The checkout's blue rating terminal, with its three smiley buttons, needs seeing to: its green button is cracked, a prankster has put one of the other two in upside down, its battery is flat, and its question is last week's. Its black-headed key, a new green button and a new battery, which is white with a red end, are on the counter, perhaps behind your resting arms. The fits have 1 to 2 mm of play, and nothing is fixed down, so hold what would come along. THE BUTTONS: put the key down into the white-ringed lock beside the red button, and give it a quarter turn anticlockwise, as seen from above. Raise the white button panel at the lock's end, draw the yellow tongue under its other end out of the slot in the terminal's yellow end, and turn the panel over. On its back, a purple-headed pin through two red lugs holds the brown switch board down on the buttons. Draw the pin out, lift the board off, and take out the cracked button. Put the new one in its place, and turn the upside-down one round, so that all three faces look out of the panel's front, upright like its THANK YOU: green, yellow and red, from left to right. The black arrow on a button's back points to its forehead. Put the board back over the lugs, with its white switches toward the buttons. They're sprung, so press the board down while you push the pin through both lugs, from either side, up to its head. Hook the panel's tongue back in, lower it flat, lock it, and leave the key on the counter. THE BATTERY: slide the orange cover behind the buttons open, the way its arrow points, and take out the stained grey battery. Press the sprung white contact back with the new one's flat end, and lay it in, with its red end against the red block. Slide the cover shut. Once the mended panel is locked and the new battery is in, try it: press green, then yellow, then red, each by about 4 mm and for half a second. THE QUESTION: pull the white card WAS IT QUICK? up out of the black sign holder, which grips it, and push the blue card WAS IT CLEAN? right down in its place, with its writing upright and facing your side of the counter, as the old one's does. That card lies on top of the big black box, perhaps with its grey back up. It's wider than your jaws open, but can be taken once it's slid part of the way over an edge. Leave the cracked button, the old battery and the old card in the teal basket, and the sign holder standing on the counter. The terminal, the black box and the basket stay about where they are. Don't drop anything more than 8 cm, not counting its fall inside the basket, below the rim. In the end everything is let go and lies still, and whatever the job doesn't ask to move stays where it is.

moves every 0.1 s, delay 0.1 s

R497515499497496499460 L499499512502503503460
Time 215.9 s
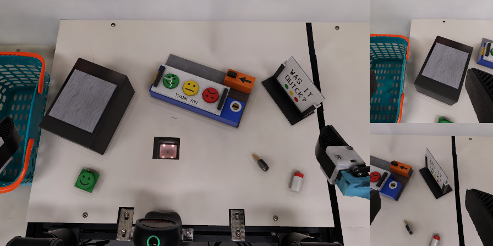C574 R567594273498565576600499503093 L424591274501562578600502497093

R494530497494493498460 L499498523504505505460
R490540496492489497460 L500498533506508507460
R488541496492487498476 L501498538507509507471
R489539498493487497488 L501498539507509507484
R489539498493487497500 L500497539507509507495
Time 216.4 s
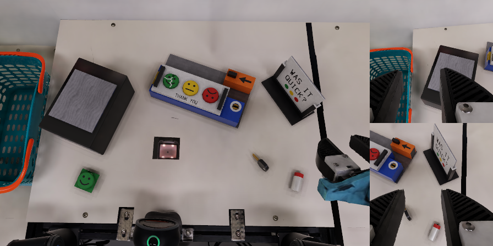C574 R565608271493574567599497514038 L422590283501558582599511491034

R490539498493488497500 L501498528505506505500
R490539498493488497500 L501499516503504502500
R489540499493488497500 L501500507
R489541499493488498500 L502501505
R490542500493488498500 L502501504
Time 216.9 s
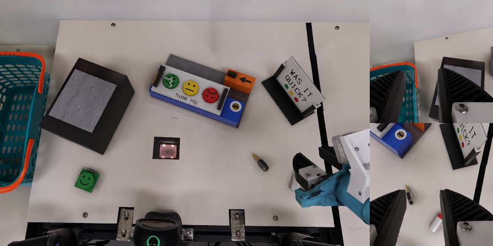C574 R561626268486583555595496530036 L422590291504554584597517485032

R491542499492488497500 L501502504
R490542500492488497500 L501501503
R490542500492488498500 L501501502
R492540499493489497500
R495529500495492498500
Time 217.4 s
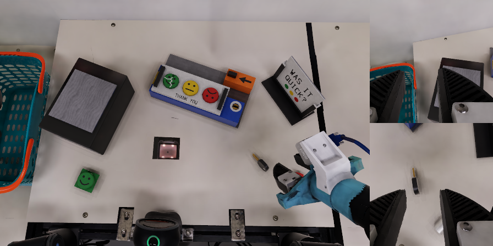C574 R557644266481589541589498545036 L422590292504554584597517484032

R495523501496493499500
R496521501496494498500
R495520501497494499500
R495518501497495499500
R497515501498496499500
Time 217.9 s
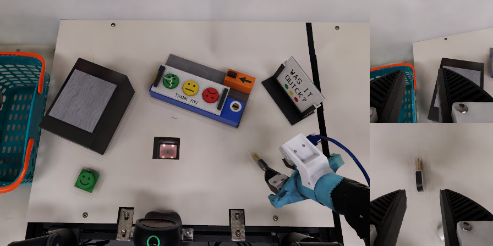C574 R555653265480592532585499553036 L422590292504554584597517484032

R496512501498496500500
R497511500498497499500
R497510500498497500500
R497510500498497500500
R498510500499497499500
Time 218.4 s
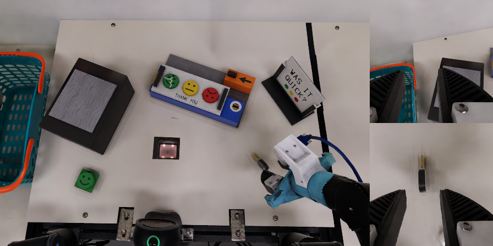C574 R554658265480594528582500557036 L422590292504554584597517484032

R498507501
R498505501
R499503501
R499502501
R500502500
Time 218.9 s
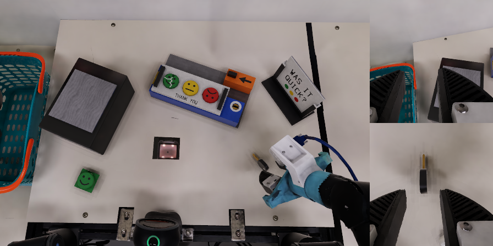C574 R554659265480594528581500559036 L422590292504554584597517484032

R500502501
R500502500
hold
hold
hold
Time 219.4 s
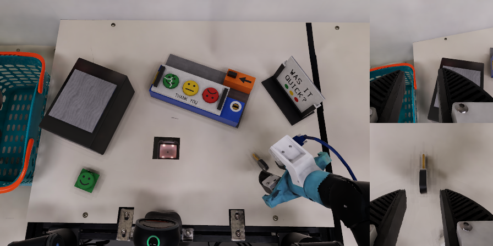C574 R554660265480594528581500559036 L422590292504554584597517484032

hold
R498508503 L508505512502504504500
R496515505499501501500 L516510524505509507500
R496517506 L516511527506510508500
R495516507 L518514528508511509500
R494517507 L522514528509513510500
R495515507 L523512524508512509500
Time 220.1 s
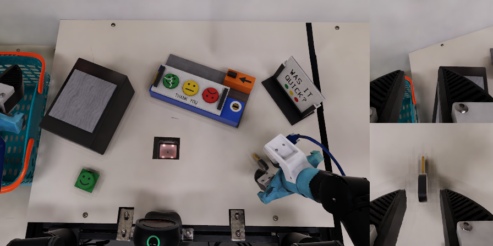C574 R552666267480594526581501558036 L428595301510549586593526474032

R496511506 L526513522509512510500
R497509504 L529516521509512510500
R497506503 L525512518509510509500
R498503502 L527514515510510510500
R499503499 L530516514511511511500
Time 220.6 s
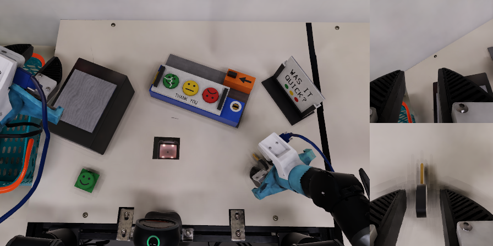C574 R551670269480594527581501558036 L438603311519543588582542462032

R499502498 L526514511509509509500
R499502498 L527515508510510511500
R499502497 L531517506511510512500
R500502498 L525513504509508510500
R500502498499500500464 L526515501510509511500
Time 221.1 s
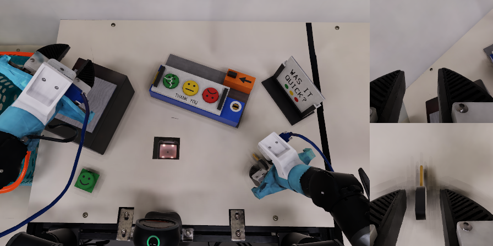C574 R551670269479594527581501558036 L450612315526536590568559457032

R500501498499500500464 L529517498512510513500
R499501497499501500479 L523512498510508511500
R499502496499500500492 L523513494511508512500
R500502496499500500492 L525514491513509512500
R500488494499499500492 L527517487515510515500
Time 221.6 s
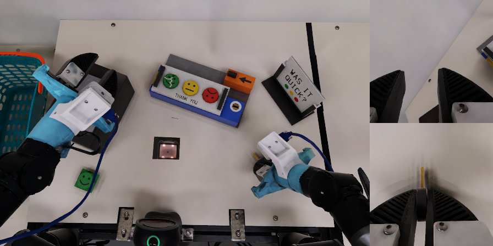C574 R551670270479594528582501558009 L460619314532530590552574457032

R500473491 L527517484516510516500
R489469500500496501492 L523512483515509515500
R479468515503494502492 L518508484514507512500
R472470526505493503492 L515506485513506510500
R468472529505494503492 L513505484512506510500
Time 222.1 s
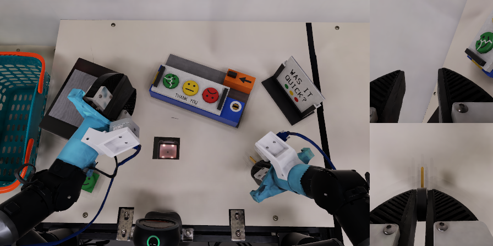C574 R546664268476594523578504562009 L470627308539521590529590467032

R466474528504494503492 L512505483512506510500
R466474527504494504492 L511505482512506510500
R478481520504496502492 L508502488508504507500
R477480520504496503492 L507501488508504506500
R472479522503495503492 L507501485509505507500
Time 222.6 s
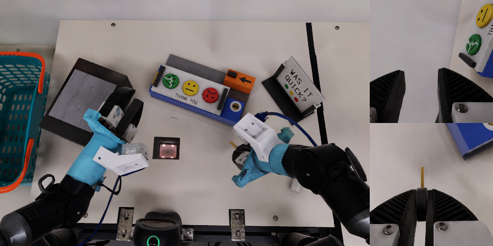C574 R534657276471593523573506569009 L474630302543514589513597478032

R467475527504494504492 L508502481511506509500
R476479520504496504492 L506501487508504506500
R475478520504496504492 L504499493505502503500
R471477521504495504492 L502498498
R465474525504493504492 L501499499
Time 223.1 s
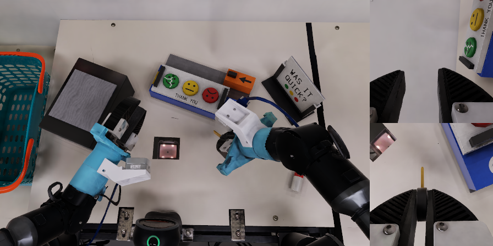C574 R523652282466591522567508574009 L476630297547509588504599488032

R464472527504493505492
R464472526504493505492
R464472525504493505492
R463472525504492505492 L502499499
R463471525504492505492
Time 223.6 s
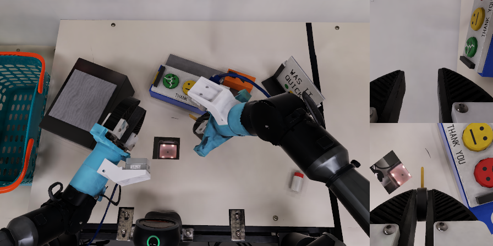C574 R508645291459589520560510580009 L476630297547509588503599488032

R466472523505493505492
R475477517504495504492
R479479514504495503492
R481480513504496503492
R482480513504496503492
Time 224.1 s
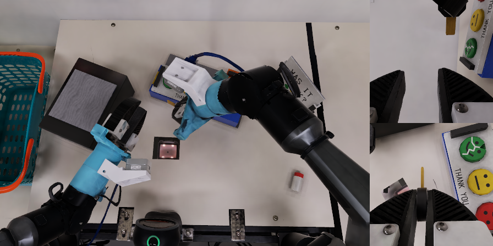C574 R497640298454587517553511584009 L477630297547509588503599488032

R484480512504497503492
R487482510503497503492
R489483509503497502492
R490483508503497502492
R491483508504498502492
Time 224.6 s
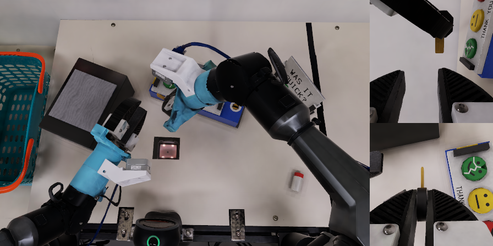C574 R491638301452586516550512586009 L477630297547509588503599488032

R491483507504498502492
R491484507504498503492
R494485506503499502492
R496486505503499502492
R497486504503499502492
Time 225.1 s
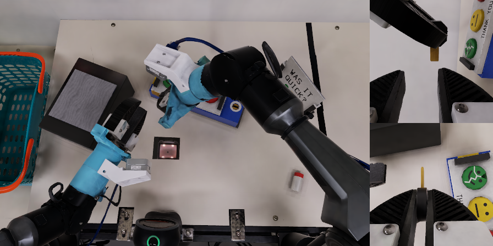C574 R489637302451586515548512587009 L477630297547509588503599488032

R498487504503499502492
R498487504504500502492
R498487504504500502492
R498488504503500502492
R499489504503500501492
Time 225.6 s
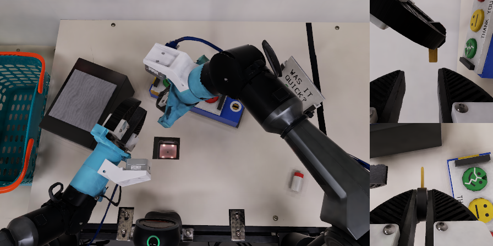C574 R488636302451586515547512587009 L477630297547509588503599488032

R500492502
R501496500
hold
hold
hold
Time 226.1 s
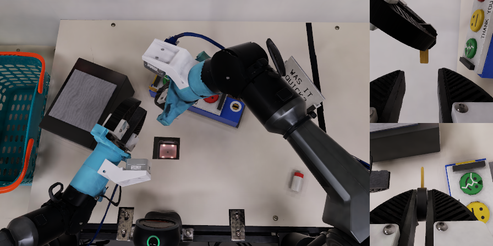C574 R488633303449584517547510588009 L477630297547509588503599488032

hold
L506501509500501499500
L511501516
L512502517
L512501515
L510501513500501498500
L509500512
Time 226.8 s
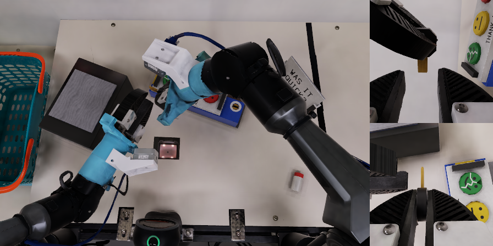C574 R488633303450585517547510588009 L480631302548509587504599488032

L508500510
L506500508
L504500506
L504500506
L504499507501501498500
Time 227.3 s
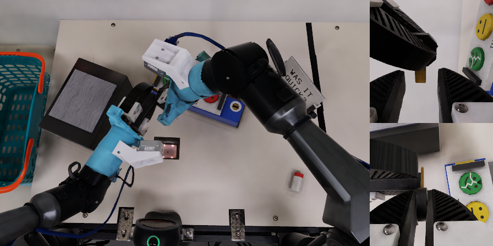C574 R488634303450585517547510588009 L483631306548509587504599487032

L505499508
L504499505
L502499503
L501499501
L500499501
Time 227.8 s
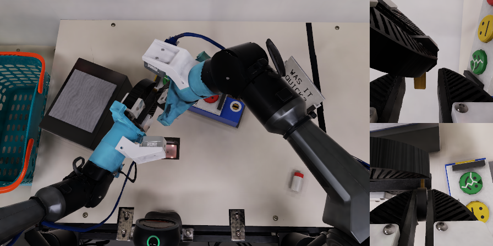C574 R488634303450585517547510588009 L484632308548509587505599488032

hold
L500498501501500499467
L501498500501500499467
L501499500500500499482
L500499500500500500489
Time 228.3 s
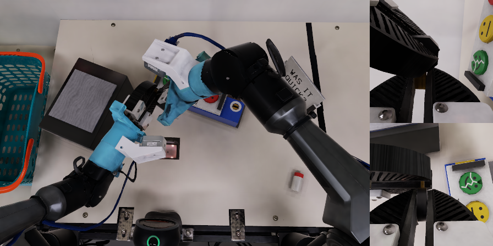C574 R488634303450585517547510588009 L484632308549508587505599488011

L499499501500500500489
L500499500500500500489
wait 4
R499500500500500500532
R499500500500500500532
R500500500500500500523
R500500501500500500505
hold
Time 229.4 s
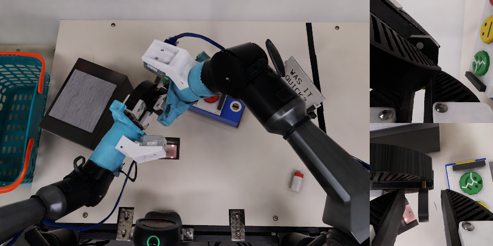C574 R488634303450585517547510588039 L484631308549508587506599488011

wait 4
R508487498
R516475495
R517473494
R520470503506504500500 L502501503496500493490
R521471510510506499500 L504500505492500487490
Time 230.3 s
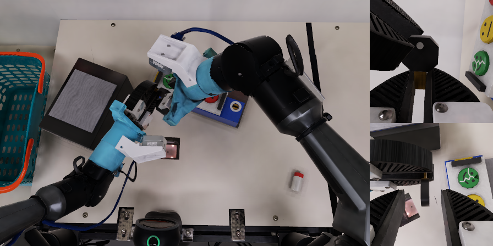C574 R492628302450585517547510588039 L484631308549508587506599488011

R516479510509506499500 L504500504493500488490
R515480514510506500500 L505502505492500487490
R513481517511507500500 L506504505492501488490
R513481517511507500500 L506504505492501487490
R510487512508505500500 L505504504494501491490
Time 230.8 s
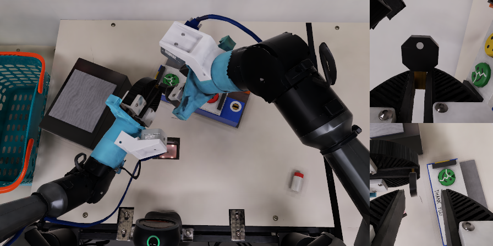C574 R498619306452582531553499585039 L485630310549506587523595480011

R506493508494521510505 L506504504492500489490
R503498505481538519505 L507503506490500485490
R502499504473550526500 L508503508488500481490
R502499503470555529500 L508504508487500480490
R501499503480537520500 L506505506490501486490
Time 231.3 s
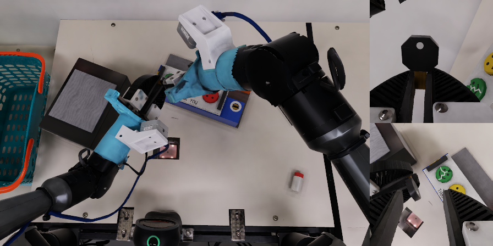C574 R499617307453581536577518561043 L487630312550506587539588472011

R501498503481536519500 L506505505491501486490
R501498504479539520500 L506505506490501485490
R501498504482534518500 L506504505491500488490
R501497503481537519500 L506502506491500486490
R501497503478540521500 L507503506490500485490
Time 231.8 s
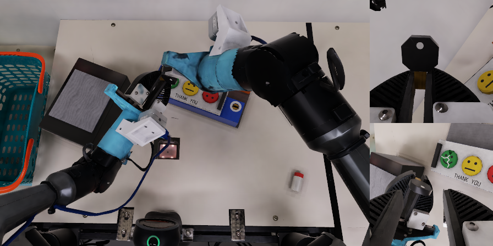C574 R499618307453581536585553493043 L489630314551505586558572462011

R501497504482534518500 L505505505491500487490
R500497504490520511500 L504505503494501492490
R500497504498507504500 L503505502497501497490
R500497504 L502504501
R500497504 L502504501
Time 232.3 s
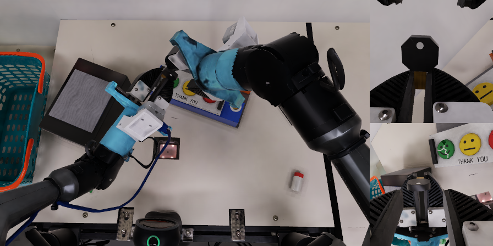C574 R500618307453581536568559456043 L490630316551505586566562457011

R500497504 L502505501
R500497504 L502504501
R500497503 L501502501
R500498503
R501499502
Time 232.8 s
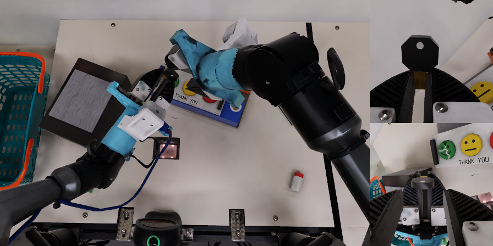C574 R499617307453580537567560456043 L490632316551506586566561456011

hold
hold
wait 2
R495507503499500500500
R491513506
R490515507
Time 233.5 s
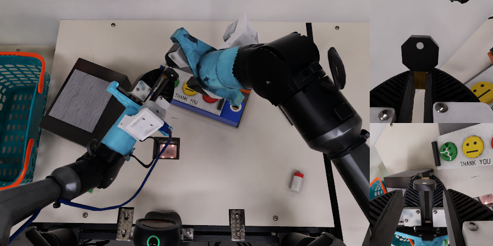C574 R499617309453579538567561456043 L490632316551506586566561456011

R490518507
R491518505498501500500
R491517503
R492517502
R493516501
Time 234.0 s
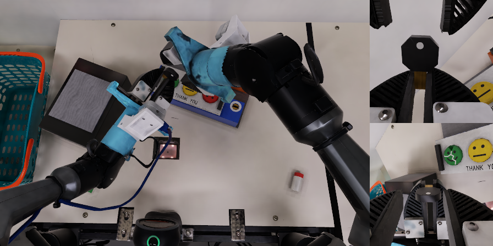C574 R497621312452579539565561456043 L490632316551506586566561456011

R494516502
R494516502
R495515501
R496513499
R497511498
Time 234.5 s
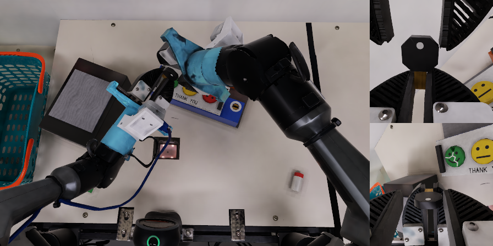C574 R495624313452579539565562456043 L490632316551506586566561456011

R498510498
R498509498
R498509498
R498508498
R499505498499500499460
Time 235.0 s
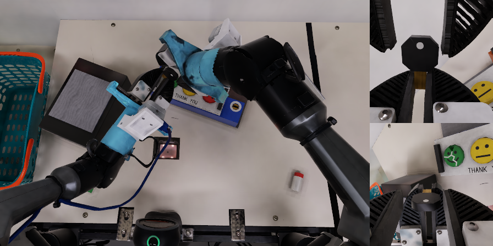C574 R494625313453579538566561455043 L490632316551506586566561456011

R500502499499500500460
R500500500500500500469
R500500500500500500469
R500500500500500500469
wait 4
L500499500500500500519
L500499500500500500519
L500499500500500500515
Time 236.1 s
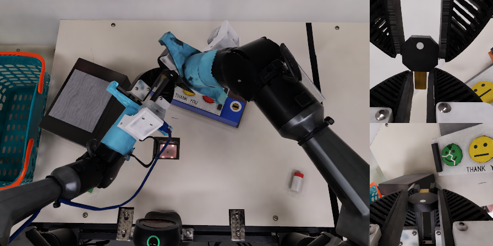C574 R494626313453580538566560455031 L490632316551506586566561456020

hold
hold
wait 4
L492496487
L484492475
L479493469498500501500
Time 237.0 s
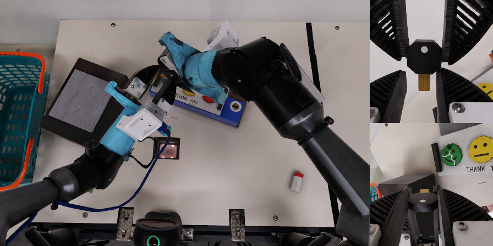C574 R494626313453580538566560455031 L489630314552505586566561457029

R514503498500499495490 L484482477497500501500
R527505496500497490490 L490473486495500501500
R536506493500496486490 L493468491494501502500
R530502494501496489490 L497479495495501502500
R531501493501496488490 L496479495494501502500
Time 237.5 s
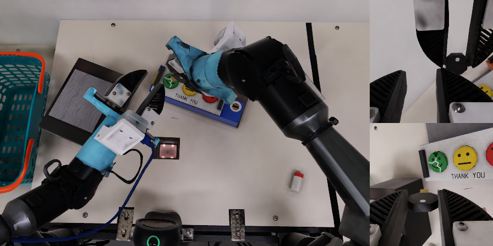C574 R499628312459583537571555456031 L485619307553506585567559455029

R534501492500496487490 L494475493492501501500
R540503491500496484490 L492467492490502501500
R531501493500497488490 L494478494492501501500
R532502493499497488490 L493480492490502501540
R535504492498497487490 L491477489488503501540
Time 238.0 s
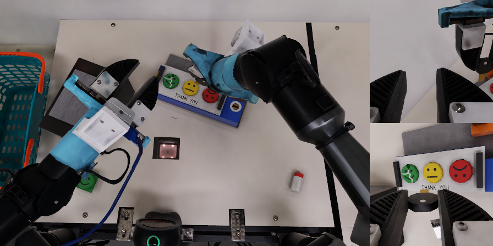C574 R512630311472589536582541461031 L483605304555513583565555448036

R541506491497497485490 L490469486487504500540
R531503492498498489490 L494478489490503500530
R528509493496498489490 L494480489489503500517
R527514492494497488490 L493478488487503501506
R529519492492497487490 L491473486487503501500
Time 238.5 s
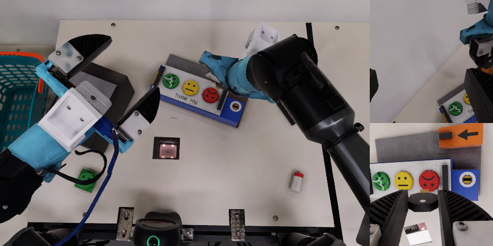C574 R524633309485593533589527463031 L480592300558523578564547438091

R524518493493498489490 L493478488490503500500
R519520494492499491490 L495494490491503500500
R514520495492499493490 L496507491491503500500
R512520495492499494490 L498511491492503500500
R511518495493499495490 L499508491493503500500
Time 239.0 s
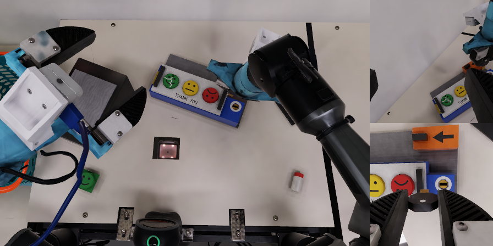C574 R530640308496597526592514464031 L476586296560532573562539432092

R510515495494499495490 L499506493495502500500
R510512495494500496490 L499505494495502500500
R509510495495500496490 L500504495496502499500
R509510495495500496490 L500504494496502499500
R508510496495499496490 L500503494497502499500
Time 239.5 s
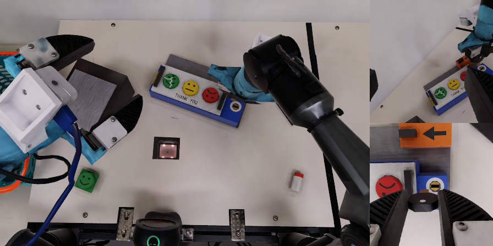C574 R533645308500598521593508463031 L475588294561536570561534429092

R508509496495499496490 L501504494497502500500
R507506496496500497490 L501504496497502500500
R506503496497500498490 L502503497498502500500
R505501497 L502502498
R505501497 L503501498
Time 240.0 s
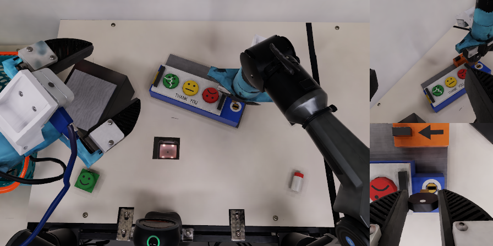C574 R533647308502598518593505464031 L474589293562538569561532428092

R505501497 L503501498
R505500497 L502501498
R504500497
R502500498
hold
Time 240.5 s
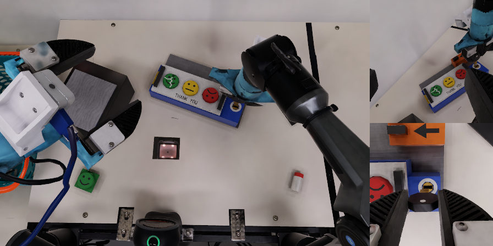C574 R534648307503599517593503464031 L475589292563538568560532427092

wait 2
R500502500
R500505500500500499490
R501508500499500498490
R501510498
R500508498
R499505498
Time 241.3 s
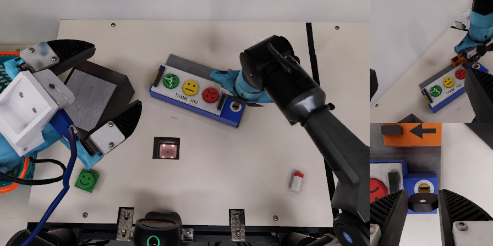C574 R536649307505599515593501464031 L475589292563538568560532427092

R499503499
R499502499
R498502499
R498502500
R498501500
R498500501
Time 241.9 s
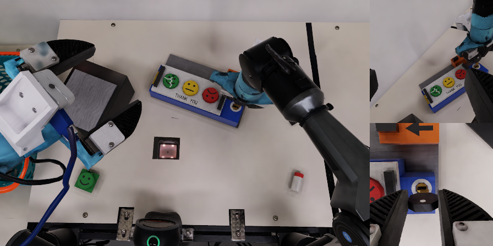C574 R536650306506599514593500464031 L475589292563538568560532427092

R498500501
hold
hold
hold
hold
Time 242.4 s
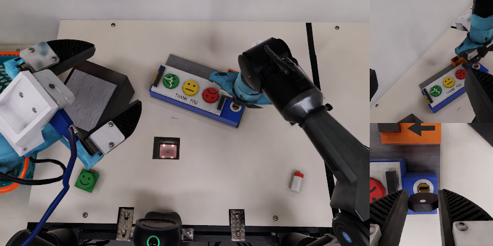C574 R535650307505599515593500464031 L475589292563538568560532427092

R499500501
R498499501
R498499501
R499499502
R499502502
R499505502
R499505502
R500507501
R500509500
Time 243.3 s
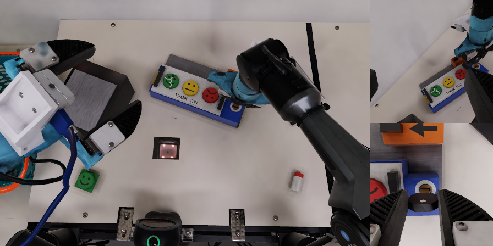C574 R535651307505599515593501464031 L475589292563538568560532427092

R500508500
R500508500
R500509500
R500507500
R500505500
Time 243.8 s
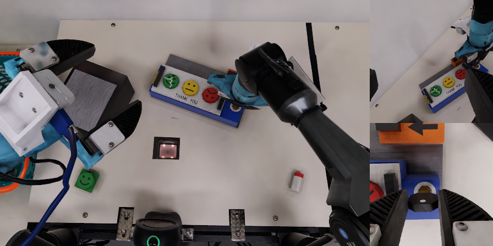C574 R535654307505599515593500464031 L475589292563538568560532427092

R500503500
R500502500
R500502500
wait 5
R500500500500493500490
R500499500500485499490
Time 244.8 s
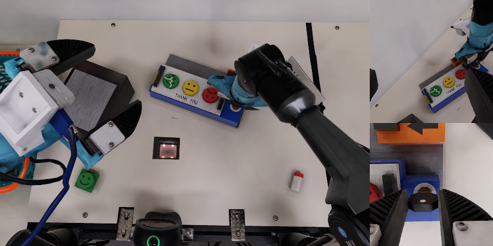C574 R535655307505599515593500464031 L475589292563538568560532427092

R499499500500478499490
R498498500500475500490
R498497500501475501490
R498497500501475501490
R498497500501475501490
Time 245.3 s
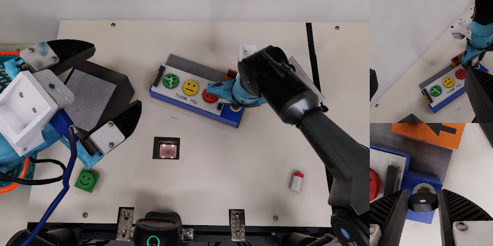C574 R535656307502599515600499493031 L475589292563538568560532427092

R498497500500475501490
R498497500500475501490
R498497500501475501490
R499497500501475501490
R499497500501475501490
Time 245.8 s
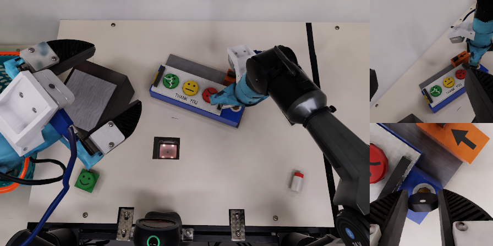C574 R534656307497599514597499525031 L475589292563538568560532427092

R499497500501475501490
R499497500501475501490
R499497500500475501490
R499497500500475501490
R499496499500475501490
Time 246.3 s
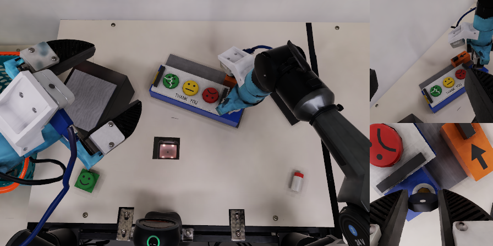C574 R534656307491599512581500559031 L475589292563538568560532427092

R498496499500475500490
R499496500500475500490
R499496499500475500490
R499496499500475501490
R499497499499475501490
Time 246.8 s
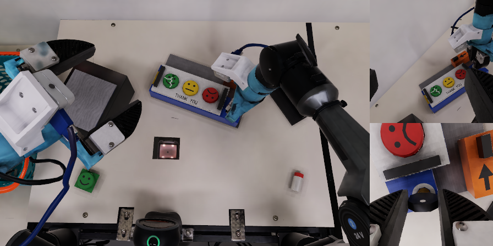C574 R534656307487599508556500583031 L475589292563538568560532427092

R499496499499474501490
R499496499499474501490
R499496499500483501490
R499496500500491501490
R499496500500497501490
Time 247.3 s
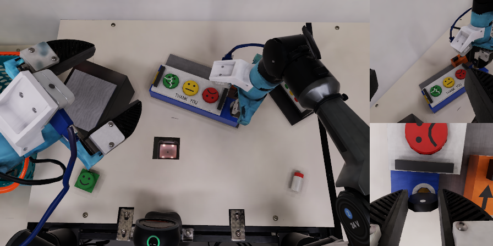C574 R533656307485599503528501596031 L475589292563538568560532427092

R499496500
R499496501
R499496500
R499496501
R499497501
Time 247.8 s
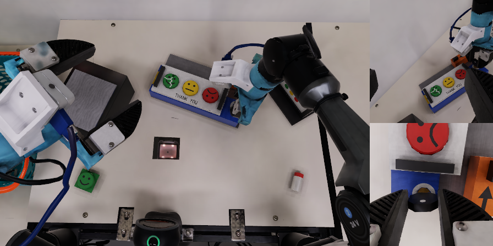C574 R533656307485599503526501596031 L475589292563538568560532427092

R499497501
R499497501
R499497501
R499498501
R499498501
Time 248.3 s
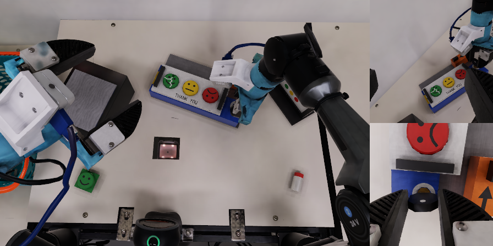C574 R533655307485599502526502597031 L475589292563538568560532427092

hold
hold
R500499500500500500514 L503499496497501499500
R500499499500500500513 L505497492495503498500
R500500499500500500511 L505498493496503498500
L503499496497501499500
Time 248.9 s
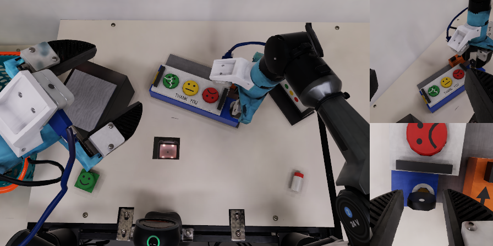C574 R533655307484599503526501597042 L476588291564539566559530425092

R498487500503501503500 L502500499
R496473502508501507500 L500500500
R496473502508501507500
R486481506507501512500
R476490509506502517500
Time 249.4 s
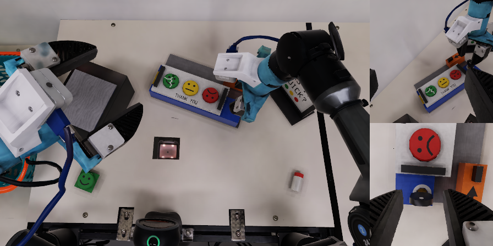C574 R531646308477597510527496596043 L476588291565539565559528424092

R468497513506503521500
R465500514507503522500
R467506515507503521540
R472510514506503519540
R477512512505503516535
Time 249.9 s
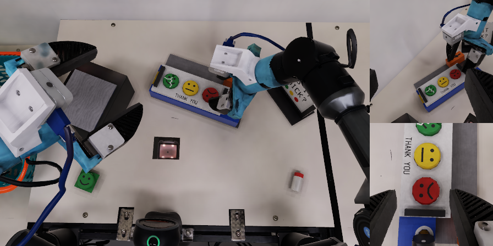C574 R518645312451585518531497595067 L476588291565540565559528424092

R482514510503503512516
R486515507502502509506
R490514506501502507500
R492514504500502506500
R494513504500502505500
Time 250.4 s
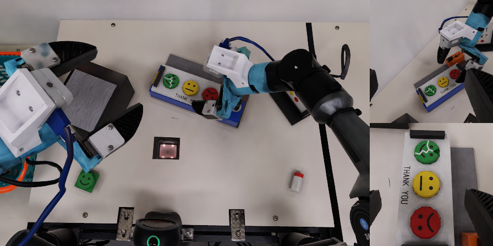C574 R511647315437574524533498594092 L476588291565540565559528424092

R494513503500501504500
R495514503500501504500
R495514503499501504500
R497512501498501503500
R500511500
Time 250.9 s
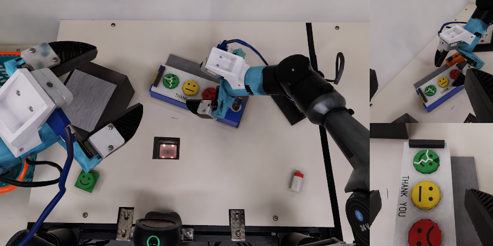C574 R507648316432569526534498594092 L476588291565540565559528424092

R502510499
R502510499
R502510499
R502510499
R502509499
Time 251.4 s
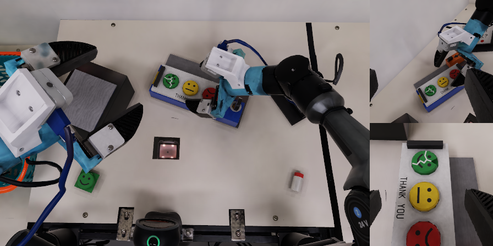C574 R507649317432568526534499594092 L476588291565540565559528424092

R501505499
R500502500
hold
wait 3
R494506503
R490511505
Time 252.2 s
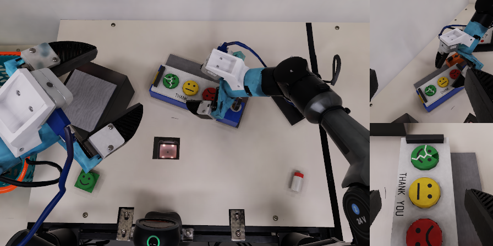C574 R508651316432569525535500594092 L476588291565540565559528424092

R489512506
R489510505
R490507505
R490505505501500500500
R491503505
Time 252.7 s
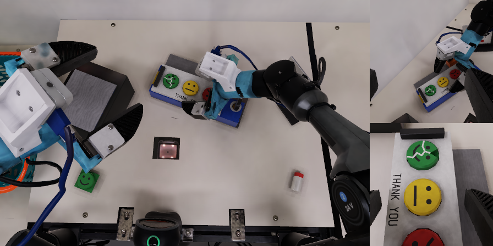C574 R505657318433570525536501593092 L476588291565540565559528424092

R492502505
R492502504
R492502504
R492501504
R494499503
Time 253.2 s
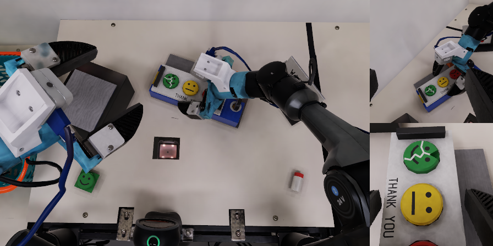C574 R503660319433570525537502593092 L476588291565540565559528424092

R496497503
R497496502
R497496502
R497497502
R497497502
R498497501502499500460
R498498500501499500460
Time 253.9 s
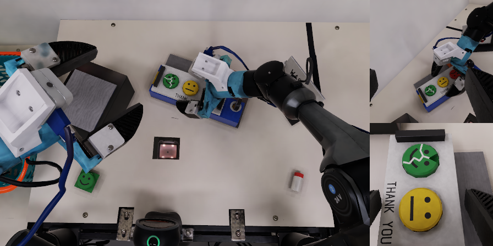C574 R501660319433570526537501593087 L476588291565540565559528424092

R500499501501500500460
R500499500501499499460
R500499500501499499460
hold
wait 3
R499500500501499499514
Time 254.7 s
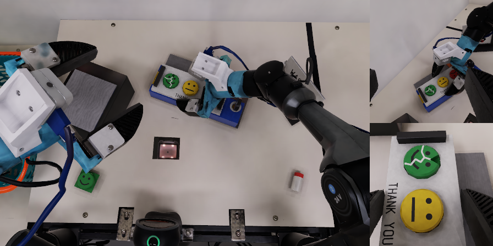C574 R501660319433569526537502593082 L476588291565540565559528424092

R500500500501499500507
R500500500501499500505
hold
R501500499498502501500
R501500499498502501500
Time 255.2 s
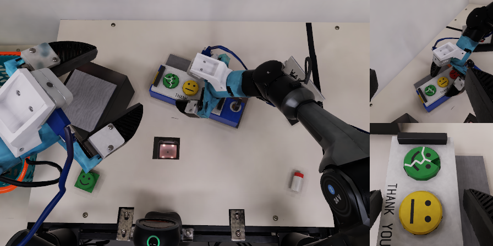C574 R501660320433570526535498594088 L476588291565540565559528424092

R501499499498502501500
R501498499498502501500
R501498499
R501498499
R500498499500500500460
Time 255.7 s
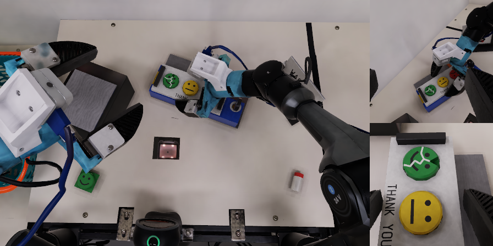C574 R501660320433570526537500593088 L476588291565540565559528424092

R500498499500500500460
R501498499500500500460
R501498499500500500460
R500498499500500500460
hold
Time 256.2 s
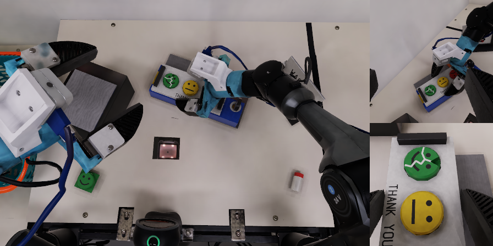C574 R501659320433570526536500593081 L476588291565540565559528424092

hold
hold
hold
hold
R500496500499500497490
R499493500497500493490
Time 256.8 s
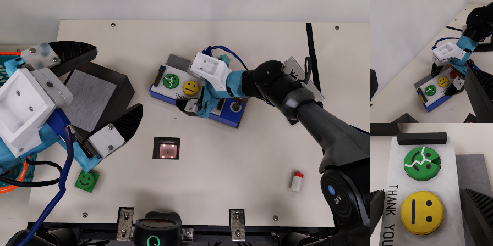C574 R501659319434570526537500593081 L476588291565540565559528424092

R498491501496500491490
R498490502497501492490
R498487502498500493490
R497485503498500494490
R496482504499500495490
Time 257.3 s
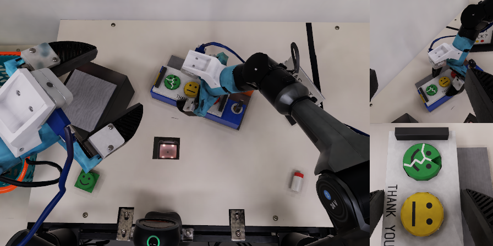C574 R502660318444580521536501593081 L476588291565540565559528424092

R496480506500500496490
R495481507
R494481508503500501490
R493481509504500503490
R493481509504501503490
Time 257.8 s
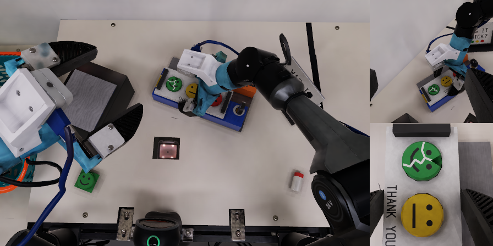C574 R503660317450585517536502593081 L476588291565540565559528424092

R493481510504501503490
R493480510504501504490
R494481509504501504490
R494483508504501503490
R500500500500500500490
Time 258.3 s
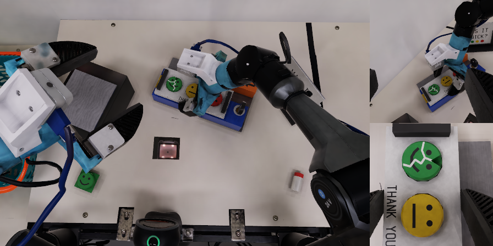C574 R503659317451586516535503594081 L476588291565540565559528424092

R500500500
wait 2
R499499503502500504490
R497498506504500508490
R495498508506500511490
R495498510508501512490
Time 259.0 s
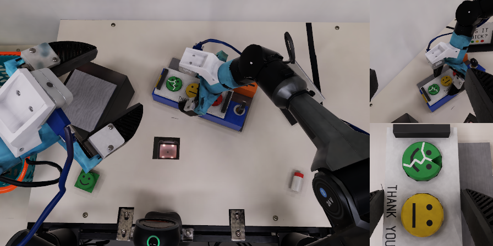C574 R503659317447583516535505594081 L476588291565540565559528424092

R496499508507501508490
R497499506505500504490
R500505503503501503460
R500511500502501505460
R500515499503501506460
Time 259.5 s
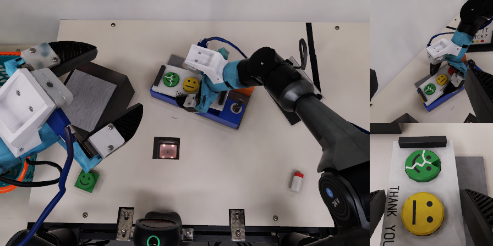C574 R501656320438575522535501594080 L476588291565540565559528424092

R500517499503501507490
R500516498501501504490
R501514497
R500513497
R500514496
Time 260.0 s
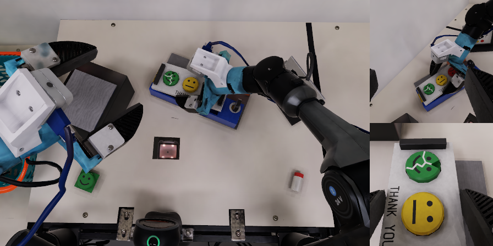C574 R501657321433569526536500593080 L476588291565540565559528424092

R501514495497500500514
R501514495497500500512
R501513495497500499510
R503519492496498497500
R504521490496498497500
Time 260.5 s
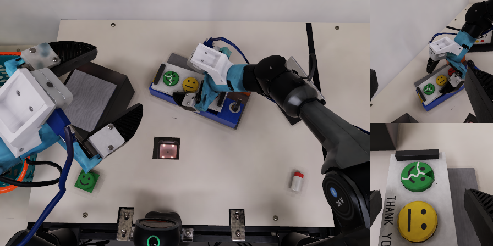C574 R500654323431566530539499592090 L476588291565540565559528424092

R503520490496498497500
R503517491496498497500
R502511495497499498500
R501501497
R500494498
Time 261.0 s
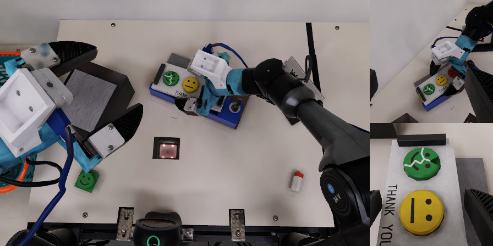C574 R501659321433569527537500593091 L476588291565540565559528424092

R499494499
R499493499
R498492500
R497492500
R497491500
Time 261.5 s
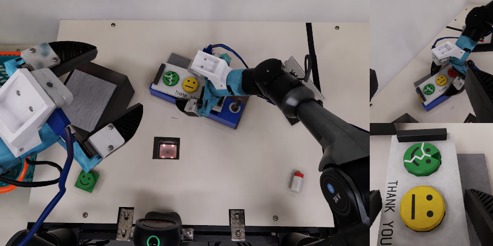C574 R501660320434570526538501593091 L476588291565540565559528424092

R498492501
R498492501
R498493501
R499496501
R500498501
hold
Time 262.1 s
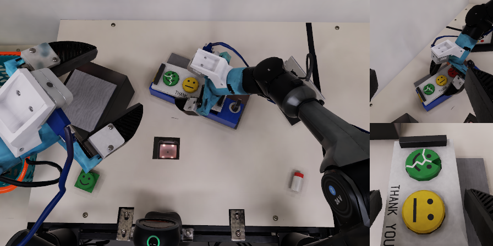C574 R501658320433570526537501593091 L476588291565540565559528424092

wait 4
R500499501
R500499501500500500460
R500499500500500500460
R500500500500500500460
R500500500500500500460
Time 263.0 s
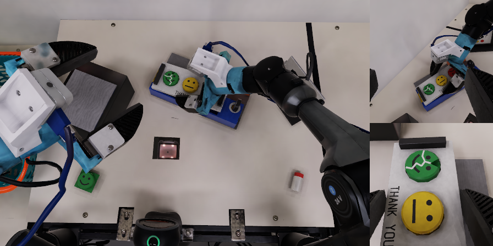C574 R501657321433569526537501593080 L476588291565540565559528424092

R500500500500500500460
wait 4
R500497499499501498490
R500495498498502497490
R500492498498502495490
R500493499499501496490
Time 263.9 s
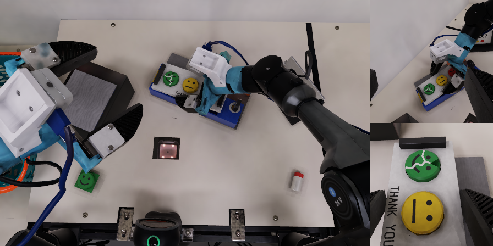C574 R501657320435571526539503592080 L476588291565540565559528424092

R500491500499501495490
R499489501499500494490
R499488501499500494490
R499489501500500495490
R499491502
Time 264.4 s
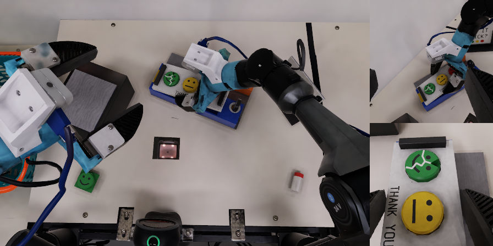C574 R501655320441577523540503592080 L476588291565540565559528424092

R498492502
R498493503
R498493503
R498493503
R498493503
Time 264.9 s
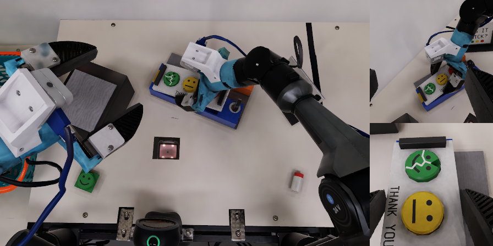C574 R501655320443579523540502592080 L476588291565540565559528424092

R498494502
R499494502
R499495501
R499497501
R499497501
R499497501
R499497501
R499497501
R499497501
R499498501
R502498500
R504497498
R506497497
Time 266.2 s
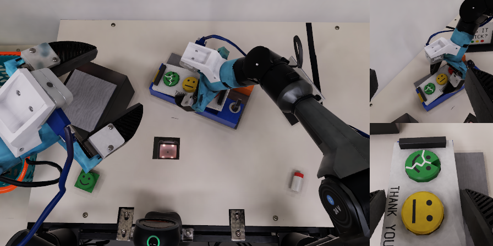C574 R501654319443579523539502592080 L476588291565540565559528424092

R507498496
R506505496
R506511496496501500490
R506513496496501499490
R505513497496501499490
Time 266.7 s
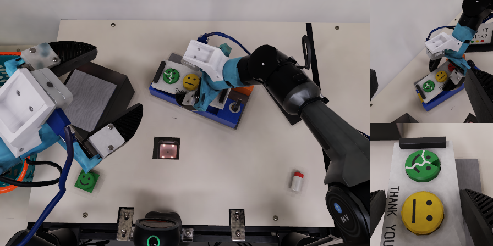C574 R501650319441577525538499593080 L476588291565540565559528424092

R506505497497501499490
R507497496497501499490
R506485496497501499490
R505473498
R507465495501504502490
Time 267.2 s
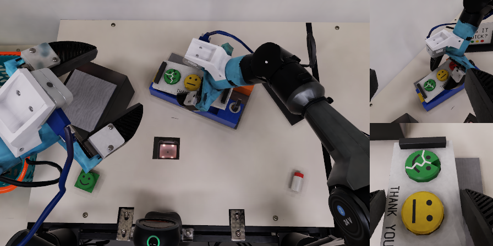C574 R502647318441577523538501593080 L476588291565540565559528424092

R509462491504507505490
R509472491504507505490
R509476487505510508490
R511476486507513510490
R510481490506512509490
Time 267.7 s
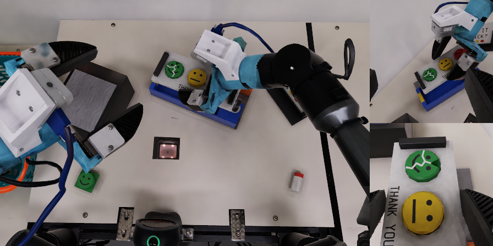C574 R504631313437571532544499590080 L476588291565540565559528424092

R510477491507512510490 L500500500488494489500
R512473490508513511490 L500500500477487478500
R511479492507512509490 L500500500476487478500
R511476491507513509490 L501500500473485475500
R512473490507514511490 L500500500470483472500
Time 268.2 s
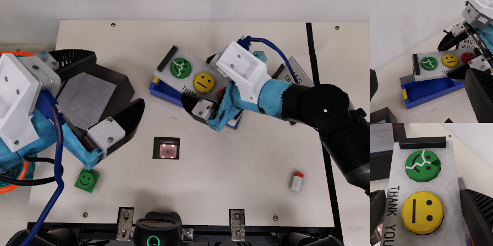C574 R508619306433557547556497583080 L476588291565540565571501429092

R511479492505512510490 L500500500474486476500
R510476490505513511490 L500500501473485475500
R511473488505514512490 L500499500471484472500
R510479491504512510490 L500499500475485476500
R508489499489516520490 L500499500471484473500
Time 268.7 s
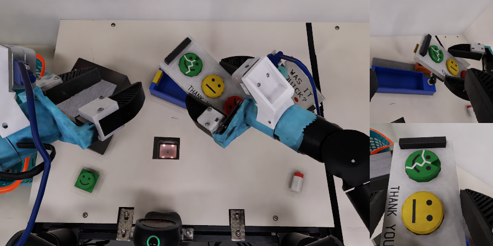C574 R511607299434542562568500573080 L476588290565540565575452455092

R506499505475521531490 L499499501467481469500
R505504506464525540490 L499499501463479465500
R504505506461526543490 L500500501460477463500
R504504506461526543490 L508502500466486472500
R504504507462526543490 L517504499473496481500
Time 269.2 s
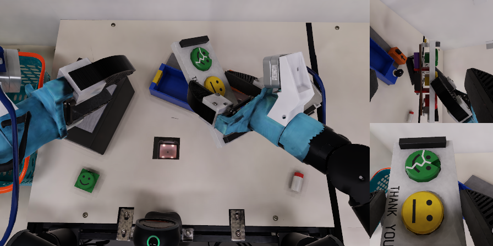C574 R512605298434539565573556540080 L477588290565541564549413506092

R504504507462526543490 L522505498479503487500
R504503507462526543490 L524505497481505489500
R504503507461526544490 L524505496481505489500
R504504507461526544490 L525504496481505489500
R504504507461526544490 L525504497481505489500
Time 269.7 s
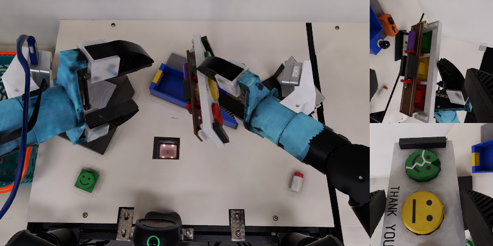C574 R512605298435539565530592475080 L486591290574545550532411532092

R504504507461526544490 L525504497482506489500
R504504507473518530490 L523503496483505490500
R504504507486511515490 L520502496485505491500
R504504506495505505490 L517501497488504492500
R504504506498504501490 L511499498492502494500
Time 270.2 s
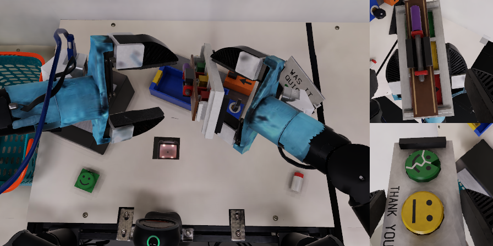C574 R511605298435538565483577438080 L495593289583544535523417550092

R504505507499503500490 L509499498493502495500
R504505506499503500490 L508498498494502495500
R504504506 L509499497493502495500
R503504505 L509499497493502495500
R502504504 L510499497493503495500
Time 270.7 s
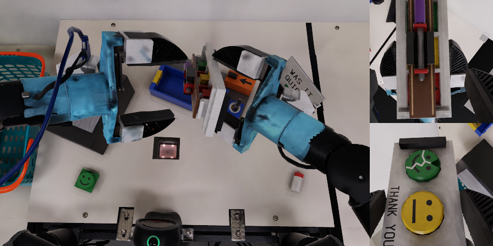C574 R512605298436538566481576438080 L499594290586542529519420558092

R501504503 L509499497494503496500
R501503501 L506498496496502497500
L504498496498501498500
L502497497
L502497497
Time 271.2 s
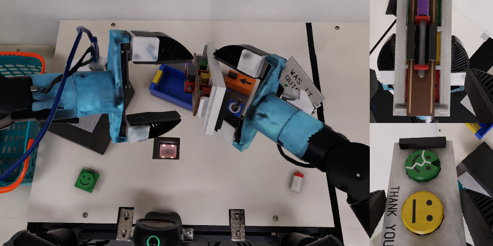C574 R512606299437539567481576438080 L501595290588541526518423561092

L501497498
L501498498
L501498498
L501499498
hold
hold
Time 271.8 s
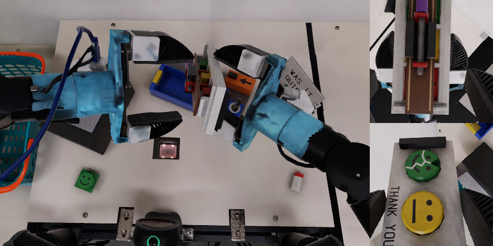C574 R513606299437539567481576438080 L501594289588540525517423562092

hold
L509504501
L516508502
L517509505501499501500
L515509509
L513508509501497502500
L511507509501498502500
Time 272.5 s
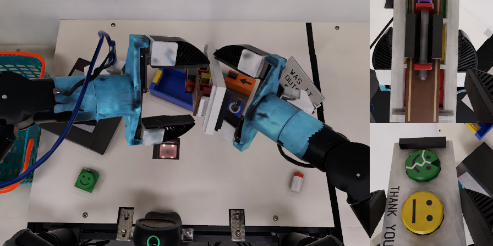C574 R513606299437539567481576438080 L507596288589540523518424562092

L509505509
L507505509502498501500
L504504508502497501500
L504504508502498501500
L505504508
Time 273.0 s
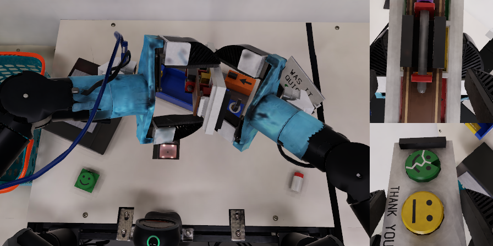C574 R513606299437539567481576438080 L511598289588541524518424562092

L506505508
L504503507502498501500
L502501507502498501500
L500500506502498501500
L500500506
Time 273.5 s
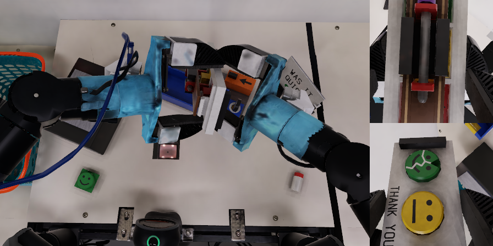C574 R513606299437539567481576438080 L513599290588541523519424563092

L499501506
L499501507
L499501506501498501460
L500500504501499500460
L500501501500500500460
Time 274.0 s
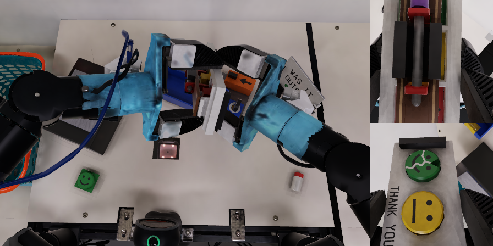C574 R512606299437539567481576438080 L513599291588541525518424562079

L500501501501500500460
L499501501501500500460
hold
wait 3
R500500501500500500514
R500500501500500500513
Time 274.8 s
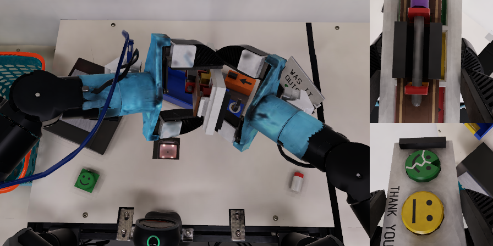C574 R513606299437539567481576438080 L513599291588541525518424562079

R499499500500500500511
R500501500 L500496500
L500495499
L500495499
L500496499
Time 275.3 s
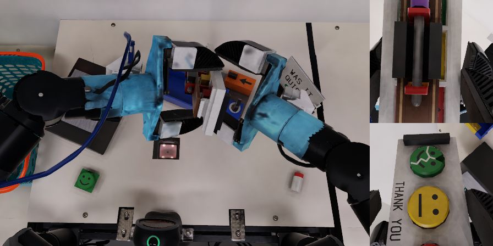C574 R513605299437539567480576438092 L513601291587542525519423561079

L500496499
L500496500
R510497490 L500496500
R520493480501499499500 L500496499
R524492476 L500497499
R530501478503497494500 L500490499
R533512481505495490500 L500481499
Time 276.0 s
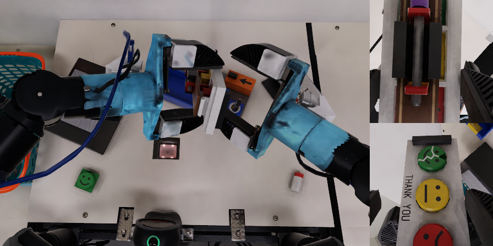C574 R520601295437536569480578441092 L513600292587542525519424562079

R529519482504493489500 L500475498
R514517486502493493500 L501481499519508504490
R502512489500495497500 L501490499537516509490
R496509492498496500500 L500495500552523513490
R496508494497497501500 L501495499557526514490
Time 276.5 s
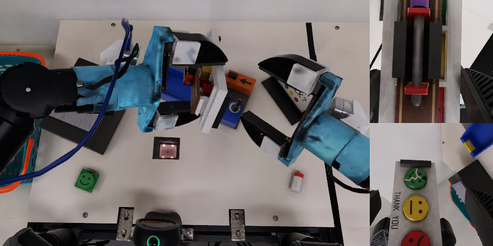C574 R530603292439537570490584446092 L512595292587543526530414542079

R495509495497497501500 L502494499559527514490
R496508495497498501500 L502494499560526514490
R497507496498498500500 L502494499560526514490
R497505498 L502494499560526514490
R498503499 L501494500560526513490
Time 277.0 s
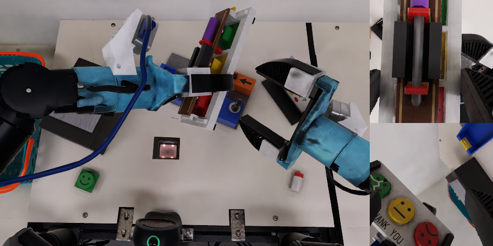C574 R529604291437538568490583445092 L512596292587543525550425457079

L501494500560526513490
L496508497543521513490
L492521493526516513490
L491525492513509511490
L489531490508509512490
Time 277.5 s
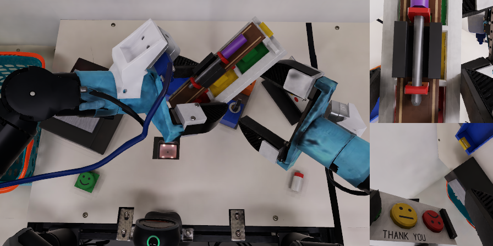C574 R529605290437539567491582444092 L511599292585547524538476411079

R501498501 L487535487508511514490
R502496503 L489536484507512513490
R503495504 L489544480506514515490
R502494504 L489552475505518517490
R502494504 L491549472504519517490
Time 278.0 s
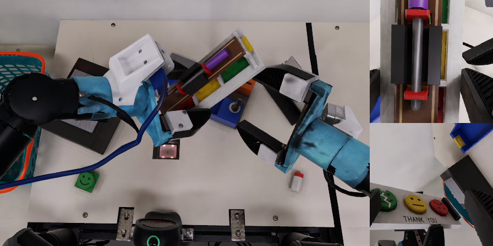C574 R528607289436540566492581442092 L506606293580553526538488408079

R503493505 L491552467503522518490
R503493505502503501500 L492554463503525518490
R501496502 L493544473502519514490
L491538486503514511490
L489539489503515511490
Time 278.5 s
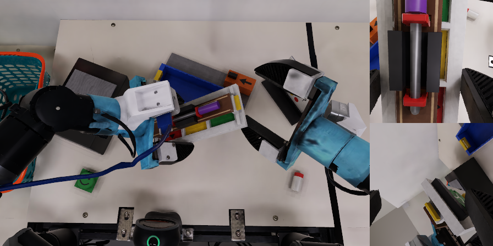C574 R529605291437538568491583445092 L501625284571570511515500401080

L488542487502515512490
L486549483500517514490
L484553481500518514490
L488542483499515511490
L489537485500515509490
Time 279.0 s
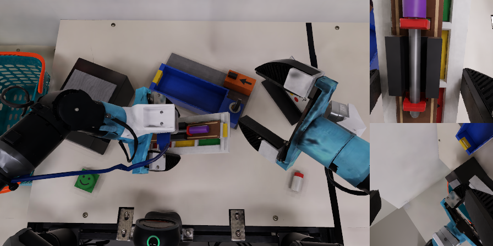C574 R529605291438538568489582444093 L496640280560580501495504400080

L488538486500516509490
L490534486499515508490
L488537485498516509490
L487540484498517509490
L489535485498515507490
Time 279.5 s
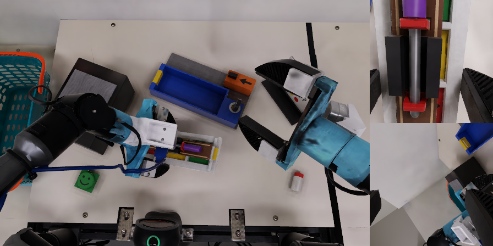C574 R529605291437538568489582444093 L491653277550586491475504403080

L491535487498511505490
L495535491498507504490
L497530493498504502490
L499524494498502501490
L500515493
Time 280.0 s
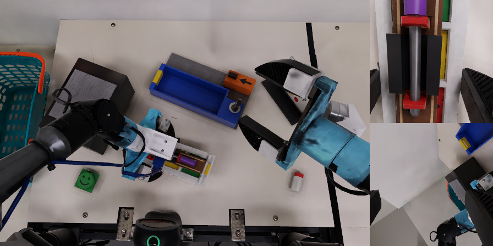C574 R529605291437538568490582444093 L488665275543589485463503407080

L499513492496500501490
L498511492496500502490
L498511491496500502490
L498510491496500502514
L497510492496500502514
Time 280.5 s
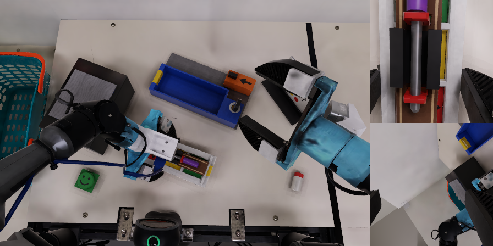C574 R529605291437538568490582444093 L489666275544589485462503408080

L497508493497500501511
L498505494
L499503496
hold
hold
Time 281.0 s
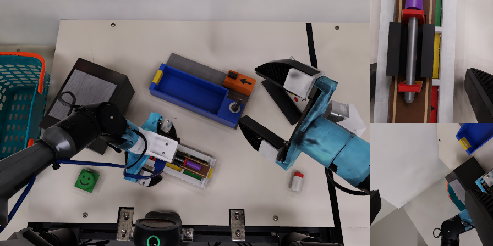C574 R529605291437538568490582444093 L489668273543589484463501407091

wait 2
L496493501
L493487502
L491483502
L491480503
L493481504
L494483505
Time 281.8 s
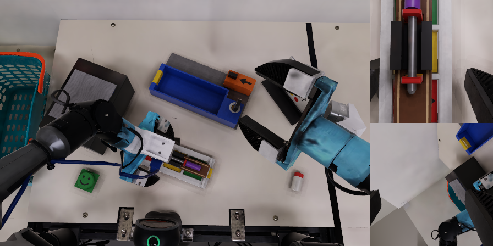C574 R529605291437538568490582444093 L487665273543588482461500408091

L494484505
L494484506
L495485506
L495486505
L496489505
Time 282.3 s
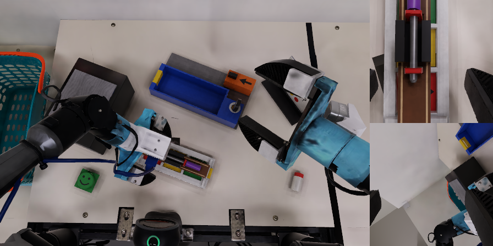C574 R529605291437538568490582444093 L485662273543588481461499408091

L497491504
L498492504
L498492505
L498492504
L498492504
L499494503
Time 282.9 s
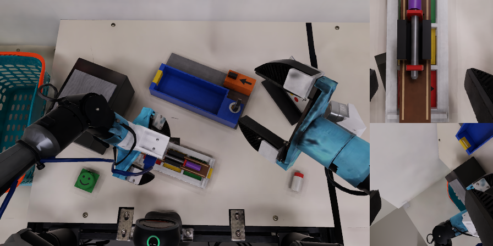C574 R529605291437538568490582444093 L485660274543588482461500408091

L499497502
L500499501
L500499501
hold
hold
hold
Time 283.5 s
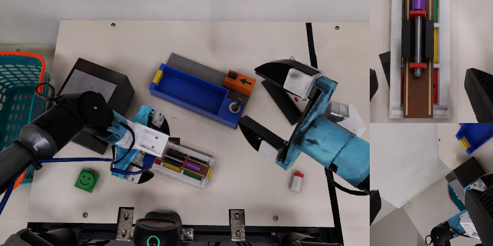C574 R529605291437538568490582444093 L484659274543589483462501408091

hold
L491490497501492498466
L481480494503485495466
L474475491503480494479
L474474490503477493500
L475474491503476492500
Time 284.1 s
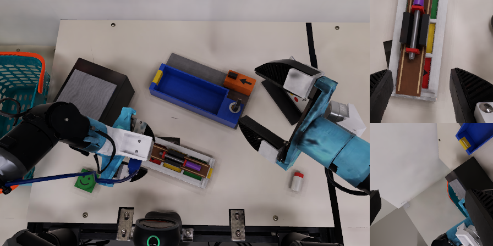C574 R529605291437538568490582444093 L478652272548587493476506403058

L475474492503476492500
L475477492503476493500
L474480490501476494500
L474487488499476495500
L473493488498476496500
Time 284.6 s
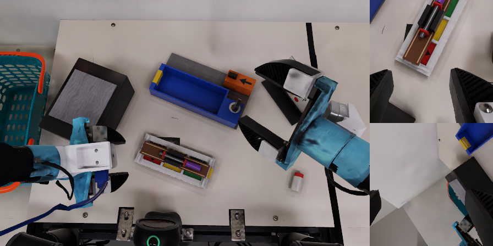C574 R529605291437538568490582444093 L466640269554582517511514402058

L471501488497476497500
L470507488495476499500
L470514488494476501500
L470519488493476502500
L470525488492477502500
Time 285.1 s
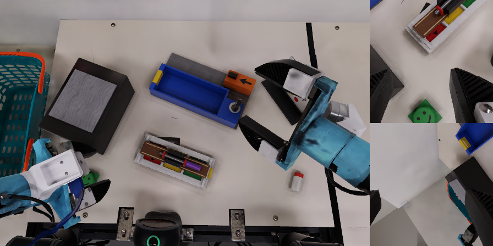C574 R529605291437538568490582444093 L454640263548582532544510411058

L471528489491477503500
L473529490491479503500
L477526491492482503500
L480522494494485502500
L487514497497490502500
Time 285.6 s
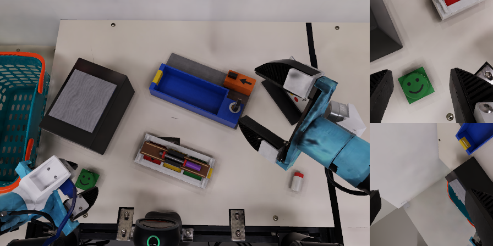C574 R529605291437538568490582444093 L443650258534587535568503426058

L489512499497492502500
L490511499498492501500
L490511499498492501500
L491510500498493501500
L492509500499494501500
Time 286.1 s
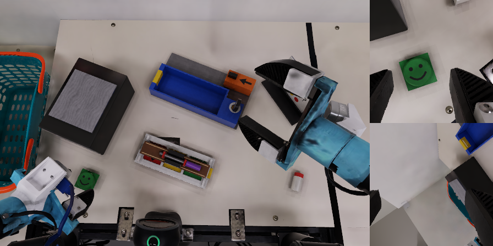C574 R529605291437538568490582444093 L439654256529589535576501435058

L492509500499494502500
L492510500499494502500
L492509501499494501500
L495506502500497501500
L497504502
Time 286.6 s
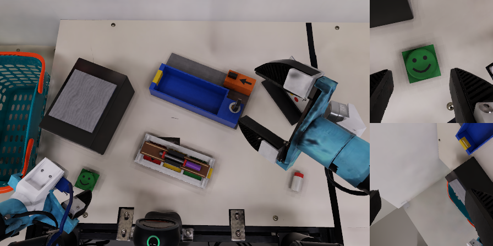C574 R529605291437538568490582444093 L437656255525590534580500441058

L498503502
L499503502
L499503502
L499503502
L499503502
L500502501
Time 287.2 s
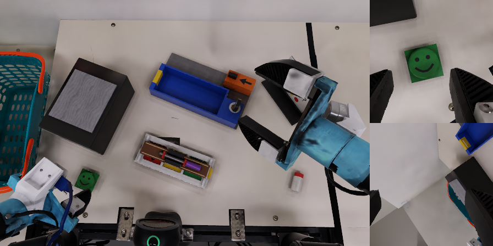C574 R529605291437538568490582444093 L436657256525590535581501442058

hold
hold
hold
hold
R488494494504496501460 L502505502
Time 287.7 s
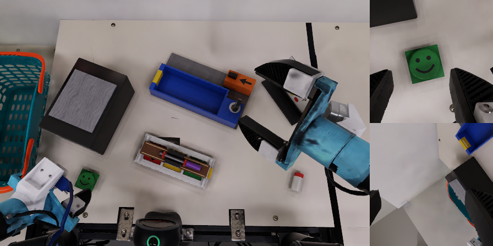C574 R529605291437538568490582444093 L436657256524590536581501441058

R475488489507493503460 L504510505
R466483486510492505461 L505514507
R477485492508496505480 L503511505
R478484493509496505492 L503510505
R475483492510496505500 L504510505
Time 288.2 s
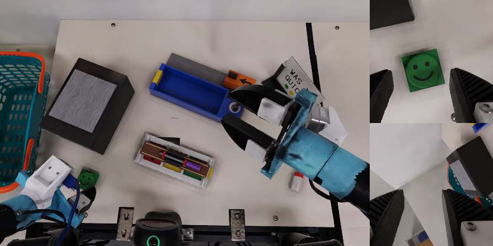C574 R518601285429530563493587451041 L437661258525590536580502440058

R468480489511494506500 L504512506499498499500
R479484493508497505500 L503509505
R492491499504500503500 L502507504
R500496503 L503507503
R502499504 L503505502
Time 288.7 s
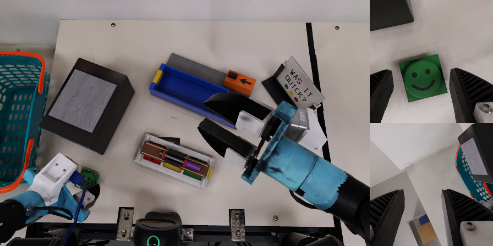C574 R509595280422519560492591459040 L438665259524590535580502440058

R503499504 L502503502
R503499504 L502501501
R503499504 L502500500
R502500503 L502500500
R501500502 L502500500
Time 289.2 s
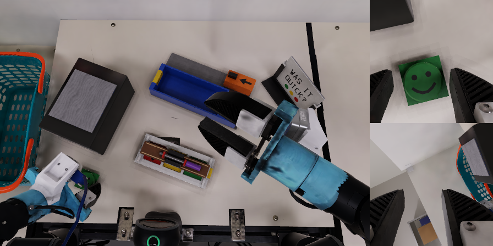C574 R509595280423519560491591460040 L438666260524590535580502441058

L502500500499498499460
L501500500499499499460
L501500500500499499460
L500500500500500500460
L500500500500500500460
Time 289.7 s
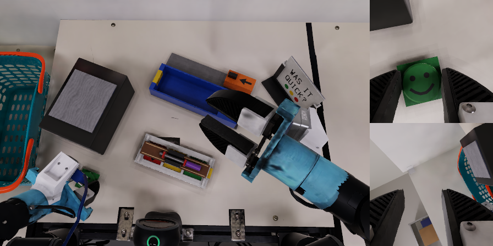C574 R510595281423519561490591460040 L439666260525590535581500442040

L500500500500500500460
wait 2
L499485498500499499490
L499470495500498497490
L499471495500498497490
L508469500501496493490
L516466506502493489490
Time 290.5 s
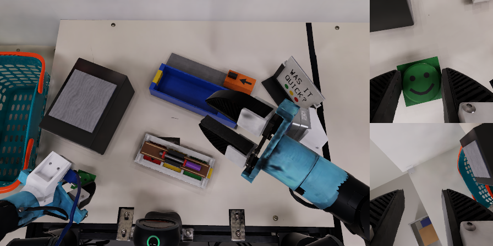C574 R509595281423519561490591460040 L439659259527590535583497444040

L518467509502491488490
L521464509501491486490
L523462510500491484490
L521466508500492486490
L523465508499492485490
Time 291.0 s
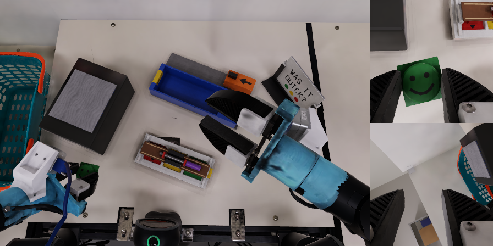C574 R509595281423519561490591460040 L446647263537584541587484454040

L524464508498492484490
L521467508498493485490
L522465508497494484490
L524463508497494483490
L522466507497494485490
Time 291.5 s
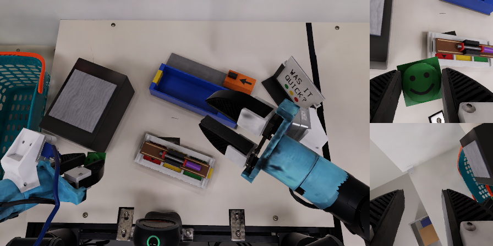C574 R509595281423519561490591460040 L454634267548576544587466464040

L522465508496494484490
L523463508495495483490
L521466508496496485490
L522464507496496484490
L524462507495496483490
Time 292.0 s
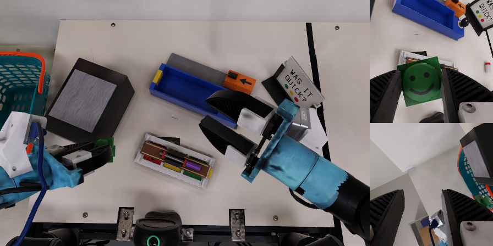C574 R509595281423519561490591460040 L462622272559566546580446473040

L521466506495497484490
L522464507495498484490
L523462508495498483490
L521465506495499485490
L522463506494499484490
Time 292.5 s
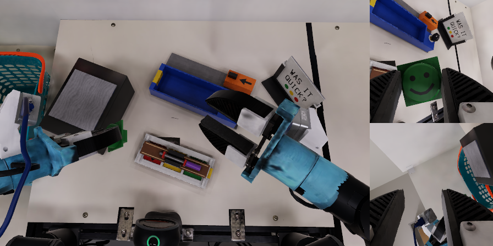C574 R509595281423519561490591460040 L470609276570555545568428482040

L523461507493499483490
L521464505494500485490
L521463506494500484490
L523461507493500483490
L520464506494501485490
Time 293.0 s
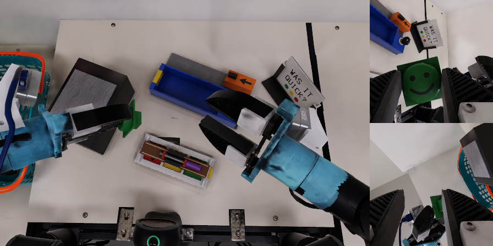C574 R509595281423519561490591460040 L477599280579545542553416491040

L522464507492501483490
L524464509491502481490
L527477510489502479490
L528490511489502479490
L519497507493501485490
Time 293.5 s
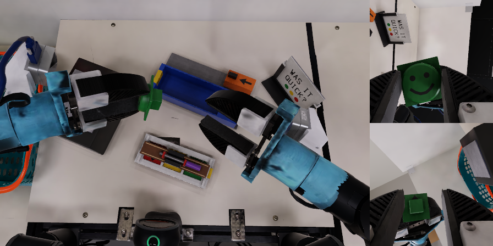C574 R509595281423519561490591460040 L487587285589527536528404504040

L513506505496500490490
L510509503498500493490
L509510502498500494490
L508509501498500495490
L507506500499500496490
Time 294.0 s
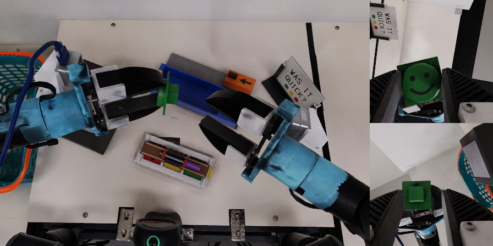C574 R509595281423519561490591460040 L493592288592518535515402512040

L506504500500500496490
L505503499500500496490
L505503499500500496490
L505503499500501497490
L505502499500501497490
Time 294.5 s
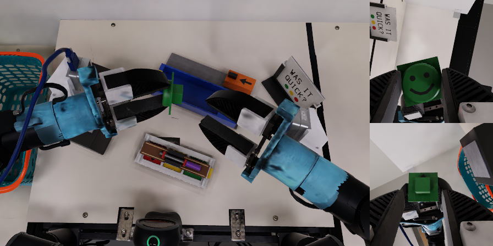C574 R509595281423519561490591460040 L494596289592515536510402516040

L504500498
L503498497
L502496497
L502496497
L502496496
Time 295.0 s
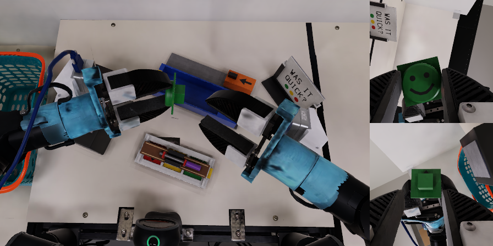C574 R509595281423519561490591460040 L495597290592514536509402517040

L501496497
L501497498
L501497498
L500498498
L500498498
L500498498
L500498498
L500498498
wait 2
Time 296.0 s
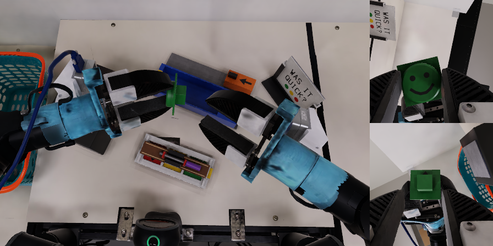C574 R509595281423519561490591460040 L495597289592513536508402516040

hold
R493502507
R487503513
R487503514500499499500
R489502515
R489499513
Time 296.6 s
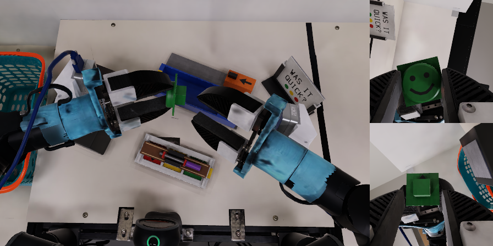C574 R506597284423520561491591459040 L495596289592513536508402515040

R490498511
R491497510
R493497509
R495497507
R495497506
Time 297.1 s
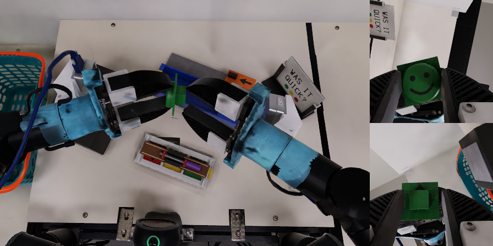C574 R502598287423520560491590458040 L495596289592513536508402515040

R493497506
R493497507
R495497506
R497496504
R498496502
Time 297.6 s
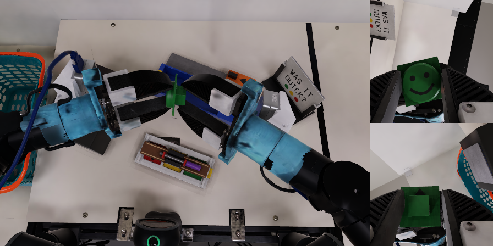C574 R501599289423520560491590458040 L495596289592513536508402515040

R498496502
R499496502502499499460
R499496501501499499460
R499497501501499500475
R499500500500500500479
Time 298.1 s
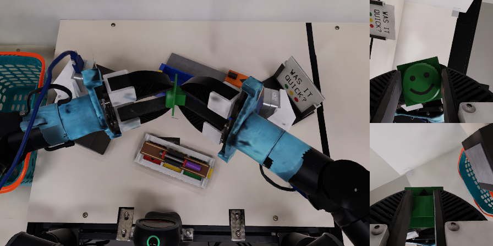C574 R500598289423520561491591459022 L495596289592513536508402516040

R499500500501499499479
R500500500501500499479
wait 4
L501500500500500500532
L501500500500500500532
L500500500500500500527
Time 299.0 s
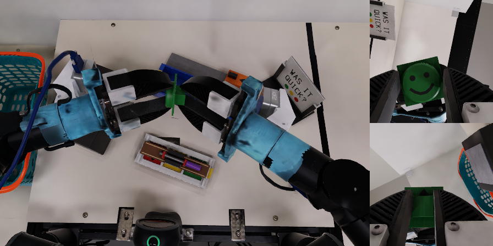C574 R500598290423520561492591460022 L495596289593513536508402515054

L499500501500499500508
hold
hold
hold
L500501502
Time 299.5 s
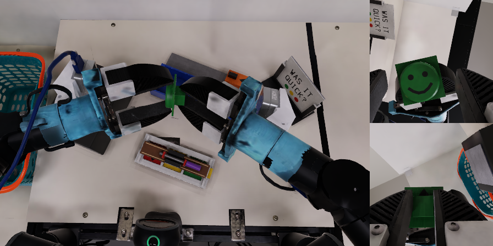C574 R500598289423520561492591460022 L495596289593513535508401515071

hold
L485501497499499502500
L471502493498498503500
L465503490497499503500
R495508502502497493490 L468517492493497508500
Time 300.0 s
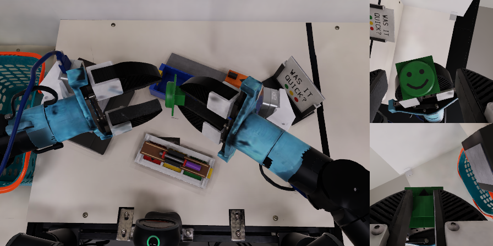C574 R500598289423520561492591460022 L490594288591513539508402516071

R491516505504495486490 L471528496488495512500
R489522507506493480490 L470535501485493515500
R488525507507492478490 L470537502484492515500
R488525507507492478490 L469535504484491516480
R487525506507491478490 L469533504485491516481
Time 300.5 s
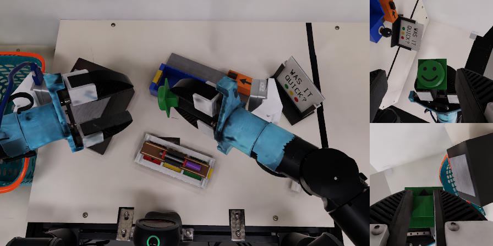C574 R496605291424532556515593467022 L477604288584533543519408534066

R488524507507492478490 L468533504485491516489
R489525507507492478490 L467533504485491515500
R489526508507493478490 L467533504485491515500
R490526509507493478490 L467534505484491516500
R490526509507493478490 L466536506483490516500
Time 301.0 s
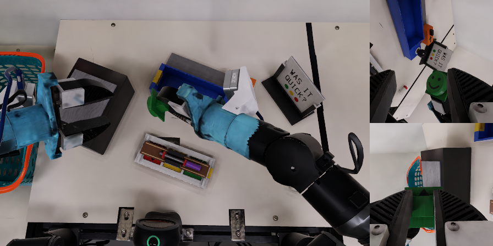C574 R491616293429550551546586480022 L464616289569557545530422554052

R491527510508493478490 L465537506483490516500
R490528509508493478490 L464537506483489516500
R490530508507493477490 L464537505483489516500
R490531508507493477490 L475526503488493511500
R491532508507492477490 L485516501493497507500
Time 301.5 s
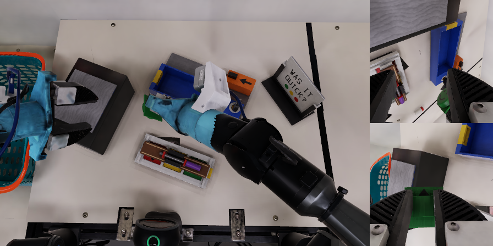C574 R486627296442564550572569496022 L452628291550578538534442574052

R492533509507492478490 L493508500497499503500
R492533509507492478490 L496505500498500502500
R491533509507493478490 L496505500
R491533508508493477490 L496505500
R492534509508493477490 L497505500
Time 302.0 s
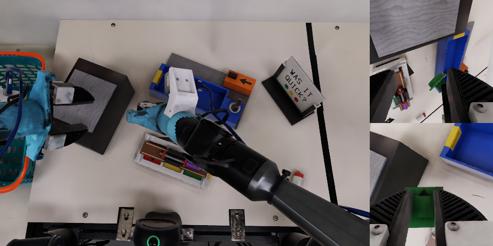C574 R482641299458575551590543512022 L450630291546581537534445577052

R492534509508493477490 L498503500
R493533510508493477490
R494531509507494479490
R497521507505496485490
R499518505504497489490
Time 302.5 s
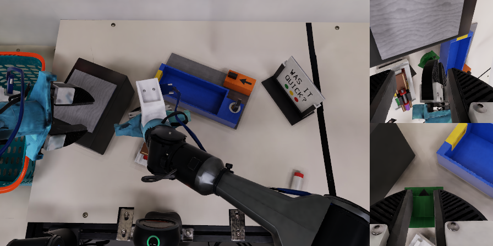C574 R477654302473579556596515525022 L449631291546582535535447577052

R500515504503498492490
R500514504502499493490
R501513504502499494490
R502510503502500495490
R503507502502500497490
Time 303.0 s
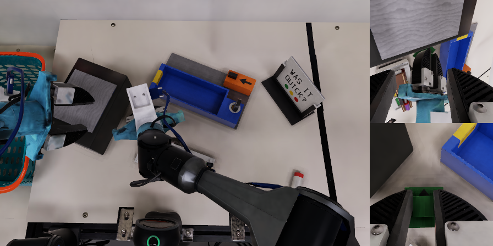C574 R476662303479579558595502531022 L449631291546582535535447577052

R503506502
R503507502
R504510501
R504511500
R504509499
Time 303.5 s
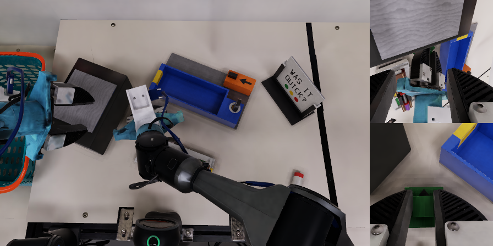C574 R476664304481578559595501530022 L449631291546582535535447577052

R503506499
R502504499
R502504499
R503504499
R502503499
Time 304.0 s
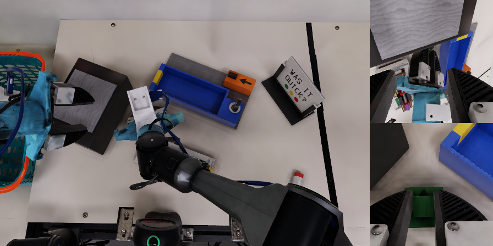C574 R476665304481578559595500530022 L449631291546582535535447577052

R502502499
R501501500
R501501500
R501501500
R501502499
R501501500
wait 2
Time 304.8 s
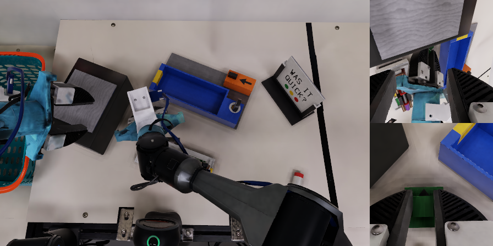C574 R476666304481578559595500530022 L449631291546582535535447577052

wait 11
R501501499499500500519
R501501499499500500519
R500500499500500500515
R498498501
R498497502
R499497502
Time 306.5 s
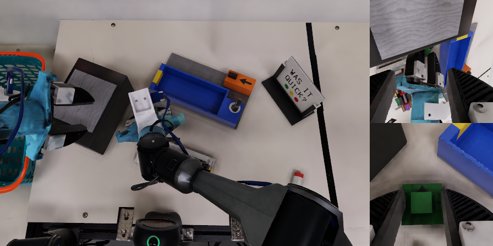C574 R477666303482579559595500530039 L449631291546582535535447577052

R498497502
R498498501
R499497501
R502485494
R505474485500498500500
R508464478
R508473482
R513474484500496499500
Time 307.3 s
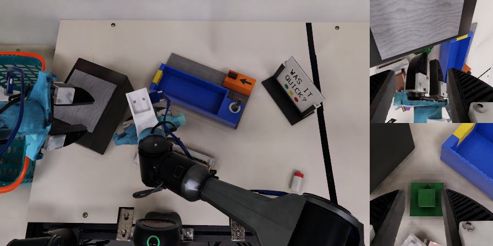C574 R476658300478578559594501533039 L449631291546582535535447577052

R517472484500493499500
R519465482500491499500
R523469477501486500500
R529477473501483500500
R522489479500486500500
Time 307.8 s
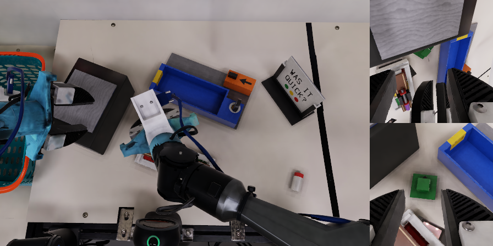C574 R483646293471577557589500545039 L449631291546582535535447577052

R517493481500486501491 L513506494496499503500
R516495480501485502491 L525512488492498505500
R518495479502485502494 L530514486490497506500
R518494478502484502500 L531515487490496507500
R519493477502483503500 L532515488490496508500
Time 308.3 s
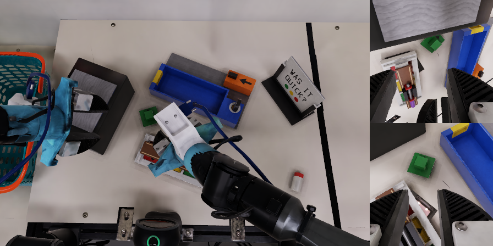C574 R493643285460577550578500563031 L457635286541587527537457582052

R517494478501484503500 L531514489492496507500
R517494477501484503500 L532514489492496507500
R518493477502483503500 L534514488491496507500
R517493478502484503500 L532513488491496507500
R517499476502484503500 L532514486491496507500
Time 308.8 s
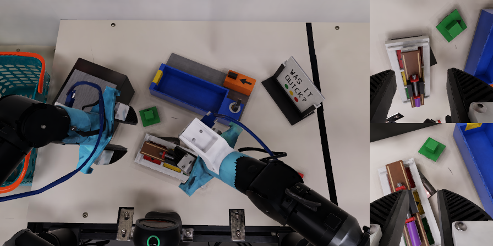C574 R501641277447575540561501579030 L471641281531594514538474589052

R518505474501483502500 L532515484490497508500
R517508475501483502500 L531515484490498508500
R509504481500488502500 L519510489493498506500
R505508485500491503500 L514508490494499504500
R505512488499494503500 L513507491495499504500
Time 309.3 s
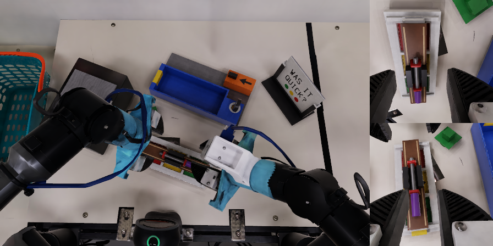C574 R509643270438573530544500590030 L484646277523597503536488592052

R505515488500494502500 L514506491495499504500
R503513489500494502500 L512506492496499504500
R502510490500495502500 L509505493497499503500
R501508492499496502500 L507504494497500503500
R501507492499497502500 L506503495497500502500
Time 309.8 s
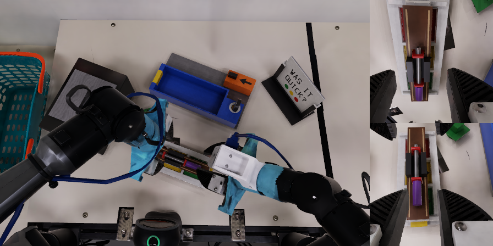C574 R511648268436572527538499592030 L489648274519598498535495594052

R500507492498497502500 L506503495498500502500
R500508492498497502500 L506503494498500502500
R500508492498496502500 L505503494498500502500
R499507493498497502500 L503502496
R498504493497498502500 L501501497
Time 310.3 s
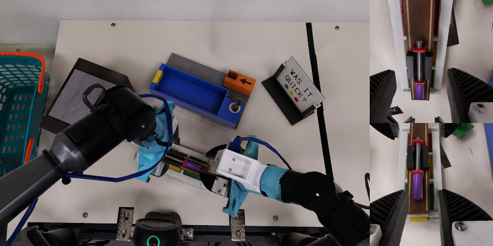C574 R513650267435571526535498594030 L492650273517598495535499594052

R497502494497499502500 L500500498
R497502494497500502500 L499500497
R497502495497500502500 L499500497
R497501495497500502500 L499500497
R497501496 L499501498
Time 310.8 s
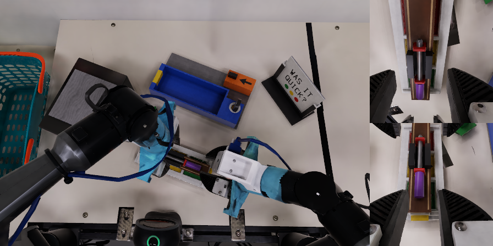C574 R513651266434571525534499594030 L492650273517598495535499594052

R498501497
R499501498
hold
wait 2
L500509498500500501500
L501519497500501502500
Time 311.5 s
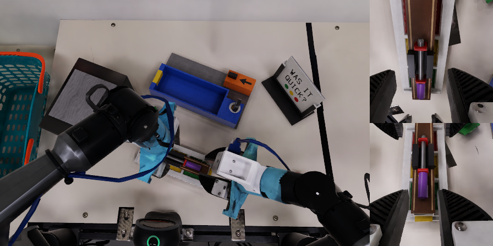C574 R512651265433571524534501594030 L492650273516598495535499594052

L502524497
L504525499
R494507502 L505520501
R487515504 L505515502
R484519507 L504509503
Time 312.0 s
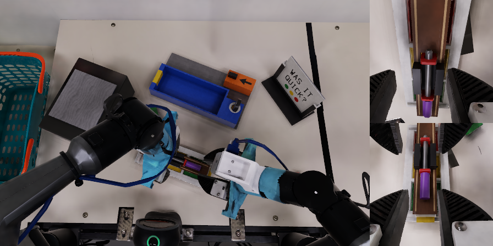C574 R511653264433571522533503594030 L492658270513599493536502593052

R484519511503502499500 L503505503
R488514511503503499500 L502503503
R492510509503502499500 L502502503
R497505507 L502502502500500500460
R500503505 L502502502500501500460
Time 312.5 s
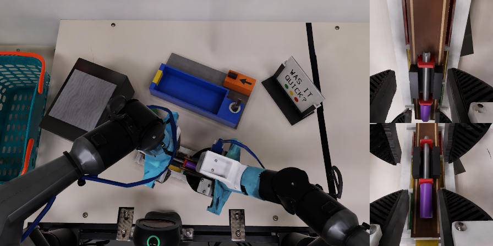C574 R505659267433570523534501594030 L492659271514599493536501593045

R501503502 L501501501500501500462
R501502502 L501501501500500500467
R502502502 L501501501500500500467
R502502502 L500501500500500500467
R502502502 L497505499499500501490
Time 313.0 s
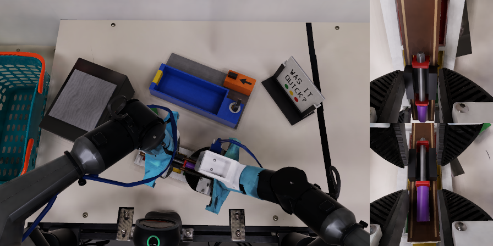C574 R505659267433570524534501594030 L493660271514599494536501593033

R501502501 L495509498498501503490
R501501501500500499469 L492512497498501504490
R501501501500500500470 L490515495497501505490
R500501498499500500483 L491514496497501505490
R502503499499501500488 L491513495497500505490
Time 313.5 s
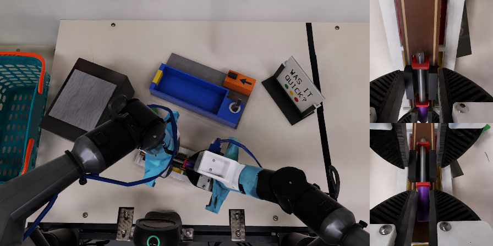C574 R504659267433570525533499594013 L493660271514599494536501593033

R502503499499501500488 L492513495497500505490
R502503499499501500488 L492513495497500504490
R507503497 L492513495498501504490
R513503494 L492513496498501504490
R519503492 L492513495497500504490
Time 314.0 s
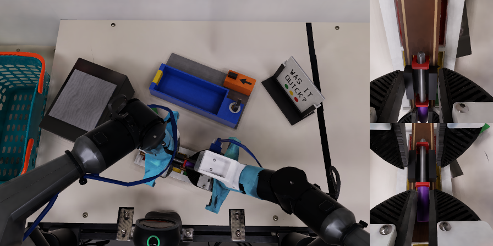C574 R504659267433570525534500594013 L493660271514599494536501593033

R523503490 L491513494497500505490
R526503489 L491513494497501505490
R528503488 L492513495497501504490
R527503488 L492513495497501504490
R524503488 L492513495497500504490
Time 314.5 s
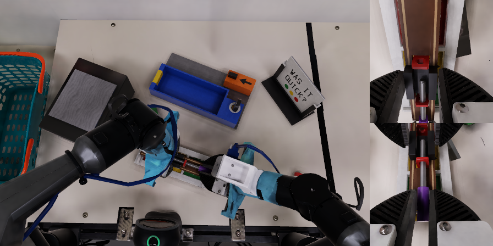C574 R513659264432569524535501594013 L493660271514599494536501593033

R520502490 L492513495497500504490
R513501493 L492513495497501504490
R510500494 L492513495497501504490
R510500495 L492513495497500505490
R510500495 L492513495497500504490
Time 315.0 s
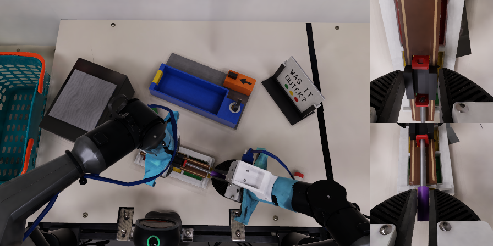C574 R520660262433570524536502593013 L493660271514599494536501593033

R509499495 L492513495497500504490
R507497495502498499490 L492513495498501504490
R507497494502497499490 L492513495497500504490
R504497494501497500490 L492513495497500505490
R501497495501497500490 L491513494497501505490
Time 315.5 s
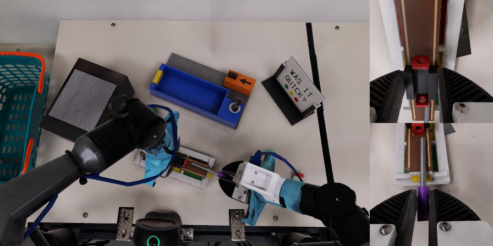C574 R524660261434571525537501593013 L493660271514599494536501593033

R499497495501497500490 L491513495497501504490
R498497496502497500490 L492513495497501504490
R498497496 L492513495497500504490
R498497496 L492513495497500504490
R498497497 L492513495497500504490
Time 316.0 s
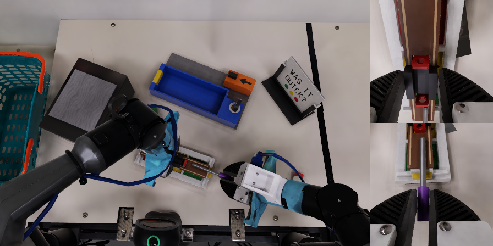C574 R525660260434571525536501593013 L493660271514599494536501593033

R498497499 L492513495497500504490
R499498500 L492513495497501504490
R500498501 L491513495497500505490
R500498501 L491513495497500505490
L492513495497500504490
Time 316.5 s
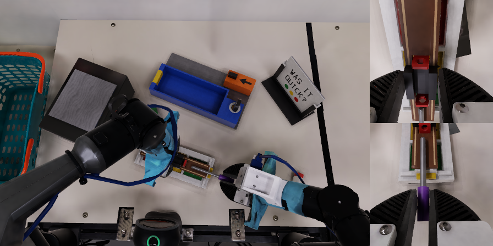C574 R524660259434571524534500594013 L493660271514599494536501593033

L492513495498501504490
L492513495498501504490
R504487499 L494507496498500503490
R509475498 L496502497499499502490
R519470503500504497490 L496498498499499501490
R527471509501506494490 L498494499
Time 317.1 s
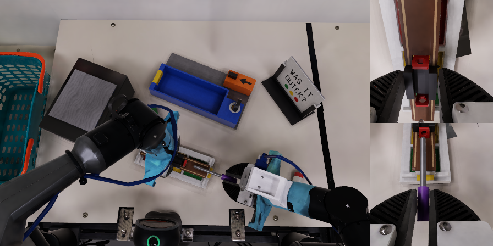C574 R526656259433570525534499594013 L493660271514599494536501593033

R526479510501507493490 L498492499500499500490
R529482514502508492490 L498490499
R532484518503510491490 L497487499
R533484520504510491490 L497485499
R535484521504511490490 L497484499
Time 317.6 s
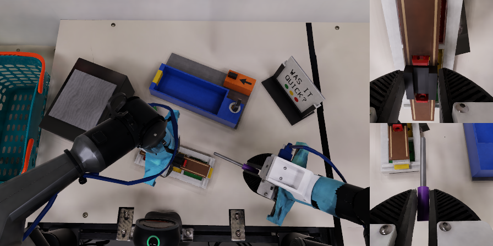C574 R538646265444576534543492590012 L493658271513599493536501593033

R536483522504511489490 L498481499
R534484521504511490490 L498480499
R523489515503507493490 L498483500
R513494509502504496490 L498487500
R506497506501503498490 L498490500
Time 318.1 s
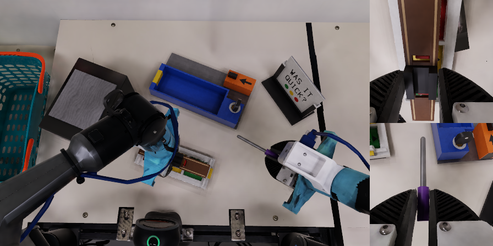C574 R548641271457580542551482584012 L493655271513599493536503593033

R504497505 L498491500
R504497506 L489482497504500496490
R504497506 L481476493507500492490
R503497506 L470488489505500495490
R502498504 L465504488502501498490
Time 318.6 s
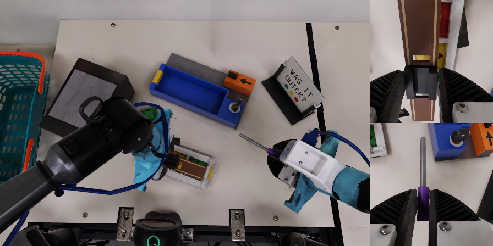C574 R549641272459580543552482583012 L489649269516599496535498593033

R501499502 L465514488
L464517488500501501490
L465516487499501501490
L466516487
L465516486499501500490
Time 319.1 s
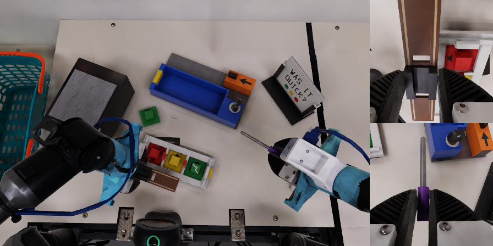C574 R550641273460580544553481583012 L473654262514599496536499593033

L467515486499501500490
L471514488
L479511491499501499490
L486512493
L490513495
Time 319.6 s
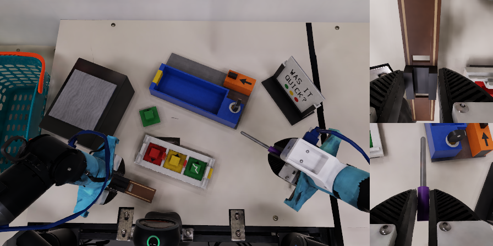C574 R550641273460580544553481583012 L459659257512599493537502593033

L493513496
L495511497
L496510498500500499490
L498508498
L500508499
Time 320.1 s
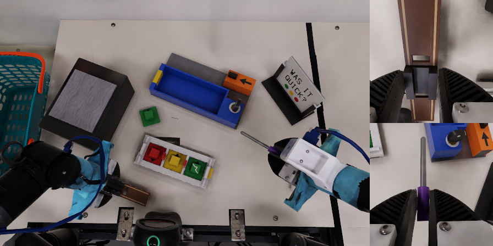C574 R550641273460580544553481583012 L456664255512599493537502593033

L501509499
L501511499
L501510499
L501507499
L501505498
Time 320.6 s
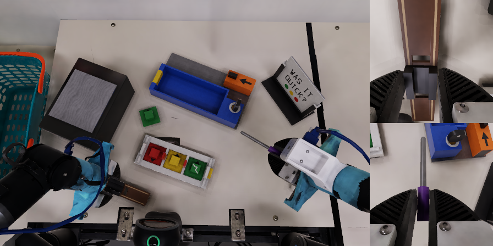C574 R550641273460580544553481583012 L456666255513599494537501593033

L501504498
L501504498
L501504498
L501503499
L500502499
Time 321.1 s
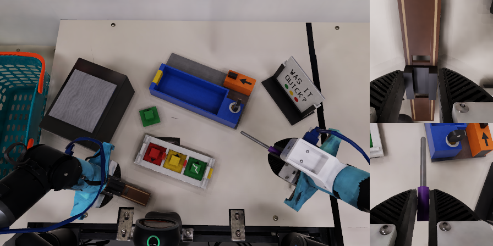C574 R550641273460580544553481583012 L456666255513599493537501593033

hold
hold
L500501500500500500519
L500501500500500500519
L500501499500500500516
hold
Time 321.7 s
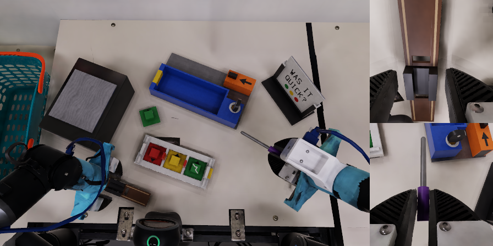C574 R550641273460580544553481583012 L456667255514599493537501593049

hold
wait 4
L504485502501503500500
L508471504502505500500
L508469505502505500500
L518475505503509501500
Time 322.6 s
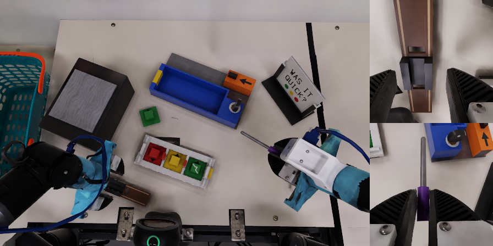C574 R550641273460580544553481583012 L457664255514599493539500592050

L528482505505514501500
L526488504505513501500
L529490505505513502500
L532490506506514502500
L528490506505512502500
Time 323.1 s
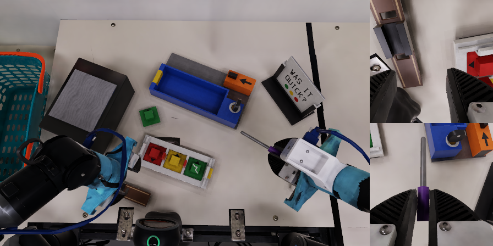C574 R550641273460580544553481583012 L469656258514599497555495583050

L529490507505513501489
L533489507506515501489
L528490506505513501493
L530490506506514501500
L532489507506516501500
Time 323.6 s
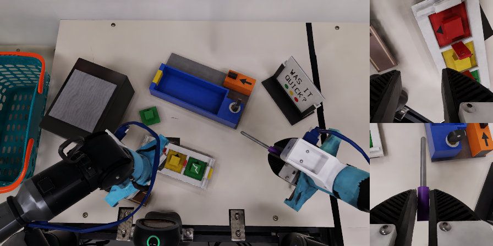C574 R550641273460580544553481583013 L483653261514599502569489572040

L528490506506514501500
L530489506506515501500
L533489506507516501500
L528490506506514501500
L530489506507515500500
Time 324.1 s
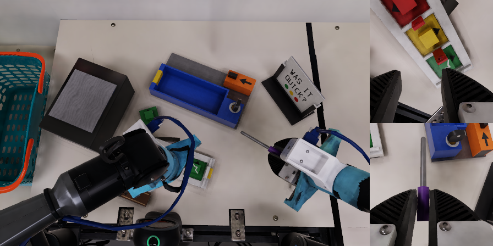C574 R550641273460580544553481583013 L496649263515599506581484556040

L533488507507516500500
L529489506506514500500
L517492504509531503500
L505496503511548506500
L500498502514562508500
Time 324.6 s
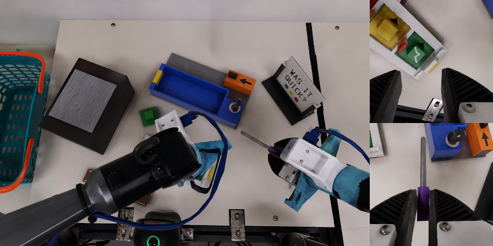C574 R550641273460580544553481583013 L507647266517598509593480530040

L499498502514567508500
L500497502514568507500
L500497501514568507500
L500497501514568507500
L500497501514568507500
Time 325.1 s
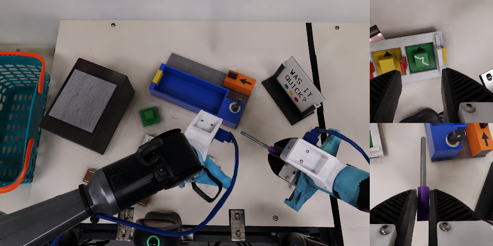C574 R550641273460580544553481583013 L507647266516598509580492441040

L500497501514568507500
L499497500514568507500
L499497500514568507500
L499498500514568507500
L499508500508546508500
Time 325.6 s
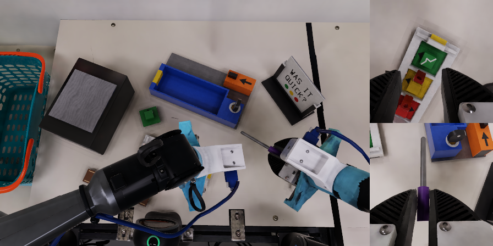C574 R550641273460580544553481583013 L507647267516598509498509400040

L498516499502525509500
L498521499499508509500
L498515500499503506500
L500511501499502505500
L500508501499501504500
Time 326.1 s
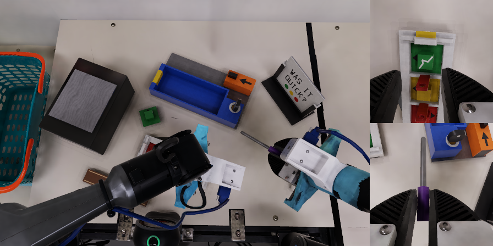C574 R550641273460580544553481583013 L507654266510599505467508406040

L500509501499501505500
L499508501499501504500
L499506502500501504500
L500506502500501503500
L500506502499501503500
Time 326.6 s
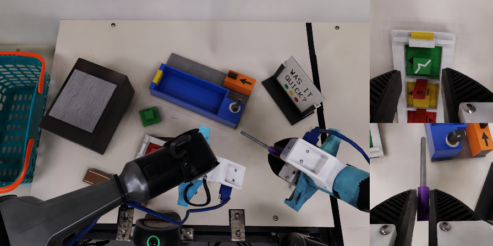C574 R550641273460580544553481583013 L507658266505600503467504406040

L500505502499501503500
L500502502
hold
L500497501
L500497502
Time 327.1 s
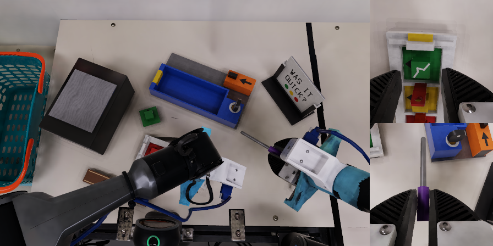C574 R550641273460580544553481583013 L507660266502600501466502406040

L499498501
L499499501
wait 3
L501504501
L502508501500501501500
L502510501
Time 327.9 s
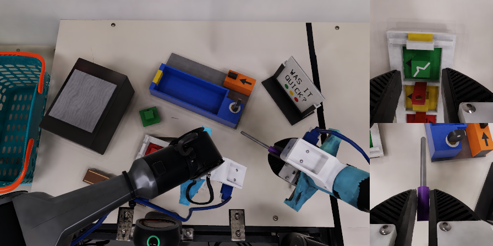C574 R550641273460580544553481583013 L507660266501600501466501406040

L502510501
L503508502500500501500
L503509501
L503510501
L503508501
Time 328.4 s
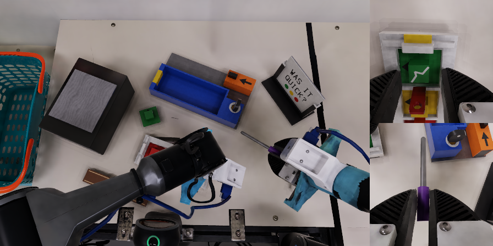C574 R550641273460580544553481583013 L506664266498600500465499406040

L503505501
L502504501
L501503500
L501503500
L501503500500500499460
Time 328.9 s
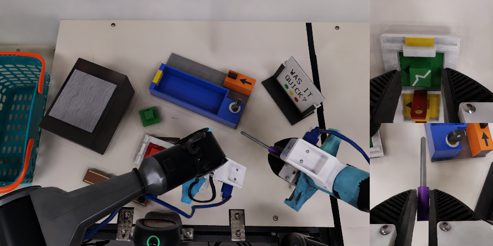C574 R550641273460580544553481583013 L507665266499600500465499406040

L500503500500500499460
L500502500500500500475
L499502500500500500480
L499502500500500500480
L500502500500500500480
L499502500
L499502500
L500502500
L500502499
L499502500
L500502500
hold
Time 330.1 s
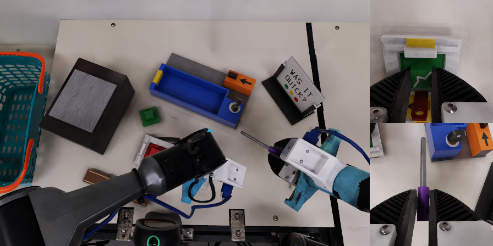C574 R550641273460580544553481583013 L507665267499600500465500406020

hold
L499494499
L500486499500500499490
L500475499501500497490
L500464500503500495490
L501467500503500495490
L501476500502500497490
L502463500504500491490
L502444499507501485490
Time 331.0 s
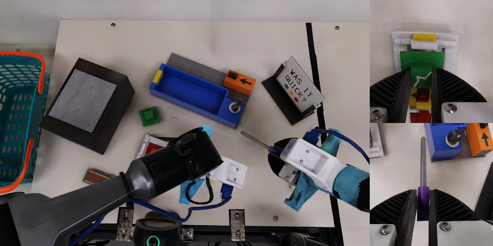C574 R550641273460580544553481583013 L507658267504600503465504406020

L498430500510500480490
L494427501511499479490
L481445505510496484490
L470462509508493489490
L464475511506491493490
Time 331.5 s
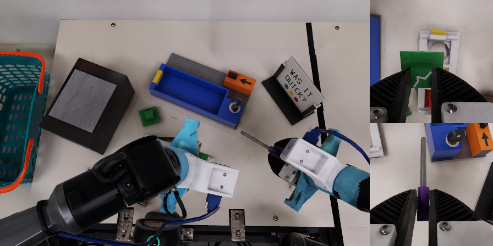C574 R550641273460580544553481583013 L505637267525596515468523408020

L461483513505490496490
L460487513504490497490
L459489513504490498490
L472490509503492498490
L472491509503493499490
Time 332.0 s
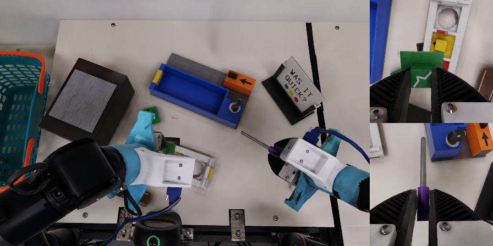C574 R550641273460580544553481583013 L488632271525594524480529406020

L467491511503492499490
L460491512503490499490
L471491509503493499490
L470492508503494500490
L465493508502493501490
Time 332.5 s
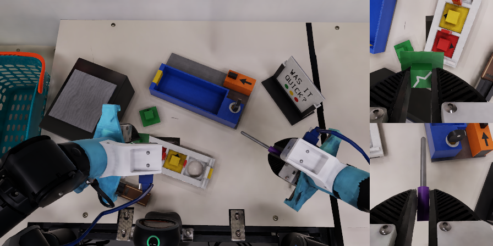C574 R550641273460580544553481583013 L474632275522593530492532406020

L458493510502492501490
L469493506502494501490
L469493505502494501490
L466493506502493501490
L458493508502492502490
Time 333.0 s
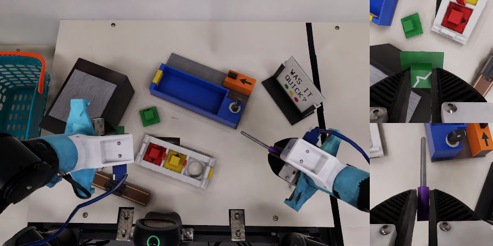C574 R550641273460580544553481583013 L460631279517592535501535406020

L470493504501495501490
L470494504501494501490
L467494505501493501490
L461494506501491501490
L473494503501494500490
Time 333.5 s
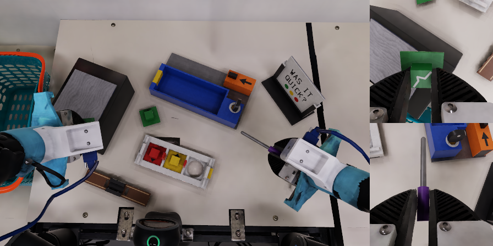C574 R550641273460580544553481583013 L445631283509592538510537408020

L473494503501495500490
L469494504501494500490
L463493507501492501490
L475493504501495500490
L475492505502495500490
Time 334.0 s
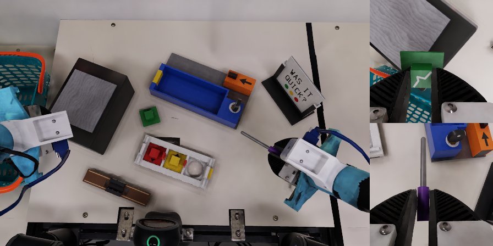C574 R550641273460580544553481583013 L430631285502592539518538409020

L470492508502493500490
L464491511503492501490
L475491511503495501490
L475491512503495501490
L470490514503493501490
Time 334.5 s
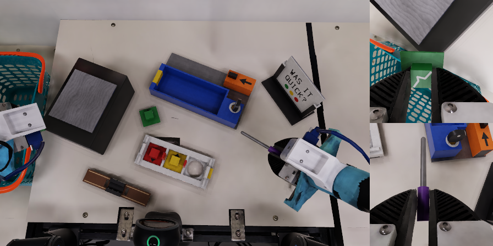C574 R550641273460580544553481583013 L417631286496592539526538411020

L463490515503491501490
L474490512503494501490
L474490512503494501490
L470490514503493501490
L462490516503492502490
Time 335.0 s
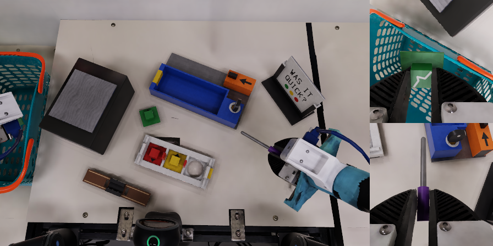C574 R550641273460580544553481583013 L403631289489592538533539414020

L473491513503494502490
L473494512502494502490
L469498513502493502490
L461500514502492503490
L468511513502494503490
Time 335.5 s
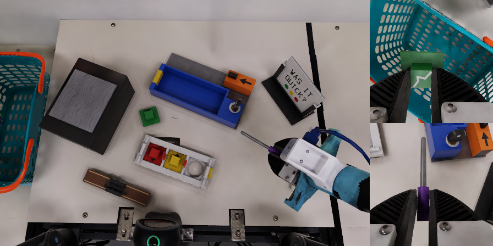C574 R550641273460580544553481583013 L390632293483592536542540418020

L477522510502496503490
L485528508502497502490
L491522505
L495518504
L497515503
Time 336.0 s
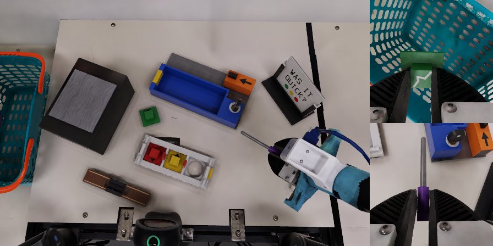C574 R550641273460580544553481583013 L382643295480591536545541421020

L498514503
L498512503
L498509503
L498506503
L498505503
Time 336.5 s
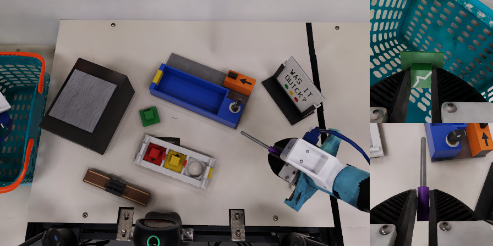C574 R550641273460580544553481583013 L382650295479591536545542421020

L498504503
L498504503
L498504503
L499502503
L499499502
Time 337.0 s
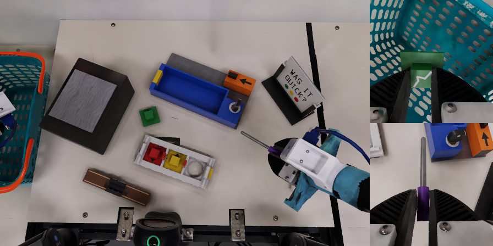C574 R550641273460580544553481583013 L382653295479591536545542421020

L499497502
L499496503
L499495503501500500520
L499495503501500500520
L499496503501500500516
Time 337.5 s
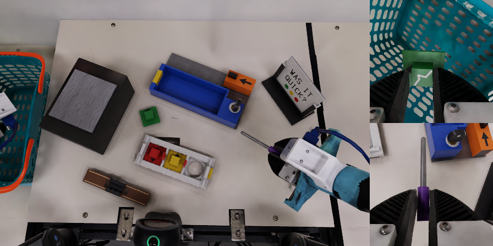C574 R550641273460580544553481583013 L382654295479591536545542421030

L499496502
L500497502
L500498501
hold
hold
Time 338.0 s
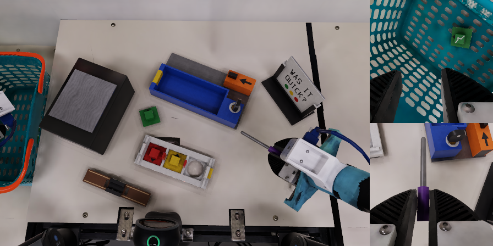C574 R550641273460580544553481583013 L381653296478590537544543421039

hold
hold
hold
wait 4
L510480500499501500500
L519461500498501499500
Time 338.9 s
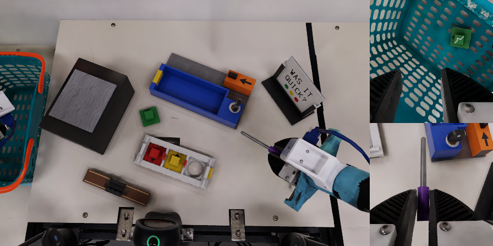C574 R550641273460580544553481583013 L382653296479591537545542421039

L528447500497501499500
L533443499497502499500
L536457497497502498500
L538471496498502497500
L538480496498502497500
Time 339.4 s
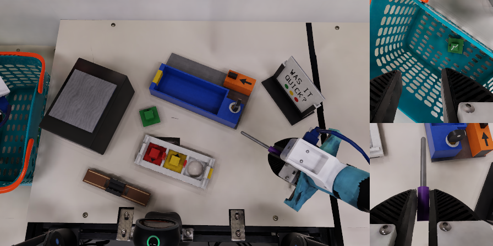C574 R550641273460580544553481583013 L394634297483592534543538418039

L539488498498502497500
L541493499499502497500
L540497499500502497500
L540499500500502497500
L541500500500502497500
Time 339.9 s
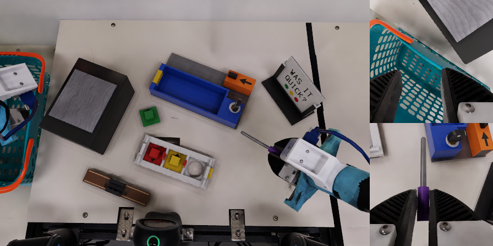C574 R550641273460580544553481583013 L412631298491594533541533415039

L541500499500502497500
L541501500500502497500
L541502500500502497500
L540502501499502497500
L541503502499502497500
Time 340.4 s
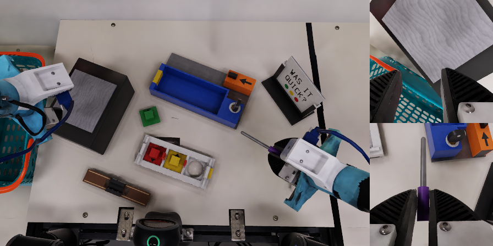C574 R550641273460580544553481583013 L430631299498594533539531413039

L541503503499502497500
L541503502499502497500
L541505502499502497500
L542507502499502497500
L541508503498502497500
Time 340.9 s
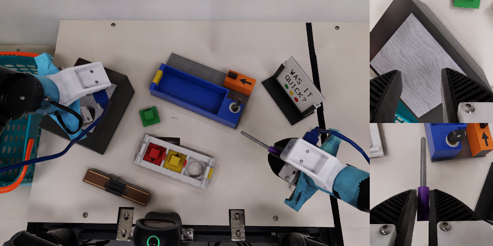C574 R550641273460580544553481583013 L448632300504595531536527411039

L540513504497502498500
L540518504496502499500
L539521503495501499500
L535526503493501500500
L531530503492501500500
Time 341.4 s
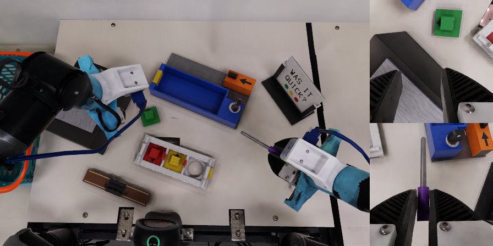C574 R550641273460580544553481583013 L463640301506597523532520407039

L527531503492501501500
L519523502494500501500
L515519501495500501500
L513517501496500501500
L512517500496500501500
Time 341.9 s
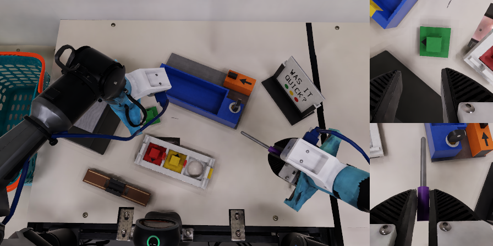C574 R550641273460580544553481583013 L471650302504599512531510405039

L510515499496500501500
L508513499496500501500
L507510499497500501500
L506509499497500501500
L506509499
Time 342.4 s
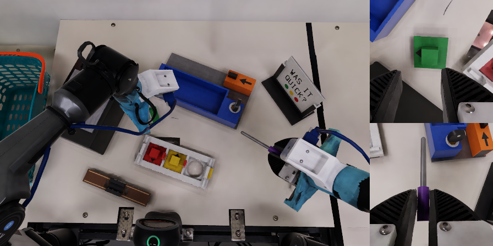C574 R550641273460580544553481583013 L473656303503600507530506405039

L506509498497500501500
L506508498
L505505498
L503503498
L502501498
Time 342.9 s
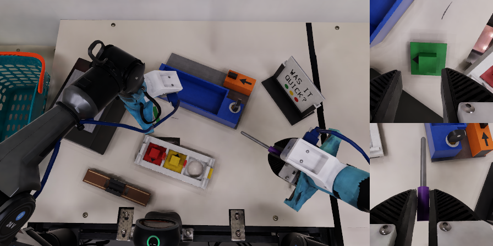C574 R550641273460580544553481583013 L475659303502600504530504405039

L502501498
L502501498
L502501498
L502501498
hold
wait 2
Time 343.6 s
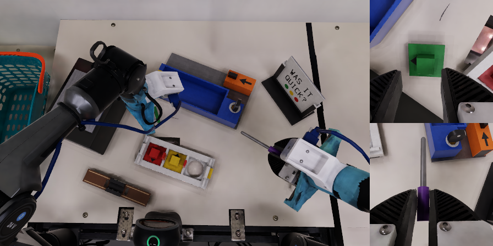C574 R550641273460580544553481583013 L476659302502600504530504405039

hold
L502511500498500502500
L505521499496501503500
L505522500496501503500
L503518501
L502508502
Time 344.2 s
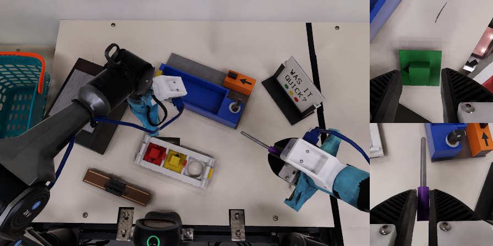C574 R550641273460580544553481583013 L476665301499600499529500404039

L502502503
L501500502
L501500502
L501500502501500499460
L501500502501500499460
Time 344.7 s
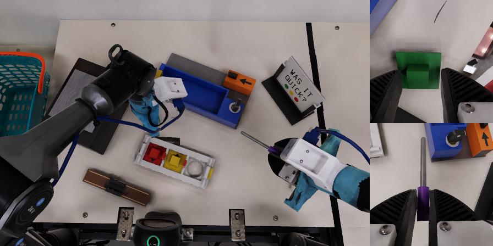C574 R550641273460580544553481583013 L476666301498600498529499404039

L501500502501500499475
L501500501501500499479
L501501501501500499479
L500501501501500499479
hold
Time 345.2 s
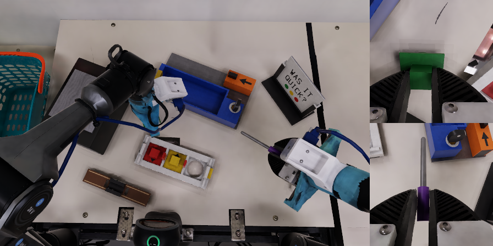C574 R550641273460580544553481583013 L477666301499600499529500404021

hold
L502487498501501500490
L504473496501502499490
L512468485502508497490
L519465477504512496490
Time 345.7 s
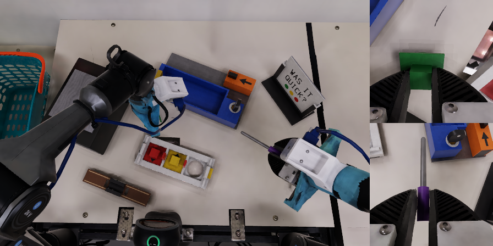C574 R550641273460580544553481583013 L478664301500600501528501404021

L518472475503513497490
L518477471503514497490
L517479469503515497490
L515481472503513498490
L517479472504514497490
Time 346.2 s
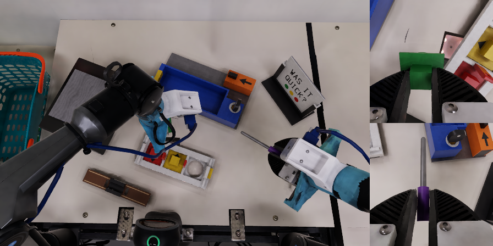C574 R550641273460580544553481583013 L487654292507600506511505401021

L520477472505515496490
L517479476505513496490
L519479475505514496490
L520478473505514496490
L517480475505513496490
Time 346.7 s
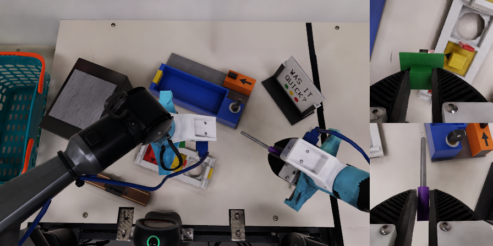C574 R550641273460580544553481583013 L496647282514599510494511401021

L518487474504514498490
L518493474503514500490
L517496476502514502490
L512503483501511504490
L507508490500508505490
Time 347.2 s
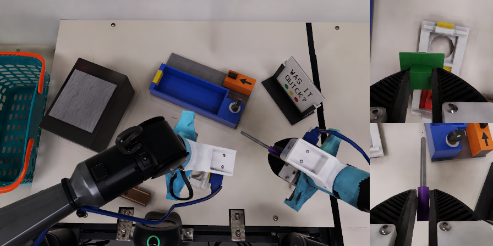C574 R550641273460580544553481583013 L505644271519598510476514404021

L503511494499505507490
L501510496499504506490
L500507496499504506490
L500506497499504505490
L500505497499504505490
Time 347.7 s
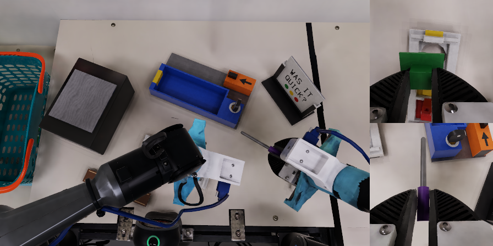C574 R550641273460580544553481583013 L507649268514599507470511405021

L500505497500503505490
L499504496499503505490
L499502497500503504490
L498499499500502503490
L497498499500502503490
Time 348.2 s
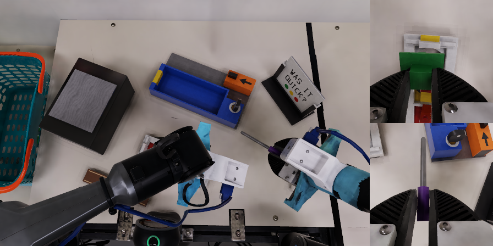C574 R550641273460580544553481583013 L509652267512599505467509406021

L497497500
L497497500
L497497500
L497498500
L498499501
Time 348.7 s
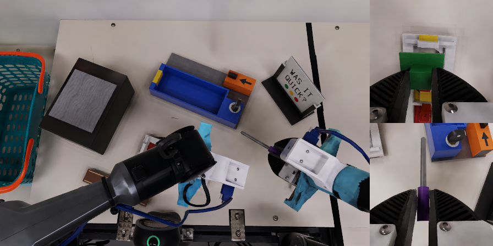C574 R550641273460580544553481583013 L508651267510599504466508406021

hold
hold
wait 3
L499503500
L499506501500500502490
L498508501
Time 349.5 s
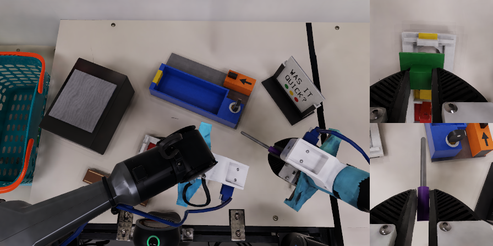C574 R550641273460580544553481583013 L508651267509599505466508406021

L498509500499500503490
L499509500499500503490
L499507500
L499507500499500502490
L499507500499500502490
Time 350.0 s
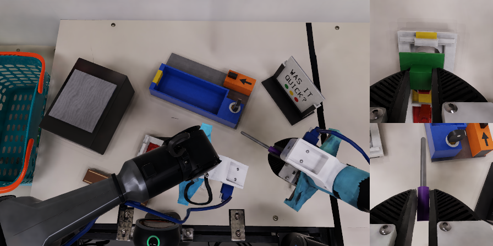C574 R550641273460580544553481583013 L508655267506600504465505406021

L499506500
L499507500499499502490
L499507500
L499506500499499502490
L499507501
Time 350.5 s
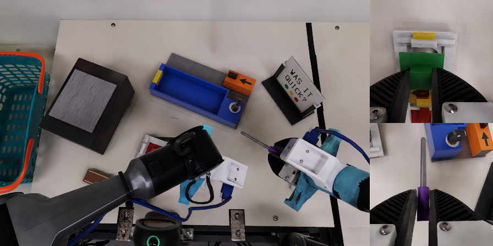C574 R550641273460580544553481583013 L507658267503600502465503406021

L499508501499500502490
L499509501499500502490
L499508501
L499504501
L500502501
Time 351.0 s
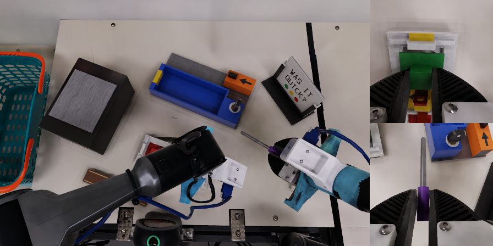C574 R550641273460580544553481583013 L507661267500600501465501406021

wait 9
L500502501
L501502502
L501502501
hold
L501503501
L501505501
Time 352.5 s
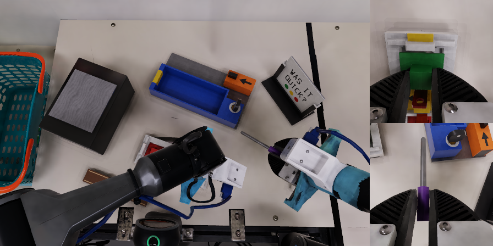C574 R550641273460580544553481583013 L507662266500600500465500406021

L501508501
L501509501
L501506501
L501506501
L501507501
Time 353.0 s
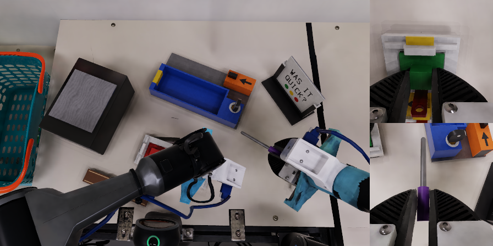C574 R550641273460580544553481583013 L507664266500600501465500406021

L501507501
L501504501
L501502501
L501502501
L501502501
L500502501
L501502501
L501502501
L500502501
L501502501500500500519
L500502501500500500519
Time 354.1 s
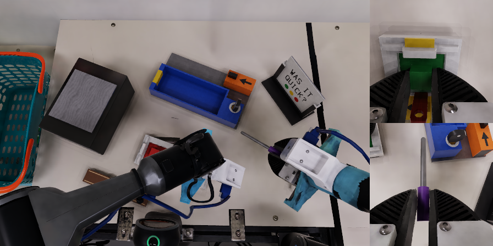C574 R550641273460580544553481583013 L507666267500600501465500406021

L500501501500500500515
L499499498
L498499497
L498498498
L499498498
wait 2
L497481500501500498500
L494463501503500496500
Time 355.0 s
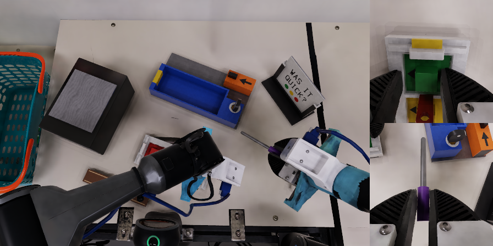C574 R550641273460580544553481583013 L507666268500600501465501406038

L481457507504500494500
L469458515505500492500
L461473519503500495500
L461486518
L467492515
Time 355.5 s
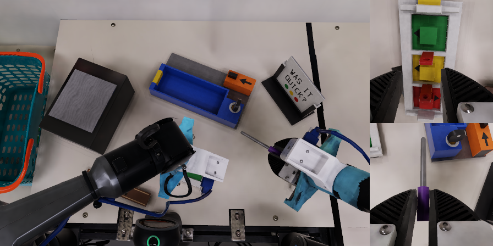C574 R550641273460580544553481583013 L497653271506600505465507406038

L481495508
L486498506500500500500
L487500505499500501500
L486501505498500502500
L487501505
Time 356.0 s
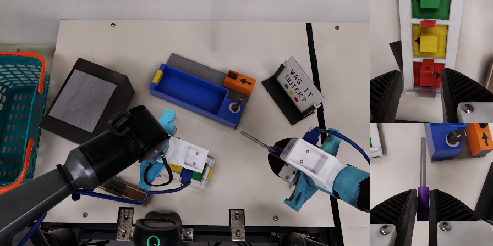C574 R550641273460580544553481583013 L488653275504600504465505406038

L489501504
L491501503499500501500
L492501503
L493500503499500500500
L492501503
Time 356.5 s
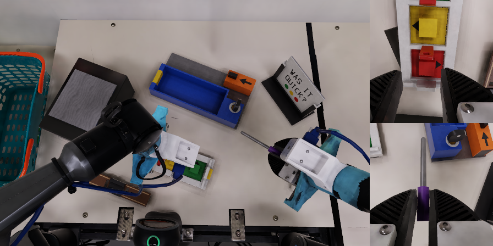C574 R550641273460580544553481583013 L483654276502600502465503406038

L495500501
L497499500
L500498500
L500498499
L500498499
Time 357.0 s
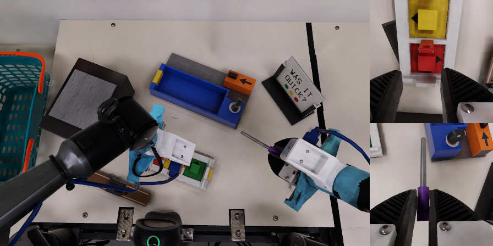C574 R550641273460580544553481583013 L481655277501600501465501406038

L500498499
L501497500
L502498500
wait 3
L501509500500500501500
L502519499
L501526498499500502500
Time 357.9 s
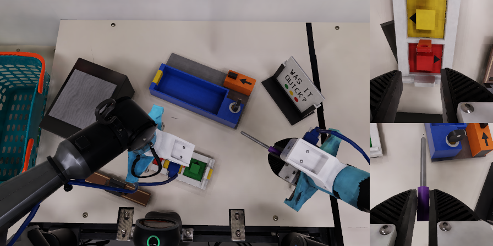C574 R550641273460580544553481583013 L481655276501600501465501406038

L502530499
L502525500
L502520500
L503513500
L502508500
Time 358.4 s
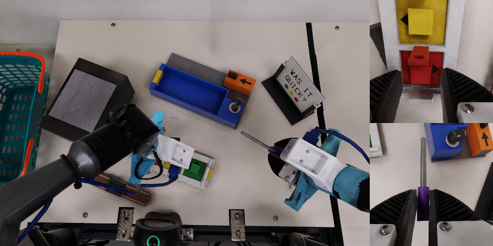C574 R550641273460580544553481583013 L481664276500600500465500406038

L502506500
L501505499
L501505499500501501461
L501505499500501501461
L501504500500500501476
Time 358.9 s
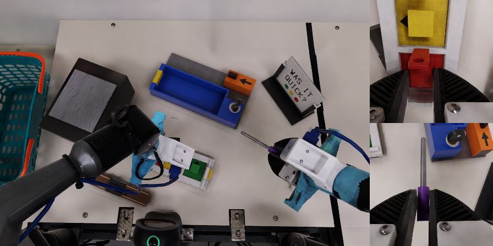C574 R550641273460580544553481583013 L481664276500600500465500406022

L501504500500500501480
L501504500500500501480
L501504500500500501480
L501504500
L501504500
L501496500
L501489500
L500479500
L500470500
L500464500502500497490
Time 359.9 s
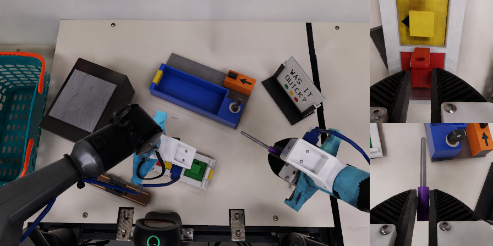C574 R550641273460580544553481583013 L482663276500600500464500407020

L499460501505500495490
L499469501504500495490
L499480501503500497490
L499488501
L499491500
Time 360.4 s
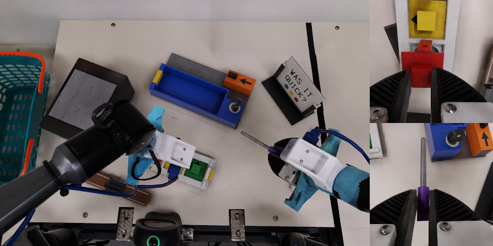C574 R550641273460580544553481583013 L482654276503600503464504407020

L499491501500477498490
L499491501499455497490
L499492501498438496490
L499493501498433496490
L499494501498431496490
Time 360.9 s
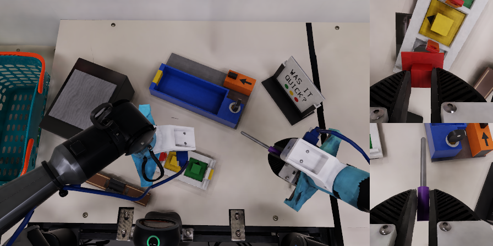C574 R550641273460580544553481583013 L482653276503600504512503401020

L500494501497431496490
L500494501497431496490
L500494502497431496490
L500495501497431497490
L500496501497431497490
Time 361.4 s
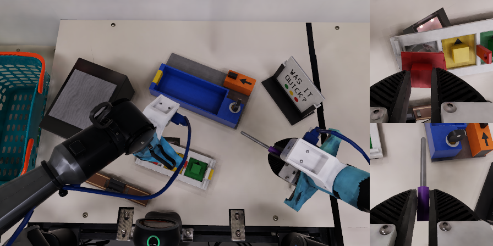C574 R550641273460580544553481583013 L482652275503600504584500446020

L499496502497431497490
L499497502497431497490
L498498502497431497490
L498498502496430497490
L498498502496430496490
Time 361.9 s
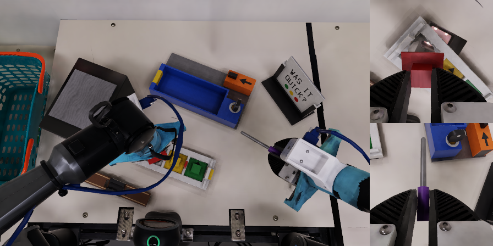C574 R550641273460580544553481583013 L482652275503600504588495548020

L498498502496430496490
L498501502497453499490
L498504501497475502490
L498503501498492502490
L498501501498498502490
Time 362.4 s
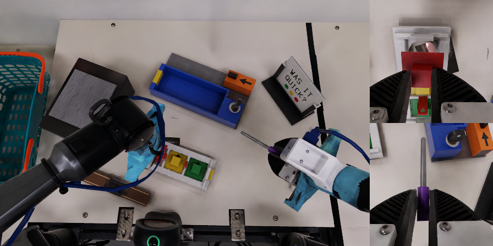C574 R550641273460580544553481583013 L483652275503600504537496593020

L498499501
L498498501
L498499501
L498499501
L498499501
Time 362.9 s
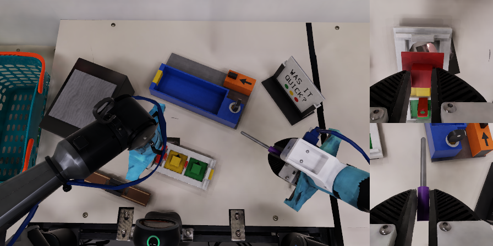C574 R550641273460580544553481583013 L482653275501600502536497593020

hold
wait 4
L498503499
L497505499499499501490
L497505499
L498508499498500502490
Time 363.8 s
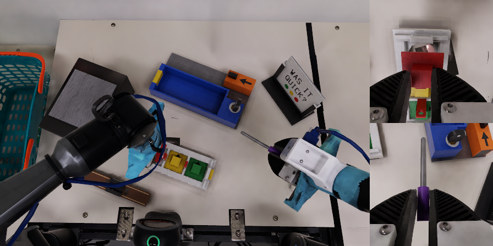C574 R550641273460580544553481583013 L482653276501600502536498593020

L498510498
L499508498
L500508498
L500510498
L501509499
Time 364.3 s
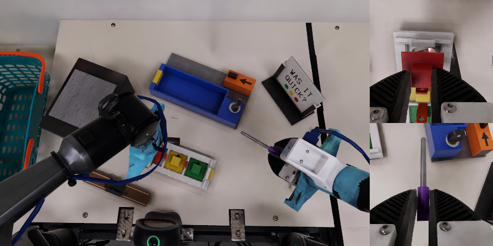C574 R550641273460580544553481583013 L481655275499600500535500594020

L502510500
L503511501
L503512501
L503510502
L503507502
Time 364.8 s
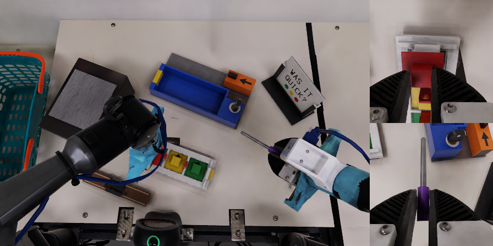C574 R550641273460580544553481583013 L481658274497600499535502594020

L503505501
L503505501
L503505501
L503505501
L502505501
L501502501
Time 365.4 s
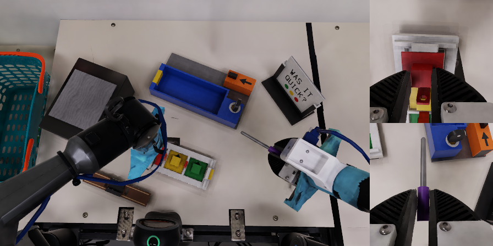C574 R550641273460580544553481583013 L481659275499600500535501594020

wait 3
L501501500
L501502499
L501502499
L500502499
L501504499
L501507499
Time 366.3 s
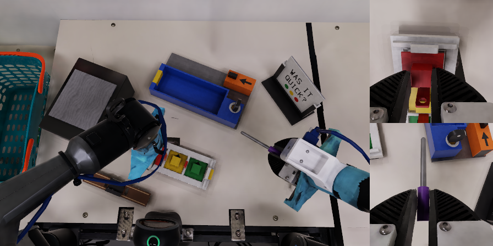C574 R550641273460580544553481583013 L481660275499600500535501594020

L501509500
L501509499
L501506499
L500508499
L500509499
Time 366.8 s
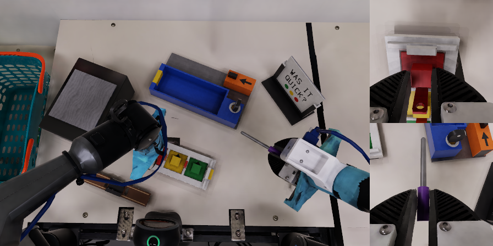C574 R550641273460580544553481583013 L482663275499600500535500594020

L500508499
L500505499
L500503499
L499503498
L499503498
L499503498
L499503499
L499503499
L499503498
L499503498500500501520
L499503499500500501520
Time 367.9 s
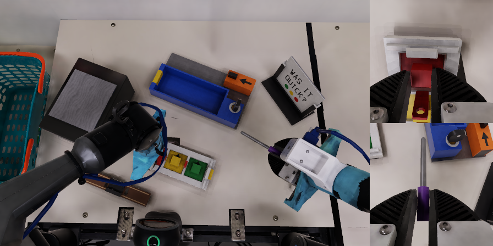C574 R550641273460580544553481583013 L482664275499600500535500594021

L500502499499500501516
hold
L501498501
L502497501
L502497501
L502497501
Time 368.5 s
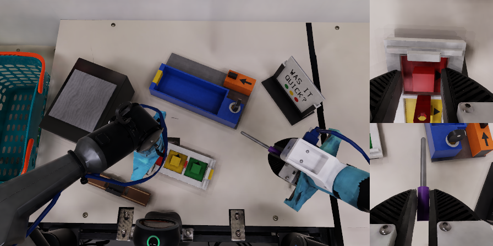C574 R550641273460580544553481583013 L481666275498600500536501593039

L500498501
L495481497500500499500
L491463495
L479466487499500496500
L470478481498500495500
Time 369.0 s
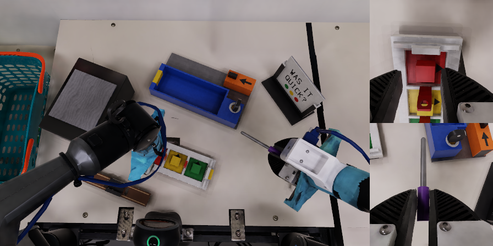C574 R550641273460580544553481583013 L481659274500600500535500594039

L466493478497501495500
L463500475496501495500
L465500476497501494500
L469499479498501494500
L480499486499501495500
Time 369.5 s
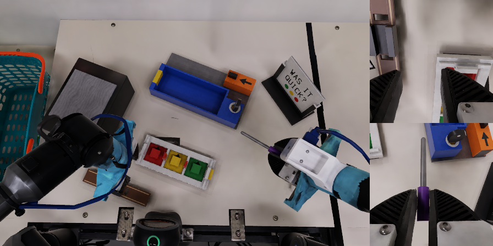C574 R550641273460580544553481583013 L467655264506600496535502594039

L483500489499501496513
L484500490500501496513
L485500490500501496507
L487500490500501497500
L489501492499501497500
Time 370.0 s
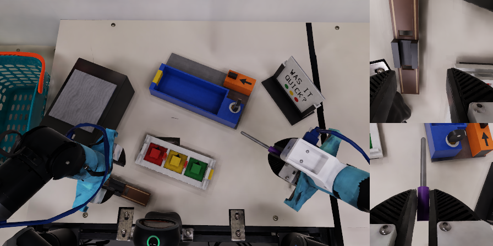C574 R550641273460580544553481583013 L460655259512599495535501594051

L490501492
L490501492
L491501491
L491501491499501498500
L492501492
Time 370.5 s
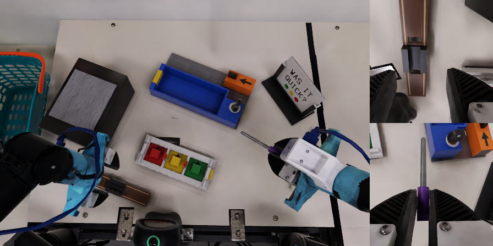C574 R550641273460580544553481583013 L457655257514599495535500594051

L494501494
L496501495
L498501496
L498501496
L498501496
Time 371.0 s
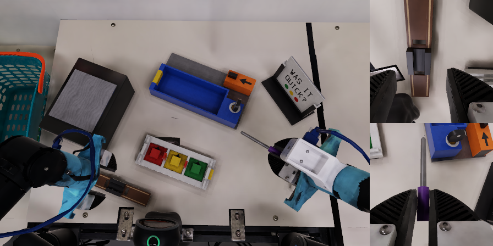C574 R550641273460580544553481583013 L455654257515599495535499593051

L498501496
L499501497
L499501498
hold
hold
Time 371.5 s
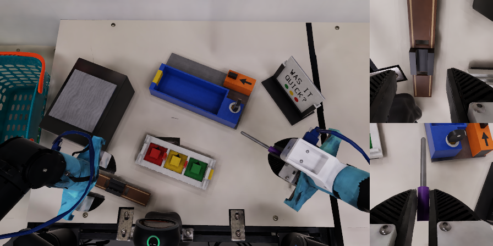C574 R550641273460580544553481583013 L455655256515599494536500593051

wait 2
L501510499
L503521498
L504528498
L506530501
L506525502
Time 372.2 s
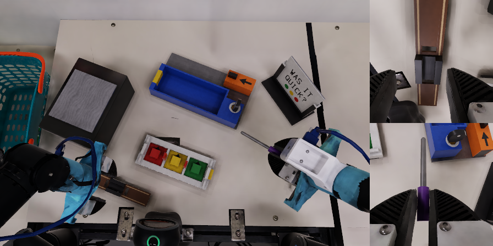C574 R550641273460580544553481583013 L455661253515599493535502594051

L506519503
L505511503
L504506503
L503504503
L502503502
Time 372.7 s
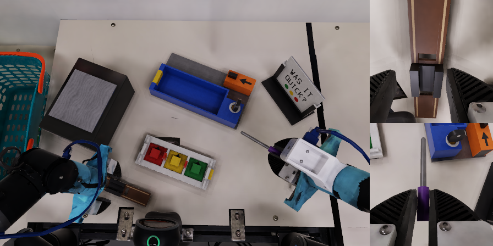C574 R550641273460580544553481583013 L456666253515599493535501594051

L502503502500501500460
L502503502500501500460
L502502501500500500462
L501501501500500500467
L501501501500500500467
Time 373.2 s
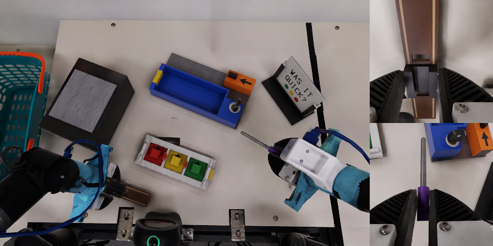C574 R550641273460580544553481583013 L456666254515599493536501593033

L501501501500500500467
hold
hold
L504486502
L508472504
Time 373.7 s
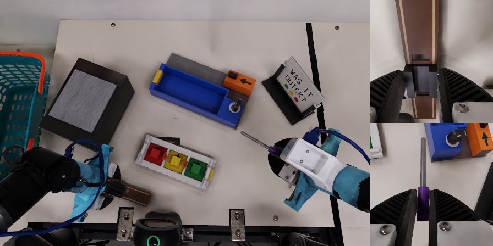C574 R550641273460580544553481583013 L456667254515599493536501593033

L523463509501500498490
L534460512502499498490
L537464514
L534471514501499499490
L528476512501499500490
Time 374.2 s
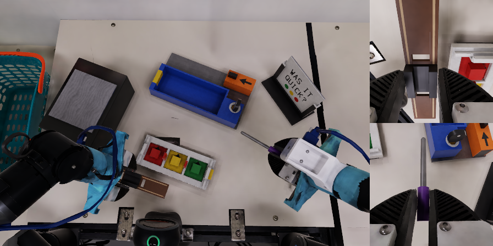C574 R550641273460580544553481583013 L470654260520598496537497593033

L528481512
L531484513501499501490
L530486513
L528489513
L523491511
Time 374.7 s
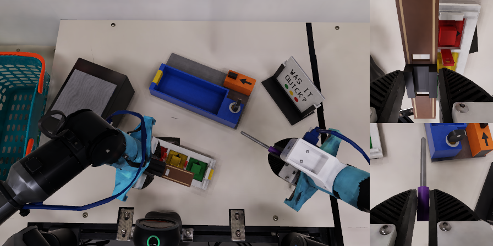C574 R550641273460580544553481583013 L483649265521598497536496593033

L519493510
L514493508
L511493507
L507494506
L503497504499499502490
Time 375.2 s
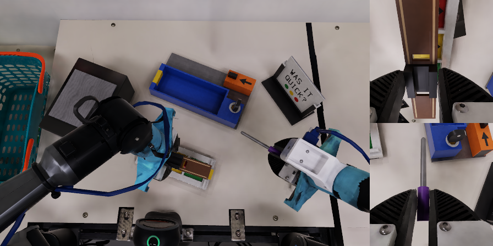C574 R550641273460580544553481583013 L493648269521598496536496593033

L500500503499499503490
L498502502499499504490
L497502502499500504490
L498502502499500504490
L497499502499500503490
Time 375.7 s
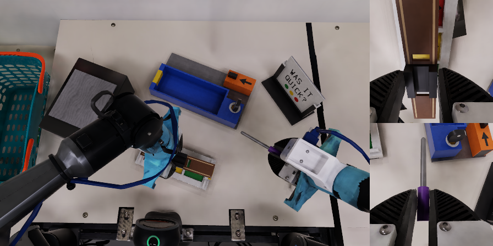C574 R550641273460580544553481583013 L495650270518598494536500593033

L496496501
L495494501
L495494502
L495494502
L496494502
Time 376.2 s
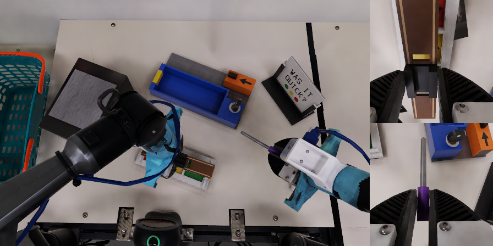C574 R550641273460580544553481583013 L495651270516598492536501593033

L496495502
L497496502
L498497501
L499497501
L500497500
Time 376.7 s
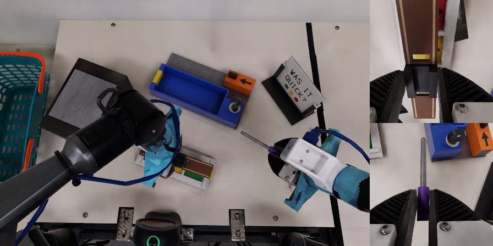C574 R550641273460580544553481583013 L494651270515599492536502593033

L500498500
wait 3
L499500502500501500490
L498501503500503500490
L498504503500503500490
L498506502500503500490
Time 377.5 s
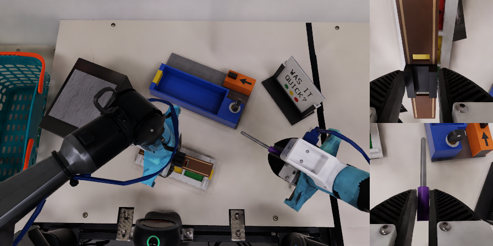C574 R550641273460580544553481583013 L494650270515599493536501593033

L499509501
L499512501
L500512500
L500510500
L501508500
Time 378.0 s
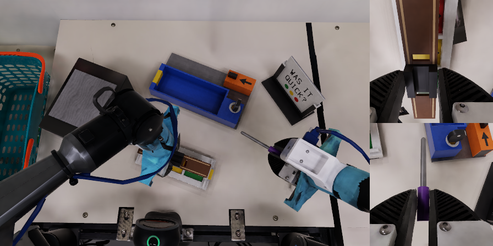C574 R550641273460580544553481583013 L493651271515599493538501593033

L500508500
L500508500
L500508500
L500506500
L500504500
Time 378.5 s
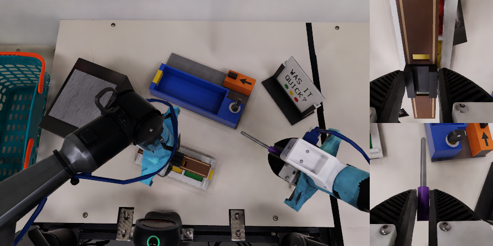C574 R550641273460580544553481583013 L493652271515599493539501592033

L501502500
hold
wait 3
L500502500
L500505500
L500508500
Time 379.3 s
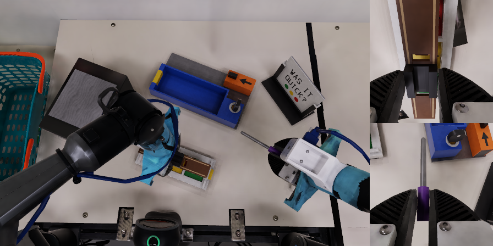C574 R550641273460580544553481583013 L493653271514599492539501592033

L500509500
L500509500
L500510500
L499510500
L499510500
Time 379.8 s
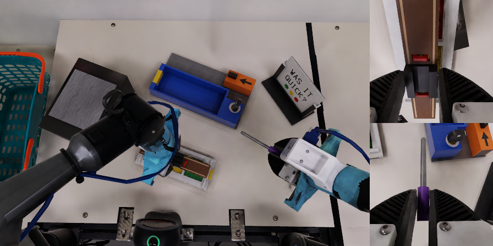C574 R550641273460580544553481583013 L493657271515599492539501592033

L499506500
L499503500
L499502500
L499502500
L499502500
L499502500
L500502500
L500502500
L500502500
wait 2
R491508492499496504490 L498505499500500501490
R481517483497492507490 L497508499500500502490
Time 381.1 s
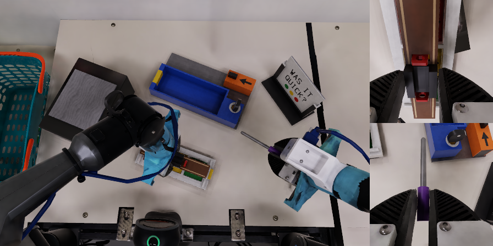C574 R550641273460580544553481583013 L493658271515599492539501592033

R474522477495489509490 L496510498499501503490
R470523474494488510490 L493511497499501504490
R471522475495489510490 L492513496498501505490
R473519477496490510490 L491514496498501505490
R478514482497492508490 L490513496497501505490
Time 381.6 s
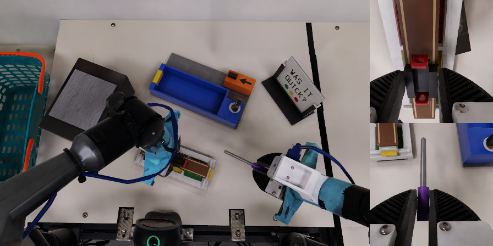C574 R541649264447578534544490589013 L493659271515599493539501592033

R480511487497493507490 L490512496498501505490
R481510490497495506490 L491512495498501505490
R483510492497496505490 L491512495498501505490
R487509495498497504490 L491512495498501505490
R490507497498498503490 L491512496498501505490
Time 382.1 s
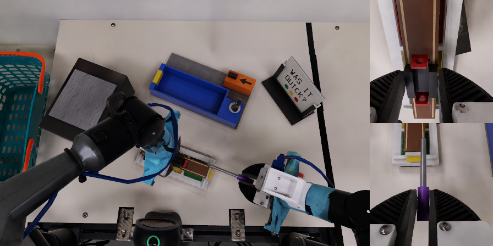C574 R534654259439575526536497593013 L493659271515599493539501592033

R491506499 L490512496498501505490
R491505501 L490512496498501505490
R491505502 L491512496498501505490
R491505503 L491512495498501505490
R494504502 L491512495498501505490
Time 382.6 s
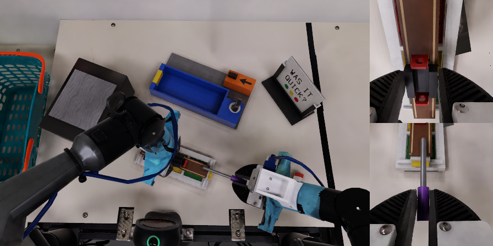C574 R531656259437574525534497594013 L493659271515599493539501592033

R496503501 L491512496498501505490
R498502500 L490512496498501505490
R498502499 L490512496498501505490
R499502499 L491512496498501505490
R499502499 L491512495498501505490
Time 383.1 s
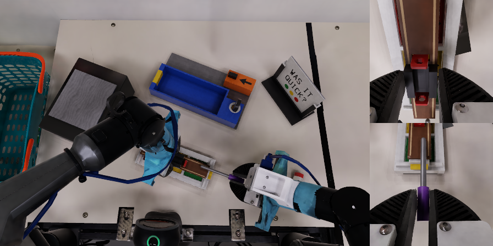C574 R530657259437574525534497594013 L493659271515599493539501592033

L491512495498501505490
L490512496498501505490
L490512496498501505490
L491512496498501505490
R497502499 L491512495498501505490
R494504498 L491512495498501505490
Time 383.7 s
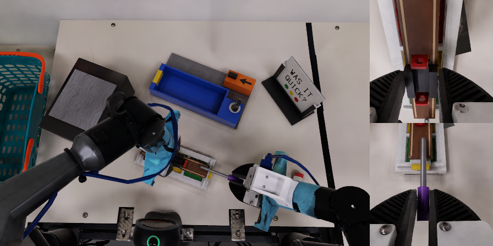C574 R529657259437574524535499594013 L493659271515599493539501592033

R495503498 L490512496498501505490
R495502500499501501490 L490512496498501505490
R493501501 L491512496498501505490
R494501501 L491512495498501505490
R494501502 L490512495498501505490
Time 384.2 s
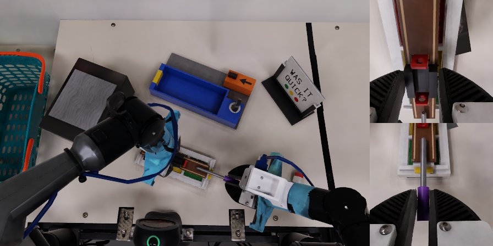C574 R527658259436573524535500594013 L493659271515599493539501592033

R493500503 L490512496498501505490
R494500503 L490512496498501505490
R496499503 L491512496498501505490
R498499503 L491512495498501505490
R499498502 L491512495498501505490
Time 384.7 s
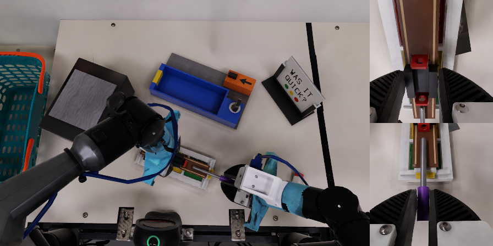C574 R525659259436573524536501593013 L493659271515599493539501592033

R500498502 L491512496498501505490
R500498502 L490512496498501505490
R500498502 L490512496498501505490
R500498502 L491512496498501505490
R500498502 L491512495498501505490
R500498502 L491512495498501505490
L491512496498501505490
L490512496498501505490
L490512496498501505490
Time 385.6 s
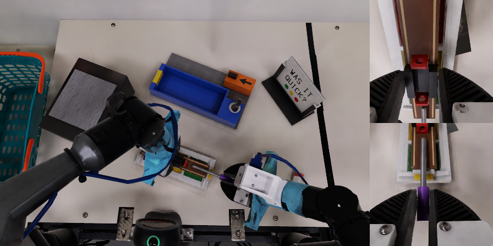C574 R525658259436573524536500593013 L493659271515599493539501592033

L491512496498501505490
R497500499 L491512495498501505490
R495500500 L491512495498501505490
R494500501 L491512496498501505490
R494499504 L490512496498501505490
R494499505 L490512496498501505490
R494500505 L491512496498501505490
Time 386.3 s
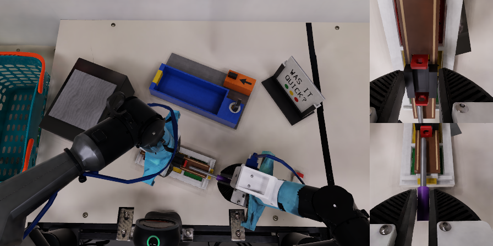C574 R523658259436573523534500594013 L493659271515599493539501592033

R495500504 L491512495498501505490
R495500504 L491512495498501505490
R496500504 L491512496498501505490
R496499504 L490512496498501505490
R495499504 L490512496498501505490
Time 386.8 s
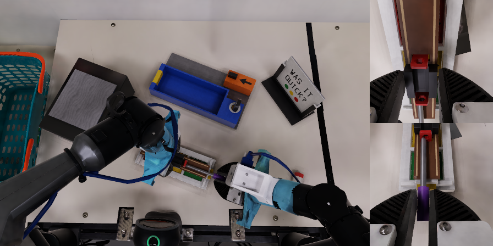C574 R521659260437574523534500594013 L493659271515599493539501592033

R494498504 L491512496498501505490
R500500500500500500490 L491512495497501505490
R500500500 L491512495497501505490
L492512495497501505490
L492512494497501505490
R504500497 L492512494497501505490
R509500495 L492512495497501505490
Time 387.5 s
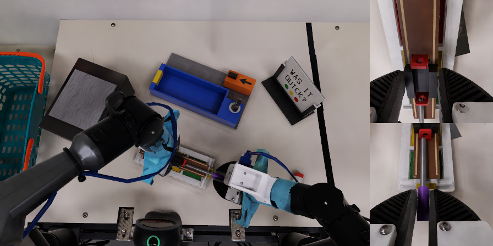C574 R521659261437574524535500594013 L493659272515599493539501592033

R513500493 L492512495497501505490
R515501489 L492512495497501505490
R515500487 L492512494497501505490
R514500487500498500490 L492512494497501505490
R509501489 L492512495497501505490
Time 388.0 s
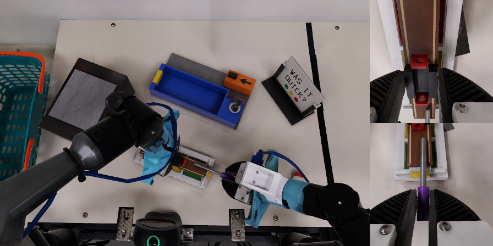C574 R526658260437574524537501593013 L493659272515599493539501592033

R504502491 L492512495497501505490
R501502492 L492512495497501505490
R500503493 L492512494497501505490
R500503493 L492512494497501505490
R496503495 L492512495497501505490
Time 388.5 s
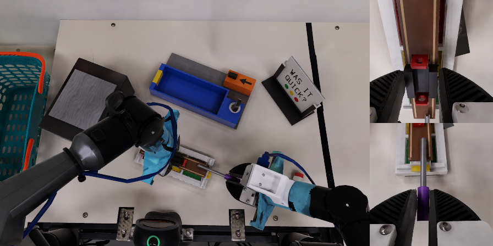C574 R528658259437573524537501593013 L493659272515599493539501592033

R494502498 L492512495497501505490
R493501501 L492512495497501505490
R494501504 L492512494497501505490
R493500507 L492512494497501505490
R492499508 L492512495497501505490
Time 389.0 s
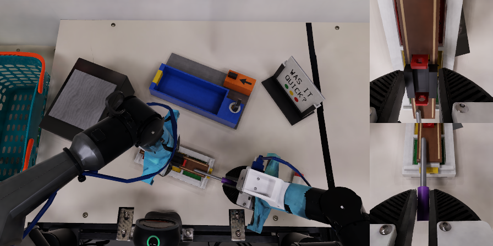C574 R526659258436574522533500594013 L493659272515599493539501592033

R495498508 L492512495497501505490
R498498508 L492512495497501505490
R500498507 L492512495497501505490
R500499507 L492512494497501505490
R500499506 L492512494497501505490
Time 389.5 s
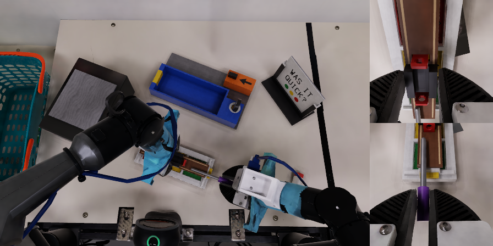C574 R524659258436574523534500594013 L493659272515599493539501592033

R500498506 L492512495497501505490
R500498505 L492512495497501505490
R500499503 L492512494497501505490
L492512494497501505490
L492512495497501505490
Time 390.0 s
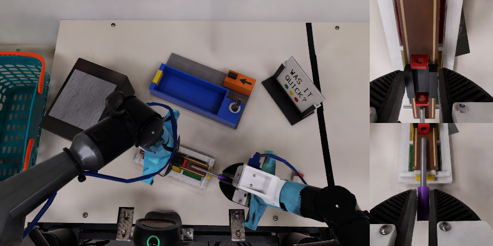C574 R524658260437573524536500593013 L493659272515599493539501592033

L492512495497501505490
L492512495497501505490
R497500501 L492512495497501505490
R495500502 L492512494497501505490
R494500503 L492512494497501505490
R494500504 L492512495497501505490
R494500503 L492512495497501505490
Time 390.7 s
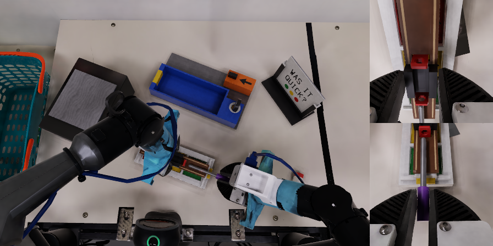C574 R522658260437574524535500594013 L493659272515599493539501592033

R494500503 L492512494497501505490
R495499503 L492512494497501505490
R496499503 L492512495497501505490
R496499503 L492512495497501505490
R496500503 L492512495497501505490
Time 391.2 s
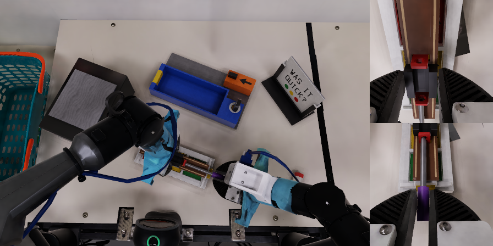C574 R520658261437574524535500594013 L493659272515599493539501592033

R496500502 L492512494497501505490
R496500502 L492512494497501505490
R495500502 L492512495497501505490
R494500502 L492512495497501505490
R494500502 L492512494497501505490
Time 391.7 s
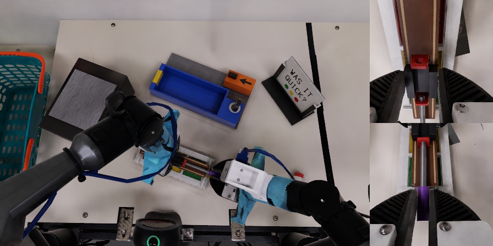C574 R518658262437574524536500593013 L493659272515599493539501592033

R494501502 L492512494497501505490
R494501502 L492512495497501505490
R493502502 L492512495497501505490
R494502502 L492512495497501505490
R494502502 L492512494497501505490
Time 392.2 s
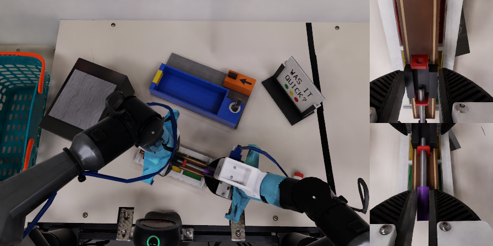C574 R515658263437574524536501593013 L493659272515599493539501592033

R494502502 L492512495497501505490
R494502502 L492512495497501505490
R494502502 L492512495497501505490
R494502502 L492512494497501505490
R494502502 L492512494497501505490
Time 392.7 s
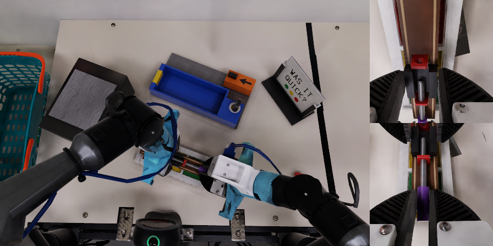C574 R512658264437574524536501593013 L493659272515599493539501592033

R494502502 L492512495497501505490
R494502502 L492512495497501505490
R494502502 L492512495497501505490
R494502502 L492512494497501505490
R494502502 L492512494497501505490
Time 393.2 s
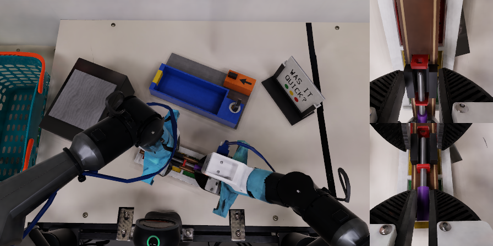C574 R509658265437574524536501593013 L493659272515599493539501592033

R494502502 L492512495497501505490
R495502501 L491512495497501505490
R496502501 L492512495497501505490
R496502501 L492512494497501505490
R495501501 L492512494497501505490
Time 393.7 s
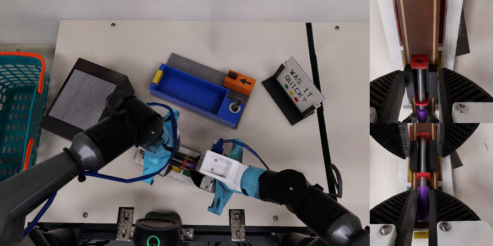C574 R507659266437574524536501593013 L493659272515599493539501592033

R494501502 L492512494497501505490
R493501502 L492512495497501505490
R492501502 L492512495497501505490
R494501502 L492512495497501505490
R494501502 L492512494497501505490
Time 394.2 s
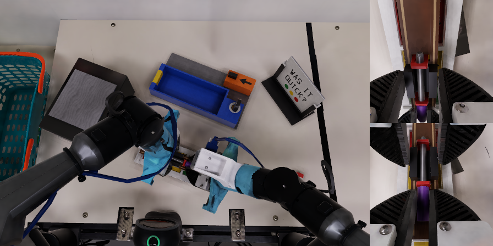C574 R504659267437574524536500593013 L493659272515599493539501592033

R492501503 L492512494497501505490
R500500500 L492512494497501505490
R500500500 L493512493497501505490
L494512493497501505490
L494512493497501505490
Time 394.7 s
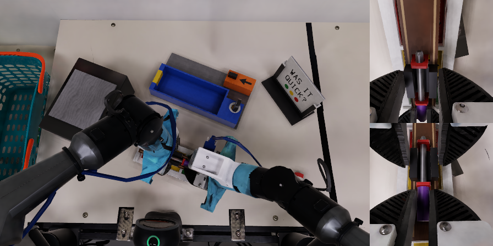C574 R503659268437574524536500593013 L492659272515599493539501592033

R500500499500500500518 L496507496498500503490
R500500499500500500518 L499502499500500501490
R500500499500500500514 L499502499
L498503499
R509488498 L499503498499500501519
R519477497500502501500 L499503498499500501519
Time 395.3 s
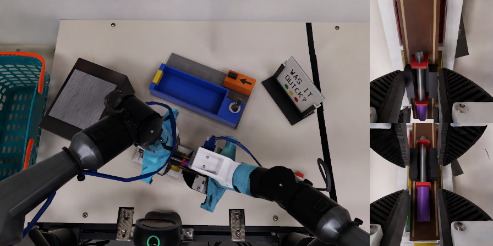C574 R503659268437574524537501593029 L492660272515599493539501592033

R524469495 L498503499500500501516
R524466500502503501500
R523464505502505502500 L500496501
R523464510502507502500 L501496500
R527458513502509503500 L499481501
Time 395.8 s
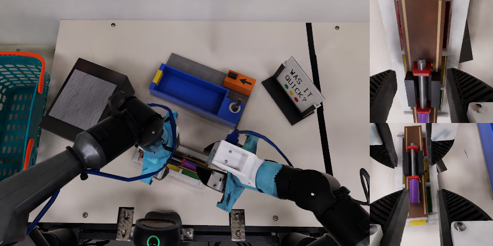C574 R512646270437572528542501591029 L491662272513599492539502592050

R531452515503510504500 L497467502
R533448516503511504540 L498457502504500495500
R533447515503511504540 L497456501506500491500
R522465508502507502540 L498470500509520492500
R511483502501503500530 L498485500512541496500
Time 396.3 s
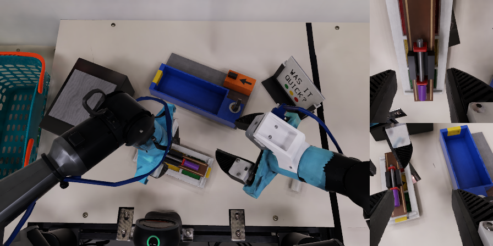C574 R524626278437567540556503583069 L491650273519598498541494591050

R504496498500500499517 L498495498513557499540
R502499497500499499506 L499497498514562499540
R502499498 L499498499514564499527
R502499499 L499498499514564500509
L499497498514564500500
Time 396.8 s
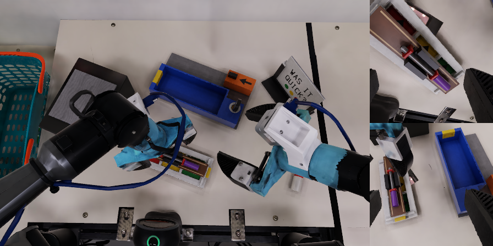C574 R525624278438567540557504582092 L491648274521598500591481536090

L500497498514564499500
L501497498515564499500
L501497498515565499500
L500497497515565499500
L499497497514565500500
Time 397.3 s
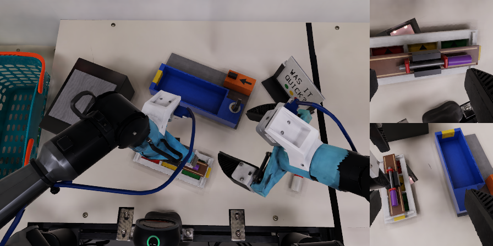C574 R526624278438567541557503582092 L490648274521598499588481456092

L499497497514564500500
L500498497514564500500
L497502498509550497500
L494507499503536495500
L492510500499525493500
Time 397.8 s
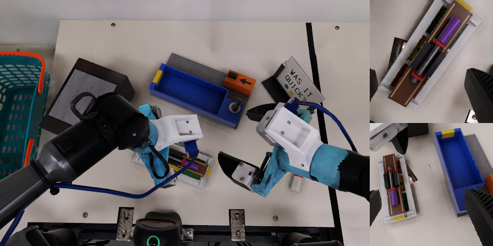C574 R526624278438567541557503582092 L490649274521598497515494401092

L494511502498521491500
L495512503499520490500
L496512503500520489500
L496513502500518489500
L497512502501515490500
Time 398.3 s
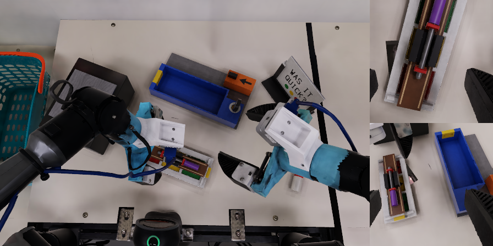C574 R526624278438567541557503582092 L486654275529595489485493401092

L498511501501512491500
L500507501500507494500
L501506501500506494500
L500506501500506494500
L499507501501507493500
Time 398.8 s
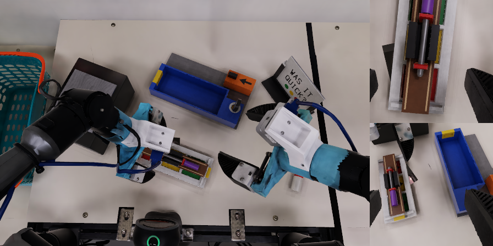C574 R526624278438567541557503582092 L484657275536592485471497405092

L499508501501507493500
L500506501501505494500
L501503500500503496500
L502501500
L502501499
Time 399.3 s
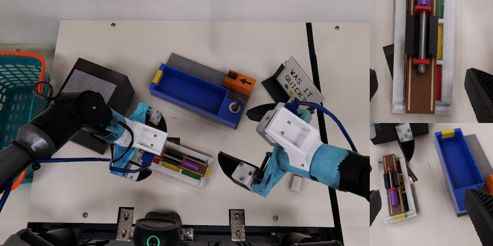C574 R526624278438567541557503582092 L483659276541590486463502407092

L502501498
L502501498
L502501498
hold
hold
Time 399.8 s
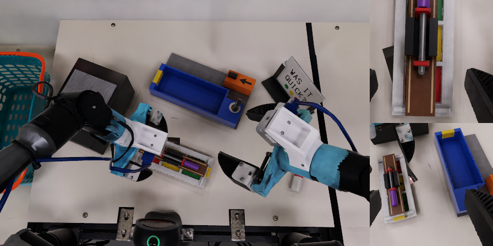C574 R526624278438567541557503582092 L483659276542589485463501407092

hold
hold
R498488506503504505500 L505508498
R496476513505507510500 L510517497499499500500
R494466519506510515500 L512521497
R494461523506512518500 L514522496
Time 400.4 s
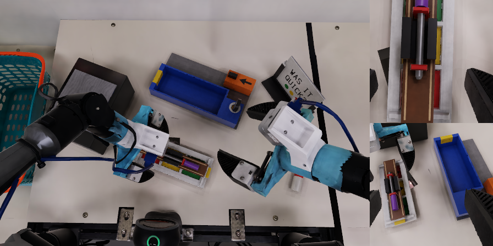C574 R525620279436563544559504581092 L484663275542589483464500407092

R496472518505510513500 L510513498
R497475516504509512500 L507508498
R497476516503508511500 L505505498
R497475515503508512500 L504505498
R498481512502506509500 L503504498
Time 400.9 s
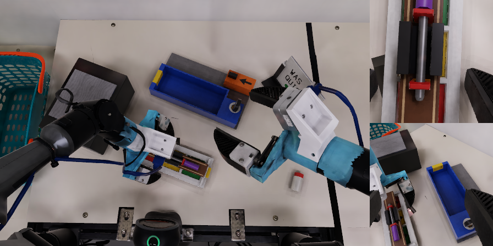C574 R523610286432550555567510574092 L487668275542589484465500406092

R498485510502505508500 L503502499
R498486509502505507500 L502501499
R498487509501505507500 L502500499
R498487509501505507500 L502500499
R498488508501504507500 L502500499
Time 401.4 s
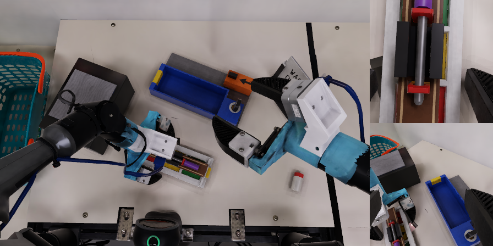C574 R522605288432543559570514570092 L488669275542589484465500406092

R498488508501504506500
R498489508501504506500
R499490508501503505500
R500494506486511519500
R500496505471518533500
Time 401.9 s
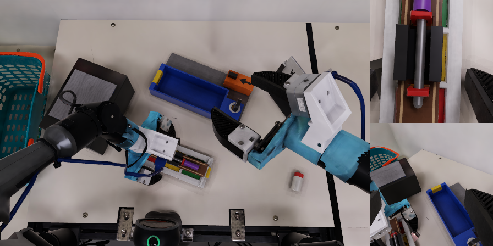C574 R522601290431538562571519567092 L488669274542589484465500407092

R500498505459524544500
R500498504455525548500
R500498504454526549500 L500500500499500499460
R500499504455525548500 L500500500499500499460
R499500504455525548500 L500500501500500500460
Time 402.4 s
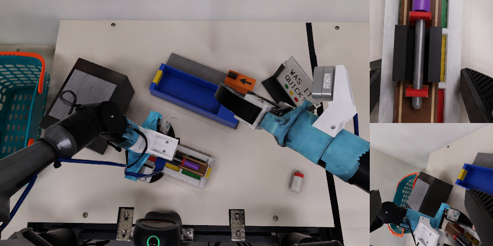C574 R522601290431537563556582514092 L488669274543589484464500407079

R500500504455525548500 L500500500500500500460
R500500504454525548500 L499500501499500500460
R501500504454525548500
R500501504468517533500
R500501504483510518500
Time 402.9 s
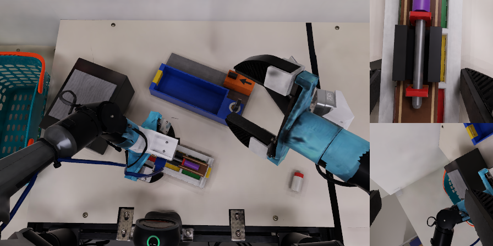C574 R521601290432536563500587450092 L488669274543589484464500407079

R500501504494504507500
R500501504498502503500
R501501504
R501501504
R501502504
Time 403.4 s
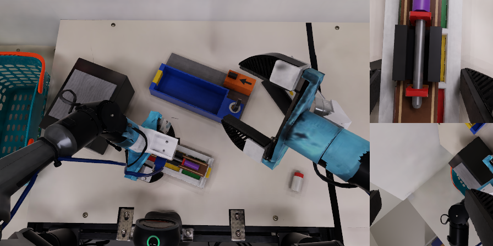C574 R521600290432536564484578439092 L488669274543589483464500407079

R500502503
R500502502
R500502501
hold
hold
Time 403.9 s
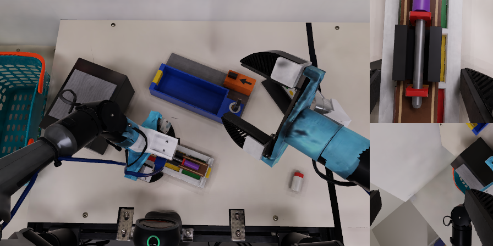C574 R522600291432535565482577439092 L488669274543589483464500407079

hold
L500490499
L500480499
L500466499
L501454502
L502460504503499498490
L502458503503498498490
L501454502503498498490
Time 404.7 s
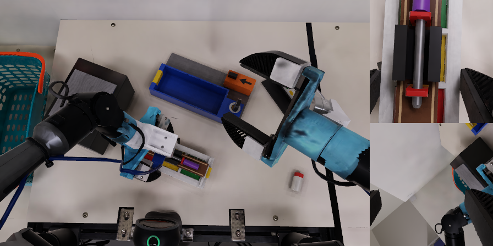C574 R521601291432536564482577439092 L488660274541589481463497407079

L501456502503499498490
L502468502494481501490
L502480502485463505490
L501487502479449508490
L502487503477444509490
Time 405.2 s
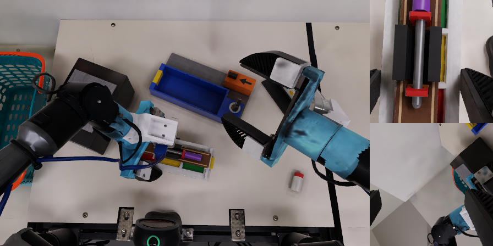C574 R521601291432536564482577439092 L488651273541589481486485402079

L503487504477443510490
L503487504477443510490
L503488504477444509490
L503489503477444509490
L503489503477445509490
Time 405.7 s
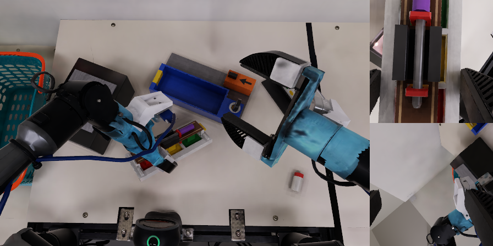C574 R521601291432536564482577439092 L487651273541589481562458434079

L504489503477444509490
L510478508484456501490
L515467513492468493490
L520458516498476487490
L522452517501479484490
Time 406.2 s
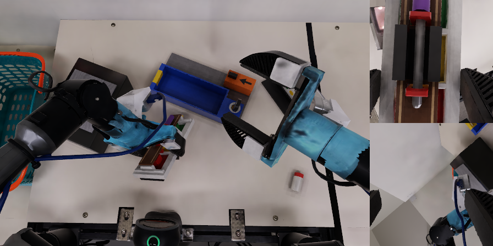C574 R521601291432536564482577439092 L489648274544588482589454495079

L523450518502479483490
L523449518501479483490
L522449520501479482490
L522448520501479482490
L521447520500480482490
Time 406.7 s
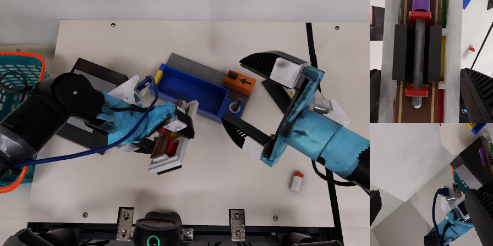C574 R521601291432536564482577439092 L496636278562578492578441521079

L521446520500480482490
L520445520499480481490
L520445519499480481490
L519444519498481480490
L519443519498481480490
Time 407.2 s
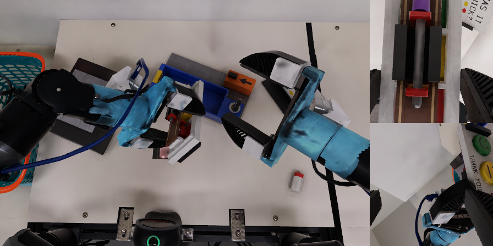C574 R521601291432536564482577439092 L503623283575566504558431543079

L513453514501486485490
L511454514501487485490
L511455511501489486490
L511454510500489485490
L508459508502491488490
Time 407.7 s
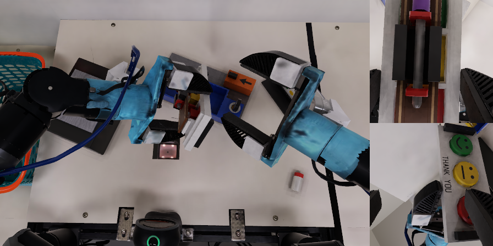C574 R521601291432536564482577439092 L508614288582555513539427556079

L507461507503492489490
L507462506503493490490
L506462506503493490490
L505462506503493490490
L505463506503494490490
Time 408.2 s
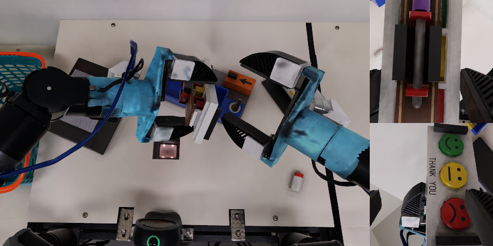C574 R521601291432536564482577439092 L510610290585550517530427562079

L505463505503494490490
L505463505503494490490
L503466504504494491490
L502468503505495493490
L501470503505496494490
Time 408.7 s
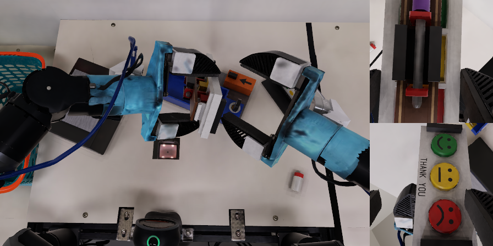C574 R521601291432536564482577439092 L512607292587546520523427565079

L500472502505497494490
L499472502505498494490
L499472502506498495490
L499476502505498495490
L499484502504498497490
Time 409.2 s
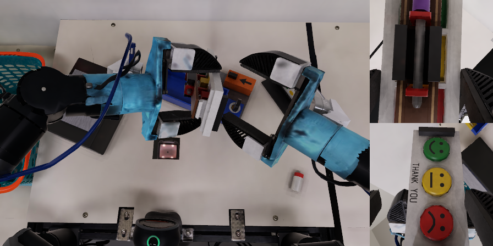C574 R521601291432536564482577439092 L512604292587543522520426564079

L500493501
hold
hold
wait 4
R494504507
R488507512500500499500
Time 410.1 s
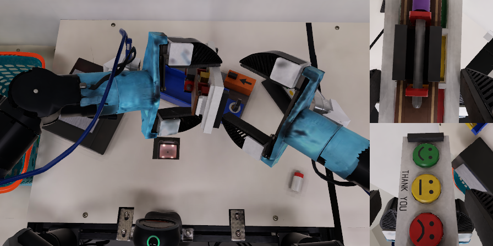C574 R521601292432536564482577439092 L512599292588540525517423562079

R488507513
R490506513
R492504511501500498500
R492503510
R493500509
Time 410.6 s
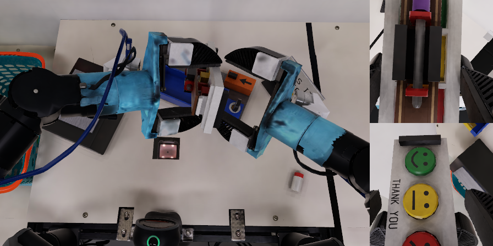C574 R516605296432538563483576437092 L512599292588540525517423562079

R494498508
R496496506
R496495506
R496496507
R495496508
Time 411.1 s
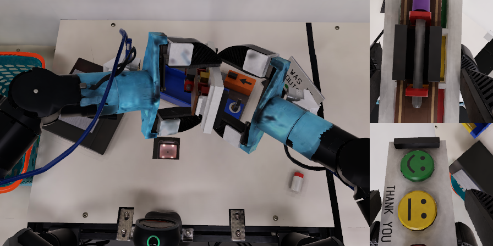C574 R514607298433538563484576437092 L512600292588540525517423562079

R496496505
R498495503
R499494502
R499494501
R499494501
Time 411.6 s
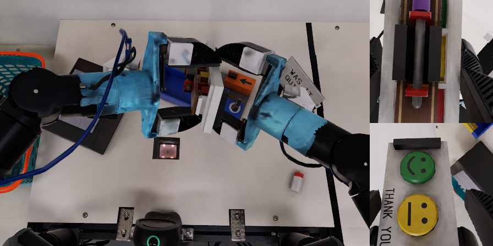C574 R513607299433538563484576437092 L512600292588540525517423562079

R499494501
R500495501502500500460
R500497501501500499460
R500499500500500499460
R500500499500500500460
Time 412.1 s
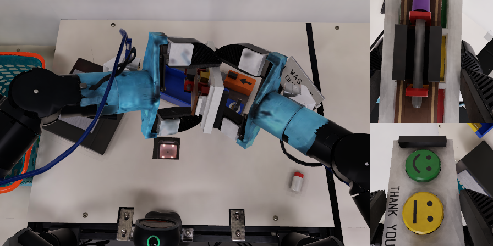C574 R513606300433537564484577439080 L512600292588540525517423562079

R500500499500500500460
hold
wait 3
L500501500499500500514
L500501500499500500514
L500500500499500500511
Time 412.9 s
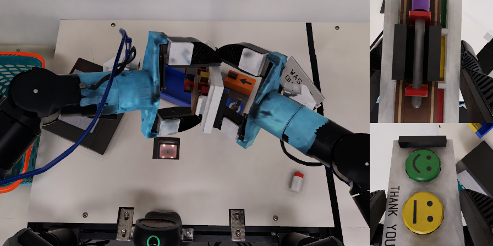C574 R513606300433538564484577438080 L512599292588540525517423561085

L500504500
R500498501 L500504500
L500503500
L500503499
L500503500
L500503500
L485499499500500502500
L470495499501500504500
L465494499502500504500
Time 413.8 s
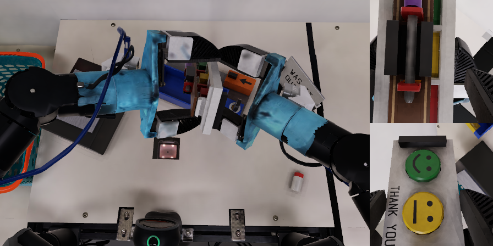C574 R513606299433538564484577438080 L511598292588540525517423562092

R499505505500496496490 L466503511504500509500
R496511509500492492490 L470513521506501514500
R495511509501490491490 L475518523506501515500
R494511509501489491490 L476526526505501517500
R494510510501488490490 L475531529505501518500
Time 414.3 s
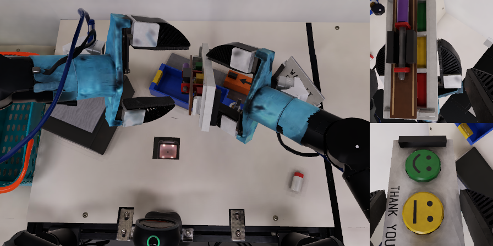C574 R511611302432544559495577437080 L498597297583548528525422557092

R494509509500489491490 L476530527504501517500
R495510509500489491490 L475532528505501516500
R495511509499489490490 L475534527505501516500
R495511509499489490490 L475535527505501516500
R495511509499490490490 L475537527505501516500
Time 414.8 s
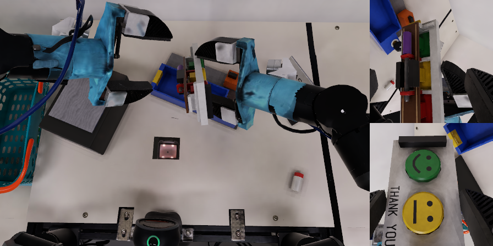C574 R509617307430554548516576437080 L489606308573561532540425553092

R495512508499490490490 L475539526505501516500
R495511508499490490490 L476538526505501516500
R494511508498490489490 L476538528505500516500
R493512508498490489490 L475538530506500515500
R494512507497491490490 L475536529506500515500
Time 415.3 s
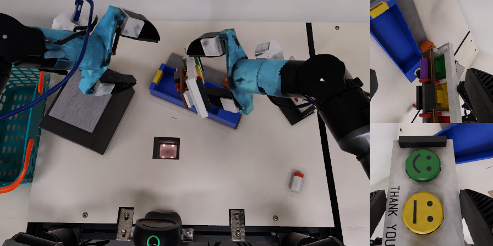C574 R507624312434565538536572440080 L480618316560572534554432549092

R494515509497490488490 L482526521505500511500
R493517512496489485490 L489517512503500507500
R493519513496488483490 L494510506502501504500
R494520513495489482490 L495508504501501503500
R497513507507477482490 L495508504
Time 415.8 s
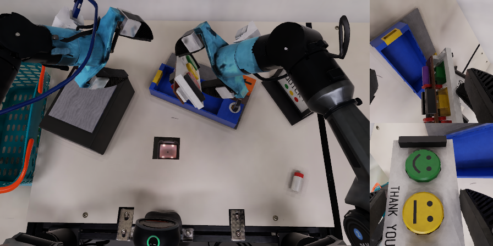C574 R504632318444579526559560445080 L475624321554576537560435547092

R500505502519464483490 L496509504
R501498498528453484490 L496507503
R501495498532449484490 L497505502
R501494498533448484490 L498503501
R501494498533448484490 L499502500
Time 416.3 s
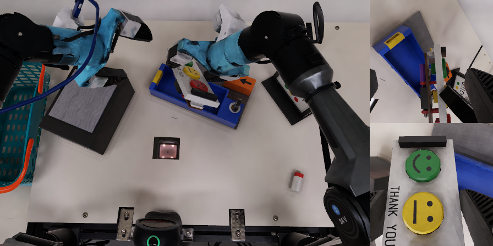C574 R503636319449584520586551503080 L474626322553577537562436546092

R501495498533448484490 L500502499
R501495498533448484490
R501495498533448484490
R501495498533448484490
R501505498522465489490
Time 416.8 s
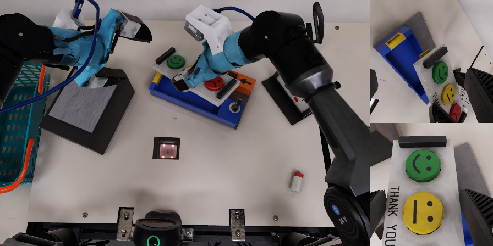C574 R503635319449584520559517579080 L474626322552577537562436546092

R501514498511482494490
R501518499503495498490
R500516500
R498511501
R498508501
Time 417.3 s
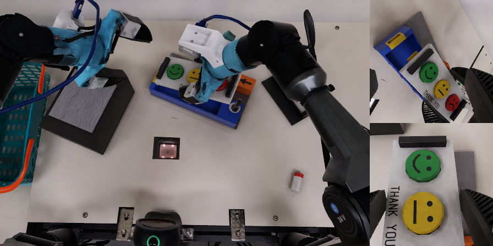C574 R504642319451585519539502592080 L474626322552577537562436546092

R497506501501501501490
R498505500500501500490
R498506500
R499506500
R500507500500501499490
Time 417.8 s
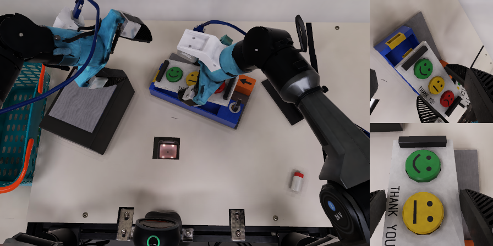C574 R503645319451585519539502592080 L474626322552577537562436546092

R500504500
hold
hold
hold
hold
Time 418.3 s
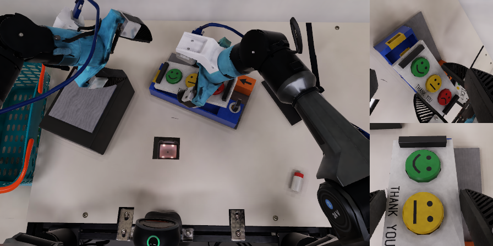C574 R503647319452586518539502592080 L474626322552577537562436546092

hold
hold
R500498500
R500498500
R500498500
R500498500
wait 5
R497503502
R494506504502501500490
R495511504
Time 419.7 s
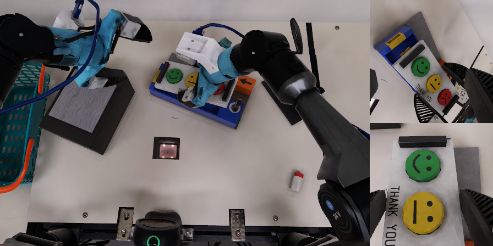C574 R503647319452585519539501592080 L474626322552577537562436546092

R496516503500501498490
R499517501
R499517501
R500514500
R500510501
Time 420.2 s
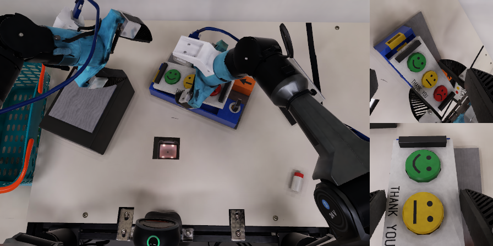C574 R502651320453586521540499591080 L474626322552577537562436546092

R499507500
R499506500
R497506501
R495506502
R493504503
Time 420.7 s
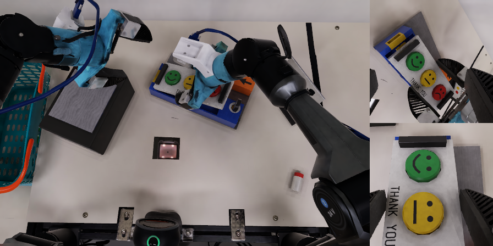C574 R502652319453586521540500591080 L474626322552577537562436546092

R492501505
R492500505
R493501505
R495501504
R497501503
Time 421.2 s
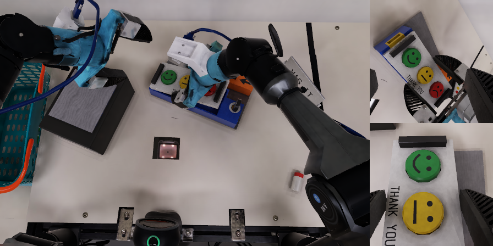C574 R499653320454586521540500592080 L474626322552577537562436546092

R498500502
R497500501
R499504501502499506490
R500508500504499510490
R500508500504500510490
R499507500504500509490
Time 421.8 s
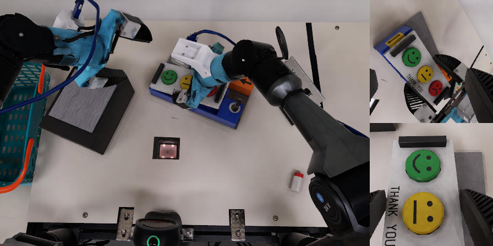C574 R500654321449583522540500592080 L474626322552577537562436546092

R499507500505500509490
R499508500505500509490
R499508500505500510490
R499508499505500510490
R499507499504500509490
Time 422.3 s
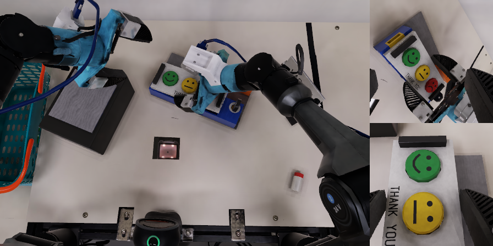C574 R500657320439574527540500592080 L474626322552577537562436546092

R498504499502500506490
R497502500501500503490
R497500500
R497500499
R497500500
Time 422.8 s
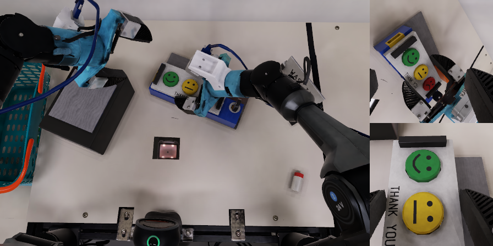C574 R501658320435570529540499592080 L474626322552577537562436546092

R498500500
R498500499
hold
hold
hold
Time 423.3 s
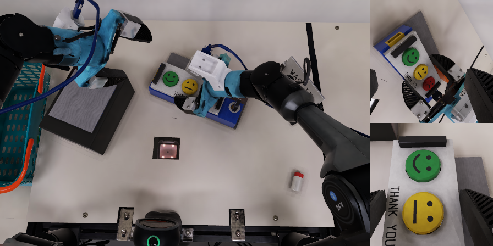C574 R500658320434570529540499591080 L474626322552577537562436546092

R499501499 L493495496501498501500
R499502499 L487490492503497502500
R499502499 L489490493503497501500
L493492497503498501500
L497496500
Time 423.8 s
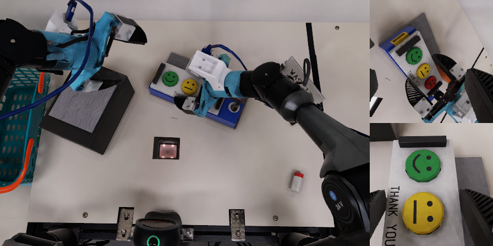C574 R500658320434569530541499591080 L472625320550577539562436546092

L498497500
R500501499499500500514 L499497500
R500501499499500500514 L500497500
R500501499499500500511 L500497500
R503503498
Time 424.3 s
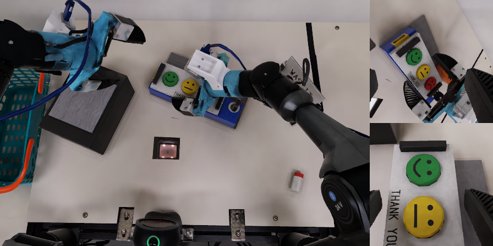C574 R499657321434569530541499591091 L471624320550577540562436546092

R504504498
R504504498
R503504498
R502504498
R502503498
R512493493499499498500
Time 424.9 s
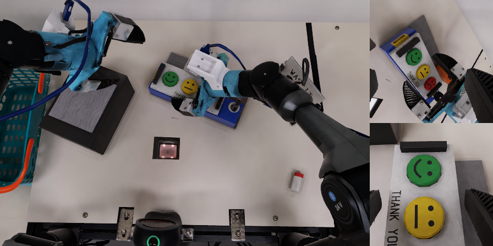C574 R499657321434569530541499591092 L471624320549577540562436546092

R522483488498500496500
R529475484497500496500
R520479487498499497500
R522482485495499491500
R526483483492499485500
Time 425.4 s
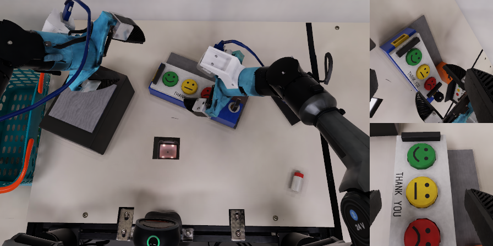C574 R508651317438573529541499591092 L471624320549577540562436546092

R521485487494500487500
R525486487494500485500
R528487485492500482500
R521489489494500487500
R521494488494500486460
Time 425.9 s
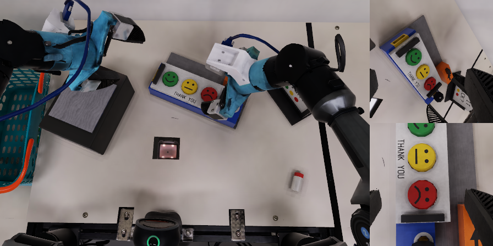C574 R519647313456587520541499591092 L471624320549577540562436546092

R521498488494500486460
R521498489494500486468
R514498492496500491487
R511499494497500493500
R509500495498500493500
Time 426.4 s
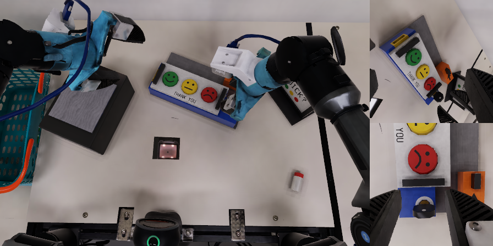C574 R528646308472595513541499591047 L471624320549577541562436546092

R509500495498500493500
R508500496498499494500
R507500496498499495500
R507500496498499495500
R507501496497499495500
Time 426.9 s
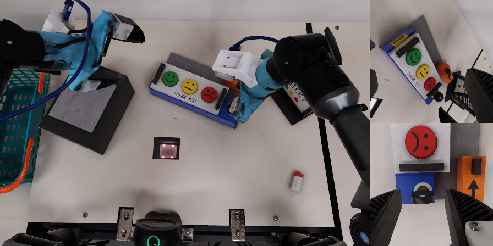C574 R532647307480597511541498591047 L471624320549577541562436546092

R506501497498500495500
R503501498498500497500
hold
hold
R498500500
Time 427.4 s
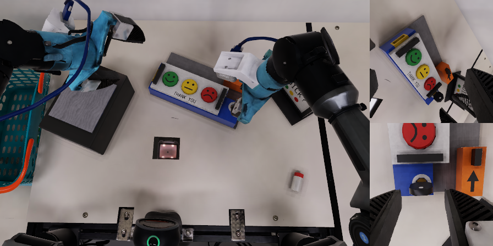C574 R534647306485598510541497591047 L471624320549577541562436546092

R498500500
hold
hold
hold
hold
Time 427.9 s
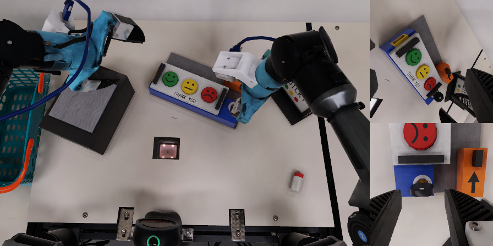C574 R534647306485598509541498591047 L471624320549577541562436546092

hold
R499507500499499499500
R498513500497499498500
R498513500497500499500
R499512499497500499500
R499509500
R499509500498500499500
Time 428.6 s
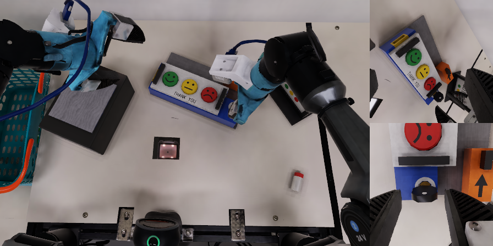C574 R533651306486599505540501592047 L471624320549577541562436546092

R499509499
R499509500
R499509501
R499509501
R500507501
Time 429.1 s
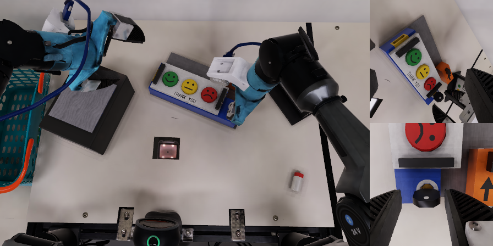C574 R532654305487599503540503592047 L471624320549577541562436546092

R500505501
R501504501
R500503501
R501503501
R501502501
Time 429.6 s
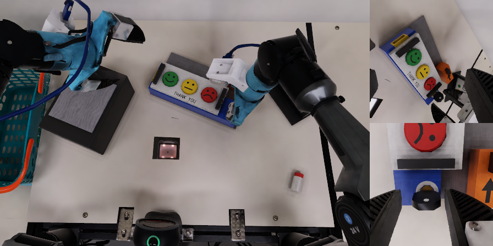C574 R532655305487599503540502592047 L471624320549577541562436546092

R500502501500500500460
R500501500500500500460
R501500500500500500468
R501500500500500500469
R500500500500500500469
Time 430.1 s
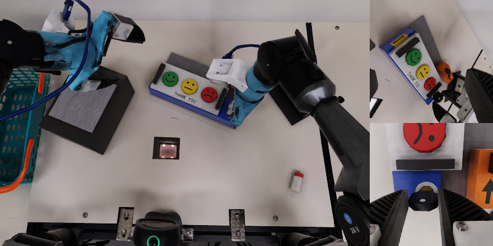C574 R532655305487599503540502592032 L471624320549577541562436546092

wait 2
R501500500500508500490
R501500500500516500490
R501500501500522500490
R500501500500524500490
R501500500500524500490
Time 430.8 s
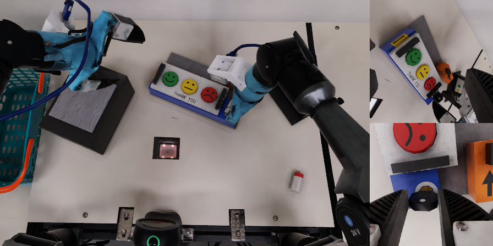C574 R532655305488599505555502584032 L471624320549577541562436546092

R501500500500525500490
R501500500500525500490
R501500500500525500490
R501501499500524500490
R501500499500524500490
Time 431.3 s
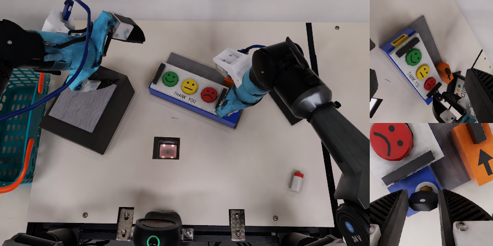C574 R532655306491599509580502560032 L471624320549577541562436546092

R501500499500524500490
R502501499500525499490
R502501499500525499490
R502501498500524499490
R502501498500524500490
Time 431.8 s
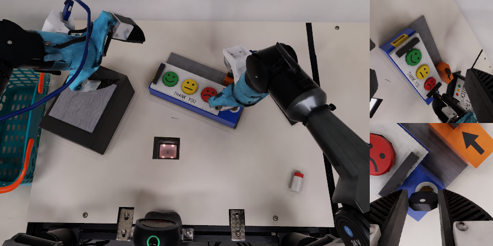C574 R532655306495599512596502528032 L471624320549577541562436546092

R502500498500524500490
R502501498499524499490
R502501498499524499490
R502500498499524499490
R502500498499524499490
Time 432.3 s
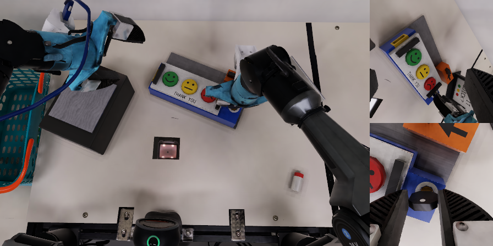C574 R533655306499599514600502494032 L471624320549577541562436546092

R502500498498525499490
R501500498498525499490
R501500498499525500490
R501500498499525500490
R501500498499516499490
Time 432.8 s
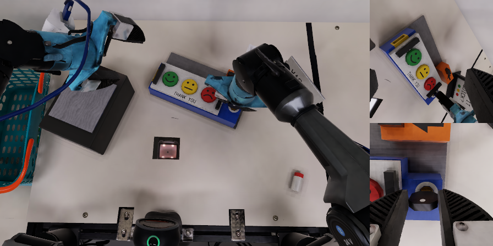C574 R533655306504599513592502461032 L471624320549577541562436546092

R500500498498509499490
R500500498498503499490
R500500498
R500500497
R500500498
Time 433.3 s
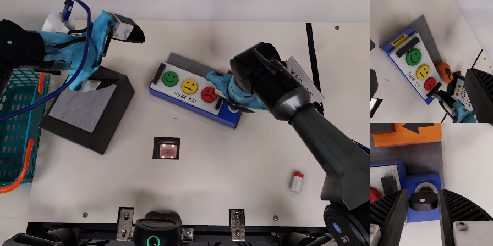C574 R533655306506599513588501452031 L471624320549577541562436546092

R500500498
R500500498
R500500497
R500500498
R500500498
R500500498
R500500498
R500500498
R500500498
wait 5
R500500499500494500490
R499500499500488499490
R500500499500489499490
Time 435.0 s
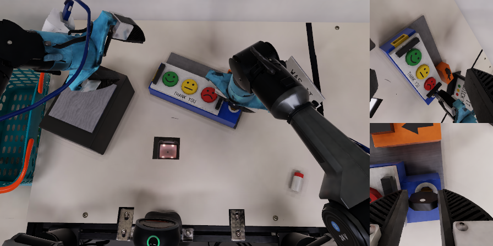C574 R533655307506599512588500453031 L471624320549577541562436546092

R500500499500492500490
R500496499500496500490
R500492499
R501488499
R501485499
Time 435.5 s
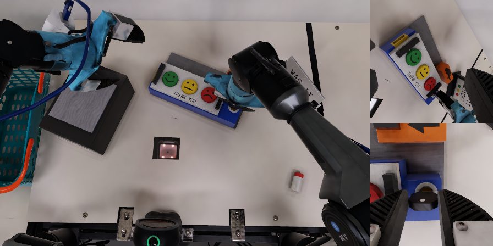C574 R533655306506599512591499459031 L471624320549577541562436546092

R501477499505499502490
R501471499509499504490
R501476500508499503490
R500486503506499502490
R499493506504499502490
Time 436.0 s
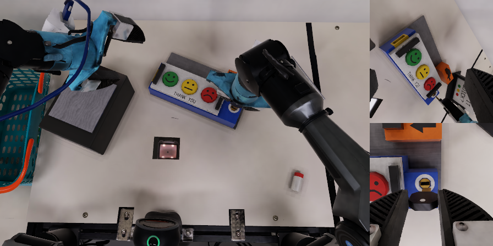C574 R533648305505599515591502459031 L471624320549577541562436546092

R500495507504499502490
R500495508504499502490
R500495508505499502490
R499495507504499502490
R499496506503499501490
R499497506
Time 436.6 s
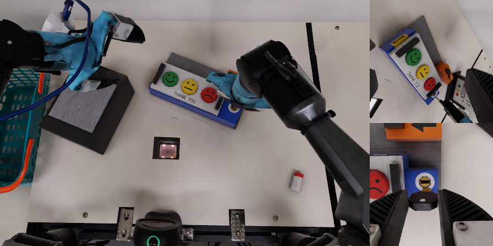C574 R533647304504599516592502460031 L471624320549577541562436546092

R499498504
R500498504
R500498503
R500499502
hold
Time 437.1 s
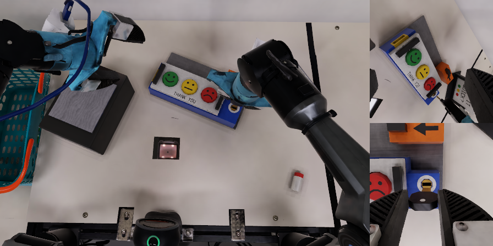C574 R533647305504598518592504460031 L471624320549577541562436546092

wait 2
R498500496503494503490
R497500492506487505490
R497500487509482506490
R496501485510480506490
R496502485511481505490
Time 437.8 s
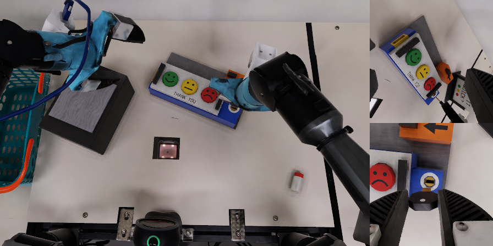C574 R533646303495597525596512474031 L471624320549577541562436546092

R495502486512481505490
R495501486513481505490
R495501486513482505490
R495501486514483504490
R495501485515483503490
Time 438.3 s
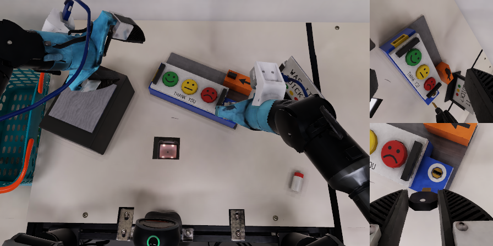C574 R532646297479590538598521504031 L471624320549577541562436546092

R495500485517484502490
R495500485518485501490
R495499486519486500490
R496499486519487499490
R496500485520489498490
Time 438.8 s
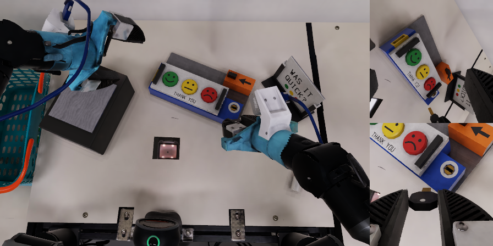C574 R530645291467580550594521529031 L471624320549577541562436546092

R495501484520490497490
R496515485520492496490
R497529487519493495490
R498527491515496496490
R498529494511496498490
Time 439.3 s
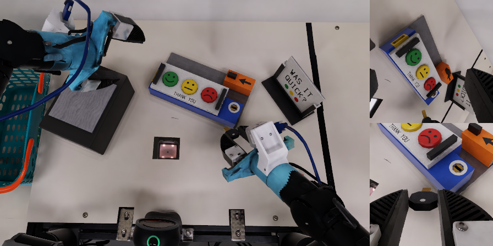C574 R529651284460563566588507547031 L471624320549577541562436546092

R498535495509496499490
R497533495506495501490
R496526494504495501490
R496520496501497501490
R498513498
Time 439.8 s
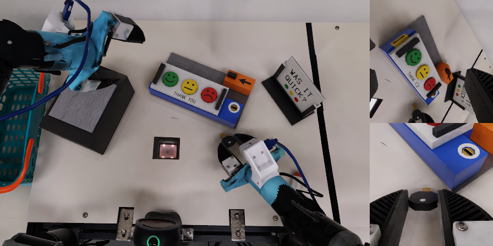C574 R529662283457557570585500552031 L471624320549577541562436546092

R500508498
R501506497
R501506496
R501506496499500500515
R501506495499500500515
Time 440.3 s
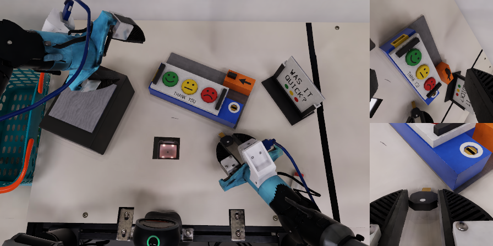C574 R528664283456556571585500552032 L471624320549577541562436546092

R501504496499500500512
R501503498
R500502499
R501502499
hold
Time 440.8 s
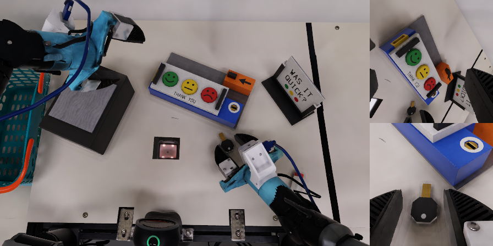C574 R529665283457556570585500552045 L471624320549577541562436546092

hold
hold
R502484495499499498500
R504468490498498496500
R503456502495497491500
R502451516493496486500
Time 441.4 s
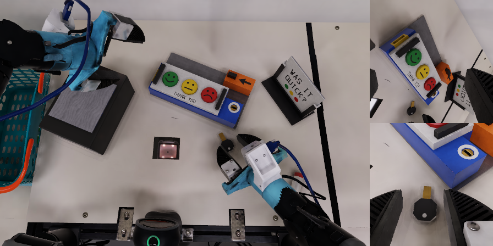C574 R529659281457557570585499553045 L471624320549577541562436546092

R502459527492496482500
R505469532492495480500
R508485535491494479460
R509495535490493478460
R508500535489492480469
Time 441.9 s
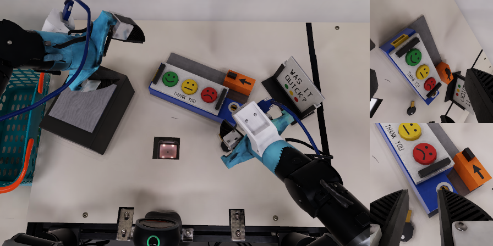C574 R529645295468572561579484560021 L471624320549577541562436546092

R509501534488492481489
R511503534487491482500
R512505532486490483500
R513507530485489484500
R514508528485488485500
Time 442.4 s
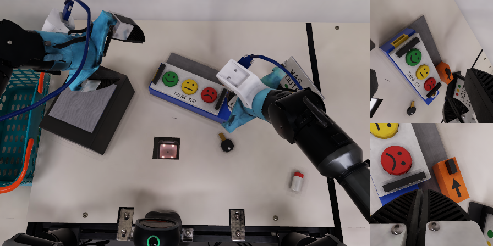C574 R532647311483587545565475572000 L471624320549577541562436546092

R510505516489492490500
R510505512490492493500
R510506511489492494500
R510506513489492494500
R506503507492494496500
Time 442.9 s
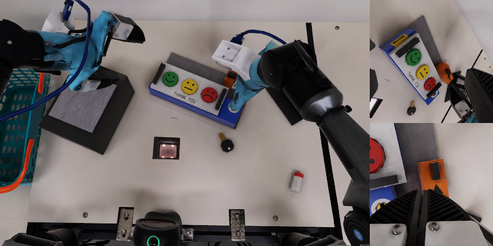C574 R535651320491595530552478583000 L471624320549577541562436546092

R505502503493495497500
R505501503494496498500
R506502503494496498500
R506502503494496498500
R505501502494496498500
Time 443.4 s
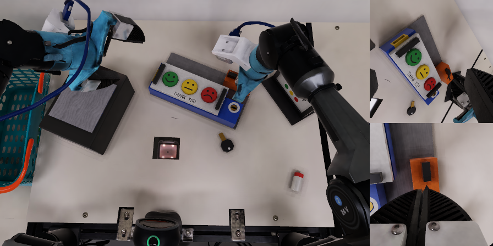C574 R538653324495597522545482587000 L471624320549577541562436546092

R505501502494496499500
R504500501494496499500
R503499500496497499500
R501497498497499500500
R500496497
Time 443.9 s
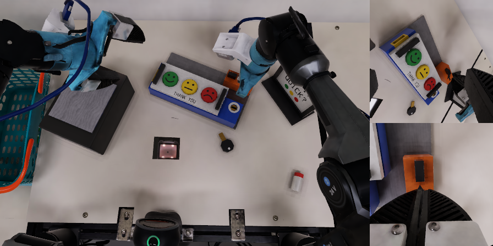C574 R539655326496599517541486590000 L471624320549577541562436546092

R500495497
R501496497
R500496497
R500496497
R500497498
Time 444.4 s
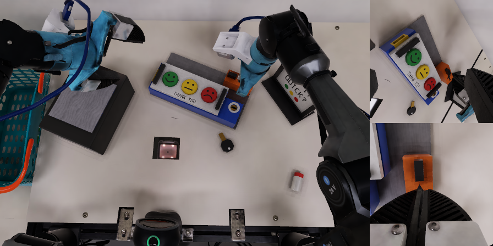C574 R539655326496599516541487590000 L471624320549577541562436546092

R500498499
hold
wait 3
R500508501498500500500
R501518501496500499500
R498520502496500499500
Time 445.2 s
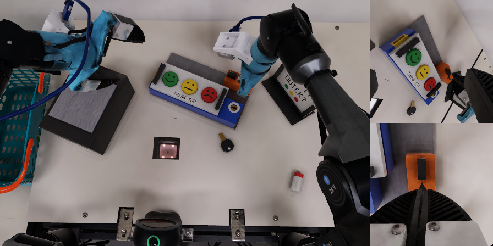C574 R539655325496599514541488591000 L471624320549577541562436546092

R496519502495500499500
R490512505
R486506507499500500500
R477503509501500501500
R469503511503500502500
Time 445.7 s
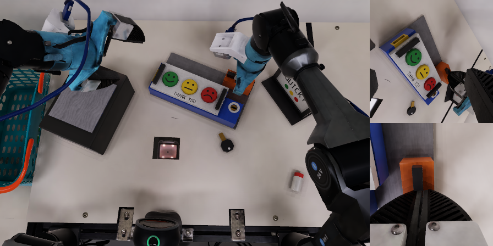C574 R538660327497599510541492591000 L471624320549577541562436546092

R463502515504499503500
R462502516505499503500
R461501517505500503500
R461501517506500504500
R464501516505500504500
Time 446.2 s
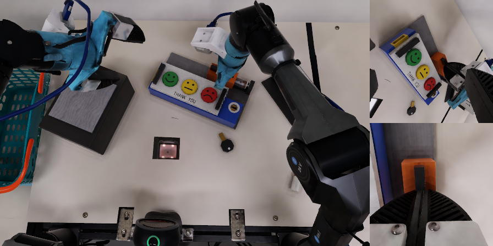C574 R526660332494599515541489591000 L471624320549577541562436546092

R467501515505500503500
R472501513505500503500
R476501511504500503500
R483501508503500502500
R487501506
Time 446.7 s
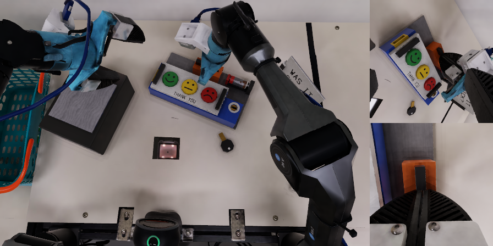C574 R516660336492598519541486590000 L471624320549577541562436546092

R491501503
R493501503
R493501503
R493501503
R498491500503500501500
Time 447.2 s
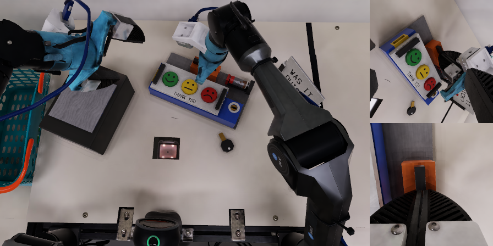C574 R515660337491598520541486590000 L471624320549577541562436546092

R504482497504500501500
R521473489503499504538
R536467483502499506538
R545477479498499507527
R549489480496499506508
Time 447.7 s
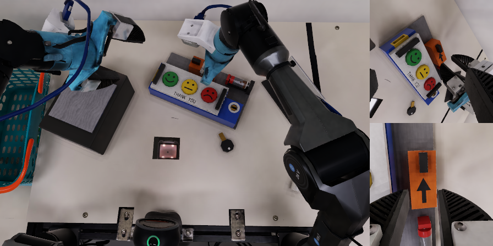C574 R519653334485596523541485590033 L471624320549577541562436546092

R544498480494498505500
R531501484495498503500
R525504486495499503500
R522506485495499502500
R520508484494498502500
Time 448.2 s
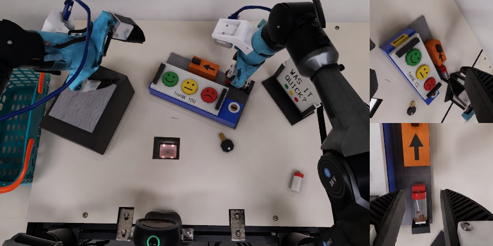C574 R532652330478596518542493591037 L471624320549577541562436546092

R520507486495499501500
R517505487495499501500
R515504487495499501500
R513503487496499501500
R513504487495499501500
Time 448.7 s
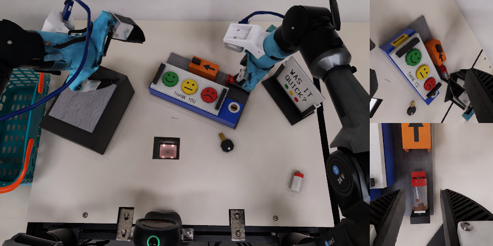C574 R537654328476596514541497591037 L471624320549577541562436546092

R513503487495499501500
R512503487495499501500
R510503488496499501500
R507503488496499500500
R506501490496500500500
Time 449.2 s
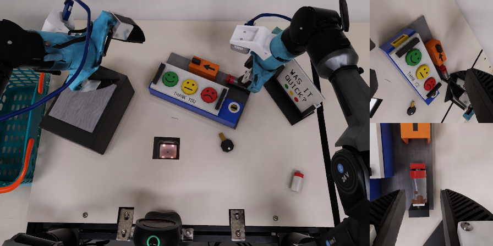C574 R540655327474596513541499591037 L471624320549577541562436546092

R505500490497500500500
R505500491497500500500
R505500491497500500500
R505500492
R503499495
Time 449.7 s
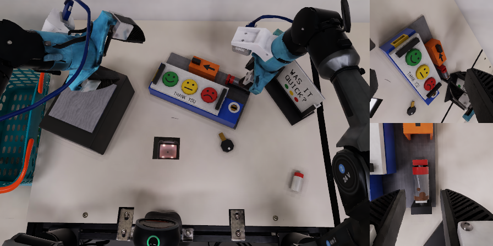C574 R541655325475596511541500591037 L471624320549577541562436546092

R501500497
hold
hold
hold
hold
R497510501 L508501490503506497460
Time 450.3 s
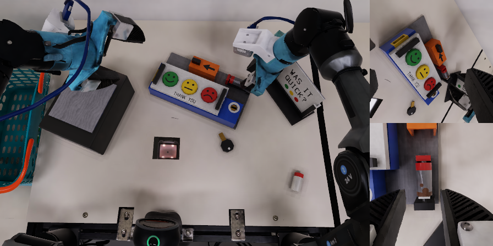C574 R542655324475596510540501591037 L471624320549577541562436546092

R495521503 L516501479506512495460
R493528503499499499500 L522502472508517494466
R492531507 L524502470509518493485
R491528506 L526501469510519493494
R493523506 L527501468511519492500
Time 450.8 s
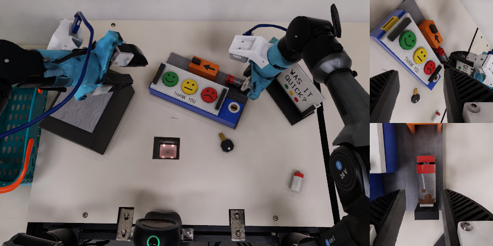C574 R541661324475596508540503591037 L476624313559571538564430532045

R496515505 L527501468511519492500
R497509504 L526501468510519492500
R497506503 L526500468510519492500
R498505503 L526500466510519492500
R498505503500500500462 L527500464509520492500
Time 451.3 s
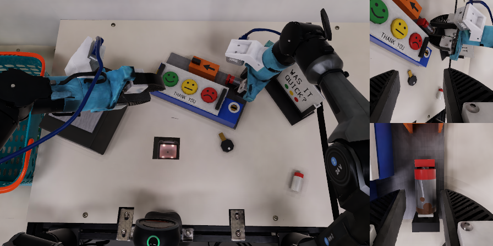C574 R539666324475597508540503592037 L487624301576558530561420501044

R498505502500500500462 L527501463509520492500
R498503501500500500477 L527501462509521492500
R498503500500500500479 L526500462509521492500
R498498500500500500479 L518499472506514494500
R498493500500500500479 L510500483502508496500
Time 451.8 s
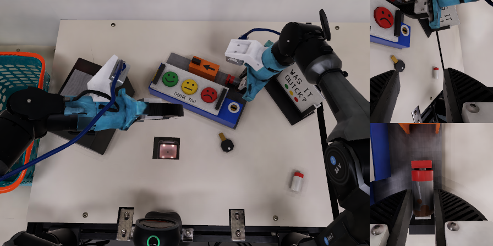C574 R539666325475597509540502592022 L497624289586548517551418474044

R498484500 L505501491499504498500
R498476500 L503501493498503499500
R495463497503498501490 L503501493498502499500
R493452494505497503490 L503501493498502499500
R493453494506497503490 L503501494
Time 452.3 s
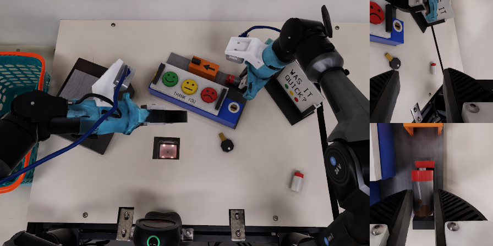C574 R538662324475596508539503592022 L498624287587546515549417471044

R490456486508495505490 L502501496
R487462479510493507490 L501501498
R486468476510492508490
R482473475512490509490
R479476474513490510490
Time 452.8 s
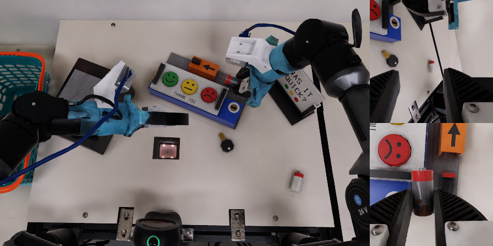C574 R533648316465593513531498595022 L499624286588546513547417471044

R481480478512491509490
R480480477512491509490
R478479474513490510490
R481480477512491509490
R480480476512490510490
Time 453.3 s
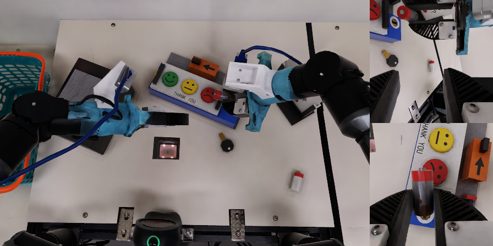C574 R525643304450585519518489598022 L499624286588546513547417471044

R481480477512491509490
R481481477511491509490
R488484486508494506490
R490486489507496505490
R491487489507496505490
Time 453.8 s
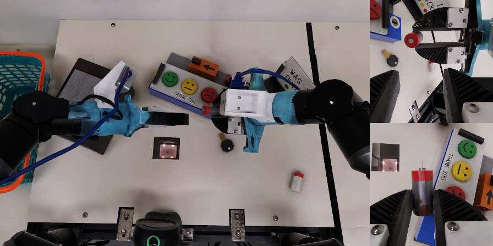C574 R518638295438576521507480598022 L499624286588546513548417472044

R491488488507496505490
R492488490506496504490
R494489492505498503490
R495490494505498503490
R496491494504498503490
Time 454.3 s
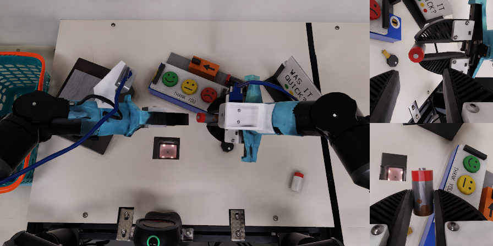C574 R514636290433571521503475597022 L499624286588546513548417472044

R495491494504498503490
R495490493504498503490
R497491495504499502490
R499492498503500502490
R500493500
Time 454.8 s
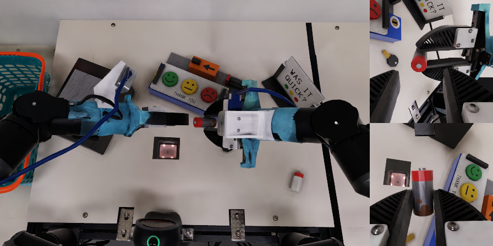C574 R513634287430569521501472596022 L499624286588546513548417472044

R500494501
R501494501
R501494501
R501495500
R501497500
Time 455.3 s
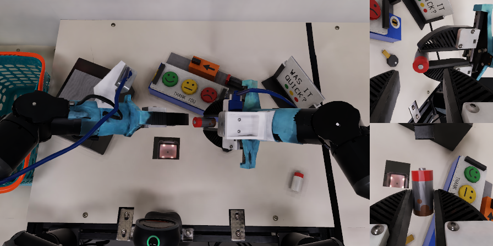C574 R512633287430568522501471596022 L499624286588546513548417472044

hold
hold
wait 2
L508504500498498501500
L514508501495496502500
L515508503495495503500
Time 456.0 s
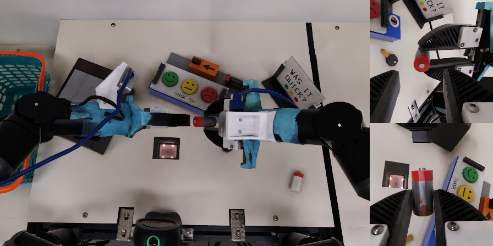C574 R513633287429567522502470595022 L500625285588546512548417472044

L513507506497495502500
L511504508499496501500
L509502508
L509501508
L508500507
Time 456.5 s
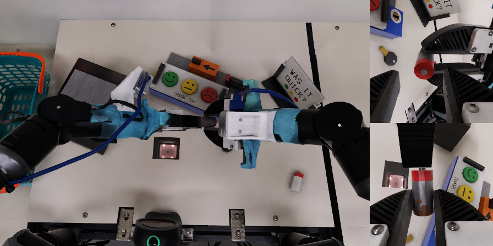C574 R513633287429567522502470595022 L505629285586549512551417478044

L508500507
L507499507
L506498507503499500500
L504497506503499500500
L502497506503499499500
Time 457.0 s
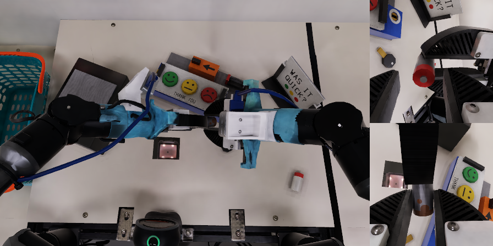C574 R513633287429567522502470595022 L508631285586549512551416480044

L501496506503499499500
L501496506
L500497505502499500460
L500498505502499500460
L500498505502499500471
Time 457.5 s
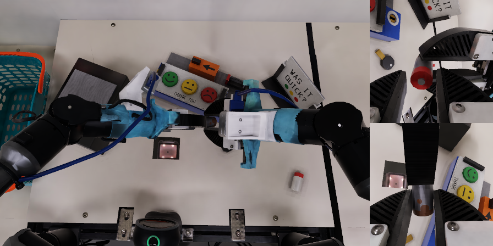C574 R513633287429567522502470595022 L509630286586549513550416479029

L499499504502499500479
L499499504501499500479
L499499503501499500479
L500499502
hold
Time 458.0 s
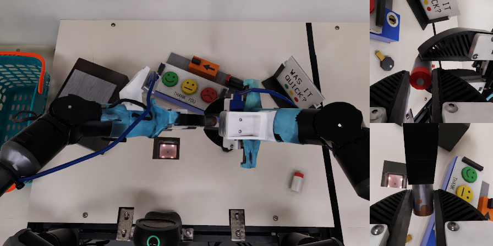C574 R513633288430567523502469595022 L509630286587548513550416478021

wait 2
R500500500500500500523
R500500500500500500523
R500500500500500500518
L500499498
L501499496
L501499496
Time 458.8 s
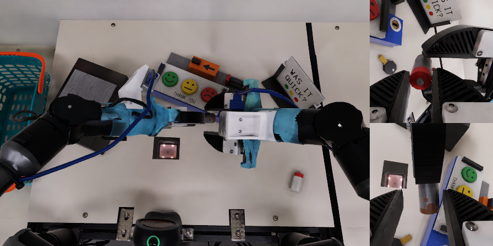C574 R513633288430567523502469595043 L508630288586549516551417478021

L501499496
L500499497
L500499498
R512494494499500498500
R524487489498501497500
R528485486498500496500
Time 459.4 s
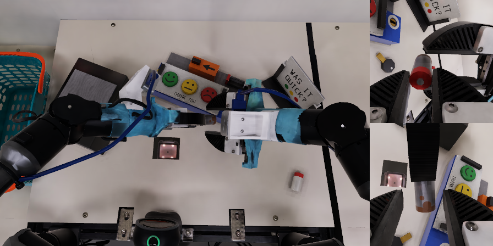C574 R515632288430567524503470595043 L509630287586548514550416478021

R527497483496500493500 L485500502500496504490
R526509481494501490500 L470500503500492507490
R527517480492502488500 L458500505500488509490
R520514485494501491500 L467503504500491507490
R520516484494502490500 L466505505500490508490
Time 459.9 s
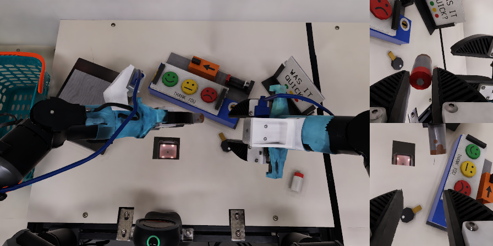C574 R526631282438575523503474596043 L501628287583553520556419482021

R522518482493503489500 L461505506501489509490
R526521480492504487500 L454504506501487510490
R520517484494502491500 L466504505500489508490
R521517484495503490500 L466505505500490508490
R523518482495503489500 L462504505500489509490
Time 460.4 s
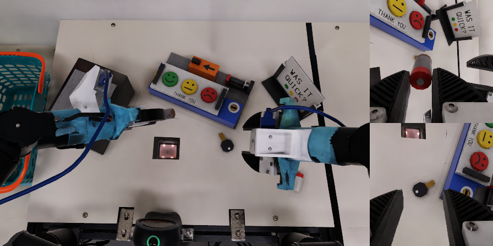C574 R534636277450584521505479598043 L487628289574560531566425489021

R527521480494505487500 L454504505500487510490
R521516485495503490500 L466504503500490508490
R522516485495503490500 L466505502500490508490
R524517483496504489500 L462504502500490509490
R528520480495505487500 L454503504500488510490
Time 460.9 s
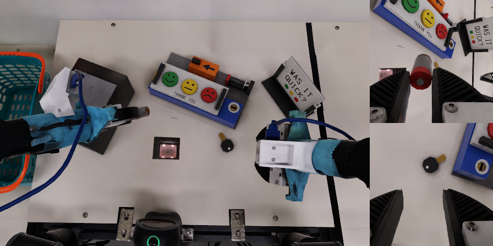C574 R543642272463591519508482598043 L473628289562567540574433498021

R522516485496504490500 L466503503500490507490
R522516486497504489500 L466502504501490507490
R524517484497504488500 L462501505501489508490
R529519482497505486500 L454501505501487510490
R522514488499503490500 L466501504501490508490
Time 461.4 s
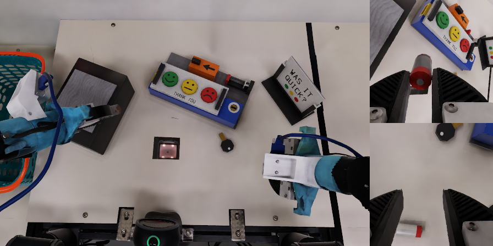C574 R552648265478596517512485598043 L458628290549573547580441509021

R523514489500503490500 L465499505501490507490
R525515488501504488500 L461497506502489508490
R529518485500505486500 L454496507502488509490
R523514489500504489500 L466497506502491508490
R523513490501504489500 L465497505502490508490
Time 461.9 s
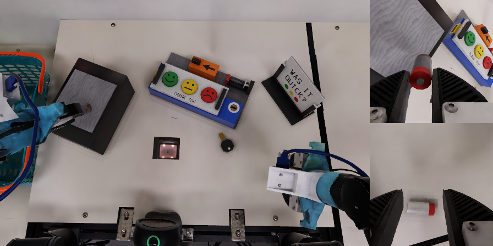C574 R560654260492598517516484597043 L444629291536578552584449519021

R526514488502504488500 L461497505502489509490
R530517485502505486500 L453496506502487510490
R523513490502503489500 L465496506502490508490
R513507497502514496500 L464496505503490508490
R506502502504526503500 L460496506503489508490
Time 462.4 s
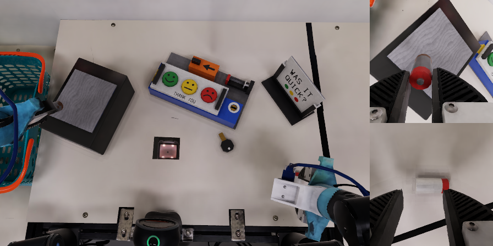C574 R570660254508598519522480596043 L429628292519581556585458531021

R504500503505535506500 L453495507503487510490
R503500502504525504500 L464494507503490508490
R503500502504526505500 L463497508503490509490
R503501502504530505500 L457500509503488509490
R503501501504536507500 L450502510503486510490
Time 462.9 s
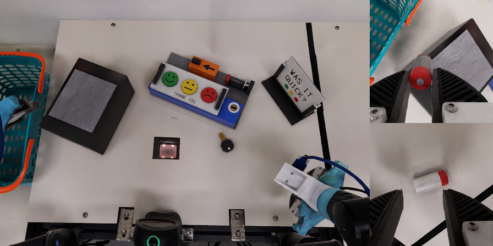C574 R571660254509598520559479578043 L415628291505582557584466542021

R502501501503527505500 L462502509503490508490
R502501502503526504500 L464508508503491508490
R502501502504530505500 L462516508503490509490
R503500502505537507500 L458523508502489510490
R503500502504526504500 L468517506501491508490
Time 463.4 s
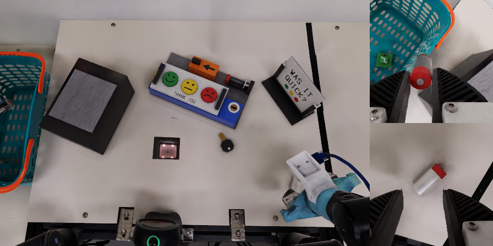C574 R571660254509598520589483543043 L401631293489580558581473552021

R503500502503526505500 L471521505502492507490
R503501502504529505500 L472527505502493506490
R503500502504533506500 L471532505502493506490
R502500502504526505500 L477524505502494506490
R503500502503522504500 L480520505502496506490
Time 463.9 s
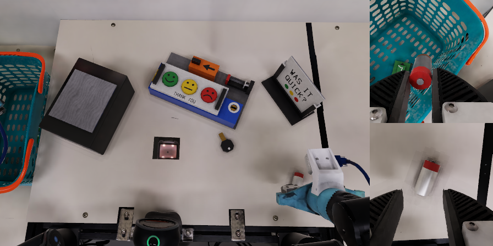C574 R571660254509598520600491500043 L391642293478580556577479561021

R502500502503519503500 L482518505502496505490
R502500502503518503500 L484518504502496504490
R502500502502516502500 L487515504502497504490
R503501502502512502500 L488512503502497504490
R503500502502510501500 L489510503502498503490
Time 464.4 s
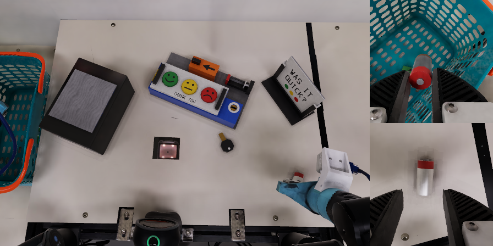C574 R571660254509597520596497473043 L386649294472579555575482564021

R502500502501508500500 L490509503502498503490
R502501502501508501500 L491508503502499503490
R502500502501507501500 L492508503502499503490
R503500502501506500500 L492508503502499503490
R502500503501504500500 L494506502501499503490
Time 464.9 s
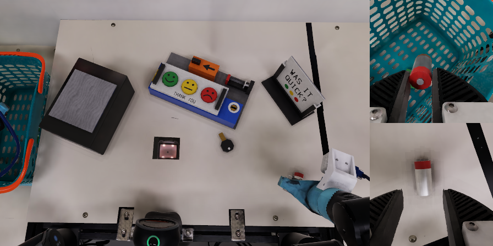C574 R571660254509597521592500461043 L384653294470578555574482565021

R502500503 L495503502
R502500503 L496501502
R502499503 L497501502
R501499503 L497501503502500502523
R501499502 L497501503502500502523
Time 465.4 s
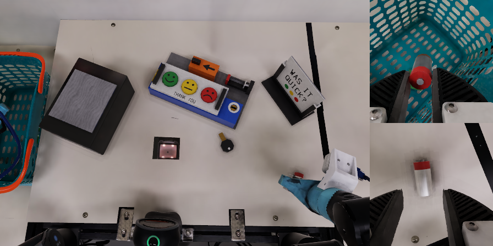C574 R571660254509597521591501458043 L383654294468578554573484566023

R501500502 L498500502502500501518
R502500501
L501502499
L501502499
hold
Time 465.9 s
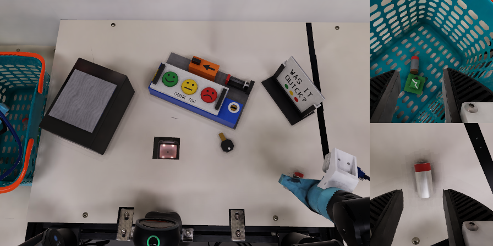C574 R571660254509597522591501458043 L382653295467576556573484566042

hold
hold
hold
hold
hold
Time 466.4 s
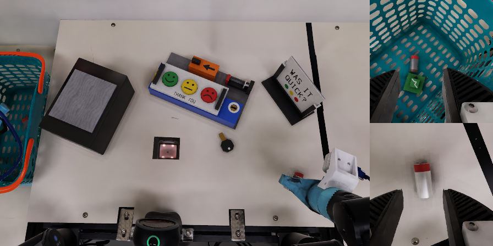C574 R572660254509597522591501458043 L382654295468577556574483566042

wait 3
R500510502500495500500
R501520504500491500500
R501527505500492500500
R500529506500495501500
R499523505
R498517504
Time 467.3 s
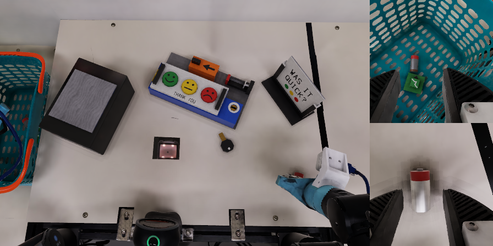C574 R573668256509597522594499466043 L382654295468577556574483566042

R498510502
R498506500
R498503499
R497502498
R497502498499501501460
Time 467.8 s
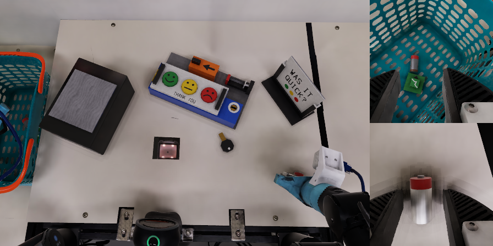C574 R573670257509597523594500467043 L382654295468577556574483566042

R498502498499501501460
R498502499500501501471
R499501499500500500479
R499501499500500500479
R499501499500500500479
R498501499
R498501499
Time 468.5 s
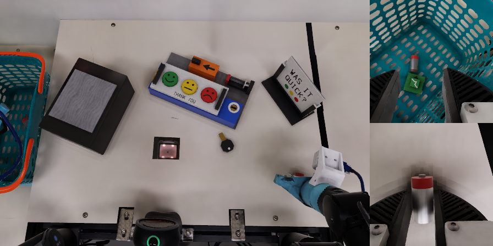C574 R573671257509597523594500467022 L382654295468577556574483566042

R497487502500499501490
R496473505500497501490
R491471517501489501490
R486475529503482501490
R482480537505478501490
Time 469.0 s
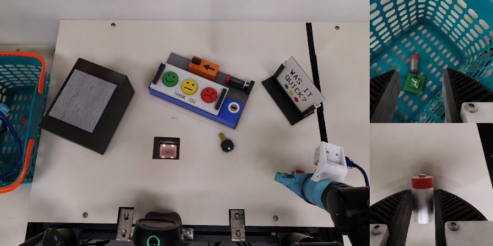C574 R571665260506597523596500472022 L382654295468577556574483566042

R481483540505477502490
R481483542506476502490
R481483544506476502490
R481482544506476502490
R481482544507476501490
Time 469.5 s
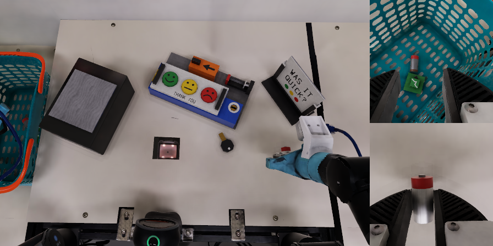C574 R563661274495596526600504505022 L382654295468577556574483566042

R481482543507476501490
R481482542507476502490
R481481542506476502490
R481481542506476502490
R482482540505477502490
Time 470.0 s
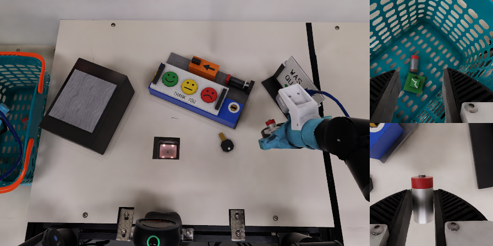C574 R555656289484594528594506535022 L382654295468577556574483566042

R481482537505477502490
R481482537504476502490
R481482536504476502490
R481482536504476502490
R480483535505476502490
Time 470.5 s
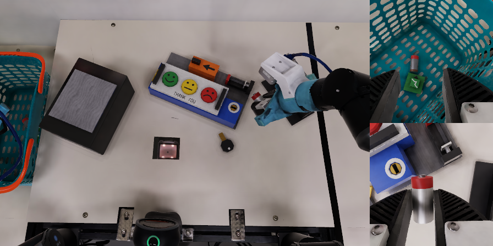C574 R547651307471592526575505566022 L382654295468577556574483566042

R480492535505476502490
R481500532504478502490
R486503523503483502490
R488505516502487502490
R490506512502490501490
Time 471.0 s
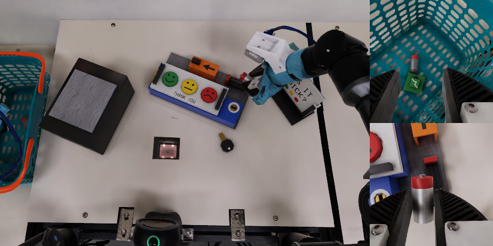C574 R541652320462590521554503584022 L382654295468577556574483566042

R490506511502491501490
R491504509502492501490
R492501508502493502490
R493499508502494502490
R493498507502495502490
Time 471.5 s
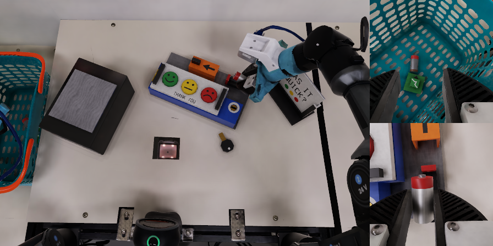C574 R539658323460590517545503589022 L382654295468577556574483566042

R494498507502496501490
R494498507502496501490
R494497507502496501490
R494495505502497502490
R495493503502498502490
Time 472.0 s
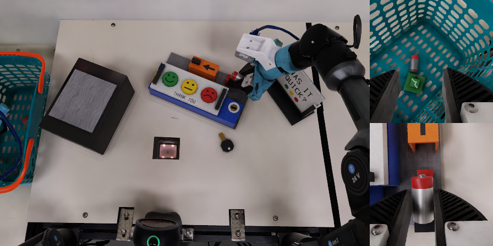C574 R538660325459590516542503591022 L382654295468577556574483566042

R496492502
R496493501
R497493501
R497493501
R497493501
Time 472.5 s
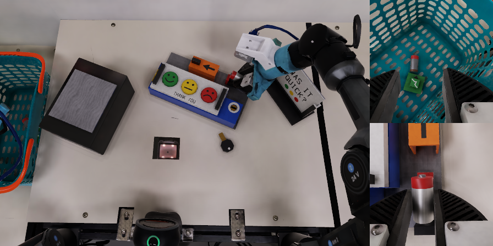C574 R537660326458589516541503591022 L382654295468577556574483566042

R498494502
R499495502
R499496500
R499498499
R500498499
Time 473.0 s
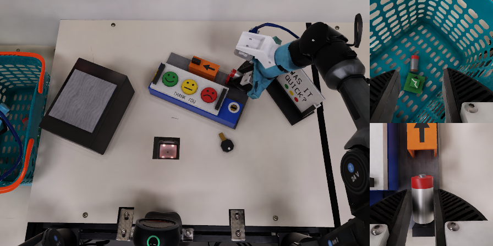C574 R536659327457589517541502591022 L382654295468577556574483566042

hold
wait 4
R498506501499500499490
R495511502499500498490
R496515502499500497490
R499518502498500496490
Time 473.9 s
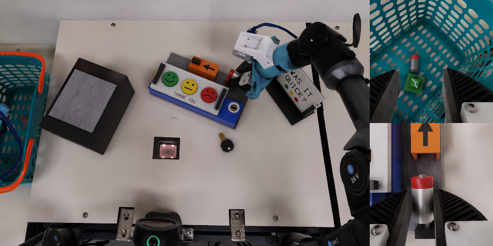C574 R535659326457589516539502592022 L382654295468577556574483566042

R503516503498501496490
R505512503499501497490
R505508504
R504506505
R504506505
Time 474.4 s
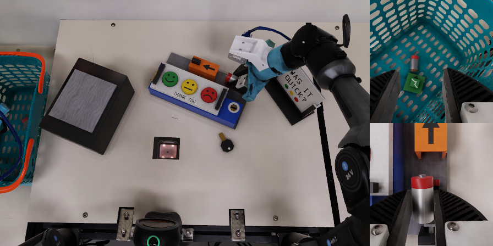C574 R534662325459590514538504592022 L382654295468577556574483566042

R507507504
R509506501500501497490
R510504499499501497490
R510504497499501497490
R510503496
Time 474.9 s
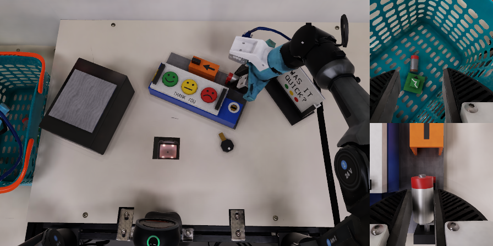C574 R536663326461591514538502592022 L382654295468577556574483566042

R511503495498501498490
R509502495
R507502496
R508501496
R508501497
R508501497
R508501497
R507501498
R506501498
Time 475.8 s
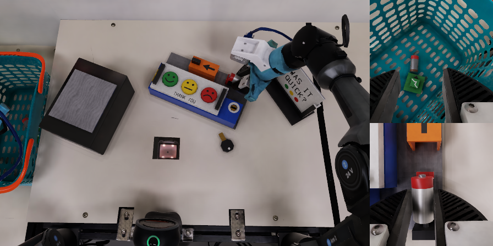C574 R537663326462591514539502592022 L382654295468577556574483566042

R504501497
R503501498
R502501498
R501501498
R501501499
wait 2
R501503499499500499490
R501505498499500498490
R501507498499500497490
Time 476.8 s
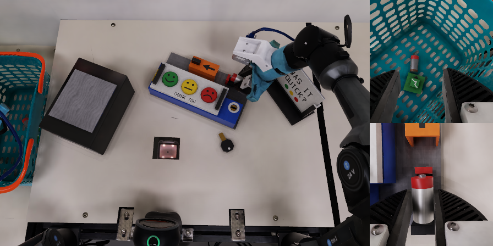C574 R538663325463592514540502592022 L382654295468577556574483566042

R501509498498500496490
R500508498498500497490
R499507498
R499508498497500495490
R499510498495500491490
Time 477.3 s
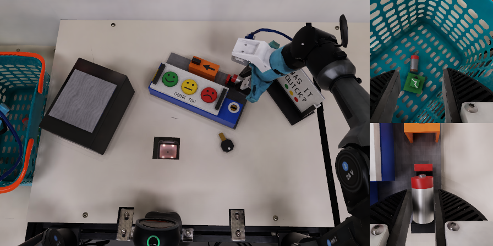C574 R539664325466593514540501591022 L382654295468577556574483566042

R499511498493500488490
R498512498492500488490
R499511498493500492490
R499509497495500495490
R498507498497500498490
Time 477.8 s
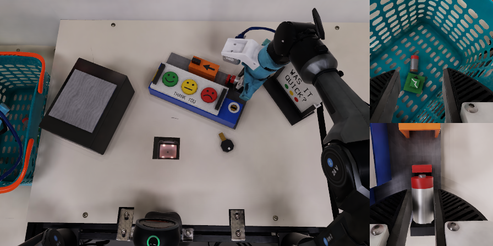C574 R538665325478597510541500591022 L382654295468577556574483566042

R497505499
R497505499
R497505499
R497505499
R498505499
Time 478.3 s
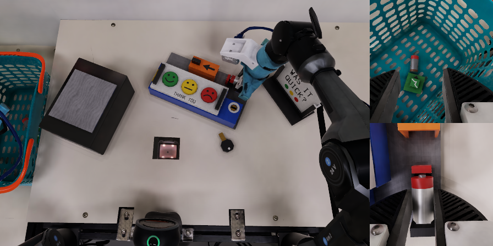C574 R538666326480597509541500591022 L382654295468577556574483566042

R498505499
R498505499
R498505499
R498503498
R498502498
R499501498
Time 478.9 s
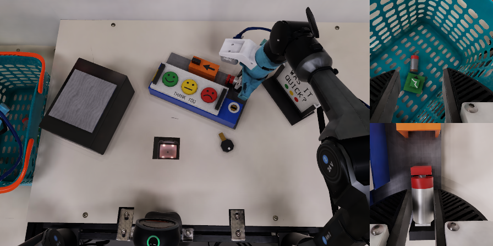C574 R538667326480598508541501591022 L382654295468577556574483566042

R499501498
R499501499
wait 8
R500500499499500500515
R500500499499500500515
R500500499500500500512
R497497505
R495495507504500502500
R496495506503500502500
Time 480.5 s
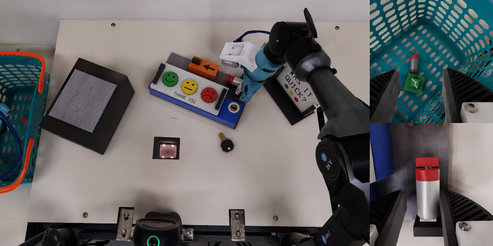C574 R539668323482598503540504592035 L382654295468577556574483566042

R496495506503500501500
R496496505
R497496504
R500486502
R503477500
R500466501503500500500
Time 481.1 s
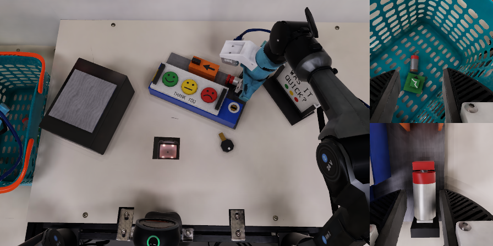C574 R539667325481598506540502591035 L382654295468577556574483566042

R497460500505500500500
R485466505506500500500
R474475510507500500500
R471484510506500499500
R469493511505500498500
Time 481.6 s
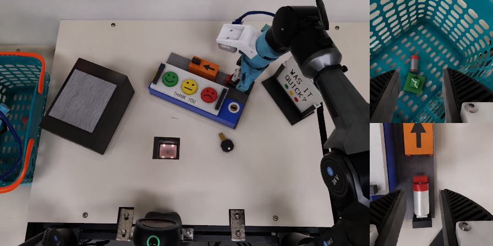C574 R533653328479597515541494591035 L382654295468577556574483566042

R468500517505501498500
R468504519504501498500
R467508519504501498464
R467508519504501497464
R469506518504501497479
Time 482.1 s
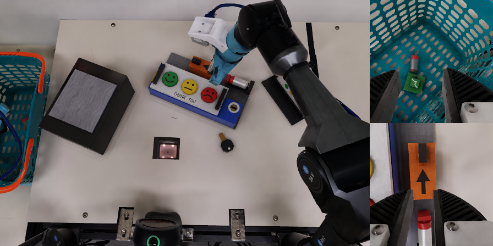C574 R518652334479595522541488590011 L382654295468577556574483566042

R479505513503501497500
R484505511502501498500
R487505510
R487506509501500498500
R489507505500500497500
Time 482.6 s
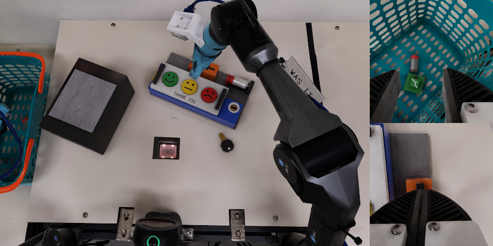C574 R508653339480594527542483589000 L382654295468577556574483566042

R491507503500500497500
R493506502500500497500
R495506502500500497500
R495505502500500497500
R495505502499500497500
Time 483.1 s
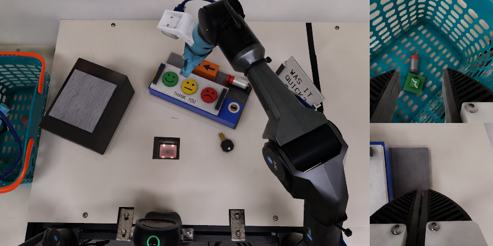C574 R504653341480593529542481589000 L382654295468577556574483566042

R496506501499500497500
R499506500499501497500
R502506499499501497500
R503505499499500497500
R503505499
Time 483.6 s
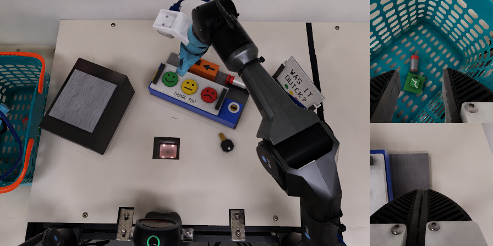C574 R502654342481593530542480588000 L382654295468577556574483566042

R502505499
R502504499
R501503499
hold
hold
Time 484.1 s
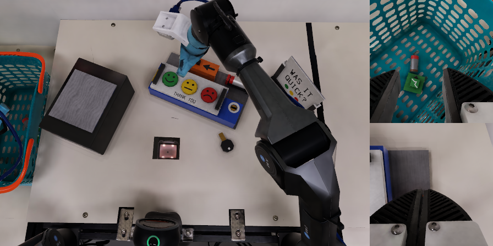C574 R502655342483594529541480589000 L382654295468577556574483566042

hold
R498509501499500500500
R495519502498500500500
R498521501497500499500
R502517500497500499500
R509508497498500499500
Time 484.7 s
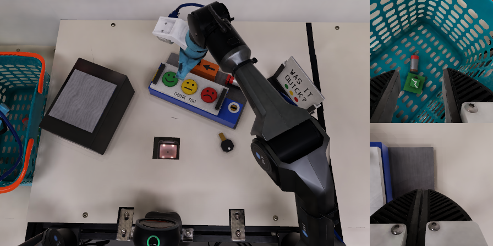C574 R502660341485595526541482590000 L382654295468577556574483566042

R515502494498500499500
R524502489496500498500
R533501486495501497500
R539501484494501496500
R541501484494501496500
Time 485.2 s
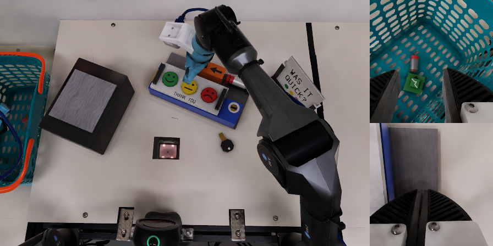C574 R508662338487597523540484590000 L382654295468577556574483566042

R541500483494501496500
R541500482494501496500
R536500484495500497500
R531500486495500497500
R526500488496500498500
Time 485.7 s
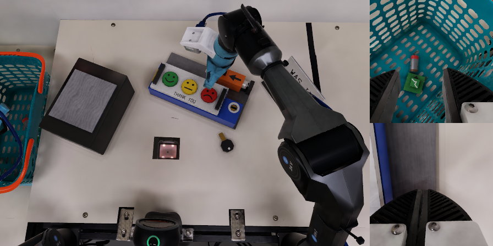C574 R520661334491598518540487591000 L382654295468577556574483566042

R523500489497501498500
R518500491
R512499494
R508499496
R507500496
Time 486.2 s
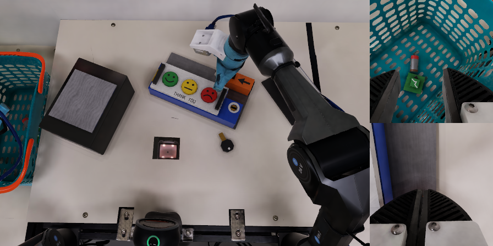C574 R526661331493599515540489591000 L382654295468577556574483566042

R507499496
R507499497
R500493500501500501500
R494487504503500501500
R482476502506500503500
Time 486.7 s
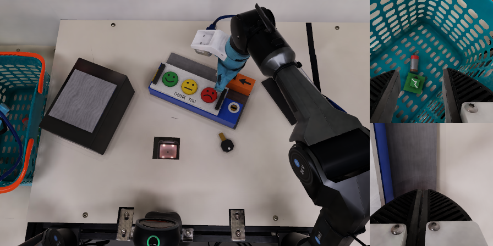C574 R527661331493599515540489591000 L382654295468577556574483566042

R471467501508500505500
R459467499508500506500
R452473498507499507500
R452480496506499506500
R451488496504500506500
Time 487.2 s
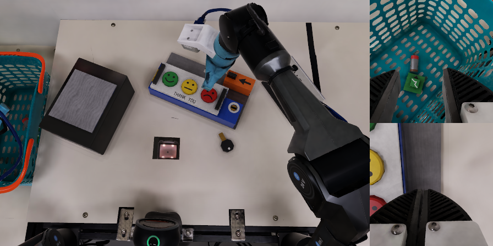C574 R516652329489597521540485590000 L382654295468577556574483566042

R451492497504500506500
R453495498503500505500
R465500499502500504500
R470503500501500503500
R473504501
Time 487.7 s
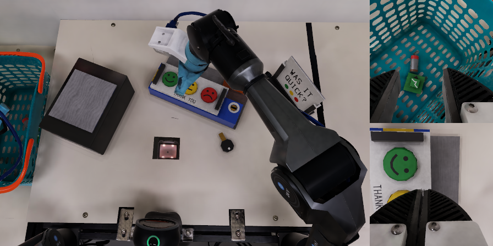C574 R501649326484596524540484590000 L382654295468577556574483566042

R474505501
R476505499
R479504499501500502500
R482503500
R483502501
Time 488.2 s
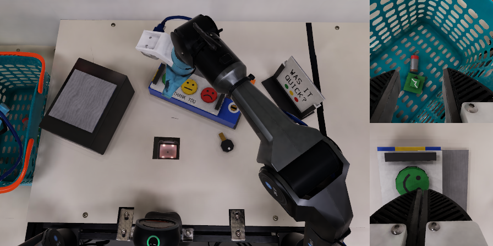C574 R495651325483596524541485590000 L382654295468577556574483566042

R483502502
R483502501501500503500
R484502501
R486501501
R488500501
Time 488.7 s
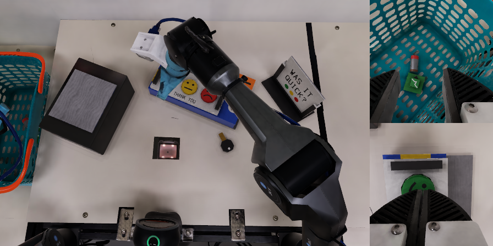C574 R492652325483596524541485590000 L382654295468577556574483566042

R489500501
R490500501
R490500502
R490500502
R491500502
R494499501
R496499501
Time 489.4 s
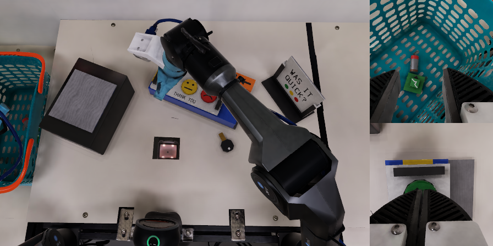C574 R490652325482595524541485590000 L382654295468577556574483566042

R498500501
hold
hold
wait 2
R499508500
R498516499
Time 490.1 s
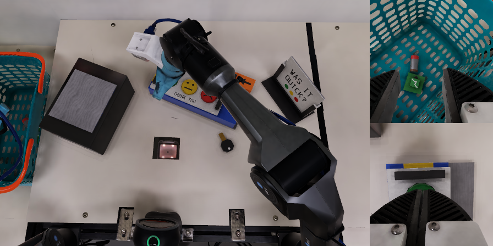C574 R489652325481595525541484590000 L382654295468577556574483566042

R500524496497500498500
R504528491495500496500
R504520492495500496500
R504516492496500497500
R505515492496500497500
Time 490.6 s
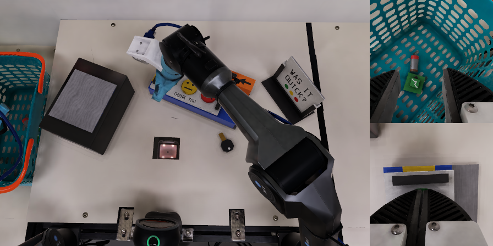C574 R488656326481595525541485590000 L382654295468577556574483566042

R505515492496500496500
R505515492496500496500
R505515492496500497500
R502500494498499498500
R500485497499499499500
R515486491498499497500
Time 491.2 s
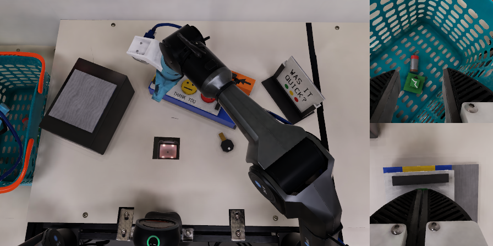C574 R488656326481595525542485590000 L382654295468577556573483566042

R529487485497500496500
R529490487498500497500
R530496489498500497500
R530502491499500497500
R522508492499499497500
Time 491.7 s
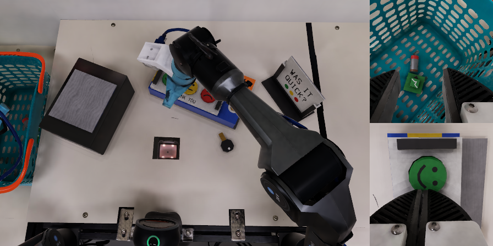C574 R496656320485597520541488590000 L382654295468577556573483566042

R520515491496500496500
R519514492495501495500
R519512492495501495500
R520510492494501495500
R520510492494501495500
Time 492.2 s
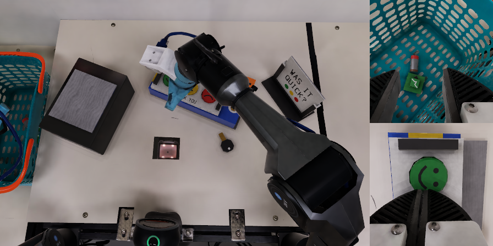C574 R496657320483596523540486591000 L382654295468577556573483566042

R520510492494501495500
R520510492494501494500
R518496495496501495500
R517482497498501496500
R531484490496501495500
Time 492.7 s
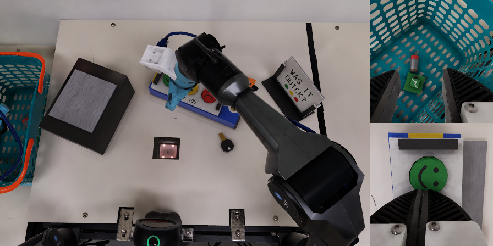C574 R496656320483596522540486591000 L382654295468577556573483566042

R544488484495501494500
R542491486495501494500
R535496489497500495500
R531501490499500496500
R524508490498499496500
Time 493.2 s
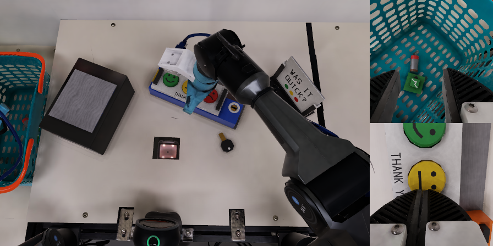C574 R508656315489598515541491591000 L382654295468577556573483566043

R519513492497499496500
R518513493496500496500
R518511493496501496500
R519508493495501496500
R519508493495501495500
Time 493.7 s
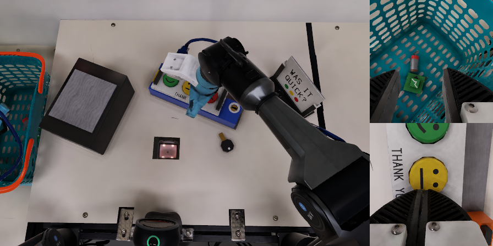C574 R509657314488598517539489591000 L382654295468577556573483566043

R519508493495501495500
R519508493495501495500
R519508492495501495500
R518500494496501496500
R517493495497501496500
R517486496497501496500
R516480498498501497500
R516483498499501497500
R514487498
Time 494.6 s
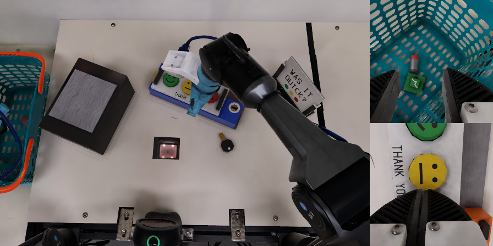C574 R510655314489598515540491591000 L382654295468577556573483566043

R509488502
R505487504
R505488504
R505488504
R504489503
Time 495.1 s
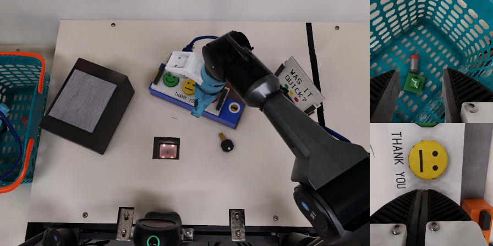C574 R513654313491599513540491591000 L382654295468577556573483566043

R502492502
R501496502
hold
hold
hold
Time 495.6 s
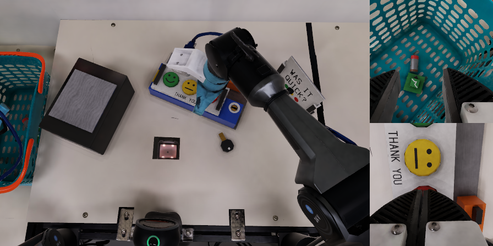C574 R513652314491598515540490591000 L382654295468577556573483566043

hold
R512492499501504502526 L507494513500504501460
R523484498502507505526 L514488525501509502460
R532479497503509507518 L518483535502512503471
R523485498503507506500 L514486527502510502491
R521485499503507507500 L517487526501510502500
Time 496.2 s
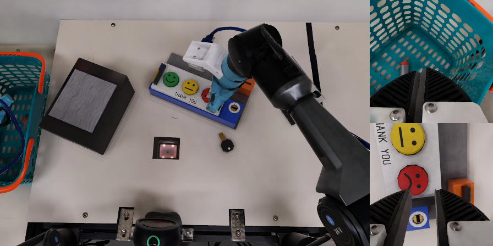C574 R522646314489598518547489588025 L385651302471575559579484559000

R523484499504507508500 L522487528501511502500
R527481498504508509500 L527484533502512502500
R520485499504507507500 L520487525502509502500
R521487499504507507500 L521487524502509502500
R525488499504508508500 L525487525501511503500
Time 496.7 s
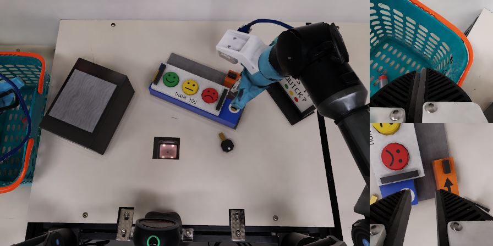C574 R534639314484596524557489582025 L393646313478572565586484548000

R531487499505510509500 L529485529502513503500
R523490500504508508500 L522487522501510503500
R524493500504508508500 L524487521501510503500
R528495500505509509500 L529487522502510502500
R533496500506510510500 L534485525502512502500
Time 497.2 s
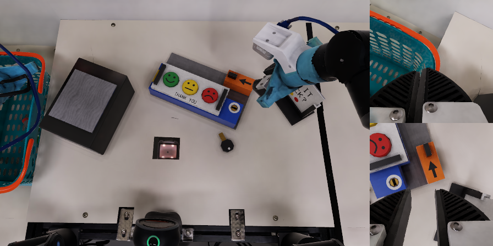C574 R546634313478593531567492574025 L402641324485570570593486535000

R524497502505508507500 L526488519502509502500
R525499502505508508500 L528488515502509502500
R529502501505509509500 L534488513502510502500
R536503501506511510500 L540487514503511502500
R525503502505508507500 L530489511502508502500
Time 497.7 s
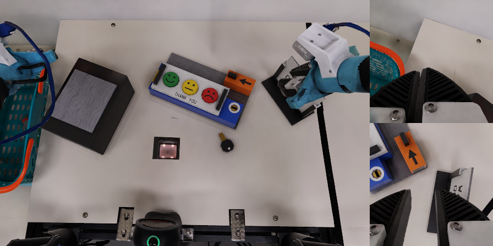C574 R560633312473588538577496564025 L414637332493567574597487521000

R525504502506508507500 L531489510502508501500
R529505502506509508500 L534489510502509501500
R536506501507511510500 L541488510503511501500
R527505502505509507500 L532490507502508501500
R513503503503505505500 L533490507503508501500
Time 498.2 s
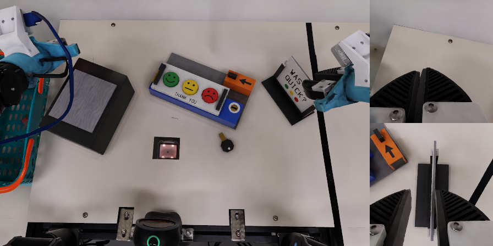C574 R574634312470583548584500554025 L428634336502565576599488508000

R503502504502503503500 L536490508503509501500
R499503503 L542489509504511501500
R499504503 L533490507504508501500
R499504503 L534489507504509501500
R499503503 L538489508505510501500
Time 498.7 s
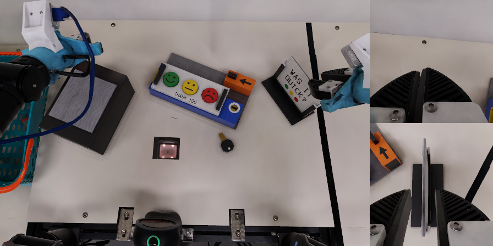C574 R576634312469581550586501552025 L442632339510563577599489496000

R500503502 L544488508505511501500
R500503501 L534489506505508501500
R500502501 L535489506505508500500
L538489506505509500500
L545489506505511500500
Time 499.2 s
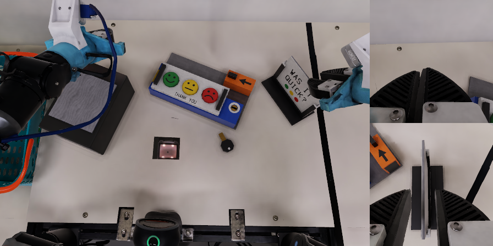C574 R576635313469580551586502550025 L456631342519561577598491483000

L535490505505509500500
L536491504505509500500
L539492503505509500500
L546492503505511500500
L536492502504508499500
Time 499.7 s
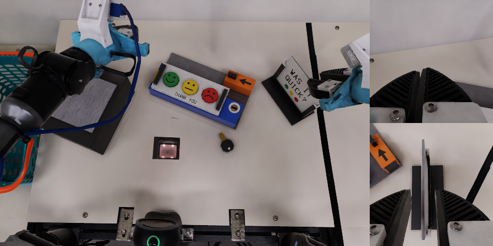C574 R576635313469580551586502550025 L471630343529558576595493470000

L536492501505508499500
L539493501505509499500
L546493501506511499500
L536493500505508499500
L536493499504508499500
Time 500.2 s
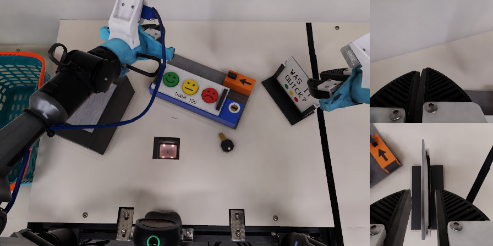C574 R576635313469580551586502550025 L486631344538555574590494458000

L540494499504509498500
L546494499505510499500
L536494499505508499500
L536495497504508498500
L538496497505509498500
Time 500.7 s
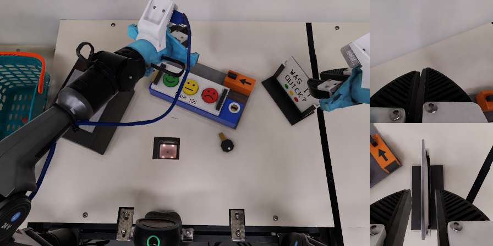C574 R576635313469580551586502550025 L501632344547553571585496447000

L545496496506510498500
L535495496505508499500
L535497493504507499500
L537498492505507499500
L543500489505508498500
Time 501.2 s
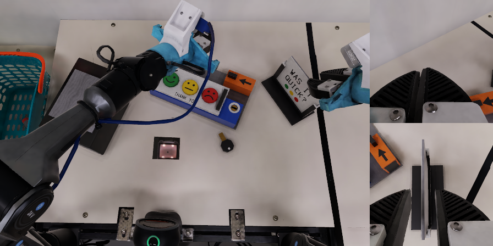C574 R576635313469580551586502550025 L515634342555550567578498437000

L533499491504507499500
L532501489504506499500
L533502487505506499500
L539504484506506499500
L531502486505505499500
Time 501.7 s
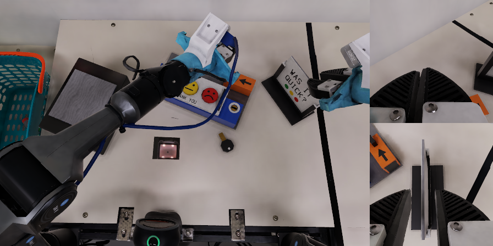C574 R576635313469580551586502550025 L529639338561548564572501431000

L530503485505505499500
L531504483505505500500
L535506481505506500500
L528504484504505500500
L527505482505505500500
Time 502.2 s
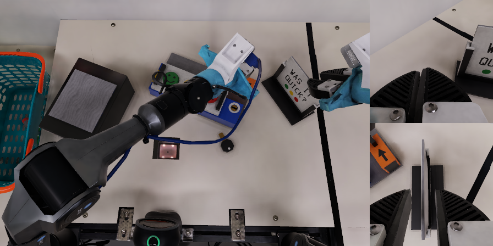C574 R576635313469580551586502550025 L542645332564547561567506426000

L528507481505504500500
L532509478505505501500
L526506482504504501500
L524507480504504502500
L525509479505503502500
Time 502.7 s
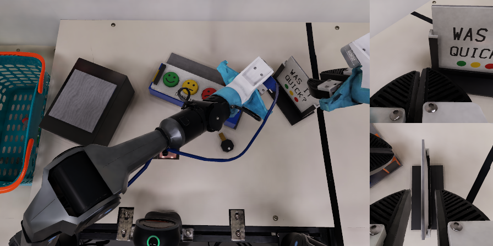C574 R576635313469580551586502550025 L552652324566547559562511422000

L526511477505503502500
L522508480504503502500
L518506482503503502500
L515504485503502501500
L514503487503502501500
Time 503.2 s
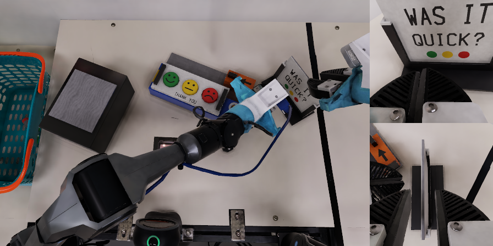C574 R576635313469580551586502550025 L560659316566548558557518420000

L513502488
L511501489502502501500
L510498491
L509497492
L509497493502501499500
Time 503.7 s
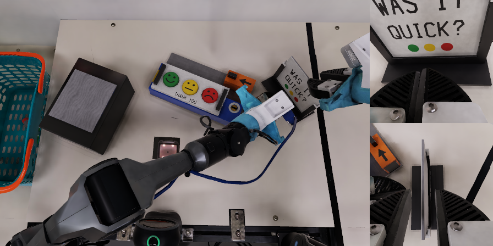C574 R576635313469580551586502550025 L563663312565549558555521419000

L509497493
L509497492502501500500
L508495494
L507493495
L506492497
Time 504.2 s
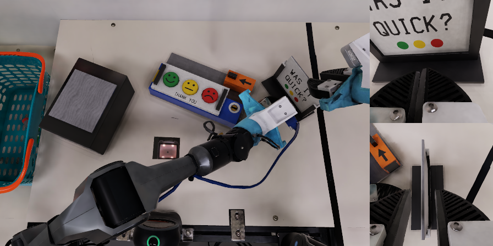C574 R576635313469580551586502550025 L565665310565549558554523419000

L505492498
L505492498
L505492498
L504494498
L502496499
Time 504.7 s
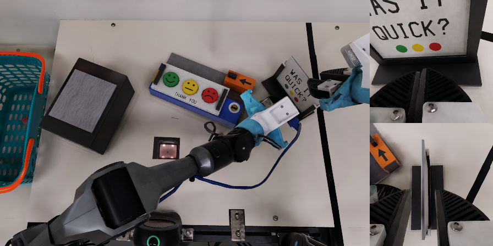C574 R576635313469580551586502550025 L565664310565549558554523419000

L501497500
L500498500
L500498500
hold
R496508505
R493515511501500499500
R491520514
R490522514
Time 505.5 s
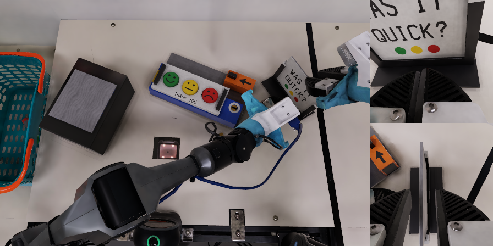C574 R575637315469580551587501550025 L566663310566548558554523419000

R493518511
R495514508
R497509503 L507503505
R497506500 L513508510
R497504499 L513512509
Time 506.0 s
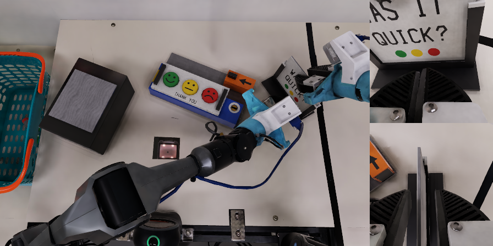C574 R573642319470580552587501550025 L567662311566547558555523420000

R498504499 L508520506498501501500
R498504498500499499474 L502529500496501502500
R498504498500499499474 L499533496495502503500
R499503499500500500488 L497537492493502504500
L495539491493503505500
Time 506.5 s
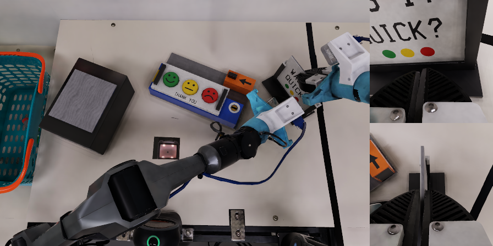C574 R572643319470580552586500550004 L570668312566548558554523419000

L494538491493502505500
L494536492494502505500
L494535493494502506500
L494535493494502506500
L494535492495502506500
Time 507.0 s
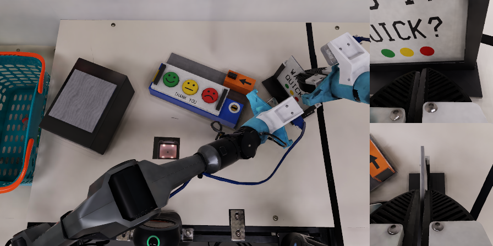C574 R572643319470580552586500550004 L570668312566548558554522419000

R500494499 L494535492495502505500
R500488499 L494533493495502505500
R500484499 L494533493495502505500
R500484499 L494534492495502506500
R500481500 L493533493495502506500
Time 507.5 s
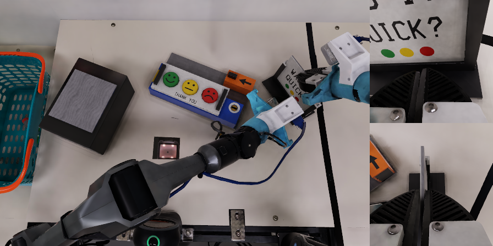C574 R572643319470580552587500550004 L571668312567548557554522419000

R499479500 L493533493495502506500
R499477501 L493533493495501506500
R499475501 L493533494495501505500
R499473501 L492533494495501505500
R499472502 L492534495495501505500
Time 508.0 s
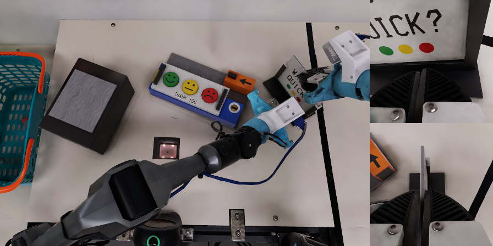C574 R573642319471581550587501550004 L571668311567548557554521418000

R498474502 L491534495496501506500
R498474503503499500496 L490534496496501506500
R498476503504500500497 L490534497495501506500
R498476503504500500497 L490535496495501506500
R498476503504500501497 L490535497495500507500
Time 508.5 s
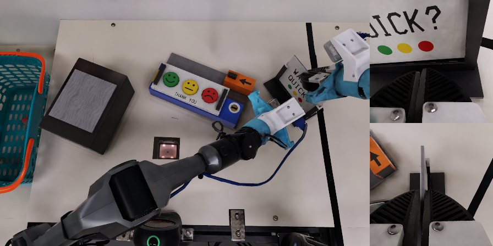C574 R573641318471582549586501550004 L572667311568547556553521418000

R498476503504500501497 L490535497495500506500
R499479503504500500496 L491533496496501506500
R499485503503501500496 L491534496495501506500
R500493502 L491534495496501506500
R501497502 L492534494496501506500
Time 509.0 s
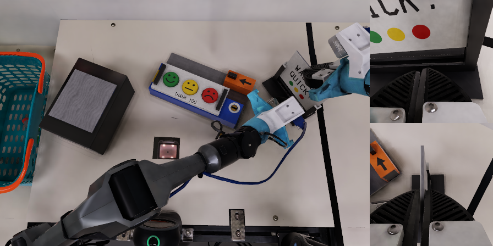C574 R572636318470581550586501551004 L571668311567548557554521418000

R501498502 L492534494495501506500
R500498502 L492534494495501506500
R500483502 L492534494496501506500
R500468502 L492534494495501506500
R500470501 L492534494495501506500
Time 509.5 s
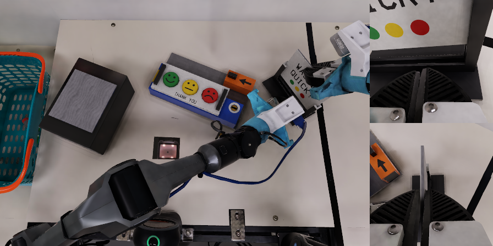C574 R572632319470580551587501550004 L571668312567548557554521418000

R500473497 L492533494496501506500
R501479496496499499496 L493531493496502505500
R502489495495498499496 L493532493496502505500
R502505494494498499496 L495517496498501503500
R503518494493498498496 L497502500500500502500
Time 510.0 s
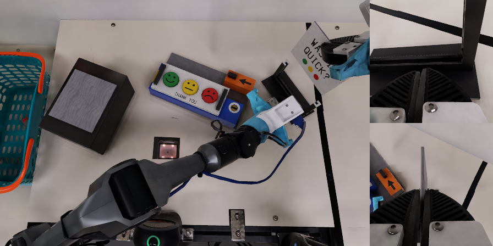C574 R571613321469576557587499549004 L571668312567547557554522418000

R504523495493499498496 L498497502501499501500
R494518506492502502496 L495490499
R483514516492506506496 L492483496
R476512524491509509496 L490476496501499499500
R485518517491507506496 L493477498
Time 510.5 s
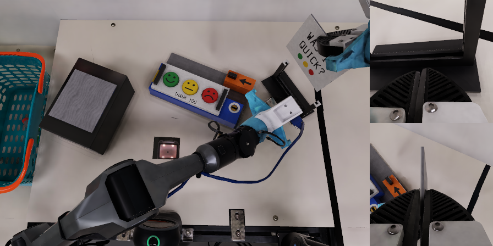C574 R567610323468576557589504546004 L568668311566550557553523418000

R485519518491507506496 L494470497501499497500
R481518521492507507496 L494463495502500496500
R475516525492509509496 L493456494503500496500
R483518520492507506496 L496460495503500496500
R481520518492507506496 L489463498505498497536
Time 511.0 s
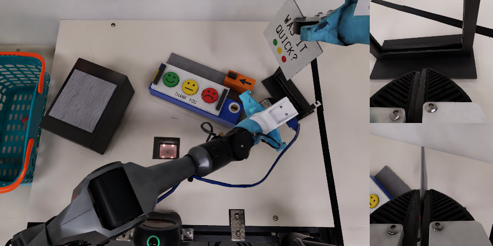C574 R555607330463574556592519535004 L564663309565551556553522418000

R477521519492508506496 L480465500506496499536
R470521521492509508496 L472464503507494499525
R479522518493507505496 L479465505507494498506
R479524518493506505496 L476466508509493498500
R475526519493507506496 L471467509510492499500
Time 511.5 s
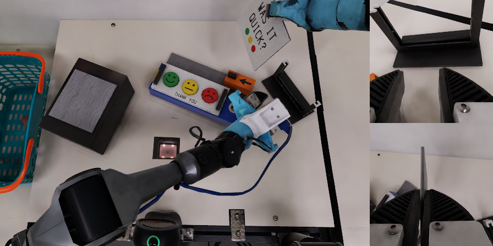C574 R543605335459572556591532525004 L556658307561551560555527421034

R469528521492508507496 L464467510511491500500
R477528517493506505496 L474469509509493499500
R477530517493506505496 L473468510510493498500
R474532518494506505496 L469467510510492499500
R469533520493507507496 L463467511511491500500
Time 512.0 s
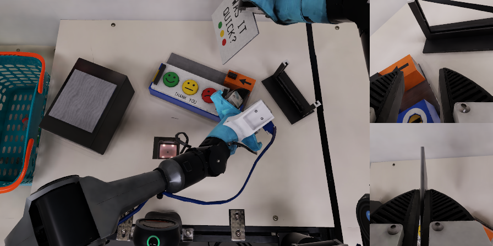C574 R529607340455569556588546514004 L542654309553548570560537429034

R477532516494505504496 L473469510510493499500
R477534514494505503496 L471469510510493499500
R473536513494506504496 L467469511511492500500
R466539514493506506496 L461468512512491500500
R476538511494504503496 L471470511510493499500
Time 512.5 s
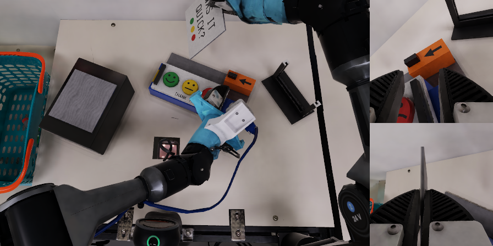C574 R515610343450565557581558504004 L528650310544544578564546438034

R476541508493504503496 L470469511511493499500
R472542506493505504496 L466469511511492500500
R466544506492506505496 L460467512512491501500
R474542504493504503496 L470470511511493499500
R474543502492503502496 L469470511511492500500
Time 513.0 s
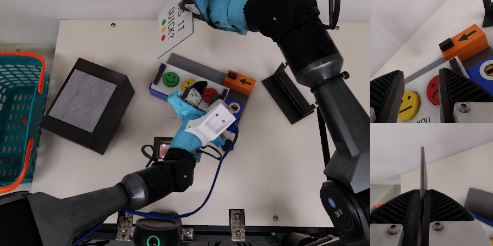C574 R502614344447562557574567496004 L516646312535539585566554448034

R472544501492504503496 L466470511511492500500
R467546501492505505496 L460468511512491500500
R474543500493503502496 L469471510510493499500
R488538501495501499496 L468471510511493500500
R498533502496500496496 L465470510512492501500
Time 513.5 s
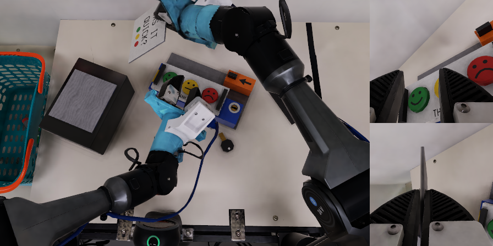C574 R488620342442560556565575487004 L501641314524532591567562460034

R504531504497500495496 L461469510513491501500
R504530504498500495496 L470471508511493500500
R504530504498500494496 L474472507510494499500
R504531504498500494496 L478474507509495499500
R504527502497500494496 L479475506509496499500
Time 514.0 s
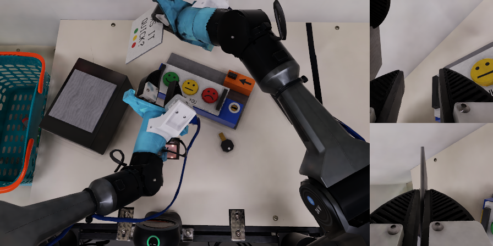C574 R487621343442560556564575486004 L490638316515526595567568471034

R504518501499499496496 L481476506509496499500
R503508501 L484476505508496499500
L487477504508497498500
R500498500 L489477504507497498500
R500498500 L489478504507497498500
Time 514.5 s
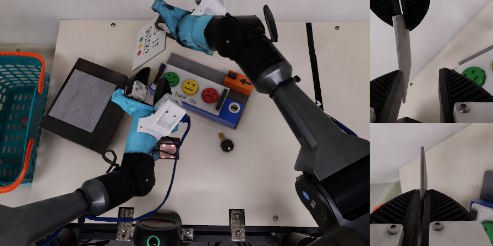C574 R488628343445564554568571485004 L483636317511521597566572477034

L489478504507497498500
R500498500 L489479503507497498500
L492479503507498498500
L495480503506499497500
L497480502505499497500
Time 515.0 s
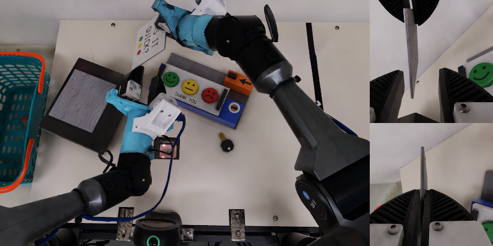C574 R488628343445563554568572485004 L480635318508519598565573480034

L498481502505499496500
L498482502505499497500
L498482502505499497500
L499484501504499497500
L500489501503500498500
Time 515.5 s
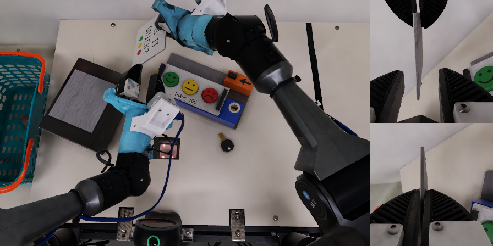C574 R488628343445563554568572485004 L479633318508517598566573482034

L500494501
L501497501
L501498501
hold
hold
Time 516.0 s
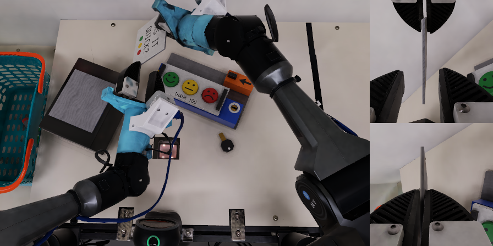C574 R488628343445563554568572485004 L479630318508515599567573484034

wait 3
L501502509
L502503517500499499500
L503505518
L505510515
L506512513
L505512512
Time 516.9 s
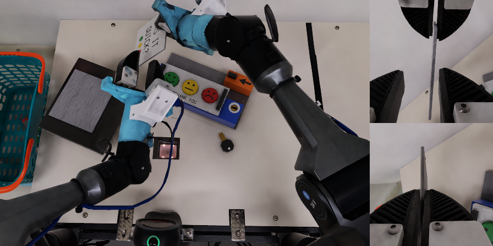C574 R488628343445563554568572485004 L478628324506512599569571487034

L505512510
L504512509
L505511508
L505511508498501502500
L504511507
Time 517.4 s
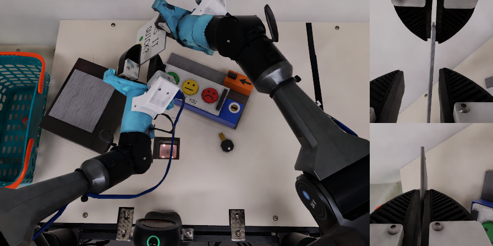C574 R488628343445563554568572485004 L479629329506512599569572487034

L503510504
L503510502
L503509501
L503510500
L503510500498501501465
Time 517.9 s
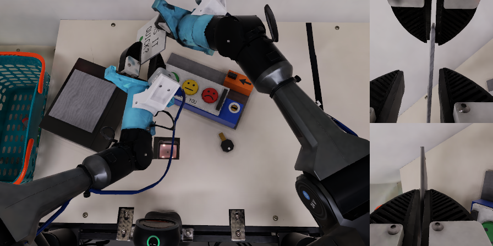C574 R488628343445563554568572485004 L479629330506512599568572487034

L503510500498501501465
L503508500498500501480
L498503500
L498502500
L498502500
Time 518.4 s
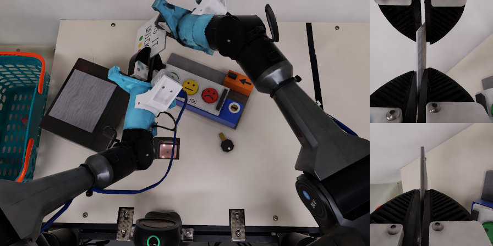C574 R488628343445563554568572485004 L481631330508513599567572485003

L498502500
L498502500
L498501500
hold
hold
hold
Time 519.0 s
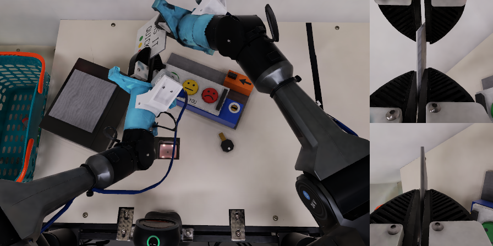C574 R488628343445563554568572485004 L481631330507513599568572485003

hold
R500500500500501500540
R500500500500501500540
R500500500500500499535
R500501500500499499516 L503497500
R500501500500499499505 L503496499
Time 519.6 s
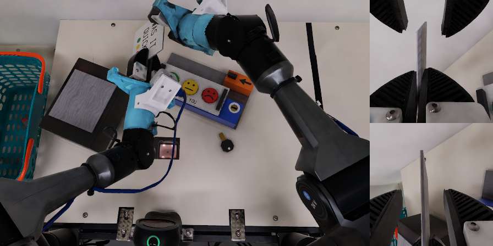C574 R488628343445563554567572483046 L479633330505515599568572486003

L503496499
L503497500
L502497500
L501498500
R500502500
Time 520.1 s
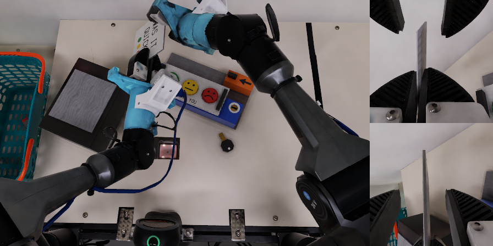C574 R488627343445563555567572484049 L480632330506514599568572485003

R508493491
R515483483
R514484483
R513476486 L493499513494502497497
R511472489 L487500527489504494497
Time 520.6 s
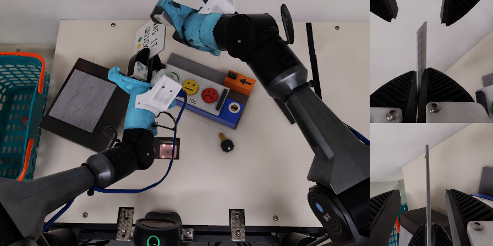C574 R491623340445563554568572485049 L480632330506514599567572485003

R509476490 L488500528488504493497
R506470495 L485497526487505492497
R504466498 L482494525486506492497
R503467498 L482493523487507493497
R503481499506493493540 L475490518487506494497
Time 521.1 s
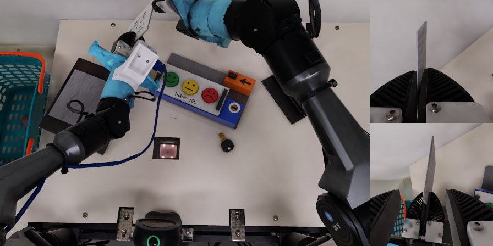C574 R493612337444563554568572486049 L472633340511528595572564472003

R502496500513485485540 L471489513487506495497
R502504501517480479529 L468488511487507495497
R501505501519478477510 L466488505487506496497
R501505501520477476500 L463489499487504498497
R501505501520476476500 L461490495487504499497
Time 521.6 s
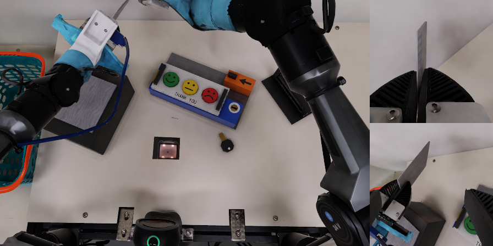C574 R494605337444563554581557517091 L455628347519545587573552457003

R501505501521476476500 L463490491489505499497
R500505501521476476500 L466490487490504498497
R500505501520477476500 L467489485490503498497
R500504501520477477500 L467490481489502499497
R501504501520477477500 L468491478489501500497
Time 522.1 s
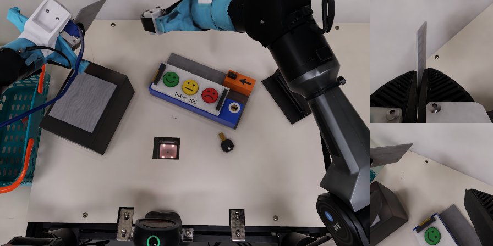C574 R494606337445563554579518559091 L437625343521558579572545448003

R500504501520476477500 L468492476488501500497
R500504501520476477500 L468493474488500500497
R499504501520476477500 L468493472489499500497
R499504500520476477500 L470494471489498500497
R499504500520476477500 L469495472489496502497
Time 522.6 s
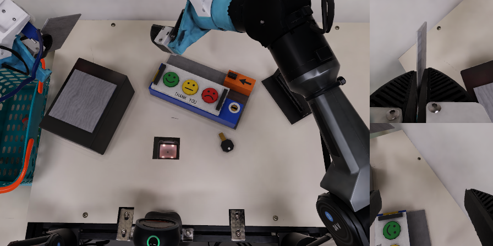C574 R494605337445564554551475582091 L422623333519569569572538442003

R499504500520476477500 L468495472488495503497
R499504500520477478500 L467495473488495504497
R490513493514482483500 L467498474489494505497
R480522486508487487500 L467501475489492506497
R474525482504491491500 L468503477490492506497
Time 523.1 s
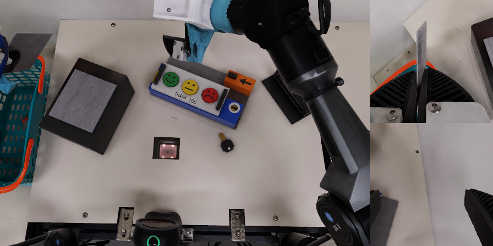C574 R493608336446565553511443582091 L407622322508580559574535443003

R472523480505491493500 L468509478490491506497
R473521480505491493500 L468513479490491507497
R473520481506491493500 L468516479490491507497
R472520480506491493500 L468522478489491506497
R472521480506491494500 L469527477489491506497
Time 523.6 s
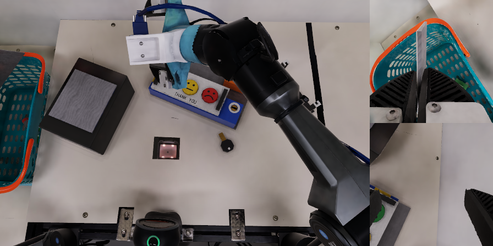C574 R482619326447570548491439578091 L392626314491587549577537448003

R473521480506491494500 L470530478489491506497
R482513487505494496500 L481523485492494503497
R481514487505493496500 L491514493495497501497
R477519485505492495500 L498507498
R475523483505491494500 L501505500
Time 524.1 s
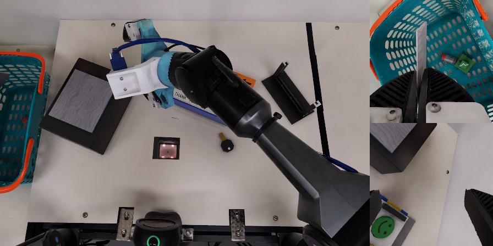C574 R473626318447571547475435572091 L383633307481590539578538450003

R472528480505489494500 L502505500
R471530480505488493500 L502505500
R474528482505489494500 L501503500
R473528481506489494500 L501502500500499499537
R474527482506489494500 L501501500500500499537
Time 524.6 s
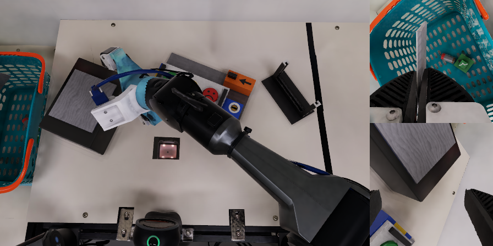C574 R463636309446572543458432561091 L383634307481591538578537450008

R475525483505490495500 L501501499500500499526
R483519488503493497500 L501500500500500499507
R487516490503494498500
R488515491503495498500
R488515491503495498500
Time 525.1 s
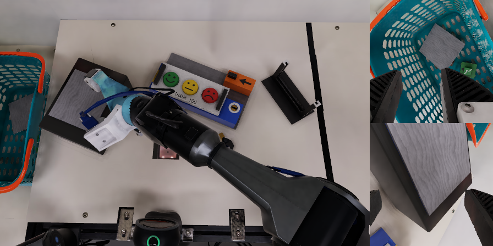C574 R455642303445573541447432550091 L383634307482591538579537451038

R489514491502495498500
R491513493501496498500
R492511494501497499500
R492510494501498499500
R491509495501497500500
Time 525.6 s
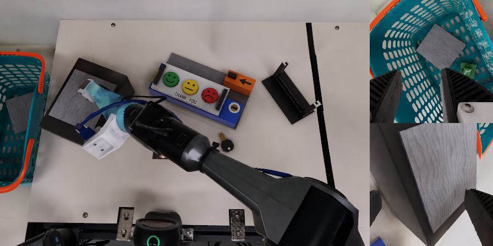C574 R452646301445574539441432544091 L383634307482591538579536451038

R492509495
R493508496500498500500
R495505497
R496504498
R497503498
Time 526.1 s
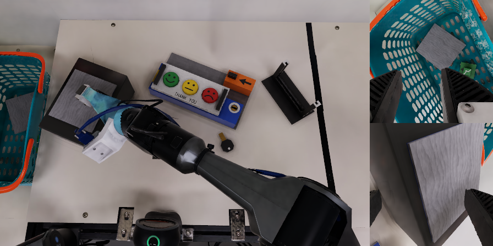C574 R451648299445574539438433540091 L383634307482591538579536450038

R497502498
R497502498
R497502499
R498502499
R499501499
hold
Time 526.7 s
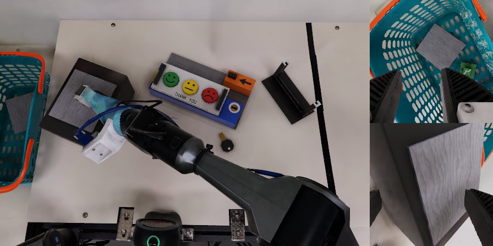C574 R450649299444574538439432540091 L383634307482591538579536450038

hold
hold
hold
R500508499
R499515498
R500518497499500499500
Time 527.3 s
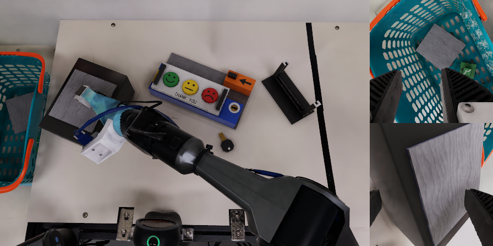C574 R450649299444573538439432541091 L383634307482591538579536450038

R502519497499500498500
R504517497499500497500
R505518497498499496500
R506517497498499495500
R506516497498499495500
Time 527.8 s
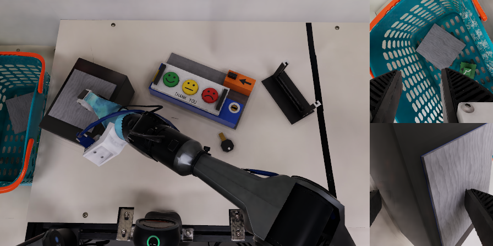C574 R449653298443573538440432542092 L383634307482591538579536450039

R506516497498499495500
R506516497498499495500
R512516494498499495500
R518516491498499495500
R524516489498499495500
R527515487497500495500
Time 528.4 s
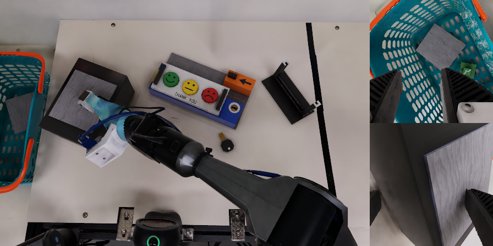C574 R451653297443572539440431541092 L383634307482591538579536450039

R528515486497500495500
R529515487497500495500
R530515487496500495500
R530514487496500495500
R524514490496500495500
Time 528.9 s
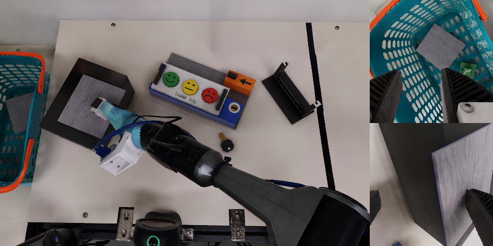C574 R457653294442572538440431540093 L383634307482591538579536450039

R517514493497500495500
R513514495497500495500
R512513496496501495500
R510503498498501496500
R507492499499501498500
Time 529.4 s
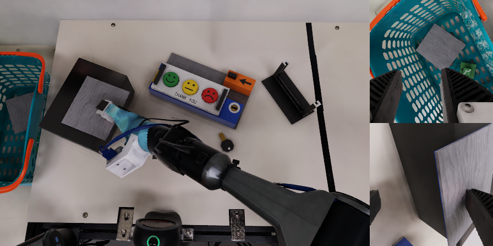C574 R460653292442572538440431540093 L383634307482591538579536450039

R507482501504500503500
R506474502510499508500
R505470504517499513500
R502464506521499518500
R498467508517499515500
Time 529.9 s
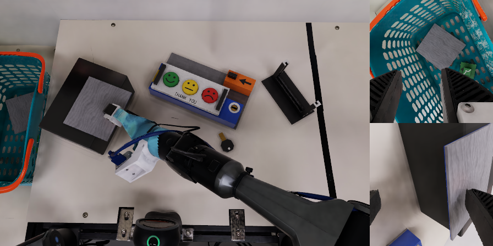C574 R464652291441569541441428537093 L383634307482591538579536450039

R498468507518499515500
R500469506520498517500
R501473505522497520500
R501476505523495521500
R500480504517492522500
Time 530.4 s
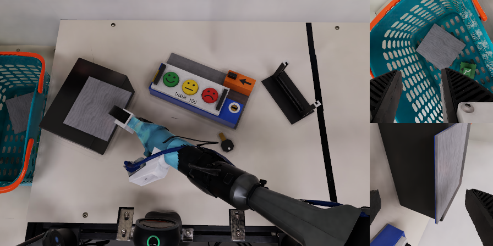C574 R466647292427544553459410517093 L383634307482591538579536450039

R499485502511488522500
R498487500506489517500
R497488497502487517500
R498489497499485518500
R498489497499488514500
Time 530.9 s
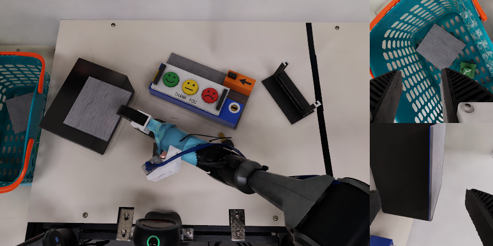C574 R468646293414521546479402506093 L383634307482591538579536450039

R496488496501492510500
R495486498502496506500
R496486500503498505500
R496487500503498504500
R496487500503498504500
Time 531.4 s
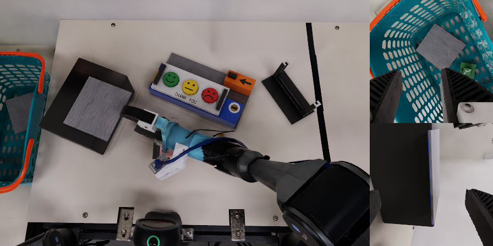C574 R468647292409516539486401507093 L383634307482591538579536450039

R496489501502499503500
R498492501
R499496501
R499497500
R500498500
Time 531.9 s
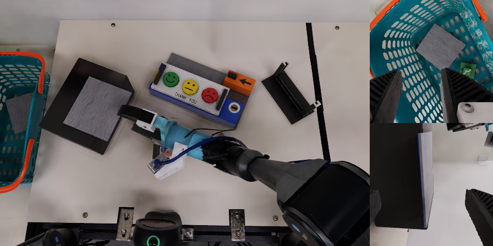C574 R467644292408513538489401506093 L383634307482591538579536450039

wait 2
R490498504501499500460
R481498508501499500460
R476500511500500500465
R476507510499500498484
R482510509498501498494
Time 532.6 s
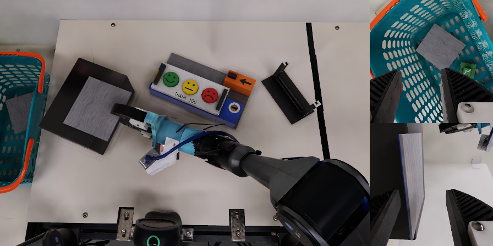C574 R461641294407509536492400502047 L383634307482591538579536450039

R487511509498501498500
R493510506498501498500
R497509504498501498500
R499508502498502497500
R500508501498501497500
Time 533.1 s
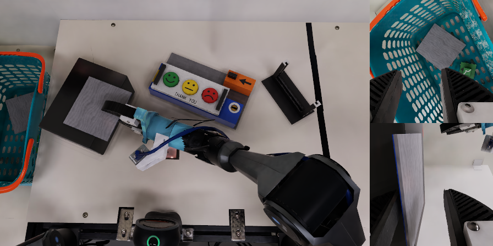C574 R456642296407509536491400502045 L383634307482591538579536450039

R500508501498501498460
R501506502498501498460
R501505501498501499470
R500504501499501499490
R500503501
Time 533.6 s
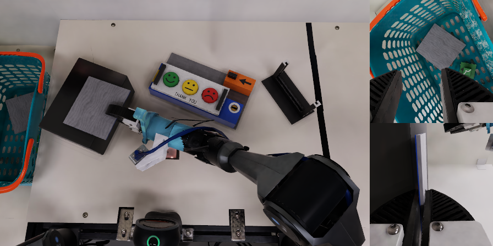C574 R456643297408511537490401504004 L383634307482591538579536450039

R500502500
R501502501
R501502500 L511490502501500497500
R500502500 L522480505503499493500
R500502500 L524478505503498492500
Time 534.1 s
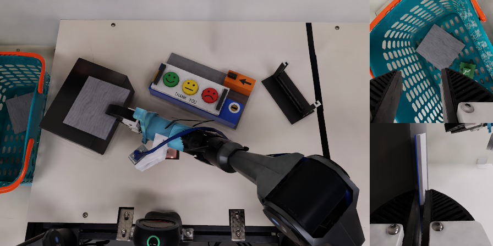C574 R456643297408511537490401504004 L384633308483591538579535451039

R502493500 L533484506504498489500
R504485499 L540490506505498487500
R505478498 L546493507506498485500
R504479497 L534494504505499489500
R513474494500502504496 L534496502503499488500
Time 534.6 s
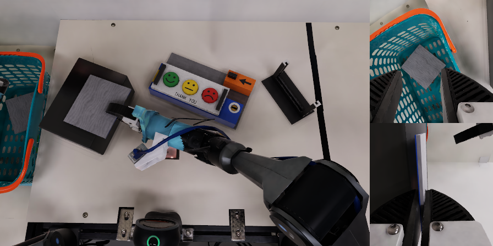C574 R457641297408513538488401505004 L397628311496590543585526454039

R524471494500504507496 L538495502503498486500
R532467493499506509496 L545494502504498484500
R536464495499508511497 L548494500503498483500
R538462495500509513496 L547493499503498483500
R540463495501509514496 L545492499502497483500
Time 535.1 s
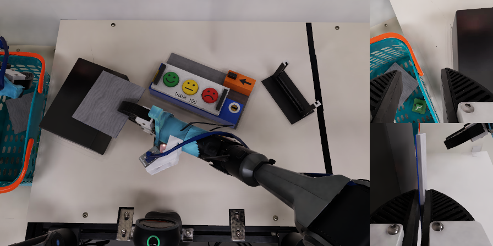C574 R467634295411510545493401508004 L413626313513587547590511457039

R530470496501507511496 L533493499502498488500
R530470496502507511496 L532492498502498488500
R533468495502508512496 L534491497501498487500
R539465495502509513496 L540490497501497485500
R530470496502506511496 L531492498501497488500
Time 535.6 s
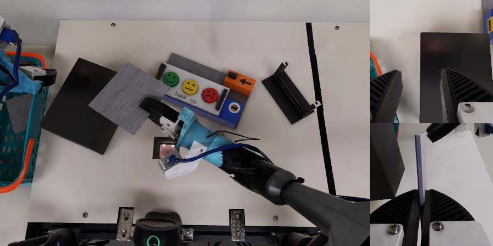C574 R480626295417502555504401510004 L427624313527583549591494459039

R531470496502506511496 L530491496501498488500
R534469494502507512496 L532489495501498487500
R539467493502508513496 L537488494500498485500
R530472494502506511496 L529490496500498488500
R531472494503507511496 L528490494499498487500
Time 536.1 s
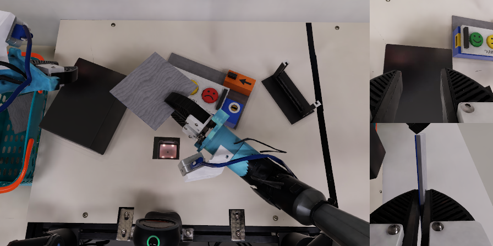C574 R492618294423494563515402510004 L439621312539578549590480461039

R534470493503507512496 L530488493499498486500
R540468493503508513496 L535486491498498485500
R530472494503506511496 L527489493499498488500
R530473493504506511496 L526489492498498488500
R534472493504507511496 L528487490498498487500
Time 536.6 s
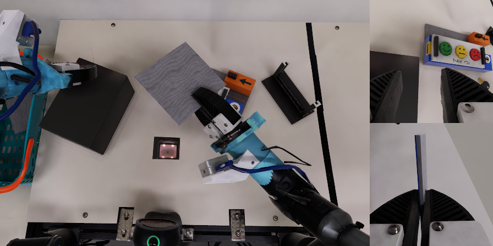C574 R506609294432485572528404507004 L452617310553570548585462463039

R540470492504508512496 L532485488497498485500
R530475493504506510496 L525488491498498488500
R517485495492498520496 L527486489496498487500
R507492496482491531496 L531484486495498484500
R504494496480490532496 L529484486495498485500
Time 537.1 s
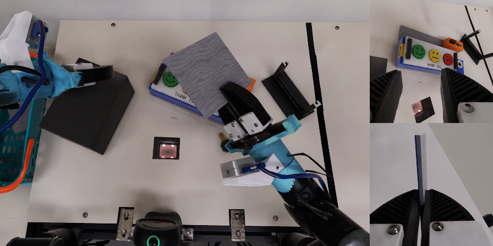C574 R517602293441477577545411508004 L463612307563562546577446466039

R502494496478488536496 L531482484494499484500
R502495496475486540496 L532481482493499482500
R502495496479488535496 L527484484494499485500
R501494496477487537496 L527482482493499484500
R500494495475486541496 L528479480491499483500
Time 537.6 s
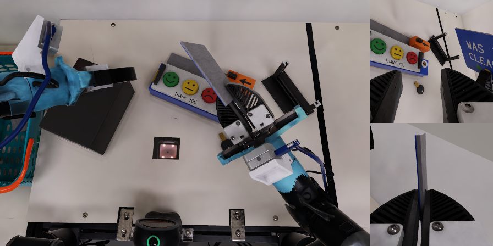C574 R518602294441477577576451543004 L476606301576550542563428472039

R501494496480488534496 L523483484492499486500
R501494496480488534496 L521483483492500486500
R501494496481489532496 L519484484492500486500
R500493495481488532496 L519484483492500487500
R500493495488492523496 L513488487494499491500
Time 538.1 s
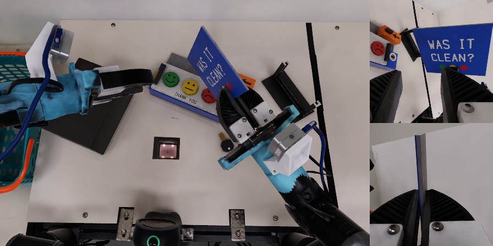C574 R518602294441477578578508562004 L486599295585539537547414481039

R500493495490493520496 L510489489495499492500
R500493495492494517496 L509491490496499493500
R500493496492493517496 L509491490496500493500
R500494496493494515496 L507492491496500494500
R500493495494495513496 L506493492496500494500
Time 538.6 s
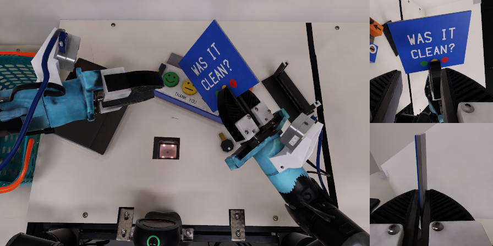C574 R518602294442477578567540562004 L490595291588532534538409487039

R500493495495495512496 L506494492496500495500
R500493495496495512496 L506494491497500495500
R499493495496495512496 L506494491497500495500
R499493495487491525496 L504496493498500496500
R499493495477486539496 L502497496
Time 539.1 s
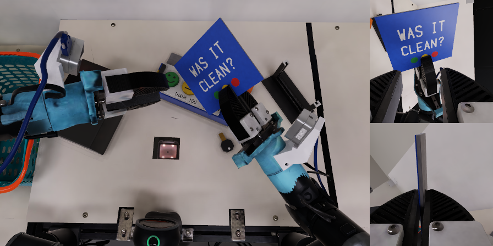C574 R518602294442477578556559559004 L493593289591528532532406491039

R500493495470482549496 L501498497
R500493495468481553496 L501499497
R500493495467481553496 L501499497
R499493495468481552496 L500499497
R499493495480487535496
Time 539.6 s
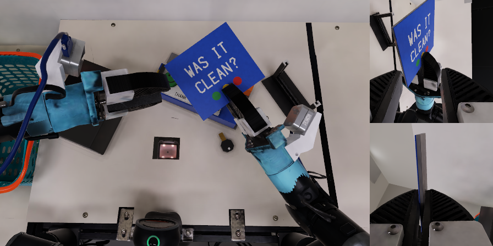C574 R518603294443477578492597523004 L493593288591527532531405491039

R499492495491493518496
R499492495500497506497
R499493495502498502496
R500492495503499501496
R499492495503499501496
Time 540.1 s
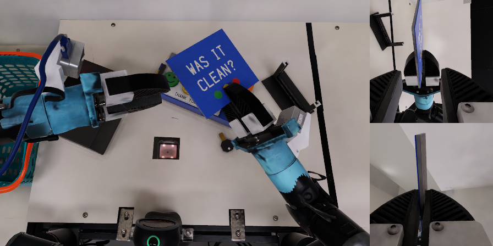C574 R518603294443477579469595506004 L493593288591526532531405491039

R499493496503499500496
R499495497
R500496497
R500497498
hold
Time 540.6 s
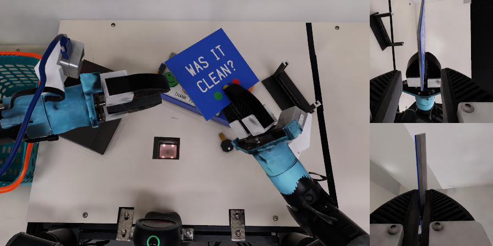C574 R518601293442475578469595507004 L493592288591526533531405491039

hold
hold
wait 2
L509503503
L516505505499500501500
L517506507
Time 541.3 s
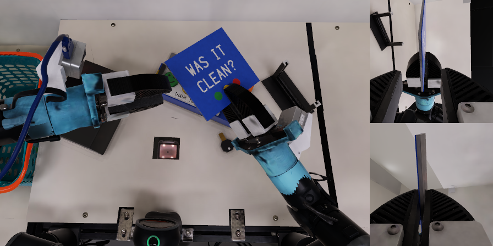C574 R518601293442475577469595508004 L494592288591526532530405491039

L516507509
L514506510
L513504509
L511502508501499501500
L510502507
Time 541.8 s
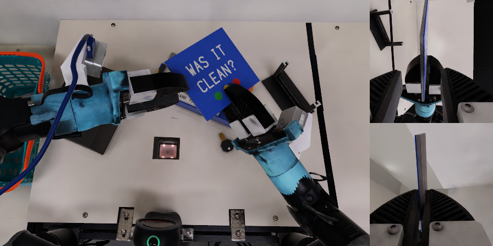C574 R518601293442475577469595508004 L500595290591527532531405493039

L509502507
L509502507
L509502507
L506501506
L504500505
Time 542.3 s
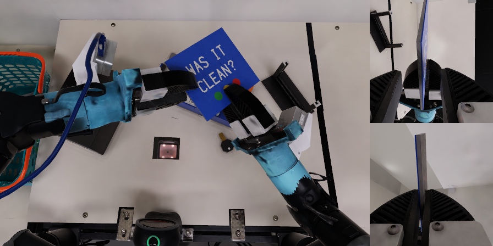C574 R518601293442475577469595508004 L503596291590528533532405493039

L502500504
L502500504
L502500504501500501461
L502500504501500501461
L501500503501500500475
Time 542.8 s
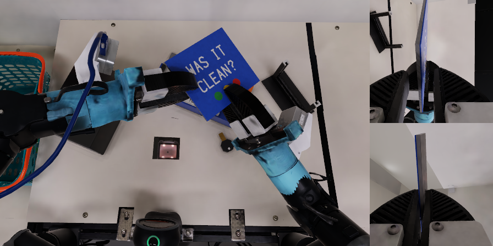C574 R518601293442475577469595508004 L504596291590528533532405493014

L500501502501500501495
hold
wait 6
R500500500500500500540
R500501500500500500540
R500501500500500500535
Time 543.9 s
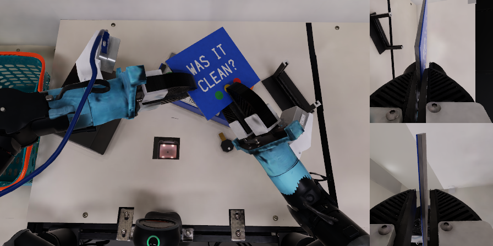C574 R519601293442474578469595508024 L504596292590528533532406492003

R500500501500500500516
R500501501500500500505
hold
hold
R499502500
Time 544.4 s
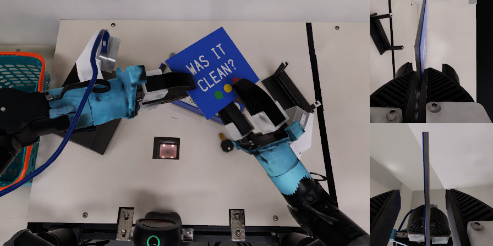C574 R519600293442473577468594509049 L504596292590528533533406492003

R499502501
R499503501
R507505491
R514508480
R519509473 L497502497506504503497
R520507470 L494504495512507507497
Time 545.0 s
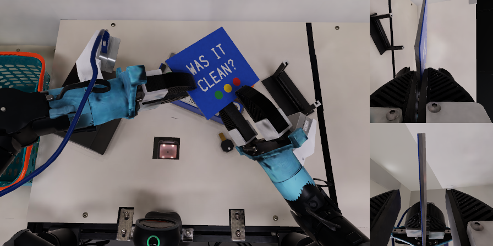C574 R521603289442475578469595508049 L504596292590528533533406492003

R513503479 L491505494517510510497
R506501489 L490506492519511511497
R502499497 L490506491520512512497
R502498499 L490506490520512512497
R498496497504499494487 L490504490521512512497
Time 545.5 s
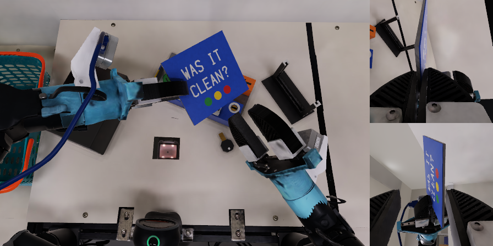C574 R525604283442474577469595508049 L501599291589534529543415469003

R494494495509497488487 L489504490521512512497
R490492494512496483492 L489504491521512511497
R488489492514495481500 L489504491521512511497
R488487492516495481500 L489504491520512512497
R488486492517495481500 L489504491520511512497
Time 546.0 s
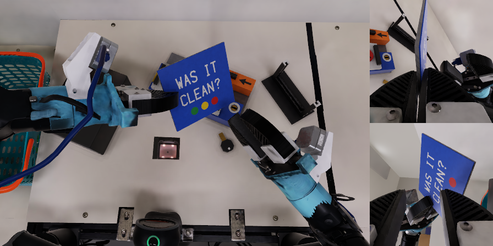C574 R523604282434477571486597519036 L497601288587542525548434442003

R488486492518496481500 L489504491520511512497
R488487492518496482500 L489504491520511511497
R489487493519497482500 L489505492520512511497
R490487493519497482500 L488505492520512512497
R490488493519498482500 L488505492520512512497
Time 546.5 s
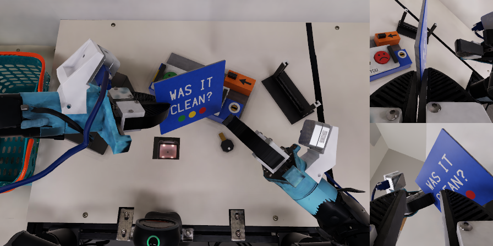C574 R518600279424479561508591541036 L492604285583550523546460421003

R490488493519498482500 L488505492520511512497
R490488494520499483500 L489504492520511511497
R491488495520499483500 L489505493520511511497
R491489495520500483500 L488507493520511512497
R491489494520500483500 L489509492519511512497
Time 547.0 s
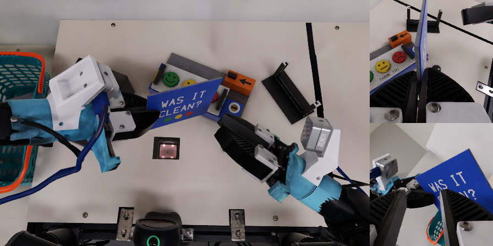C574 R514597276417482553525573564036 L488605283578557526538491408003

R491490495520500483500 L489510491518512513497
R491491496520501483500 L489510491518511512497
R491491497520501483500 L489509492519511512497
R492491498520502484500 L489509492519511512497
R493490498521502484500 L489508494519511512497
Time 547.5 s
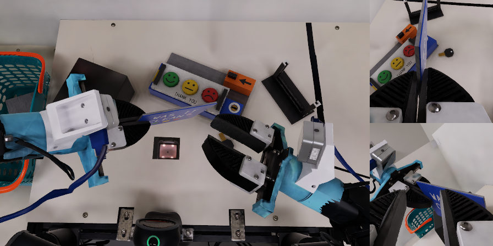C574 R510594273412488546536545582036 L483607280572563529522519404003

R493490498521503485500 L489508495519510512497
R493490498521503485500 L489508495520510512497
R493490498521503485500 L489508496520510511497
R493490498521503485500 L489508496520510511497
R493490498522503486500 L489508496519510511497
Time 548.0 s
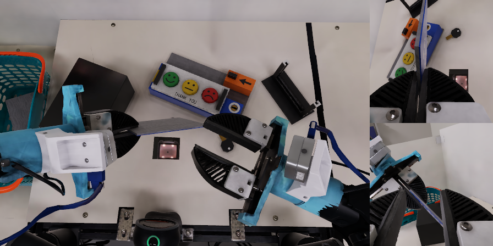C574 R506591270410493542541512590036 L479609278566566535501546411003

R494489499522504486500 L489507496519510512497
R494489499522504487500 L489507497520510512497
R494491499522504487500 L489507497520510512497
R494494499522504487500 L489507497520510511497
R494504499522503487500 L492505498514507507497
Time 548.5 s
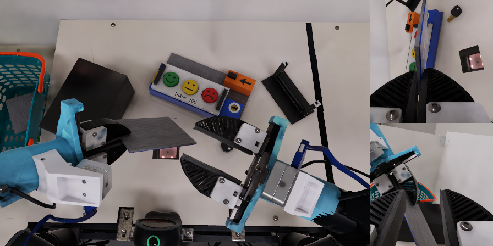C574 R502589267409498541540476588036 L475612275561567542479565427003

R494512500522502488500 L496503500508503504497
R494524500521501489500 L499501501503501502497
R495532501517500490500
R496530501513500492500
R496527501509500494500
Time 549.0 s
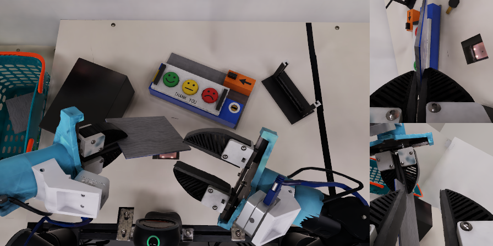C574 R499597265408500539532443576036 L474613275559567545472569434003

R496522500507501496500
R496518501506501498500
R498515502505502498500
R499513503503502499500
R499510502502501499500
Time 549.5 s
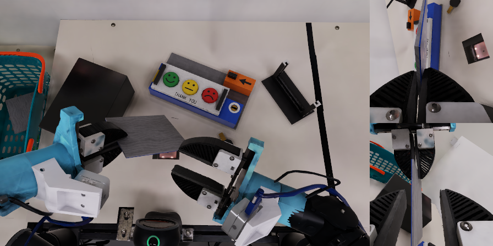C574 R498606264408502539528432568036 L474612275559567545472570434003

R498509502
R498509501501501500500
R498509501501501500500
R499508502501501500500
R499505502
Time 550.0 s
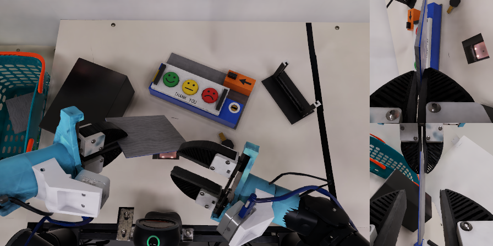C574 R497610264408502539526429565036 L474613275559567545472570434003

R499502501
hold
hold
hold
hold
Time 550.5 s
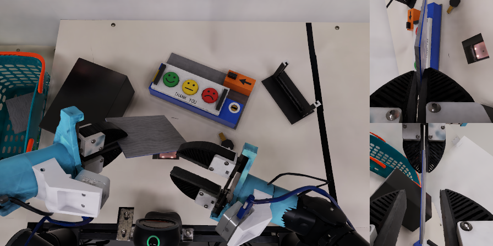C574 R497611264408502539526428564036 L474613275559567545472570434003

hold
hold
hold
hold
hold
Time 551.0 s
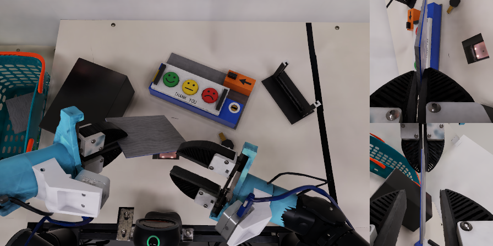C574 R497611264408502540527429565036 L474613275559567545472570434003

R492503505
R485504509498500500500
R484503510
R485497510
R487495510
R488495509
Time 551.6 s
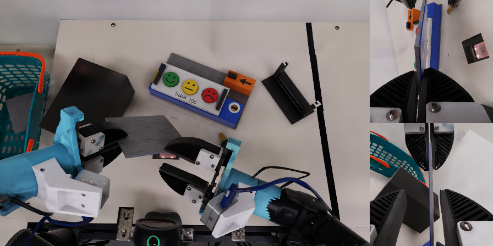C574 R491615266408505539525432569036 L474613275559567545472570434003

R490496508
R491496507
R494496505
R494496505
R493496506
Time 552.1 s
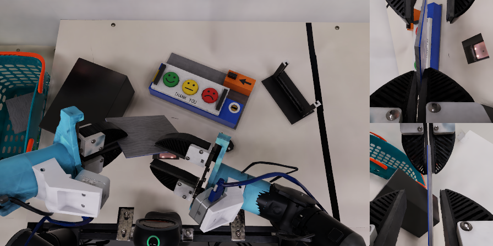C574 R487615268408505539526432568036 L474613275559567545472570434003

R493496506
R495496505
R497496503
R498495502
R499495502
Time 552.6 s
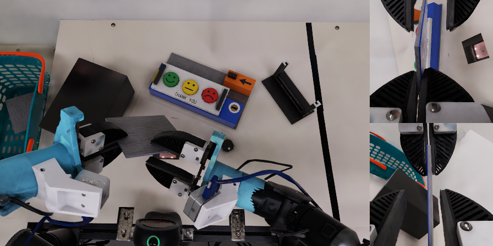C574 R485615269408505539526432568036 L474613275559567545472570434003

R499495502501500500464
R499496503501500500464
R500497502501500500479
hold
hold
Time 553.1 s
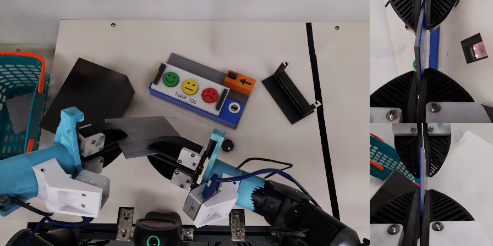C574 R485614270408504540527431568004 L473613275559567545472569434003

hold
hold
hold
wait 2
L500499500501500500540
L500499500501500500540
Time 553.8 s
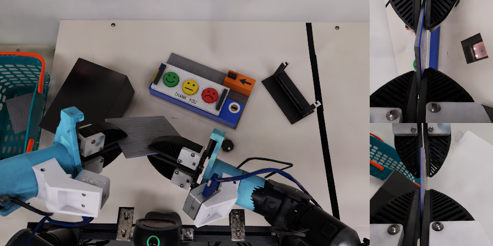C574 R485614270408504540526431568004 L474613275559567545472569434008

L500500500500500500536
L499502499499500500516
L499502499499500500505
L499502499
L500502499
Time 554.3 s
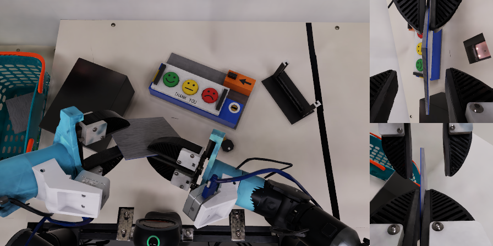C574 R485614269408504539525431568004 L474612275559566546472571435048

L500502499
L500502499
L500502499
L492494493
L484487488
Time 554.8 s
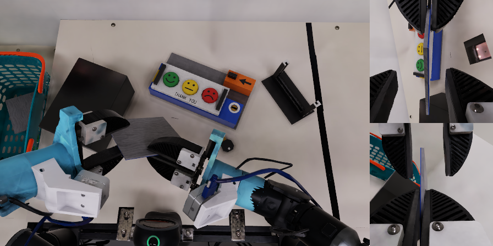C574 R485614269408504539526431568004 L474612275560566546473571435048

R505500515499505499497 L481482485
R511500529499510497496 L483479485
R515501538498514496497 L486481487
R519502542498516496497 L492487491
R521502543497516496496 L497493495
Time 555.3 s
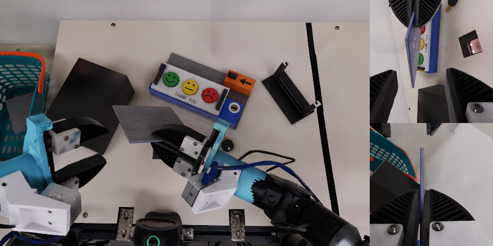C574 R488614277412507548530431566004 L466606270559566546473570434048

R522502542497515496497 L500496498
R524502541497515495497 L500497499
R526502540496515495496 L500497500
R526502538496515495496 L500497500
R528503535495515496496 L505498514500496498540
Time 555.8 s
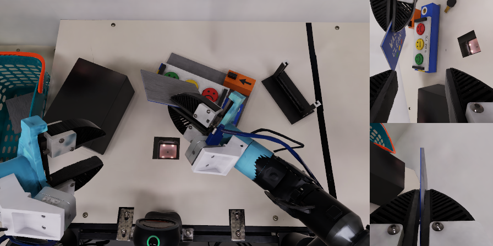C574 R496615294425515565539431561004 L466605269560566545472570434048

R529503534495515496496 L510500528499492496540
R530503533495514496496 L513500540499488494529
R522502523497510498497 L509502535499490496510
R523502521496510498496 L510504536499490496500
R526502523495511498496 L514505538500489495500
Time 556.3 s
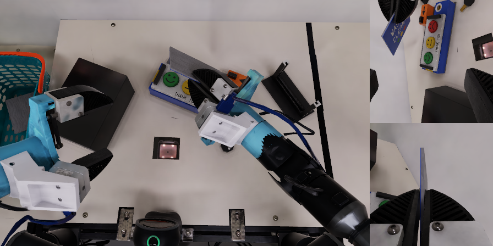C574 R506616307439523576547433557004 L469604278559563550483571432091

R532503527494513497496 L517505544500488493500
R524502520496510498496 L512504534500490495500
R525503518495510498496 L514506532500491495500
R528503519494511498496 L519507534500491494500
R534503522493513498496 L523507539501490493500
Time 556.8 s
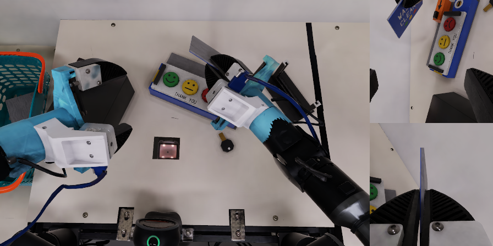C574 R516617315452530582553435554004 L475607291557560556496570429091

R525502516495509499496 L516505530501492495500
R526503514494509499496 L519504528502493494500
R530503514493510499496 L525505528502493492500
R535503516492512499496 L531507532503492491500
R526502511494508499496 L522505525503494493500
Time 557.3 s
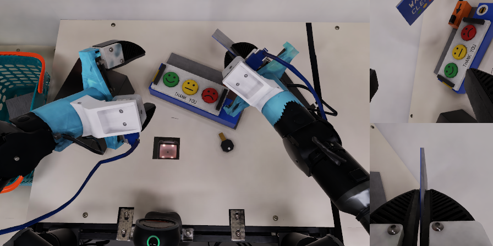C574 R527619322465539585560439552004 L484611303557555562510570429091

R526503510494508500496 L524505522503495492500
R530504510492509501496 L530506521503495491500
R536504511491511501496 L538509522502495489500
R526502507493508500496 L527506516501496491500
R525502505493507501496 L528505513503498491500
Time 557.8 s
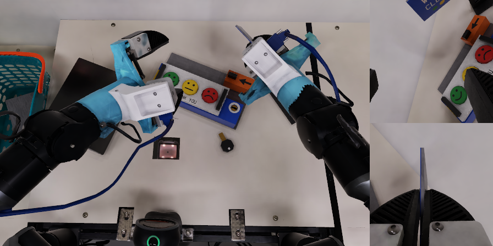C574 R538620327477548585566444550004 L496615311558547567522570432091

R528503505491508502496 L534505511503498489500
R533503505490510502496 L541507511503499487500
R524503503493507502496 L529505508502499490500
R524502501492507503496 L530504504502501489500
R526502500491507503496 L535505500503503488500
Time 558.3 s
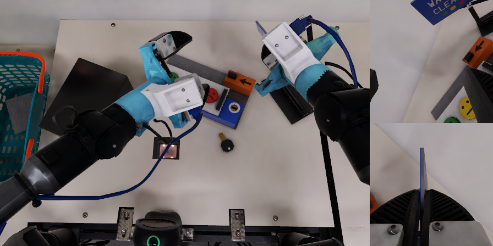C574 R548621329484557581573451548004 L508619315561539569533567434091

R530502499489508504496 L544508497503503486500
R522501499492506503496 L532505497502502490500
R520501496491505504496 L531505494501503489500
R522500495490505505496 L534505491501504487500
R526499494489505507496 L541507487501505485500
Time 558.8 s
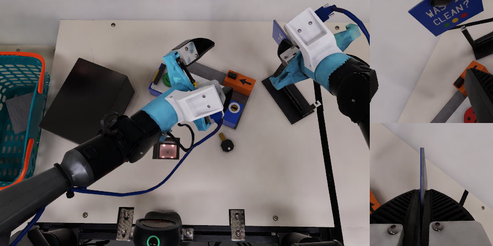C574 R557622329488566574580462547004 L521623315567529568540563434091

R518499495492504505496 L531505489501504489500
R515497493492503506496 L530504485501505489500
R516495491491502508496 L532505481500507488500
R519493489490502510496 L537507476500508486500
R513495491493501507496 L528504481500507489500
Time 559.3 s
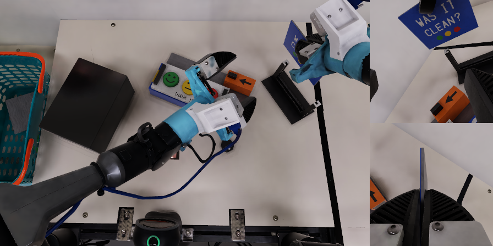C574 R564621328486573567585474546004 L532627311574520565545557431091

R509497491494500507496 L524503481500507490500
R508499491494499507496 L522502481499506490500
R508499491494499508496 L522503479499507491500
R507498491495499507496 L520503480500506492500
R505498492496499506496 L517502483500506493500
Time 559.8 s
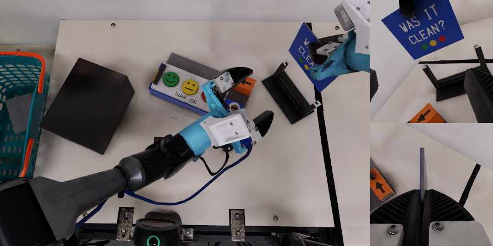C574 R569619324478578559587489547004 L542631303581511558546549426091

R504499494497499505496 L514500486500505493500
R503499495498499503496 L512500488500504494500
R503502495498499504496 L509498491501503496500
R504505495498499504496 L506497493501503497500
R504507495498499505496 L504497495501502498500
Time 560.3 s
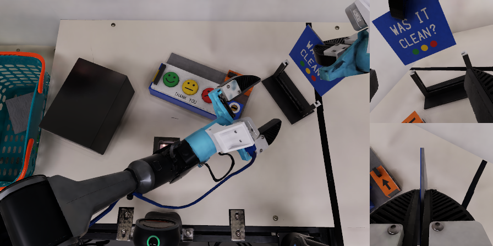C574 R571618323472578556587496549004 L546632300583508555546546424091

R504508494498498506496 L504497496501502498500
R502508494498498505496 L504497496501502498500
R500507494498499503496 L504497496
R499505495 L503498496
R500504496 L502499497
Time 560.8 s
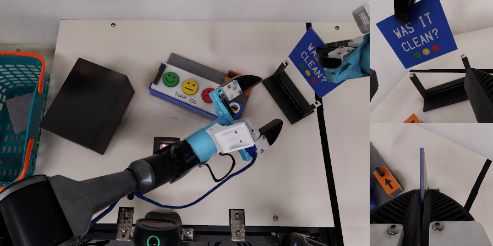C574 R572620322468576556587500550004 L547632300584506555546546424091

R500503496 L501500498
R500503496
R500503497
R500501498
hold
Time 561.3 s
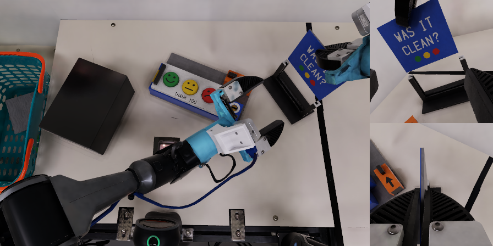C574 R572620321467577555587502550004 L547632299584505554546546424091

hold
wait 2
R500502499
R500504499
R500505499
R500504500
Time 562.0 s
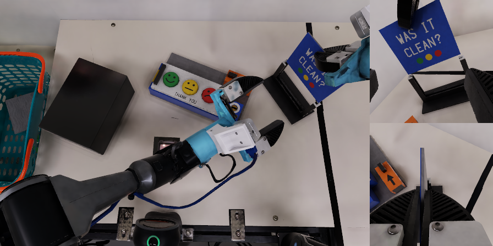C574 R572622320466578553586503550004 L547632299584505554546546424091

R501501502
R502498503
R502497503
R502497503
R502497503
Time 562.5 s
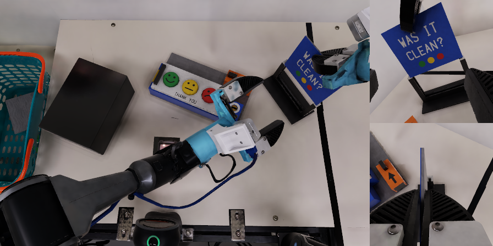C574 R571623320466578553586504550004 L547632299584505554546546424091

R502497502
R501497501
R500498501
hold
hold
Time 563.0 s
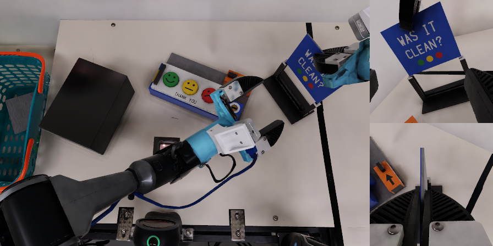C574 R572623321467577554587502550004 L547632299584505554546546424091

hold
R501502500
R501504501
R500506501
R500507500
R500508500
R500508500
R500506500
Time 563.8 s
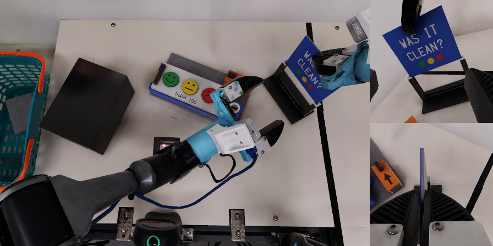C574 R572625321467577555587502550004 L547632299584505554546546424091

R500503501
R500502500
R500502500
R500502500
R500502500
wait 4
R500507500
R500513500
R500518500
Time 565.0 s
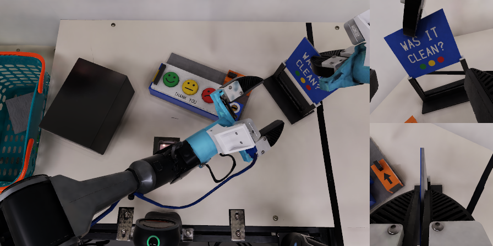C574 R572626321467577555587502550004 L547632299584505554546546424091

R500519500
R500519500
R500519500501500499496
R500518498499499499496
R500517496497499499496
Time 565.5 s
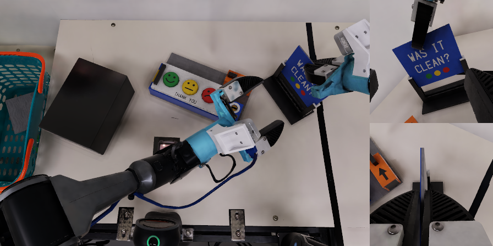C574 R572634320467577555587501550004 L547632299584505554546546424091

R499516495496498499496
R499519494495498499496
R499525495496498499496
R499529495496498499496
R499526495496498500496
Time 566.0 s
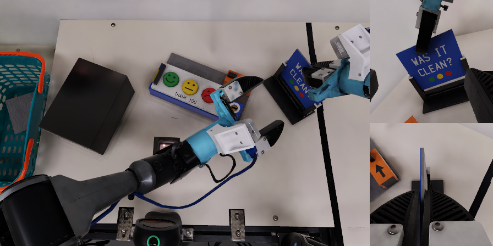C574 R572637320468577555587500550004 L547632299584505554546546424091

R498524495496498500497
R497523494496498500497
R497522494496498501496
R497521494496498501496
R497520493495498501496
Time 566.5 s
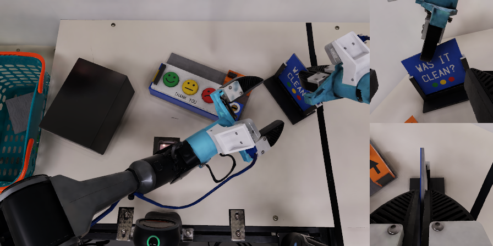C574 R572642320468577555587500550004 L547632299584505554546546424091

R496521492494498500496
R496521490494497500496
R496521490494497500497
R496519490494497500496
R496519490494497500496
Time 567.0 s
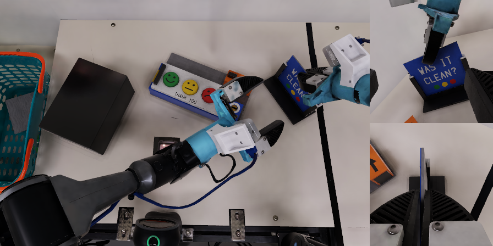C574 R573643320468577555587500550004 L547632299584505554546546424091

R496518490494498500496
R496518490494497500496
R497519490494498500496
R496518490494498500496
R497518490494498500497
R497519490494498501496
R496521489494497501496
R496524487493497501496
R495525486493496501496
R496524486493496500497
R495524486493497500496
R495524487492497500496
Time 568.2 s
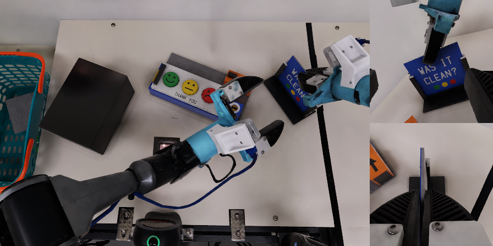C574 R573644320468577555586500550004 L547632299584505554546546424091

R495524487492497500496
R496524486492497500497
R496524487492497501497
R496524487492497501496
R495523487492497501496
R497514492495498500497
R499504497499499500497
R499505497
R499507496
R499507496498499500537
R499507496498499500537
R499506497498499500526
R500504498498499500507
R500503498
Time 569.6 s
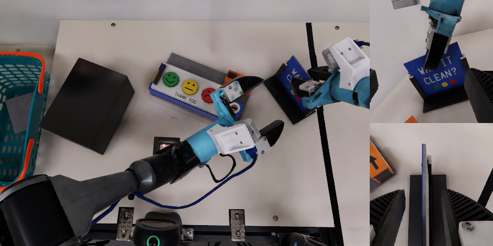C574 R573645319467577555586501551039 L547632299584505554546546424091

R500502499
R499500499
hold
hold
R505484490
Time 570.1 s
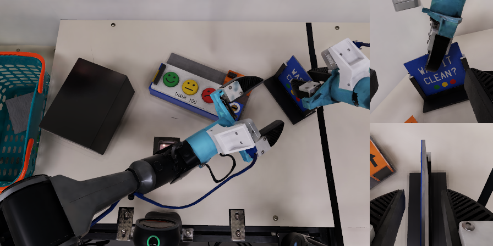C574 R573646319468578554586501551039 L547632299584505554546546424091

R511469479
R513454473502500500500
R512447473503500499500
R510445474504500499500
R509445475504500499500
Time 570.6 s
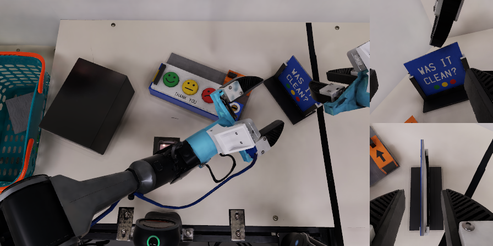C574 R578632312468577555586500551039 L547632299584505554546546424091

R505463482
R500480490
R498493496
R499496498
R500496499
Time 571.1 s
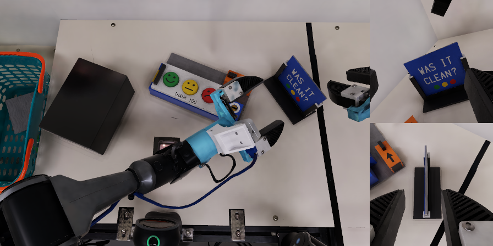C574 R580622306468576556586499551039 L547632299584505554546546424091

R499495499
R499496499
R499497500
hold
hold
hold
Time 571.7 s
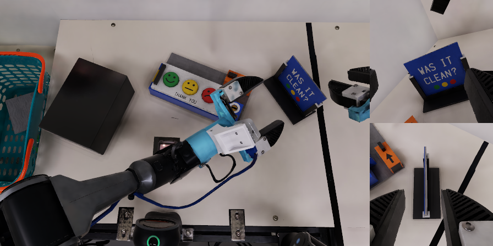C574 R580621306468576557586498551039 L547632299584505554546546424091

hold
hold
hold
hold
hold
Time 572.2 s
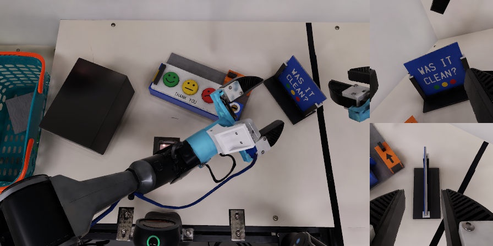C574 R580621306468576557586498551039 L547632299584505554546546424091

hold
hold
hold
hold
hold
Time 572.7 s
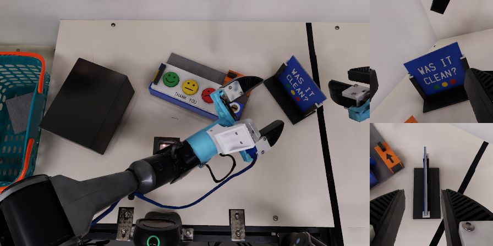C574 R580621306468576557586498551039 L547632299584505554546546424091

done
